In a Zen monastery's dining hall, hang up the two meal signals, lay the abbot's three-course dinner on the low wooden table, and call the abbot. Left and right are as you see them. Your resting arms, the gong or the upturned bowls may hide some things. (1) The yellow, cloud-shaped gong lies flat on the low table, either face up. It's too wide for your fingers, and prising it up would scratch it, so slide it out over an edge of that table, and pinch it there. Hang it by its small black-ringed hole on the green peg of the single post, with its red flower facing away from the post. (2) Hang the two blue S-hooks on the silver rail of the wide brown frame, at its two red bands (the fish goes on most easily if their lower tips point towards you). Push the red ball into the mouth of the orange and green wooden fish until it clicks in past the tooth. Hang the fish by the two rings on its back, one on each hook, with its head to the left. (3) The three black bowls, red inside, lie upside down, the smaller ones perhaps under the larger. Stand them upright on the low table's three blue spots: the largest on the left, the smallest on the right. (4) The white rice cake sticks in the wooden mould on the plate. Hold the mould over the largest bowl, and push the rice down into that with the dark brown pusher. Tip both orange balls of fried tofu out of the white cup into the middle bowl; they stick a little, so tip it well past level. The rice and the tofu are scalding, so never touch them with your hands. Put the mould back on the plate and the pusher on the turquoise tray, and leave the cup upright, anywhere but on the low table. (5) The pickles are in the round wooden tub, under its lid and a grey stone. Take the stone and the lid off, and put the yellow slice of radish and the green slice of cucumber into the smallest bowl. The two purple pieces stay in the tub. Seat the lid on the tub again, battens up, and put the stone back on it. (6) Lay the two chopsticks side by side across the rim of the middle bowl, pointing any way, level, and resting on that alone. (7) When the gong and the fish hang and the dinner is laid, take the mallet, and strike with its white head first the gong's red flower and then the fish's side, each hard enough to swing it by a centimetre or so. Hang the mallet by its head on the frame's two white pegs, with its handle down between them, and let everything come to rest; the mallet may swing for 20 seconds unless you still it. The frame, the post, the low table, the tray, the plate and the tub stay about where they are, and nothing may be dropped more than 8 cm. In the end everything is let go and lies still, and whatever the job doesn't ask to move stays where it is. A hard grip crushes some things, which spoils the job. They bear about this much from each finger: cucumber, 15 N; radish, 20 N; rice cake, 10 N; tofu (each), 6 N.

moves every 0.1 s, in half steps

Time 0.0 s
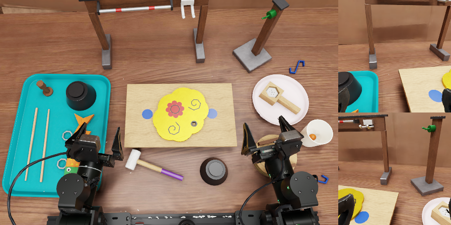C570 R560673309479502598598503521090 L454680307516511598599498484091

R494504507493504503500 L512496501502502508500
R488508512485508505500 L523490502502504519500
R484514523471516509500 L537484503506504532500
R489502529468526512500 L538476507509502542500
R494486536470534516500 L536466506511498548500
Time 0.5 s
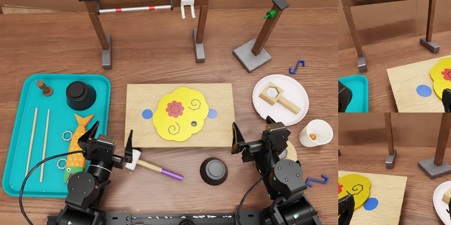C570 R553680312480521596598507519090 L464681306524514596596512475091

R498486538470538516500 L529462506513494551500
R496486539471540518486 L527452505519494551460
R493490538469538519486 L525452506519494551460
R489492538470536521493 L526462503518494549461
R485490538471536522500 L527464501518496549479
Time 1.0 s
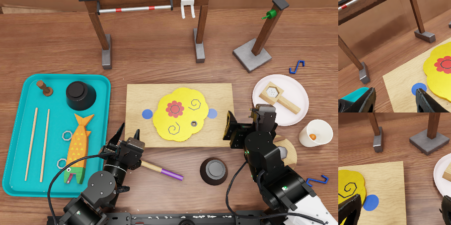C570 R550684318496548588599514497076 L474680306525516596585544471036

R478490539471534522500 L528472498516496550490
R472488539473532522500 L527474496516498550500
R471488542473532523500 L529480495517498547500
R471492542473532523500 L530482493517500545500
R468492541473530523500 L530496488516500548500
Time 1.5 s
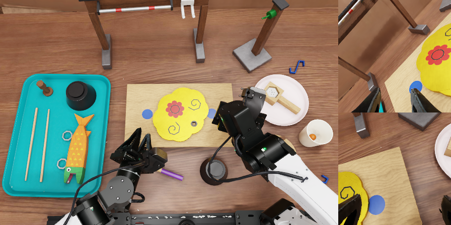C570 R546688324507570571596516475076 L483682303526517595565570470031

R464496541472530524500 L531502486516500548500
R462500542469528523500 L527512483514500549500
R460502543467528524500 L524528480513500551500
R459504541467528524500 L521536475512500550500
R458506542467528524500 L520550471511500552500
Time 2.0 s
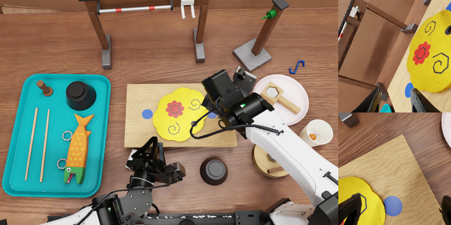C570 R540691330511587548589513456076 L492687297527517595539588473031

R457508540467528524500 L515558466511500552500
R457510540467528524500 L513562465511500552500
R460510536469526523500 L509562467511498548500
R462508533473522519500 L504550471510498540500
R467506529477518517500 L501540478509496533500
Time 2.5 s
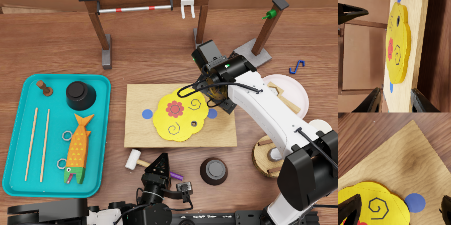C570 R533693335508597524580509440076 L496701290526522594505597475031

R475504523486514513500 L500518487508496518500
R477504522485514511500 L507510490508496512500
R480506518483514510500 L511506490508496507500
R478508523483514510500 L515506489507498506500
R481508522485514509500 L518502492505498502500
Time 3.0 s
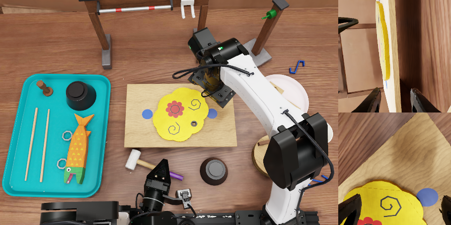C570 R530694338504599512575505434076 L496706287524523594492597478031

R482506519489512510500 L517498494
R484506518488512508500 L516494497505496496500
R485506516486512509500 L513492499504496494500
R482510519485512509500 L513488500503496492500
R487510515488510508500 L513486500502496490500
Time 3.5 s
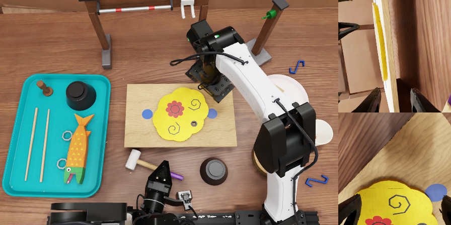C570 R527695340501600503571501430076 L496707286524523594489597479031

R491506513494508505500 L513488500502496490500
R493504510497506503500 L515486500502496490500
R495502509 L511490499501498493500
R497504508 L504494500
R497504508
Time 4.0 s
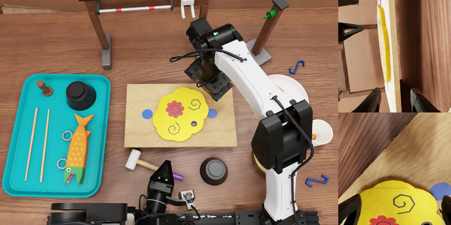C570 R526696341500600502570501429076 L498706286523521595492598480031

R500504504
R501502502
hold
hold
hold
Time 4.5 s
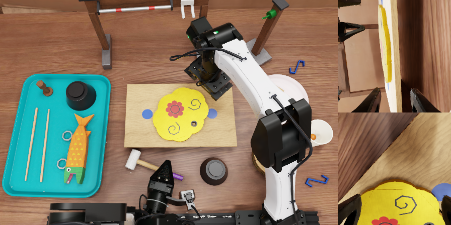C570 R526696341499600501569501428076 L498706286523521595493598480031

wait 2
R500514500
R502528499
R505542496
R506550489494500496500
R508546488494500496500
R507538490
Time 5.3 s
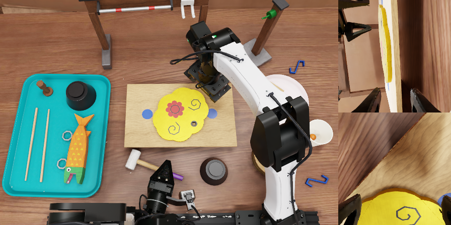C570 R526701342499600501569502428076 L498706286523521595493598480031

R506536489
R507534490
R507534490
R506530489
R506530489
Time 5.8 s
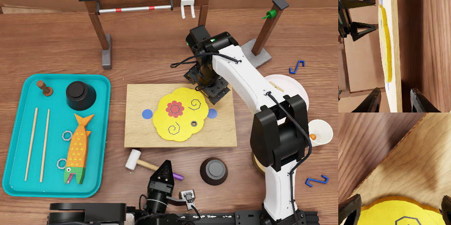C570 R526705342499600501569502428076 L498706286523521595493598480031

R507532490
R507528490
R506524489
R507518490
R507516490
R505516491
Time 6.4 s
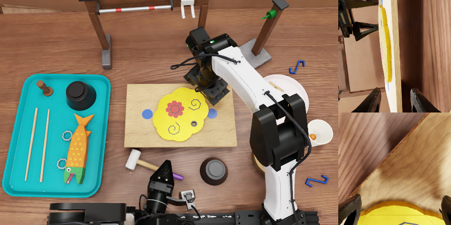C570 R526707342499600501569501428076 L498706286523521595493598480031

R505516491
R505512491
R505508496
R505508496
R496506491
R487504486
R477502480499498498500
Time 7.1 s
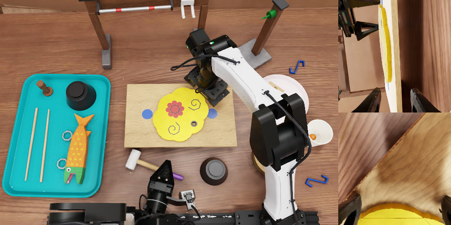C570 R527708341500600500569500427076 L498706286523521595493598480031

R469500475
R454500466497494499500
R441500459496492502500
R436500452497490503500
R437500450495490504500
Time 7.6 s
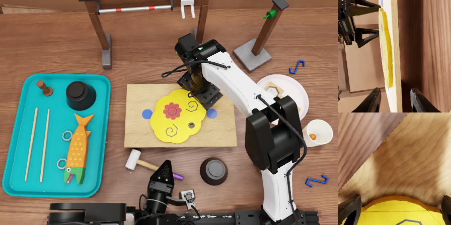C570 R521708338503600502570499429076 L498706286523521595493598480031

R433500445494488505500
R431500442493488508500
R441502448493490508500
R449502451493492508500
R451500452493490508500
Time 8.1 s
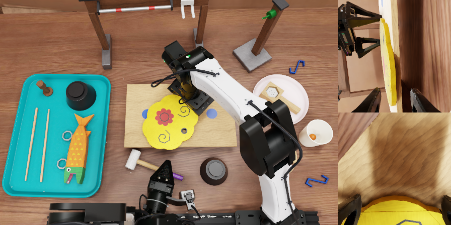C570 R515708334505600504573499431076 L498706286523521595493598480031

R450502450491490509500
R450500450491490509500
R455500455491490509500
R457500454491490509500
R457500454491490509500
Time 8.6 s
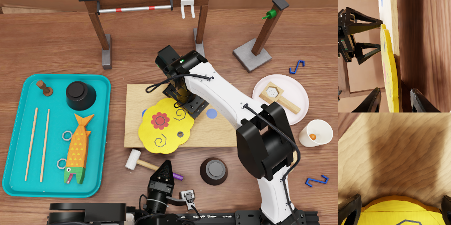C570 R512708332505600504574499433076 L498706286523521595493598480031

R457502454491490509500
R458500453491490509500
R463500458491492509500
R466500461489492510500
R469502461489494510500
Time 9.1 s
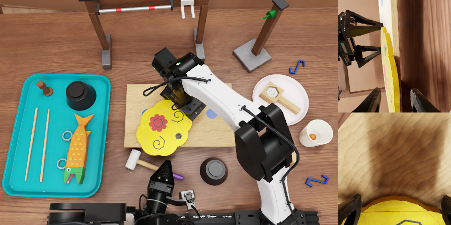C570 R510708331505600505575499434076 L498706286523521595493598480031

R467500462489494510500
R469500461489494510500
R471500467491494509500
R478500471490496507500
R483500477492496506500
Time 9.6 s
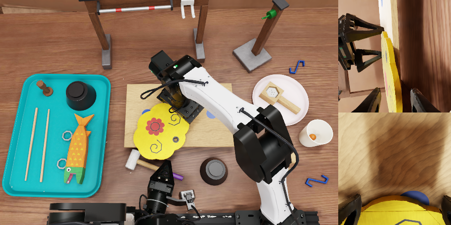C570 R507708328502600502577500436076 L498706286523521595493598480031

R487500486495498504500
R494500492
R494500492
R494500492
R509496505 L504504518
R521492517500500500500 L506506537
R525464521 L501518541500500509500
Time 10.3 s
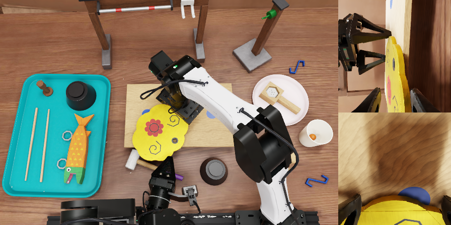C570 R507708327501600501577500436076 L499704289524519595502598480031

R529434524 L501526535499502518500
R525426530505500497500 L502522523500504515500
R523414545522492501500 L505516520499504512500
R535408543530486497500 L504516518499504512500
R543410540531486496500 L502512514499502507500
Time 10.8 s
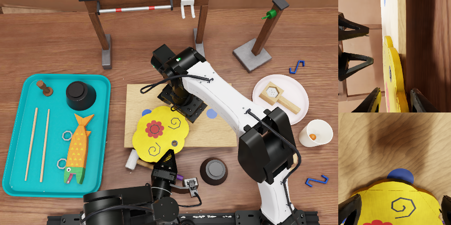C570 R509699325500600496579497439076 L500706295523520595496598480031

R556410545542480496500 L502512508498502505500
R569424545548474493500 L498510505
R582438539550470488500 L497508503499500503470
R587446537550468484500 L495508504499500503470
R589448536551466481514 L495508503500500504489
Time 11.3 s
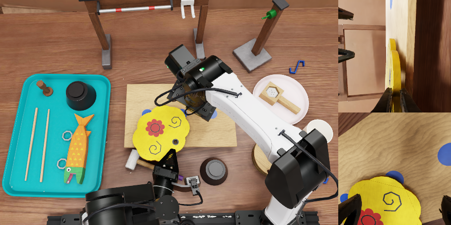C570 R515690326495598517588513455079 L501705295523518596500598482010

R591446535551466481514 L489522501497502512492
R593444534550468479506 L489522501497502512492
R592444532550468479500 L489520501497502512492
R589446530550468479500 L489520501497502512492
R588448528548468480500 L489520501497502512492
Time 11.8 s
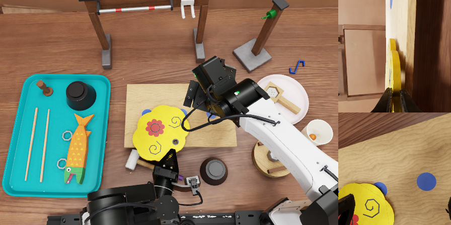C570 R526684327488591541596521480089 L501705296523518596500598482010

R587448526547468478500 L489520501497502512492
R586448524547468478500 L489520501497502512492
R582450519545468479500 L489520501497502512492
R578450517544468482500 L489520501496502511492
R573450515544466482500 L489520501496502511492
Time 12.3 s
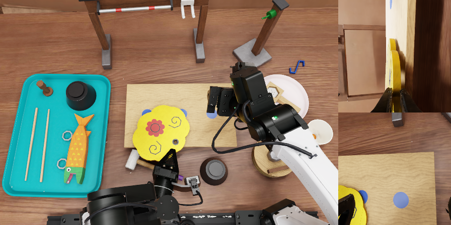C570 R537678329482579559598520503089 L501705296523518596499598482010

R571452511543466482500 L489520501496502511492
R568454508543466482500 L489520501496502511492
R561456509541466483500 L489520501496502511492
R545464508532474483500 L489520501496502511492
R538466507528478485500 L489520501496502511492
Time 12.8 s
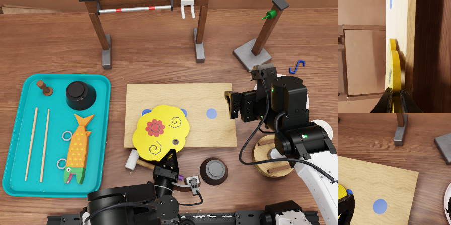C570 R548673330471565570595513527089 L501705296523518596499598482010

R538466507527480487500 L489520501496502511492
R543466507527484487500 L489520501496502511492
R536466507525486488500 L489520501496502511492
R529472506520492491500 L489520501496502511492
R530472508520494491500 L489520501496502511492
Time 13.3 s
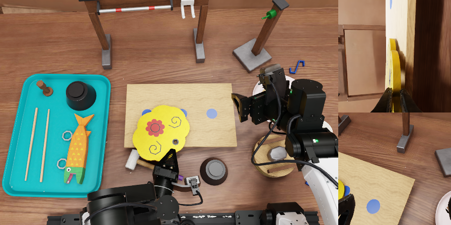C570 R551671330462558573591509541089 L501705296523518596499598482010

R535472508520496491500 L489520501496502511492
R537470509520496491500 L489520501496502511492
R536472507520496491500 L489520501496502511492
R530474508517498490500 L489520501496502511492
R525478506513502490500 L489520501496502511492
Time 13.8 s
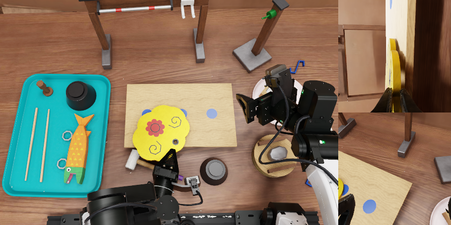C570 R553669330457553573588506547089 L501705296523518596499598482010

R524480509511506490500 L491520500496502511492
R527480510511508490500 L489520501496502511492
R527480510511508490500 L489520501496502511492
R527480510511508490500 L491520500496502511492
R524484509507508492500 L489520501496502511492
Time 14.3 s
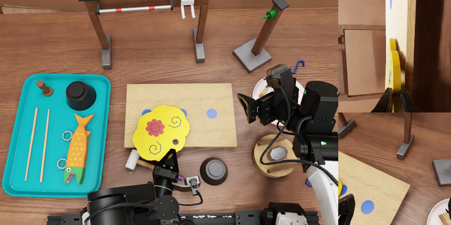C570 R554668330458551575588503548089 L501705296523518596499598482010

R519488509506508493500 L491518500496502511492
R514490507505506496500 L491520500496502511492
R510490507504504498500 L491518500498502510492
R504492505 L491518500496502511492
R502494504 L489520501497502512492
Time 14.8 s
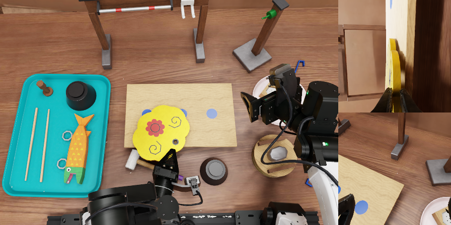C570 R556667330461551576589500546089 L501705296523518596499598482010

R501494502 L491518500496502511492
R499494503 L491518500496502511492
R499494503 L491518500496502511492
R499494503 L491518500496502511492
R498494501 L491518500496502511492
R498496501 L491518500496502511492
L491518500496502511492
L491518500496502511492
L491518500496502511492
L491518500496502511492
L491518500496502511492
L489502501496502511492
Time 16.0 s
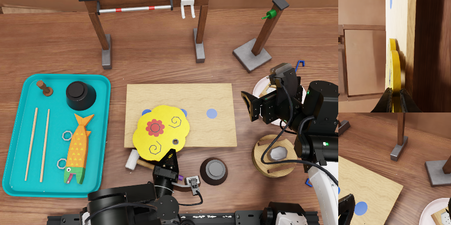C570 R557667331461551577589500545089 L501705296523518596499598482010

L489488501496502511492
L488464499497502508492
L490444498
L493428503
L498416510503496488492
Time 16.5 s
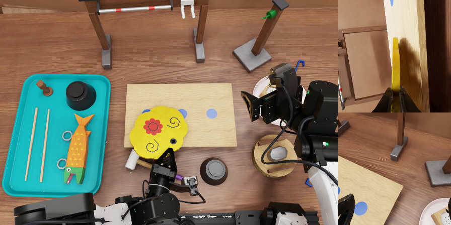C570 R557667331461551577589500545089 L499699295523525594487597478008

L504424538504484480493
L511424567504474471493
L514432577506470471493
L510448579503468474493
L509458582503468474493
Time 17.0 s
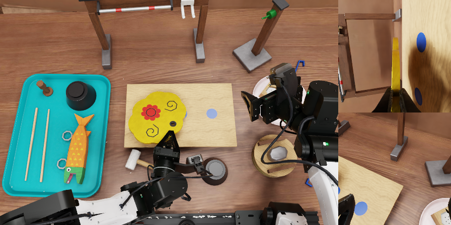C570 R557667331461551577589500545089 L500692306513524596496597476008

L509454586504466471493
L507452587506466471493
L508452589506466471493
L507452587507466472493
L507452587509464472493
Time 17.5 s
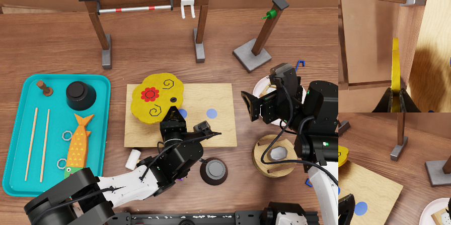C570 R557667331461551577589500545089 L502689325494527596512596474008

L505448588508464470493
L501446588511462471493
L498442587513460470493
L499442589514458469493
L496442586515458471493
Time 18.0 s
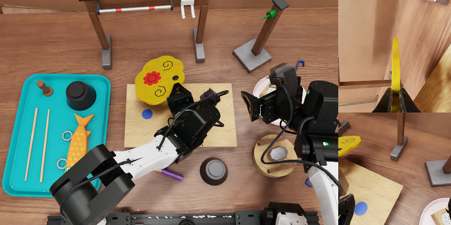C570 R557667331461551577589500545089 L504687342480532592526593473008

L492438587517456470493
L490436588517454470493
L492434587520454471493
R486508493499502507500 L492432587521454470493
R473518488499504512500 L492432587522454472493
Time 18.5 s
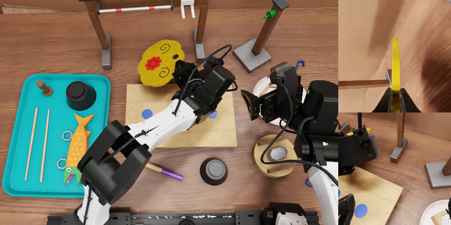C570 R555665331460548578589500545089 L506685359464539585540588476008

R466532478497504517500 L491430586525454473493
R458562467489508525500 L490430579528456476493
R449576462486512531500 L490432569529460478493
R452576463483514530500 L488434556529464482493
R455578464482518533500 L488438536527472487493
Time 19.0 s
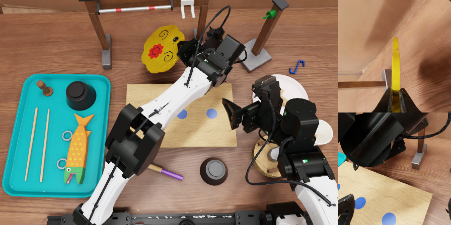C570 R543670326451538579587515547089 L507682373453544577553583484008

R454578468484522532500 L485442520527480492493
R460578470483522530500 L485446509525484497493
R461576474480526529460 L483446506522486501493
R459574479479532527460 L483446506521486503493
R462572485479532525463 L484446508521488503493
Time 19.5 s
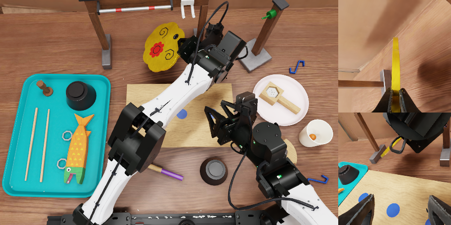C570 R529675320447529580583533544050 L507681374453544576556582488008

R465578492475540523480 L485450505520488504493
R465574496476544520491 L486462502513490505493
R472564497479542516500 L487470500511492504493
R474554510481546516500 L488482499506494504493
R466532522488548521500 L493492499
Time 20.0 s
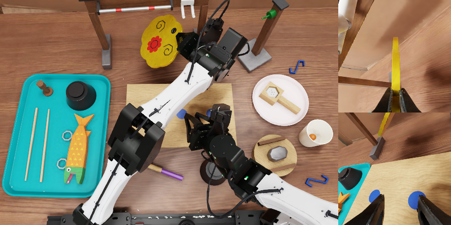C570 R514688318454534582583550526030 L505676375448537577556583497008

R466516527492542521500 L497496499
R470504540494540525500
R469498552497538528500
R466498551498532525500
R472500555498528525500
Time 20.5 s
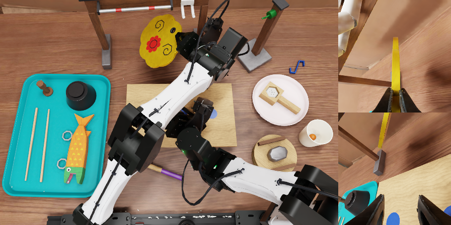C570 R501689327465531589575566507030 L505675375447536577555583498008

R474496563499524527500
R474492572502522528500
R478496572500520524500
R486502564500518520500
R489502553500516515500
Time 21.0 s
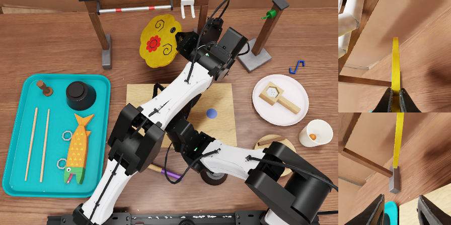C570 R492686340468523592561579502030 L505675375448536577555583498008

R494506545499514512500
R497506537500514509500
R505508529499512507500
R509512524499510503500
R511512524499510498500
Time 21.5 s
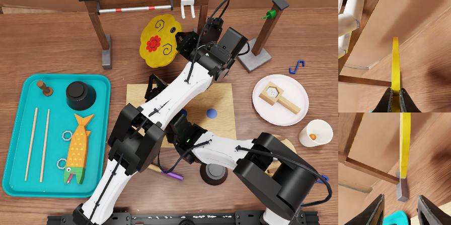C570 R489685345469520593555584500030 L505675375448536577555583498008

R508514523498508496500
R507514521498506496500
R510518522498506496500
R507522521497506495500
R507520515497504495500
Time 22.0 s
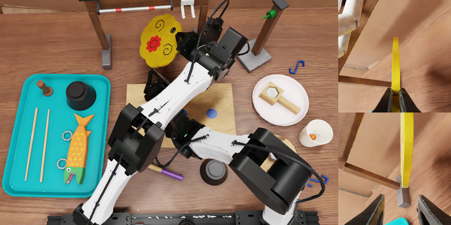C570 R488685349471520594554584499030 L505675375448536577555583498008

R508518507497504495500
R509516505497504495500
R509516505497504495500
R509516505497504495500
R511518504497504495500
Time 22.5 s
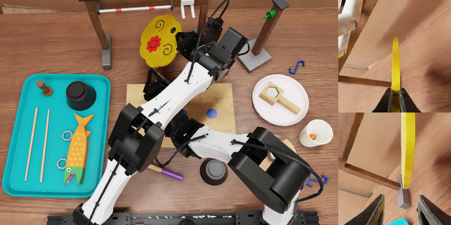C570 R488685350471520594554584499030 L505675375448537577555583498008

R510516502497502495500
R510512502
R507508501
R504508498
R504506498
R504506498
R504506498
R504506498
R504506498
R504506498
R504504498
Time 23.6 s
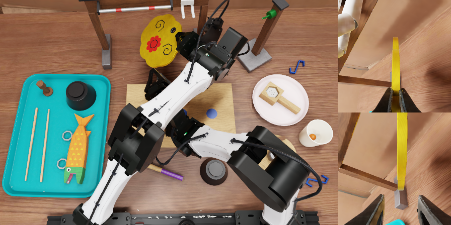C570 R489686350472521594555584498030 L505675375448537577555583498008

R502504499
R502504499
R501504497
R502504499
R502504499
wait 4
R492502517502502499500
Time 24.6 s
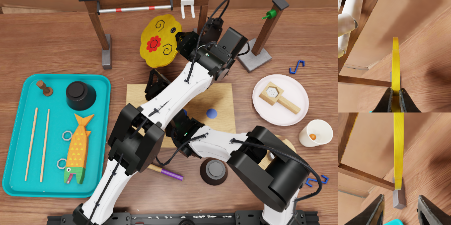C570 R489687350472521594555583498030 L505675375448537577555583498008

R488504532504502500500
R486498535507502501500
R482476537509502505500
R478464534510500507500
R478464534508500507500
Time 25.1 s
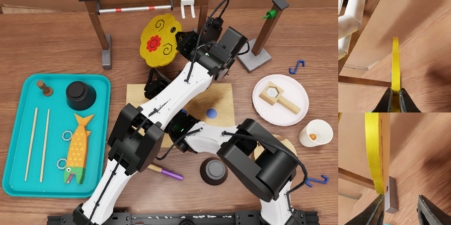C570 R488693354474523594559581496030 L505675375448537577556583498008

R483468534508500507500
R486466533508500507500 L501504497
R491464533509502509500 L500504496
R493462536509502509500 L498504496
R494462540509504509500 L498504496
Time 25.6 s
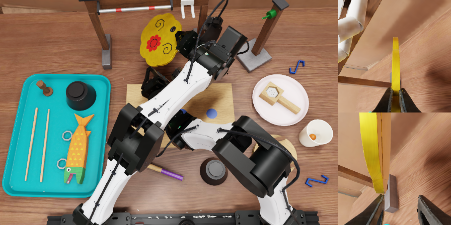C570 R486694356473523593559580497030 L505675376448537577556583498008

R496460539509504509500 L497504497
R501458535509506509500 L497504497
R505456531509506509500 L497504497
R507456530509506509500 L497504497
R507456530509506509500 L497504497
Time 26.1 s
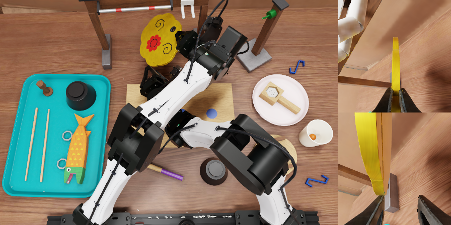C570 R485695357471524593559581498030 L505675376448537577556583498008

R507456530509508509500 L497504497
R508458527509508509500 L497504497
R513460523508510507470 L497504497
R515464522508510507470 L497504497
R520470519507512506492 L496504495
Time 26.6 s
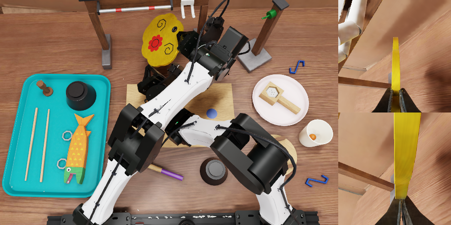C570 R483692359469522592558582500000 L506675375449537578557582498008

R522476519506512504500 L494504496
R521476517504512505500 L494504496
R521476517504510505500 L492504497
R521476517506512504500 L492504497
R521476517506512504500 L492504497
R521476517504510505500 L492504497
R521476517504510505500 L494504496
R521476517506512504500 L492504497
R521476517506512504500 L492504497
R521476517504512505500 L492504497
R521476517504510505500 L492504497
R521476517506512504530 L492504497
R521476517506512504530 L492504497
R521474517507510506517 L494504496
R499488498
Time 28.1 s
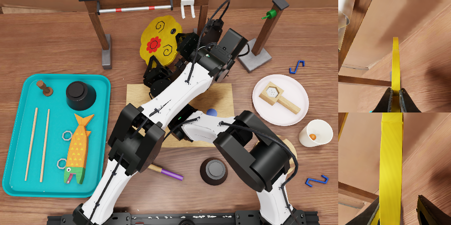C570 R488690363477519595557582497029 L505676375448537577555584497008

R478496481499492503500 L499494503
R479496483499492503500 L499494503
R483496473499492503500 L499494503
R484494461499492503500 L499494503
R492496453498494501500 L499494503
R499504454496496500500 L499494503
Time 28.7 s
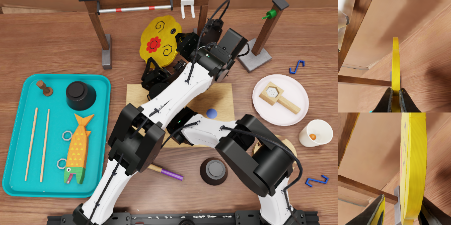C570 R487687360476517595555583499029 L505676375448537577555584497008

R503510459 L501494502
R504512465496496500500 L501496502
R502514471497496497500 L503496501
R500516471497494497500 L503496501
R499516470495494498500 L503494501
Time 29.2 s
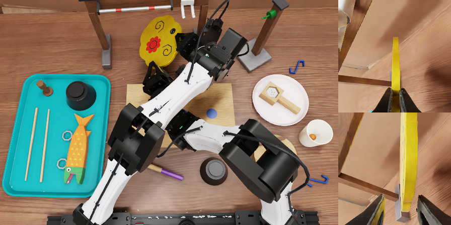C570 R488686356476517596555584499029 L505676375448537577555584497008

R500514467495494498500 L503496501
R499512470495494498500 L503496501
R497514475497496497500 L503496501
R497518479497496497500 L503496501
R496522482494494496500 L503496501
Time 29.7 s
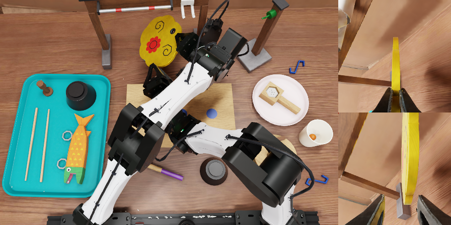C570 R489685354476516596555584499029 L505676375448537577555584497008

R497522484494494496500 L503496501
R497522484494494496500 L501496502
R497522484494494496500
R496516486495494498500
R493510490
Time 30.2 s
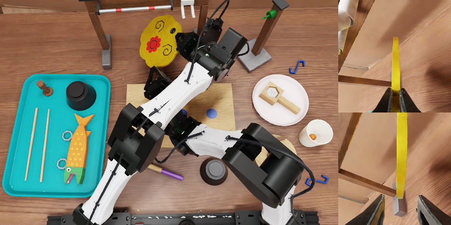C570 R489687352476518595556583498029 L505676375448537577555583498008

R493506494
R494504496
R497504497
hold
hold
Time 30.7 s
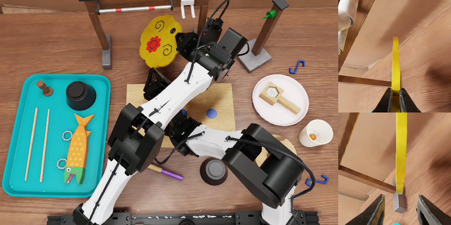C570 R488687352474519595556583498029 L505676375448537577555583498008

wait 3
R500500513
R498502525
R494504536
R491502542
R492508544
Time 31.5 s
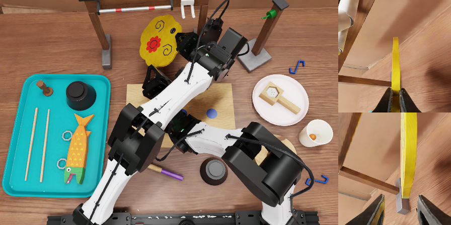C570 R487686354473518594554584499029 L505676375448537577555583498008

R493516538
R493518532
R495516531
R494514534
R495514537
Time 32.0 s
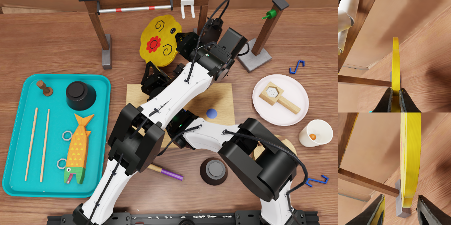C570 R486687357473519594554584499029 L505676375448537577555583498008

R496514535
R497514528
R499514522
R498514521
R498514521
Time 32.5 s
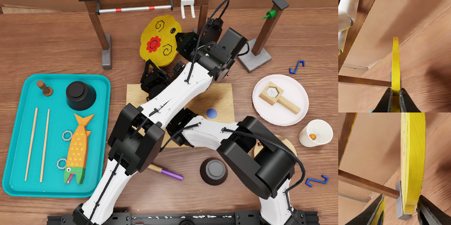C570 R486687359473519594554584499029 L505676375448537577555583498008

R499514522
R503512516
R502506510501500497470
R500500504502500499470
R498500501502500499492
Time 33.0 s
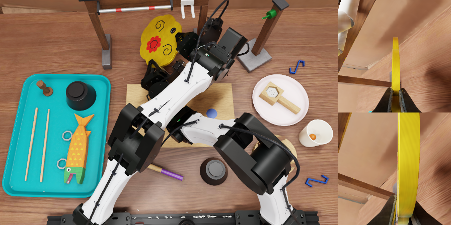C570 R486689361474519595556583499008 L505676375448537577556583498008

R498500501501500502493
R498500501501500502493
hold
hold
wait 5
L501500497501502502523
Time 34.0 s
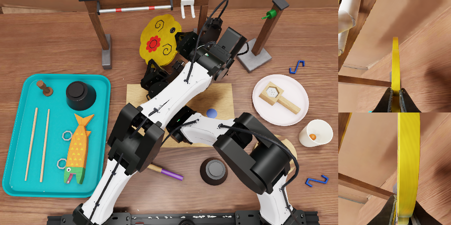C570 R486689361473519595556583499008 L505675375448536577556583499011

L501498497501502502523
L512496479498502501516
R502484499 L524496462
R504484498 L542484448500506491500
R504484500 L558472444506510480500
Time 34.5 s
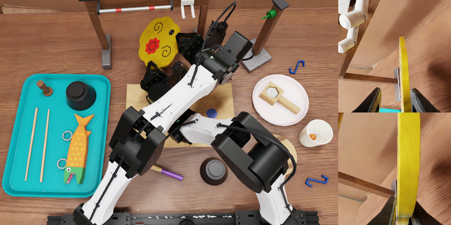C570 R485691361472520594555583498008 L506673371447535577551586496030

R519482478505500497493 L553476462504518470500
R532482454506498495493 L541494483501526464500
R549478435508496494493 L535522495494530468500
R556458435512496497493 L532550498484534479500
R552444436514494498493 L534562502481534482500
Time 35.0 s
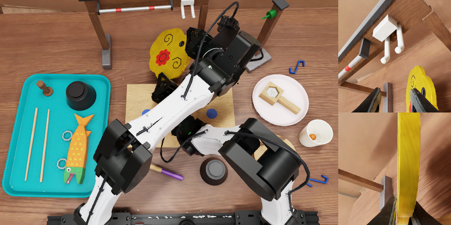C570 R494694352473522594558582498008 L515660367466535587569572498030

R555450444515492495493 L537564503481536482540
R562462449515492493493 L538556500482536480540
R568472451513490490493 L539548499484538479538
R577474467516490486493 L541544499485538478521
R582470477517490485493 L543546498485538478510
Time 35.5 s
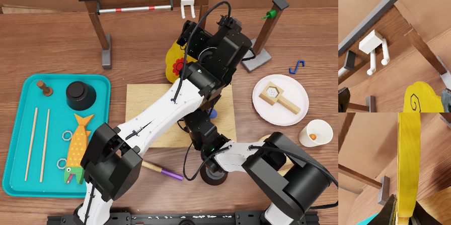C570 R509691343470517594561579505008 L519659368486538591578562486090

R578470482519488484493 L542550496485538478500
R574472488520484482493 L544552495485540478500
R570472494521482479493 L544550495487540477500
R567474498520480477493 L546548494487540477500
R564470499524478476493 L548548493485540478500
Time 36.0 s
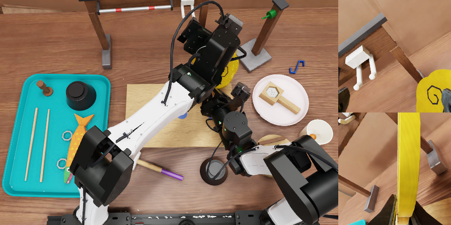C570 R529690344470512595568573512008 L524658369507537593583550474090

R559466499526476475493 L549548491486542475500
R554466497528476474493 L549546491486540475500
R552464489529476471493 L550546488486542475500
R552464480530476469493 L551542487487544473500
R542470476528476470493 L548546484486542475500
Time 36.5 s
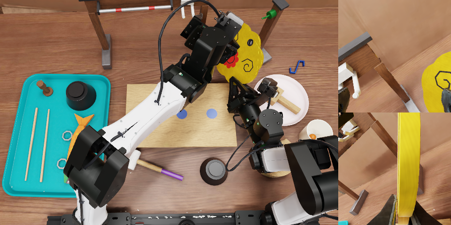C570 R546687346467506594575562522008 L528656369526533591584539462090

R538468482530474464493 L546546481487544473500
R537468489530472460493 L547544478488548468500
R524478518526470457493 L533550467488552468500
R504480547526466455493 L519556456488554470500
R486480551521468464493 L517558455487546477500
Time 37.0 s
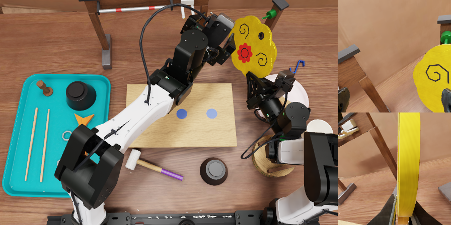C570 R558684351458503591584540537008 L530655368550520584581525446090

R491488546519472469493 L516560453487546482500
R496490544515476475493 L518558452487544482500
R501494546513480481493 L512560455486542484500
R502492539512482483493 L512560459485538487500
R497488526512484488493 L514556463485532491500
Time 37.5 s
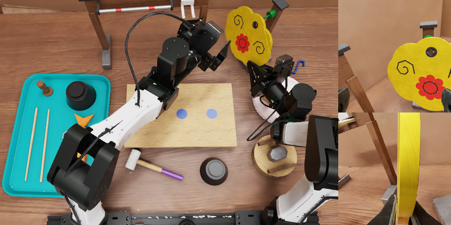C570 R559686360450505587584529546008 L529657365564513576574518435090

R501490517511488490493 L519554465484534490500
R503492512510490493493 L520552467483534488500
R508494512508492494493 L519554469483534488500
R509492514508492494493 L520566471480534490500
R506488513509492496493 L520572471479534492500
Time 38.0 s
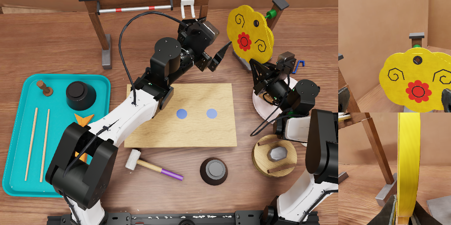C570 R562687362449505586583527548008 L530653363572505569568513428090

R502488510509492496493 L519580474479530497500
R496490506507492497493 L522590477476532496500
R494486505507492497493 L527596478474536492500
R493482503509494496493 L525600482473532495500
R495482503509494496493 L520598482473526499500
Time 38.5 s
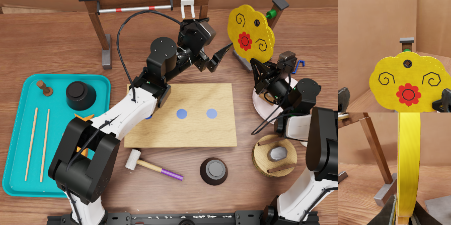C570 R562688363448505585583527549008 L532654362579501561561508421090

R495484503507494497493 L518586481477522502500
R495484503507494497493 L514580483479520503500
R496488502505496497493 L512580483479518503500
R498494501 L513580485482516504500
L511572486482514504500
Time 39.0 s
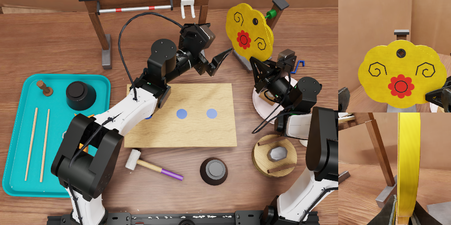C570 R561686363446504584582524552008 L533660361582505557557504418090

L509548487488512503500
L506516489496508500500
L501504493
hold
hold
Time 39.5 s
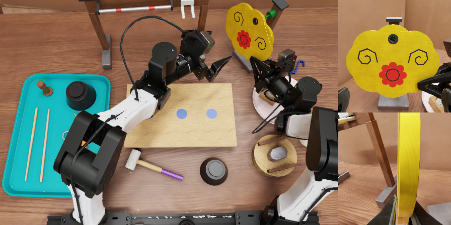C570 R561686363446503584582524552008 L534665360584507553553501415090

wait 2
R508500503
R511500506
R511502506
R509506505
R509510505
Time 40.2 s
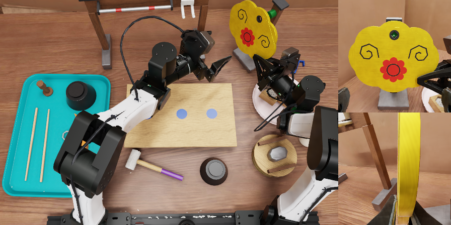C570 R564684365447502585583523552008 L533665360584507553553501415090

R506510504
R504510500
R499510498
R497510497
R497510499
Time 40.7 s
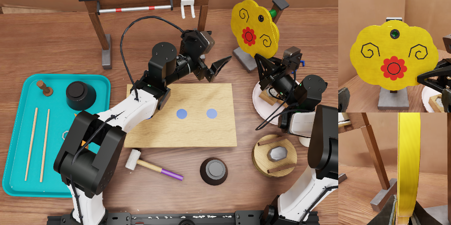C570 R565684365446502584583523552008 L533665360584507553553501415090

R497510499
R497510499
R497506499
hold
hold
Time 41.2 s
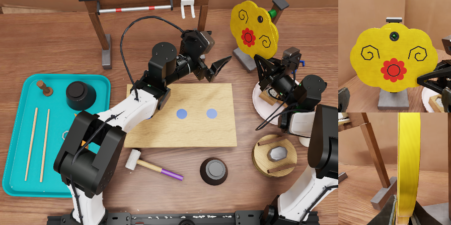C570 R565685365446503584582524552008 L533665360584507553553501415090

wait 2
R501502502
R503504503
R507506506
R510506508
R516504510
R519504509
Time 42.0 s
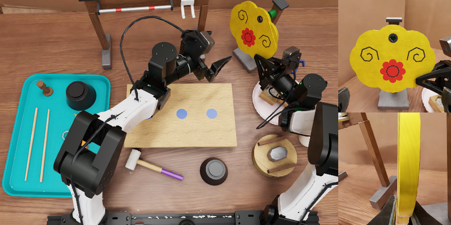C570 R566687366445503584582524553008 L533665360584507553553501415090

R522506510503502497493
R522506510504502494493
R518504511508502490493
R518502509510500484493
R518502509512500483493
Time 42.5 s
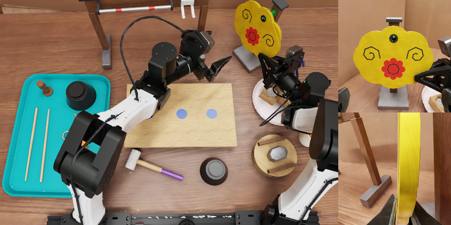C570 R569688368446504584583518552008 L533665360584507553553501415090

R518500509513500481493
R512502508509500487493
R511502506509500487493
R514502507509500487493
R513502505508500488493
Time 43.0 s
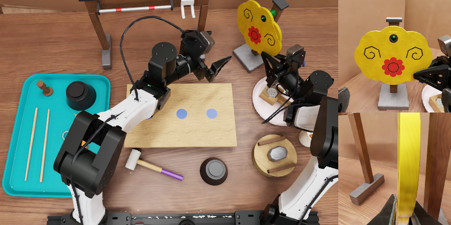C570 R572688370447503585585506553008 L533665360584507553553501415090

R513502505506500489493
R511504504506500489493
R508502503506500493493
R505504502
R503504501
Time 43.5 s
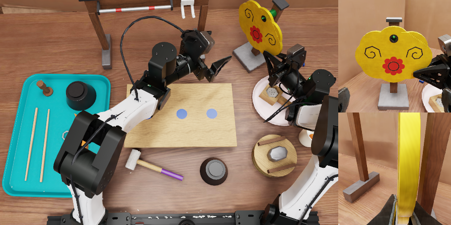C570 R573688371447503585585500553008 L533665360584507553553501415090

R502504499
hold
hold
R502504499
hold
hold
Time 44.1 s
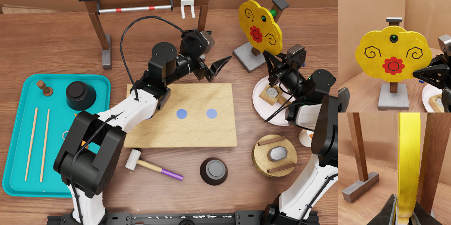C570 R573688371447503585585500553008 L533665360584507553553501415090

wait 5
R501502497498500501521
R501502497498500501521
R500504500498500501514
R497504499
R496504500
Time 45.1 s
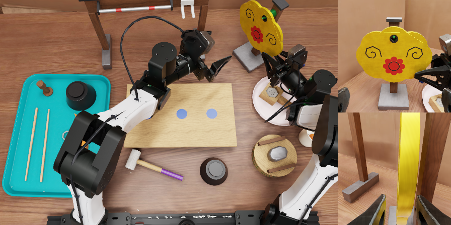C570 R574688371446502584584499554027 L533665360584507553553501415090

R497504499
R508504483
R518504467
R534506449493504499500
R542504434488506499500
R535498453481512498500
R524502476473516495500
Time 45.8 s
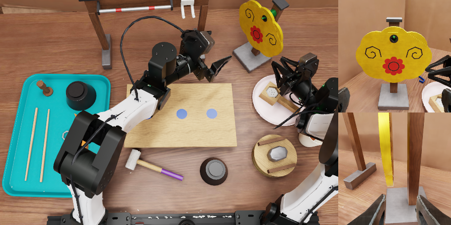C570 R582691363451511586587507549027 L533665360584507553553501415090

R519506493470520492500
R528504503471526489500
R534500511474530486494
R536492516475530485494
R537488518475530485500
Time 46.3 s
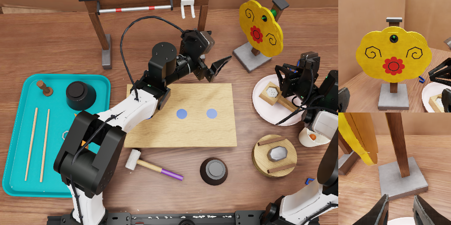C570 R586697362464538585593519531022 L533665360584507553553501415090

R540488519474532486500
R540490519471532485500
R540490519471532485500
R542488518472532487500
R543488517472532487500
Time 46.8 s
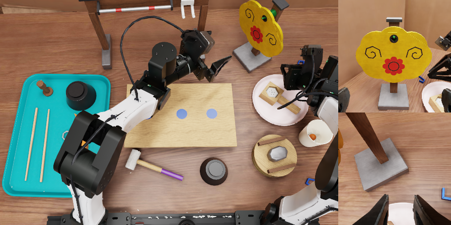C570 R591699363478559578597520512022 L533665360584507553553501415090

R543492517470534487500
R541500516468534488500
R540512515465534492500
R540522510464534493500
R542520509463534491500
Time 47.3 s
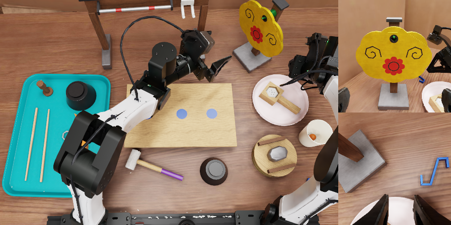C570 R599699365495579561598515488022 L533665360584507553553501415090

R541516512465534490500
R539514513465534490500
R538516511465534490500
R539522513466532489500
R535526514471530489500
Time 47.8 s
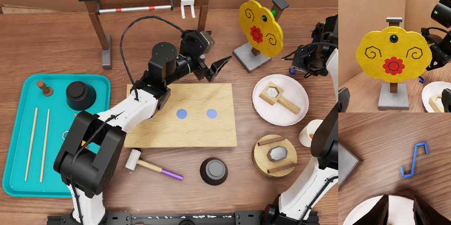C570 R605702366507593537594506468022 L533665360584507553553501415090

R529526511476524491500
R521524508485518491500
R514522507492512493500
R509520505495508494500
R506522504496506495500
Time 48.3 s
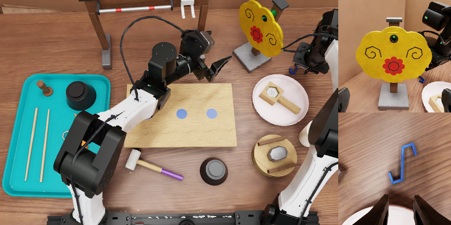C570 R608706368511595529591502460022 L533665360584507553553501415090

R506524504496504495500
R507524506496504495500
R505518506
R504512505
R504506505
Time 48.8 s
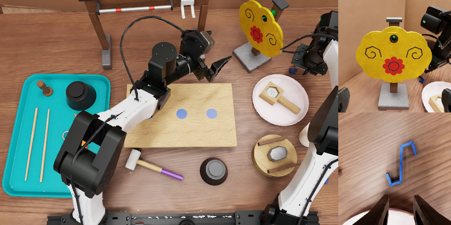C570 R608709368512595527591501459022 L533665360584507553553501415090

R504506505
R504504505
R503506503
R502506504
R501506502
R498504501
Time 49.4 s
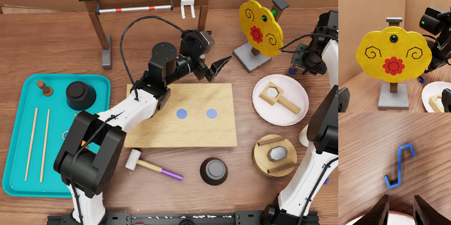C570 R609709368513595527591499458022 L533665360584507553553501415090

hold
hold
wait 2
R503518507501498502500
R507534515
R507536510
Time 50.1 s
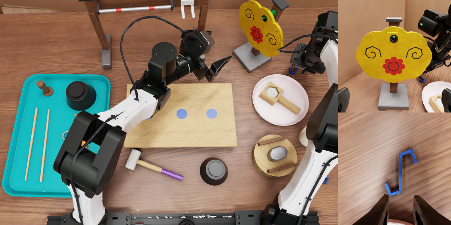C570 R609712370514595528591499458022 L533665360584507553553501415090

R506538504
R508530507
R506526508
R506526504
R505520502
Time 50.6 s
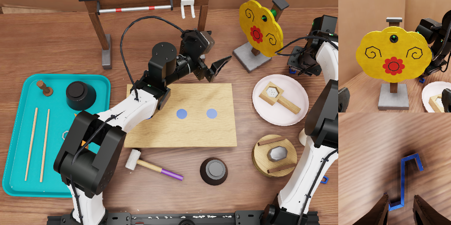C570 R610718372514595527591499458022 L533665360584507553553501415090

R505516502
R505516502
R506518504
R506520504
R505516502
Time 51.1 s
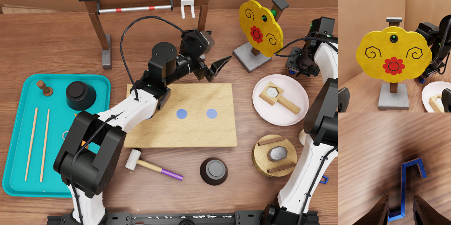C570 R610721373514595527591499458022 L533665360584507553553501415090

R504510500
R502504499
hold
R504504498
R504502498
R502502499
R502502499501498502478
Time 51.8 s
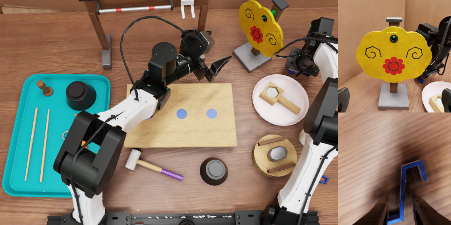C570 R610722373514595527591499458013 L533665360584507553553501415090

R504502498501498502478
R503502497
R500504496
R497502497
R497504497
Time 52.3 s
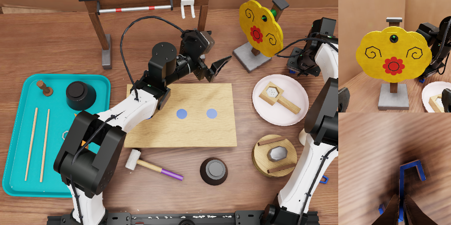C570 R611722373513595528591499459003 L533665360584507553553501415090

R497504497
R498504496
R498504496
R498504496
R498504496
R498504496
R498502496
R498502496
R498502496
R498502496
R498502496
R498502496
R498482496 L497504497498492496500
R498462496 L492508493495482494500
R498432496 L483516488490472489500
R500402500503502501497 L478512486489464485500
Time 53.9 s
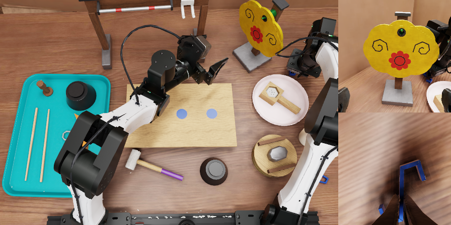C570 R610721370511597522591499459003 L531669359579506561561498421090

R504398514510502498497 L483496488491470486500
R502384514518504501498 L478492490490464483500
R498376501520508504497 L473494488491460480500
R492374488519510509498 L468502484488454479460
R492380477517514512498 L465508486485452478460
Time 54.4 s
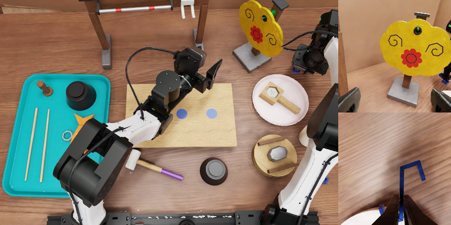C570 R608708367508597523590503457003 L527671356564504577577488437060

R484398461512514516497 L459508488487448477467
R479414455508516518498 L456506490486448475485
R469422457509516520498 L456506490486446475493
R462420460509516520498 L455504488488446475500
R449422466510518522498 L454504486488446475500
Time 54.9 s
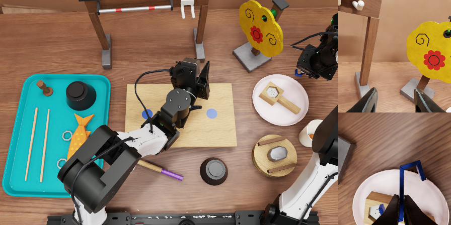C570 R604699358500597523587512451003 L522675353541505591589475462037

R440424470511520524498 L450506483489446476500
R433430478512522525498 L450510483489446476500
R424436482512522525498 L451512481489446476500
R416442490511520528498 L451518481487446477500
R416446495511522528498 L453518484489446476500
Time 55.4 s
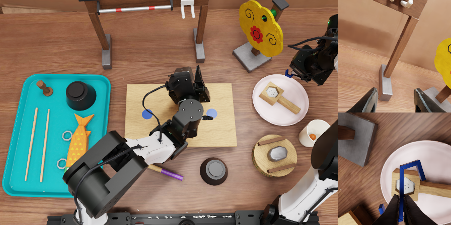C570 R591691352487596527577526442003 L514680350508511599593463497037

R415448497511522528498 L459508508494458478500
R416450499508522527498 L471496533500468480500
R416448499508522527498 L488494532500482487500
R417450497507522530498 L495502522499490494500
R417450492505522531498 L501504511500494496500
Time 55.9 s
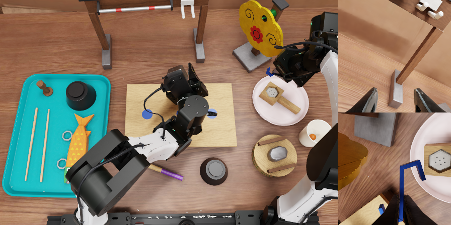C570 R576687351476592529565538434003 L509680352494512599589456511037

R416450490505522531498 L504502509
R415450488503520530498 L504502509
R418450485501520530498 L506500508
R419450482499520531498 L504500505
R420450480499520531498
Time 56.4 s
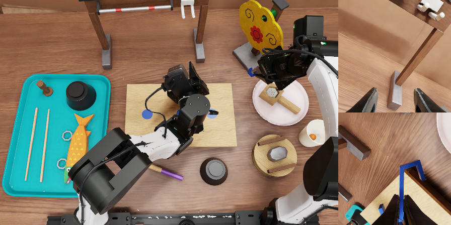C570 R561684348464588530550546427003 L510680353492511599588454512037

R419450478497518532498
R419450473495518531498
R423452472491516533498
R422450470490516531498
R423450472488516532498
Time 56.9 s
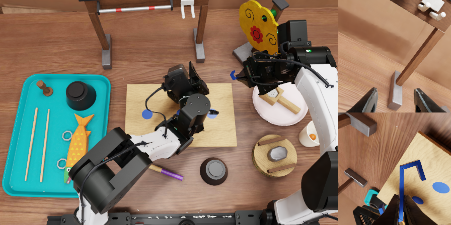C570 R546680342452583528535548419003 L510680353492512599588454512037

R419448473488514532498
R419448482486512531498
R418450489486512531498
R418448503487510528498
R419446515486510526498
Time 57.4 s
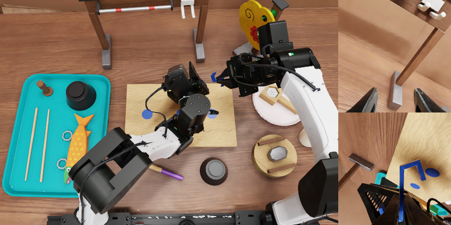C570 R533677339442578522524543413003 L510680353492512599588454512037

R422450532487508524498
R424458540486506522498
R429464546489504518498
R433466551490504516498
R438468553491502513498
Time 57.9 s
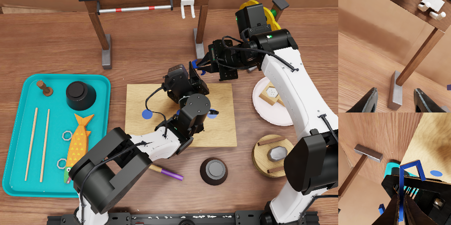C570 R518674348434573517518537409003 L510680353492512599588454512037

R444472550494502511498
R457474535497500508498
R462478527497500508498
R463478526499498507498
R461482525499498507498
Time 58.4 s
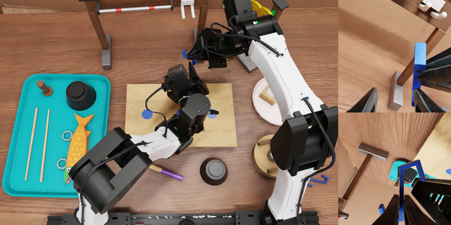C570 R512675356432572514517534407003 L509680353492512599588455513037

R466482522499498507498
R474478514501498506498
R476476511
R476476511
R473478513501500506498
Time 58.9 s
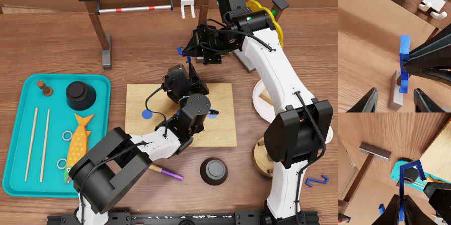C570 R509676359432572513517533407003 L509680353492512599588455513037

R475482512
R475484512498500505498
R479480507
R482476504
R485474500
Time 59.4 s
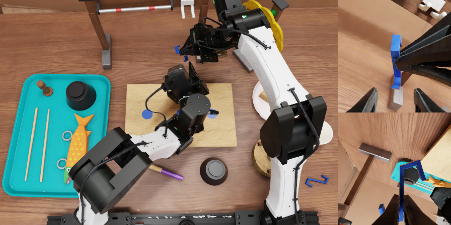C570 R507677360431572512516532407003 L509680353492512599588455513037

R486472502
R486474502
R486474502
R488480499
R493490499
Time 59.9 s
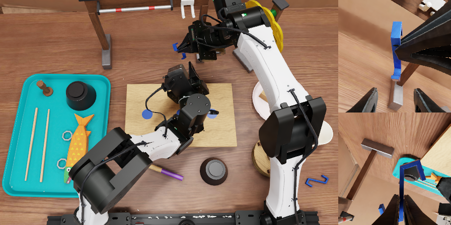C570 R506675361430570513516533407003 L509680353492512599588455513037

R497496499
hold
hold
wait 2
L499500512504506500500
L498500523509512500500
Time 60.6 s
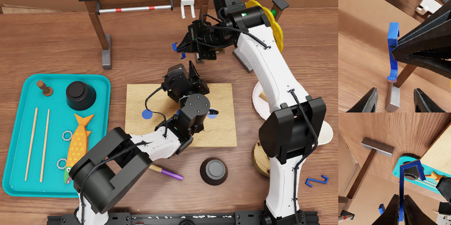C570 R505674360430570513516533407003 L510678354493509599587451510037

L497510532506512504500
L495524533500510509500
L502520528498508510500
L505506524501506506500
L504500518502504504500
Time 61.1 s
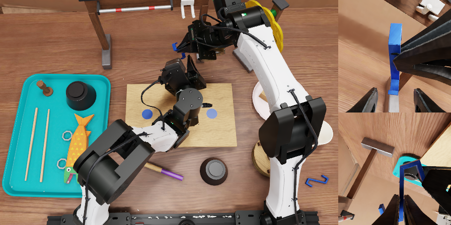C570 R505674360430570513516533407003 L509680359497507600588452506037

L501502517
L498506519
L497506521
L498506519
L500506513
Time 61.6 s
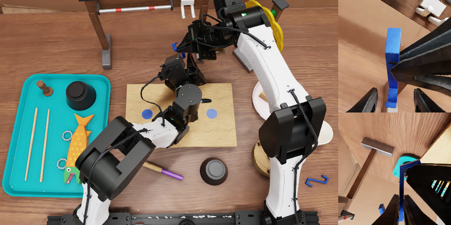C570 R505674360430570513516533407003 L509680362498506600587452505037

L500506509
L499508507498502505500
L498508505498502505500
L498508505498502505500
L497508503
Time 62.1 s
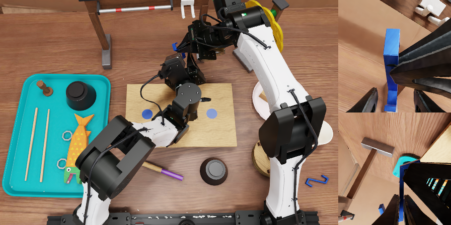C570 R505674360430570513516533407003 L509680362498506600588452505037

L499506503497500503464
L500504500499500503464
L500500500500500500489
L502498499500500500492
L502498499500500500492
L502498499500500500492
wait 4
R497500499500498500517
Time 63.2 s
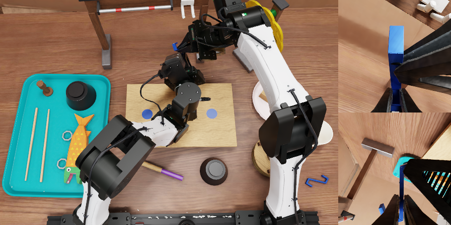C570 R506674361430570513516533407005 L509681363498508600589454505009

R499500498500498500517
R513490499500500500512
R529480500
R545462501
R556446503507500501500
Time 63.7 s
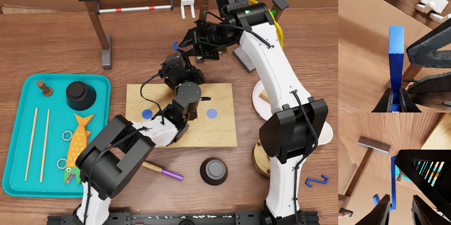C570 R508671358430571510516530406020 L509681363498507600589454505009

R558450506509500500500 L475492498496500506492
R552456502509498500500 L451484499491502515492
R532468503509498500500 L427468499488502521492
R518482505507498501500 L412448495490504520492
R512492503 L417446492490506520492
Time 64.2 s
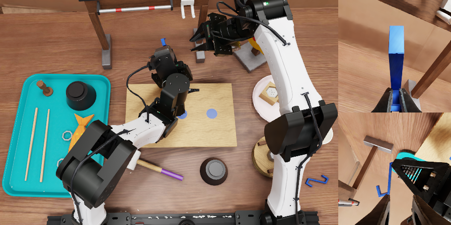C570 R514665358430570511517532407020 L498678364496517598594466510009

R511492504 L422456490489508523492
R512494503 L424466489487508524492
R511496506 L426470488487508524492
R511498504 L424468489487510524492
R508498503 L424466489486510526492
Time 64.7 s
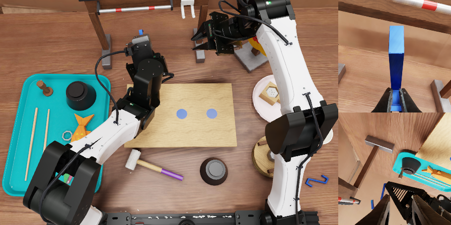C570 R515664359430570512517533407020 L481672364494529596598484511009

L427464490487510524492
L439458502492510521492
L453450513498510514492
L466446516501508513492
L473450513502508510492
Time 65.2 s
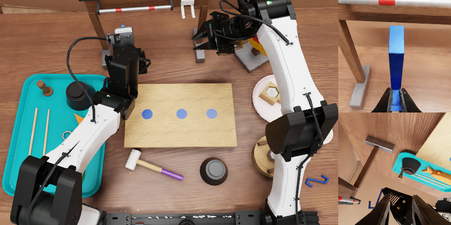C570 R515664359430570512517533407020 L468670365492539592600499510009

L476454511503506507492
L485458505506504504492
L491462509507504501492
L496466511506504499492
L494466516507502497492
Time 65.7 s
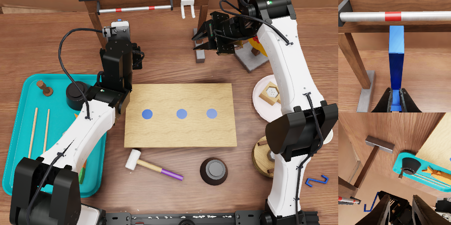C570 R515664359430570512517533407020 L466667367492539592600502507009

L495474518505500497492
L495486518
L495494518
L494498511
L495496509
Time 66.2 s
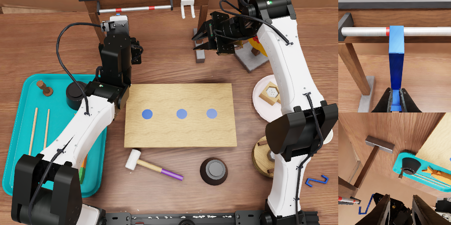C570 R515664359430570512517533407020 L466665369492537592600502507009

L496494506
L496494506
L495496504
L495496504
L497496503
L499496503
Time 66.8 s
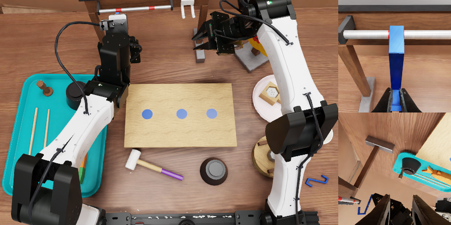C570 R515664359430570512517533407020 L465665370493537593600502507009

hold
hold
hold
L499500507504500500492
L496498515507498501492
L497498526507500501492
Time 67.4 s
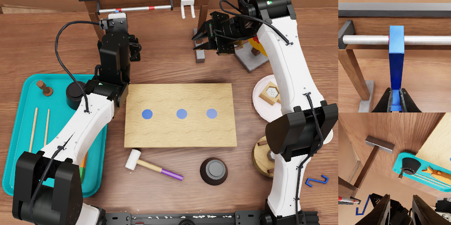C570 R515664359430570512517533407020 L465664371493535593600501507009

L497500532
L498494534
L501490530
L501492517
L501496506
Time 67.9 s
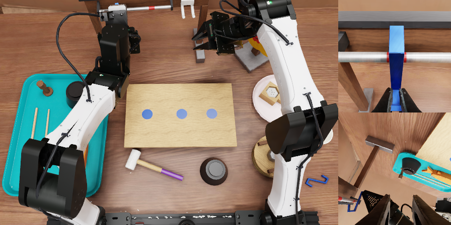C570 R515664359430570512517533407020 L464664377492534594600501508009

L499502503504500500492
L498506505509500500492
L498518505512500503492
L496540502511500504492
L496556500511498506492
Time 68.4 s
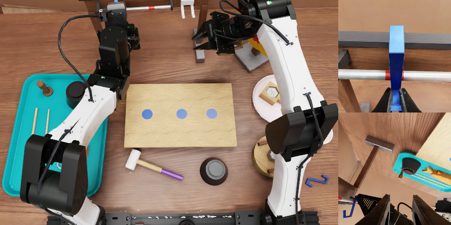C570 R515664359430570512517533407020 L465660380493521598600499507009

L495558503514498507492
L495554498506498508492
L495552498508498507492
L493542499514498507492
L492544497510498507492
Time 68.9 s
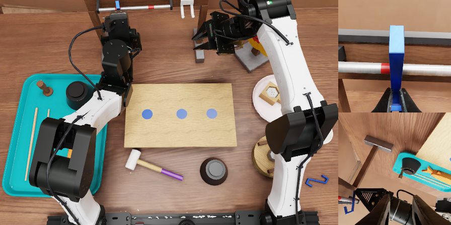C570 R515664359430570512517533407020 L465663383493504600600499507009

L493544499505498506492
L492540497508498507492
L493538494503498505492
L494538492496498506492
L495530489495498503492
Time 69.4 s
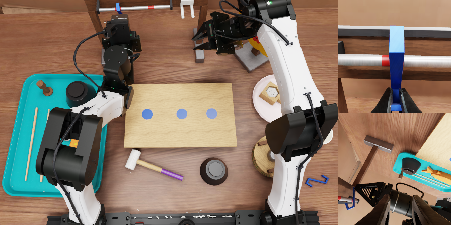C570 R515664359430570512517533407020 L464665384492497600600500508009

L497528488495498503492
L497530488493500503492
L497530488493498503492
L498524492
L497512495
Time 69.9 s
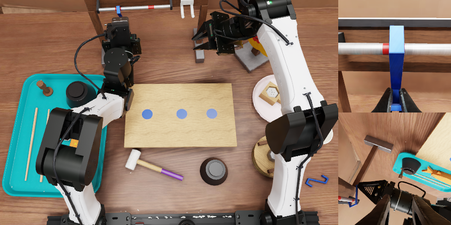C570 R515664359430570512517533407020 L464667383492498600600501508009

L498510496
L501510497
L501510497
L501510497
L499510498
R521508484498504492500 L499512498
R541516470495508485500 L499514498
R562524454494512478500 L499516498
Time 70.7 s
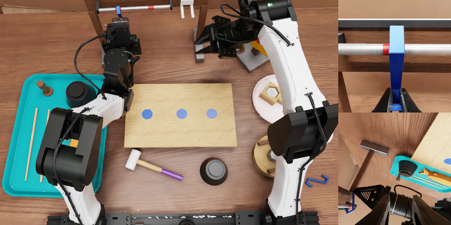C570 R518667356432573510516528405020 L464667383492498600600502508009

R574516450498514472500 L498518501
R578512449500514471500 L498520501
R578518449499512470500 L499522503
R580526445498512468500 L499524503
R580530445496512467500 L499524503
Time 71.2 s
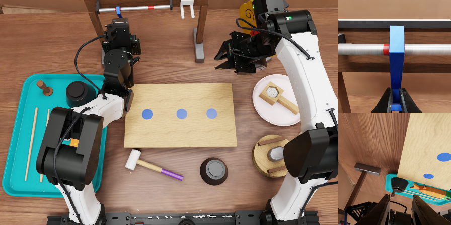C570 R532671346445583513510522403020 L464667383492497600600501508009

R582530444496512467500 L499524503
R584530443495512465500 L499524503
R583532442495510465500 L501524502
R583532442495510465500 L499524503496500500520
R584532439494510463500 L500522500496500500520
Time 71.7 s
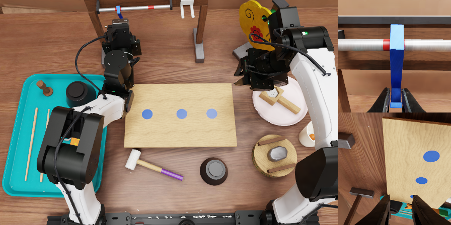C570 R545675337459590513505517402020 L464668383492497600600501508014

R586532438494510463500 L501518502496500500514
R586532438492510464500 L501480493
R588532437492510464500 L503464483509500496500
R586532438492510464500 L506466475507502497500
R585532436491510462500 L506456464512500497500
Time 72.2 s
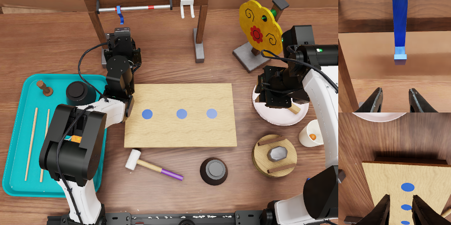C570 R561681326478597510498510401020 L463679380491506599600504508027

R586532434491510462500 L507442459515502495500
R586532434490510465500 L510440456515502495500
R586532434490510465500 L510444460514502496500
R583534431490508465500 L508446465514500496500
R580534430490506465500 L507448468514500496500
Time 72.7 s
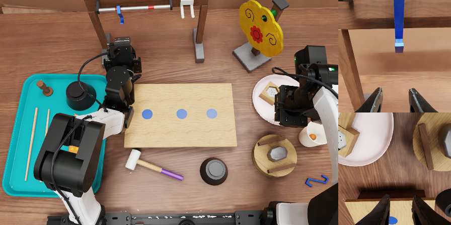C570 R575686314496600505490504401020 L464678372492505600600504508027

R578534431491506467500 L507448477514500496500
R576534432492506468500 L505448487514502496500
R573536429493506470500 L506448493514502496500
R569536426493504470500 L506448495514502496500
R568536422491502471500 L506448495514502496500
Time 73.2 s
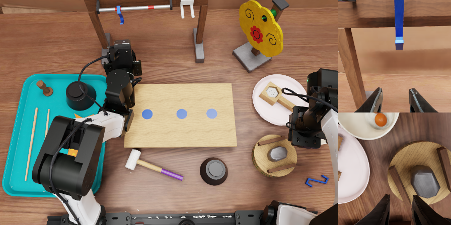C570 R587692301510600501483503401020 L464677371491505599600504508027

R565536421489502472500 L506448495514502496500
R562538420490502474500 L505456497512502497500
R560538419490502474500 L504476498505502497500
R557538418489500476500 L503490501
R553540425490498478500 L503494501
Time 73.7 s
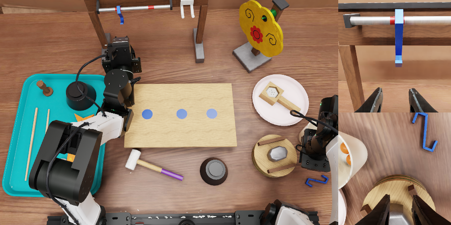C570 R596699289519598498478502403020 L464672370492500600600502508027

R547538434489496481500 L503496501
R537536441488496484500 L503498501
R532530450488496484500
R526526457489496485500
R521520464490496487500
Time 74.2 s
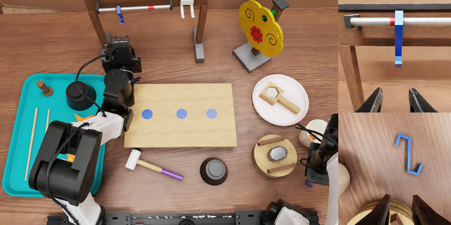C570 R603704280526597496476502403020 L464671370492500600600502508027

R517520470491496491500
R515522475491496491500
R514524478492496493500
R511526477490496493500
R511528477490496493500
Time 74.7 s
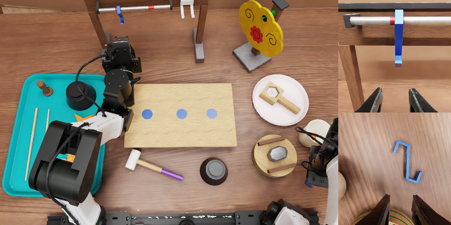C570 R605707279527596496476503403020 L464671370492500600600502508027

R509528476490496493500
R507522477490498493500
R505516478489498494500
R506512480490498493500
R506512480490498493500
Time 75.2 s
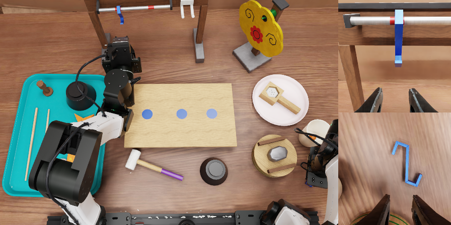C570 R605709279527596496477502403020 L464671370492500600600502508027

R506512480490498493500
R506512480492498493500
R504508485493498494500
R505502491
R503500497
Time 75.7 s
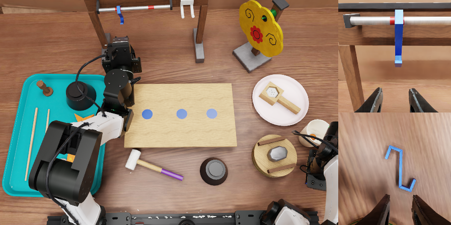C570 R606710277530595492478499403020 L464671370492500600600502508027

hold
hold
hold
hold
R503514501
R508528498
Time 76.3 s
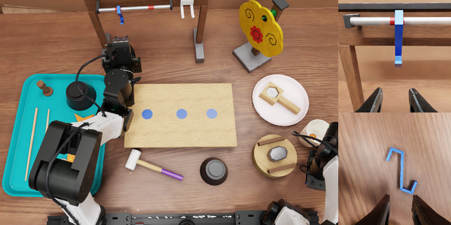C570 R607711277531595494478501402020 L464671370492500600600502508027

R510540493
R508542490
R505538491495500504500
R503532492
R502522495
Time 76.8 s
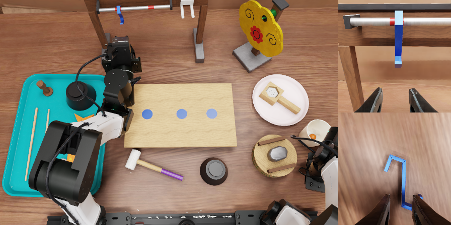C570 R609718277532595494477501403020 L464671370492500600600502508027

R502518495
R502518495
R500522496
R500522496
R500522496
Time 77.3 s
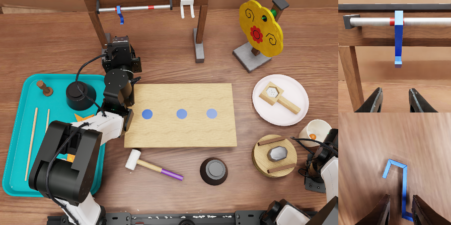C570 R610721276532595493478501403020 L464671370492500600600502508027

R499514494
R496510495
R497506497
R497506497
R497506499
R497506499
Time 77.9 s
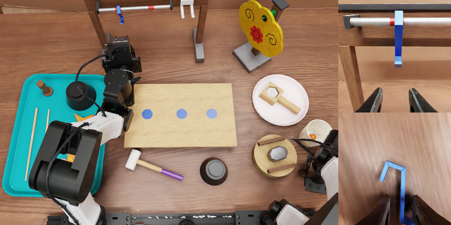C570 R611722276531595492478500403020 L464671370492500600600502508027

R497504499500502504480
R498502501502502504480
R496500502
R497500503
R497500503
R497500503
R497500503
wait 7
R501480506502500499498 L503498497505504506500
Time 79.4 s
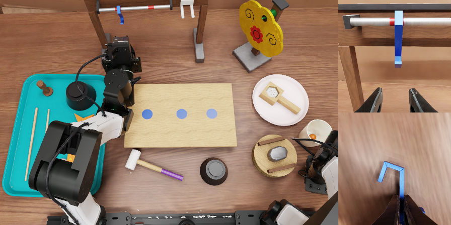C570 R611723275530595492477499403003 L465671370492499600600502508027

R505462511 L506496493509508514500
R510432517507500497498 L511500486512512525500
R522408527511500490498 L513516481508516536500
R523418527512500488498 L511536482500514533500
R504426518509488487498 L513546481499514536500
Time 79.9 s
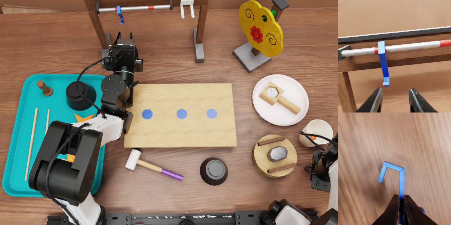C570 R610713276528596493477500403003 L468664368501487599599511500027

R478428506505476491498 L510544480502514539500
R481434507507476490498 L506550484498512534500
R475436512508468490498 L509558485496512539509
R458440504505462491498 L511554482501516539509
R465450505505468491498 L507554486498512534500
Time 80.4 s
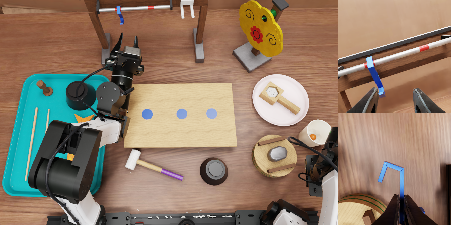C570 R601702273529596499496500400003 L472661365515478596595531492036

R462452513508466490498 L510558484499514536500
R449450515507462490498 L513554481501516539500
R462458513507470490498 L508554483498512534500
R464460528510476489498 L509552482501512535500
R453464533508474490498 L511548482503514536500
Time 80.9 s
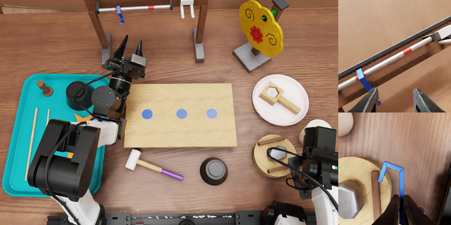C570 R589697276528596508524502403003 L475661362528474592586549487036

R457466531508478490498 L508552483500512533500
R458468537510482489498 L508554483500512533500
R452472544510480489498 L511550482500512533500
R453472546511482490498 L509550482502512532500
R451472547511480490498 L509548481503514534500
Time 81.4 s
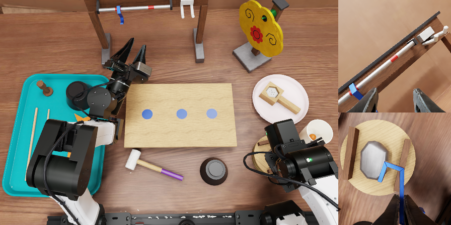C570 R576695282526596514545501411003 L478661359542474587575564484036

R447472551511478490498 L508546479503514534500
R448474550512478492498 L508544479504512531500
R444474555515476493498 L511540477504514531500
R438472557515472493498 L510538478504514533500
R440470556515472493498 L508534479504512531500
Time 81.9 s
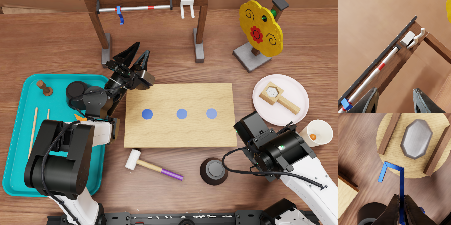C570 R562693289523595518563500422003 L481663357555477581560578481036

R440472556513470494498 L508526474508514532500
R437472558514468496498 L509520472511514533500
R437470555514468496498 L505522473510514531500
R435472554513464494498 L506526471510514531500
R431472556513462494498 L506530466511514533500
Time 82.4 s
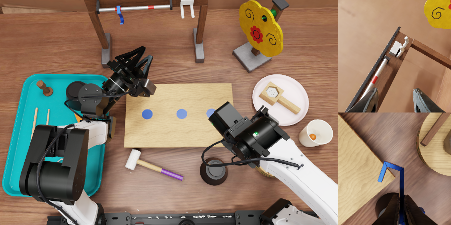C570 R549692298519595524577500436003 L484664353566482573543589483036

R435472554513464494498 L506532466512514530500
R433472555511462495498 L503538459512514530500
R429470555511460495498 L502550453510514531500
R430472552512462497498 L500552452507514530500
R427474551512462497498 L498558444510514531500
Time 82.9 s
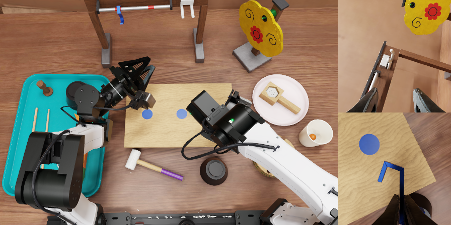C570 R535690307514595529590501456003 L487667346576489564524596488036

R424472551510460498498 L496566434510514531500
R425474548510462498498 L496570434509514529500
R424474546508460498498 L497572431509514529500
R420474546508460498498 L497576427510514531500
R420474546508460498498 L497574427511514528500
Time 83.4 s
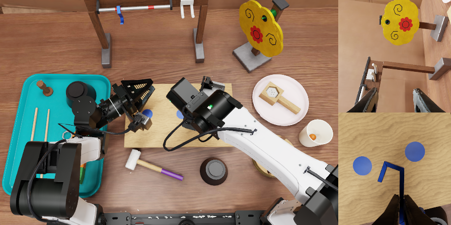C570 R522688315507594532597500477003 L487676334583498555506600494036

R421476543508460498498 L508558450510510522500
R428476540508464498498 L514544474504506514500
R435476535507468501498 L516536488500502509500
R441478530507472501498 L516536492496502506500
R455480521507478501498 L510536498494498505500
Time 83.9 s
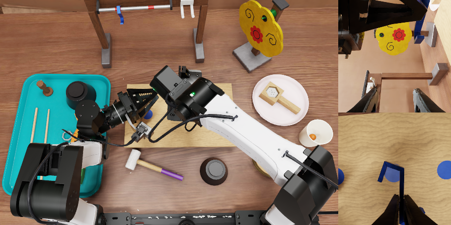C570 R511687322502594533600500496003 L490679330587501550498600502036

R460480518507480501498 L502536499491496504500
R462480518507482501498 L498534501490496502500
R464480517507484501498 L495532503490494502500
R466482516507486501498 L495532503490494502500
R468484512507488501498 L495532503490494502500
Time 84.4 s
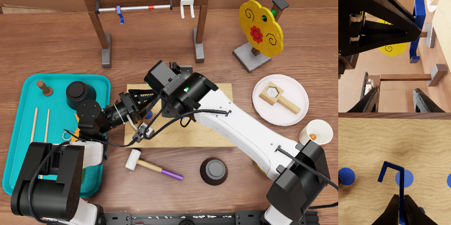C570 R506686325499594533600500504003 L491680330586502550497600501036

R468482512507488501498 L496528502492496502500
R468482512507488501498 L497522499494496501500
R472482511507490501498 L498514496
R479484507507494501498 L500506496
R483484506507496501498
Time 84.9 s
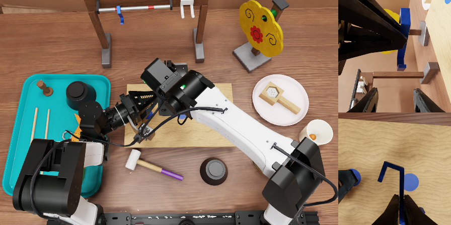C570 R504686326497594533600500508003 L491683330585504552497600497036

R483484506507496501498
R483484506507496501498
R484484503507496501498
R488488503
R495492504
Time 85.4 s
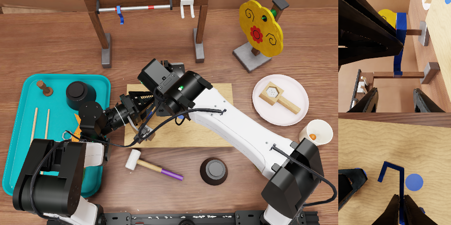C570 R502685326496594534599501510003 L491683330585504552497600498036

R501494506
R503498505
R502498504
hold
hold
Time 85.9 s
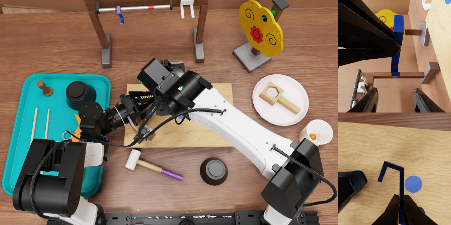C570 R502684326496593536599500510003 L491683330585504552497600498036

hold
hold
L511500504505502502500
L524498509511502506500
L529498515510500507500
L526492523511498504500
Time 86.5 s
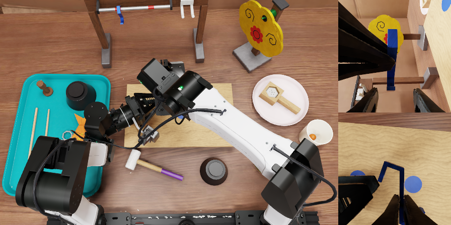C570 R502684326496593536599500510003 L495684329586504550495600499036

L521488530510496502500
L516488530508496503500
L510484526510496502500
L510484526509498500500
L512488525506498499500
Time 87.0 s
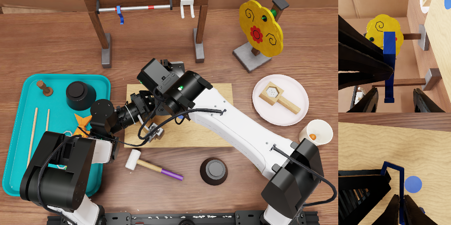C570 R502684326496593536599500510003 L498685331586505551494600500036

L516488526506498499500
L514484525506498499500
L508482523506498499500
L502482519506498499500
L501486517
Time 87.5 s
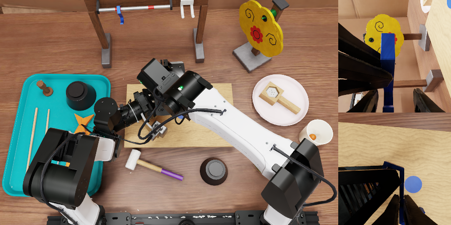C570 R502684326496593536599500510003 L499685332586505551494600501036

L501486517
L500486515
L501490513
L501496506501498502464
L500498504500498500464
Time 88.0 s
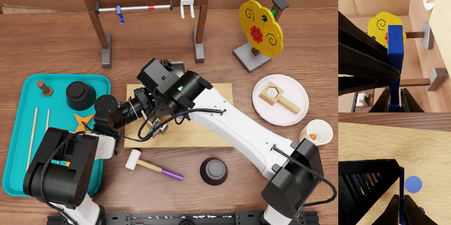C570 R502684326496593536599500510003 L500684334586504551494600503011

L501498502503500501488
L500498500500500500492
L500498500500500500492
L500498500502500499492
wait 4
R500500500500500500518
R500500500498500501518
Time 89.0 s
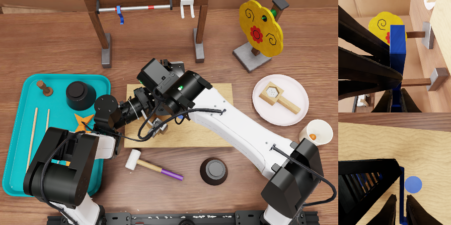C570 R502684326496593536599500510014 L500683334586503551495600503009

R500500500498500501511
hold
hold
hold
R503484492
R504466485
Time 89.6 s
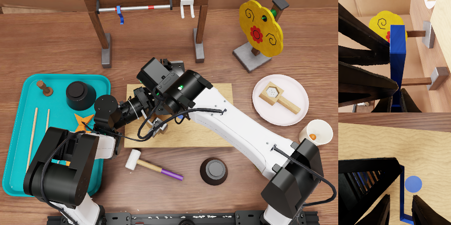C570 R502683326496593536599500510020 L500683334585503552495600503009

R504444476
R505428467
R501438473
R520460462497494503500 L497498503496496495492
R544478447491488500500 L497496508492492493492
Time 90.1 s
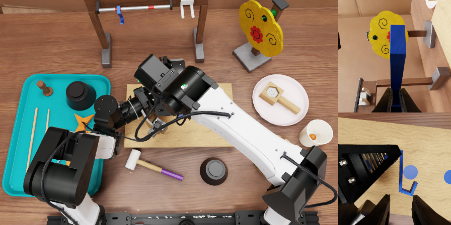C570 R503673321496594534599499513020 L500683334585502552495600504009

R558490431485482496500 L496496511488490488492
R566508423481476493500 L493496514483486483492
R563522422479474492500 L491498518477482480492
R567530421478472490500 L490498520474478477492
R549524444483480492500 L490502516476482482492
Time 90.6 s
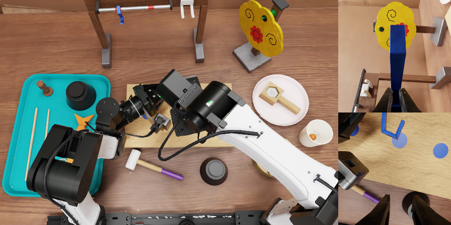C570 R513674309495597525597498525020 L500680337582497557504600499009

R549530444484480494500 L487504515476482480492
R554540440481478493500 L485504516477480478492
R560548430479476492500 L484502518474478477492
R543532449485482496500 L486510513476482482492
R541538450485482496536 L484508514476482480492
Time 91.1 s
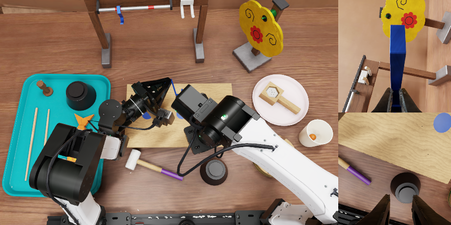C570 R522680298497599515592497538030 L499678340575493566517598490009

R546550448485480496536 L484504514477480478492
R555560437482478495515 L483504517474478477492
R540544453485484496500 L484506512478482481492
R536546455486484498500 L482504513477480480492
R540558453485484496500 L483500515477478478492
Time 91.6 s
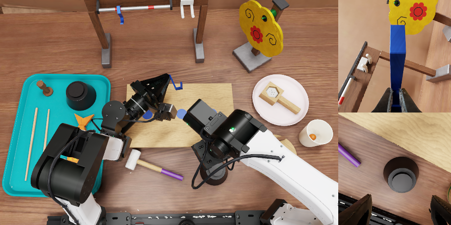C570 R529689290499600506588498548055 L498677343568492573530594482009

R547566445484482494500 L483498517476476476492
R536564459488486497500 L479492521473472471492
R522562472491490500500 L476482524472468464492
R518544481493496499500 L473470528473466460492
R518526481492498497500 L472462530474464459492
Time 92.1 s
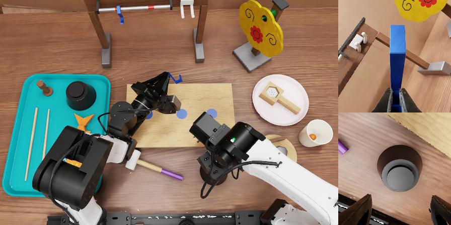C570 R533698285500600502584499554055 L497680346555498583548583470009

R513514485 L472454535478462457492
R514514487 L473448537479462455492
R514514487 L470450536479460455492
R514514487 L469450534479460455492
R510510489 L469446532481460454492
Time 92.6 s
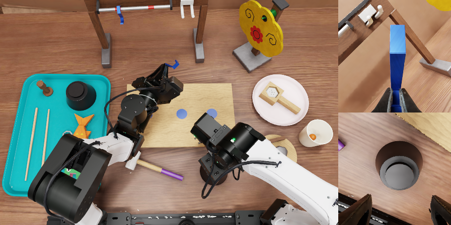C570 R534700284501600500584499554055 L495678352537506593570564468009

R506504493 L470444531481460454492
L470442530483460453492
L470442530484460452492
L471442529484460452492
L471442529484462452492
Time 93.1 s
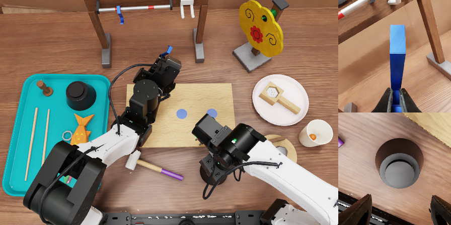C570 R534700283501600499584500554055 L493676358518519597587542476009

L472438526487462453492
L472434526487462453492
L476434524487460453492
L476432524489460452492
L475434531494462454492
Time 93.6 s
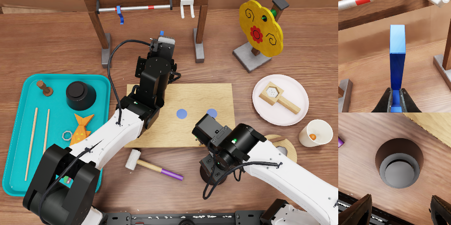C570 R534700283501600500584500554055 L490671363502534594598519491009

L475444536497466460492
L475460536496472467492
L478482528494478477492
L477488526498484486492
L479486525502488490492
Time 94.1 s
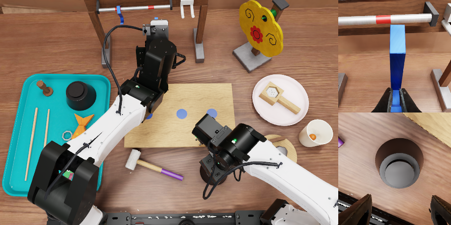C570 R534700283501600500584500554055 L490666368497537593600503502009

L480488524502490495492
L480488524501492497492
L483488525501494497492
L483488525
L484490518
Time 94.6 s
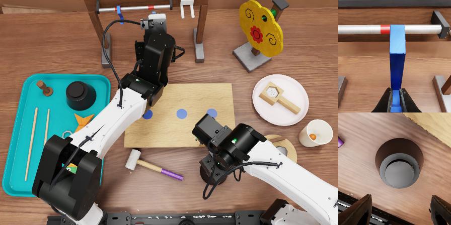C570 R534700283501600500584500554055 L489666372495537593600501504009

L487492510
L490492507
L490492507
L490492507
L490492507
L492492506
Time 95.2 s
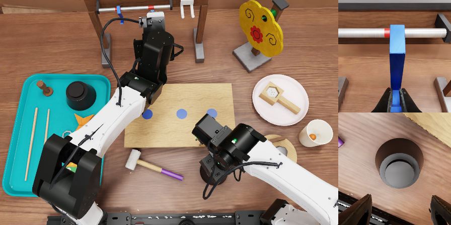C570 R534700283501600500584500554055 L488665372495537593600501505009

L495496504
hold
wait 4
L499500507503500501492
L498498514506500499492
L497496528506500499492
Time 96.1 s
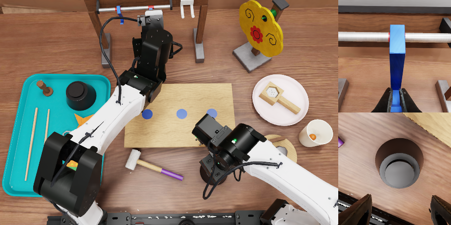C570 R534700283501600500584500554055 L487665374494536593600500506009

L496494535
L498492534
L500492529
L503494516
L503496507
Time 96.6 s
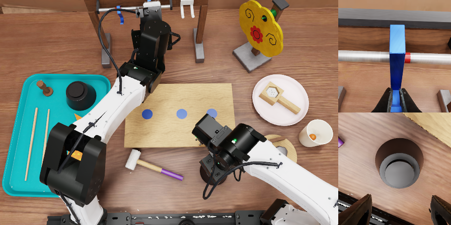C570 R534700283501600500584500554055 L486664380494535594600498507009

L502502504504502505492
L503506505509502505492
L501516506514502507492
L497536503513502509492
L494554501514500511492
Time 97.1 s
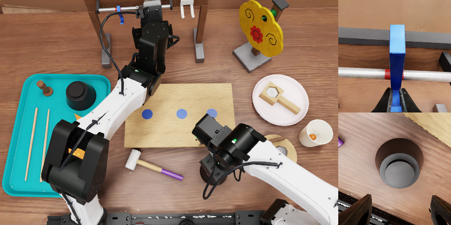C570 R534700283501600500584500554055 L487661382495524597600495506009

L494556505515500513492
L494554501507498515492
L491550500509498514492
L487540501517496512492
L487538500512496512492
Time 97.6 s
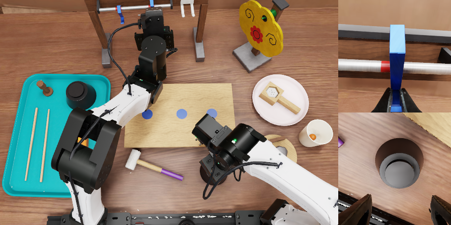C570 R534700283501600500584500554055 L488664385496505600600495504009

L488540499507496515492
L488536499508496512492
L489532496505498511492
L489532494498498510492
L490528492495498509492
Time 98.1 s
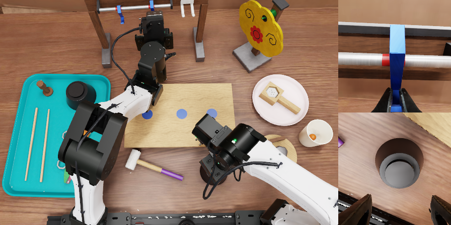C570 R534700283501600500584500554055 L487666386495498600600497505009

L491526491495498509492
L491526491494498507492
L491526491494498507492
L494522492496498506492
L497512495
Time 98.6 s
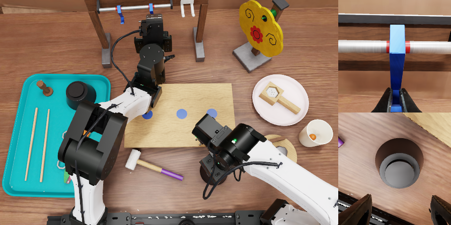C570 R534700283501600500584500554055 L486668386495500600600499505009

L498506496
L501508497
L501508497
L501508497
L501506497
L501508497
L501508497
R498516501 L499506498
R497530499 L499508498
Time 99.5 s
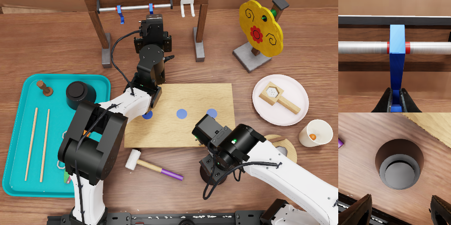C570 R534701284500600500584500554055 L486668385495499600600500505009

R497542499 L502508499
R498542496499500498500 L501508497
R500540496 L501506497
R500534496 L500508500
R501526497 L499506498
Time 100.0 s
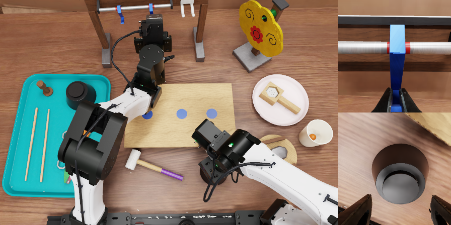C570 R534708284499600501584500554055 L486668385495499600600500505009

R499522498 L499506498
R499522498 L502506499
R499524498 L502506499
R499524498 L499506498
R499522498 L499506498
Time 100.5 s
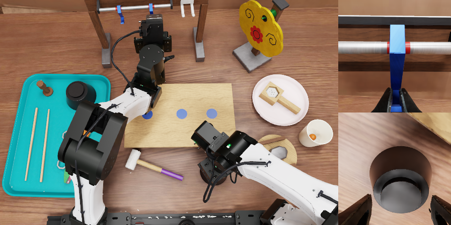C570 R534712284499600501584500554055 L486668385495499600600500505009

R499516498 L499506498
R501512497 L499506498
R499508498 L499506498
R499508498 L499506498
R499506498 L499506498
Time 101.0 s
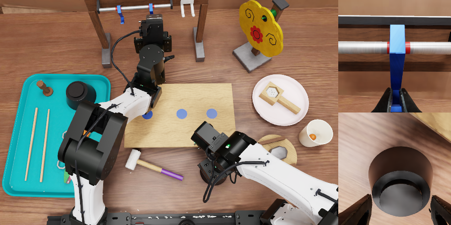C570 R534713284499600500584500554055 L486668385495499600600500505009

R499506498 L499506498
R499506498501502497460 L499506498
R497504499502500499460 L499506498
R499502498502500499460 L497506499
R499502498502500499460 L497506499
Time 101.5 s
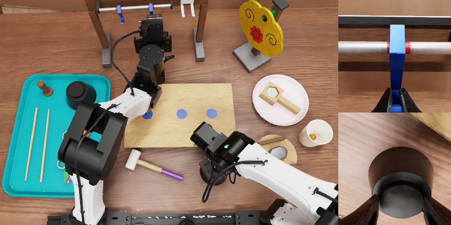C570 R534713283500600500585500553041 L486668385495499600600500505009

R500502500502500499460 L499506498
L500506500
L500506500
L499506498
L500506500
L500506500
L500506500
L500506500
L500506500
L499506498
L499506498
R496484502 L500508500
R494466505503498501490 L502512499
R489436510 L502516499
R482408519508498507490 L502518499
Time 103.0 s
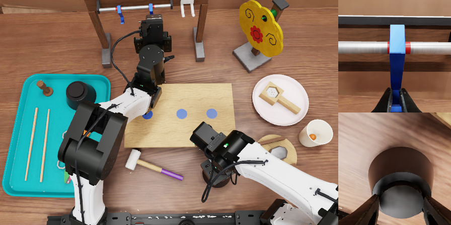C570 R535710282503600498585499553041 L486668385495499600600500505009

R476418524512498512490 L500518500
R479416521510500513490 L500518500
R487410515506500508490 L498518501
R485422516507500510490 L500518500
R477418526505504520490 L500518500497498499520
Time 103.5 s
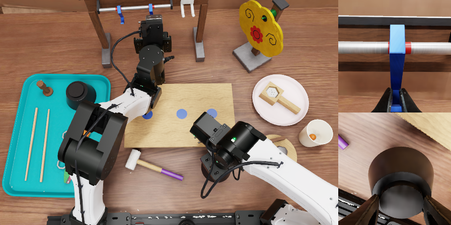C570 R533696284501600500585499553041 L486668385495499600600500505011

R475412527498508523490 L500518500496498500520
R473416528498506523490 L499514503498500501514
R464420532492508530490 L508486483
R461422534483512534490 L511474462507502497500
R466438527487508530490 L511474466505502497500
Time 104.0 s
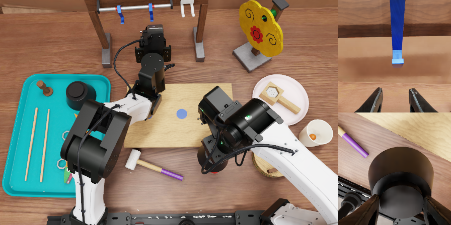C570 R530684290490599496589511544041 L485677382494505600600503506027

R463444526486506533490 L508452450510504493500
R463446524486508535490 L502432433515504489500
R464450528486508533490 L501430436515504489500
R463452524487508535490 L498432435510514484500
R463454526487508535490 L489438428508522479500
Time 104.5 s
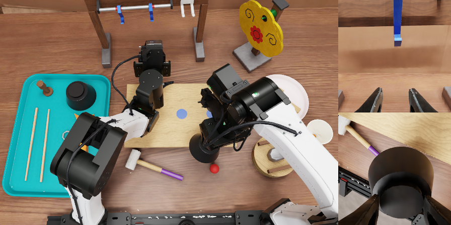C570 R525677296472595489589530533041 L485677368497507600600502503027

R463456526487510535490 L491438427509528476500
R464456528486510535490 L497438427508534474500
R462454528486512537490 L496444425505536473500
R464454528488512536490 L500446428505536473500
R462452528486512537490 L503446426505538473500
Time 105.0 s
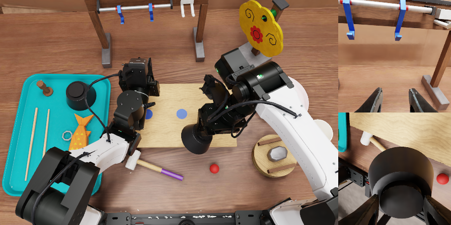C570 R521674301456588483586547521041 L481673352514508599599489487027

R461450531485514538490 L505452421503542474500
R463452530486514537490 L505454425504540476500
R461450531485516538490 L508452421503542474500
R458446537486516542490 L510454416502546475500
R462448537489514538490 L511456429502540477500
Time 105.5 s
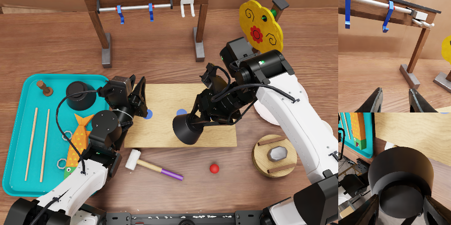C570 R516671306442578479579561508041 L478671338532508594593477470027

R462446537485516540490 L516452429503544474500
R458440543484520542490 L518458424501550473500
R456436549482522548490 L517458417500554471500
R456434549479524549490 L523454417501560469500
R457432546475524551490 L529460420499562470500
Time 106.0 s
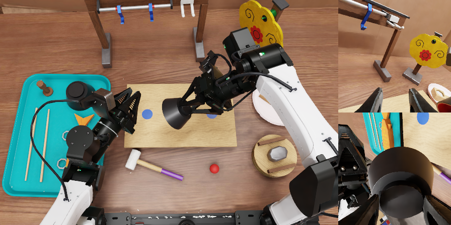C570 R508666316422560483562578491041 L477666325556502583577461449027

R458432543473522550490 L532464421495564471500
R466442531470518545490 L532462421495564471500
R473454522467516537490 L530460422498564472500
R486468509471510527490 L529468425495560474500
R497474497477504517490 L529482434488556479500
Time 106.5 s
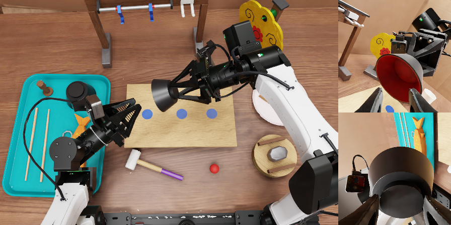C570 R502660323410542488543587476041 L480659314578488562549450428027

R502478495486502513490 L523490445485548483500
R501480497492500510490 L524490462488536488500
R504480498495500509490 L523494478489524494500
R504480498498498510490 L524490485495516498500
R502482499500498509490 L524484489502512499500
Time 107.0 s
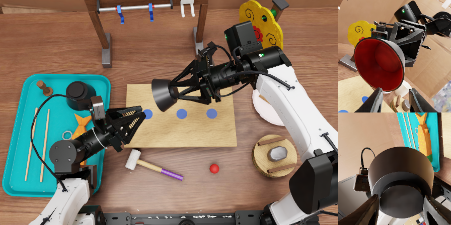C570 R502659323409539487541587471041 L483659310586486550534442426027

R499486498501498506490 L522480494504510498500
R499490498 L521476497506508499500
R500492500 L513474500508506498500
R501494502 L508470503511502499500
R501496502 L502470504511500499500
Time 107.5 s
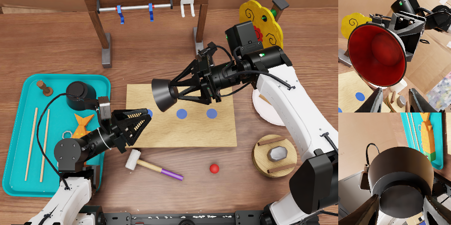C570 R502658322408536485539587470041 L486661309588487546530439426027

R501496502 L502466504513500499500
R499496503 L502466504511502499500
R499496503 L501468502511502499500
R499496503 L503470501511502499500
L502478499509502500500
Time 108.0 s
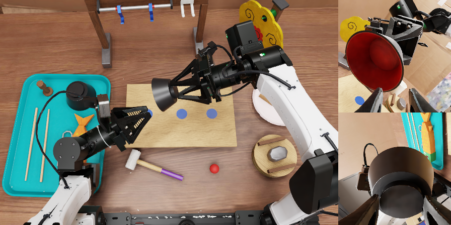C570 R502658322408536486539588471041 L486659309588486546529441425027

L501484497506500499500
L501490497
L501496497
hold
hold
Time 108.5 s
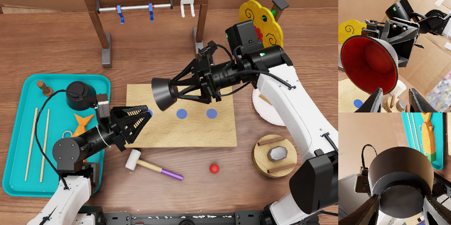C570 R502657323408536486538588472041 L486657309588484545529443423027

hold
L510498507
L520496510
L528494518
L525496521
L520498524503496501500
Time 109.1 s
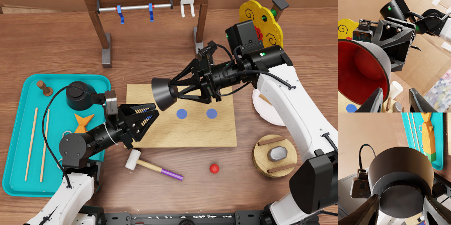C570 R502657323408536486538588472041 L492655310589484543527443423027

L515502524
L511506519
L509502515
L511504515
L514504516
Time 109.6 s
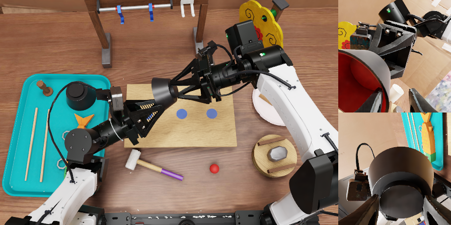C570 R502657323408536486539588472041 L495654312589483543527443422027

L514508516
L507508515
L501510513
L501510511
L500512509
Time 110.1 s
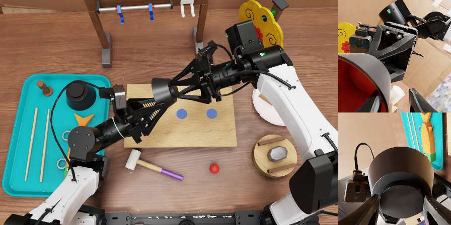C570 R502657323408536486539588472041 L496653313588482543527444422027

L500512509
L501508506
L500504504499498503473
L501500502501500502473
L499498498503500501492
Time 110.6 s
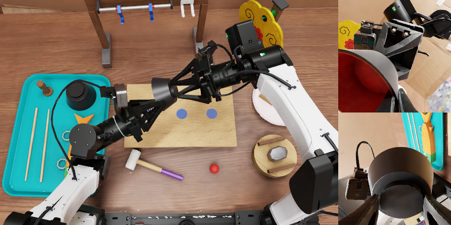C570 R502657323408536486538588472041 L496655314588485545529442423005

hold
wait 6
R502500499499500498517
R502500499499500498517
R500502500499500498515
hold
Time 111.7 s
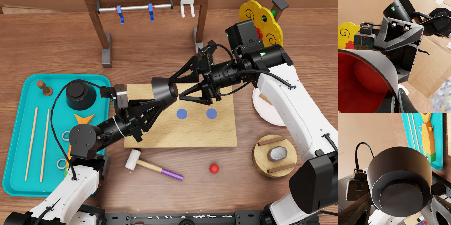C570 R502657323408536486539588472057 L496655314588484545530445422005

hold
L502502499495502498496
R515492504503500501500 L502502499495502498496
R528480507
R550468517511500504500
R564464523516500506500
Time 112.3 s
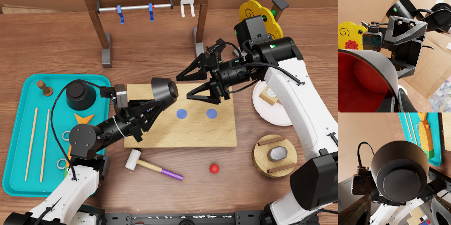C570 R508654323409538486541585467057 L496655314588484544529444422005

R572474531519506507500 L503506501498502505497
R574484536519510509500 L504510500500502513497
R570492532515514509500 L506504499506502517497
R572494531512516508500 L508492498515504524497
R573496528507520506500 L511492499518504529497
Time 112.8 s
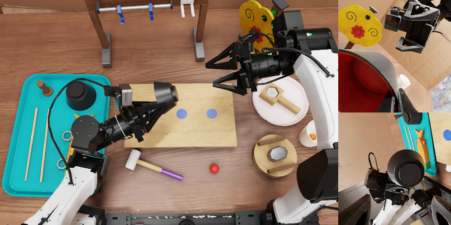C570 R525651330408539500537588469057 L497660314590498544534439429005

R571496525505520506500 L511492499521506530497
R572496522503520507500 L512488501526506532497
R573496519503522505500 L514492502525508535497
R571496520503522505500 L514492502527508534497
R571496520503522505500 L513490505529506533497
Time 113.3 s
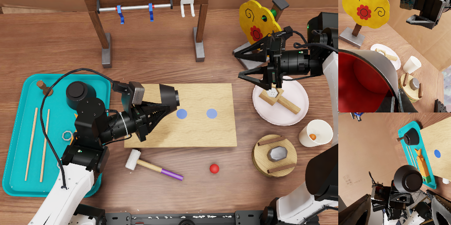C570 R542651337409538517531588464057 L499664313590518539543446427005

R573496519501522506500 L512492508527506534497
R571496520501522506500 L511494510525504535497
R573496524503522505500 L510494513525504535497
R574496525503522505500 L509500515523504536497
R573496528503522505500 L508506518520504535497
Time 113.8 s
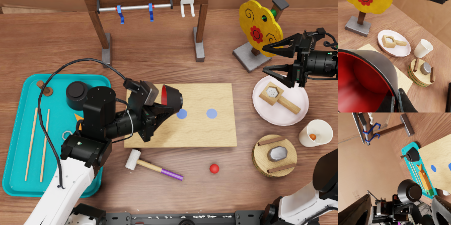C570 R558651341414539532524588459057 L501665313586536536550459423005

R571496529501522506500 L511512519518504540497
R569496530501522506500 L513516518517506545497
R545496521501514506500 L515518522516506550497
R521498512501508506500 L512520525517506552497
R503496507501502506500 L509522524518504553497
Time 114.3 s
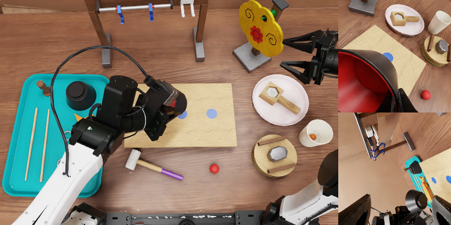C570 R568651345418538542519588457057 L504670312574560532555475420005

R500498504501500506500 L509522524518504553497
R499498503501500506500 L507522525516504554497
R499498503501500506500 L506524528514504553497
L506524528514504553497
L505524526514504553497
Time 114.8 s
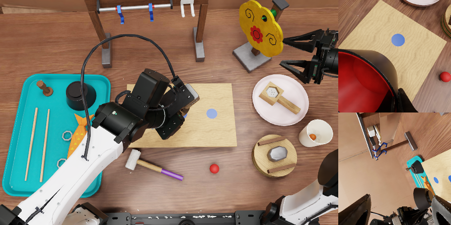C570 R568651345417537542518589458057 L507675313551580530555496417005

L505524524512504554497
L505524524512504554497
L505524526512504554497
R502504499 L505524526512504554497
R502504499 L505524524512504554497
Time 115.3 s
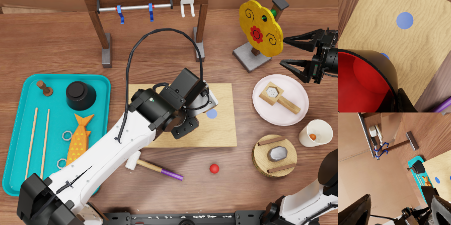C570 R568650345417536542517589458057 L510680314523593528549514414005

L505524524511504552497
L505524524511504552497
L505524526511504552497
L505540524511502543497
L504552522511502534497
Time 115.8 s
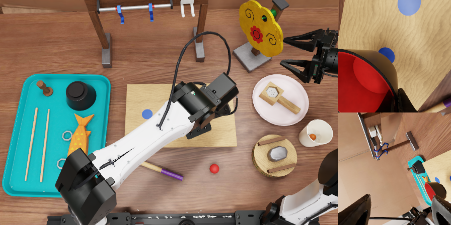C570 R568651345417536543517589458057 L512687315495596529538528412005

L497542517509500524497
L496540515508498516497
L497540512507498510497
L494546507504498509497
L488554499501500511497
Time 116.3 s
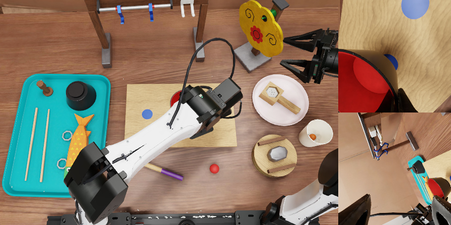C570 R568651345417536543517589458057 L513692317491594532537533413005

L488544499499500512497
L488540499499500512497
L490540498501500511497
L488544499501500511497
L488540497499500512497
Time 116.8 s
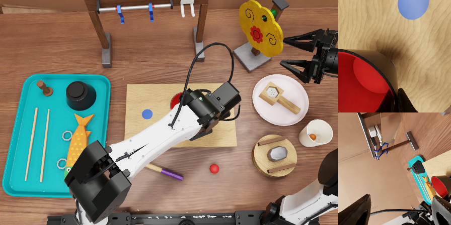C570 R568651345417536542517589458057 L513695317491594533537534413005

L488538499499500512497
L490540498499500512497
L488538499499500512497
L488534497499500512497
L488528497500500509497
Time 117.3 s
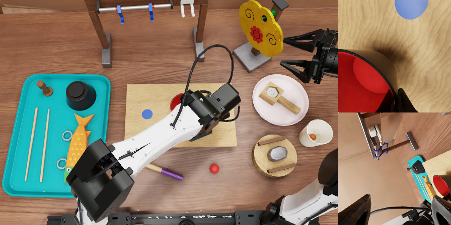C570 R568651345417536542517589458057 L513697317491594532536533413005

L488526499500500509497
L488526497500500509497
L488524499500500509497
L490520498500500509497
L496512500501500506497
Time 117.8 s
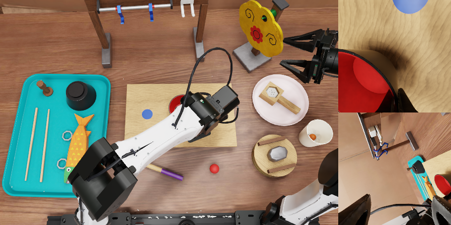C570 R568651345417536542517589458057 L512700317488594532535534413005

L497506499
hold
hold
hold
hold
R489514485498496490500 L503500501500500500527
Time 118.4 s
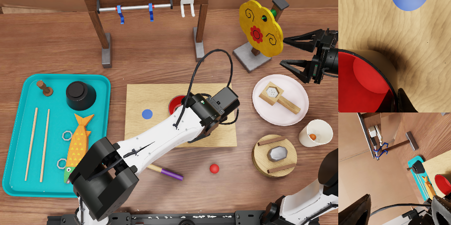C570 R568651345417536542517589458057 L512700317486594532535535413009

R477526469496492482500 L502500499500500500527
R467540452495490471500 L505484497501500497516
R458536438498486461500 L509468496
R463520444503488463500 L512462497
R467524447504488461500 L520438495504500494500
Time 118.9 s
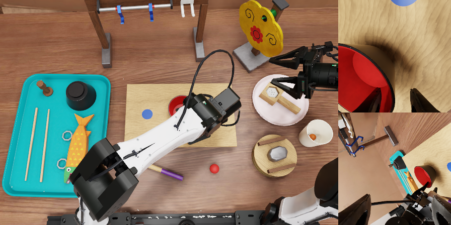C570 R563660336421550534532582452057 L512699316485594531534535413030

R468536444501488460500 L523418494507498490500
R470534450498488463500 L523420494507498490500
R474534448498490463500 L511414490507494486500
R473538446499490461500 L498408486507492486500
R476532452498492463500 L493412485509492485500
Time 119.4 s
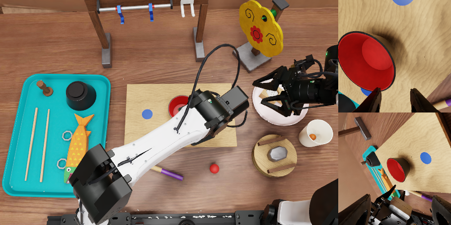C570 R556669325430567525553572454057 L512689312484594531536535413030

R479528455497492466500 L474422488510484478500
R482530457497494466500 L448438489509476476500
R479534455497494466500 L421454482503470479500
R488522470501498473500 L437470487501476484500
R490522469500498471500 L440484484499476483500
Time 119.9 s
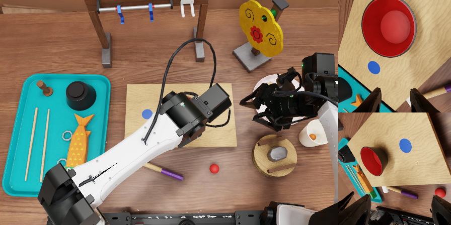C570 R551676315442579517568559456057 L502680310488593534550535421030

R486526465499498470500 L433496480499476483500
R479532455497496466500 L418498476500470480500
R482532456499498465500 L418500476501470478540
R485534458499498465500 L420506475501470478540
R486534460499500465500 L420514475499470478535
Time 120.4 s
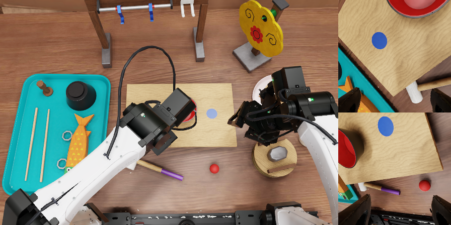C570 R545684305456590509581543460057 L485683306490594533567531433074

R495522476501502473500 L447510481499480483517
R496520478503504472500 L449510480499480483508
R492524473504502470500 L442514480500478480500
R485528463503498468500 L427518476500474480500
R494518478505504473500 L451508481501482482500
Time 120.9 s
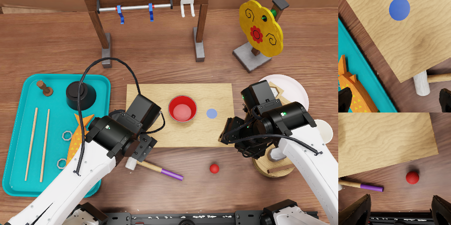C570 R540691296471596502589527465057 L470687303491594533580526446086

R494518483506504475500 L453510480501484482500
R490522478507502472500 L444516480500482480500
R484528470504500470500 L429520475500478480500
R492520482506504475500 L454512482501488484500
R493526485507506477500 L458512482501490484500
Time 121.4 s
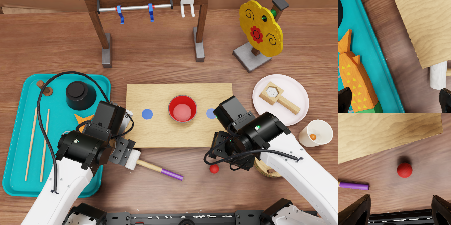C570 R537696289486599499594513469057 L457691299493594532590520461086

R492534482506504475500 L450516481501488482500
R486542475503502474500 L434520477501484482500
R491532486506504480500 L459514484501492484500
R498524501508508488500 L464514484503494483500
R501522511510508493500 L455516483505492482500
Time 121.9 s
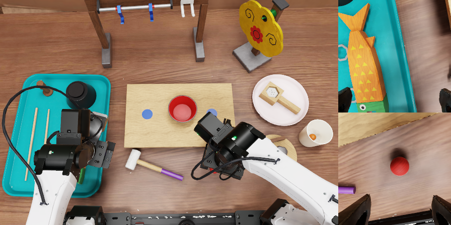C570 R534704284498600496596501471057 L443696296494595531597513478086

R500528509508506494500 L441520481505486482500
R501520506508504494500 L464512488504496485500
R502508508508504494500 L470514492504500485500
R501500511509504496500 L471516494507498486500
R499498512510502498500 L468522493507496486500
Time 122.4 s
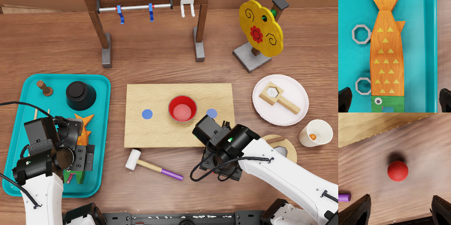C570 R535707283500600496595499470057 L431700293495595532599507492086

R499498512508502498500 L478520495505500487500
R498498510508502498500 L484514499505502487500
R500498509508502498500 L494508501506504489500
R499498507 L502510504505506491500
R500498504 L508510507506506493500
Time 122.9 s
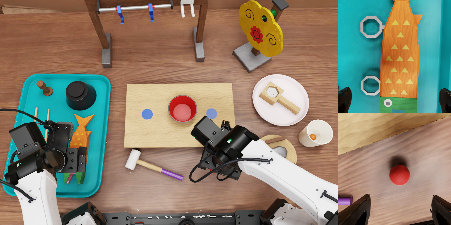C570 R534707284501600500595499469057 L426703292498595532600504496086

L509514509506506493500
L510514508506504493500
L510514507504504494500
L510512507504504494500
L510508507504504494500
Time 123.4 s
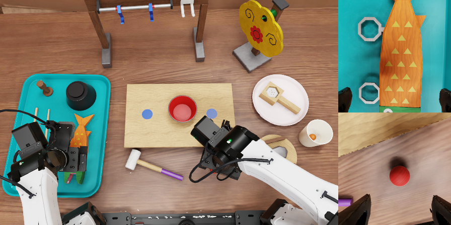C570 R534707285501600500595499469057 L425707293498595532600503496086

L511502504504504494500
L510498502504504494500
L511498504504504494500
L511498504504504494500
L511498504504504494500
L508498503505504496500
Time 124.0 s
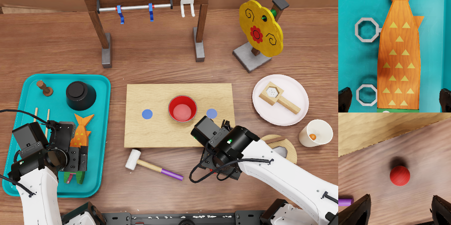C570 R534707285501600501595500469057 L426707293500595533600502495086

L507498501
L504498500
L501496502
hold
hold
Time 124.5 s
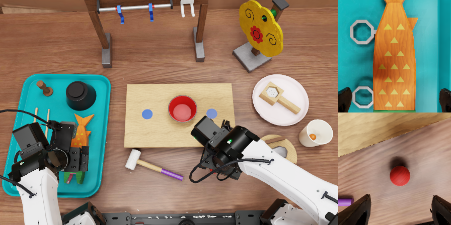C570 R534707285501600501595500469057 L427707294502594534600500493086

hold
hold
hold
R499514498 L497514503
R499530498 L498528510
R503542497 L501540511
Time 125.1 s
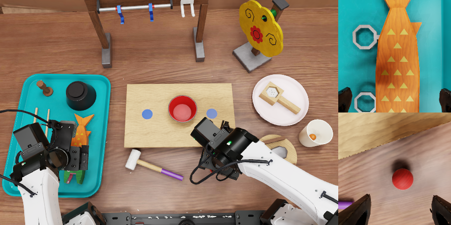C570 R534709285499600502595501469057 L426708295501593536600502493086

R504544494 L503544507495498498500
R504540494494500496500 L504540505495498498500
R504536494494502496500 L504534505495496498500
R503526497494502496500 L503526503495496498500
R505522496494502496500 L503522501495496498500
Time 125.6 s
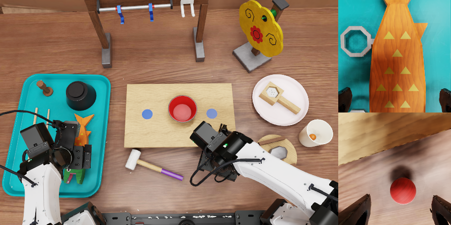C570 R534716285499600501595501470057 L427715297502593536600501493086

R503522497 L501520502496496500500
R503524497 L501522502
R504524494 L501524502494498501500
R504524494 L500524500494498501500
R504518494 L499518498494496501500
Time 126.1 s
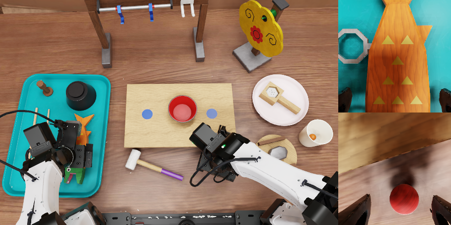C570 R534719285499600501595501470057 L427718299502593536600500493086

R504514494 L500512496494496501500
R503510497 L501508497
R503508497 L499506498
R503508497 L498506496
R503506497 L498506496
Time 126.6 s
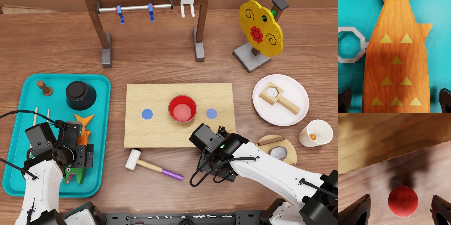C570 R534720285500600501595500470057 L427719298502594535600500494086

R501504497497502499464 L497504499496498502460
R501502497498502501464 L497502499498498501460
R499502498498500501484 L498500501501500502460
R500502500498500501493 L498500501501500502460
R500500500500500500493 L500500500500500500460
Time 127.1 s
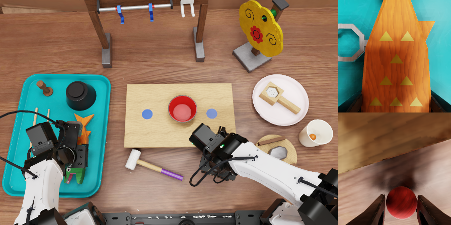C570 R534720284500600500595500469029 L427720298502594534600500494054

R500500500500500500493 L500500500500500500460
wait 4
R497486503 L498480505503500501490
R494472505501500502490 L495462509
R488446512504500505490 L493430514505500502490
R479424521509500509490 L489402523511500506490
R474408525512500512490 L486380537517500508490
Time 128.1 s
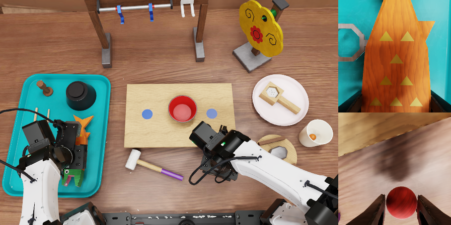C570 R535716283502600497595497469029 L428715295503596529600499495054

R477404522511500510490 L490374535518500505490
R482420517509500509490 L518392538514498496490
R483434517509500509490 L544410543511496486490
R486448513508500507490 L558426544509494481490
R488460512507500506490 L566438542508490474490
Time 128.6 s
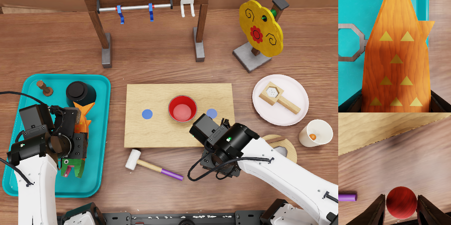C570 R533704285500600499595499469029 L434698301506595531600495494054

R488468512508500507490 L576446544506488471490
R490474511507500506490 L584448543505488467490
R492474510507500506490 L560456534505488473490
R500466515511498506490 L562454533504488471490
R509458520518498505490 L570452536503490468490
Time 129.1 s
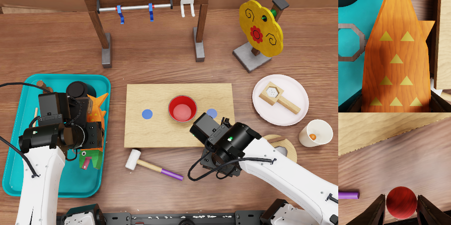C570 R533702285499600501595501469029 L446694306518593531598481500054

R515456522524494504490 L586448542503490463490
R516468521520496500490 L564454534504492471490
R526464523522494496490 L568452532504490470490
R538460524526492495490 L573448539505490469490
R545448530535490495490 L589444545506490464490
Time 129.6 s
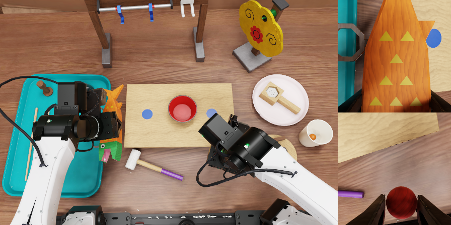C570 R536696287496599511595507471029 L458690310529591530595469504054

R536462525528490494490 L565450536504492470490
R539466522527490492490 L568450532503492468490
R543466522526490490490 L574446536503492468490
R552456522533490489490 L592440541503494463490
R543470517524492489490 L568446532504494470490
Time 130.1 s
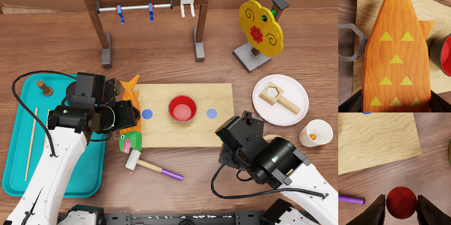C570 R542687291494595531596514477029 L473686316542585531588453510054

R543472517524492489490 L569448530501494469490
R546472518525490486490 L577446533500494467490
R550464519532490488490 L593438539502494462490
R542476514523492487490 L568444528501494469490
R539478517523492487490 L568444524498494468490
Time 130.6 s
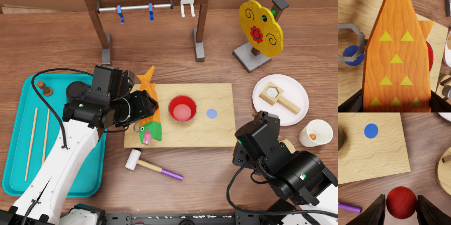C570 R548679294493589545597516483029 L486683321553579532579441515054

R539474522525490488490 L576442531500494467490
R541468523529490487490 L591436535500496462490
R534476515523492487490 L568444524499498470490
R532478516523490487490 L567444522496496469490
R532478521525492486490 L575440529498496468490
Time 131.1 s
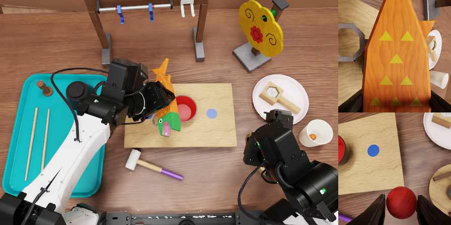C570 R553673297492580559598518489029 L498679326563570534569430519054

R534470522529490487490 L590434533500496462490
R526480514520492486490 L566444523499498470490
R524484513520490486490 L565444521497498470490
R522482519523490487490 L574440527498498468490
R523474520527490487490 L591434530498498463490
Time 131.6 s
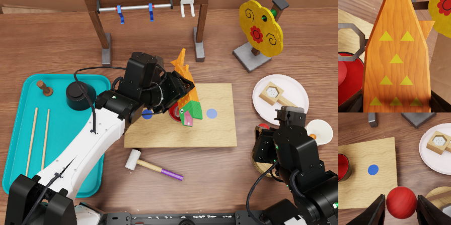C570 R558666302493568573599516495029 L512675331572559536555420522054

R514484511517490490490 L566444518497500470490
R511488510517488490490 L564448519495498471490
R509484515522488490490 L574444527498496468490
R510478517526486490490 L589442531499496465490
R507488510515488491490 L563452522497498475490
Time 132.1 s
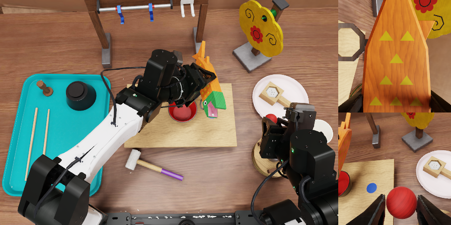C570 R561661305492555583599513500029 L527672335580547537540412526054

R504490509515488491490 L560454525496496473490
R503484516520486491490 L569448534499494470490
R505478520526486490490 L586446537499494465490
R501490511516488492490 L560456525498496477490
R497494512515486491490 L556460527497494475490
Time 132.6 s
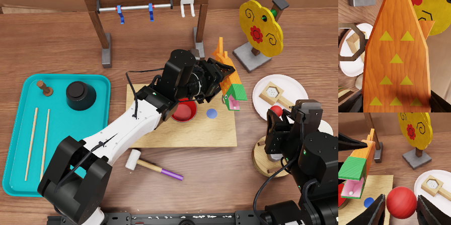C570 R562656309490543590599510506029 L540671339585536538525408530054

R498492521518488492490 L560452534501492473490
R501490522518488492490 L567452535503494472490
R499496516515488493490 L559458528500494476490
R496500511510490493490 L541458523502496481490
R493506510505492496490 L532456522503496483490
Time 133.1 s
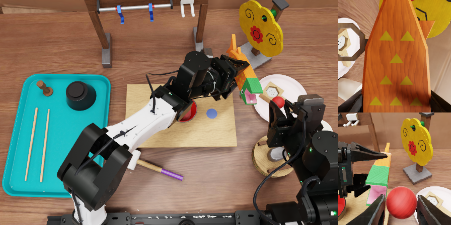C570 R563653314487533594599507511029 L550671343588527540513407534054

R494508511503494497490 L531452523505496482490
R496510515 L531452523508496483490
R496518515 L528456518507498486490
R498518514 L527456516507498486490
R499516512 L525454517507498486490
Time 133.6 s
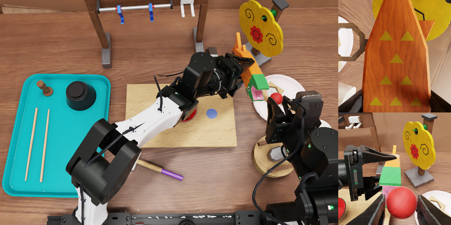C570 R562653316486531594599507513029 L554671345588522541507407535054

R497514512 L526452519507498486490
R499514512500498496490 L523454516508498488490
R500514509 L517454514508498490490
R500514504 L512454512509500491490
R499512503 L512452512511500490490
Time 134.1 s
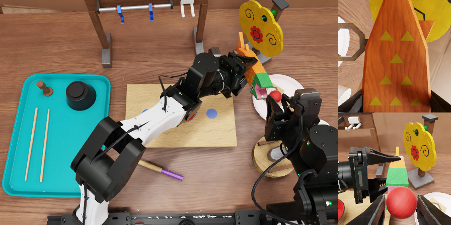C570 R562653317486531594599506513029 L556671346588521542504407536054

R499512503 L510452513512500492490
R499512503 L510454511510500493490
R501510502 L508462507508500494490
R501506502 L503478503505500497490
L503490501
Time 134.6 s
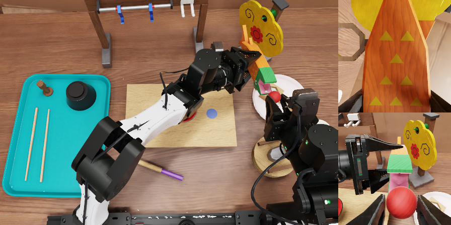C570 R562655318486532594599505514029 L557666347589516543501405533054

L500494500
L500494500
hold
hold
hold
hold
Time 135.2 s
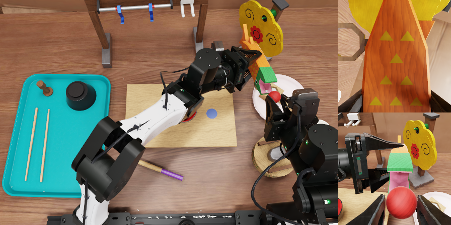C570 R562655318486532594599504514029 L557665347589516543501405532054

hold
R496502506
R494504511
R494508516
R496510515
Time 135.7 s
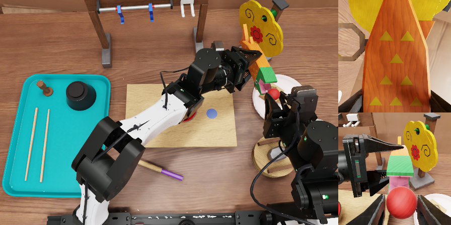C570 R562655320485531594599504514029 L557665347589516543502405532054

R494508516
R495506513
R495506513
R497506512
R497504508
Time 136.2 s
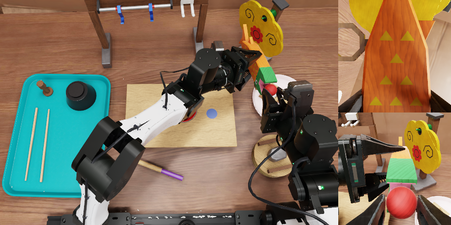C570 R561657323485532594599505514029 L557665347589516543502405532054

R497504503
hold
hold
hold
hold
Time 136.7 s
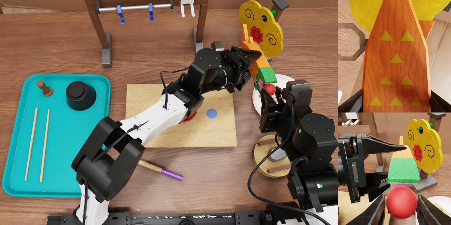C570 R560657323484532594599504515029 L557665347589516543502405532054

hold
hold
hold
hold
hold
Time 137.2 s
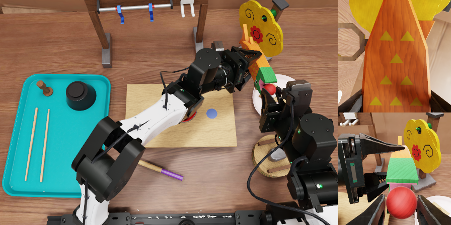C570 R561657323486532594599504513029 L557665347589516543502405532054

hold
R500500504498500501490
R498502510
R497504517
R496504520
R498504514
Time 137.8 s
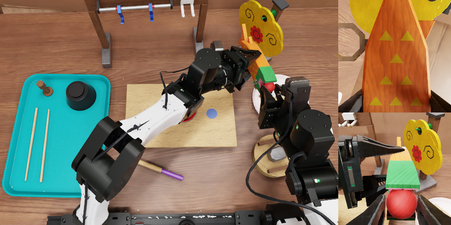C570 R560658326486532594599505513029 L557666348588516545502405532054

R498506514
R498506514 L504498494
R497508517 L504498494
R497508517 L505498491501506497490
R497506517 L505498491501506497490
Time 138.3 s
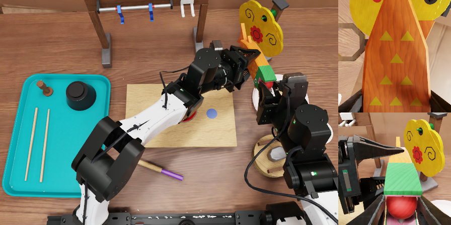C570 R560659329486532594599505513029 L557666349588516545501405532054

R499504512 L504498494
R501502506 L504502494
R502502504 L506502493
R502502504 L506502493
R502504504 L506502493
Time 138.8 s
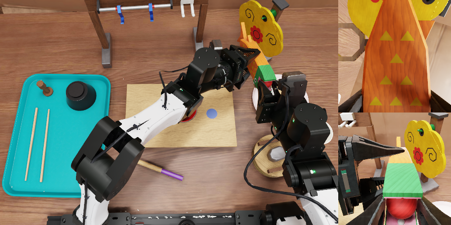C570 R559658329486531594599505514029 L557665349588515545501405531054

R502504504 L506502493
R502504504 L506504493
R502504504 L504504494
R502506504498502501514 L504504494
R502506504498502501514 L505504491
R503492488498500501509 L502506495
R506474471503500501500 L491510513497492503490
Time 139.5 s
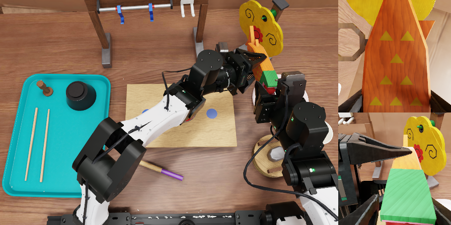C570 R560661329486534593599505513041 L560664344591514538502405531054

R507458448 L482510524497488503490
R509434434512498501500 L484510523497488503490
R508436450512498503500 L485510520497488503490
R475442489520490504500 L480508523505488506490
R445466519518482505500 L478508523512490508490
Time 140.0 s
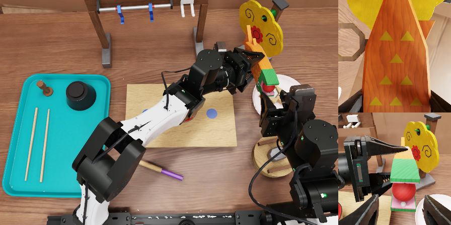C570 R559653321484528595599505515041 L558665346590515542502405531054

R431484527513478505500 L480508518518492509490
R432512534505478502500 L481510511524494513490
R434524539504480500500 L481510507527496516490
R429524542504478500500 L479512503531496519490
R446524527502482499500 L491508491526502514490
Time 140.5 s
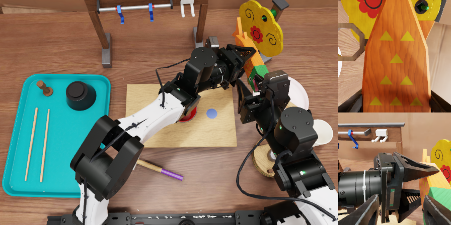C570 R545654330470521593595506529041 L554667351586516548508402519054

R471516509499488498500 L497500488519502509490
R488506497499492498500 L499494487513502505490
R490492493504494500500 L497494488508502503490
R491492495504494500500 L499496487505502502490
R491494495502494499500 L499494487505502502490
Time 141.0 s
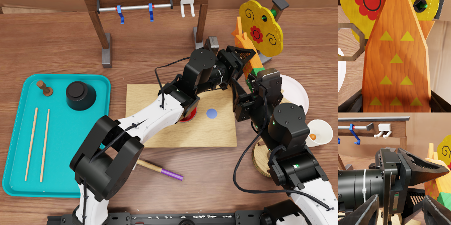C570 R543656331469522592595506531041 L553667351586516549510402515054

R493494494502494499500 L500494491
R493494494 L501494493
R496496495 L502496495
R497498497 L502500495
hold
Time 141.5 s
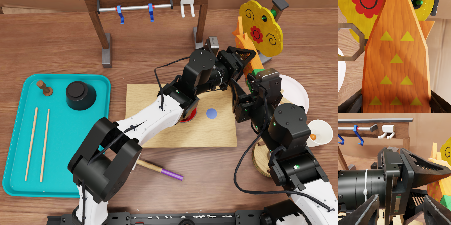C570 R542656331466521592594506533041 L553666350586516548511401512054

hold
hold
hold
R516494486
R529488473
R543478456
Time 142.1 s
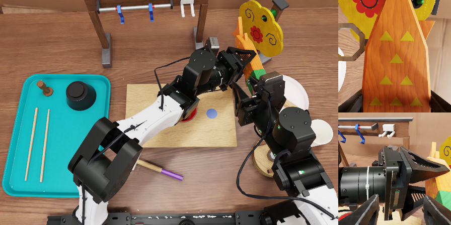C570 R545655327466522592594506533041 L553666350586516548511401512054

R550474446
R537480456
R529478462 L492494502505500506490
R528484465 L484488503511502515490
R520482476 L470478507521502526490
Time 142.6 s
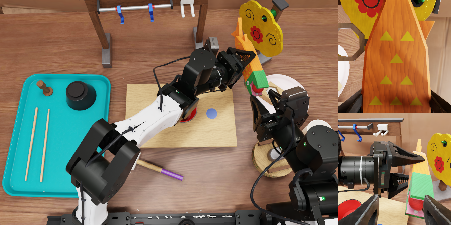C570 R553652318468522592595506532041 L553667349586518548514402512054

R506478489 L463468511530504532490
R498482496 L456456520538502535490
R502484499 L455446527545502536490
R504484500 L458440528547504535490
R505484502 L458440528547504535490
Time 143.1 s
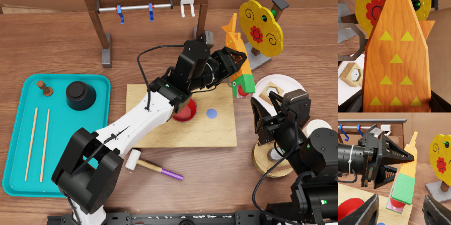C570 R553651317465521591594506534041 L545665348581533548539408497054

R505482502 L457448531546504538490
R504482500 L455454532546504538490
R503486501 L454458530546504538490
R500494500 L454462530546504538490
L454464530544504539490
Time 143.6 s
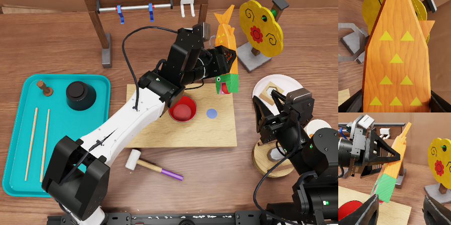C570 R554649317466520592594506534041 L537662350574541553560424476054

L453468531545504541490
L453472531543504542490
L452476529543504542490
L450482530543504542490
L449488528542502542490
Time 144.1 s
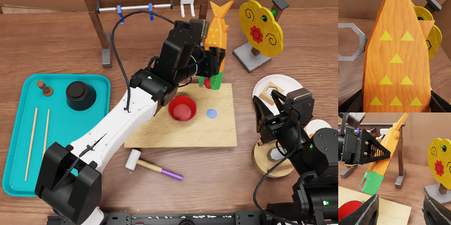C570 R554649317466520592594506534041 L528660353565545562576452455054

L446504525538502544490
L444520522535502548490
L444532522533500548490
L445530523533500548490
L444526522533500547490
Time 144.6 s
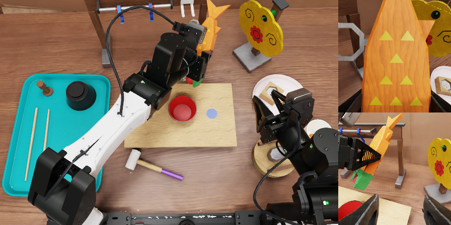C570 R554649317466520592594506534041 L521662355556546569582482446054

L442522522533500547490
L441522521533500548490
L443524520533502548490
L443526520533502548490
L443528520532500549490
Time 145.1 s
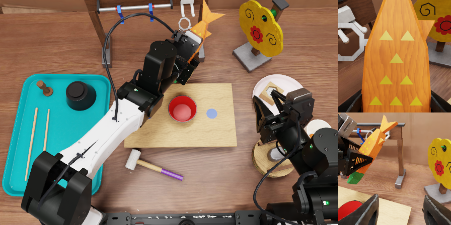C570 R554649317466520592594506534041 L512664357546542578581516444054

L442528518530500550490
L442528518529500548490
L442526518531500547490
L442526518529500548490
R481498511500498500500 L443530515528500551490
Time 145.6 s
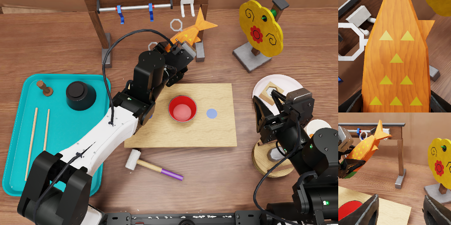C570 R553649317465520592594506534041 L502668360536534587570552451054

R461496520500494500500 L446528516528500551490
R441496534501492497500 L448528515526500547490
R436496543499494498500 L449528515525500546490
R449496537500496500500 L459528512518498538490
R451494538502498499500 L461534511515500537490
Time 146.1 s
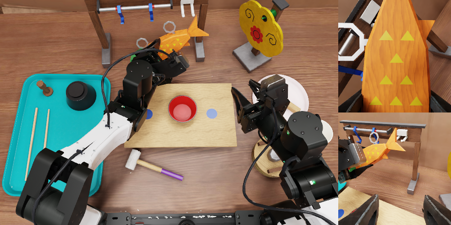C570 R540649323458521588590504543041 L494669361530523592553577463054

R444490537504496500500 L462536513517500536490
R447490533503496501500 L464538512513500534490
R445494534500494500500 L465550514510500535490
R441490538502492499500 L465556514511502537490
R446484531504492500500 L469558514507500534490
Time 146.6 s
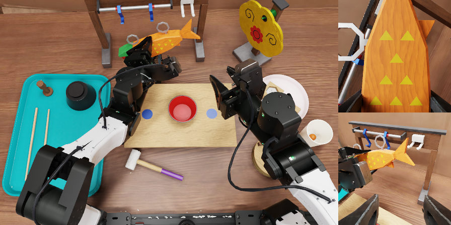C570 R527649331452522585587502549041 L487668362526512596538590479054

R442490531502492499500 L471564513506502537490
R436486534504490500500 L471562513511504537490
R442486531504492500500 L474558514506504532490
R439492530504490498500 L473564513505504535490
R437490531504490498500 L476558511507506534490
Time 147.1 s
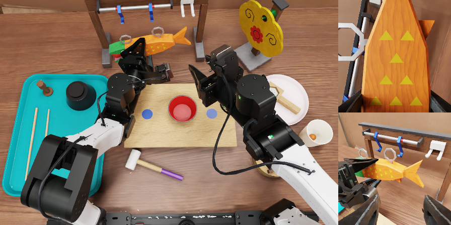C570 R515648338446523581584502555041 L481670363524503597520598492054

R439486530505490497500 L477558513506506532490
R449492524504492498500 L478562523504506533490
R458490519505492497500 L479560532505506529490
R464490517504494500500 L481558535504506527490
R470492512504494500500 L486548533501506522490
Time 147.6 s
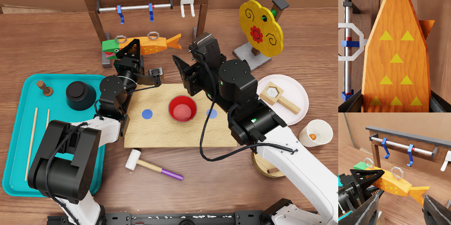C570 R506646344443523579581501559041 L476676366524500597503600499054

R479496503504494500500 L495532533501506513490
R487496500 L501518535501504506490
R490496498 L502512537
R490498498 L499516536
R490498498 L497522537
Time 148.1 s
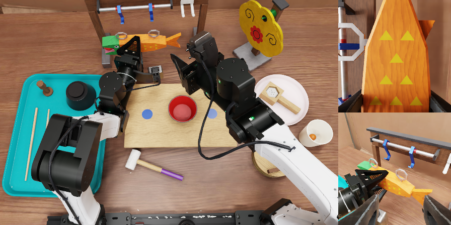C570 R505646344442522579581500559041 L476676370525498597499600502054

R490498498 L495526537
R492500497 L496526530
R495500498 L497524526
R496500500 L498524521
R497500499 L498526521
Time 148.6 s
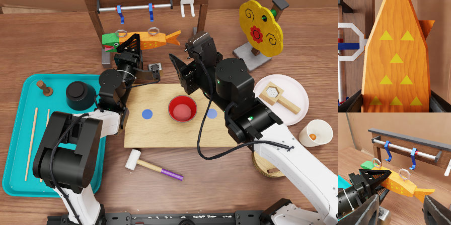C570 R504646344442521578580499560041 L476676371525498597499600502054

L498526521
L498526521
L498522514
L499510507
L500502504
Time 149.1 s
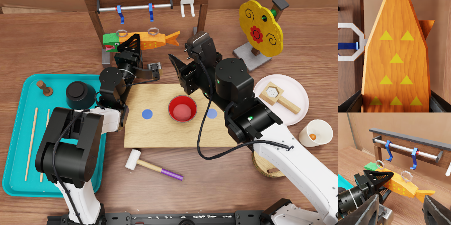C570 R504646344441521578580499560041 L475679374526501597498600500054

hold
hold
hold
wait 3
L499502507
L496504515497498499490
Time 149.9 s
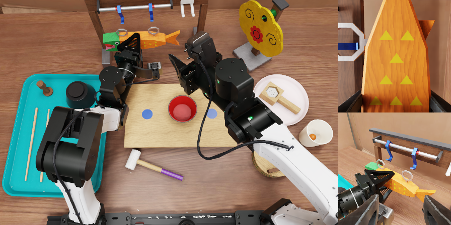C570 R504646344441521578580499560041 L475680375526501597499600499054

L498504523
L497500528
L498500529
L497502528
L498504525
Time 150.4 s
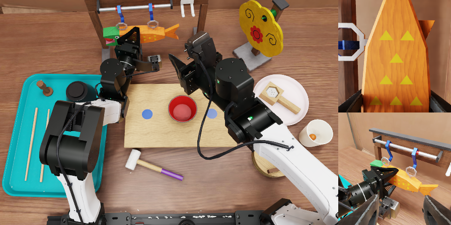C570 R504646344441521578580499560041 L475680381525502597499600499054

L499506522
L500504515
L501506511
L500508509
L500510509
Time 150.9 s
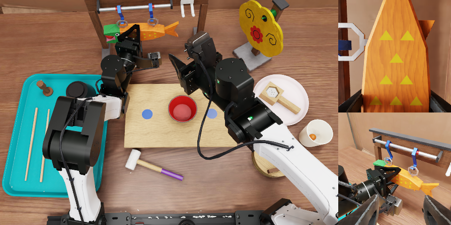C570 R504646344441521578580499560041 L474682384525502597499600498054

L501512506
L502510504
L501504502
L500504500
hold
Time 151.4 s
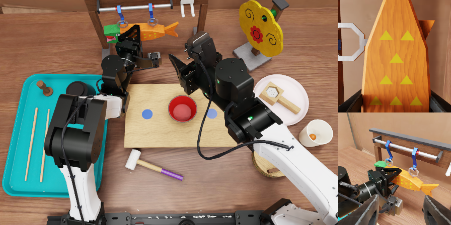C570 R504646344441521578580499560041 L474684384525502597499600498054

L500504500
hold
hold
hold
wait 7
L499502498500500500523
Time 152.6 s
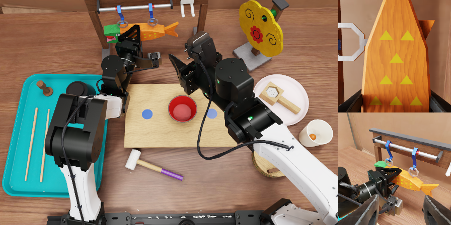C570 R504646344441521578580499560041 L474684385525501597499600499055

L499502498500500500523
L495504480498500501519
L490506460
L481508431
L478498413
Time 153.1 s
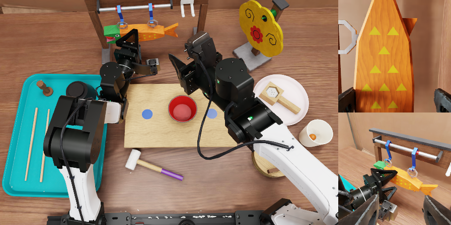C570 R504646344441521578580499560041 L473686379525502597499600498076

L482484429
L473490442486494498500
L462494447472490497500
L450488450466484494500
L446480459467480491500
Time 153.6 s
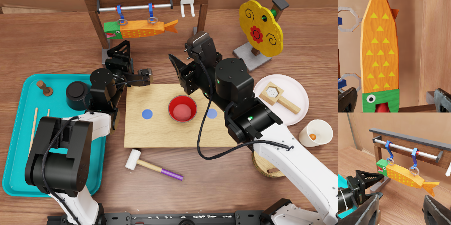C570 R504646344441521578580499560041 L467687369522520596500598480076

L446488465463478491500
L444490469461476492500
L443476476467476491489
L444458484474476492489
L447458485472476493495
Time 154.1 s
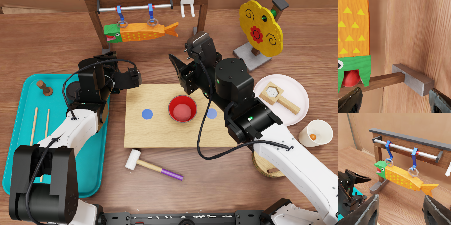C570 R504646344441521578580499560041 L457691362513549586506586450066

L449464484471476494500
L447466485471476494500
L447466485471476496500
L447466485471478496500
L449470484470478496500
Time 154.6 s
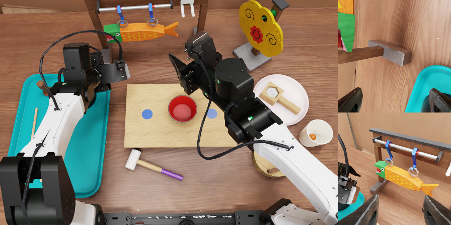C570 R504646344441521578580499560041 L446689357503575566519565426066

L449482484467478495500
L450496483463478497500
L450502483462478498500
L450500483462480498500
L449498484462480498500
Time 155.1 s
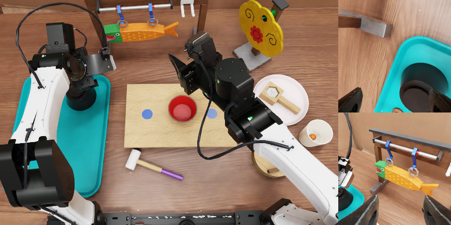C570 R504646344441521578580499560041 L436689352500592540531538413066

L448498482462480498500
L450500481462480498500
L450500481462480500500
L454506482465482501500
L459510484470484501500
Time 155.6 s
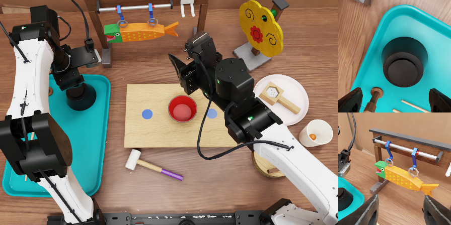C570 R504646344441521578580499560041 L427689348500599512543511410066

L466512485474488501500
L477508489484492503500
L486512493491496504500
L492512493493498503500
L493516490495498503500
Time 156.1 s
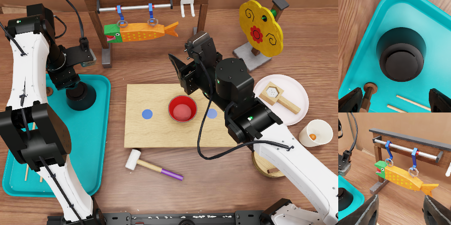C570 R504646344441521578580499560041 L423692348500600504547504412066

L493518490495498503500
L496522486493498503500
L495528485492498502500
L498526481490498502500
L497522479490498502500
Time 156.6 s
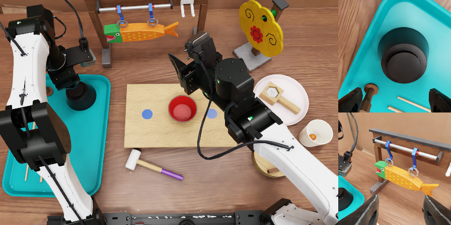C570 R504646344441521578580499560041 L423693349500600505548504412066

L498520481490500502500
L498520481490500502500
L498518481490500502500
L498518481490500502500
L500516485492500502500
L499510489
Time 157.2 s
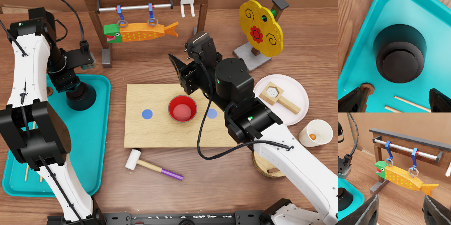C570 R504646344441521578580499560041 L423695347499600502548502412066

L501504493
hold
hold
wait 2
L502520499
L504538498
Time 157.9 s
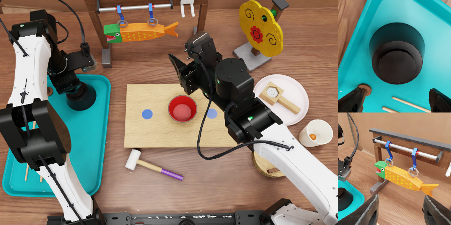C570 R504646344441521578580499560041 L423698346499600500548500412066

L504534498
L503526501
L503522505
L503522505
L503518505
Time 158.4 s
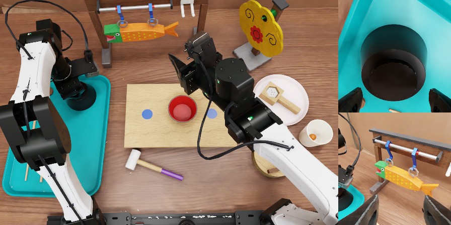C570 R504646344441521578580499560041 L423704345499600499548500412066

L501510506
L501510506
L501514506
L503516505
L503518505
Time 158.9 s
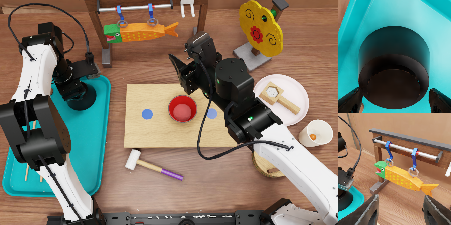C570 R504646344441521578580499560041 L423707345499600500548500412066

L503514505
L503508505
L503504505
L501500506
L501500506
L501500506
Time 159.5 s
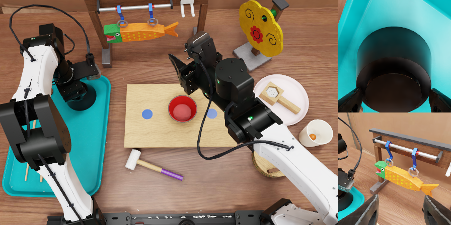C570 R504646344441521578580499560041 L423709345499600500548500412066

L503500505
L502500504500500500460
L501500502499500498460
L499500503499500498460
L499500503500500500460
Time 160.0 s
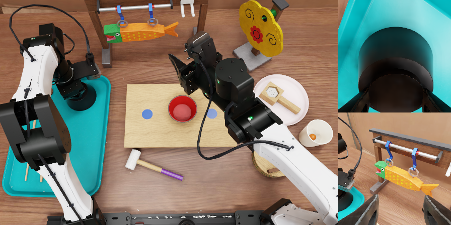C570 R504646344441521578580499560041 L423709345499600500548501412050

L502500504500500500460
hold
hold
hold
hold
hold
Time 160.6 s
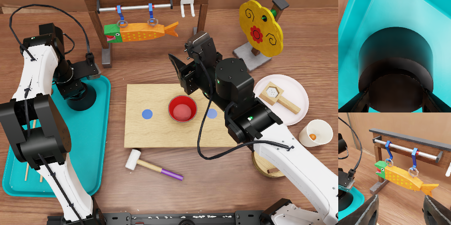C570 R504646344441521578580499560041 L423709345499600500548500412050

hold
R510498489496494500500 L498482505
R520496476494486501500 L497462508504500500490
R526492457491474504500 L496432511507500501490
R530494446487464506500 L497406512510500502490
R518510452487466501500 L499416516512502501490
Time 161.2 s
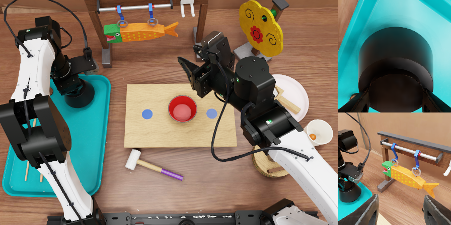C570 R510641339434521572574503567041 L422702347499600499548500412050

R512520444485462500500 L501412513513502500490
R515526438480458500500 L505406502511502499490
R513522448485464500500 L506416504513502499490
R514512440486460504486 L524420500522508490490
R517512433485454505486 L546418485528514480490
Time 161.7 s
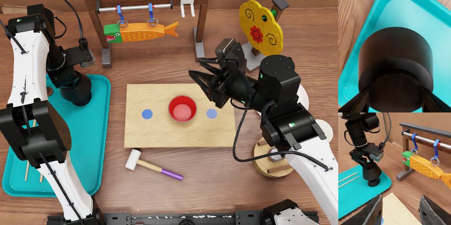C570 R514642329421527555559511580031 L423692347501600501548501412050

R513510448488464503494 L544422482525514482490
R513498441492460506500 L556420478531518477490
R518492434490456507500 L567434473535522471490
R528482427489450510500 L580440463537526465490
R527470421493446514500 L586434462540528462490
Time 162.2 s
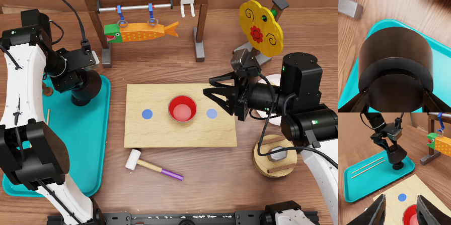C570 R521644318411532532541526587028 L433685343516597517541509409050

R524468423499444516500 L591430462541528461490
R522472428501444517500 L592432462541530461490
R494478454513454518500 L593434459541530459490
R470478483531466519500 L593434459541530459490
R472484491522480514500 L593434459541530459490
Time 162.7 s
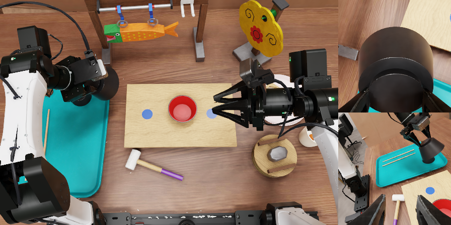C570 R522641307405529507516530594028 L446677338539586534533522408050

R483494488502488510500 L594432456541530459490
R494502492497494508500 L595432454541530459490
R495502494497494508500 L596432451541530459490
R495502494496494506500 L595434449540532457490
R497504493494494507500 L595436447538532458490
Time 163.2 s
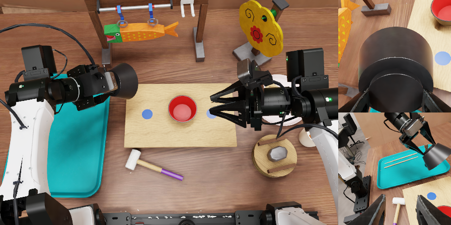C570 R521640307404527505513528595028 L459671333558568545527536411050

R497506495494496505500 L594436446537530456490
R497508499493498503500 L592436442535530457490
R498512501494500501500 L590436436533530456490
R499510503 L589440435530530455490
R501506502 L585444432526530457490
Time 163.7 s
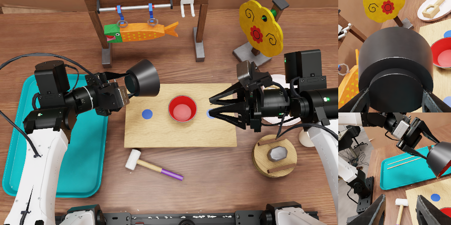C570 R521640306403525503511529595028 L476661329579536549523558421050

L584448428520530458490
L579454428518530458490
L573460429513530461490
L551478439500524471490
L541484446494520477490
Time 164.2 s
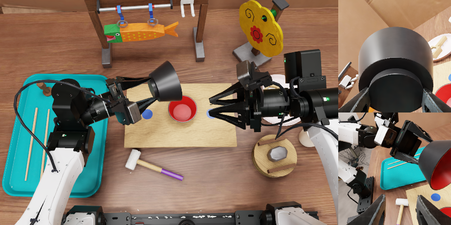C570 R521640306403525503511530595028 L490653322591508541525567430050

L536482455502516479490
L535484457504514480490
L530494464500512485490
L519502474493510490490
L514500478497506493490
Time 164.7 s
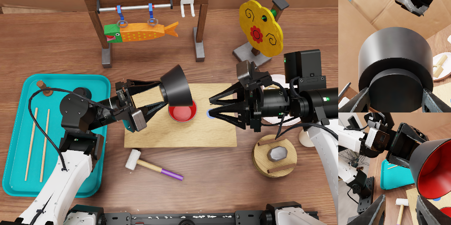C570 R521640306403525503511530595028 L496650318594496534527568432050

L513496476501506493490
L517494475505506491490
L516496477505506491490
L515498480503504492490
L509500482499502494490
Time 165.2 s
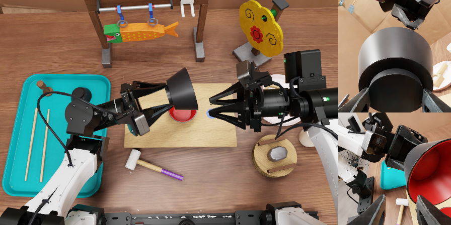C570 R521640306403525503511530595028 L499649315595490528527570434050

L505498487
L499498489
L498498490
L498498490
L498498490
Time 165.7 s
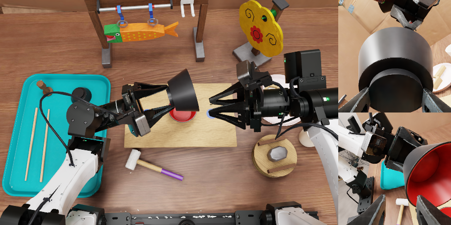C570 R521640306403525503511530595028 L499649315595490528527568432050

L498494492
L498490492
L499490494
L500494496
hold
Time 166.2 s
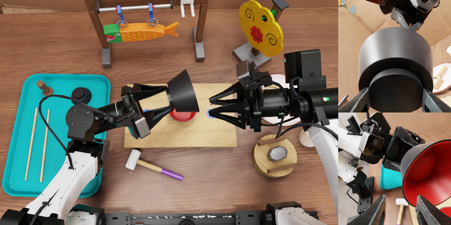C570 R521640306403525503511530595028 L499648314595489529529569433050

hold
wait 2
R484504503498498501500
R470506503495496503500
R471508498489496501500
R474506492485498500500
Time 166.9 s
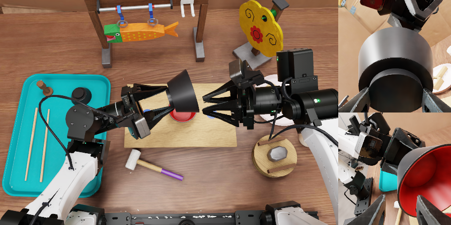C570 R517641307403524502509528596028 L499648314595488529529569434050

R475506494489500501500
R477506493491500500500
R480502490490502498500
R487498491493502499500
R488500492495502498500
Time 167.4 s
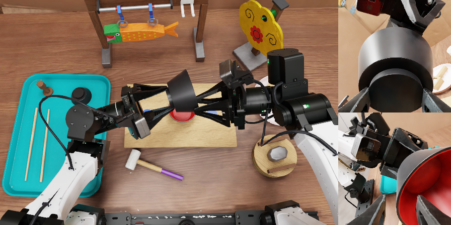C570 R513643307403524501508531595028 L499648314595488529529569434050

R484500494
R481500493
R486500493
R492498493
R497496495
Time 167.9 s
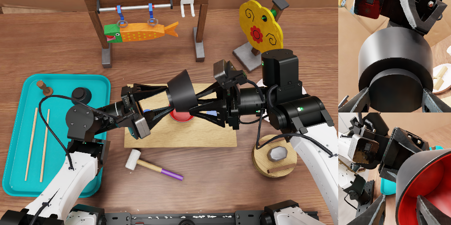C570 R510644307403524501509533594028 L499648314595488529529569434050

R499496494
R499494494
R498494492
R499496494
R498498496500498500472
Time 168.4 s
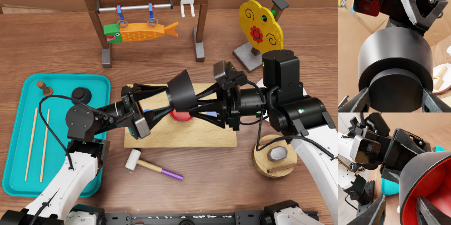C570 R510643307403524501509532594017 L499648314595488529529569434050

R499500498500500500472
R500500500500500500493
hold
hold
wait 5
L498500501500500500518
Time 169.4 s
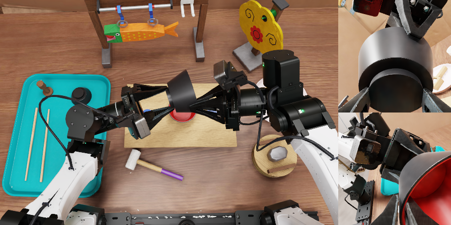C570 R510643307403524501509532594004 L499648314595488529528569434050

L498500501500500500518
L500500500500500500516
hold
hold
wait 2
L480504496
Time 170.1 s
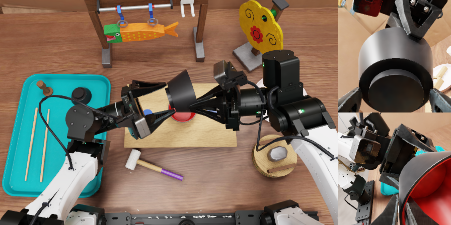C570 R510643307403524501509532594004 L499648314595488529529569434067

L459508493
L436516486495498504500
L426524479486500509500
L448518478488504508500
R492510502503498492496 L459526484482502513500
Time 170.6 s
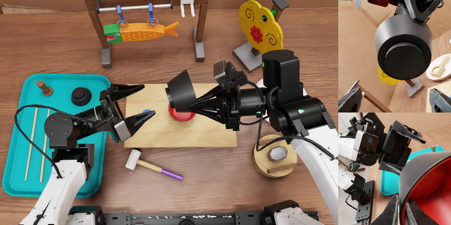C570 R510643306403525501509533594004 L487651313593493535531567432067

R484520503507498481496 L460538494469494519500
R472530511517496470496 L452526500480488524500
R465528525531498462496 L449498508504488531500
R463528530537496456496 L447492518511488534482
R467534533538498454496 L445496523512488536482
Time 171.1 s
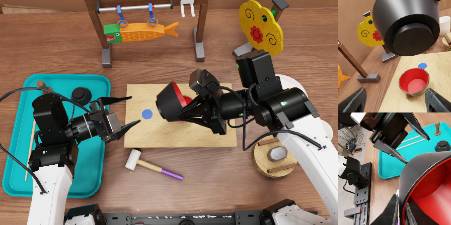C570 R504652304411546497512530595004 L477662312588520543532541415054

R468538537537498452496 L442504531508486536492
R468540537537500452496 L439512535502484537500
R467538539537500452496 L437518536495482537500
R469538538535500451496 L436520534490482535500
R470538540535500451496 L435524535486480535500
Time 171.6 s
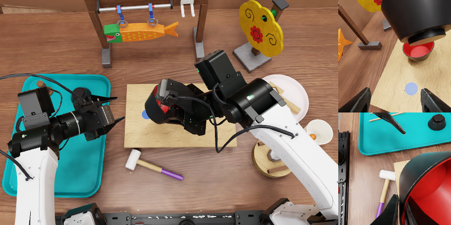C570 R496662306430572501513512598004 L466668315576544548534536413050

R471538542535500451496 L434524533480478533500
R471536542535500451496 L433526531478478532500
R472534544535500451496 L431528532475476531500
R472532544535502451496 L430530530472476530500
R471532547535502451496 L429528528470476531500
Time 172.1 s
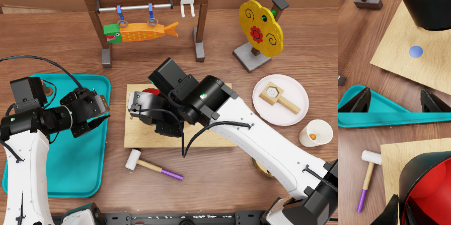C570 R489671307455589508510497599004 L456675318560565546539526412050

R471532547533502452496 L429528528470474530500
R469532547534502454496 L430530530470474530500
R469532547534502454496 L430530530467472529500
R468532546534502454496 L430532530467472529500
R476542544532502463496 L433530536467470529500
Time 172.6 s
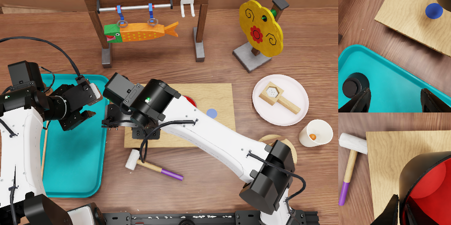C570 R481683309488598519500481598004 L442683322537586534549513414050

R484552542529504473496 L433530542467470529500
R501554539523506483496 L437530554467470529500
R510560535517506490496 L438532562467470529500
R516558526511504490496 L442530571469472528500
R517544518507504492496 L445528576471472529500
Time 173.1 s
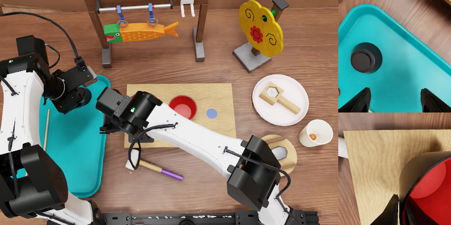C570 R480694312496596526498474597004 L432690331518597518559504419050

R511522519507504497496 L457520564480476523500
R509512520507504497496 L462522557484478518500
R507506521508504498496 L468520550487482515500
R507506521508502498496 L474522549489484514500
R508508518507502497496 L480522542488486512500
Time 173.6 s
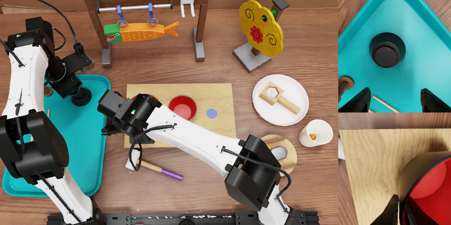C570 R480697313496596527498473596004 L424695342503600505567501426050

R509508515507502497496 L484518536491488509500
R509506515507502497496 L489518529496490506500
R509506515505502497496 L494520520499494503500
R509506515505502496496 L499520516
R509506515505502496496 L500524513
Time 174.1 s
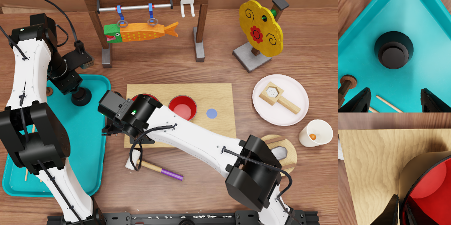C570 R480697313496596527498473596004 L423697345500600502570501428050

R509506514505502496496 L500528513498496501500
R508506512 L502532510
R507504510 L503532507495496498500
R503504507 L504528505
R502502504 L503522503
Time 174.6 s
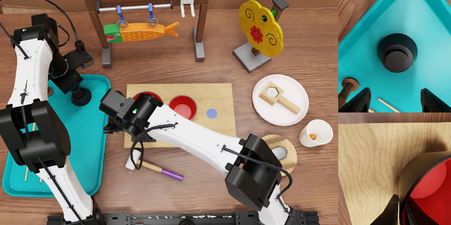C570 R482697315498596529499471596004 L422699346499600502570502429050

L503520503
R497502499 L504520505
R497502497 L504520505
L502516504
L502508504
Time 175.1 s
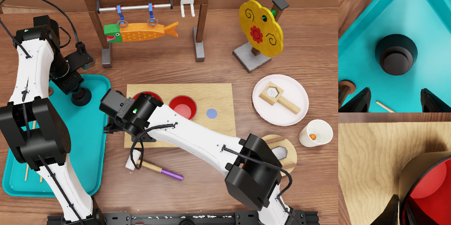C570 R482698315498596530499470596004 L422701346499600500571500430050

L502502504
hold
hold
hold
L502520504500504500500
L503538503
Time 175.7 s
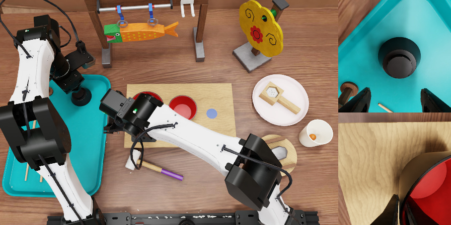C570 R482698315498596529499470596004 L422702347499600502571502430050

L504540494
L505542487495504498500
L502536490
L502534490
L502530490495504498500
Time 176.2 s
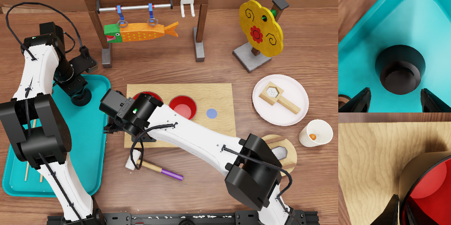C570 R482698315498596529499470596004 L423710347499600502571502430050

L502524490495504498500
L502522490
L502520490
L500522491
L500524491
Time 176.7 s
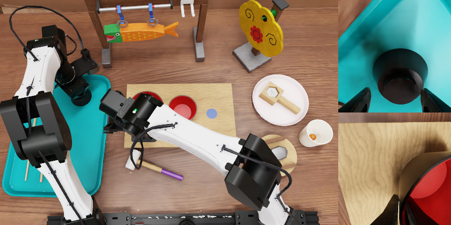C570 R482698315498596530499470596004 L423713347499600502571502430050

L502522490
L502514490
L502508490
L501506493
L501506493
L501506493
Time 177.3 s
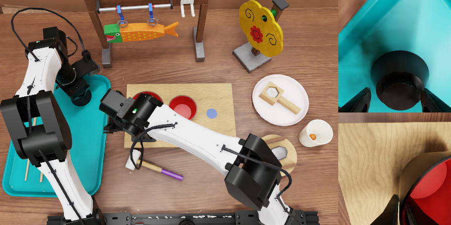C570 R482698315498596530499470596004 L423714347499600501571501429050

L501506493
L502504495498502501460
L500502496500502500460
L499500498500502500467
L499502498500500500467
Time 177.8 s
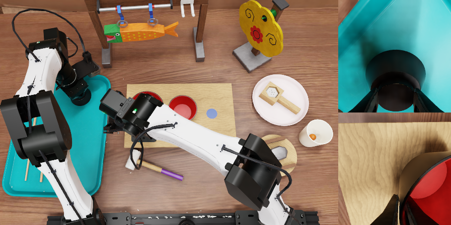C570 R482698315498596530499470596004 L423715347500600500570500428034

L499502498500500500467
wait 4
R500500500500500500526 L498482501
R500500500500500500526 L498462505503500501490
R494478496502500504516 L496430511505500502490
R490446492503500507500 L495396522512500503490
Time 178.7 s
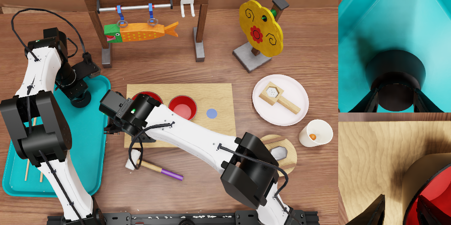C570 R482700315500596529499471596029 L423714344500600496569497428034

R489414485504500509500 L496374529517500503490
R484394481506500513500 L498364525518500501490
R488382475506502517500 L524364518525500486490
R495374469505502520500 L549366510530500475490
R516374468498508534500 L572378498533502461490
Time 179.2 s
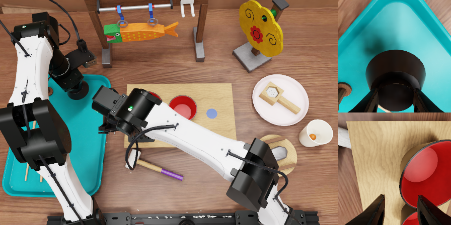C570 R482686311499596528498472596029 L427696345507600500569495428034

R531376468494512549500 L584384496534504454490
R548384460488514554500 L593396488532504450490
R557402461482514552500 L598410479528504445490
R554418455479512549500 L602414473525504444490
R550426450477510550500 L602412477527504444490
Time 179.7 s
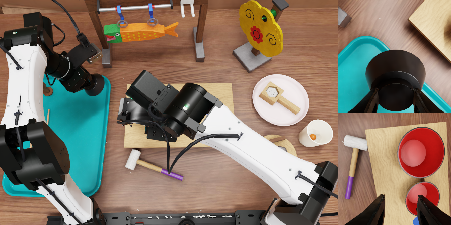C570 R491667306472593524514479597029 L442683341535593514565486425034

R547422450478510552500 L603406474527504444490
R548420447478510552500 L603404470526504442490
R545420449478508552500 L598406464526504442490
R543424449477508550500 L594408461524504443490
R528444456481504540500 L572420469519502456490
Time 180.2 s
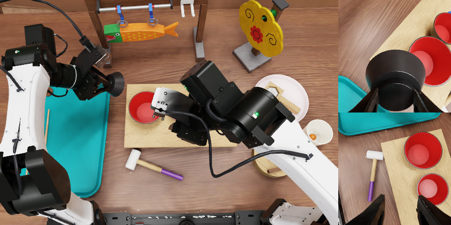C570 R502653301448584518526495596029 L458673335562575524557478421034

R527446454483504539500 L570422465517502457490
R530444455482504542500 L571422458517504455490
R530448460484504536500 L562428458514504458490
R529440458485502540500 L564422453514504458490
R532440454484502541500 L566420447515504456490
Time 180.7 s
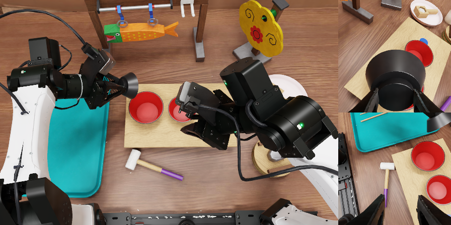C570 R509644298433572515531508595029 L469665329577557529550475417034

R529448458484502536500 L560426448512504459490
R528444452485500538500 L559424442510504456490
R532444450483500539500 L559426437509504454490
R530450451482500537500 L556432435502506457490
R527446450483500539500 L555432428500508456490
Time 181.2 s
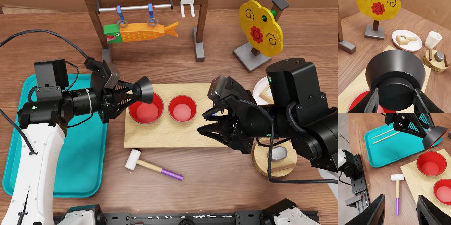C570 R516635294420558515533521592029 L480656321587534534543477413034

R527444450483500539500 L556434426500508456490
R526448451484500536500 L551442424494508459490
R501464455487496530500 L551444419487508458490
R482478462489494525500 L550448422485508458490
R475490470490494520500 L544458429478508462490
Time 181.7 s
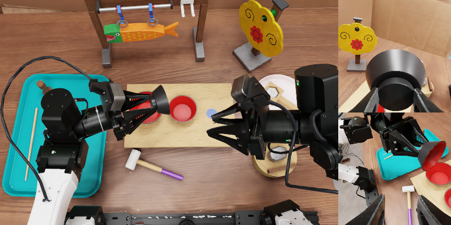C570 R518628291412544515531530590029 L491645308595507532533483407034

R484496470488496512500 L539464438475506465490
R493496470489498510500 L533468452477502469490
R497494475494498507500 L528468461482498471490
R499494474496496506500 L521468473486496475490
R498496477498496505500 L511474486487494482490
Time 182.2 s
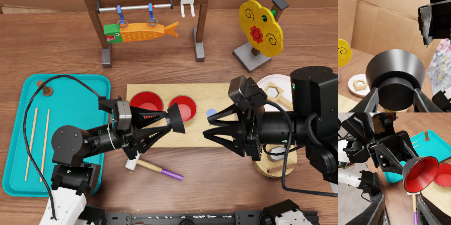C570 R517628290411543514530535589029 L498641297596492525522474406034

R498496477498496505500 L507474492492492484490
R500496480498496505500 L507474490497494484490
R499496487 L506472489500494485490
R500498496 L505476491499494487490
R500500500 L503474492499494489490
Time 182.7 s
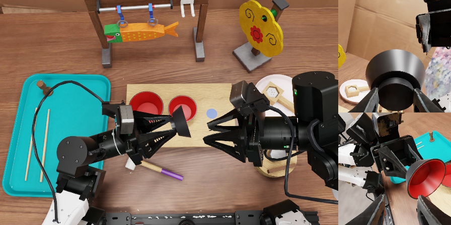C570 R517628287409540512527536589029 L501640295596486525520470407034

L503472492501494488490
L504472489503494488490
L501476493502494490490
L495478498501494493490
L494480501501494493490
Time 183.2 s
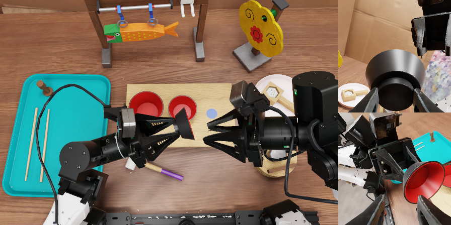C570 R517628287409540511527536589029 L503638293595483526520470407034

L494480501501494493490
L494482501502494495490
L496482500502496495490
L496484500
L497488499
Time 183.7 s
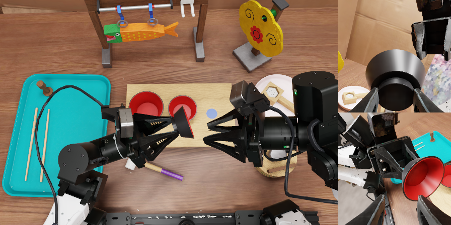C570 R517628287409540511527536589029 L502637293594481527521470407034

L499492498
L499492498
L500494500
L500496500
L500496500
L500496500
L500496500
hold
L500496500
L500496500
L499496498
L499496498
hold
R486510502
R473516504
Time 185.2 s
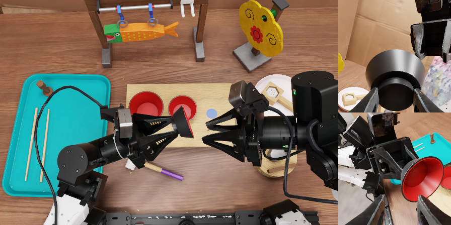C570 R515627288409539511525534590029 L502636293594480528521470407034

R474522505
R478524506491506495500
R479520507494506496500
R479520507494506496500
R482520508494506496500
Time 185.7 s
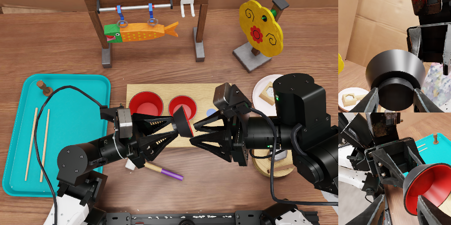C570 R510630288409540509524534591029 L502636293594479528521471407034

R488518508495506498500
R489516510495506498500
R486516509495506498500
R484516508497506497500
R488516508495506498500
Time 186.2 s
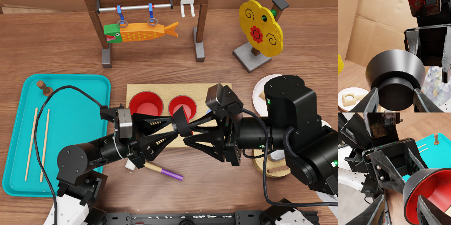C570 R507631288409539510524535591029 L502636293594480527521471407034

R493514508495506498500
R497512508495506498500
R496510506497504497500
R496510506
R498510505
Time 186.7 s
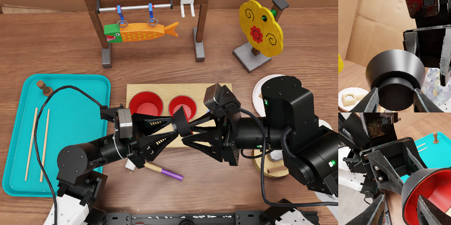C570 R507632288409540510525535590029 L502636293594480527521471407034

R498508505
R500506504497504499470
R499502503500502500470
R500502500500500500492
hold
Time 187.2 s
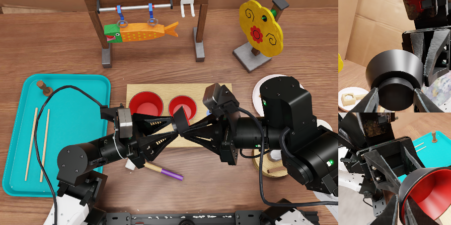C570 R507633289409540511527536589005 L502636293594480527521470407034

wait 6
L500500500500500500518
L500500500500500500518
L500500500500500500515
R500494500
R499492498
R499492498
R499492498 L482504495
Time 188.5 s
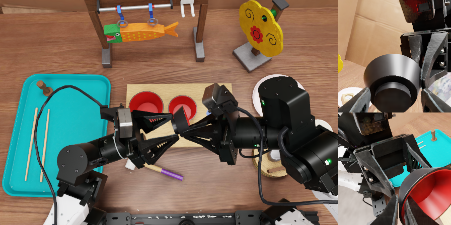C570 R507634289410541511528537589005 L502636293594479527521470407051

R499492498 L463510491
R499492498 L440516499496494502500
R499492498 L431534508489494505500
R504502505502500495496 L445540534481488507500
R509512509506500489496 L465542558475486507500
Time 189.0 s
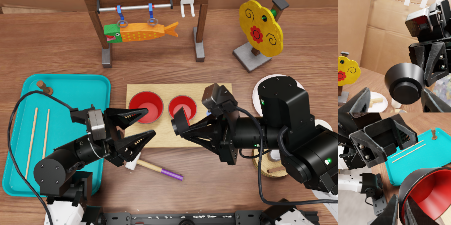C570 R507634289410542511528537588005 L490632295591477534530478407051

R512518516509502485496 L474532576477482506500
R510508517513502490496 L480514558488484503500
R514514520515502484496 L473502556498480505500
R518524525514502478496 L466504569496474506500
R521534532515502471496 L458504586495468509500
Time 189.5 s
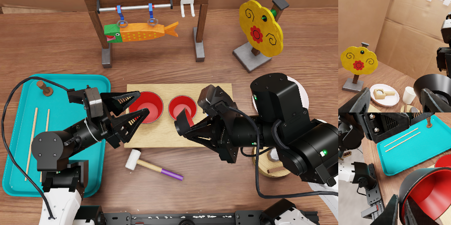C570 R509640291416553510532533589005 L485637308587487547541468415051

R518524529515502480496 L468506563496474506500
R519524531519502478496 L462506562500472509494
R522526527517500475496 L455510569498470510494
R523536531517500470496 L447510582497466512500
R523540536518500467496 L441518582495466513500
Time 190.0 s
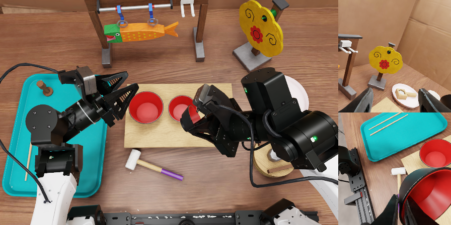C570 R511647294425565513536524590005 L478638320580493560554467423045

R525540535518500467496 L436524580494466516500
R528540536518502467496 L436522576495468518500
R527540534517500466496 L434524572494468520500
R526542532516500464496 L431528570494468520500
R526542532516500464496 L429530566494470520500
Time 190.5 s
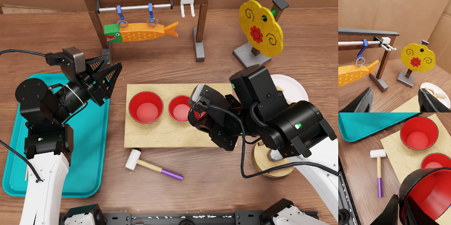C570 R516657301442579519541508591005 L466643336566507575573468439045

R529540533516500464496 L427534562492472521500
R530542532516500464496 L424538559489472523500
R529542533514500465496 L424538555489474523500
R530546530514500463496 L422540550489474525500
R532550531513502461496 L419546544488476526500
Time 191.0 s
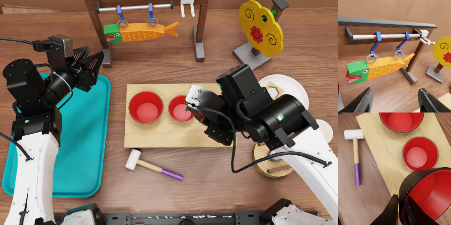C570 R520664306460588525541493591005 L452650346552523582585473454045

R531552530513502461496 L420548541485478525500
R534556531510502460496 L417548536483480525500
R534560531510502460496 L418550532483480525500
R536560530510502460496 L418550527484482527500
R536558530510502460496 L418554523481484526500
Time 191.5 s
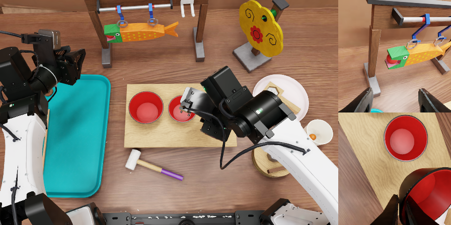C570 R523673311479593531539479590005 L437659353537540584593480468045

R538558529510502460496 L415556517479486527500
R538558529510502460496 L416556514479486525500
R537560527509500458496 L416556508479488525500
R537562527511500457496 L417560501476490524500
R537562527511502457496 L418560498474492525500
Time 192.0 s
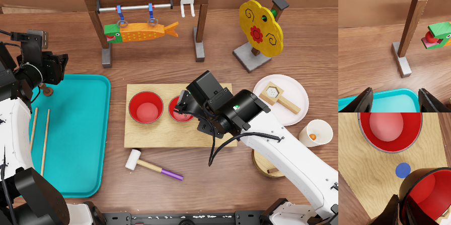C570 R527683317500593536534466588005 L421669354524558578597489478045

R533560520508502465496 L420560493473494523500
R529558515507502472496 L419560487473496523500
R524556509505502478496 L422560483473496522500
R519556502503502483496 L424562478472500520500
R515558500500500487496 L424562474469502519500
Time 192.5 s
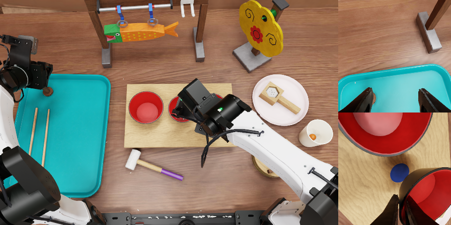C570 R529693320510591540530459586005 L407680351515574565598496481045

R514556498499502489496 L427560470471502518500
R514546496498502490496 L434558471473504517500
R513536494498502490496 L445556472475504514500
R511528495500502491496 L456552476478504510500
R511524495501502493496 L463548477479504507500
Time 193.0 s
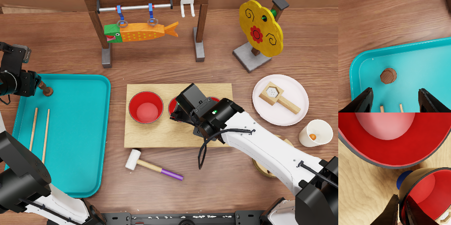C570 R528699320511591540529459586005 L396688346510584553598501479045

R514524496499502494496 L471540480483504506500
R515520495499502494496 L478532486486502504500
R515520495499502494496 L487530491490500502500
R515520495499502494496 L494530496493500499500
R514520496499502494496 L495534498493498499500
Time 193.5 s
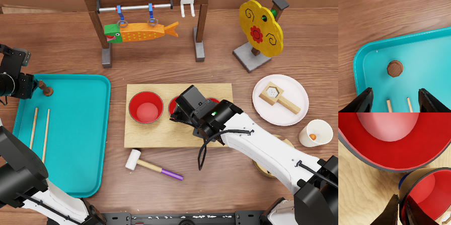C570 R528700320511591540529458586005 L394692345509587548597503477045

R514520496499502494496 L498536501493498499500
R514520496498502492496 L499536503495498498500
R514520496498502492496 L501538502494500496500
R514518496498502492496 L503536497491498495500
R514516496499502494496 L504532494491498495500
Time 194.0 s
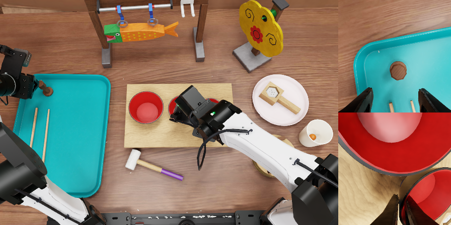C570 R528701320511591540528459587004 L392694346508587548597503478045

R514514496499504494496 L504524494494498496500
R514514496499502494496 L505522496494498496500
R512512497 L505522496494498496500
R507508497 L505522496494498496500
R504502500 L505520496
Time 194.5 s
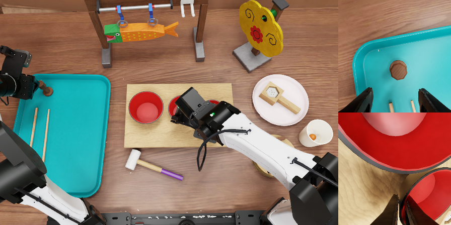C570 R529703319514591539528458587004 L392696346508588547597502478045

L505514496
L505510496
L505508496
L503506497
L503506497
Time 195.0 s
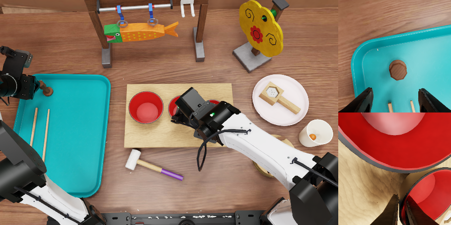C570 R530703319514591539528458586004 L392696346509588546598502478045

L503506497
L503504497
L503504497
L503504497
L503504497
hold
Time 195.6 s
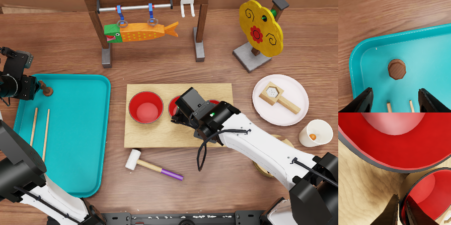C570 R530703319514591539528458586004 L393697346509589546598501478045

hold
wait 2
R500500500500502500526
R500500500500500500526
R500500500500500500516
hold
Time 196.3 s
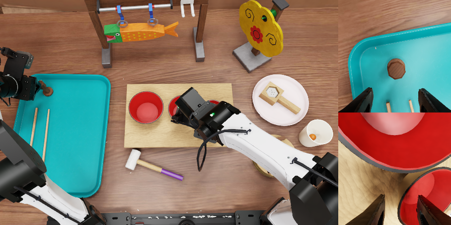C570 R530703319514591539528458586029 L393697345509589545598501478045

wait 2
R494482496501500502500
R490464493503500503500
R483436486504500505500
R472404487509500509500
R474384488516502515500
R486384484517504517500
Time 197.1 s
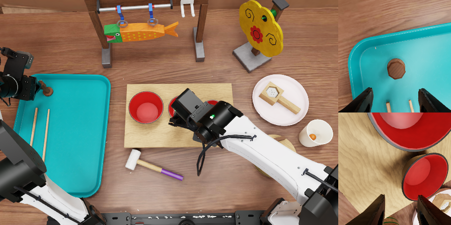C570 R529693314515591538528459587029 L393697345509589545598501478045

R522418485514508520500
R549448493515510524500
R574474488511512524500
R555492486502506514500
R550498484500500515500
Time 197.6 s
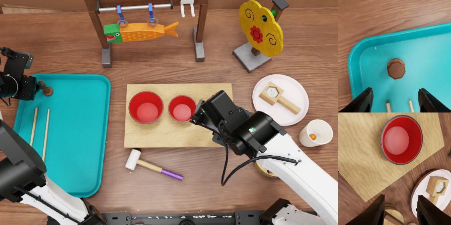C570 R540685312508589545540456580029 L393697345509589545598501478045

R554502484502500519500
R572500480504502522500
R570496481506500523540
R567498478505496524540
R564502477504494522538
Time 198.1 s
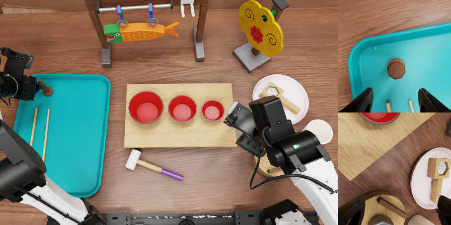C570 R558685309502587549554458573074 L393697345509589545598501478045

R561500479505492524521
R557500480507490525509
R555498481509488524500
R552498483510486526500
R548496484512484525500
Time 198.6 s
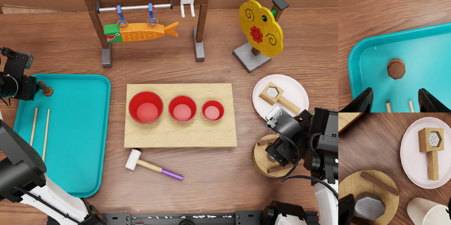C570 R578686305496585553567463564089 L393697345509589545598501478045

R546494485514484526500
R544494486514484526500
R546494490517484527500
R548488495521484526500
R554474502525486521500
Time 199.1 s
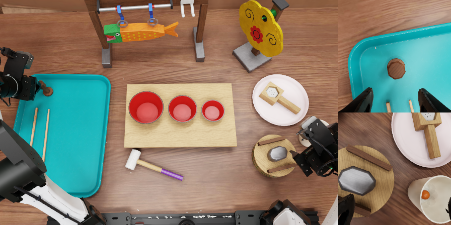C570 R594690299484583553576476560089 L393697345509589545598501478045

R563464508530488517500
R570462509531490514500
R574462508530492513500
R579464508529496511500
R583466508529498511500
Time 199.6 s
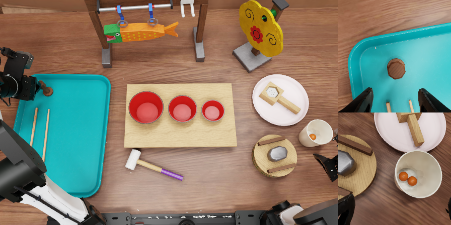C570 R608690297474577559581484556089 L393697345509589545598501478045

R579480505532504516500
R579492503535508519500
R549512506538512524500
R525524511540516524500
R507508515533512514500
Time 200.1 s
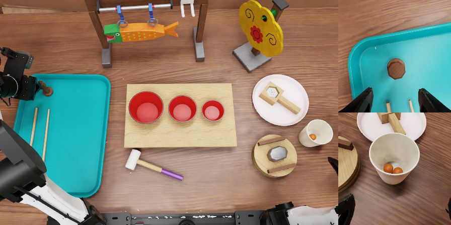C570 R621697294467562571588493547089 L393697345509589545598501478045

R491510513530512517500
R488512512529512515500
R486518509528512518500
R487514510525512515500
R494502511522510510500
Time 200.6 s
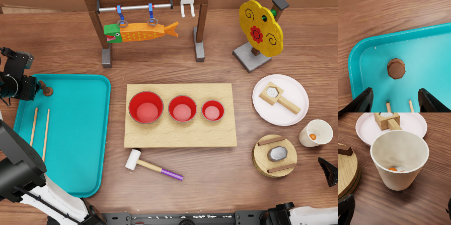C570 R618703295466552578591497541089 L393697345509589545598501478045

R496496511519508509500
R497496512517508508500
R497498512516508506500
R495498513515508509500
R493500514514506511500
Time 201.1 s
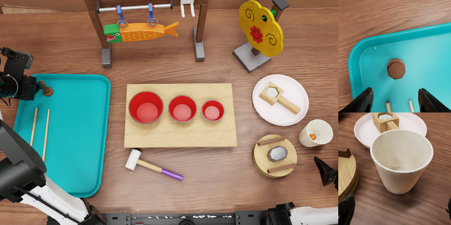C570 R616706296467547582592497538089 L393697345509589545598501478045

R493498514512506512500
R496494511511506510500
R498488510510506508500
R500488509510504507500
R502486508509504505500
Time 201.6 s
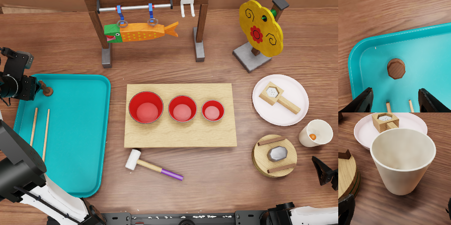C570 R616707296467545583593499537089 L393697345509589545598501478045

R502488508509504505500
R502486508509504505500
R502488508508504503500
R501492506506502504500
R499496503
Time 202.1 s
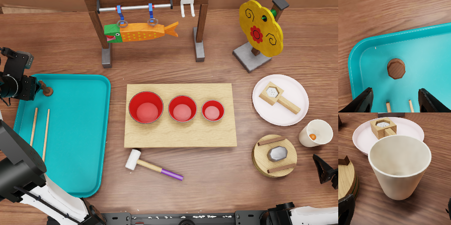C570 R616706297468541585594499535089 L393697345509589545598501478045

hold
hold
hold
hold
hold
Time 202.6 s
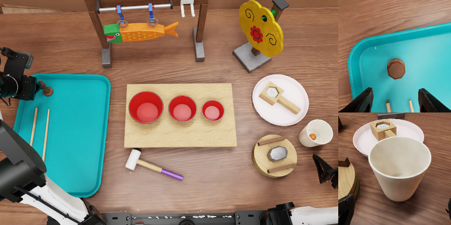C570 R616705297468541586594500535089 L393697345509589545598501478045

hold
hold
R496506511
R492512521
R482518537
R476516544497502508500
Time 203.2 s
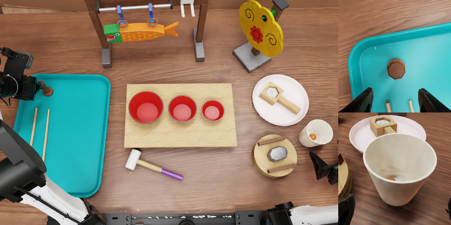C570 R615709301468542585592494538089 L393697345509589545598501478045

R479506532497504512500
R484500527496508515500
R488502526498508510500
R486500526498506510500
R486500522497506512500
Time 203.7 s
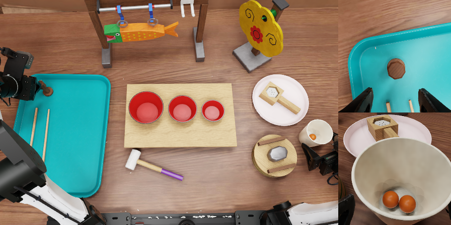C570 R612712308467541585593496537089 L393697345509589545598501478045

R491496515498504510500
R492496512497504508500
R495498513
R493500514
R492500512
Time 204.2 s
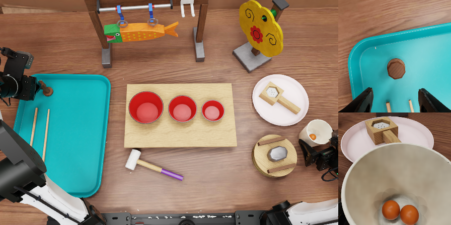C570 R610713311467541585593499537089 L393697345509589545598501478045

R493500510
R496498506
hold
hold
hold
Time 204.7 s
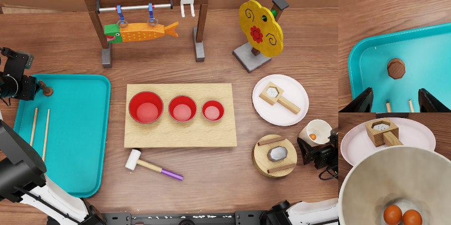C570 R610713312466540585593501536089 L393697345509589545598501478045

hold
hold
R502498499499502498466
R502500499499500498466
R500502500499500498485
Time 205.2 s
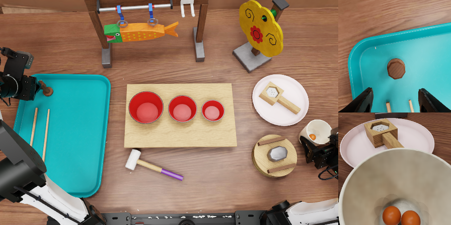C570 R610712312467541585593501536070 L393697345509589545598501478045

R500502500499500498486
R500502500499500498486
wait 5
R505482502
R511464504501500497490
R516432506
R524404513507500492490
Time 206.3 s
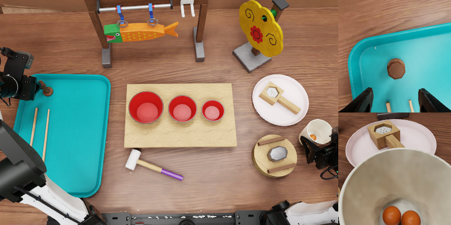C570 R609708311467543584594503535070 L393697345509589545598501478045

R516388515508502490490
R500386515505504491490
R470410512495508503490
R450432512486514509490
R435450508479518516490
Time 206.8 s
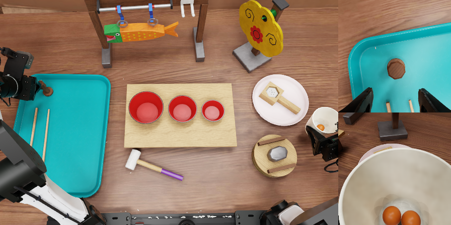C570 R603689313472547584594496533070 L393697345509589545598501478045

R451478499481518520490
R453486498478522523490
R443488496473522523490
R428476498472524524490
R455482499478522519490
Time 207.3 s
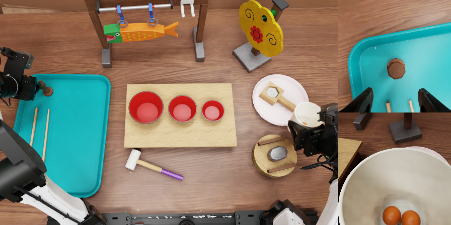C570 R589683313475555580596507526070 L393697345509589545598501478045

R460486499476526520490
R452484500473526519490
R437470503473526517490
R467468504483526510490
R472460511484530508490
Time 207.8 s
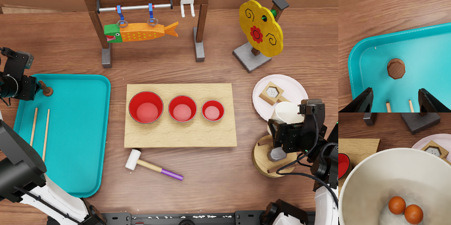C570 R575682312476565572597519516070 L393697345509589545598501478045

R460460510480532509490
R443452511478532510490
R475458512485530507490
R475464514485534507490
R462468513482534508490
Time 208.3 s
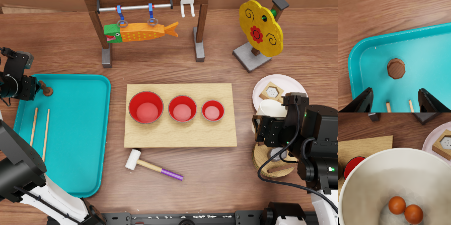C570 R562677311478574564597525504070 L393697345509589545598501478045

R441464514480532509490
R440462517481536511490
R440464519481540511490
R440466519481540511490
R437468520482540513490
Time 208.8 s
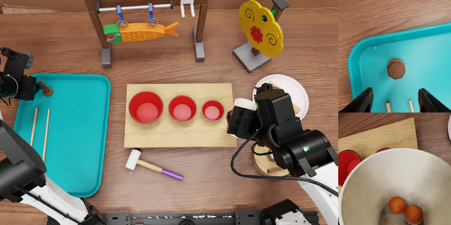C570 R545675311481584551595529487070 L393697345509589545598501478045

R432472520482538513490
R431472519483536515490
R427476518483534515490
R422482516480534514490
R421484515480532514490
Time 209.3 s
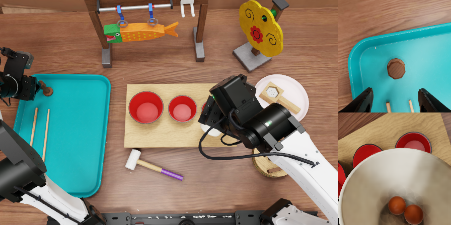C570 R528674312483591538590531468070 L393697345509589545598501478045

R419486515480532514490
R416488514481530516490
R416490513479528516490
R414494509476528515490
R409496507474526516490
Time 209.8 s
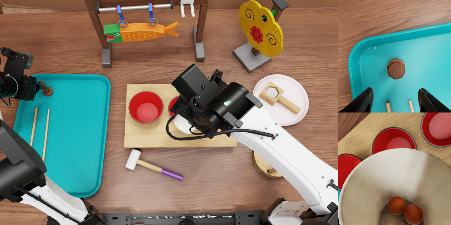C570 R512675313482595527581530450070 L393697345509589545598501478045

R410496506475524518490
R436494505483520515490
R447496505481518516490
R450496506481516516490
R448500506479514516490
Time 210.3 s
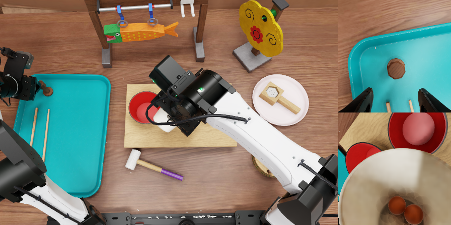C570 R500676314477596518572529438070 L393697345509589545598501478045

R454502506480510514490
R469506505480506518490
R482506508480504523490
R489508510478502523490
R497516508480502518490
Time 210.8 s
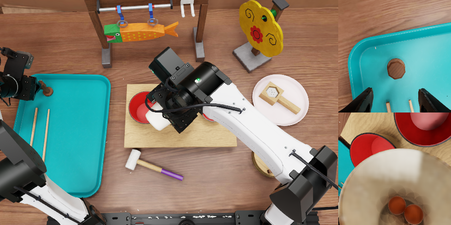C570 R496676315467594509566530431070 L393697345509589545598501478045

R500520504480500518490
R499522503480498518490
R502520504482496517490
R499512503488496512490
R498508501491494509490
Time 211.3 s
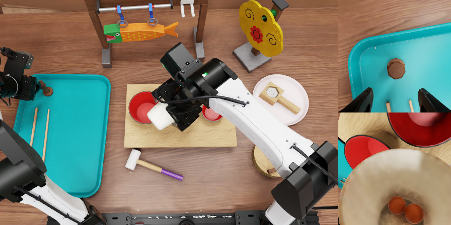C570 R496679315459591501563529428070 L393697345509589545598501478045

R496506502494496505490
R499506503495496504490
R500506504
R501508506
R500508504
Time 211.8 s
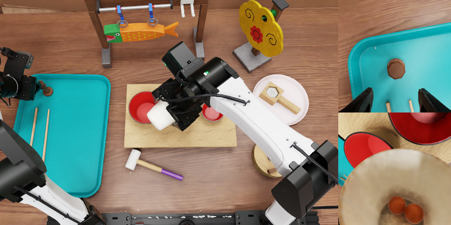C570 R496679315457590499563529428070 L393697345509589545598501478045

R499506503
hold
hold
hold
hold
R502500504496500506490
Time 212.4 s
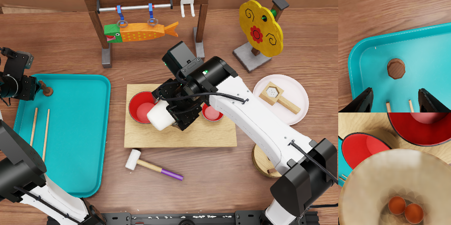C570 R496680315457590498564529429070 L393697345509589545598501478045

R504502505492500510490
R507506506483500521490
R510510502477500526490
R508512498472498530490
R505508497471496533490
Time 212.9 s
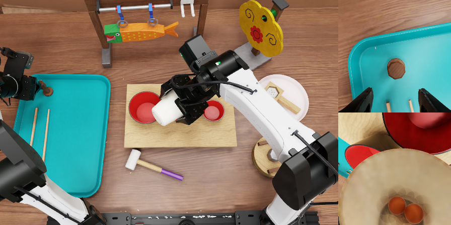C570 R499682319445583490558529424070 L393697345509589545598501478045

R499502494475494531490
R497498493479494527490
R496494491483494525490
R498494492482496524490
R501496493481496522490
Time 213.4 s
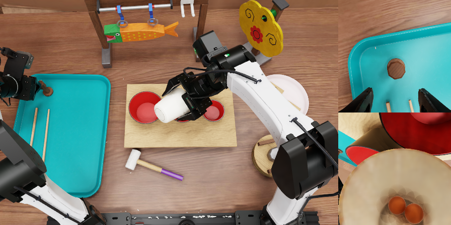C570 R500682320433572481554529421070 L393697345509589545598501478045

R503496492481496522490
R501494493481496522490
R502490495482496524490
R500490496482496524490
R500486500485498525490
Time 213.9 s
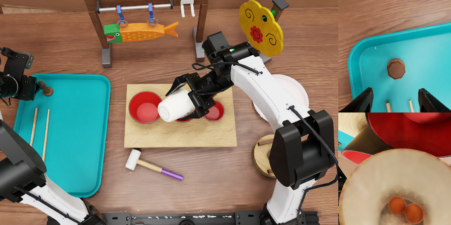C570 R502684321426561472551525418070 L393697345509589545598501478045

R498482501485498525490
R499478503486498526490
R496478506489498525490
R495476509495498522490
R492474506499498516490
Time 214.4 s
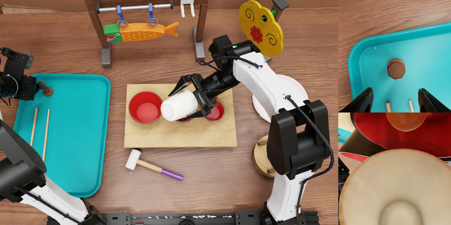C570 R504684320420551467549522416070 L393697345509589545598501478045

R491474504501500513490
R491478504502500510490
R493480503501500506490
R495482503
R495484504
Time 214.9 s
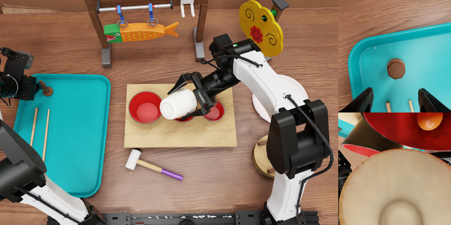C570 R503682321418547466549524416070 L393697345509589545598501478045

R498490501
R500496500
hold
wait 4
R494494496506500493490
R490486492511500486490
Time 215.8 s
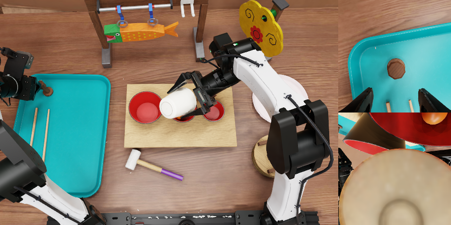C570 R503681321418546466548525416070 L393697345509589545598501478045

R487474486521500473490
R482458480531500462490
R482446480538502458490
R487448486541504455490
R493460490539508451490
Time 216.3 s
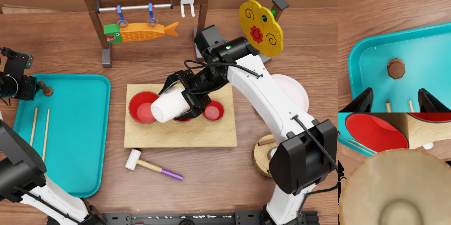C570 R498675318429565473555529422070 L393697345509589545598501478045

R497466493538508449490
R505468491539510451490
R512466497543508454490
R546476499548506456490
R573486501551502459490
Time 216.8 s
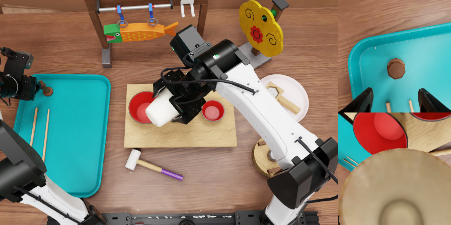C570 R497669314450586491565530430070 L393697345509589545598501478045

R598500501548500465490
R607514499543496469490
R606524501539492471490
R585520507531494477490
R582518506531492477490
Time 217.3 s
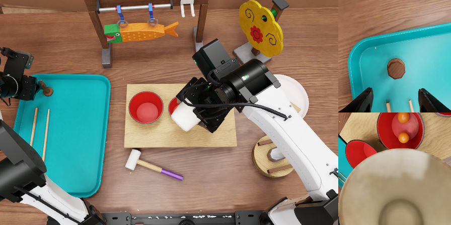C570 R513670312462592508571535439070 L393697345509589545598501478045

R587520502532490479490
R602524497535490475490
R577514500528492480490
R577516500527490478490
R586522500529490478490
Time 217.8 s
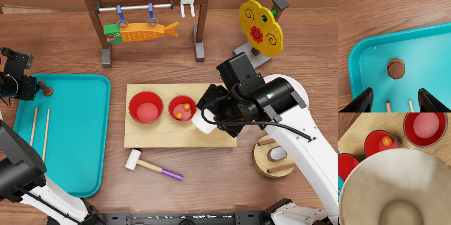C570 R527672312468592520577538449070 L393697345509589545598501478045

R604526496532490474490
R576516498527492478490
R576516498527490478490
R582524497528490476490
R602528492529490473490
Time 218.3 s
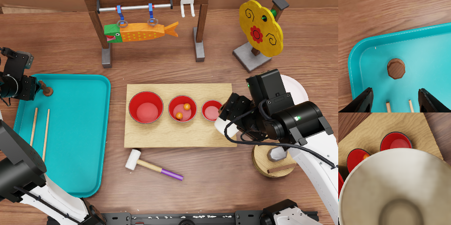C570 R542675311473590534582540459070 L393697345509589545598501478045

R574518494525490477490
R573520495524488476490
R579526494524486476490
R596530489528488474490
R595526487530484475490
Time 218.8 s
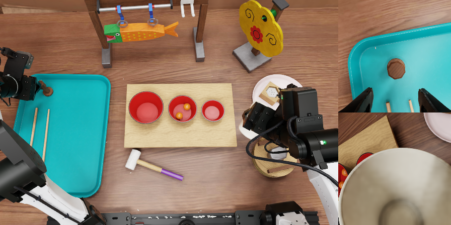C570 R559678310481585549588537469070 L393697345509589545598501478045

R590526485528480476490
R584528486527478477490
R550524490518478481490
R547524487518478481490
R557524489522478481490
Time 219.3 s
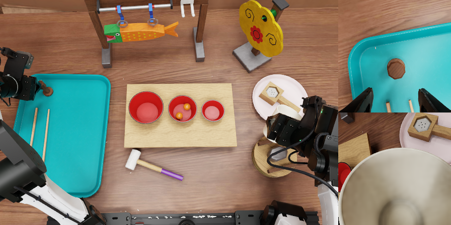C570 R575680308487578561593531480070 L393697345509589545598501478045

R575528485526480479490
R543522489519478484490
R537522489521476484490
R547524492524476485490
R565530488527478481490
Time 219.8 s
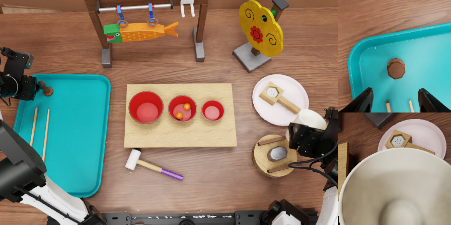C570 R591683306492569572597523488070 L393697345509589545598501478045

R536528492520476486490
R532530492520474486490
R541532494524476485490
R558540491527478483490
R533534491520480486490
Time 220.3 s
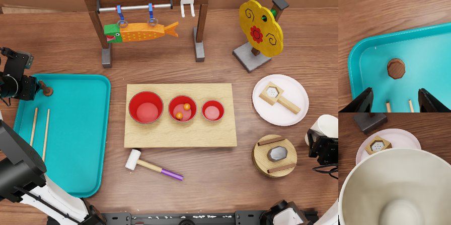C570 R605688305492561579599516498070 L393697345509589545598501478045

R530534493522480485490
R539534493526480484490
R552544489526482486490
R532536492521484488490
R531532496523482483490
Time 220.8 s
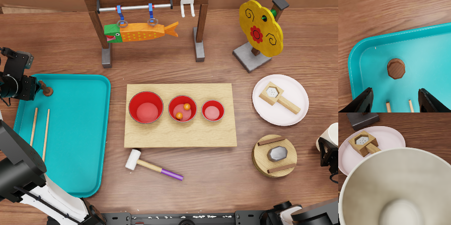C570 R615696303489552584599511506070 L393697345509589545598501478045

R537532498525484482490
R542538496524486485490
R527516501517490485490
R513512505513492485490
R504516505510494489490
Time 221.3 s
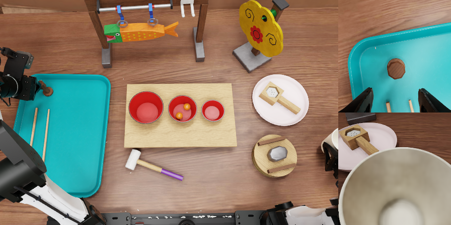C570 R623704303486544589599502514070 L393697345509589545598501478045

R501528502506498495490
R496530500
R488528497
R480528494500500509490
R480528494499500507490
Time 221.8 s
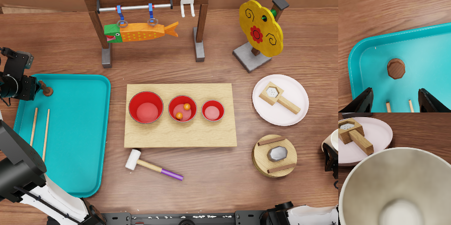C570 R625708303487543590599498515070 L393697345509589545598501478045

R482524495
R482524495
R480526496
R480522496
R480516496501500506490
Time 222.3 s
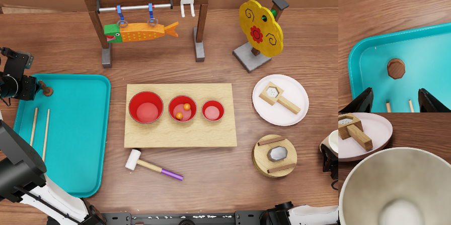C570 R625711303487542590599498515070 L393697345509589545598501478045

R480510496501500506490
R480510496
R482508495
R482508495
R486506498
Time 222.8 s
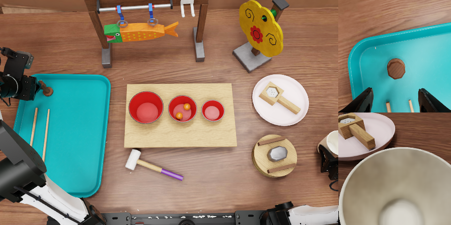C570 R623712303487542590599499515070 L393697345509589545598501478045

R491504500
R496502500
hold
hold
hold
R500500500500500500520 L497498493508500498500
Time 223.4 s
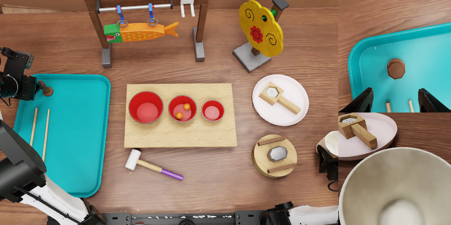C570 R622712303486542590599500515070 L393697345509589545598501478045

R500500500498500501520 L493494485514500498500
R509490485500508496513 L495490476526502495500
R519480469500516491500 L492482468533502491500
R527466448501526484500 L499486474535504490500
R532454437502534477500 L506494484534506489500
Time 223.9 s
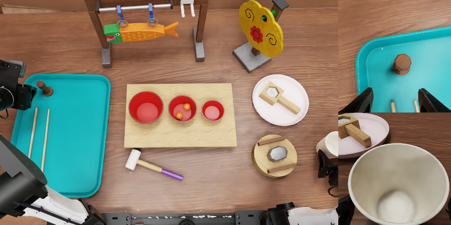C570 R625709297497541591600495505089 L390697342509579561598504481045

R523464450501526482500 L513500490526506490500
R518468448499528483500 L516510501515506491500
R514470436499534483500 L517514517510506493500
R510476451498526486500 L512510516506504495500
R490464483493504490500 L511516506501502493500
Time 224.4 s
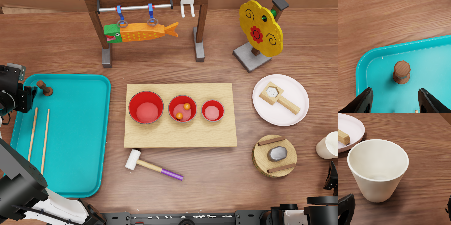C570 R627703286519539590598485486089 L391697343511572568598505479045

R466452507488486497500 L512518501498502492500
R473444513485480487500 L511520499499502494500
R485432520483472473500 L511520499499502494500
R476436524478468477500 L511520499497502495500
R478444523479470479500 L507516501497502495500
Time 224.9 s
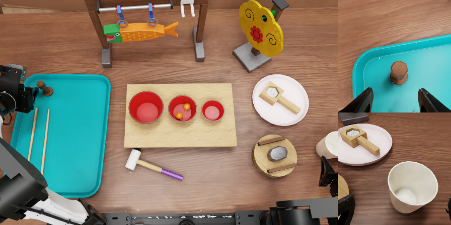C570 R616693290503545589599490502089 L392698343513572568598503478045

R478444528478468477500 L504512500
R469448532478464481500 L502508499
R477456526481470482500
R479464536481468482460
R472470548478464486460
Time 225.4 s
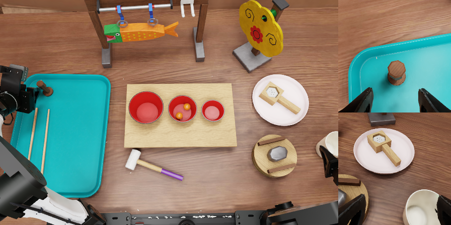C570 R608684298484554583595486527058 L392699343514572568597502478045

R482480537482474489473
R486496542481476491490
R484508551477474493495
R487506548480478494500
R498514552481480493500
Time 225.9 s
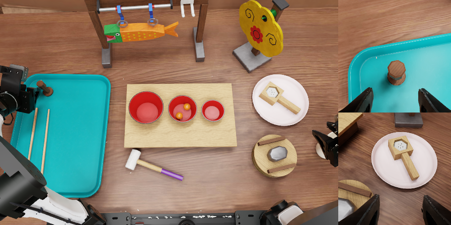C570 R601685308467562572587490549040 L392699343514572568598502478045

R504522560483480492500
R501530570483476492500
R500534571482476491500
R502534572484476490500
R504536575484474490500
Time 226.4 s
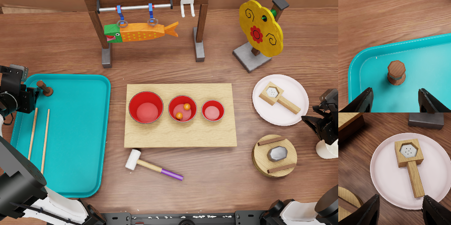C570 R598693323454568557576497565040 L392699343514572568598502478045

R507524554489482490500
R507524548490484489500
R508522545492484488500
R505526548493482490500
R505524540495484489500
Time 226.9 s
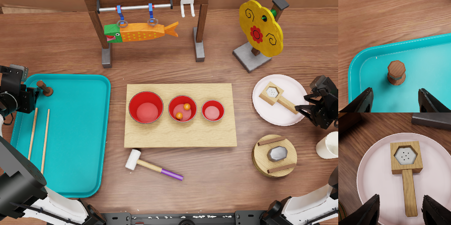C570 R598700332448571548568501573040 L392699343514572568598502478045

R506518532495486489500
R507508525497488488500
R508510518499492489500
R508512512499494489500
R508514507498494492500
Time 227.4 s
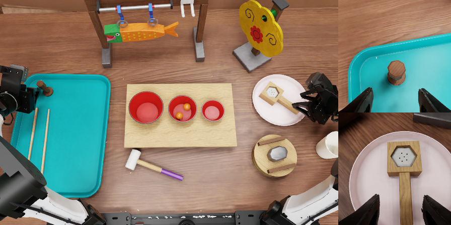C570 R597703335446572544565503576040 L392699343514572568598502478045

R506518508500494491500
R507518510499494489500
R506518508500496491500
R504516505498496492500
R503512501497496493500
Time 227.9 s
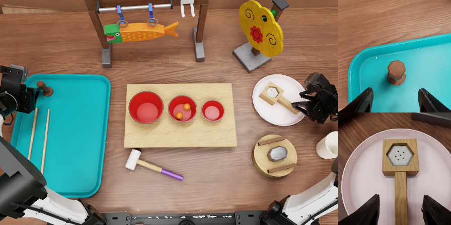C570 R598705337447572544564501576040 L392699343514572568598502478045

R502510499497496493500
R502510499497496493500
R502510499497496493500
R502508499497496493500
R502506499497496495500
R503502501
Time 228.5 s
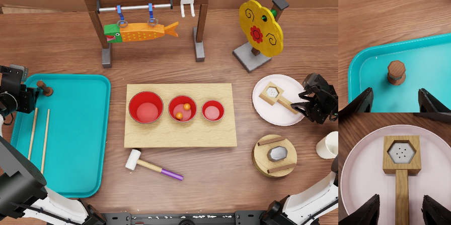C570 R598706336447574542563501577040 L392699343514572568598502478045

R503500503
R503496503
R503494505
R503494505
R502496504
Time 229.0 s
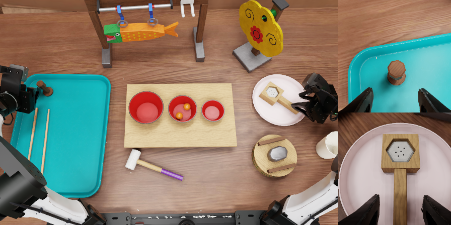C570 R598707337448574542563499578040 L392699343514572568598502478045

hold
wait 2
R500520500 L502510510
R500540500 L505520520
R498540496 L504518518
R492542488 L504520522
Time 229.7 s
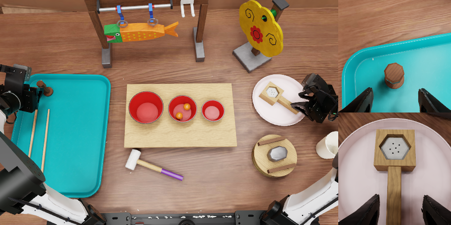C570 R599710338449574543563498578040 L393702345515572567597501477045

R491542486 L501520526
R491544486 L503524525
R491542485 L502520523
R491532485 L499510516
R491528485 L497508517501496502500
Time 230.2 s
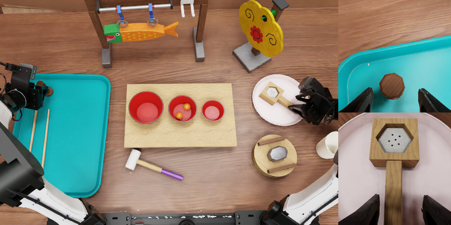C570 R599715338449574543563498578040 L395707348516572567597500477045

R491526485 L497506517
R491528485 L498508519
R491530485 L498508519
R491528485 L497508517
R491524485 L494502516
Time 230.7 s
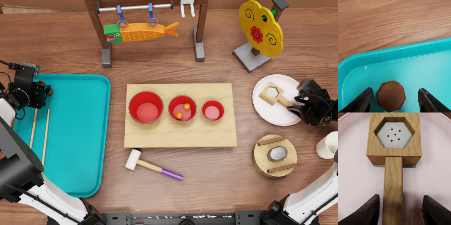C570 R599718338449574543563498578040 L395710350516573567597499477045

R491518485 L494496511
R491516485 L492492510
R491516485 L492490510
R491516485 L494490511
R493510490 L492490512
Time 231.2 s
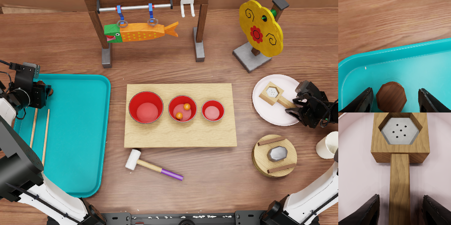C570 R598719337448574542563500578040 L395710351516573567597500478045

R497504495500502500460 L493492510503498503460
R499502498500502500460 L494492507503498503460
R499500498498502501483 L495494504503500501478
R501500497498500501483 L497494503502500499478
R501500497498500501483 L497494503502500499478
L499494503
L497494503
L499496503
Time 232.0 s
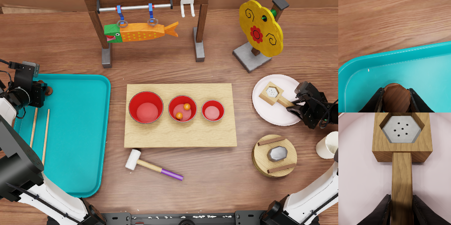C570 R598720337448574543563499578018 L394709351514572568598501479023

L499496503
hold
hold
R504480505501500497490 L500478500
R507460510503500497490 L500460500
R511428515506500495490 L502430499
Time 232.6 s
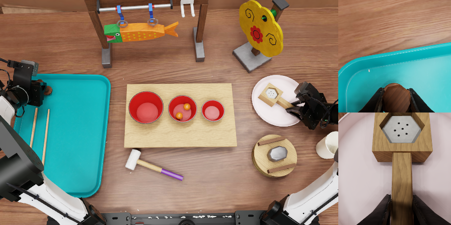C570 R597719335446575539563504578018 L395708351515573566598499479023

R515398524512500492490 L503402501
R514372531519500489490 L522380499507508506490
R509360533522498490490 L540370495512516508490
R479378525518492492490 L562392487512524508490
R453400522517484494490 L578420484510530508490
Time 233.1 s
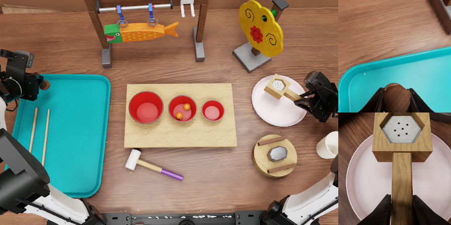C570 R596702336447576538561503579018 L400692349520574565596498473023

R431416517515478495490 L586438480510534507490
R453432517515484495490 L563456484507526506490
R453432517518484496490 L565460479507526506490
R443430515516482497490 L571464474504528505490
R424426513516478497490 L587458469506532504490
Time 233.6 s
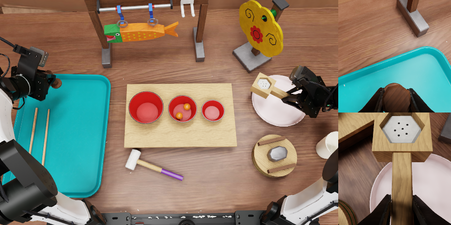C570 R583696335442576530551505586018 L413685347529573561591499458023

R441432516518482496490 L568464475506526504490
R443432515517484499490 L571468472505526502490
R438432513515482500490 L575472467503528501490
R424426511515478500490 L587466464503532503490
R441434512517484499490 L568468471505526502490
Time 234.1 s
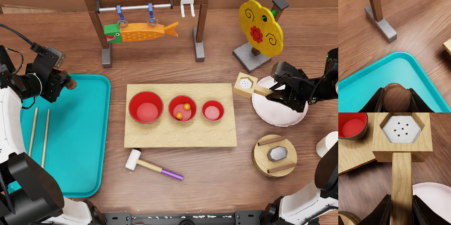C570 R569689335439576522538504593018 L427679343539573556583499444023

R440436512517484499490 L566466472508526503490
R432438510513484500490 L572466469505528502490
R416436508512480503490 L585460465505532502490
R437440507514486502490 L565462474508526503490
R437444507514486502490 L562456476510526502490
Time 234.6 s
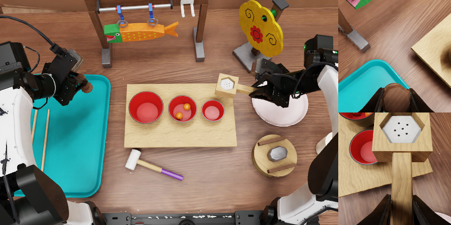C570 R556685334437576514525503597018 L440676339547574548573498432023

R428444507512484503490 L567454473510526502490
R409444504512478503490 L581448471510532502490
R432452505511484506490 L562452478512524501490
R434460504509486505490 L561452479512524501490
R426466506507484506490 L566454472509526500490
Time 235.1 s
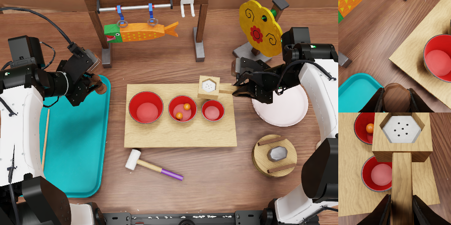C570 R542681333436576507511500599018 L452670335554574540562498421023

R409468504507480506490 L581450469509532500490
R429476504505484506490 L559456475512524501490
R432482505503486505490 L559456475512524501490
R424484507505484506490 L565456470509526500490
R408484505505480506490 L577450467509530500490
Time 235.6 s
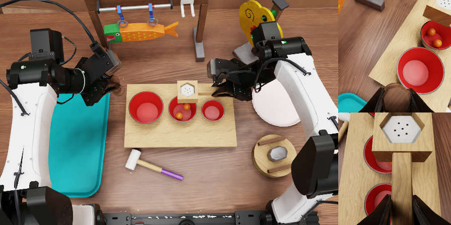C570 R529680332435576499499501600018 L464665332560574532549498413023

R429484504503484507490 L558458473509524500490
R431484508505484506490 L556464474508522498490
R422484507505482506490 L562468471506524499490
R407486503505478506490 L574468466506530499490
R426486501503484507490 L555474472504522498490
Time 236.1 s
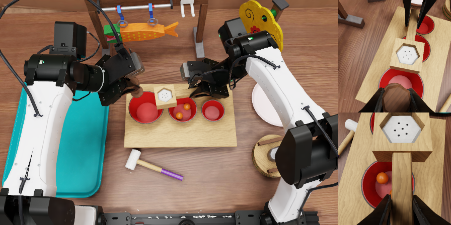C570 R512682331436576488482501598018 L479659327564573523533501406023

R437492503503488507490 L529496482504514498490
R444494504503488507490 L513512490502508499490
R442496503503488507490 L509520491500506500490
R444496504503488507490 L509528487497506499490
R453492504504490509490 L508532483497506499490
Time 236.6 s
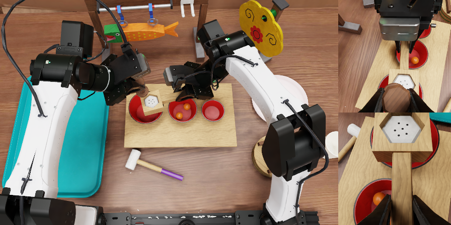C570 R503686330438576481474502596018 L482659327565572522530503405023

R466486507506494508490 L506526484497506499490
R475488507506496508490 L506516484497506499490
R477490508506498508490 L506512484
R480494509506498508490 L506512484
R481500507506498508490 L506512484
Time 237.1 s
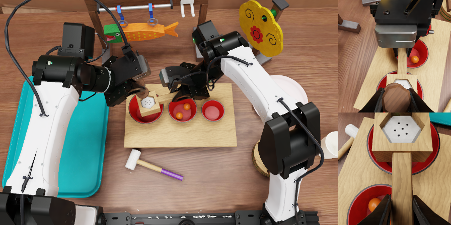C570 R500687331438576481472501596018 L482661327565573522530502404023

R484504503503498507490 L506512484
R486510498501498506490 L505506487
R487508495 L502500490
R487504495 L501496493
R488498497 L500496496
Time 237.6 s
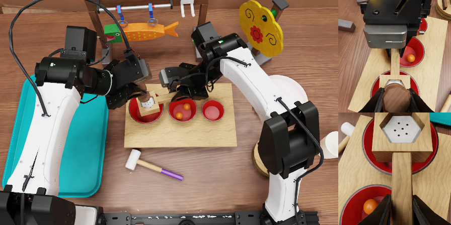C570 R500689331437576482472500596018 L482662326566573519527501404023

R488496497 L501494497
R488496497
R489496496
R491496495
R495496498
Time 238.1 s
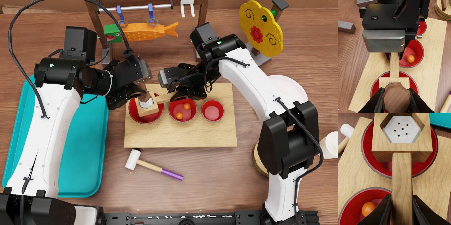C570 R499689331437575482471499596018 L483662325566572520527501404023

R497496497
hold
hold
hold
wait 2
L498510501
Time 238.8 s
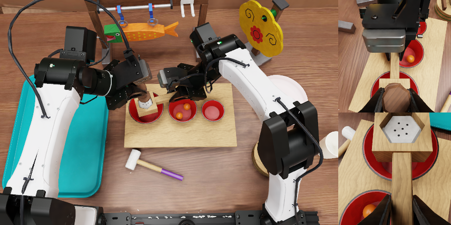C570 R498689331436574481471499596017 L483662325566572520527501404023

L498518501
L498526501
L497528499
L497524499
L496522500
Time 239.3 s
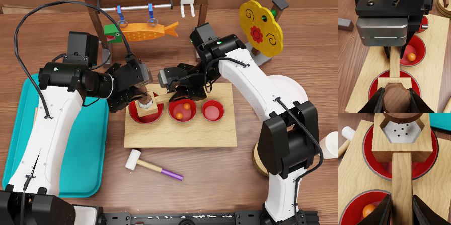C570 R498689331436574481471499596017 L483667325566572520527501404023

L496514502
L496514502
L496516502
L496520500
L496514500
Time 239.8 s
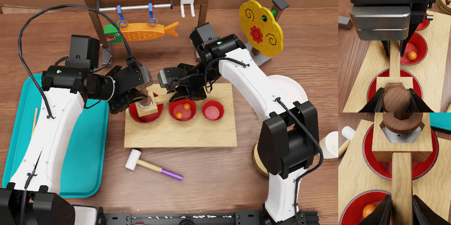C570 R498689331436574481471499596017 L483669325566572520527501404023

L496508500
L496502502
L496502502
L496502502
L496502502
L496502502
L498502501
hold
L498506501
L498508501
L498512501498498501490
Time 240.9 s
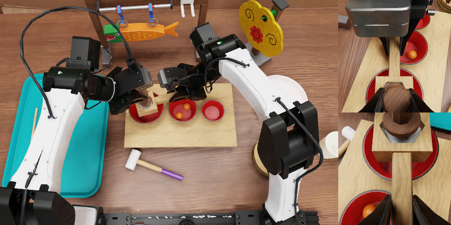C570 R498689331436574481471499596017 L483671325566572519527501404023

L498514501
L498518501
L498520501
L498522501
L497524499
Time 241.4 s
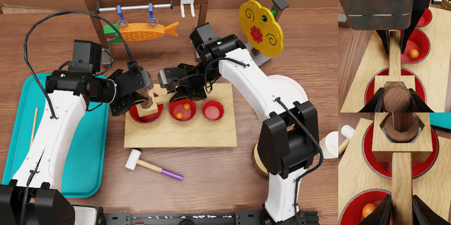C570 R499689331436575482471499596017 L483673326567572520527502404023

L496522500
R496494500 L496524500
R496494500 L496526500
R496494500 L494530501495496503490
R496494500 L493526499495496503490
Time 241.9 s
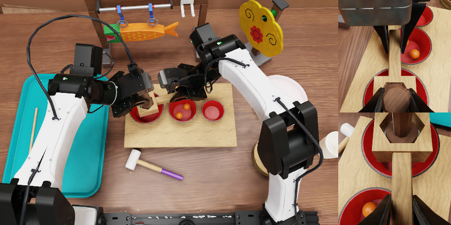C570 R499690331437576482472499596017 L483676326568570520526503404023

R496494500 L493526499494496505490
R496494500 L493528499494496505490
R496494500 L493528499494496505490
R496494500 L493524499493496503490
R496494500 L493520499493496503490
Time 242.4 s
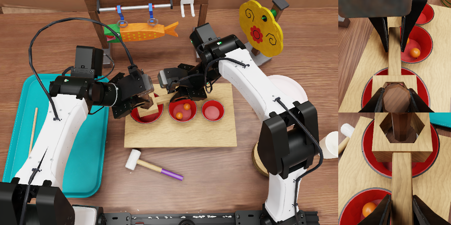C570 R499690331437575482472499596017 L483677326568570521526503404023

R496494500 L493518499493496503490
R496494500 L493518499493496503490
R496494500 L493518499493496503490
R496494500 L493518499493498503490
R498494501 L494516501495498504490
R498496501 L496514500495498504490
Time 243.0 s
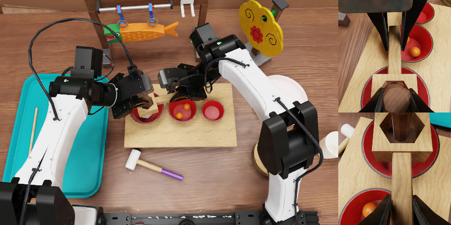C570 R499690331437575482472499596017 L483678325568571521527502404023

R498496501 L496514500495498504490
R498496501 L496512502
R504504505
R511512506504502489490 L503490501
R511512506504502489490 L503490501
R511512506504502489490 L503490501
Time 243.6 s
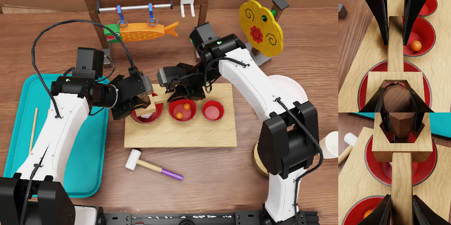C570 R497687330433571480471500596017 L482681325565573519528500404023

R510512507503500492490 L503490503
R509510505503500492490 L503490503
R505508502 L503490503
R504508500 L503490503
R502506499 L503490503
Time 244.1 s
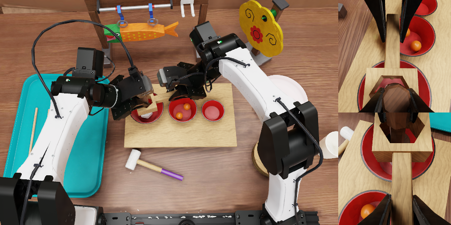C570 R498688332436574482471498596017 L482681325565573519528500404023

R501504497 L503490503
L502490504
L502490504
L501492502
L503494501
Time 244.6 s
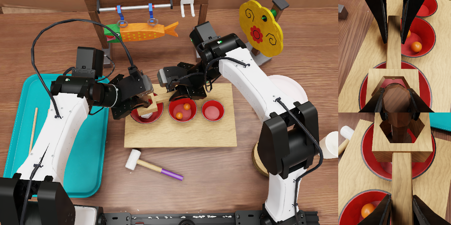C570 R498688332436575482471498596017 L482680326566573519528500404023

L502496499
L500496500
L499496503504500498490
L500496504
L500492504
L500486504
L500484504
L500484500
L499486498
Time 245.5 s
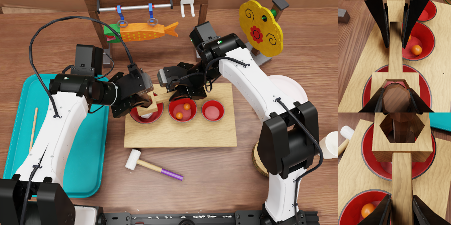C570 R498688332436575482471498596017 L483678326566572520528501404023

L497488499
L498488501
L497486499
L497490499
L497494499
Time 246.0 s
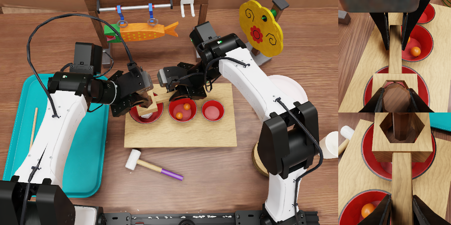C570 R498688332436575482471498596017 L483676326567572520528501404023

L497496499
L497496499
L497496499
hold
hold
hold
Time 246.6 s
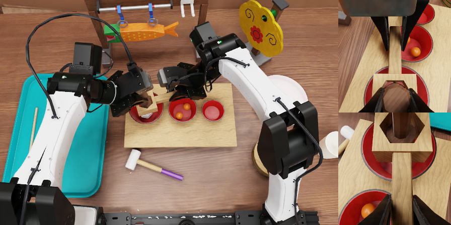C570 R498688332436575482471498596017 L482676326567572520528501404023

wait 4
L500484500
L500466500
L500440504
L500424504
L496420506
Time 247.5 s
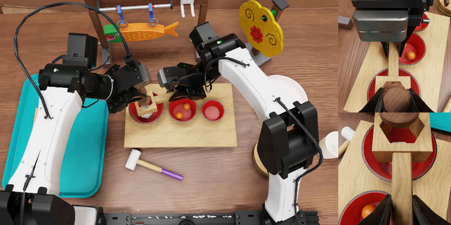C570 R498688331436574482471499596017 L482665325566572520528501404023

L491422509504496498490
L465464519502488499490
L442506527499478498490
L427532527496474500490
R499490503 L427546523493474499490
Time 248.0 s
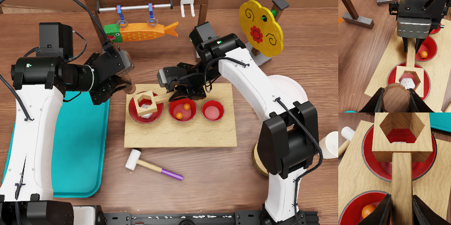C570 R498688331436574481471499596017 L472658329564571531540504408023

R498478505503502501490 L427554518493474499490
R496464511506502504490 L429556518493474499490
R494462516508500503490 L453544508493482499490
R497444517509502505490 L453544508493480499490
R501432517509504505490 L444550513495478498490
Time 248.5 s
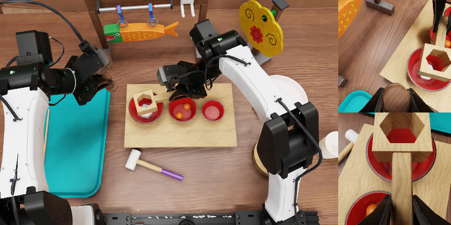C570 R498685331436575480471500596018 L458664334558570541553505416023

R504426518509504505490 L427558514492472497490
R502436519511504506490 L450548506490480498490
R529454520511512506490 L451550507490480498490
R560468516506520504490 L442556513490476498490
R586468513506526504490 L426568517489470496490
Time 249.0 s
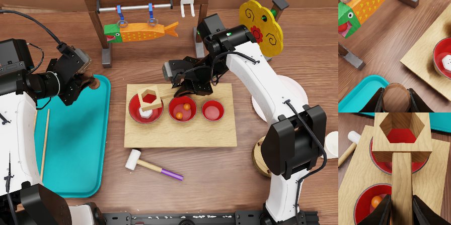C570 R502681332436575482474501597018 L447667337552569550565506424023

R564460510509520505490 L450564510488478497490
R560460505509520505490 L449570508483478497490
R566466505508522503490 L440572512485476496490
R581472504506526504490 L422578516485470496490
R563470508508520503490 L444574508483476497490
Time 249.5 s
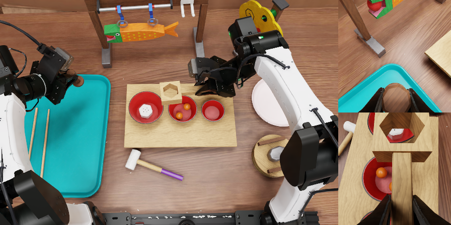C570 R519680333434575493490501600017 L432673341543568559577506436023

R562470506508520503490 L446574507483476497490
R568474504508522503490 L439574511485474496490
R581476504508524503490 L423582514485470496490
R561474507510518502490 L445576506484476494490
R558478506510518502490 L447574505484476494490
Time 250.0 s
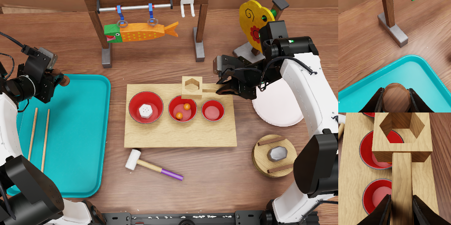C570 R533680334434575502505502600017 L420679345535568565585506448023

R566484505510518502490 L440574508486474493490
R581488504510524502490 L424582511484468494490
R562484506512518501490 L444576504484474494490
R557486504512516501490 L445572506484474494490
R564492506512516501490 L438570509487472495490
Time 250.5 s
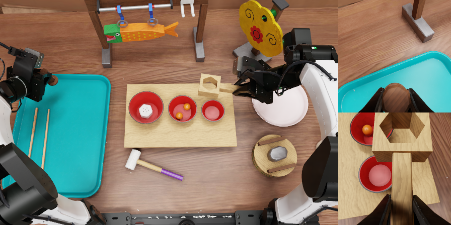C570 R546682334435575510518503598017 L408685348526568569592504461023

R579498503512520501490 L422580512487468495490
R559492504512516501490 L440568508487474495490
R554494503511514499490 L454566506489478496490
R562500505511516499490 L460564510493482499490
R578508506511520499490 L459574508492482497490
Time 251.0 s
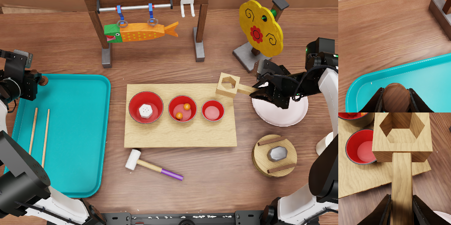C570 R560687335436575519531503595017 L397692351517568571596504473023

R557502504511516499490 L472574497487484495490
R553506504511514499490 L485578491487488495490
R559514504508516498490 L494580492489492496490
R572522504506520499490 L499592487487494495490
R553514504506514499490 L503588483483494492490
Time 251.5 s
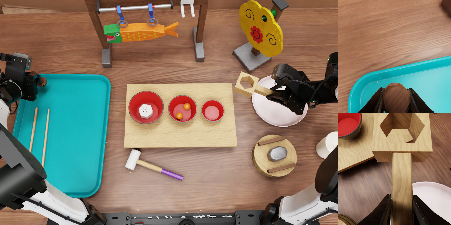C570 R572691335439575528542500591017 L394697353515567572597504476023

R553522504504514500490 L503578483486494493490
R562530505504516500490 L500568487489494496490
R576538502503520501490 L502570486489494496490
R554526502500514500490 L503570483487494495490
R552524502502514499490 L505566482486496493490
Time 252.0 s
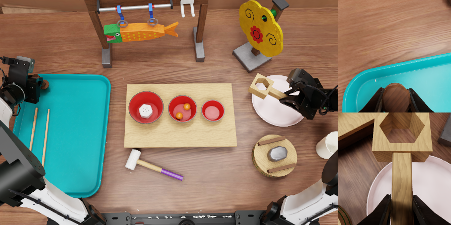C570 R584698335443575534552501585017 L394702353515568572597504477023

R562528505504516498490 L503562483487496495490
R576540502502520499490 L501562484487496495490
R555530499500514500490 L501560484488496497490
R539536499502510499490 L502556486489496496490
R535540504504508498490 L504552485489496496490
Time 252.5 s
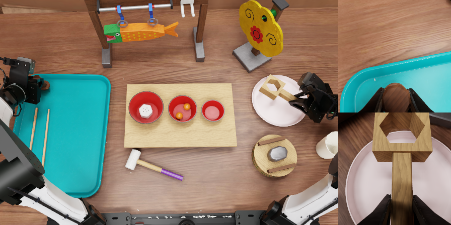C570 R594705336447574540560500580017 L394703353515568572597503477023

R529540500500508500490 L503552483488496497490
R521540497500506500490 L505554482488496497490
R511534499 L505554482488496497490
R509532500 L502544486489496496490
R508526498 L501524493495496498490
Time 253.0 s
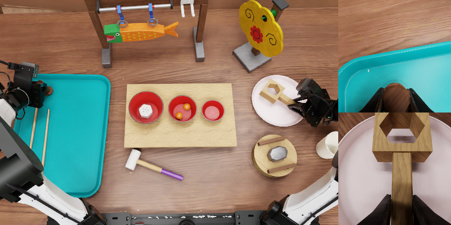C570 R597714336448574542562500579017 L394709351515571569598501478023

R508516498 L499508498
R509512500
R509512500
R509516500
R508514498
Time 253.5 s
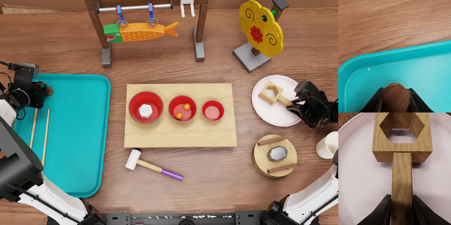C570 R597718336447574542562500579017 L394710351514571569598501479023

R509512500
R509512500
R509510500
R508506498
R509502500
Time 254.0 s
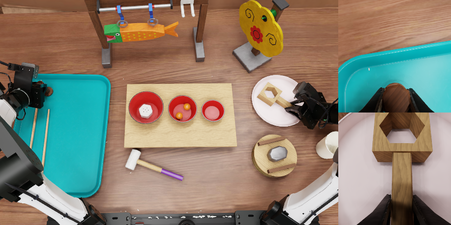C570 R597719336447574541562500579017 L394710351514571569598500479023

R509500500
R509500500
R509500500
R506498499
R504498500
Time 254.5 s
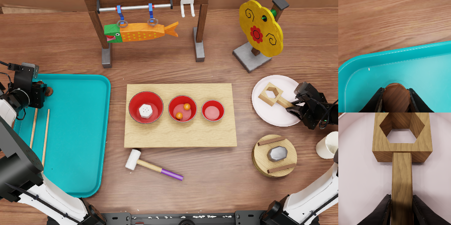C570 R598720336448574542562499578017 L394710351514571569598500479023

hold
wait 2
R501498502500500500529 L502500499498502501526
R501498502500500500529 L502500499498502501526
R505480506502500499521 L498490490500502500520
R507460510503500497500 L497478479
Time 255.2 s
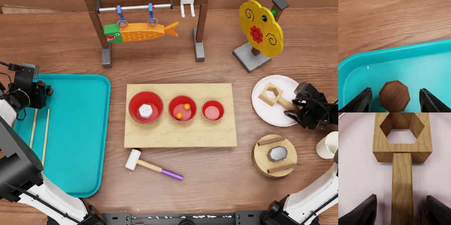C570 R597720336448574542563500578045 L394711350515572568598499479047

R511426515505500496500 L491460467
R517396523510500493500 L488436459504502505500
R514386520509508491500 L487414462510504507500
R506392513505516491500 L488408464512506508500
R495424494494530496500 L492422468511506506500
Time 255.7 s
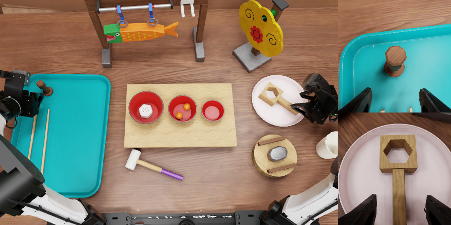C570 R598706336449574544565499576045 L392705341514575565598498482047

R492452484486540498500 L495432474511506504500
R485478467477548502500 L499448487511506504500
R481492463472550506500 L501458497511508504500
R481494463472552506511 L502466504511506504500
R484492466473554504511 L503466505510506502500
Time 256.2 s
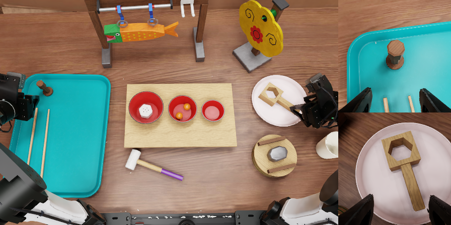C570 R596700330462579548584508554054 L391700337514574566598499481047

R484490466473554504505 L503468505510504502500
R486490465473556504500 L501466506510504502500
R488492464473556504500 L500470504508504503500
R488494464472556502500 L500480504505502502500
R489496461472556502500 L498488505
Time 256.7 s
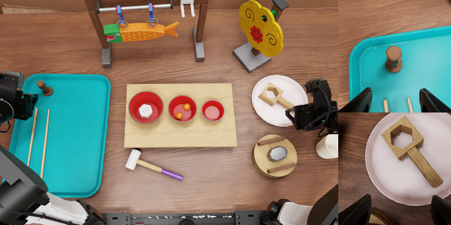C570 R592697324475585546596516523056 L392697337515572568598500479047

R487496458472558502500 L497492503
R489496457472558502500 L497492503
R491496458472558502500 L497494503
R493496457474558501500 L495494504
R493496457474558501500 L497494503
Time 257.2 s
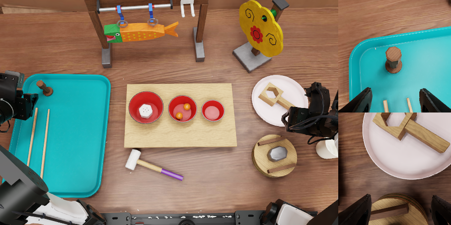C570 R588696316485592537597520489056 L392697337515572568598500479047

R491496458475558498500 L497494503
R492496459475558498500 L496496502
R494494459477558498500
R497490460478558495500
R496486462478558495500
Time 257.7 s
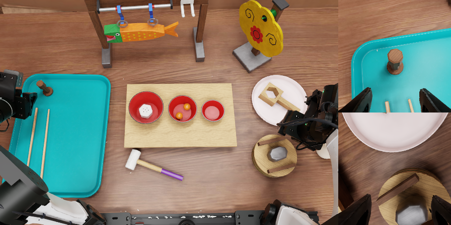C570 R584696307492597523588518455056 L392696338514571568598501479047

R497484466480558494500
R501478473483558492500
R501472478487558491500
R501470478487556491500
R499470478488556492500
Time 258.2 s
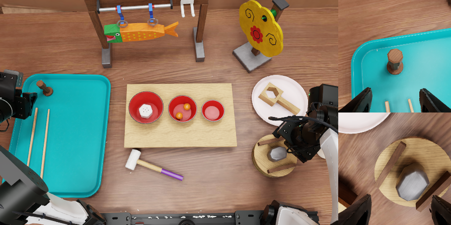C570 R580696298496600507568508427056 L392696338514572568598500479047

R499476478488556492500
R498484481488552492500
R501488488491540491500
R506494499498526490500
R511500504499516489500
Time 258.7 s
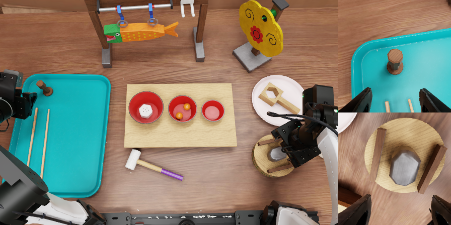C570 R578695294496600500548502412056 L392696338514572568598500479047

R510506502499510489500
R509512500498506490500
R509518496498504492500
R508522494496502491500
R507514492496502491500
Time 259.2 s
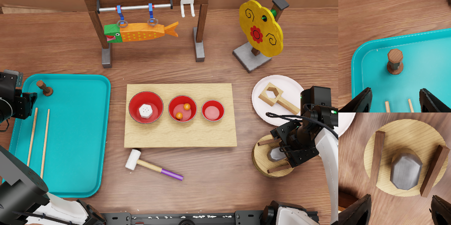C570 R578697294496600501544502410056 L392696338514572568598500479047

R508508494497500493500
R509504496497500493500
R509504496497500493500
R509504496498500492500
R509504496498500492500
R507502497498500492500
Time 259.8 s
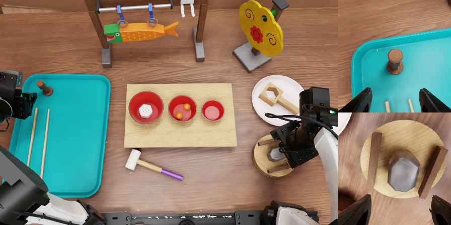C570 R579698294497600500544501410056 L392696338514572568598500479047

R506500499
hold
hold
hold
hold
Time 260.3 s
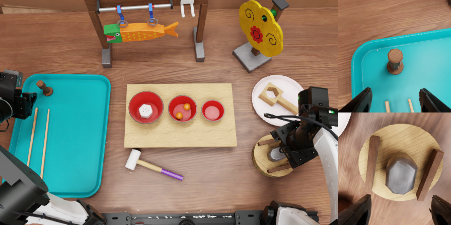C570 R580698294500600499544499410056 L391696338514572568598500479047

hold
R500504500501508502500
R502508499501516502500
R504526498499520503500
R504538498499522503500
R503532497496516502500
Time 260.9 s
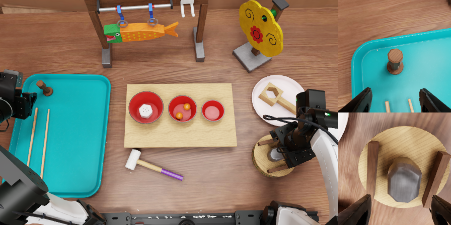C570 R580702294501600500537500407056 L391696338514572568598500479047

R502530495496512502500
R503528497498508501500
R502528495496506502500
R502526495
R503518497
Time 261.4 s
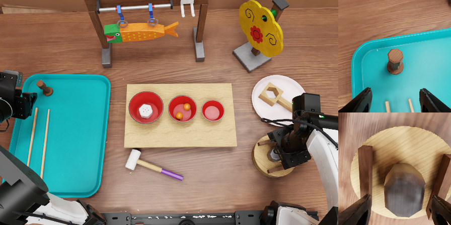C570 R580708294500600500534500406056 L391696338514572568598501479047

R502516495
R503518497
R503520497
R503520497
R503514497
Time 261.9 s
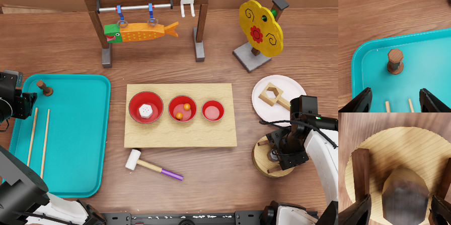C570 R580711294500600500534500406056 L391696338514572568598501479047

R502508495
R503504497
R503502497
R504502498
R504502498
R504502498498502501460
R502502499500500500460
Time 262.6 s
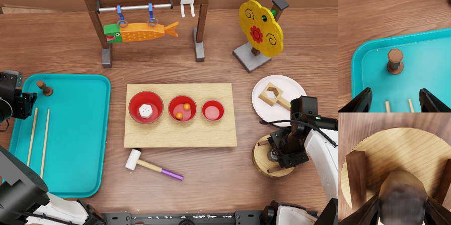C570 R580711294500600499533499406039 L391696338514572568598501479048

R500500500501500502462
R500500500501500502461
R500500500500500500461
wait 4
R500482504502500499490
R502464508504500500490
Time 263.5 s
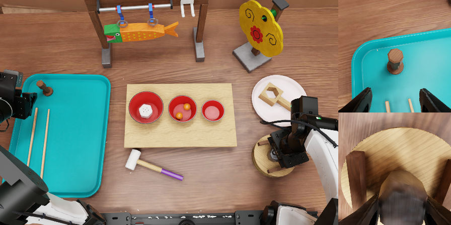C570 R580711293500600498533498406040 L391696338514572568598501479048

R503434516506500499490
R505406531513500499490
R484402518519496498490
R462416493516496497490
R444444469513496499490
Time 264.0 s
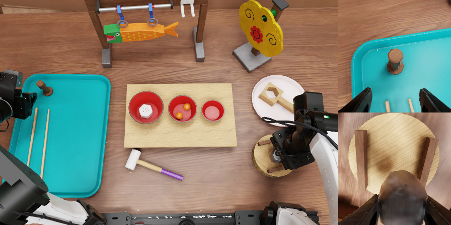C570 R576699290500600498535498406040 L391696338514572568598501479048

R440462466511498499490
R440476457509502500490
R438490443502504499490
R438496438500504500490
R442496441500508500490
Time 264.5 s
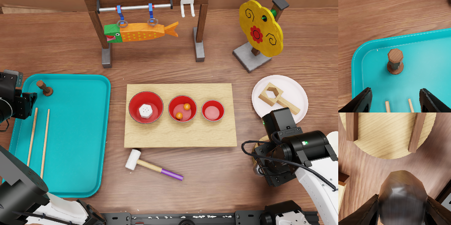C570 R564695281500600501541501409040 L391696338514572568598501479048

R450522459500506500490
R456548476498504501490
R465552487498502501490
R480558500497500499490
R492558510497498499490
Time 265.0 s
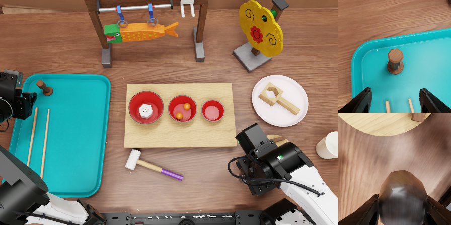C570 R555705277499600501543502410040 L391696338514572568598501479048

R497558512
R500534504
R502526499
R501524502
R501528502
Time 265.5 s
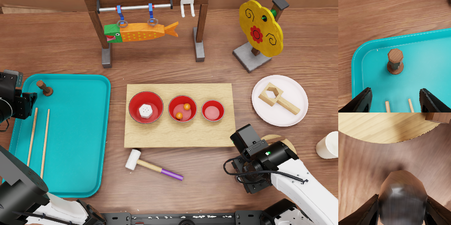C570 R555714278500600499542499409040 L391696338514572568598501479048

R502524499
R500514500
R500512500
R499512503
R500514500
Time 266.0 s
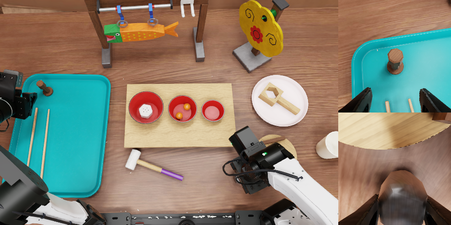C570 R555718278500600499543499410040 L391696338514572568598501479048

R500514500
R500514500
R500508500
hold
hold
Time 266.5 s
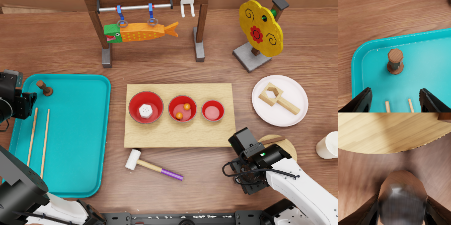C570 R555721278500600499543499410040 L391696338514572568598501479048

hold
R500500500501496502518
R500500500501496502518
R500500500501496502515
hold
hold
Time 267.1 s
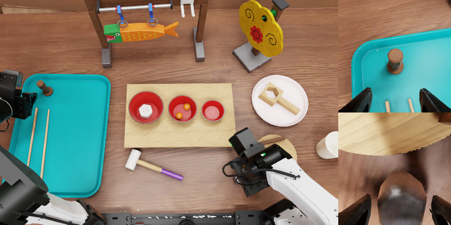C570 R555721278500600499544499410056 L391696338514572568598501479048

hold
R495480504
R493462510503500501500
R490432516506500504500
R482406528510500507500
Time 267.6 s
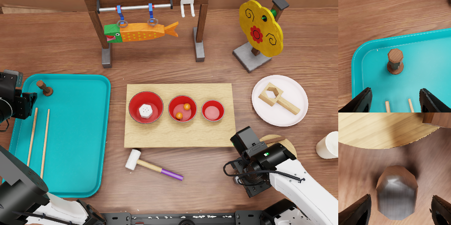C570 R556717277501600498544497410056 L391696338514572568598501479048

R489392534510502507500
R496388535509502505500
R523398553507508506500
R545408574506512504500
R554440579503512503500
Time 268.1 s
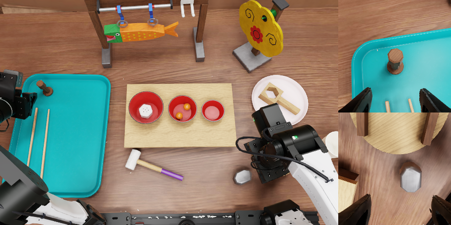C570 R561695286499600502535503406056 L391696338514572568598501479048

R553470572501506502500
R553488566498504501500
R534488550
R531490552503500503475
R531494552503504501475
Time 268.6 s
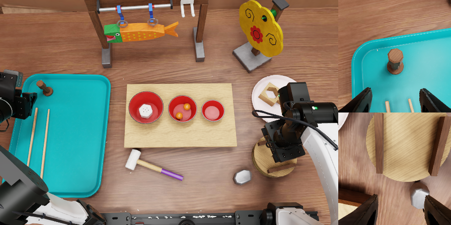C570 R572695296500600498528498404037 L391696338514572568598501479048

R531496554503506501489
R526496547
R524494542504504500500
R516492534
R508498527
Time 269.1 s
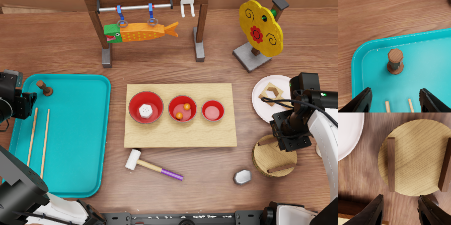C570 R577697301500600497525497403032 L391696338514572568598501479048

R504502522
R504506518
R504510514
R502516508
R502520504
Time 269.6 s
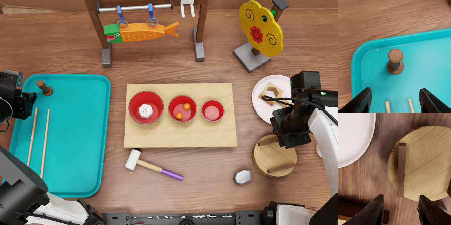C570 R577698304500600501525501403032 L391696338514572568598501479048

R500516500
R499510498
R499506498
R500506500
R500504500
R500504500
hold
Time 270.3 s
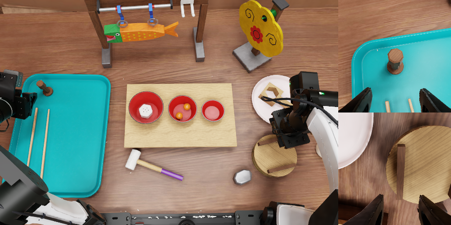C570 R578699304500600500525500403032 L391696338514572568598501479048

hold
hold
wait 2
R500514500
R500530500
R498544496
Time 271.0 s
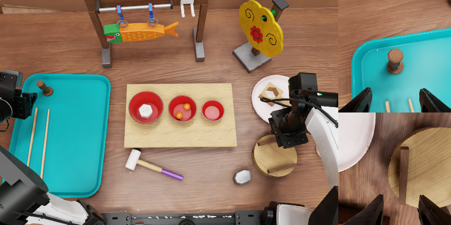C570 R578702305500600501525501403032 L391696338514572568598501479048

R498544492496502502500
R499538494
R499532494
R497522495
R497518495
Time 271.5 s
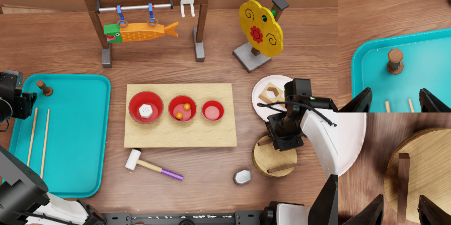C570 R578709305500600500525500403032 L391696338514572568598501479048

R498518496
R497520495
R497520495
R497520495
R497514495
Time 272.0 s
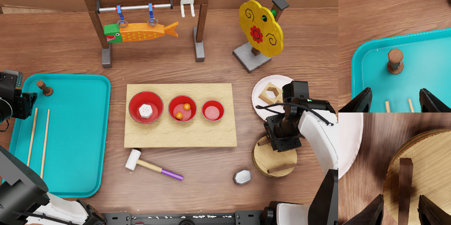C570 R578712305500600500525500403032 L391696338514572568598501479048

R497508495
R498504496
R499504498
R498504496
R498504496
R498502496500502500468
R497500499500502500468
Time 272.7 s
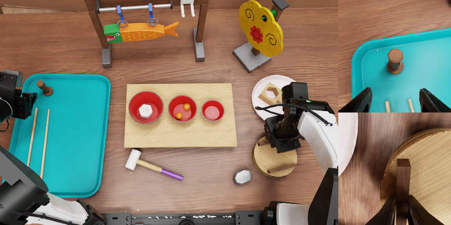C570 R578713304500600499525499403010 L391696338514572568598501479048

R498500501500502500491
R498500501500502500491
R498500501500502500491
hold
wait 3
R500480504502500499491
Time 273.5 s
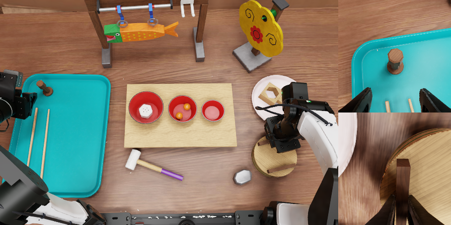C570 R578713304500600499524499403010 L391696338514572568598501479048

R501462511504500500491
R502430519508500498491
R503402530513498499491
R523386522517496499491
R545388506515496500491
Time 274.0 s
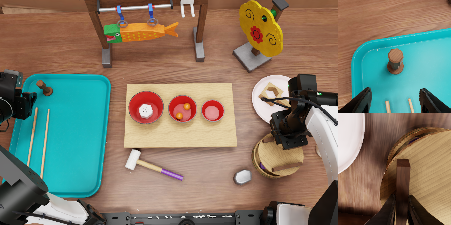C570 R579701303499600497521497402010 L391696338514572568598501479048

R571398482513494499491
R589404472513488499491
R586420471512484497491
R578430477512480497491
R572440480510480498491
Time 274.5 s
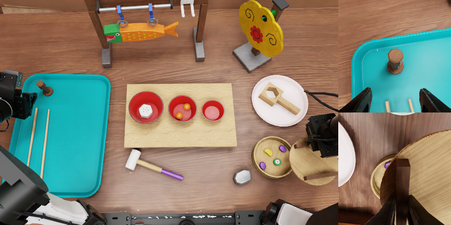C570 R595688296499600498516498401010 L391696337514572568598501479048

R550452490510480498491
R554462493509480496491
R563468488505482497491
R580468483503484497491
R558474491503484497491
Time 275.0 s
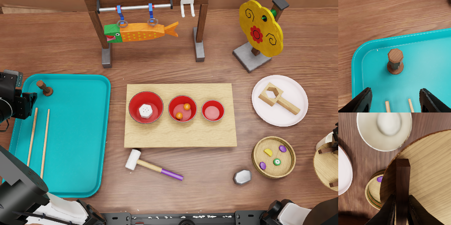C570 R608683291498600500517500401010 L391696337514572568598501479048

R561482494505482496491
R571488491505484496491
R586492491503486497491
R563490497502484495491
R567492502504484494491
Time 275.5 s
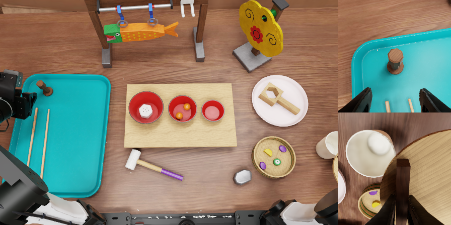C570 R621685288496600498519499402010 L391696337514572568598501479048

R577494500505486491491
R594502498505488491491
R568498499503488492491
R569498501503486492491
R578496501503488492491
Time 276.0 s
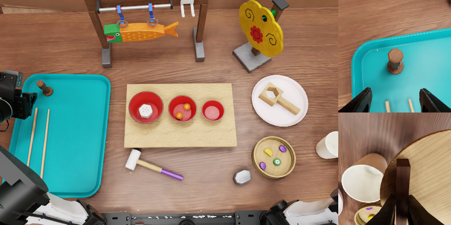C570 R634688287497600499520500402010 L391696337514572568598501479048

R596502498503488492491
R570500499501488493491
R563508513501488493491
R565516527500488491491
R575528534500490491491
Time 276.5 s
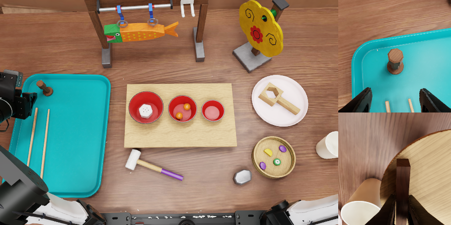C570 R647694289497600500521500402010 L391696337514572568598501479048

R553536544499492494491
R534536555500492491491
R524534566500492491491
R514518553501494493491
R512526550499496494491
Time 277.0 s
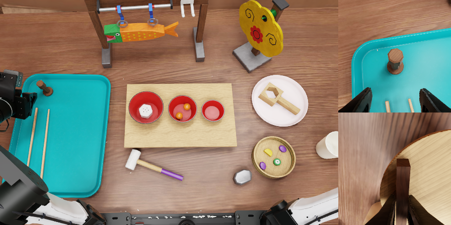C570 R651704299496600499524500403010 L391696337514572568598501479048

R515528551500498491491
R514534553501498493491
R509522538499498494491
R510518522499498494491
R513518514501498493491
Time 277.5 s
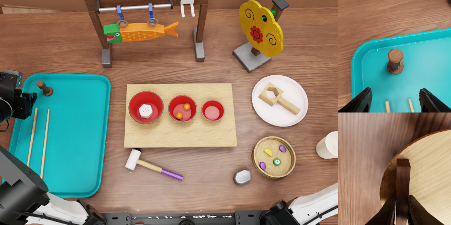C570 R652711306499600500523501403010 L391696337514572568598501479048

R510524508
R501530502
R497522499496496500491
R497516499496494500491
R500516500497494497491
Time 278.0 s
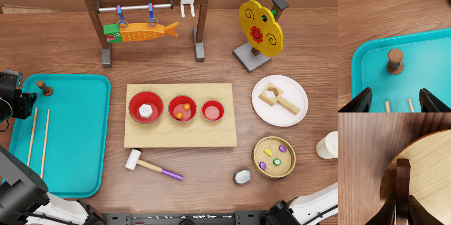C570 R653715307499600501522501403010 L391696337514572568598501479048

R501520502497494497491
R499518498496494500491
R499516498496494500491
R500516500497494497491
R500512500497494497491
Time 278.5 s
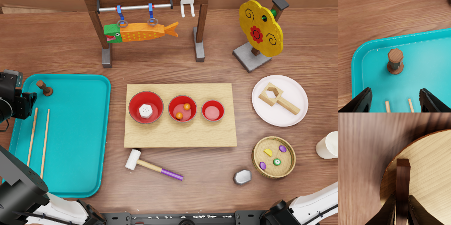C570 R653718307499600501523501403010 L391696337514572568598501479048

R499508498497494499491
R499504498497494499491
R500504500497494499491
R500504500497494499491
R500502500497494497491
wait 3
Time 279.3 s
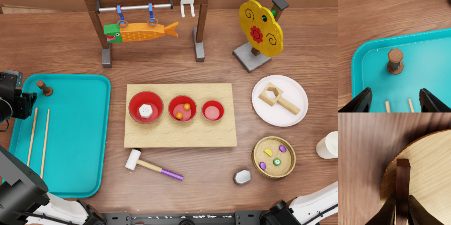C570 R652719307500600500524500403010 L391696337514572568598501479048

hold
hold
hold
hold
R500500500501502502523
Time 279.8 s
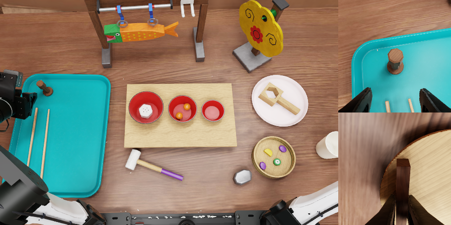C570 R652719306500600499525499403013 L391696337514572568598501479048

R500500500501502502523
R500500500500502500516
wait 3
R504482505502500499500
R508462507
R514430511505500496500
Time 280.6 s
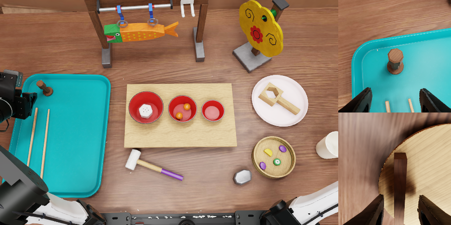C570 R652717306499600498525498403031 L391696337514572568598501479048

R521404517509500491500
R509390514508496490500
R495376509510490489500
R462374498512476488500
R432380492514462487500
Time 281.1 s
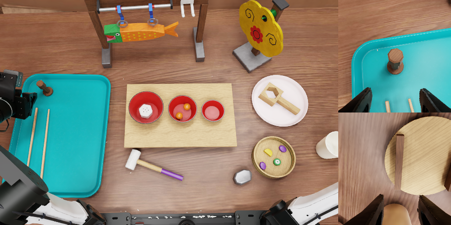C570 R650703305499600498528498404031 L391696337514572568598501479048

R415402484512458492500
R413426479505460497500
R419444478504462500500
R445464486503474501500
R443468487504474500500
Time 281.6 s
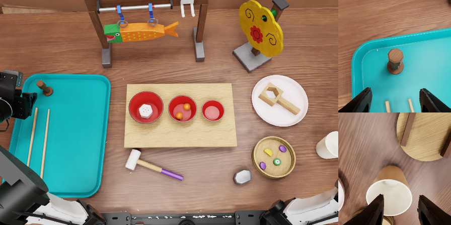C570 R634689301503600501551499414031 L391696337514572568598501479048

R430472482504472500500
R412468477504466500500
R438468485506474499500
R439482487504476500500
R428500483502474504500
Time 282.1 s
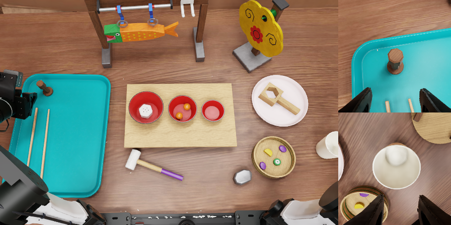C570 R621686298503600500564499424031 L391696337514572568598501479048

R411504479502470504500
R439496487504478500500
R441504487504482500500
R434518486503482501500
R422528483503478501500
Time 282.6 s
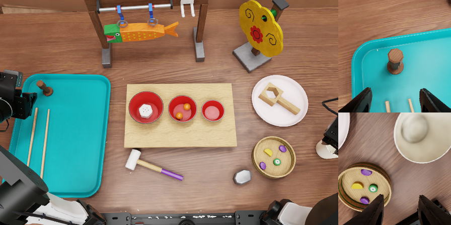C570 R606690294501600499576498435031 L391696337514572568598501479048

R447514489504486500500
R449516490504488500500
R440526490503486501500
R426534483501484502500
R448522489503492501500
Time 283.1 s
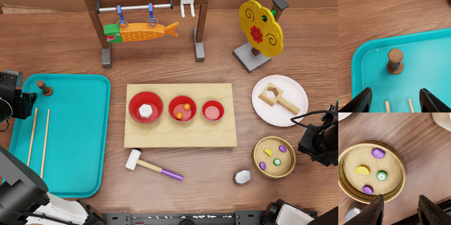C570 R595696292501600498584498446031 L391696337514572568598501479048

R458522491504494500500
R460526494504496500500
R458528491503494501500
R465522492503496501500
R471518494
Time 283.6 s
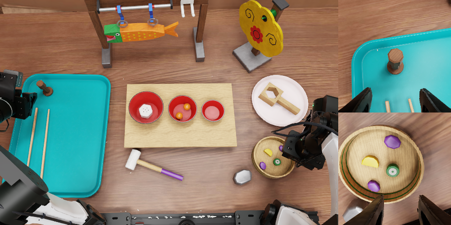C570 R586702290501600498588498453031 L391696337514572568598501479048

R479510497503500501500
R488510497
R493512499
R495514498
R495514498
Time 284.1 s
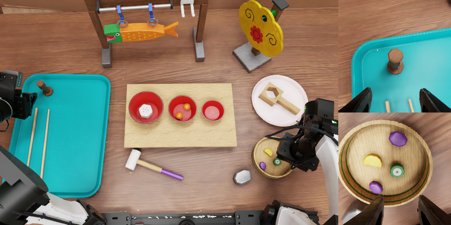C570 R584706290501600498589498454031 L391696337514572568598501479048

R495514498
R495516498
R495510498
R496504500
R496502500
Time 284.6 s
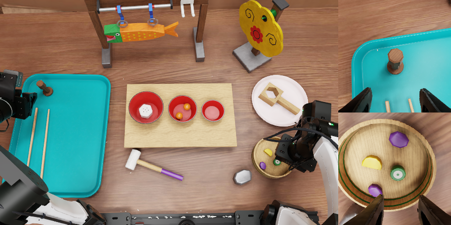C570 R584708289501600498589498454031 L391696337514572568598501479048

hold
hold
hold
hold
hold
hold
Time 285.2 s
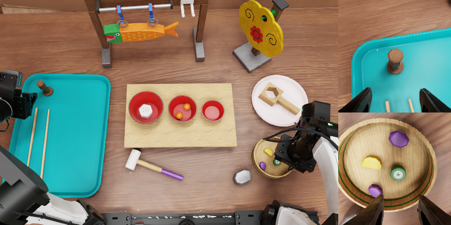C570 R584708289501600498588498453031 L391696337514572568598501479048

hold
R498508501
R499518503
R497532499
R498540496
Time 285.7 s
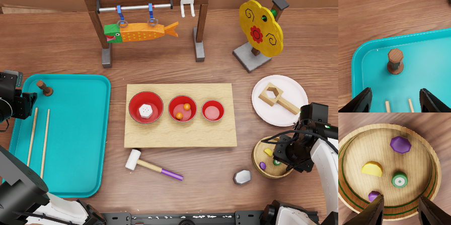C570 R584711290501600501588499453031 L391696337514572568598501479048

R497532495
R497528495
R499526498
R498528496
R497524495
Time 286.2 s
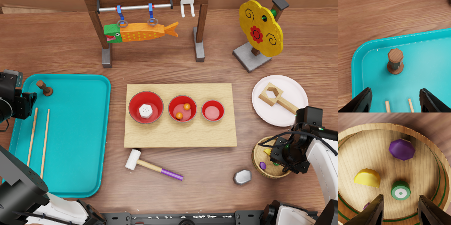C570 R583717290501600500588499453031 L391696337514572568598501479048

R497516495
R498516496497500503500
R499518498
R498520496
R497518495
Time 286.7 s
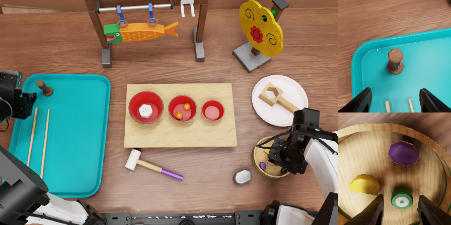C570 R583720290501600500588499453031 L391696337514572568598501479048

R497512495
R500506496
R498504496
R499504498
R499504498
hold
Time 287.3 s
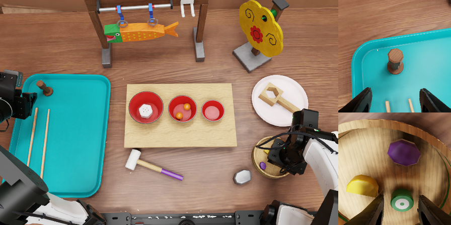C570 R583721290500600499588499453031 L391696337514572568598501479048

R499502498498498501495
R500500500500500500495
R500500500500500500495
R500500500500500500495
R500500500500500500495
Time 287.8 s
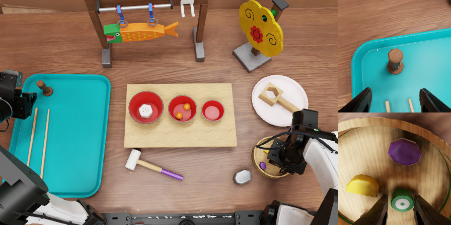C570 R583721290500600499588499453023 L391696337514572568598501479048

hold
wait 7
R503480505502500499500
R502462510504500498500
R506430517508500498500
R509402533514500498500
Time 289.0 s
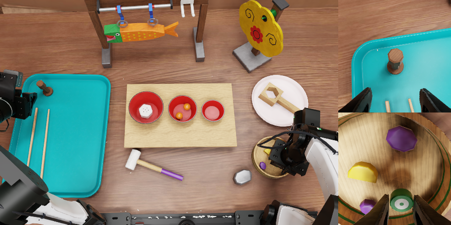C570 R583716288499600497588499453021 L391696337514572568598501479048

R490394549517496499500
R469398556519494502500
R446418560518492505500
R435432559519494507500
R430444554516496510500
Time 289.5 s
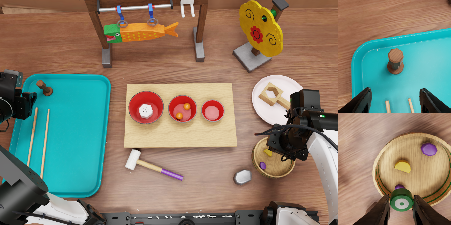C570 R575701298498600505592504461021 L391696337514572568598501479048

R450458539510500508500
R448462540509500509500
R439462544509498509500
R427456551511496510500
R445464539510500508500
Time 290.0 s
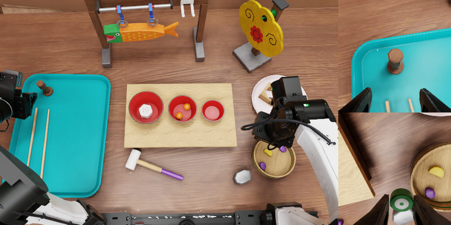C570 R563696305492599510594511466021 L391696337514572568598501479048

R445468539510500511500
R438470546511498510500
R421468558515494513500
R441472543511498510500
R441476543511498510500
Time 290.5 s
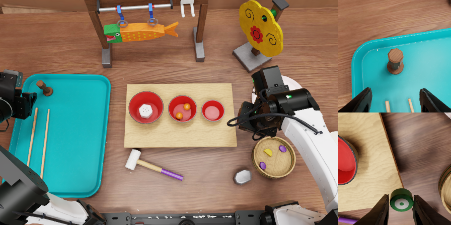C570 R552694312486598514594517472021 L391696337514572568598501479048

R432480549511496510500
R419480558515494513500
R440482541510498511500
R441486538510498511500
R435488545511496510500
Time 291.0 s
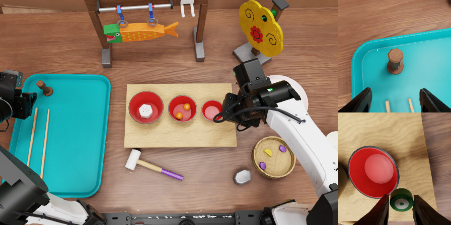C570 R542694319481596518595523477021 L391696337514572568598501479048

R428490549512494512500
R444488537509496509500
R464500523505498506500
R477508517505500506500
R482516513
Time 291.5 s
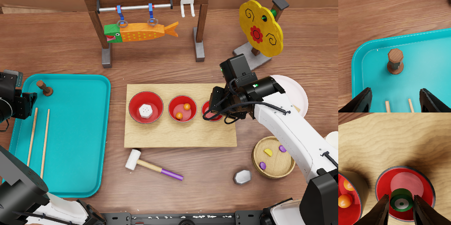C570 R533696327476594524594529482021 L391696337514572568598501479048

R487524500
R492528493
R492524493
R492520493
R492516493
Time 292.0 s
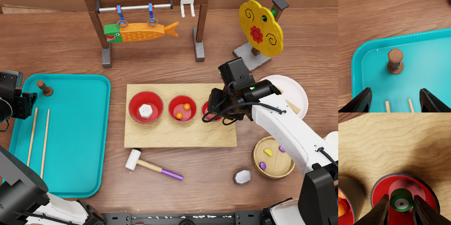C570 R533700327475594524594529482021 L391696337514572568598501479048

R492518493
R491518495
R492514493
R492508493
R493504494
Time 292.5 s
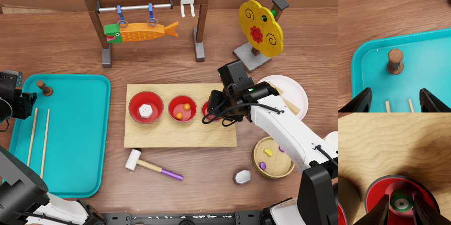C570 R533703327475594523594529482021 L391696337514572568598501479048

R491502495
R491504495
R491504495
R494504496
R497502497
hold
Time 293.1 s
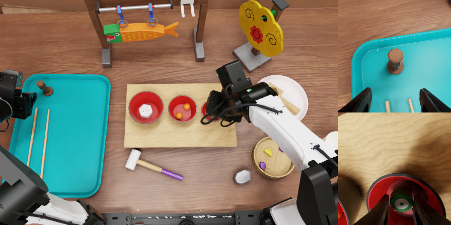C570 R532703326475594523594529482021 L391696337514572568598501479048

hold
hold
hold
R500500500500500500507
R500500500500500500507
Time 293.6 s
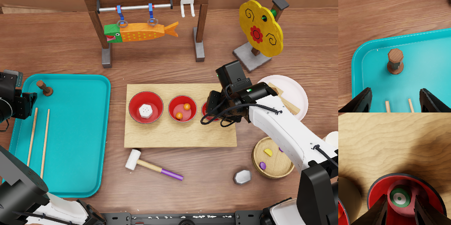C570 R532703326475594523594530482024 L391696337514572568598501479048

hold
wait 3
R503482503502500499500
R504462505504500500500
R505432506505500502500
R503398516512500503500
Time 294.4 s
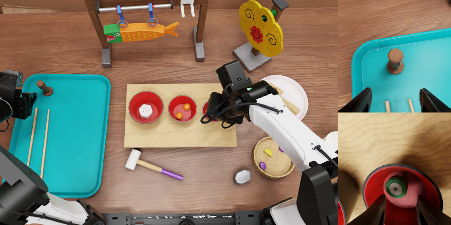C570 R533701324477595518594527480028 L391696337514572568598501479048

R515392513517490503500
R529402504516482501500
R546440490513468494500
R555468486511458490500
R559484479510450489500
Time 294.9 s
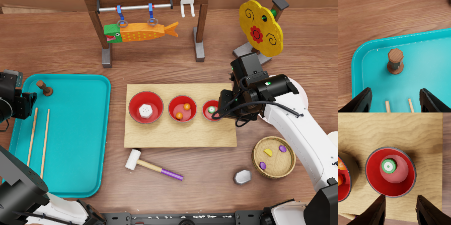C570 R538692321477596517596525490028 L391696337514572568598501479048

R564494471508446488500
R564504462504444485500
R565506459504444485500
R566506461506442484500
R567506460506442484500
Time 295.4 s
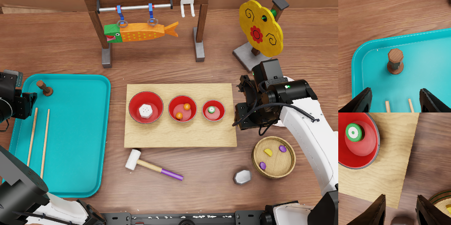C570 R552695314481598509596517522028 L391696337514572568598501479048

R568508462505442482500
R570508461504442480500
R572510460503442479500
R575510461503444479500
R576510460502444479500
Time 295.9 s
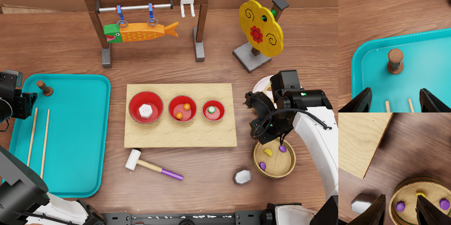C570 R564699306488599503586509550028 L391696337514572568598501479048

R574510459502444479500
R555504470501456484500
R546506475502460486500
R543510478502466486500
R544512475500470487500
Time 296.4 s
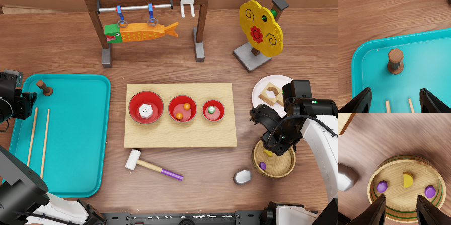C570 R572703300495600498572505569028 L391696337514572568598501479048

R539510484503474488500
R531504490505480491500
R522504494503486492500
R517506499504490494500
R515508500504494494500
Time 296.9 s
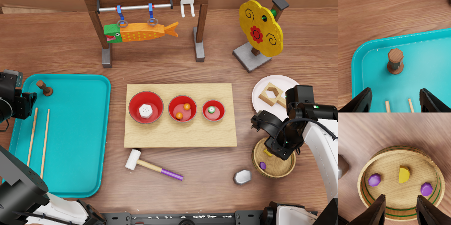C570 R575705298498600499566502575028 L391696337514572568598501479048

R514512498502496495500
R514512496502496495500
R514510496
R514506496
R514500498
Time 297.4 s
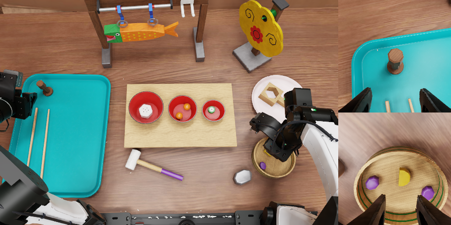C570 R576708298499600499565501576028 L391696337514572568598501479048

R514498498
R513498499
R513498499
R513498499
R511498499
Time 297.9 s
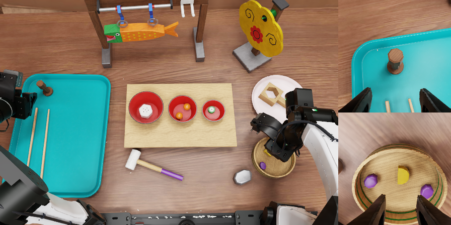C570 R577708298500600499565501576028 L391696337514572568598501479048

R506498499
R503498501
hold
hold
hold
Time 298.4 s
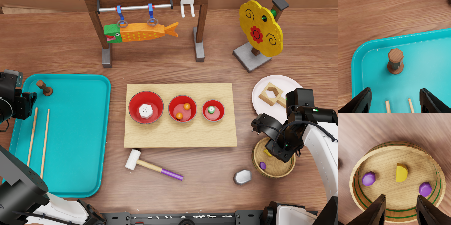C570 R577708298501600499564500577028 L391696337514572568598501479048

hold
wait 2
R501510502
R501520502
R499534498
R499542494
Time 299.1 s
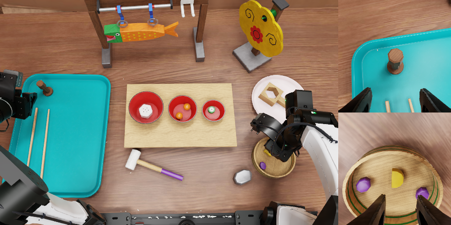C570 R577711299501600502564497577028 L391696337514572568598501479048

R498536492494500501500
R500534491492500502500
R500532496
R499532494
R498528492
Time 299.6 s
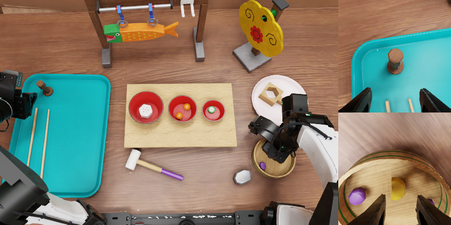C570 R577717299501600501564498577028 L391696337514572568598501479048

R499520494
R499520494
R499520494
R499524494
R499522494
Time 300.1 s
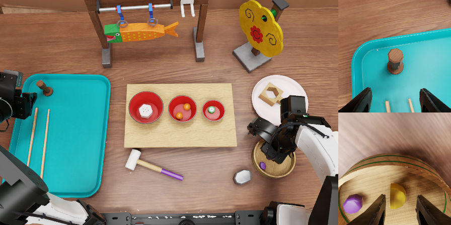C570 R577720299501600501564498577028 L391696337514572568598501479048

R499516494
R498510492
R499508494
R499508494
R500506496
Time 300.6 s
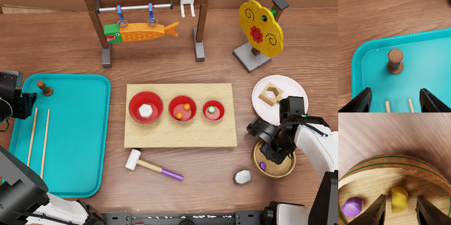C570 R577721299500600500564500577028 L391696337514572568598501479048

R501504497
R499502498500500500495
R499500498500500500495
R500500500500500500495
R498498501500500500495
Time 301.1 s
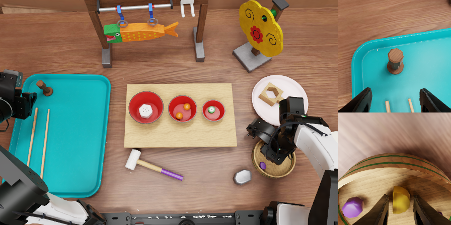C570 R577721298500600499564500577021 L391696337514572568598501479048

R499498503502500499495
R499498503502500499495
hold
hold
hold
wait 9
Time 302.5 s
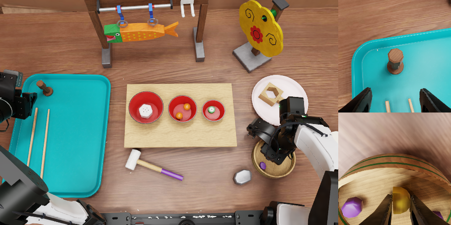C570 R578721299500600500564500577016 L391696337514572568598501479048

R500482504
R502462508503502501500
R501430517506502499500
R504406533511500499500
R483396545514506502500
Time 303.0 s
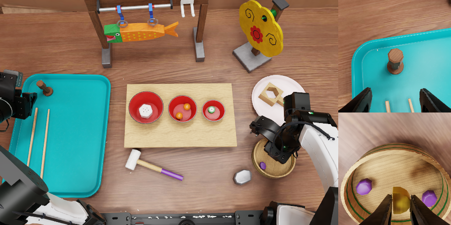C570 R577711298501600499565500576016 L391696337514572568598501479048

R461400549512510503500
R439418550511516506500
R431432552510520508500
R429444546509526509500
R445462534504522509500
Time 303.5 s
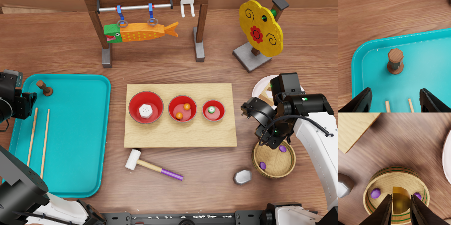C570 R567697307500600507569495572016 L391696337514572568598501479048

R443468533502524510500
R433468536502524510500
R420464546503526512500
R441472534502522510500
R438480533502524510500
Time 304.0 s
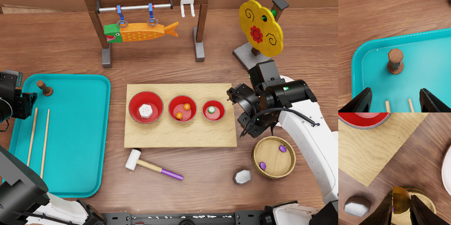C570 R555692313498599510577495564016 L391696337514572568598501479048

R431484536502524510500
R417486545503526512500
R439490535502522510500
R438496538504524509500
R432498543504524509500
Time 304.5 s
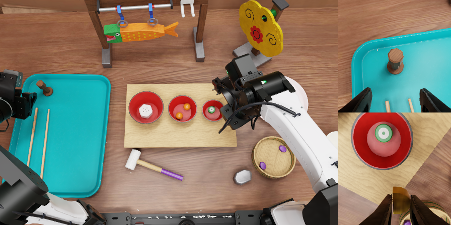C570 R543691318495599513584497554016 L391696337514572568598501479048

R424502546504522509500
R444502537503520507500
R466514527503514505500
R481520520503510505500
R486528513501506502500
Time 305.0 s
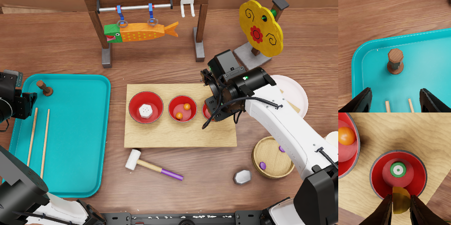C570 R534693324492598517588499547016 L391696337514572568598501479048

R492536502
R496540495495502498500
R498536496495500498500
R499532498495500498500
R499528498
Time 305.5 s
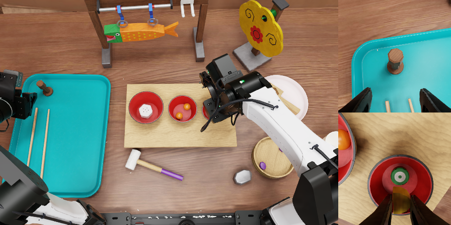C570 R534697324491598518589500546016 L391696337514572568598501479048

R499530498495500498500
R498530496495500498500
R498526496495500498500
R498522496494500496500
R499516498
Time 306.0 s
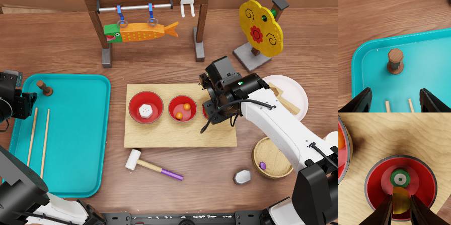C570 R534699324491598517589500546016 L391696337514572568598501479048

R497514499
R498512501
R498512501
R498508501
hold
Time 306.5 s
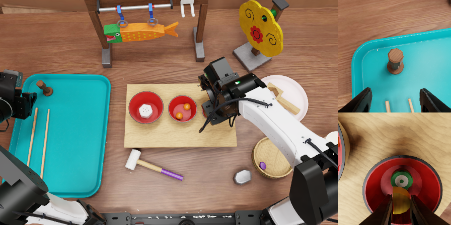C570 R533702323493599515589500546016 L391696337514572568598501479048

hold
hold
hold
hold
R499496503
R499496503
R499496503
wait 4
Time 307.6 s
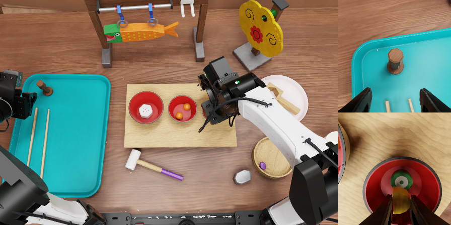C570 R533701324493599515589500546016 L391696337514572568598501479048

R500500500501500502507 L505504482492498502500
R500500500501500502507 L507508464483494501500
R499482503 L511510438471488505500
R498462505503500503500 L510508422466484507500
R495434509506500504500 L511508414463482511500
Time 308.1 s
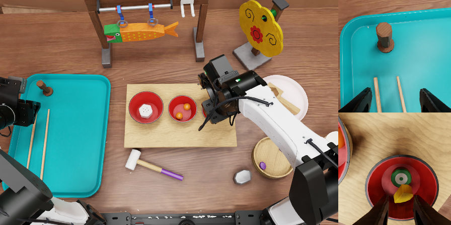C570 R533699324493599515589499546022 L395698328513581557599496484048

R497416508507500506500 L508514413459480512500
R496430506509500505500 L503512435469484510500
R521438503508510507500 L502514433467484511475
R548444495505522506500 L508516421462482509475
R542456496503520507500 L506514436470486507488
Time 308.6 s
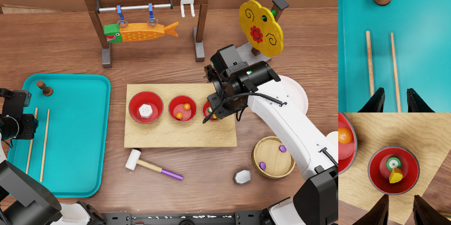C570 R537688323494599515591499541022 L397700314506592538600496494024

R552466498505526506500 L502516442474486510500
R566478494503532505500 L506524436468484508500
R566486489500530504500 L509526439469486505500
R571494482496532506500 L502530462479490507500
R576504474494534505500 L502536481487494506500
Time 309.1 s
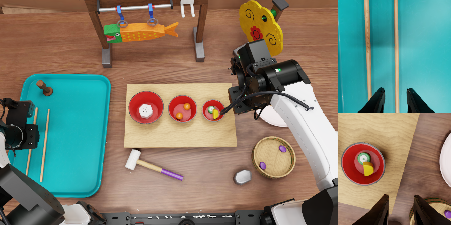C570 R550683324495598519597500523022 L398704305501597524600498501023

R567506473494532505500 L504534489491496504500
R567504473494532505510 L503522492495496503500
R573504473493534508509 L503516492494498501500
R565506474492532506500 L504514494
R564504472494532507500 L504514494
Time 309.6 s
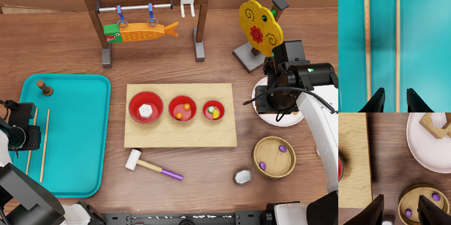C570 R566683322499599516600502500031 L398706305500597523600500503023

R569504473494534507500 L504512494
R563504473494530507500 L504514494
R563504473494532507500 L505512496
R565504474494534507500 L503510497
R557504476496530506500 L501504497
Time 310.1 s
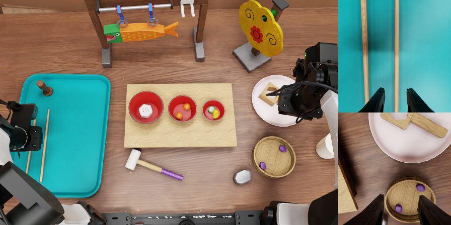C570 R581683319501599514597502477031 L398708304500598521600500503023

R561502479497530508500
R566500481497534508500
R559500484497530508500
R561498489499530507500
R566498491499532507500
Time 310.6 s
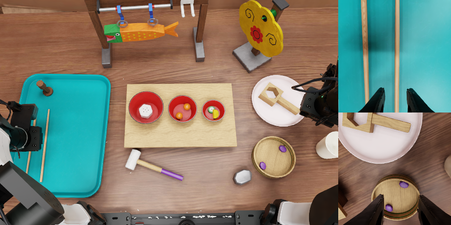C570 R595683315502599511590503456031 L398708304499598520600500503023

R560498492498530505500
R562498491498532505500
R568498490498534505500
R564498490498532505500
R566498489498532505500
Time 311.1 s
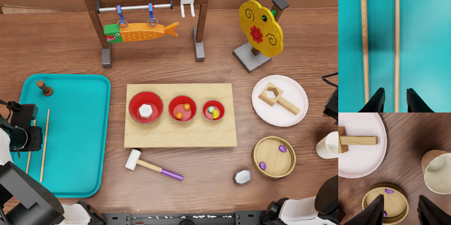C570 R610682313502600508578503438031 L398708304499598520600500503023

R570498490498534505500
R564500490499532503500
R566508489499532503500
R571512487497536503500
R565512488497532503500
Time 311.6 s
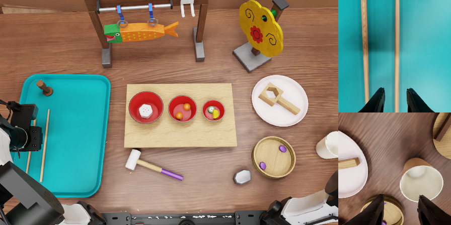C570 R624683311502600506562503422031 L398708304499598520600500503023

R565520488497532503500
R569526488497534503500
R568528486497534503500
R568538484495534504500
R569542488496534502500
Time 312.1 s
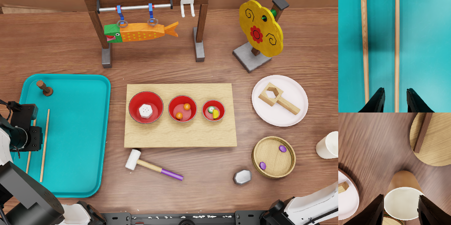C570 R637689309500600502545502411031 L398708304499598520600500503023

R574546488497534499500
R567548489497532499500
R557546489497528499500
R549540491497522499500
R540534490499518498500
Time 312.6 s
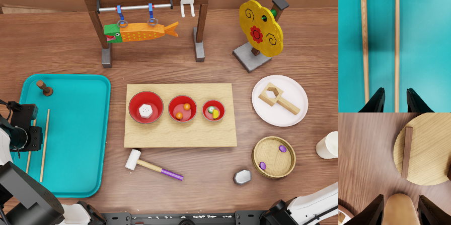C570 R648698307499600500529501404031 L398708304499598520600500503023

R536526492499516498500
R527518492499512498500
R519520493499508498500
R515520495499506498500
R512524492
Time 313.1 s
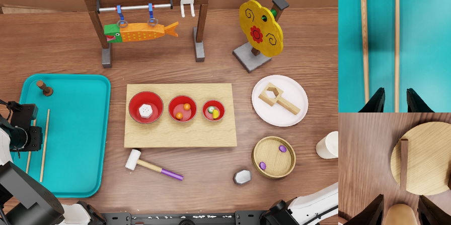C570 R651701307500600501524501403031 L398708304499598520600500503023

R508528490
R506532489
R502534486497504503500
R499532483495504504500
R496528482495504504500
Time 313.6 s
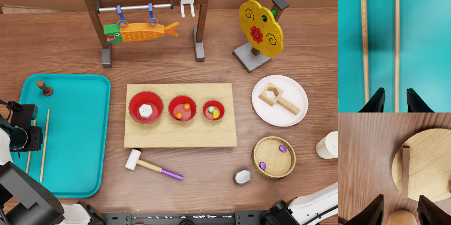C570 R653703308502600502524502403031 L398708304499598520600500503023

R496524482495504504500
R496522482495504504500
R497520484495504504500
R497520484495504504500
R498516486
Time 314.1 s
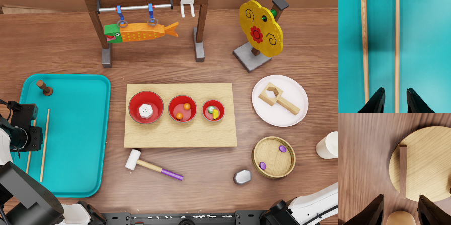C570 R652705307500600501522501403031 L398708304499598520600500503023

R498512492
R498506496
hold
hold
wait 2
R501520502500496500500 L500516504
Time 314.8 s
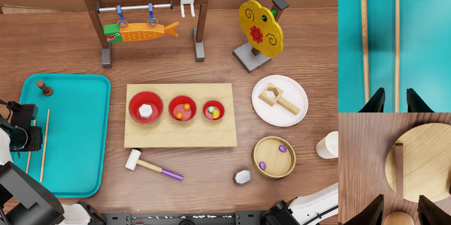C570 R652706306500600500522500402031 L398708304499598521600500503023

R503540501500492500500 L499530507
R497536499498492501500 L502526504
R494536496499494503500 L506530504
R497528499 L502530510501498502500
R498528501 L504534509
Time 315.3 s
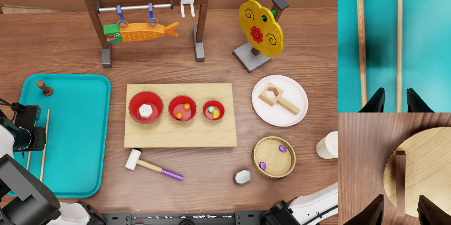C570 R653713306501600501523500403031 L398713306498598522600501503023

R497526499 L504530505
R497520499499494503500 L502520504
R497516499 L501516502
R500514500 L501516502
R498516501 L501518502
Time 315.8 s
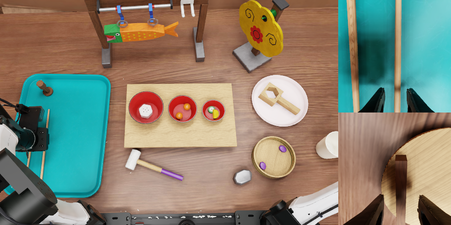C570 R653717306500600500523500403031 L398719306499598522600500503023

R497516499 L500518504
R497516499 L500518504
R497512499 L501512502
R500506500 L502508499
hold
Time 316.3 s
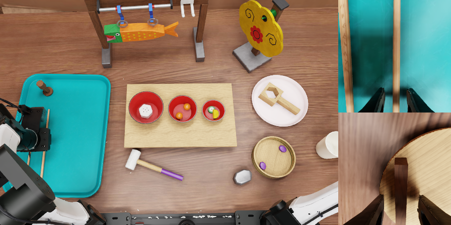C570 R652720306500600500523500403031 L398721307499598521600500503023

hold
hold
hold
hold
R501500502500498500468 L497500499498498501477
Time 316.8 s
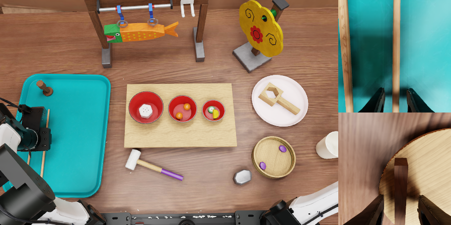C570 R652720306500600500525500403020 L398721307499598521600500504015

R499498503500498500468 L497500499498498501477
R501498502500500500491 L497500499500500500495
R501498502500500500491
R501498502500500500491
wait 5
R504480505501500497491 L496480506
R508460507 L493460510502500504496
R514430511504500494491 L487426515504500505496
R521406517508500490491 L481396520509500509496
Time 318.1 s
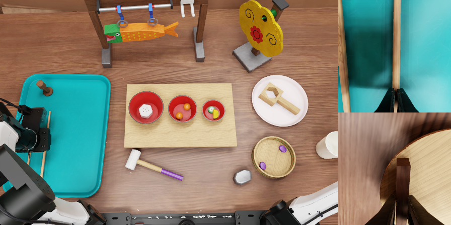C570 R652716306498600498525499403010 L400718305502599516600497504006

R520388515508500490491 L481374526514500511496
R520372510510502489491 L487366528515500513496
R520366506511504486491 L518392525513502509496
R517368499513506485491 L547414525513506509496
R513372494511508486491 L567430520510506507496
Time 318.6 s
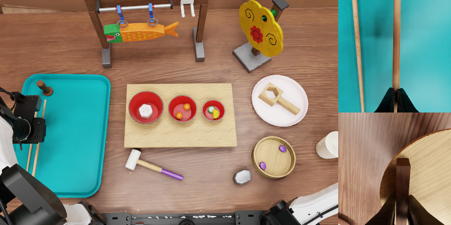C570 R653699305497600497524498403010 L404701308500598520600500499006

R511400499511506486491 L546444514509502505496
R484420499509510487491 L549452510508500503496
R455434492508514490491 L559456508506500504496
R431436484506518493491 L578452510506504504496
R440446488506516495491 L557460504506500504496
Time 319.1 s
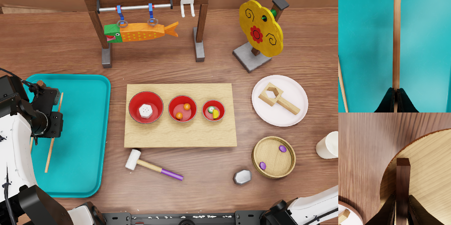C570 R649688302500600500518500402010 L418694311501598521600501493006

R436458490505518496491 L556466503505498502496
R425470486504520498491 L564466501503498501496
R414472485504522498491 L578462501504502500496
R431470490505518496491 L556464503506498499496
R436470490506520495491 L554460503507496501496
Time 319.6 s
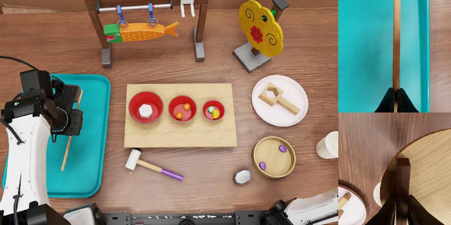C570 R636686299499600499510499401010 L431691311502598520599500488006

R430474486505522496491 L563458504505498502496
R418474485505524496491 L575450509508502503496
R436474490506520495491 L552450513512498501496
R435476488505522496491 L552448513512496501496
R427482485504524498491 L560448512511498499496
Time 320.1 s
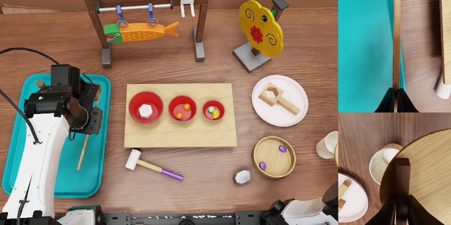C570 R622683296500600499500499400010 L446687311503598517598500483006

R415484482504524498491 L575444514511500499496
R433482485504522498491 L554452512511496499496
R433492489504522498491 L555456514509496500496
R427504494503522501491 L563460513506498499496
R414510496503524501491 L577460513506502499496
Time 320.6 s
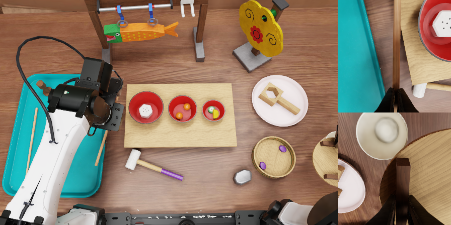C570 R608683294499600498492498400010 L461681313504598519597501477006

R435504497504522500491 L556466512506498499496
R442514507505522497491 L555470514506498499496
R441528516506522499491 L563472517504500500496
R431538519504522500491 L579472518504506498496
R448526511503520501491 L558474515505502497496
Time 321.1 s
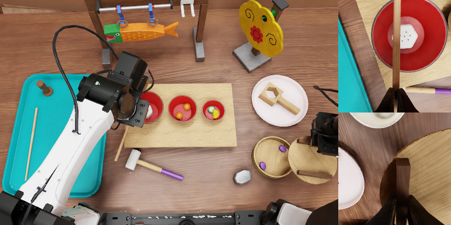C570 R596689297499600498485498401010 L475679315505598518596500471006

R452528516503520501491 L559480517505504497496
R453536522504518500491 L565484521505506497496
R444548526503516501491 L582488524505510497496
R456538514501516502491 L559488519505506497496
R466542507499516503491 L559490523507508497496
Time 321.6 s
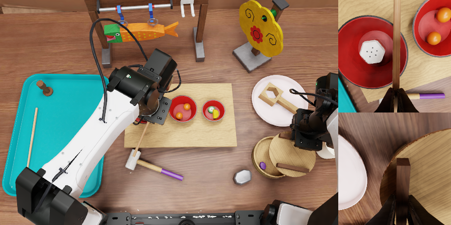C570 R588696302500600500480500402010 L488681317506598516593500464006

R470548507501514502491 L567492531507510497496
R468558508499512503491 L584498534507516497496
R474544501496510502491 L565498525507512497496
R480534496496508502491 L563498526506512495496
R488530497501508502491 L566498529506514495496
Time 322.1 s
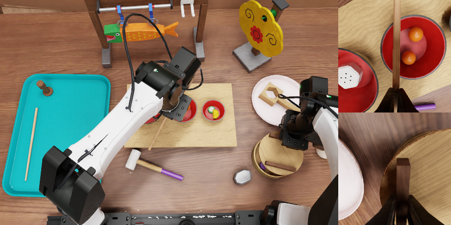C570 R584706304500600500475500403010 L501684321508598516589500455006

R491530495501506502491 L574504532506516495496
R490524493 L559504523505514496496
R490514493 L538508515506510495496
R491506495 L526508512506506493496
R491502495 L516514506505504496496
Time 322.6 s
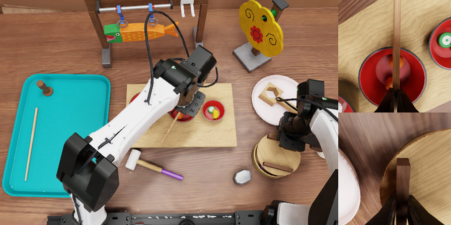C570 R584710304500600500475500403010 L510688326511598518587500450006

R491502495 L509524496
R491502495 L506528493
R491502495 L504524494
R492500497 L502522495
R496498500 L502520495
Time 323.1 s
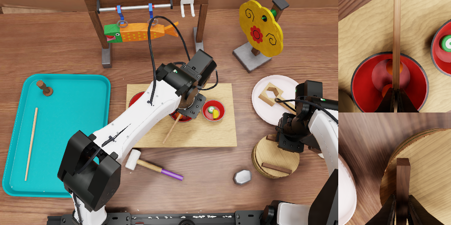C570 R583710303499600499474499404010 L511693326511598518586500449006

R496496502 L502520495
R498496501 L502520495
R498496501 L501514493
L501508493
L502504495
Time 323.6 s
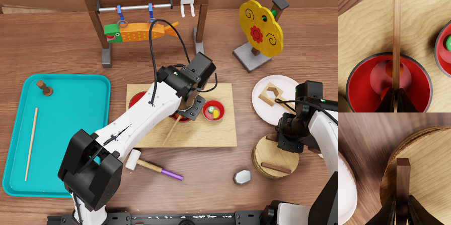C570 R583710304499600500473500404010 L511695326511598518586500449006

L503504497
L503504497
L503504497
L502504495
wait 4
R500504500 L500498500500500500514
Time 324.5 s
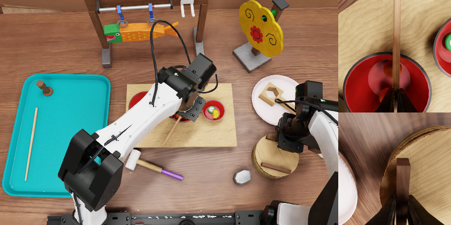C570 R583710304499600500473500404010 L511695325511598518586500449006

R501508502 L500498500500500500508
R500514500 L500480500501500497500
R502518499 L500460500
R501520497 L499430498505500496500
R500518496 L503400503509500491500
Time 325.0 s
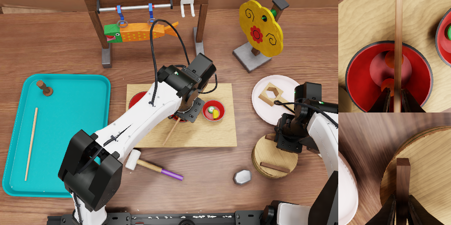C570 R583712304499600502473502404010 L509695323508599515586500449013

R500516496494500501491 L509406509513500490500
R500512496494500501491 L486406504513496490500
R501510497494500501491 L461408496511492490500
R501508497 L463418497511492490500
R501508497 L447434500511488490500
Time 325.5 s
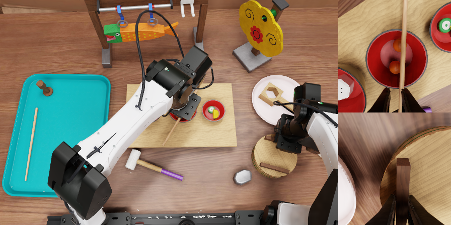C570 R583713304499600501473501404010 L506682322510598518587500450013

R501508497 L429458493508486494500
L409476485503484497500
L436478490503488497500
L440480490505490496500
L432484487505490496500
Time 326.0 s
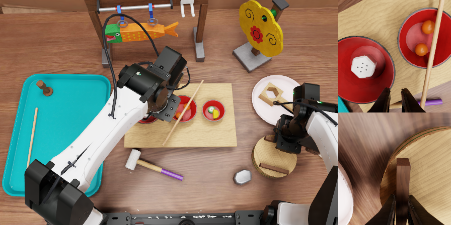C570 R582713304499600500473500404010 L492681319508598518591500458013

L414482485505486496500
L441476492506490495500
L442478489506490495509
L434486486505490496509
L417488483503486497505
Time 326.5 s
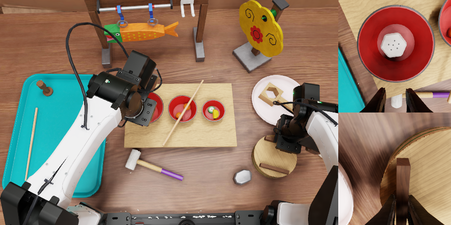C570 R583713304499600500473499404010 L478681316507598519594501465022

L444482488505490496500
L444482488505492496500
L434486482503490497500
L417488479503488497500
L443486482503492497500
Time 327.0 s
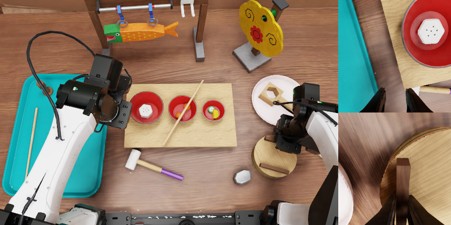C570 R583713304499600500473499404010 L462680314505598521597500475022

L443488482501494497500
L435494479501492497500
L418494476502490499500
L447490481504494498500
L448492482504496498500
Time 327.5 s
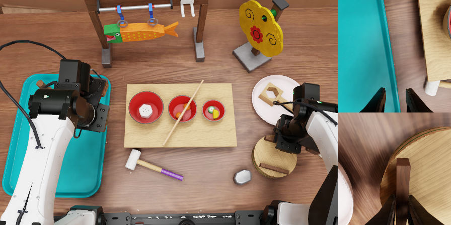C570 R583713304499600500473499404010 L449681311503598521598501482022

L438500480501494497500
L420502480501492497500
L447496485
L450498488504500498500
L441502487505498497500
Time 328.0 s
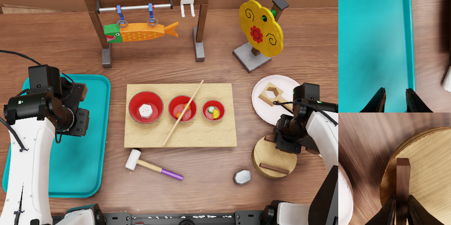C570 R583713304499600500473499404010 L435684308502598519599500488022

L423508487506494499500
L447502491
L450506492504500498500
L442512494504500498500
L424522493504496498500
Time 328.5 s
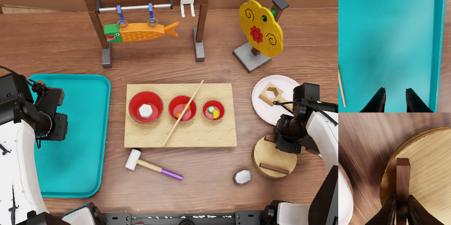C570 R583713304499600500473499404010 L421686306500598521600501494022

L451518494
L452518496501502497500
L444522497503500497500
L426528497
L451518499501500497500
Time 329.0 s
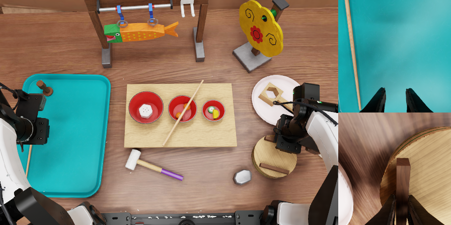C570 R583714304499600500473499404010 L409692305500598520600501497022

L451516499502500499500
L439516502
L421522501504496500500
L444512504
L448506511507500501500
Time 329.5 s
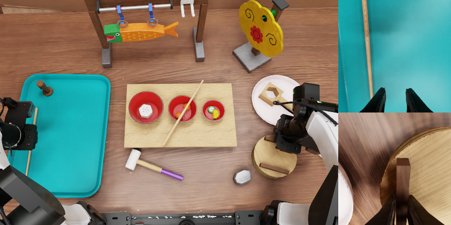C570 R583714304499600500473499404010 L398701302502599516600499499022

L446502516511500504500
L442504513511498504500
L449502513508498503500
L456496514508498503500
L464490517510498502500
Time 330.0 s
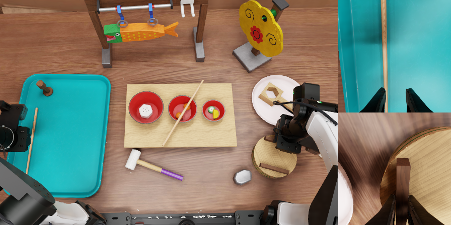C570 R583714304499600500473499404010 L391706302501599516600499500022

L471490518510498502500
L476492520511500504500
L479494521509498505500
L483498517508498503500
L488502512506498499500
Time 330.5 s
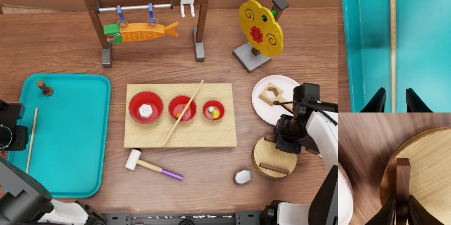C570 R583714304499600500473499404010 L388707304499598519600501499022

L492506510
L495504509
L496500506
L498496505
L498496505
L498496505
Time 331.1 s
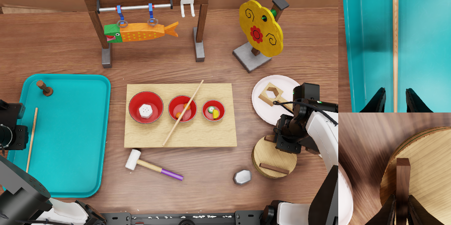C570 R583714304499600500473499404010 L388708305499598519600501499022

L498496505
L497496503
L495496503
L495496503
L495496503
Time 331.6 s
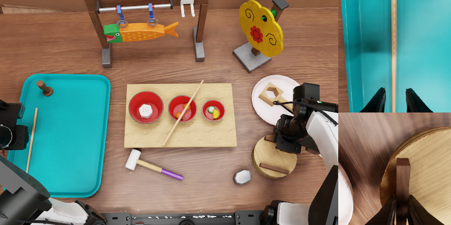C570 R582714304499600500473499404010 L388708305501598520600499500022

L495496503
L495494503
L495494503
L496496502
L495494504
L496496502
L496496502
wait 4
R503500501500500500523 L501516502
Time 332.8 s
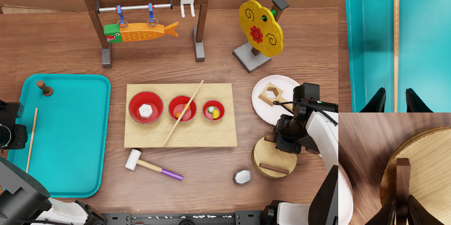C570 R582714304499600500473499404013 L387708306500598521600500500022

R501500502500500500523 L501530506
R503480505502500499516 L504554509
R505460511505500497500 L511574506494500496500
R507430519510500498500 L522578496492500493500
R508410527514500496500 L528572494490500493500
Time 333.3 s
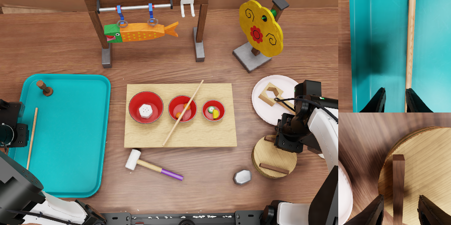C570 R582709303498600497473496404031 L384716309497597524600502501022

R508424527514500496500 L526548490491500495500
R498430514512494497500 L524532489494502496500
R487430495508488498500 L520524486494502496500
R468446478510474498500 L520522486492502497500
R454468468512460497500 L522522485492502497500
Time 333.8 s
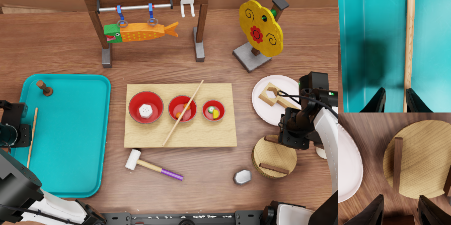C570 R580698303499600499478499403031 L384719310498597524600502501022

R464488470505468497500 L520520486492502497500
R462506451499466498500 L515516489495500498500
R456512443497462499500 L507510492
R467506452499470498500 L505506496
R465506452499468498525 L502502499498500501478
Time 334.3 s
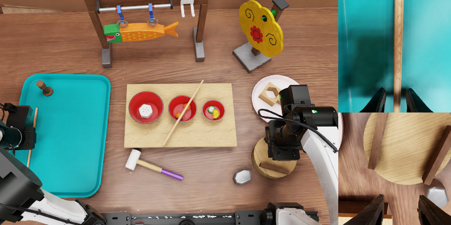C570 R570697295499600502503502400038 L387721308499598521600500501014

R457512445499464498525 L500500500500500500478
R467510453499470498511 L500498500500500500495
R467508452499470498500
R460510448498468496500 L500498500500500500495
R469510453498472496500
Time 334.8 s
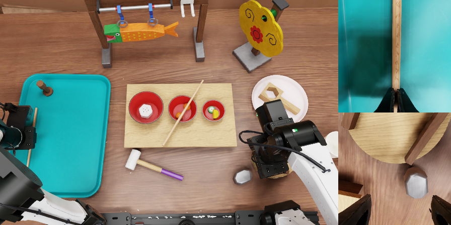C570 R561699286499600501527501404056 L387721308499598521600501501006

R477514460499478498500
R481518463498482496500
R480520465498484496500
R485516472501488497500
R492514477501492497500
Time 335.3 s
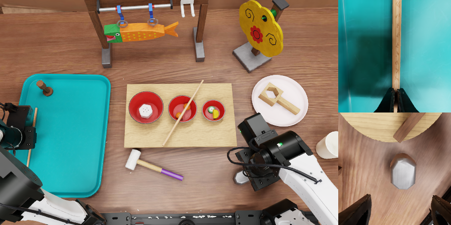C570 R556702279500600498541498409056 L387721308499598521600501501006

R497516488
R502518495
R505520496
R504520494
R504520494
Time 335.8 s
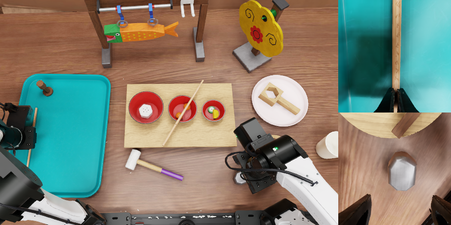C570 R555705278500600498543499410056 L387721308499598521600501501006

R505520496
R505514496
R505508497
R505506497
R505506497
R505506497
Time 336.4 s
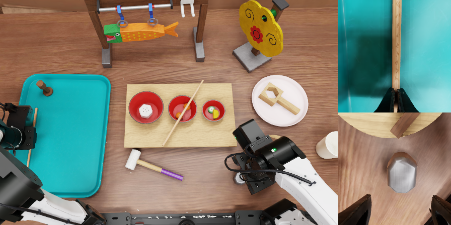C570 R554707278500600498543499410056 L387721308499598520600501501006

R505506497
R505504497
hold
hold
hold
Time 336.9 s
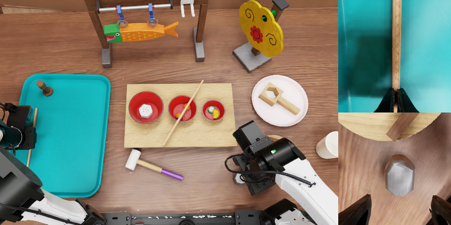C570 R555707278501600499542499409056 L387721308499598520600501501006

hold
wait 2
R497520499 L494480505
R496542500 L490460507503500503495
R497554495 L483432515507500506495
R501556493 L478408519509500509495
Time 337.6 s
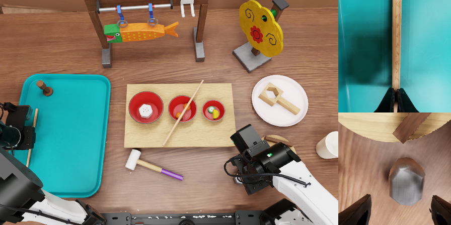C570 R554714279499600502542502409056 L388717307502598518600498501006

R503540492 L477416522511500510495
R505532491 L481412522512500512495
R502530495 L493412514508500507495
R503524497 L495424513508500507495
R504512494 L514432520510504508495
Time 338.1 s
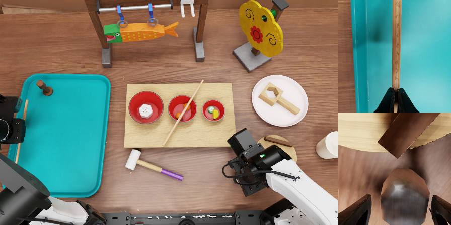C570 R554720278500600500542500409056 L388703309499598520600501500006

R503504497 L543444517507506506495
L563444517506506504495
L569450516506506504495
L575462509503504503495
L581476504500504500495
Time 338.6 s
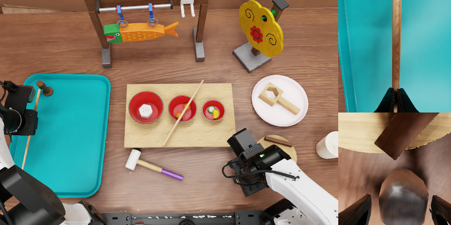C570 R554721278501600499542499409056 L402693312499597523600503493006

L559488499
L558488497499500498495
L565486498498500501495
L581482500500504500495
L556486498
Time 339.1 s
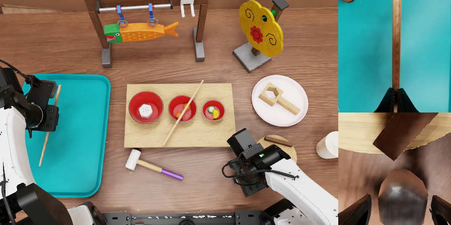C570 R554721278501600499542499409056 L416689314500597523599503488006

R500500500499500503460 L556488496499498498495
R500500500501500502460 L565488497497500499495
R500500500501500502461 L580482501497502499495
R500500500501500502461 L555484499
R500500500501500502461 L552482502500498500495
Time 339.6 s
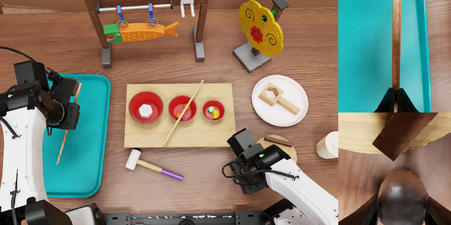C570 R555721278501600499542499409040 L430686314502598521599501484006

L558476506503500501495
L573468510504502500495
L550466512507500501495
L549464515507498501495
L556464516507500501495
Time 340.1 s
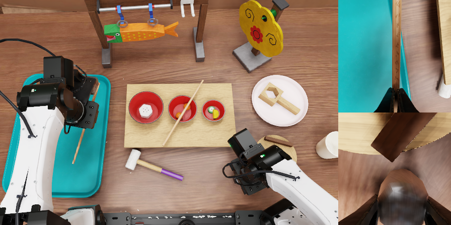C570 R555721278500600500542500409040 L444683314504598519598500479006

L573460519507502501495
L550468517507498501495
L550476519504498500495
L559482517503500501495
L575480520503504501495
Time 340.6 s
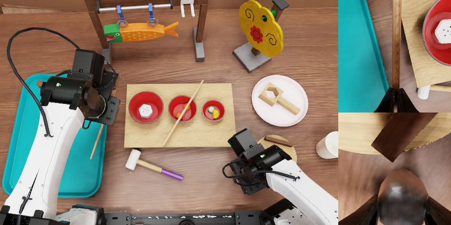C570 R555721278500600500542500409040 L458679316505598520596500473006

L554484517
L553488519501500502495
L561492522501502502495
L578494526502508499495
L553496519
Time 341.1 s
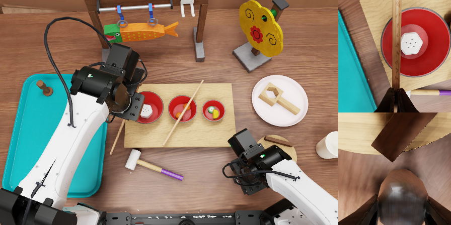C570 R555721278500600500542500409040 L472677318506598519595500468006

L554500521503504501495
L565502525503506501495
L581508528502512499495
L557506524502506499495
L557508529504508498495
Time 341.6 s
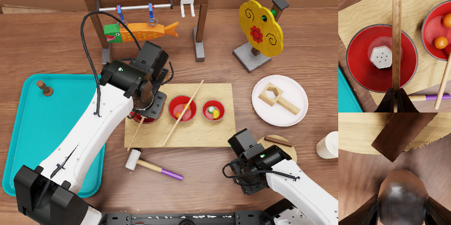C570 R555721278500600500542500409040 L485679320507598517592500461006

L568508532505510497495
L584514534504514498495
L563512526504510498495
L561516527504510498495
L564516528505510497495
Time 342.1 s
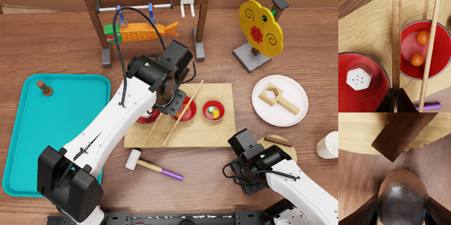C570 R555721278500600500542500409040 L498683324509598516588499453006

L572522531504512498495
L552520522502510499495
L532524521504504498495
L519526518505502497495
L512534512
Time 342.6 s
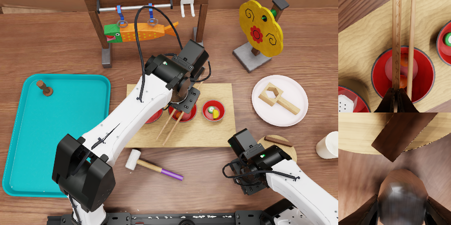C570 R555721278500600500542500409040 L507686328512598518586499449006

L503544503
L499544498
L499542498
L499540498
L499538498
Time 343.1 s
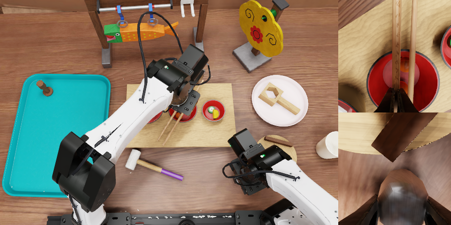C570 R555721278500600500542500409040 L507690328512598518586499449006

L500536500
L498538501
L497534499
L497528497
L497524499
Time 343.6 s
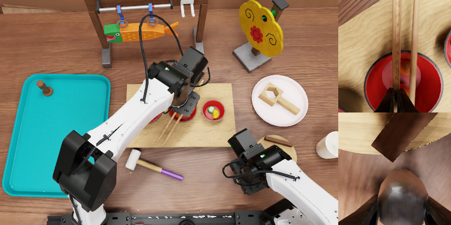C570 R555721278500600500542500409040 L507693327512598518586499449006

L498522501
L498522501
L498522501
L497518499
L497510499
L500504500
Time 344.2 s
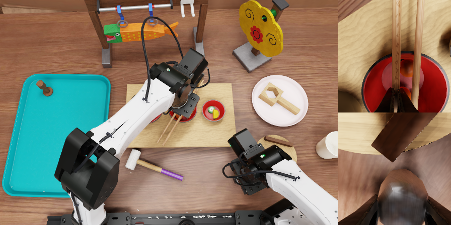C570 R555721278500600500542500409040 L507695327511598517586499449006

hold
hold
hold
R497482503 L500500500500500500514
R495462509503500501490 L500500500500500500508
R490430516 L500482500
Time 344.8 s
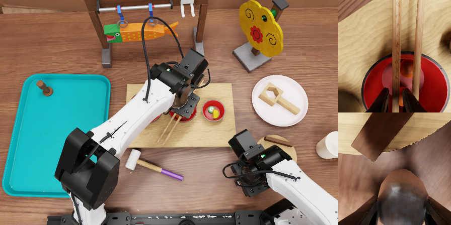C570 R556719275502600496542495409040 L507695327511598517586500449015

R482400533512500508490 L500462500503500497500
R475382531515494509490 L502430499
R477378513514490507490 L503398503508500494500
R495386504511478506490 L485388505513494490500
R511392504510470507490 L461394501513486490500
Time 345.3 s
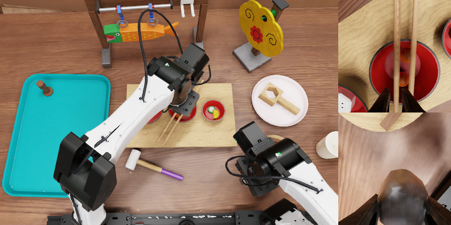C570 R556700274501600497547496412040 L505688325509599515586500449014

R532432527509468505490 L437416496511478490500
R546468551510470507490 L421434501514470491500
R556490560508468503490 L412456495510468493500
R537490547507470501490 L435474493505476496500
R540492548507468501490 L438478494505476496500
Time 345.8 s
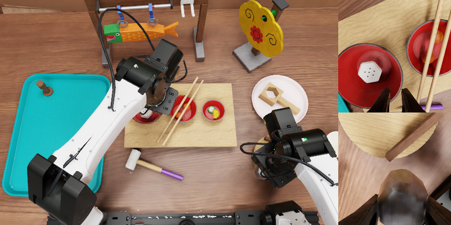C570 R566698280499600496555497417040 L491681323508598519593500462014

R550494556509470500490 L430480493505474496500
R562496566509470500490 L414478489507468497500
R543490551508472498490 L436474494509476496500
R538494549510474498490 L435476493507476497500
R541500550510478498490 L428480492507474497500
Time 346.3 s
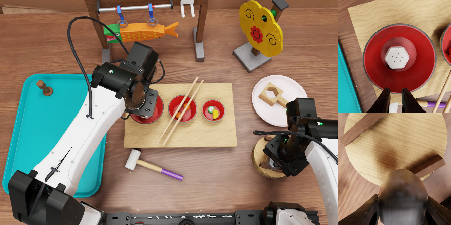C570 R574701287498600495564497423040 L479680322505598520597500475014

R547508553509480496490 L411482488505468497500
R534516539507484497490 L408478487507468497500
R520520528507486497490 L408480487507468497500
R511526515503490497490 L411482484505470497500
R505526502498494496490 L414482485505470497500
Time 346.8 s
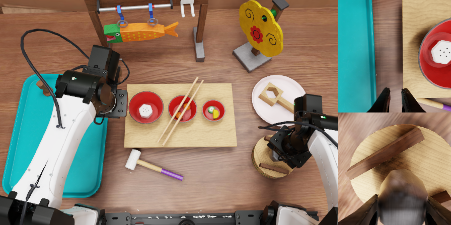C570 R579708293498600499569500428040 L459680319500598521600500499014

R505518502 L413484483505470497500
R506512504 L412484481505472497500
R506508504 L414484480504474498500
R506506504 L425484482504478498500
R507502506 L436486481504482498500
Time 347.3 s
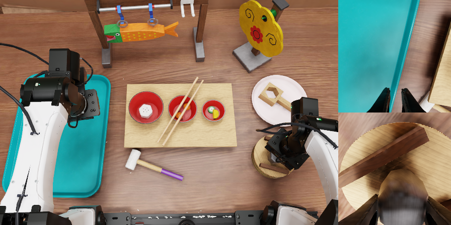C570 R579712293498600498570500428040 L441680317495598521598500520014

R507500506 L450488481504486498500
R507502506 L466486485504490498500
R507502506 L474486486505492497500
R507502506 L476486487505494497500
R507502506 L477484489505494497500
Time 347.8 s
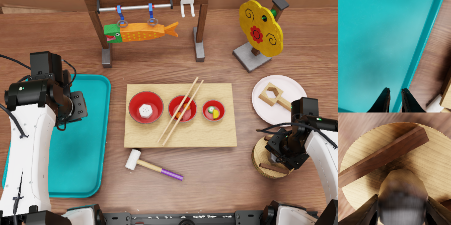C570 R579712293498600498570500428040 L433680315493598520596501528014

R507502506 L481484491505494497500
R507502506 L483484492505494497500
R507502506 L483484492505494497500
R507502506 L481484493505496497500
R507502506 L484484494505496497500
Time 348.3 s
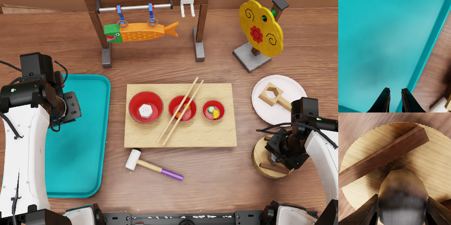C570 R579712293498600498570500428040 L429680314492598520595501532014

R507502506 L491484495
R507502506 L498484496
R507500506 L500484496505500497500
R507502506 L501484497505500497500
R507502506 L501484497
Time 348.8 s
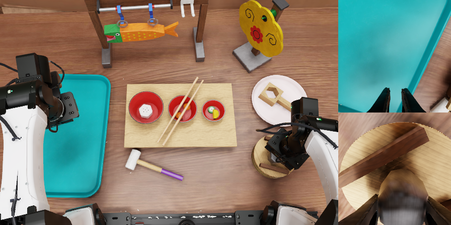C570 R579712293498600498570500428040 L428679314492597521594501533014

R507502506 L501488497
R507502506 L502492499
R507502506 L501494502
R507502506 L501496502
R507502506 L499496503
R507502506 L499496503
R507502506 L499496503
R507502506 L499496503
R507502506 L499496503
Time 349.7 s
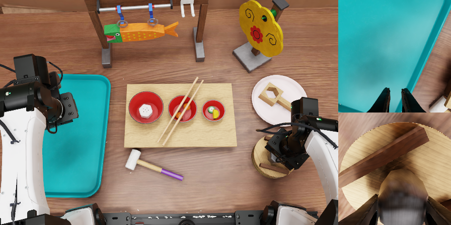C570 R579712293498600498570500428040 L428678314493597522595500533014

R507502506 L499496503
R507502506
R507502506
R507502506
R507502506
R507502506502500495514
R507502506502500495513
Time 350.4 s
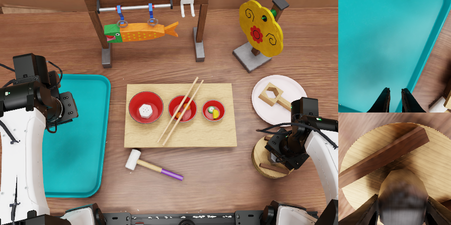C570 R579712293498600499570500428046 L428678314493597522595499533014

R507500506502500495511
R505496502
R505496502
R503496503
R504478509
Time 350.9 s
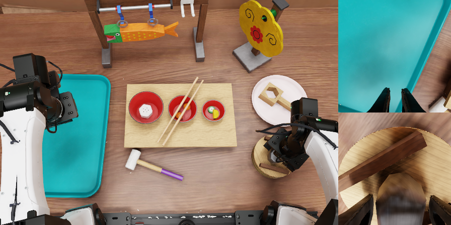C570 R580712293500600499570499428052 L428678314493597522595499533014

R502458514504500500500
R503428521509500500500
R504406527513500499500
R490402527514490498500
R477410522514482498500
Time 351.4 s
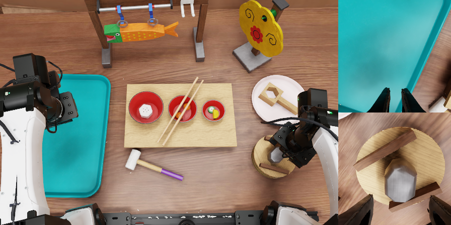C570 R580699294501600499571499429052 L428678314493597522595499533014

R457444511512470497500
R443470505511460495500
R435486497506454495500
R434492491504454494500
R436498486503454492476
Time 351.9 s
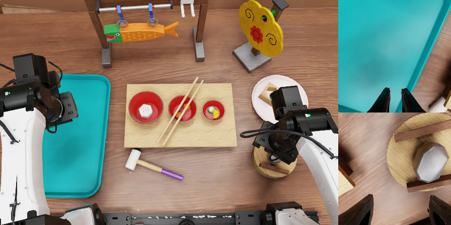C570 R567695295503600504588499453045 L428678314493597522595499533014

R436502481503454492476
R438506480501454493489
R438506480500456491500
R439508482501456493500
R438510485500454491500
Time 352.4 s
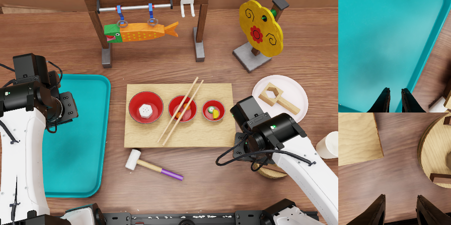C570 R553696291507600506599494486028 L428678314493597522595499533014

R437510487501454493500
R435508488503454492500
R434504491504454494500
R433502494504454494500
R429496500505452496500
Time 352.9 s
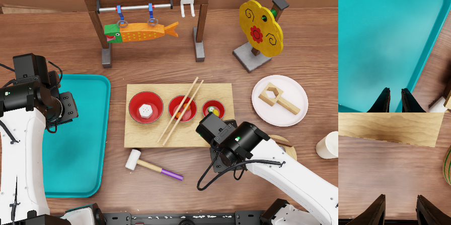C570 R540700287511599507597487518028 L428678314493597522595499533014

R424492502505452497500
R421492501506450499500
R422494499505450497500
R421494497505450497500
R421494497505448497500
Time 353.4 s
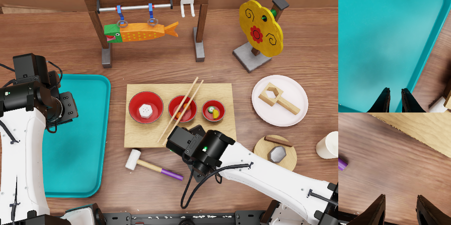C570 R525701285513599511586483549028 L428678314493597522595499533014

R420494498505448497500
R421494497504448498500
R419494496504448498500
R419494496504446498500
R418496494504446498500
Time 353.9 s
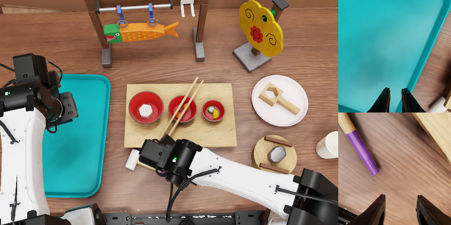C570 R511702283512598516564480574028 L428678314493597522595499533014

R420496493504446498500
R441494496502462499500
R446496498503466501500
R449496499503470501500
R446498497503470501500
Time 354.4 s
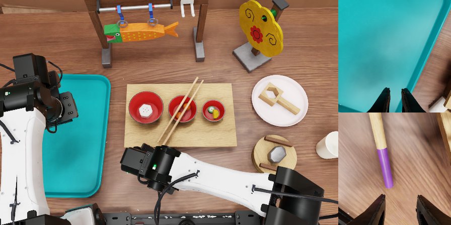C570 R501704282511598519545478587028 L428678314493597522595499533014

R452498496503472501500
R460502499501480502500
R467504500502486504500
R471506500502490504500
R475506498502492504500
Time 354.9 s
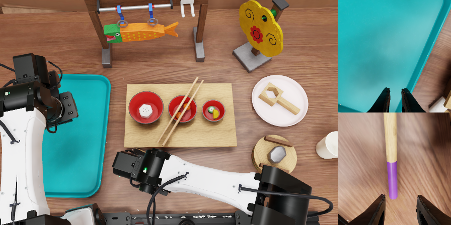C570 R497706282510597521536477590028 L428678314493597522595499533014

R477506498501494502500
R477508498501494502500
R479502498502496504500
R479496498500496504500
R484494499
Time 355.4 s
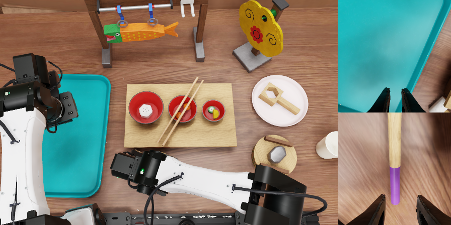C570 R496708281510597521535477591028 L428678314493597522595499533014

R484494499
R484494499
R484494499
R484494499
R488496499
R495498498
hold
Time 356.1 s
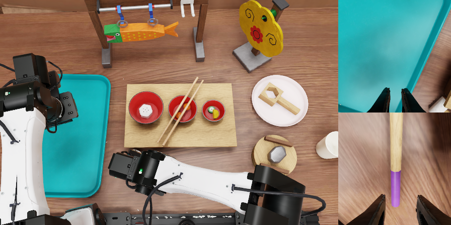C570 R494707282509597521534477591028 L428678314493597522595499533014

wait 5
R498522501
R499540503
R509544500498502496500
R526550499498502490500
R529550500498502490500
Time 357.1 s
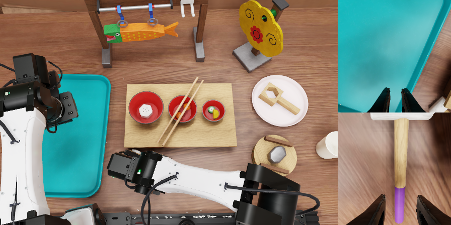C570 R490712282504597522535478591028 L428678314493597522595499533014

R529546502498502492500
R529542502498502490500
R529534502498502490500
R528532503498502492500
R530532504498502492500
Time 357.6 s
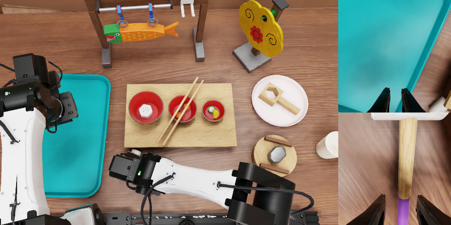C570 R490716282504597522534478591028 L428678314493597522595499533014

R530534504498502490500
R533534505498502490500
R531528505498504490500
R532522503498504492500
R529518502498504492500
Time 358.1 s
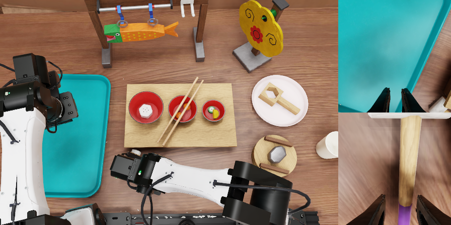C570 R490719283504597522534478591028 L428678314493597522595499533014

R529516502498504492500
R528514503498504492500
R528514503498504492500
R523512502499502494472
R516508501500502496472
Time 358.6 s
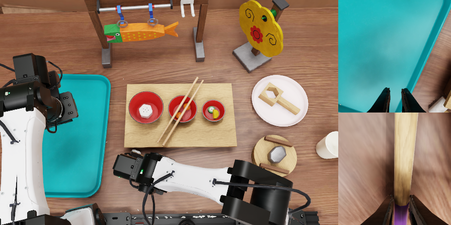C570 R493721283506598521534478591014 L428678314493597522595499533014

R511504499500500496486
R511504499500500496486
R509504500501500497486
R509504500
R511504499
R508502498
R508502498
R508502498
R508502498
R508502498
R508502498
R504490494499494498490
R499476487499490498490
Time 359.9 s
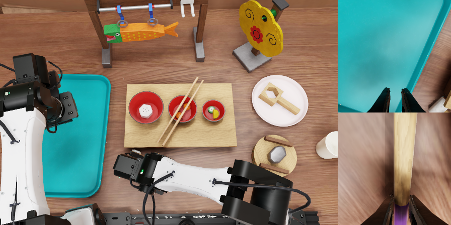C570 R493721283506597522534478591014 L428678314493597522595499533014

R495446485499486498490
R489420485500484500490
R470392492502484508490
R449370499506488517490
R451356509506496522490
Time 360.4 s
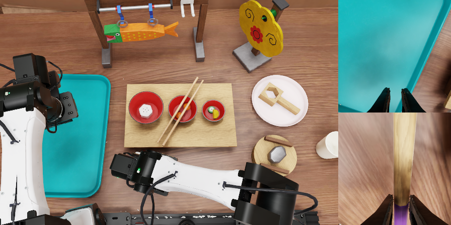C570 R497709281515597519527477593014 L428678314493597522595499533014

R461354511507504521490
R496358515510516522490
R525362517513528523490
R552372522515540522490
R559380532520548524490
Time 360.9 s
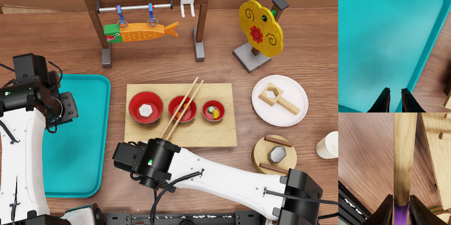C570 R505688282516597519539476589014 L428678314493597522595499533014

R555406547521550521490
R549424559523552520490
R526444547518538516490
R523456553518536516490
R522462567520538515490
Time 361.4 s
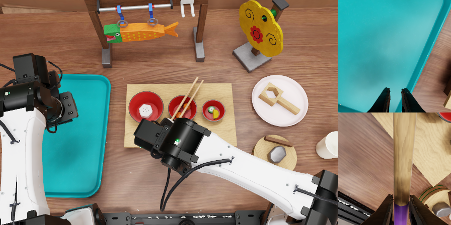C570 R516681291519596520563472573014 L428678314493597522595499533014

R519462560520532515490
R517466565520532515490
R515470575520536515490
R511472566519532513490
R511474572521534512490
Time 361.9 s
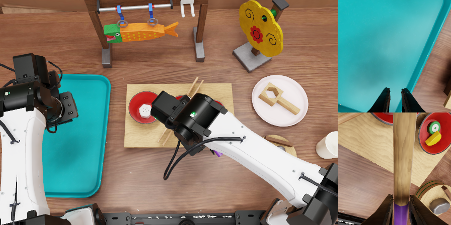C570 R523681302522595521578470555014 L428678314493597522595499533014

R513480580520536510490
R509480573519532509490
R513480576519534509490
R514480582522536510490
R510478575520530510490
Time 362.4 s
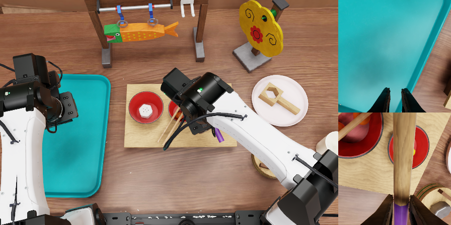C570 R528683314525595521588469535014 L428678314493597522595499533014

R516478577521534508490
R516478583521536508490
R512478574521532508490
R516480578520534506490
R519478584523538507490
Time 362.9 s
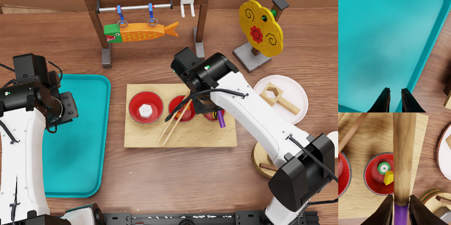C570 R533684326528594520594469514014 L428678314493597522595499533014

R515476575520532506490
R520478577522536505490
R520478581522538505490
R519478570520534504490
R521480565519530502490
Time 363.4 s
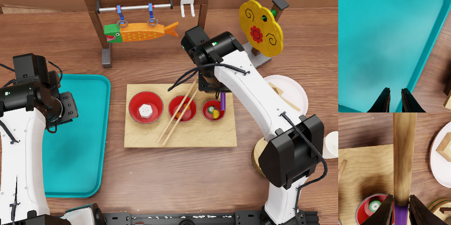C570 R538686339530593519595471491014 L428678314493597522595499533014

R519480560519526502490
R516478559519526502490
R517480552516524501490
R512478545516520501490
R511480537514514502490
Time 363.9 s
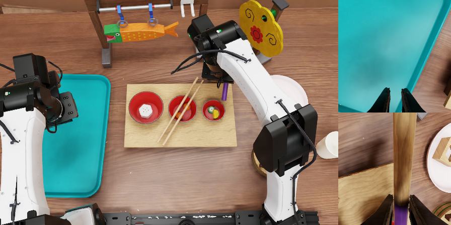C570 R542687346532593518593472478014 L428678314493597522595499533014

R510482531513508500490
R508484527513506500490
R508486527512504501490
R508490527512504501490
R509492524511504499490
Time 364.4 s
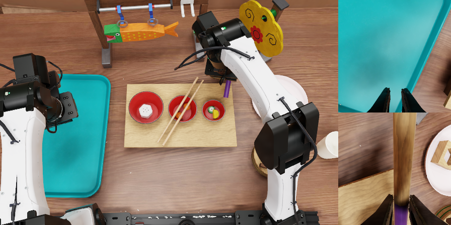C570 R544688349532593518593473474014 L428678314493597522595499533014

R507492519508502498490
R502492514507500497490
R501492513505500497490
R501490513507500497490
R501490513507500497490
R501488513508500498490
R501490511506500499490
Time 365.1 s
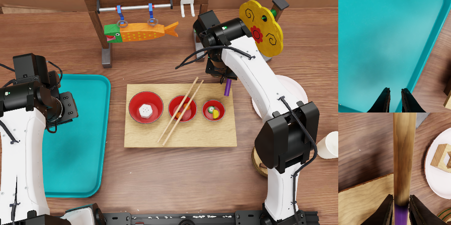C570 R545688350533592520592473473014 L428678314493597522595499533014

R499490507
R501492506
R498492505
R498492505
R498492505
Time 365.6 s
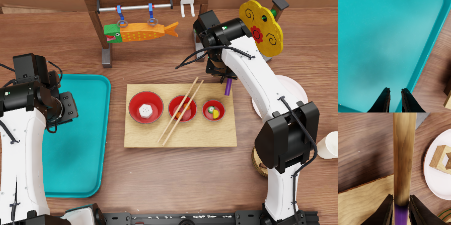C570 R545687351533592520592473473014 L428678314493597522595499533014

R498492505
R499494503
hold
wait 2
R512512508502500499490
R524528518
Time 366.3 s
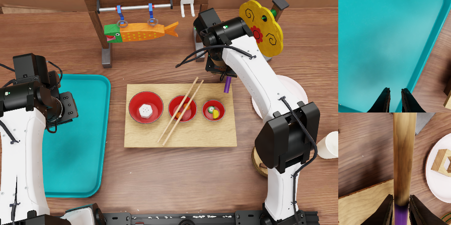C570 R545687354532592524593476471014 L428678314493597522595499533014

R550536523498498496490
R570540523493498494490
R578538526492496493490
R558536515490496493490
R530536499489494494490
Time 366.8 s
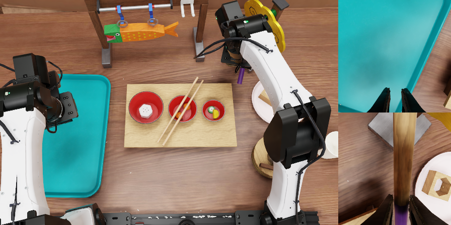C570 R556689361532591527592476470014 L428678314493597522595499533014

R513532490489496494490
R485508472489498496490
R457488454490500498490
R438476447492498497490
R421462457
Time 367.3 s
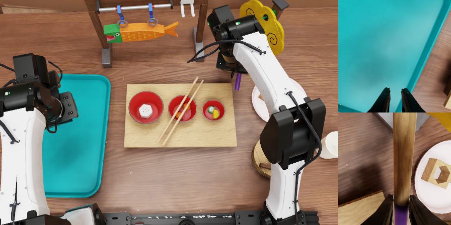C570 R551688355534592521593472475014 L428678314493597522595499533014

R419460467506486499490
R421462473507474497490
R443468478505476497490
R446462479505470496490
R445458481506462495490
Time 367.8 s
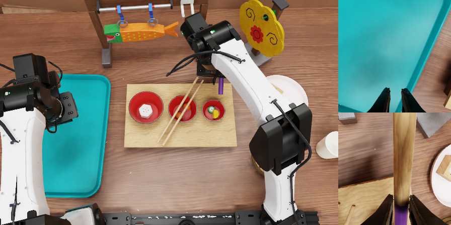C570 R537686351532591527595470489014 L428678314493597522595499533014

R434456482506452493490
R425454482506446495490
R425460482506446493490
R427462485506446493490
R429466484506444493490
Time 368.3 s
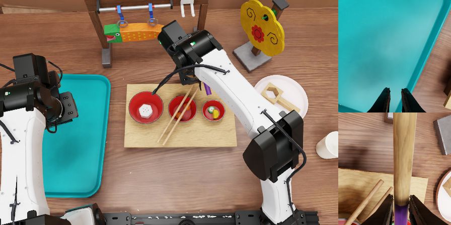C570 R522683349525589538592466519014 L428678314493597522595499533014

R427466485507444492490
R427470485506444493490
R428476483505444491490
R426478483505444491490
R428482483503444492490
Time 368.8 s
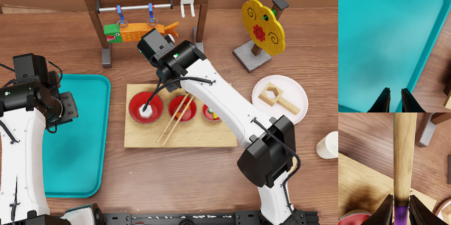C570 R507681349515587548579461547014 L428678314493597522595499533014

R449486484501458493490
R452490487500462496490
R453494489501466497490
R448496489499466498490
R453502484497470499490
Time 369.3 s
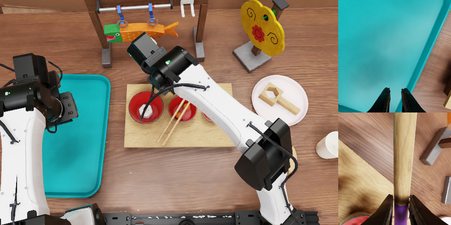C570 R500680348508585552565456562014 L428678314493597522595499533014

R463510491496478500490
R473520495496484500490
R479524497494488501490
R480528496494490501490
R485534496493492499490
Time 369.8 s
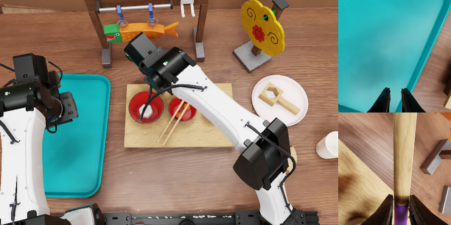C570 R497680350505584554561455565014 L428678314493597522595499533014

R485536496491494500490
R490534492491494500490
R489528490491494500490
R490522489492496502490
R491522486492496502490
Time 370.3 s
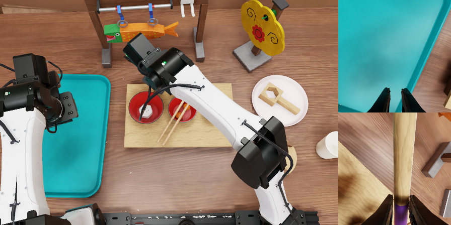C570 R496681351504584554560455566014 L428678314493597522595499533014

R491522486492496502490
R491522486491496500490
R497522488493496499490
R498518492495498498490
R501514493
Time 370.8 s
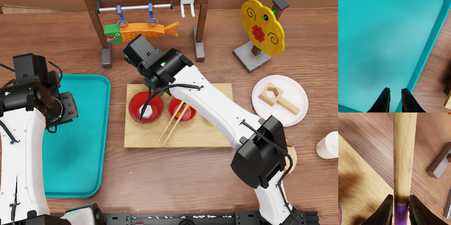C570 R495684350503586552560457568014 L428678314493597522595499533014

R500506496
R501502497
hold
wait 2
R495510522496500500490
R492522544489500501490
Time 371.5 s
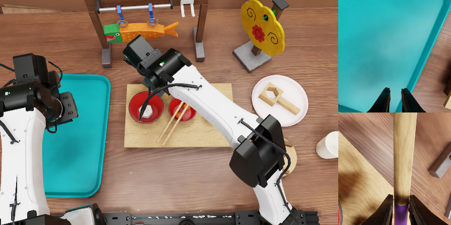C570 R495685349504586551559457569014 L428678314493597522595499533014

R486524570492500502490
R492516587
R495502595
R497492570504500505490
R497488541505498506490
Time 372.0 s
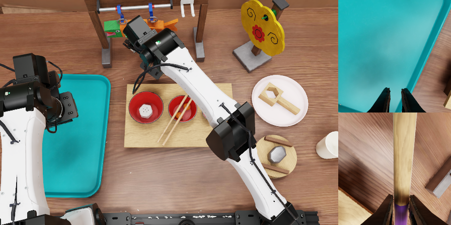C570 R493692365505589546559460570014 L428678314493597522595499533014

R499484516504498505490
R499460478504498505490
R502440446504500505490
R507426424504502505490
R499404421511502510490
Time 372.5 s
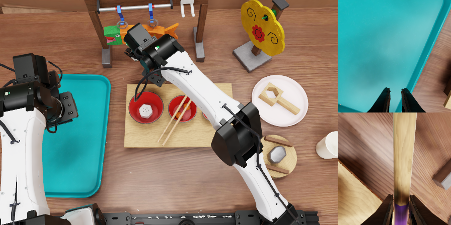C570 R494692356506590542556462573014 L428678314493597522595499533014

R504404443524510520490
R520418462533518524490
R535434486537526527490
R543442502539530528490
R543446511539532528490
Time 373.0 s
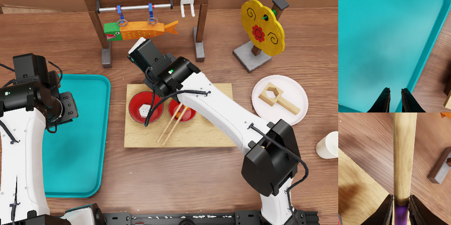C570 R495683351495580560568459560014 L428678314493597522595499533014

R544448515537532527490
R546450518538532529490
R544450519540532530490
R548454522540532530490
R551458525539534528490
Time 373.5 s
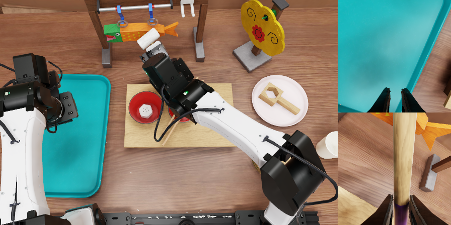C570 R498680354490561579584462540014 L428678314493597522595499533014

R553464528538534529490
R553466528538534529490
R554468530538534529490
R553468528538534529490
R554470530536534530490
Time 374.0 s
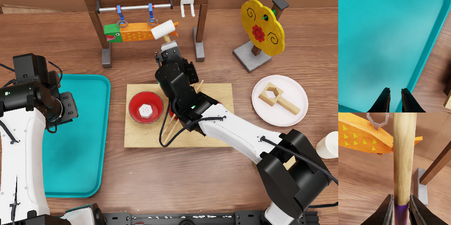C570 R503678360493537593595474517014 L428678314493597522595499533014

R552478531536534530490
R552492531533532529490
R551512529529532524490
R548520533524530520490
R543516535521528517490
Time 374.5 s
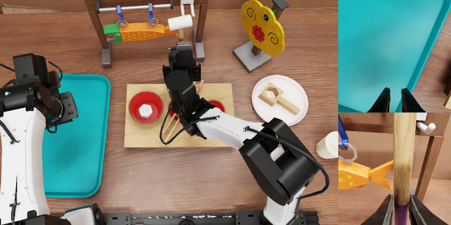C570 R509675366503511599600493498014 L428678314493597522595499533014

R539512533516524515490
R531506523510518511490
R522494523506512508490
R515486524506510508490
R511482528508508507490
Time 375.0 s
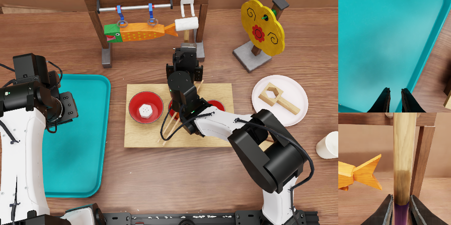C570 R512680369509509599600495492014 L428678314493597522595499533014

R507478530509506509490
R507476530508506507490
R505476531508506507490
R504474527508504507490
R505476520505504506490
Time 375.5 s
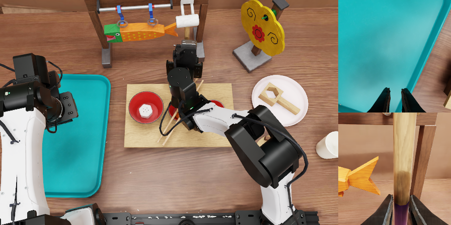C570 R512681372510508599599496490014 L428678314493597522595499533013

R505474515505504506490
R503474516508502507490
R502474514507502506490
R504476514505502506490
R503480512504502505490
R501488506
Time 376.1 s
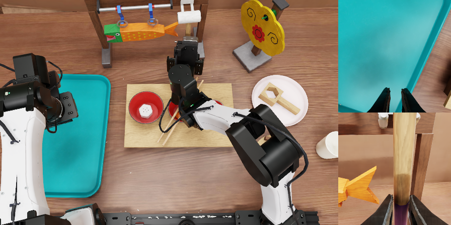C570 R513678374511506599599498489014 L428678314493597522595499533013

R499494503
hold
hold
hold
hold
R499500507
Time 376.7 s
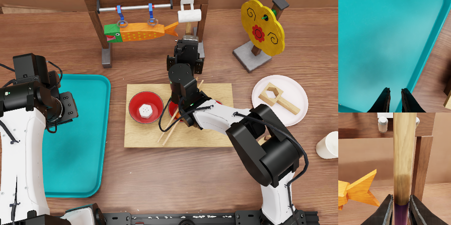C570 R512677375511505599599499489014 L428678314493597522595499533013

R500502513499500503490
R500504524
R500506529
R497506532
R495506533
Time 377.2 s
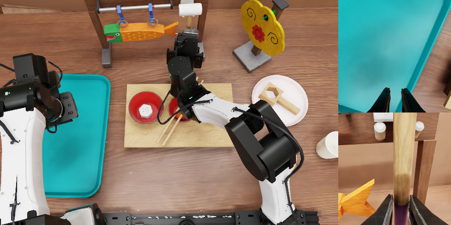C570 R513677380512505599599501488014 L428678314493597522595499533013

R495508531
R496510529
R496512520
R496514515
R497516512
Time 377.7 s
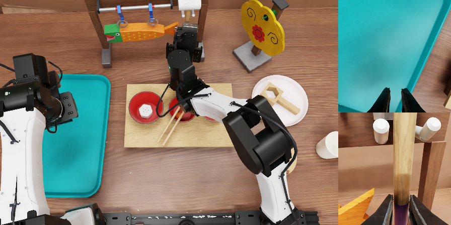C570 R512678384512505599599501488014 L428678314493597522595499533013

R497520512
R497520508
R497520503
R497512503
R498506501
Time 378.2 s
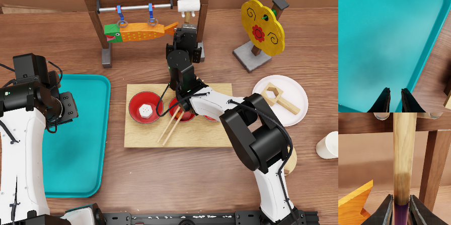C570 R512681386512506599599500488014 L428678314493597522595499533013

hold
hold
hold
R498500501502500499514 L500500500500500500540
R498504501501500497512 L500500500500500500540
R496498486501500497510 L500500500500500500526
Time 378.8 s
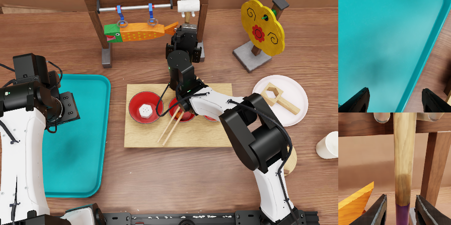C570 R512680386512505599599501488026 L428678314493597522595499533054

R493494470 L500500500500500500508
R493486446
R492480425
R498454410
R508434408
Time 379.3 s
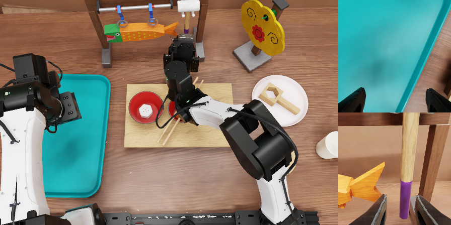C570 R510680376509507599600499491026 L428678314493597522595499533060

R515444433503504503500
R527452439
R533466438
R532470437
R526468442
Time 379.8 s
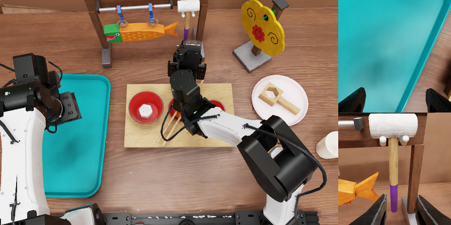C570 R513671366510505599600500490026 L428678314493597522595499533060

R521476455
R521484459497504499540
R520488462497504499540
R518486463499504498521
R516486464500504500505
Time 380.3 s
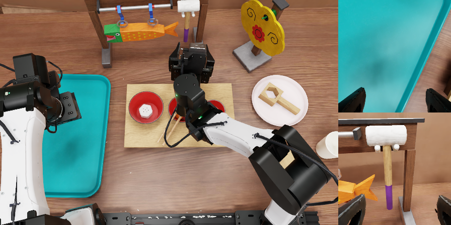C570 R516668362510505599599500490068 L428678314493597522595499533060

R517490466
R517492466
R517490466
R514492469
R512494474
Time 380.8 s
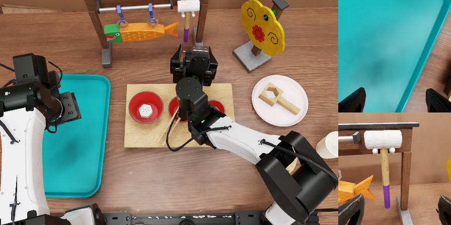C570 R517666359510505599599500490070 L428678314493597522595499533060

R512498479
R510502480
R510500480
R510500480
R509498485
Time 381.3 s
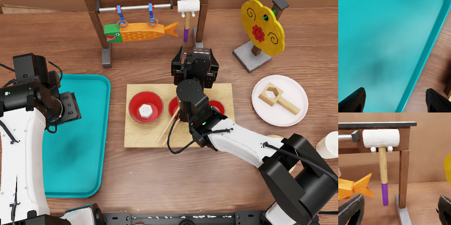C570 R518666358511506599599500489070 L428678314493597522595499533060

R505498491
R505502496
R501502497
hold
hold
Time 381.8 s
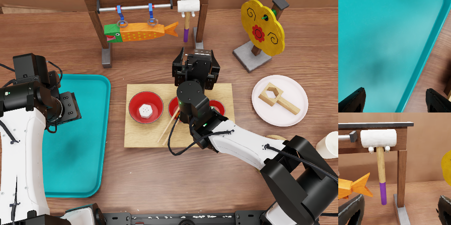C570 R518666357512506599599500488070 L428678314493597522595499533060

hold
hold
hold
hold
hold
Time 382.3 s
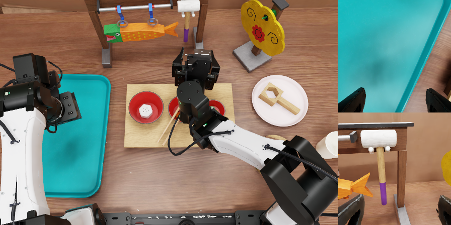C570 R518666357512506599599500488070 L428678314493597522595499533060

hold
hold
hold
hold
hold
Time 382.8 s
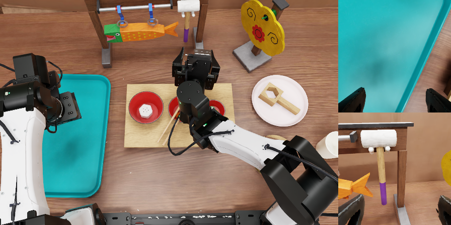C570 R518666357512506599599500488070 L428678314493597522595499533060

done
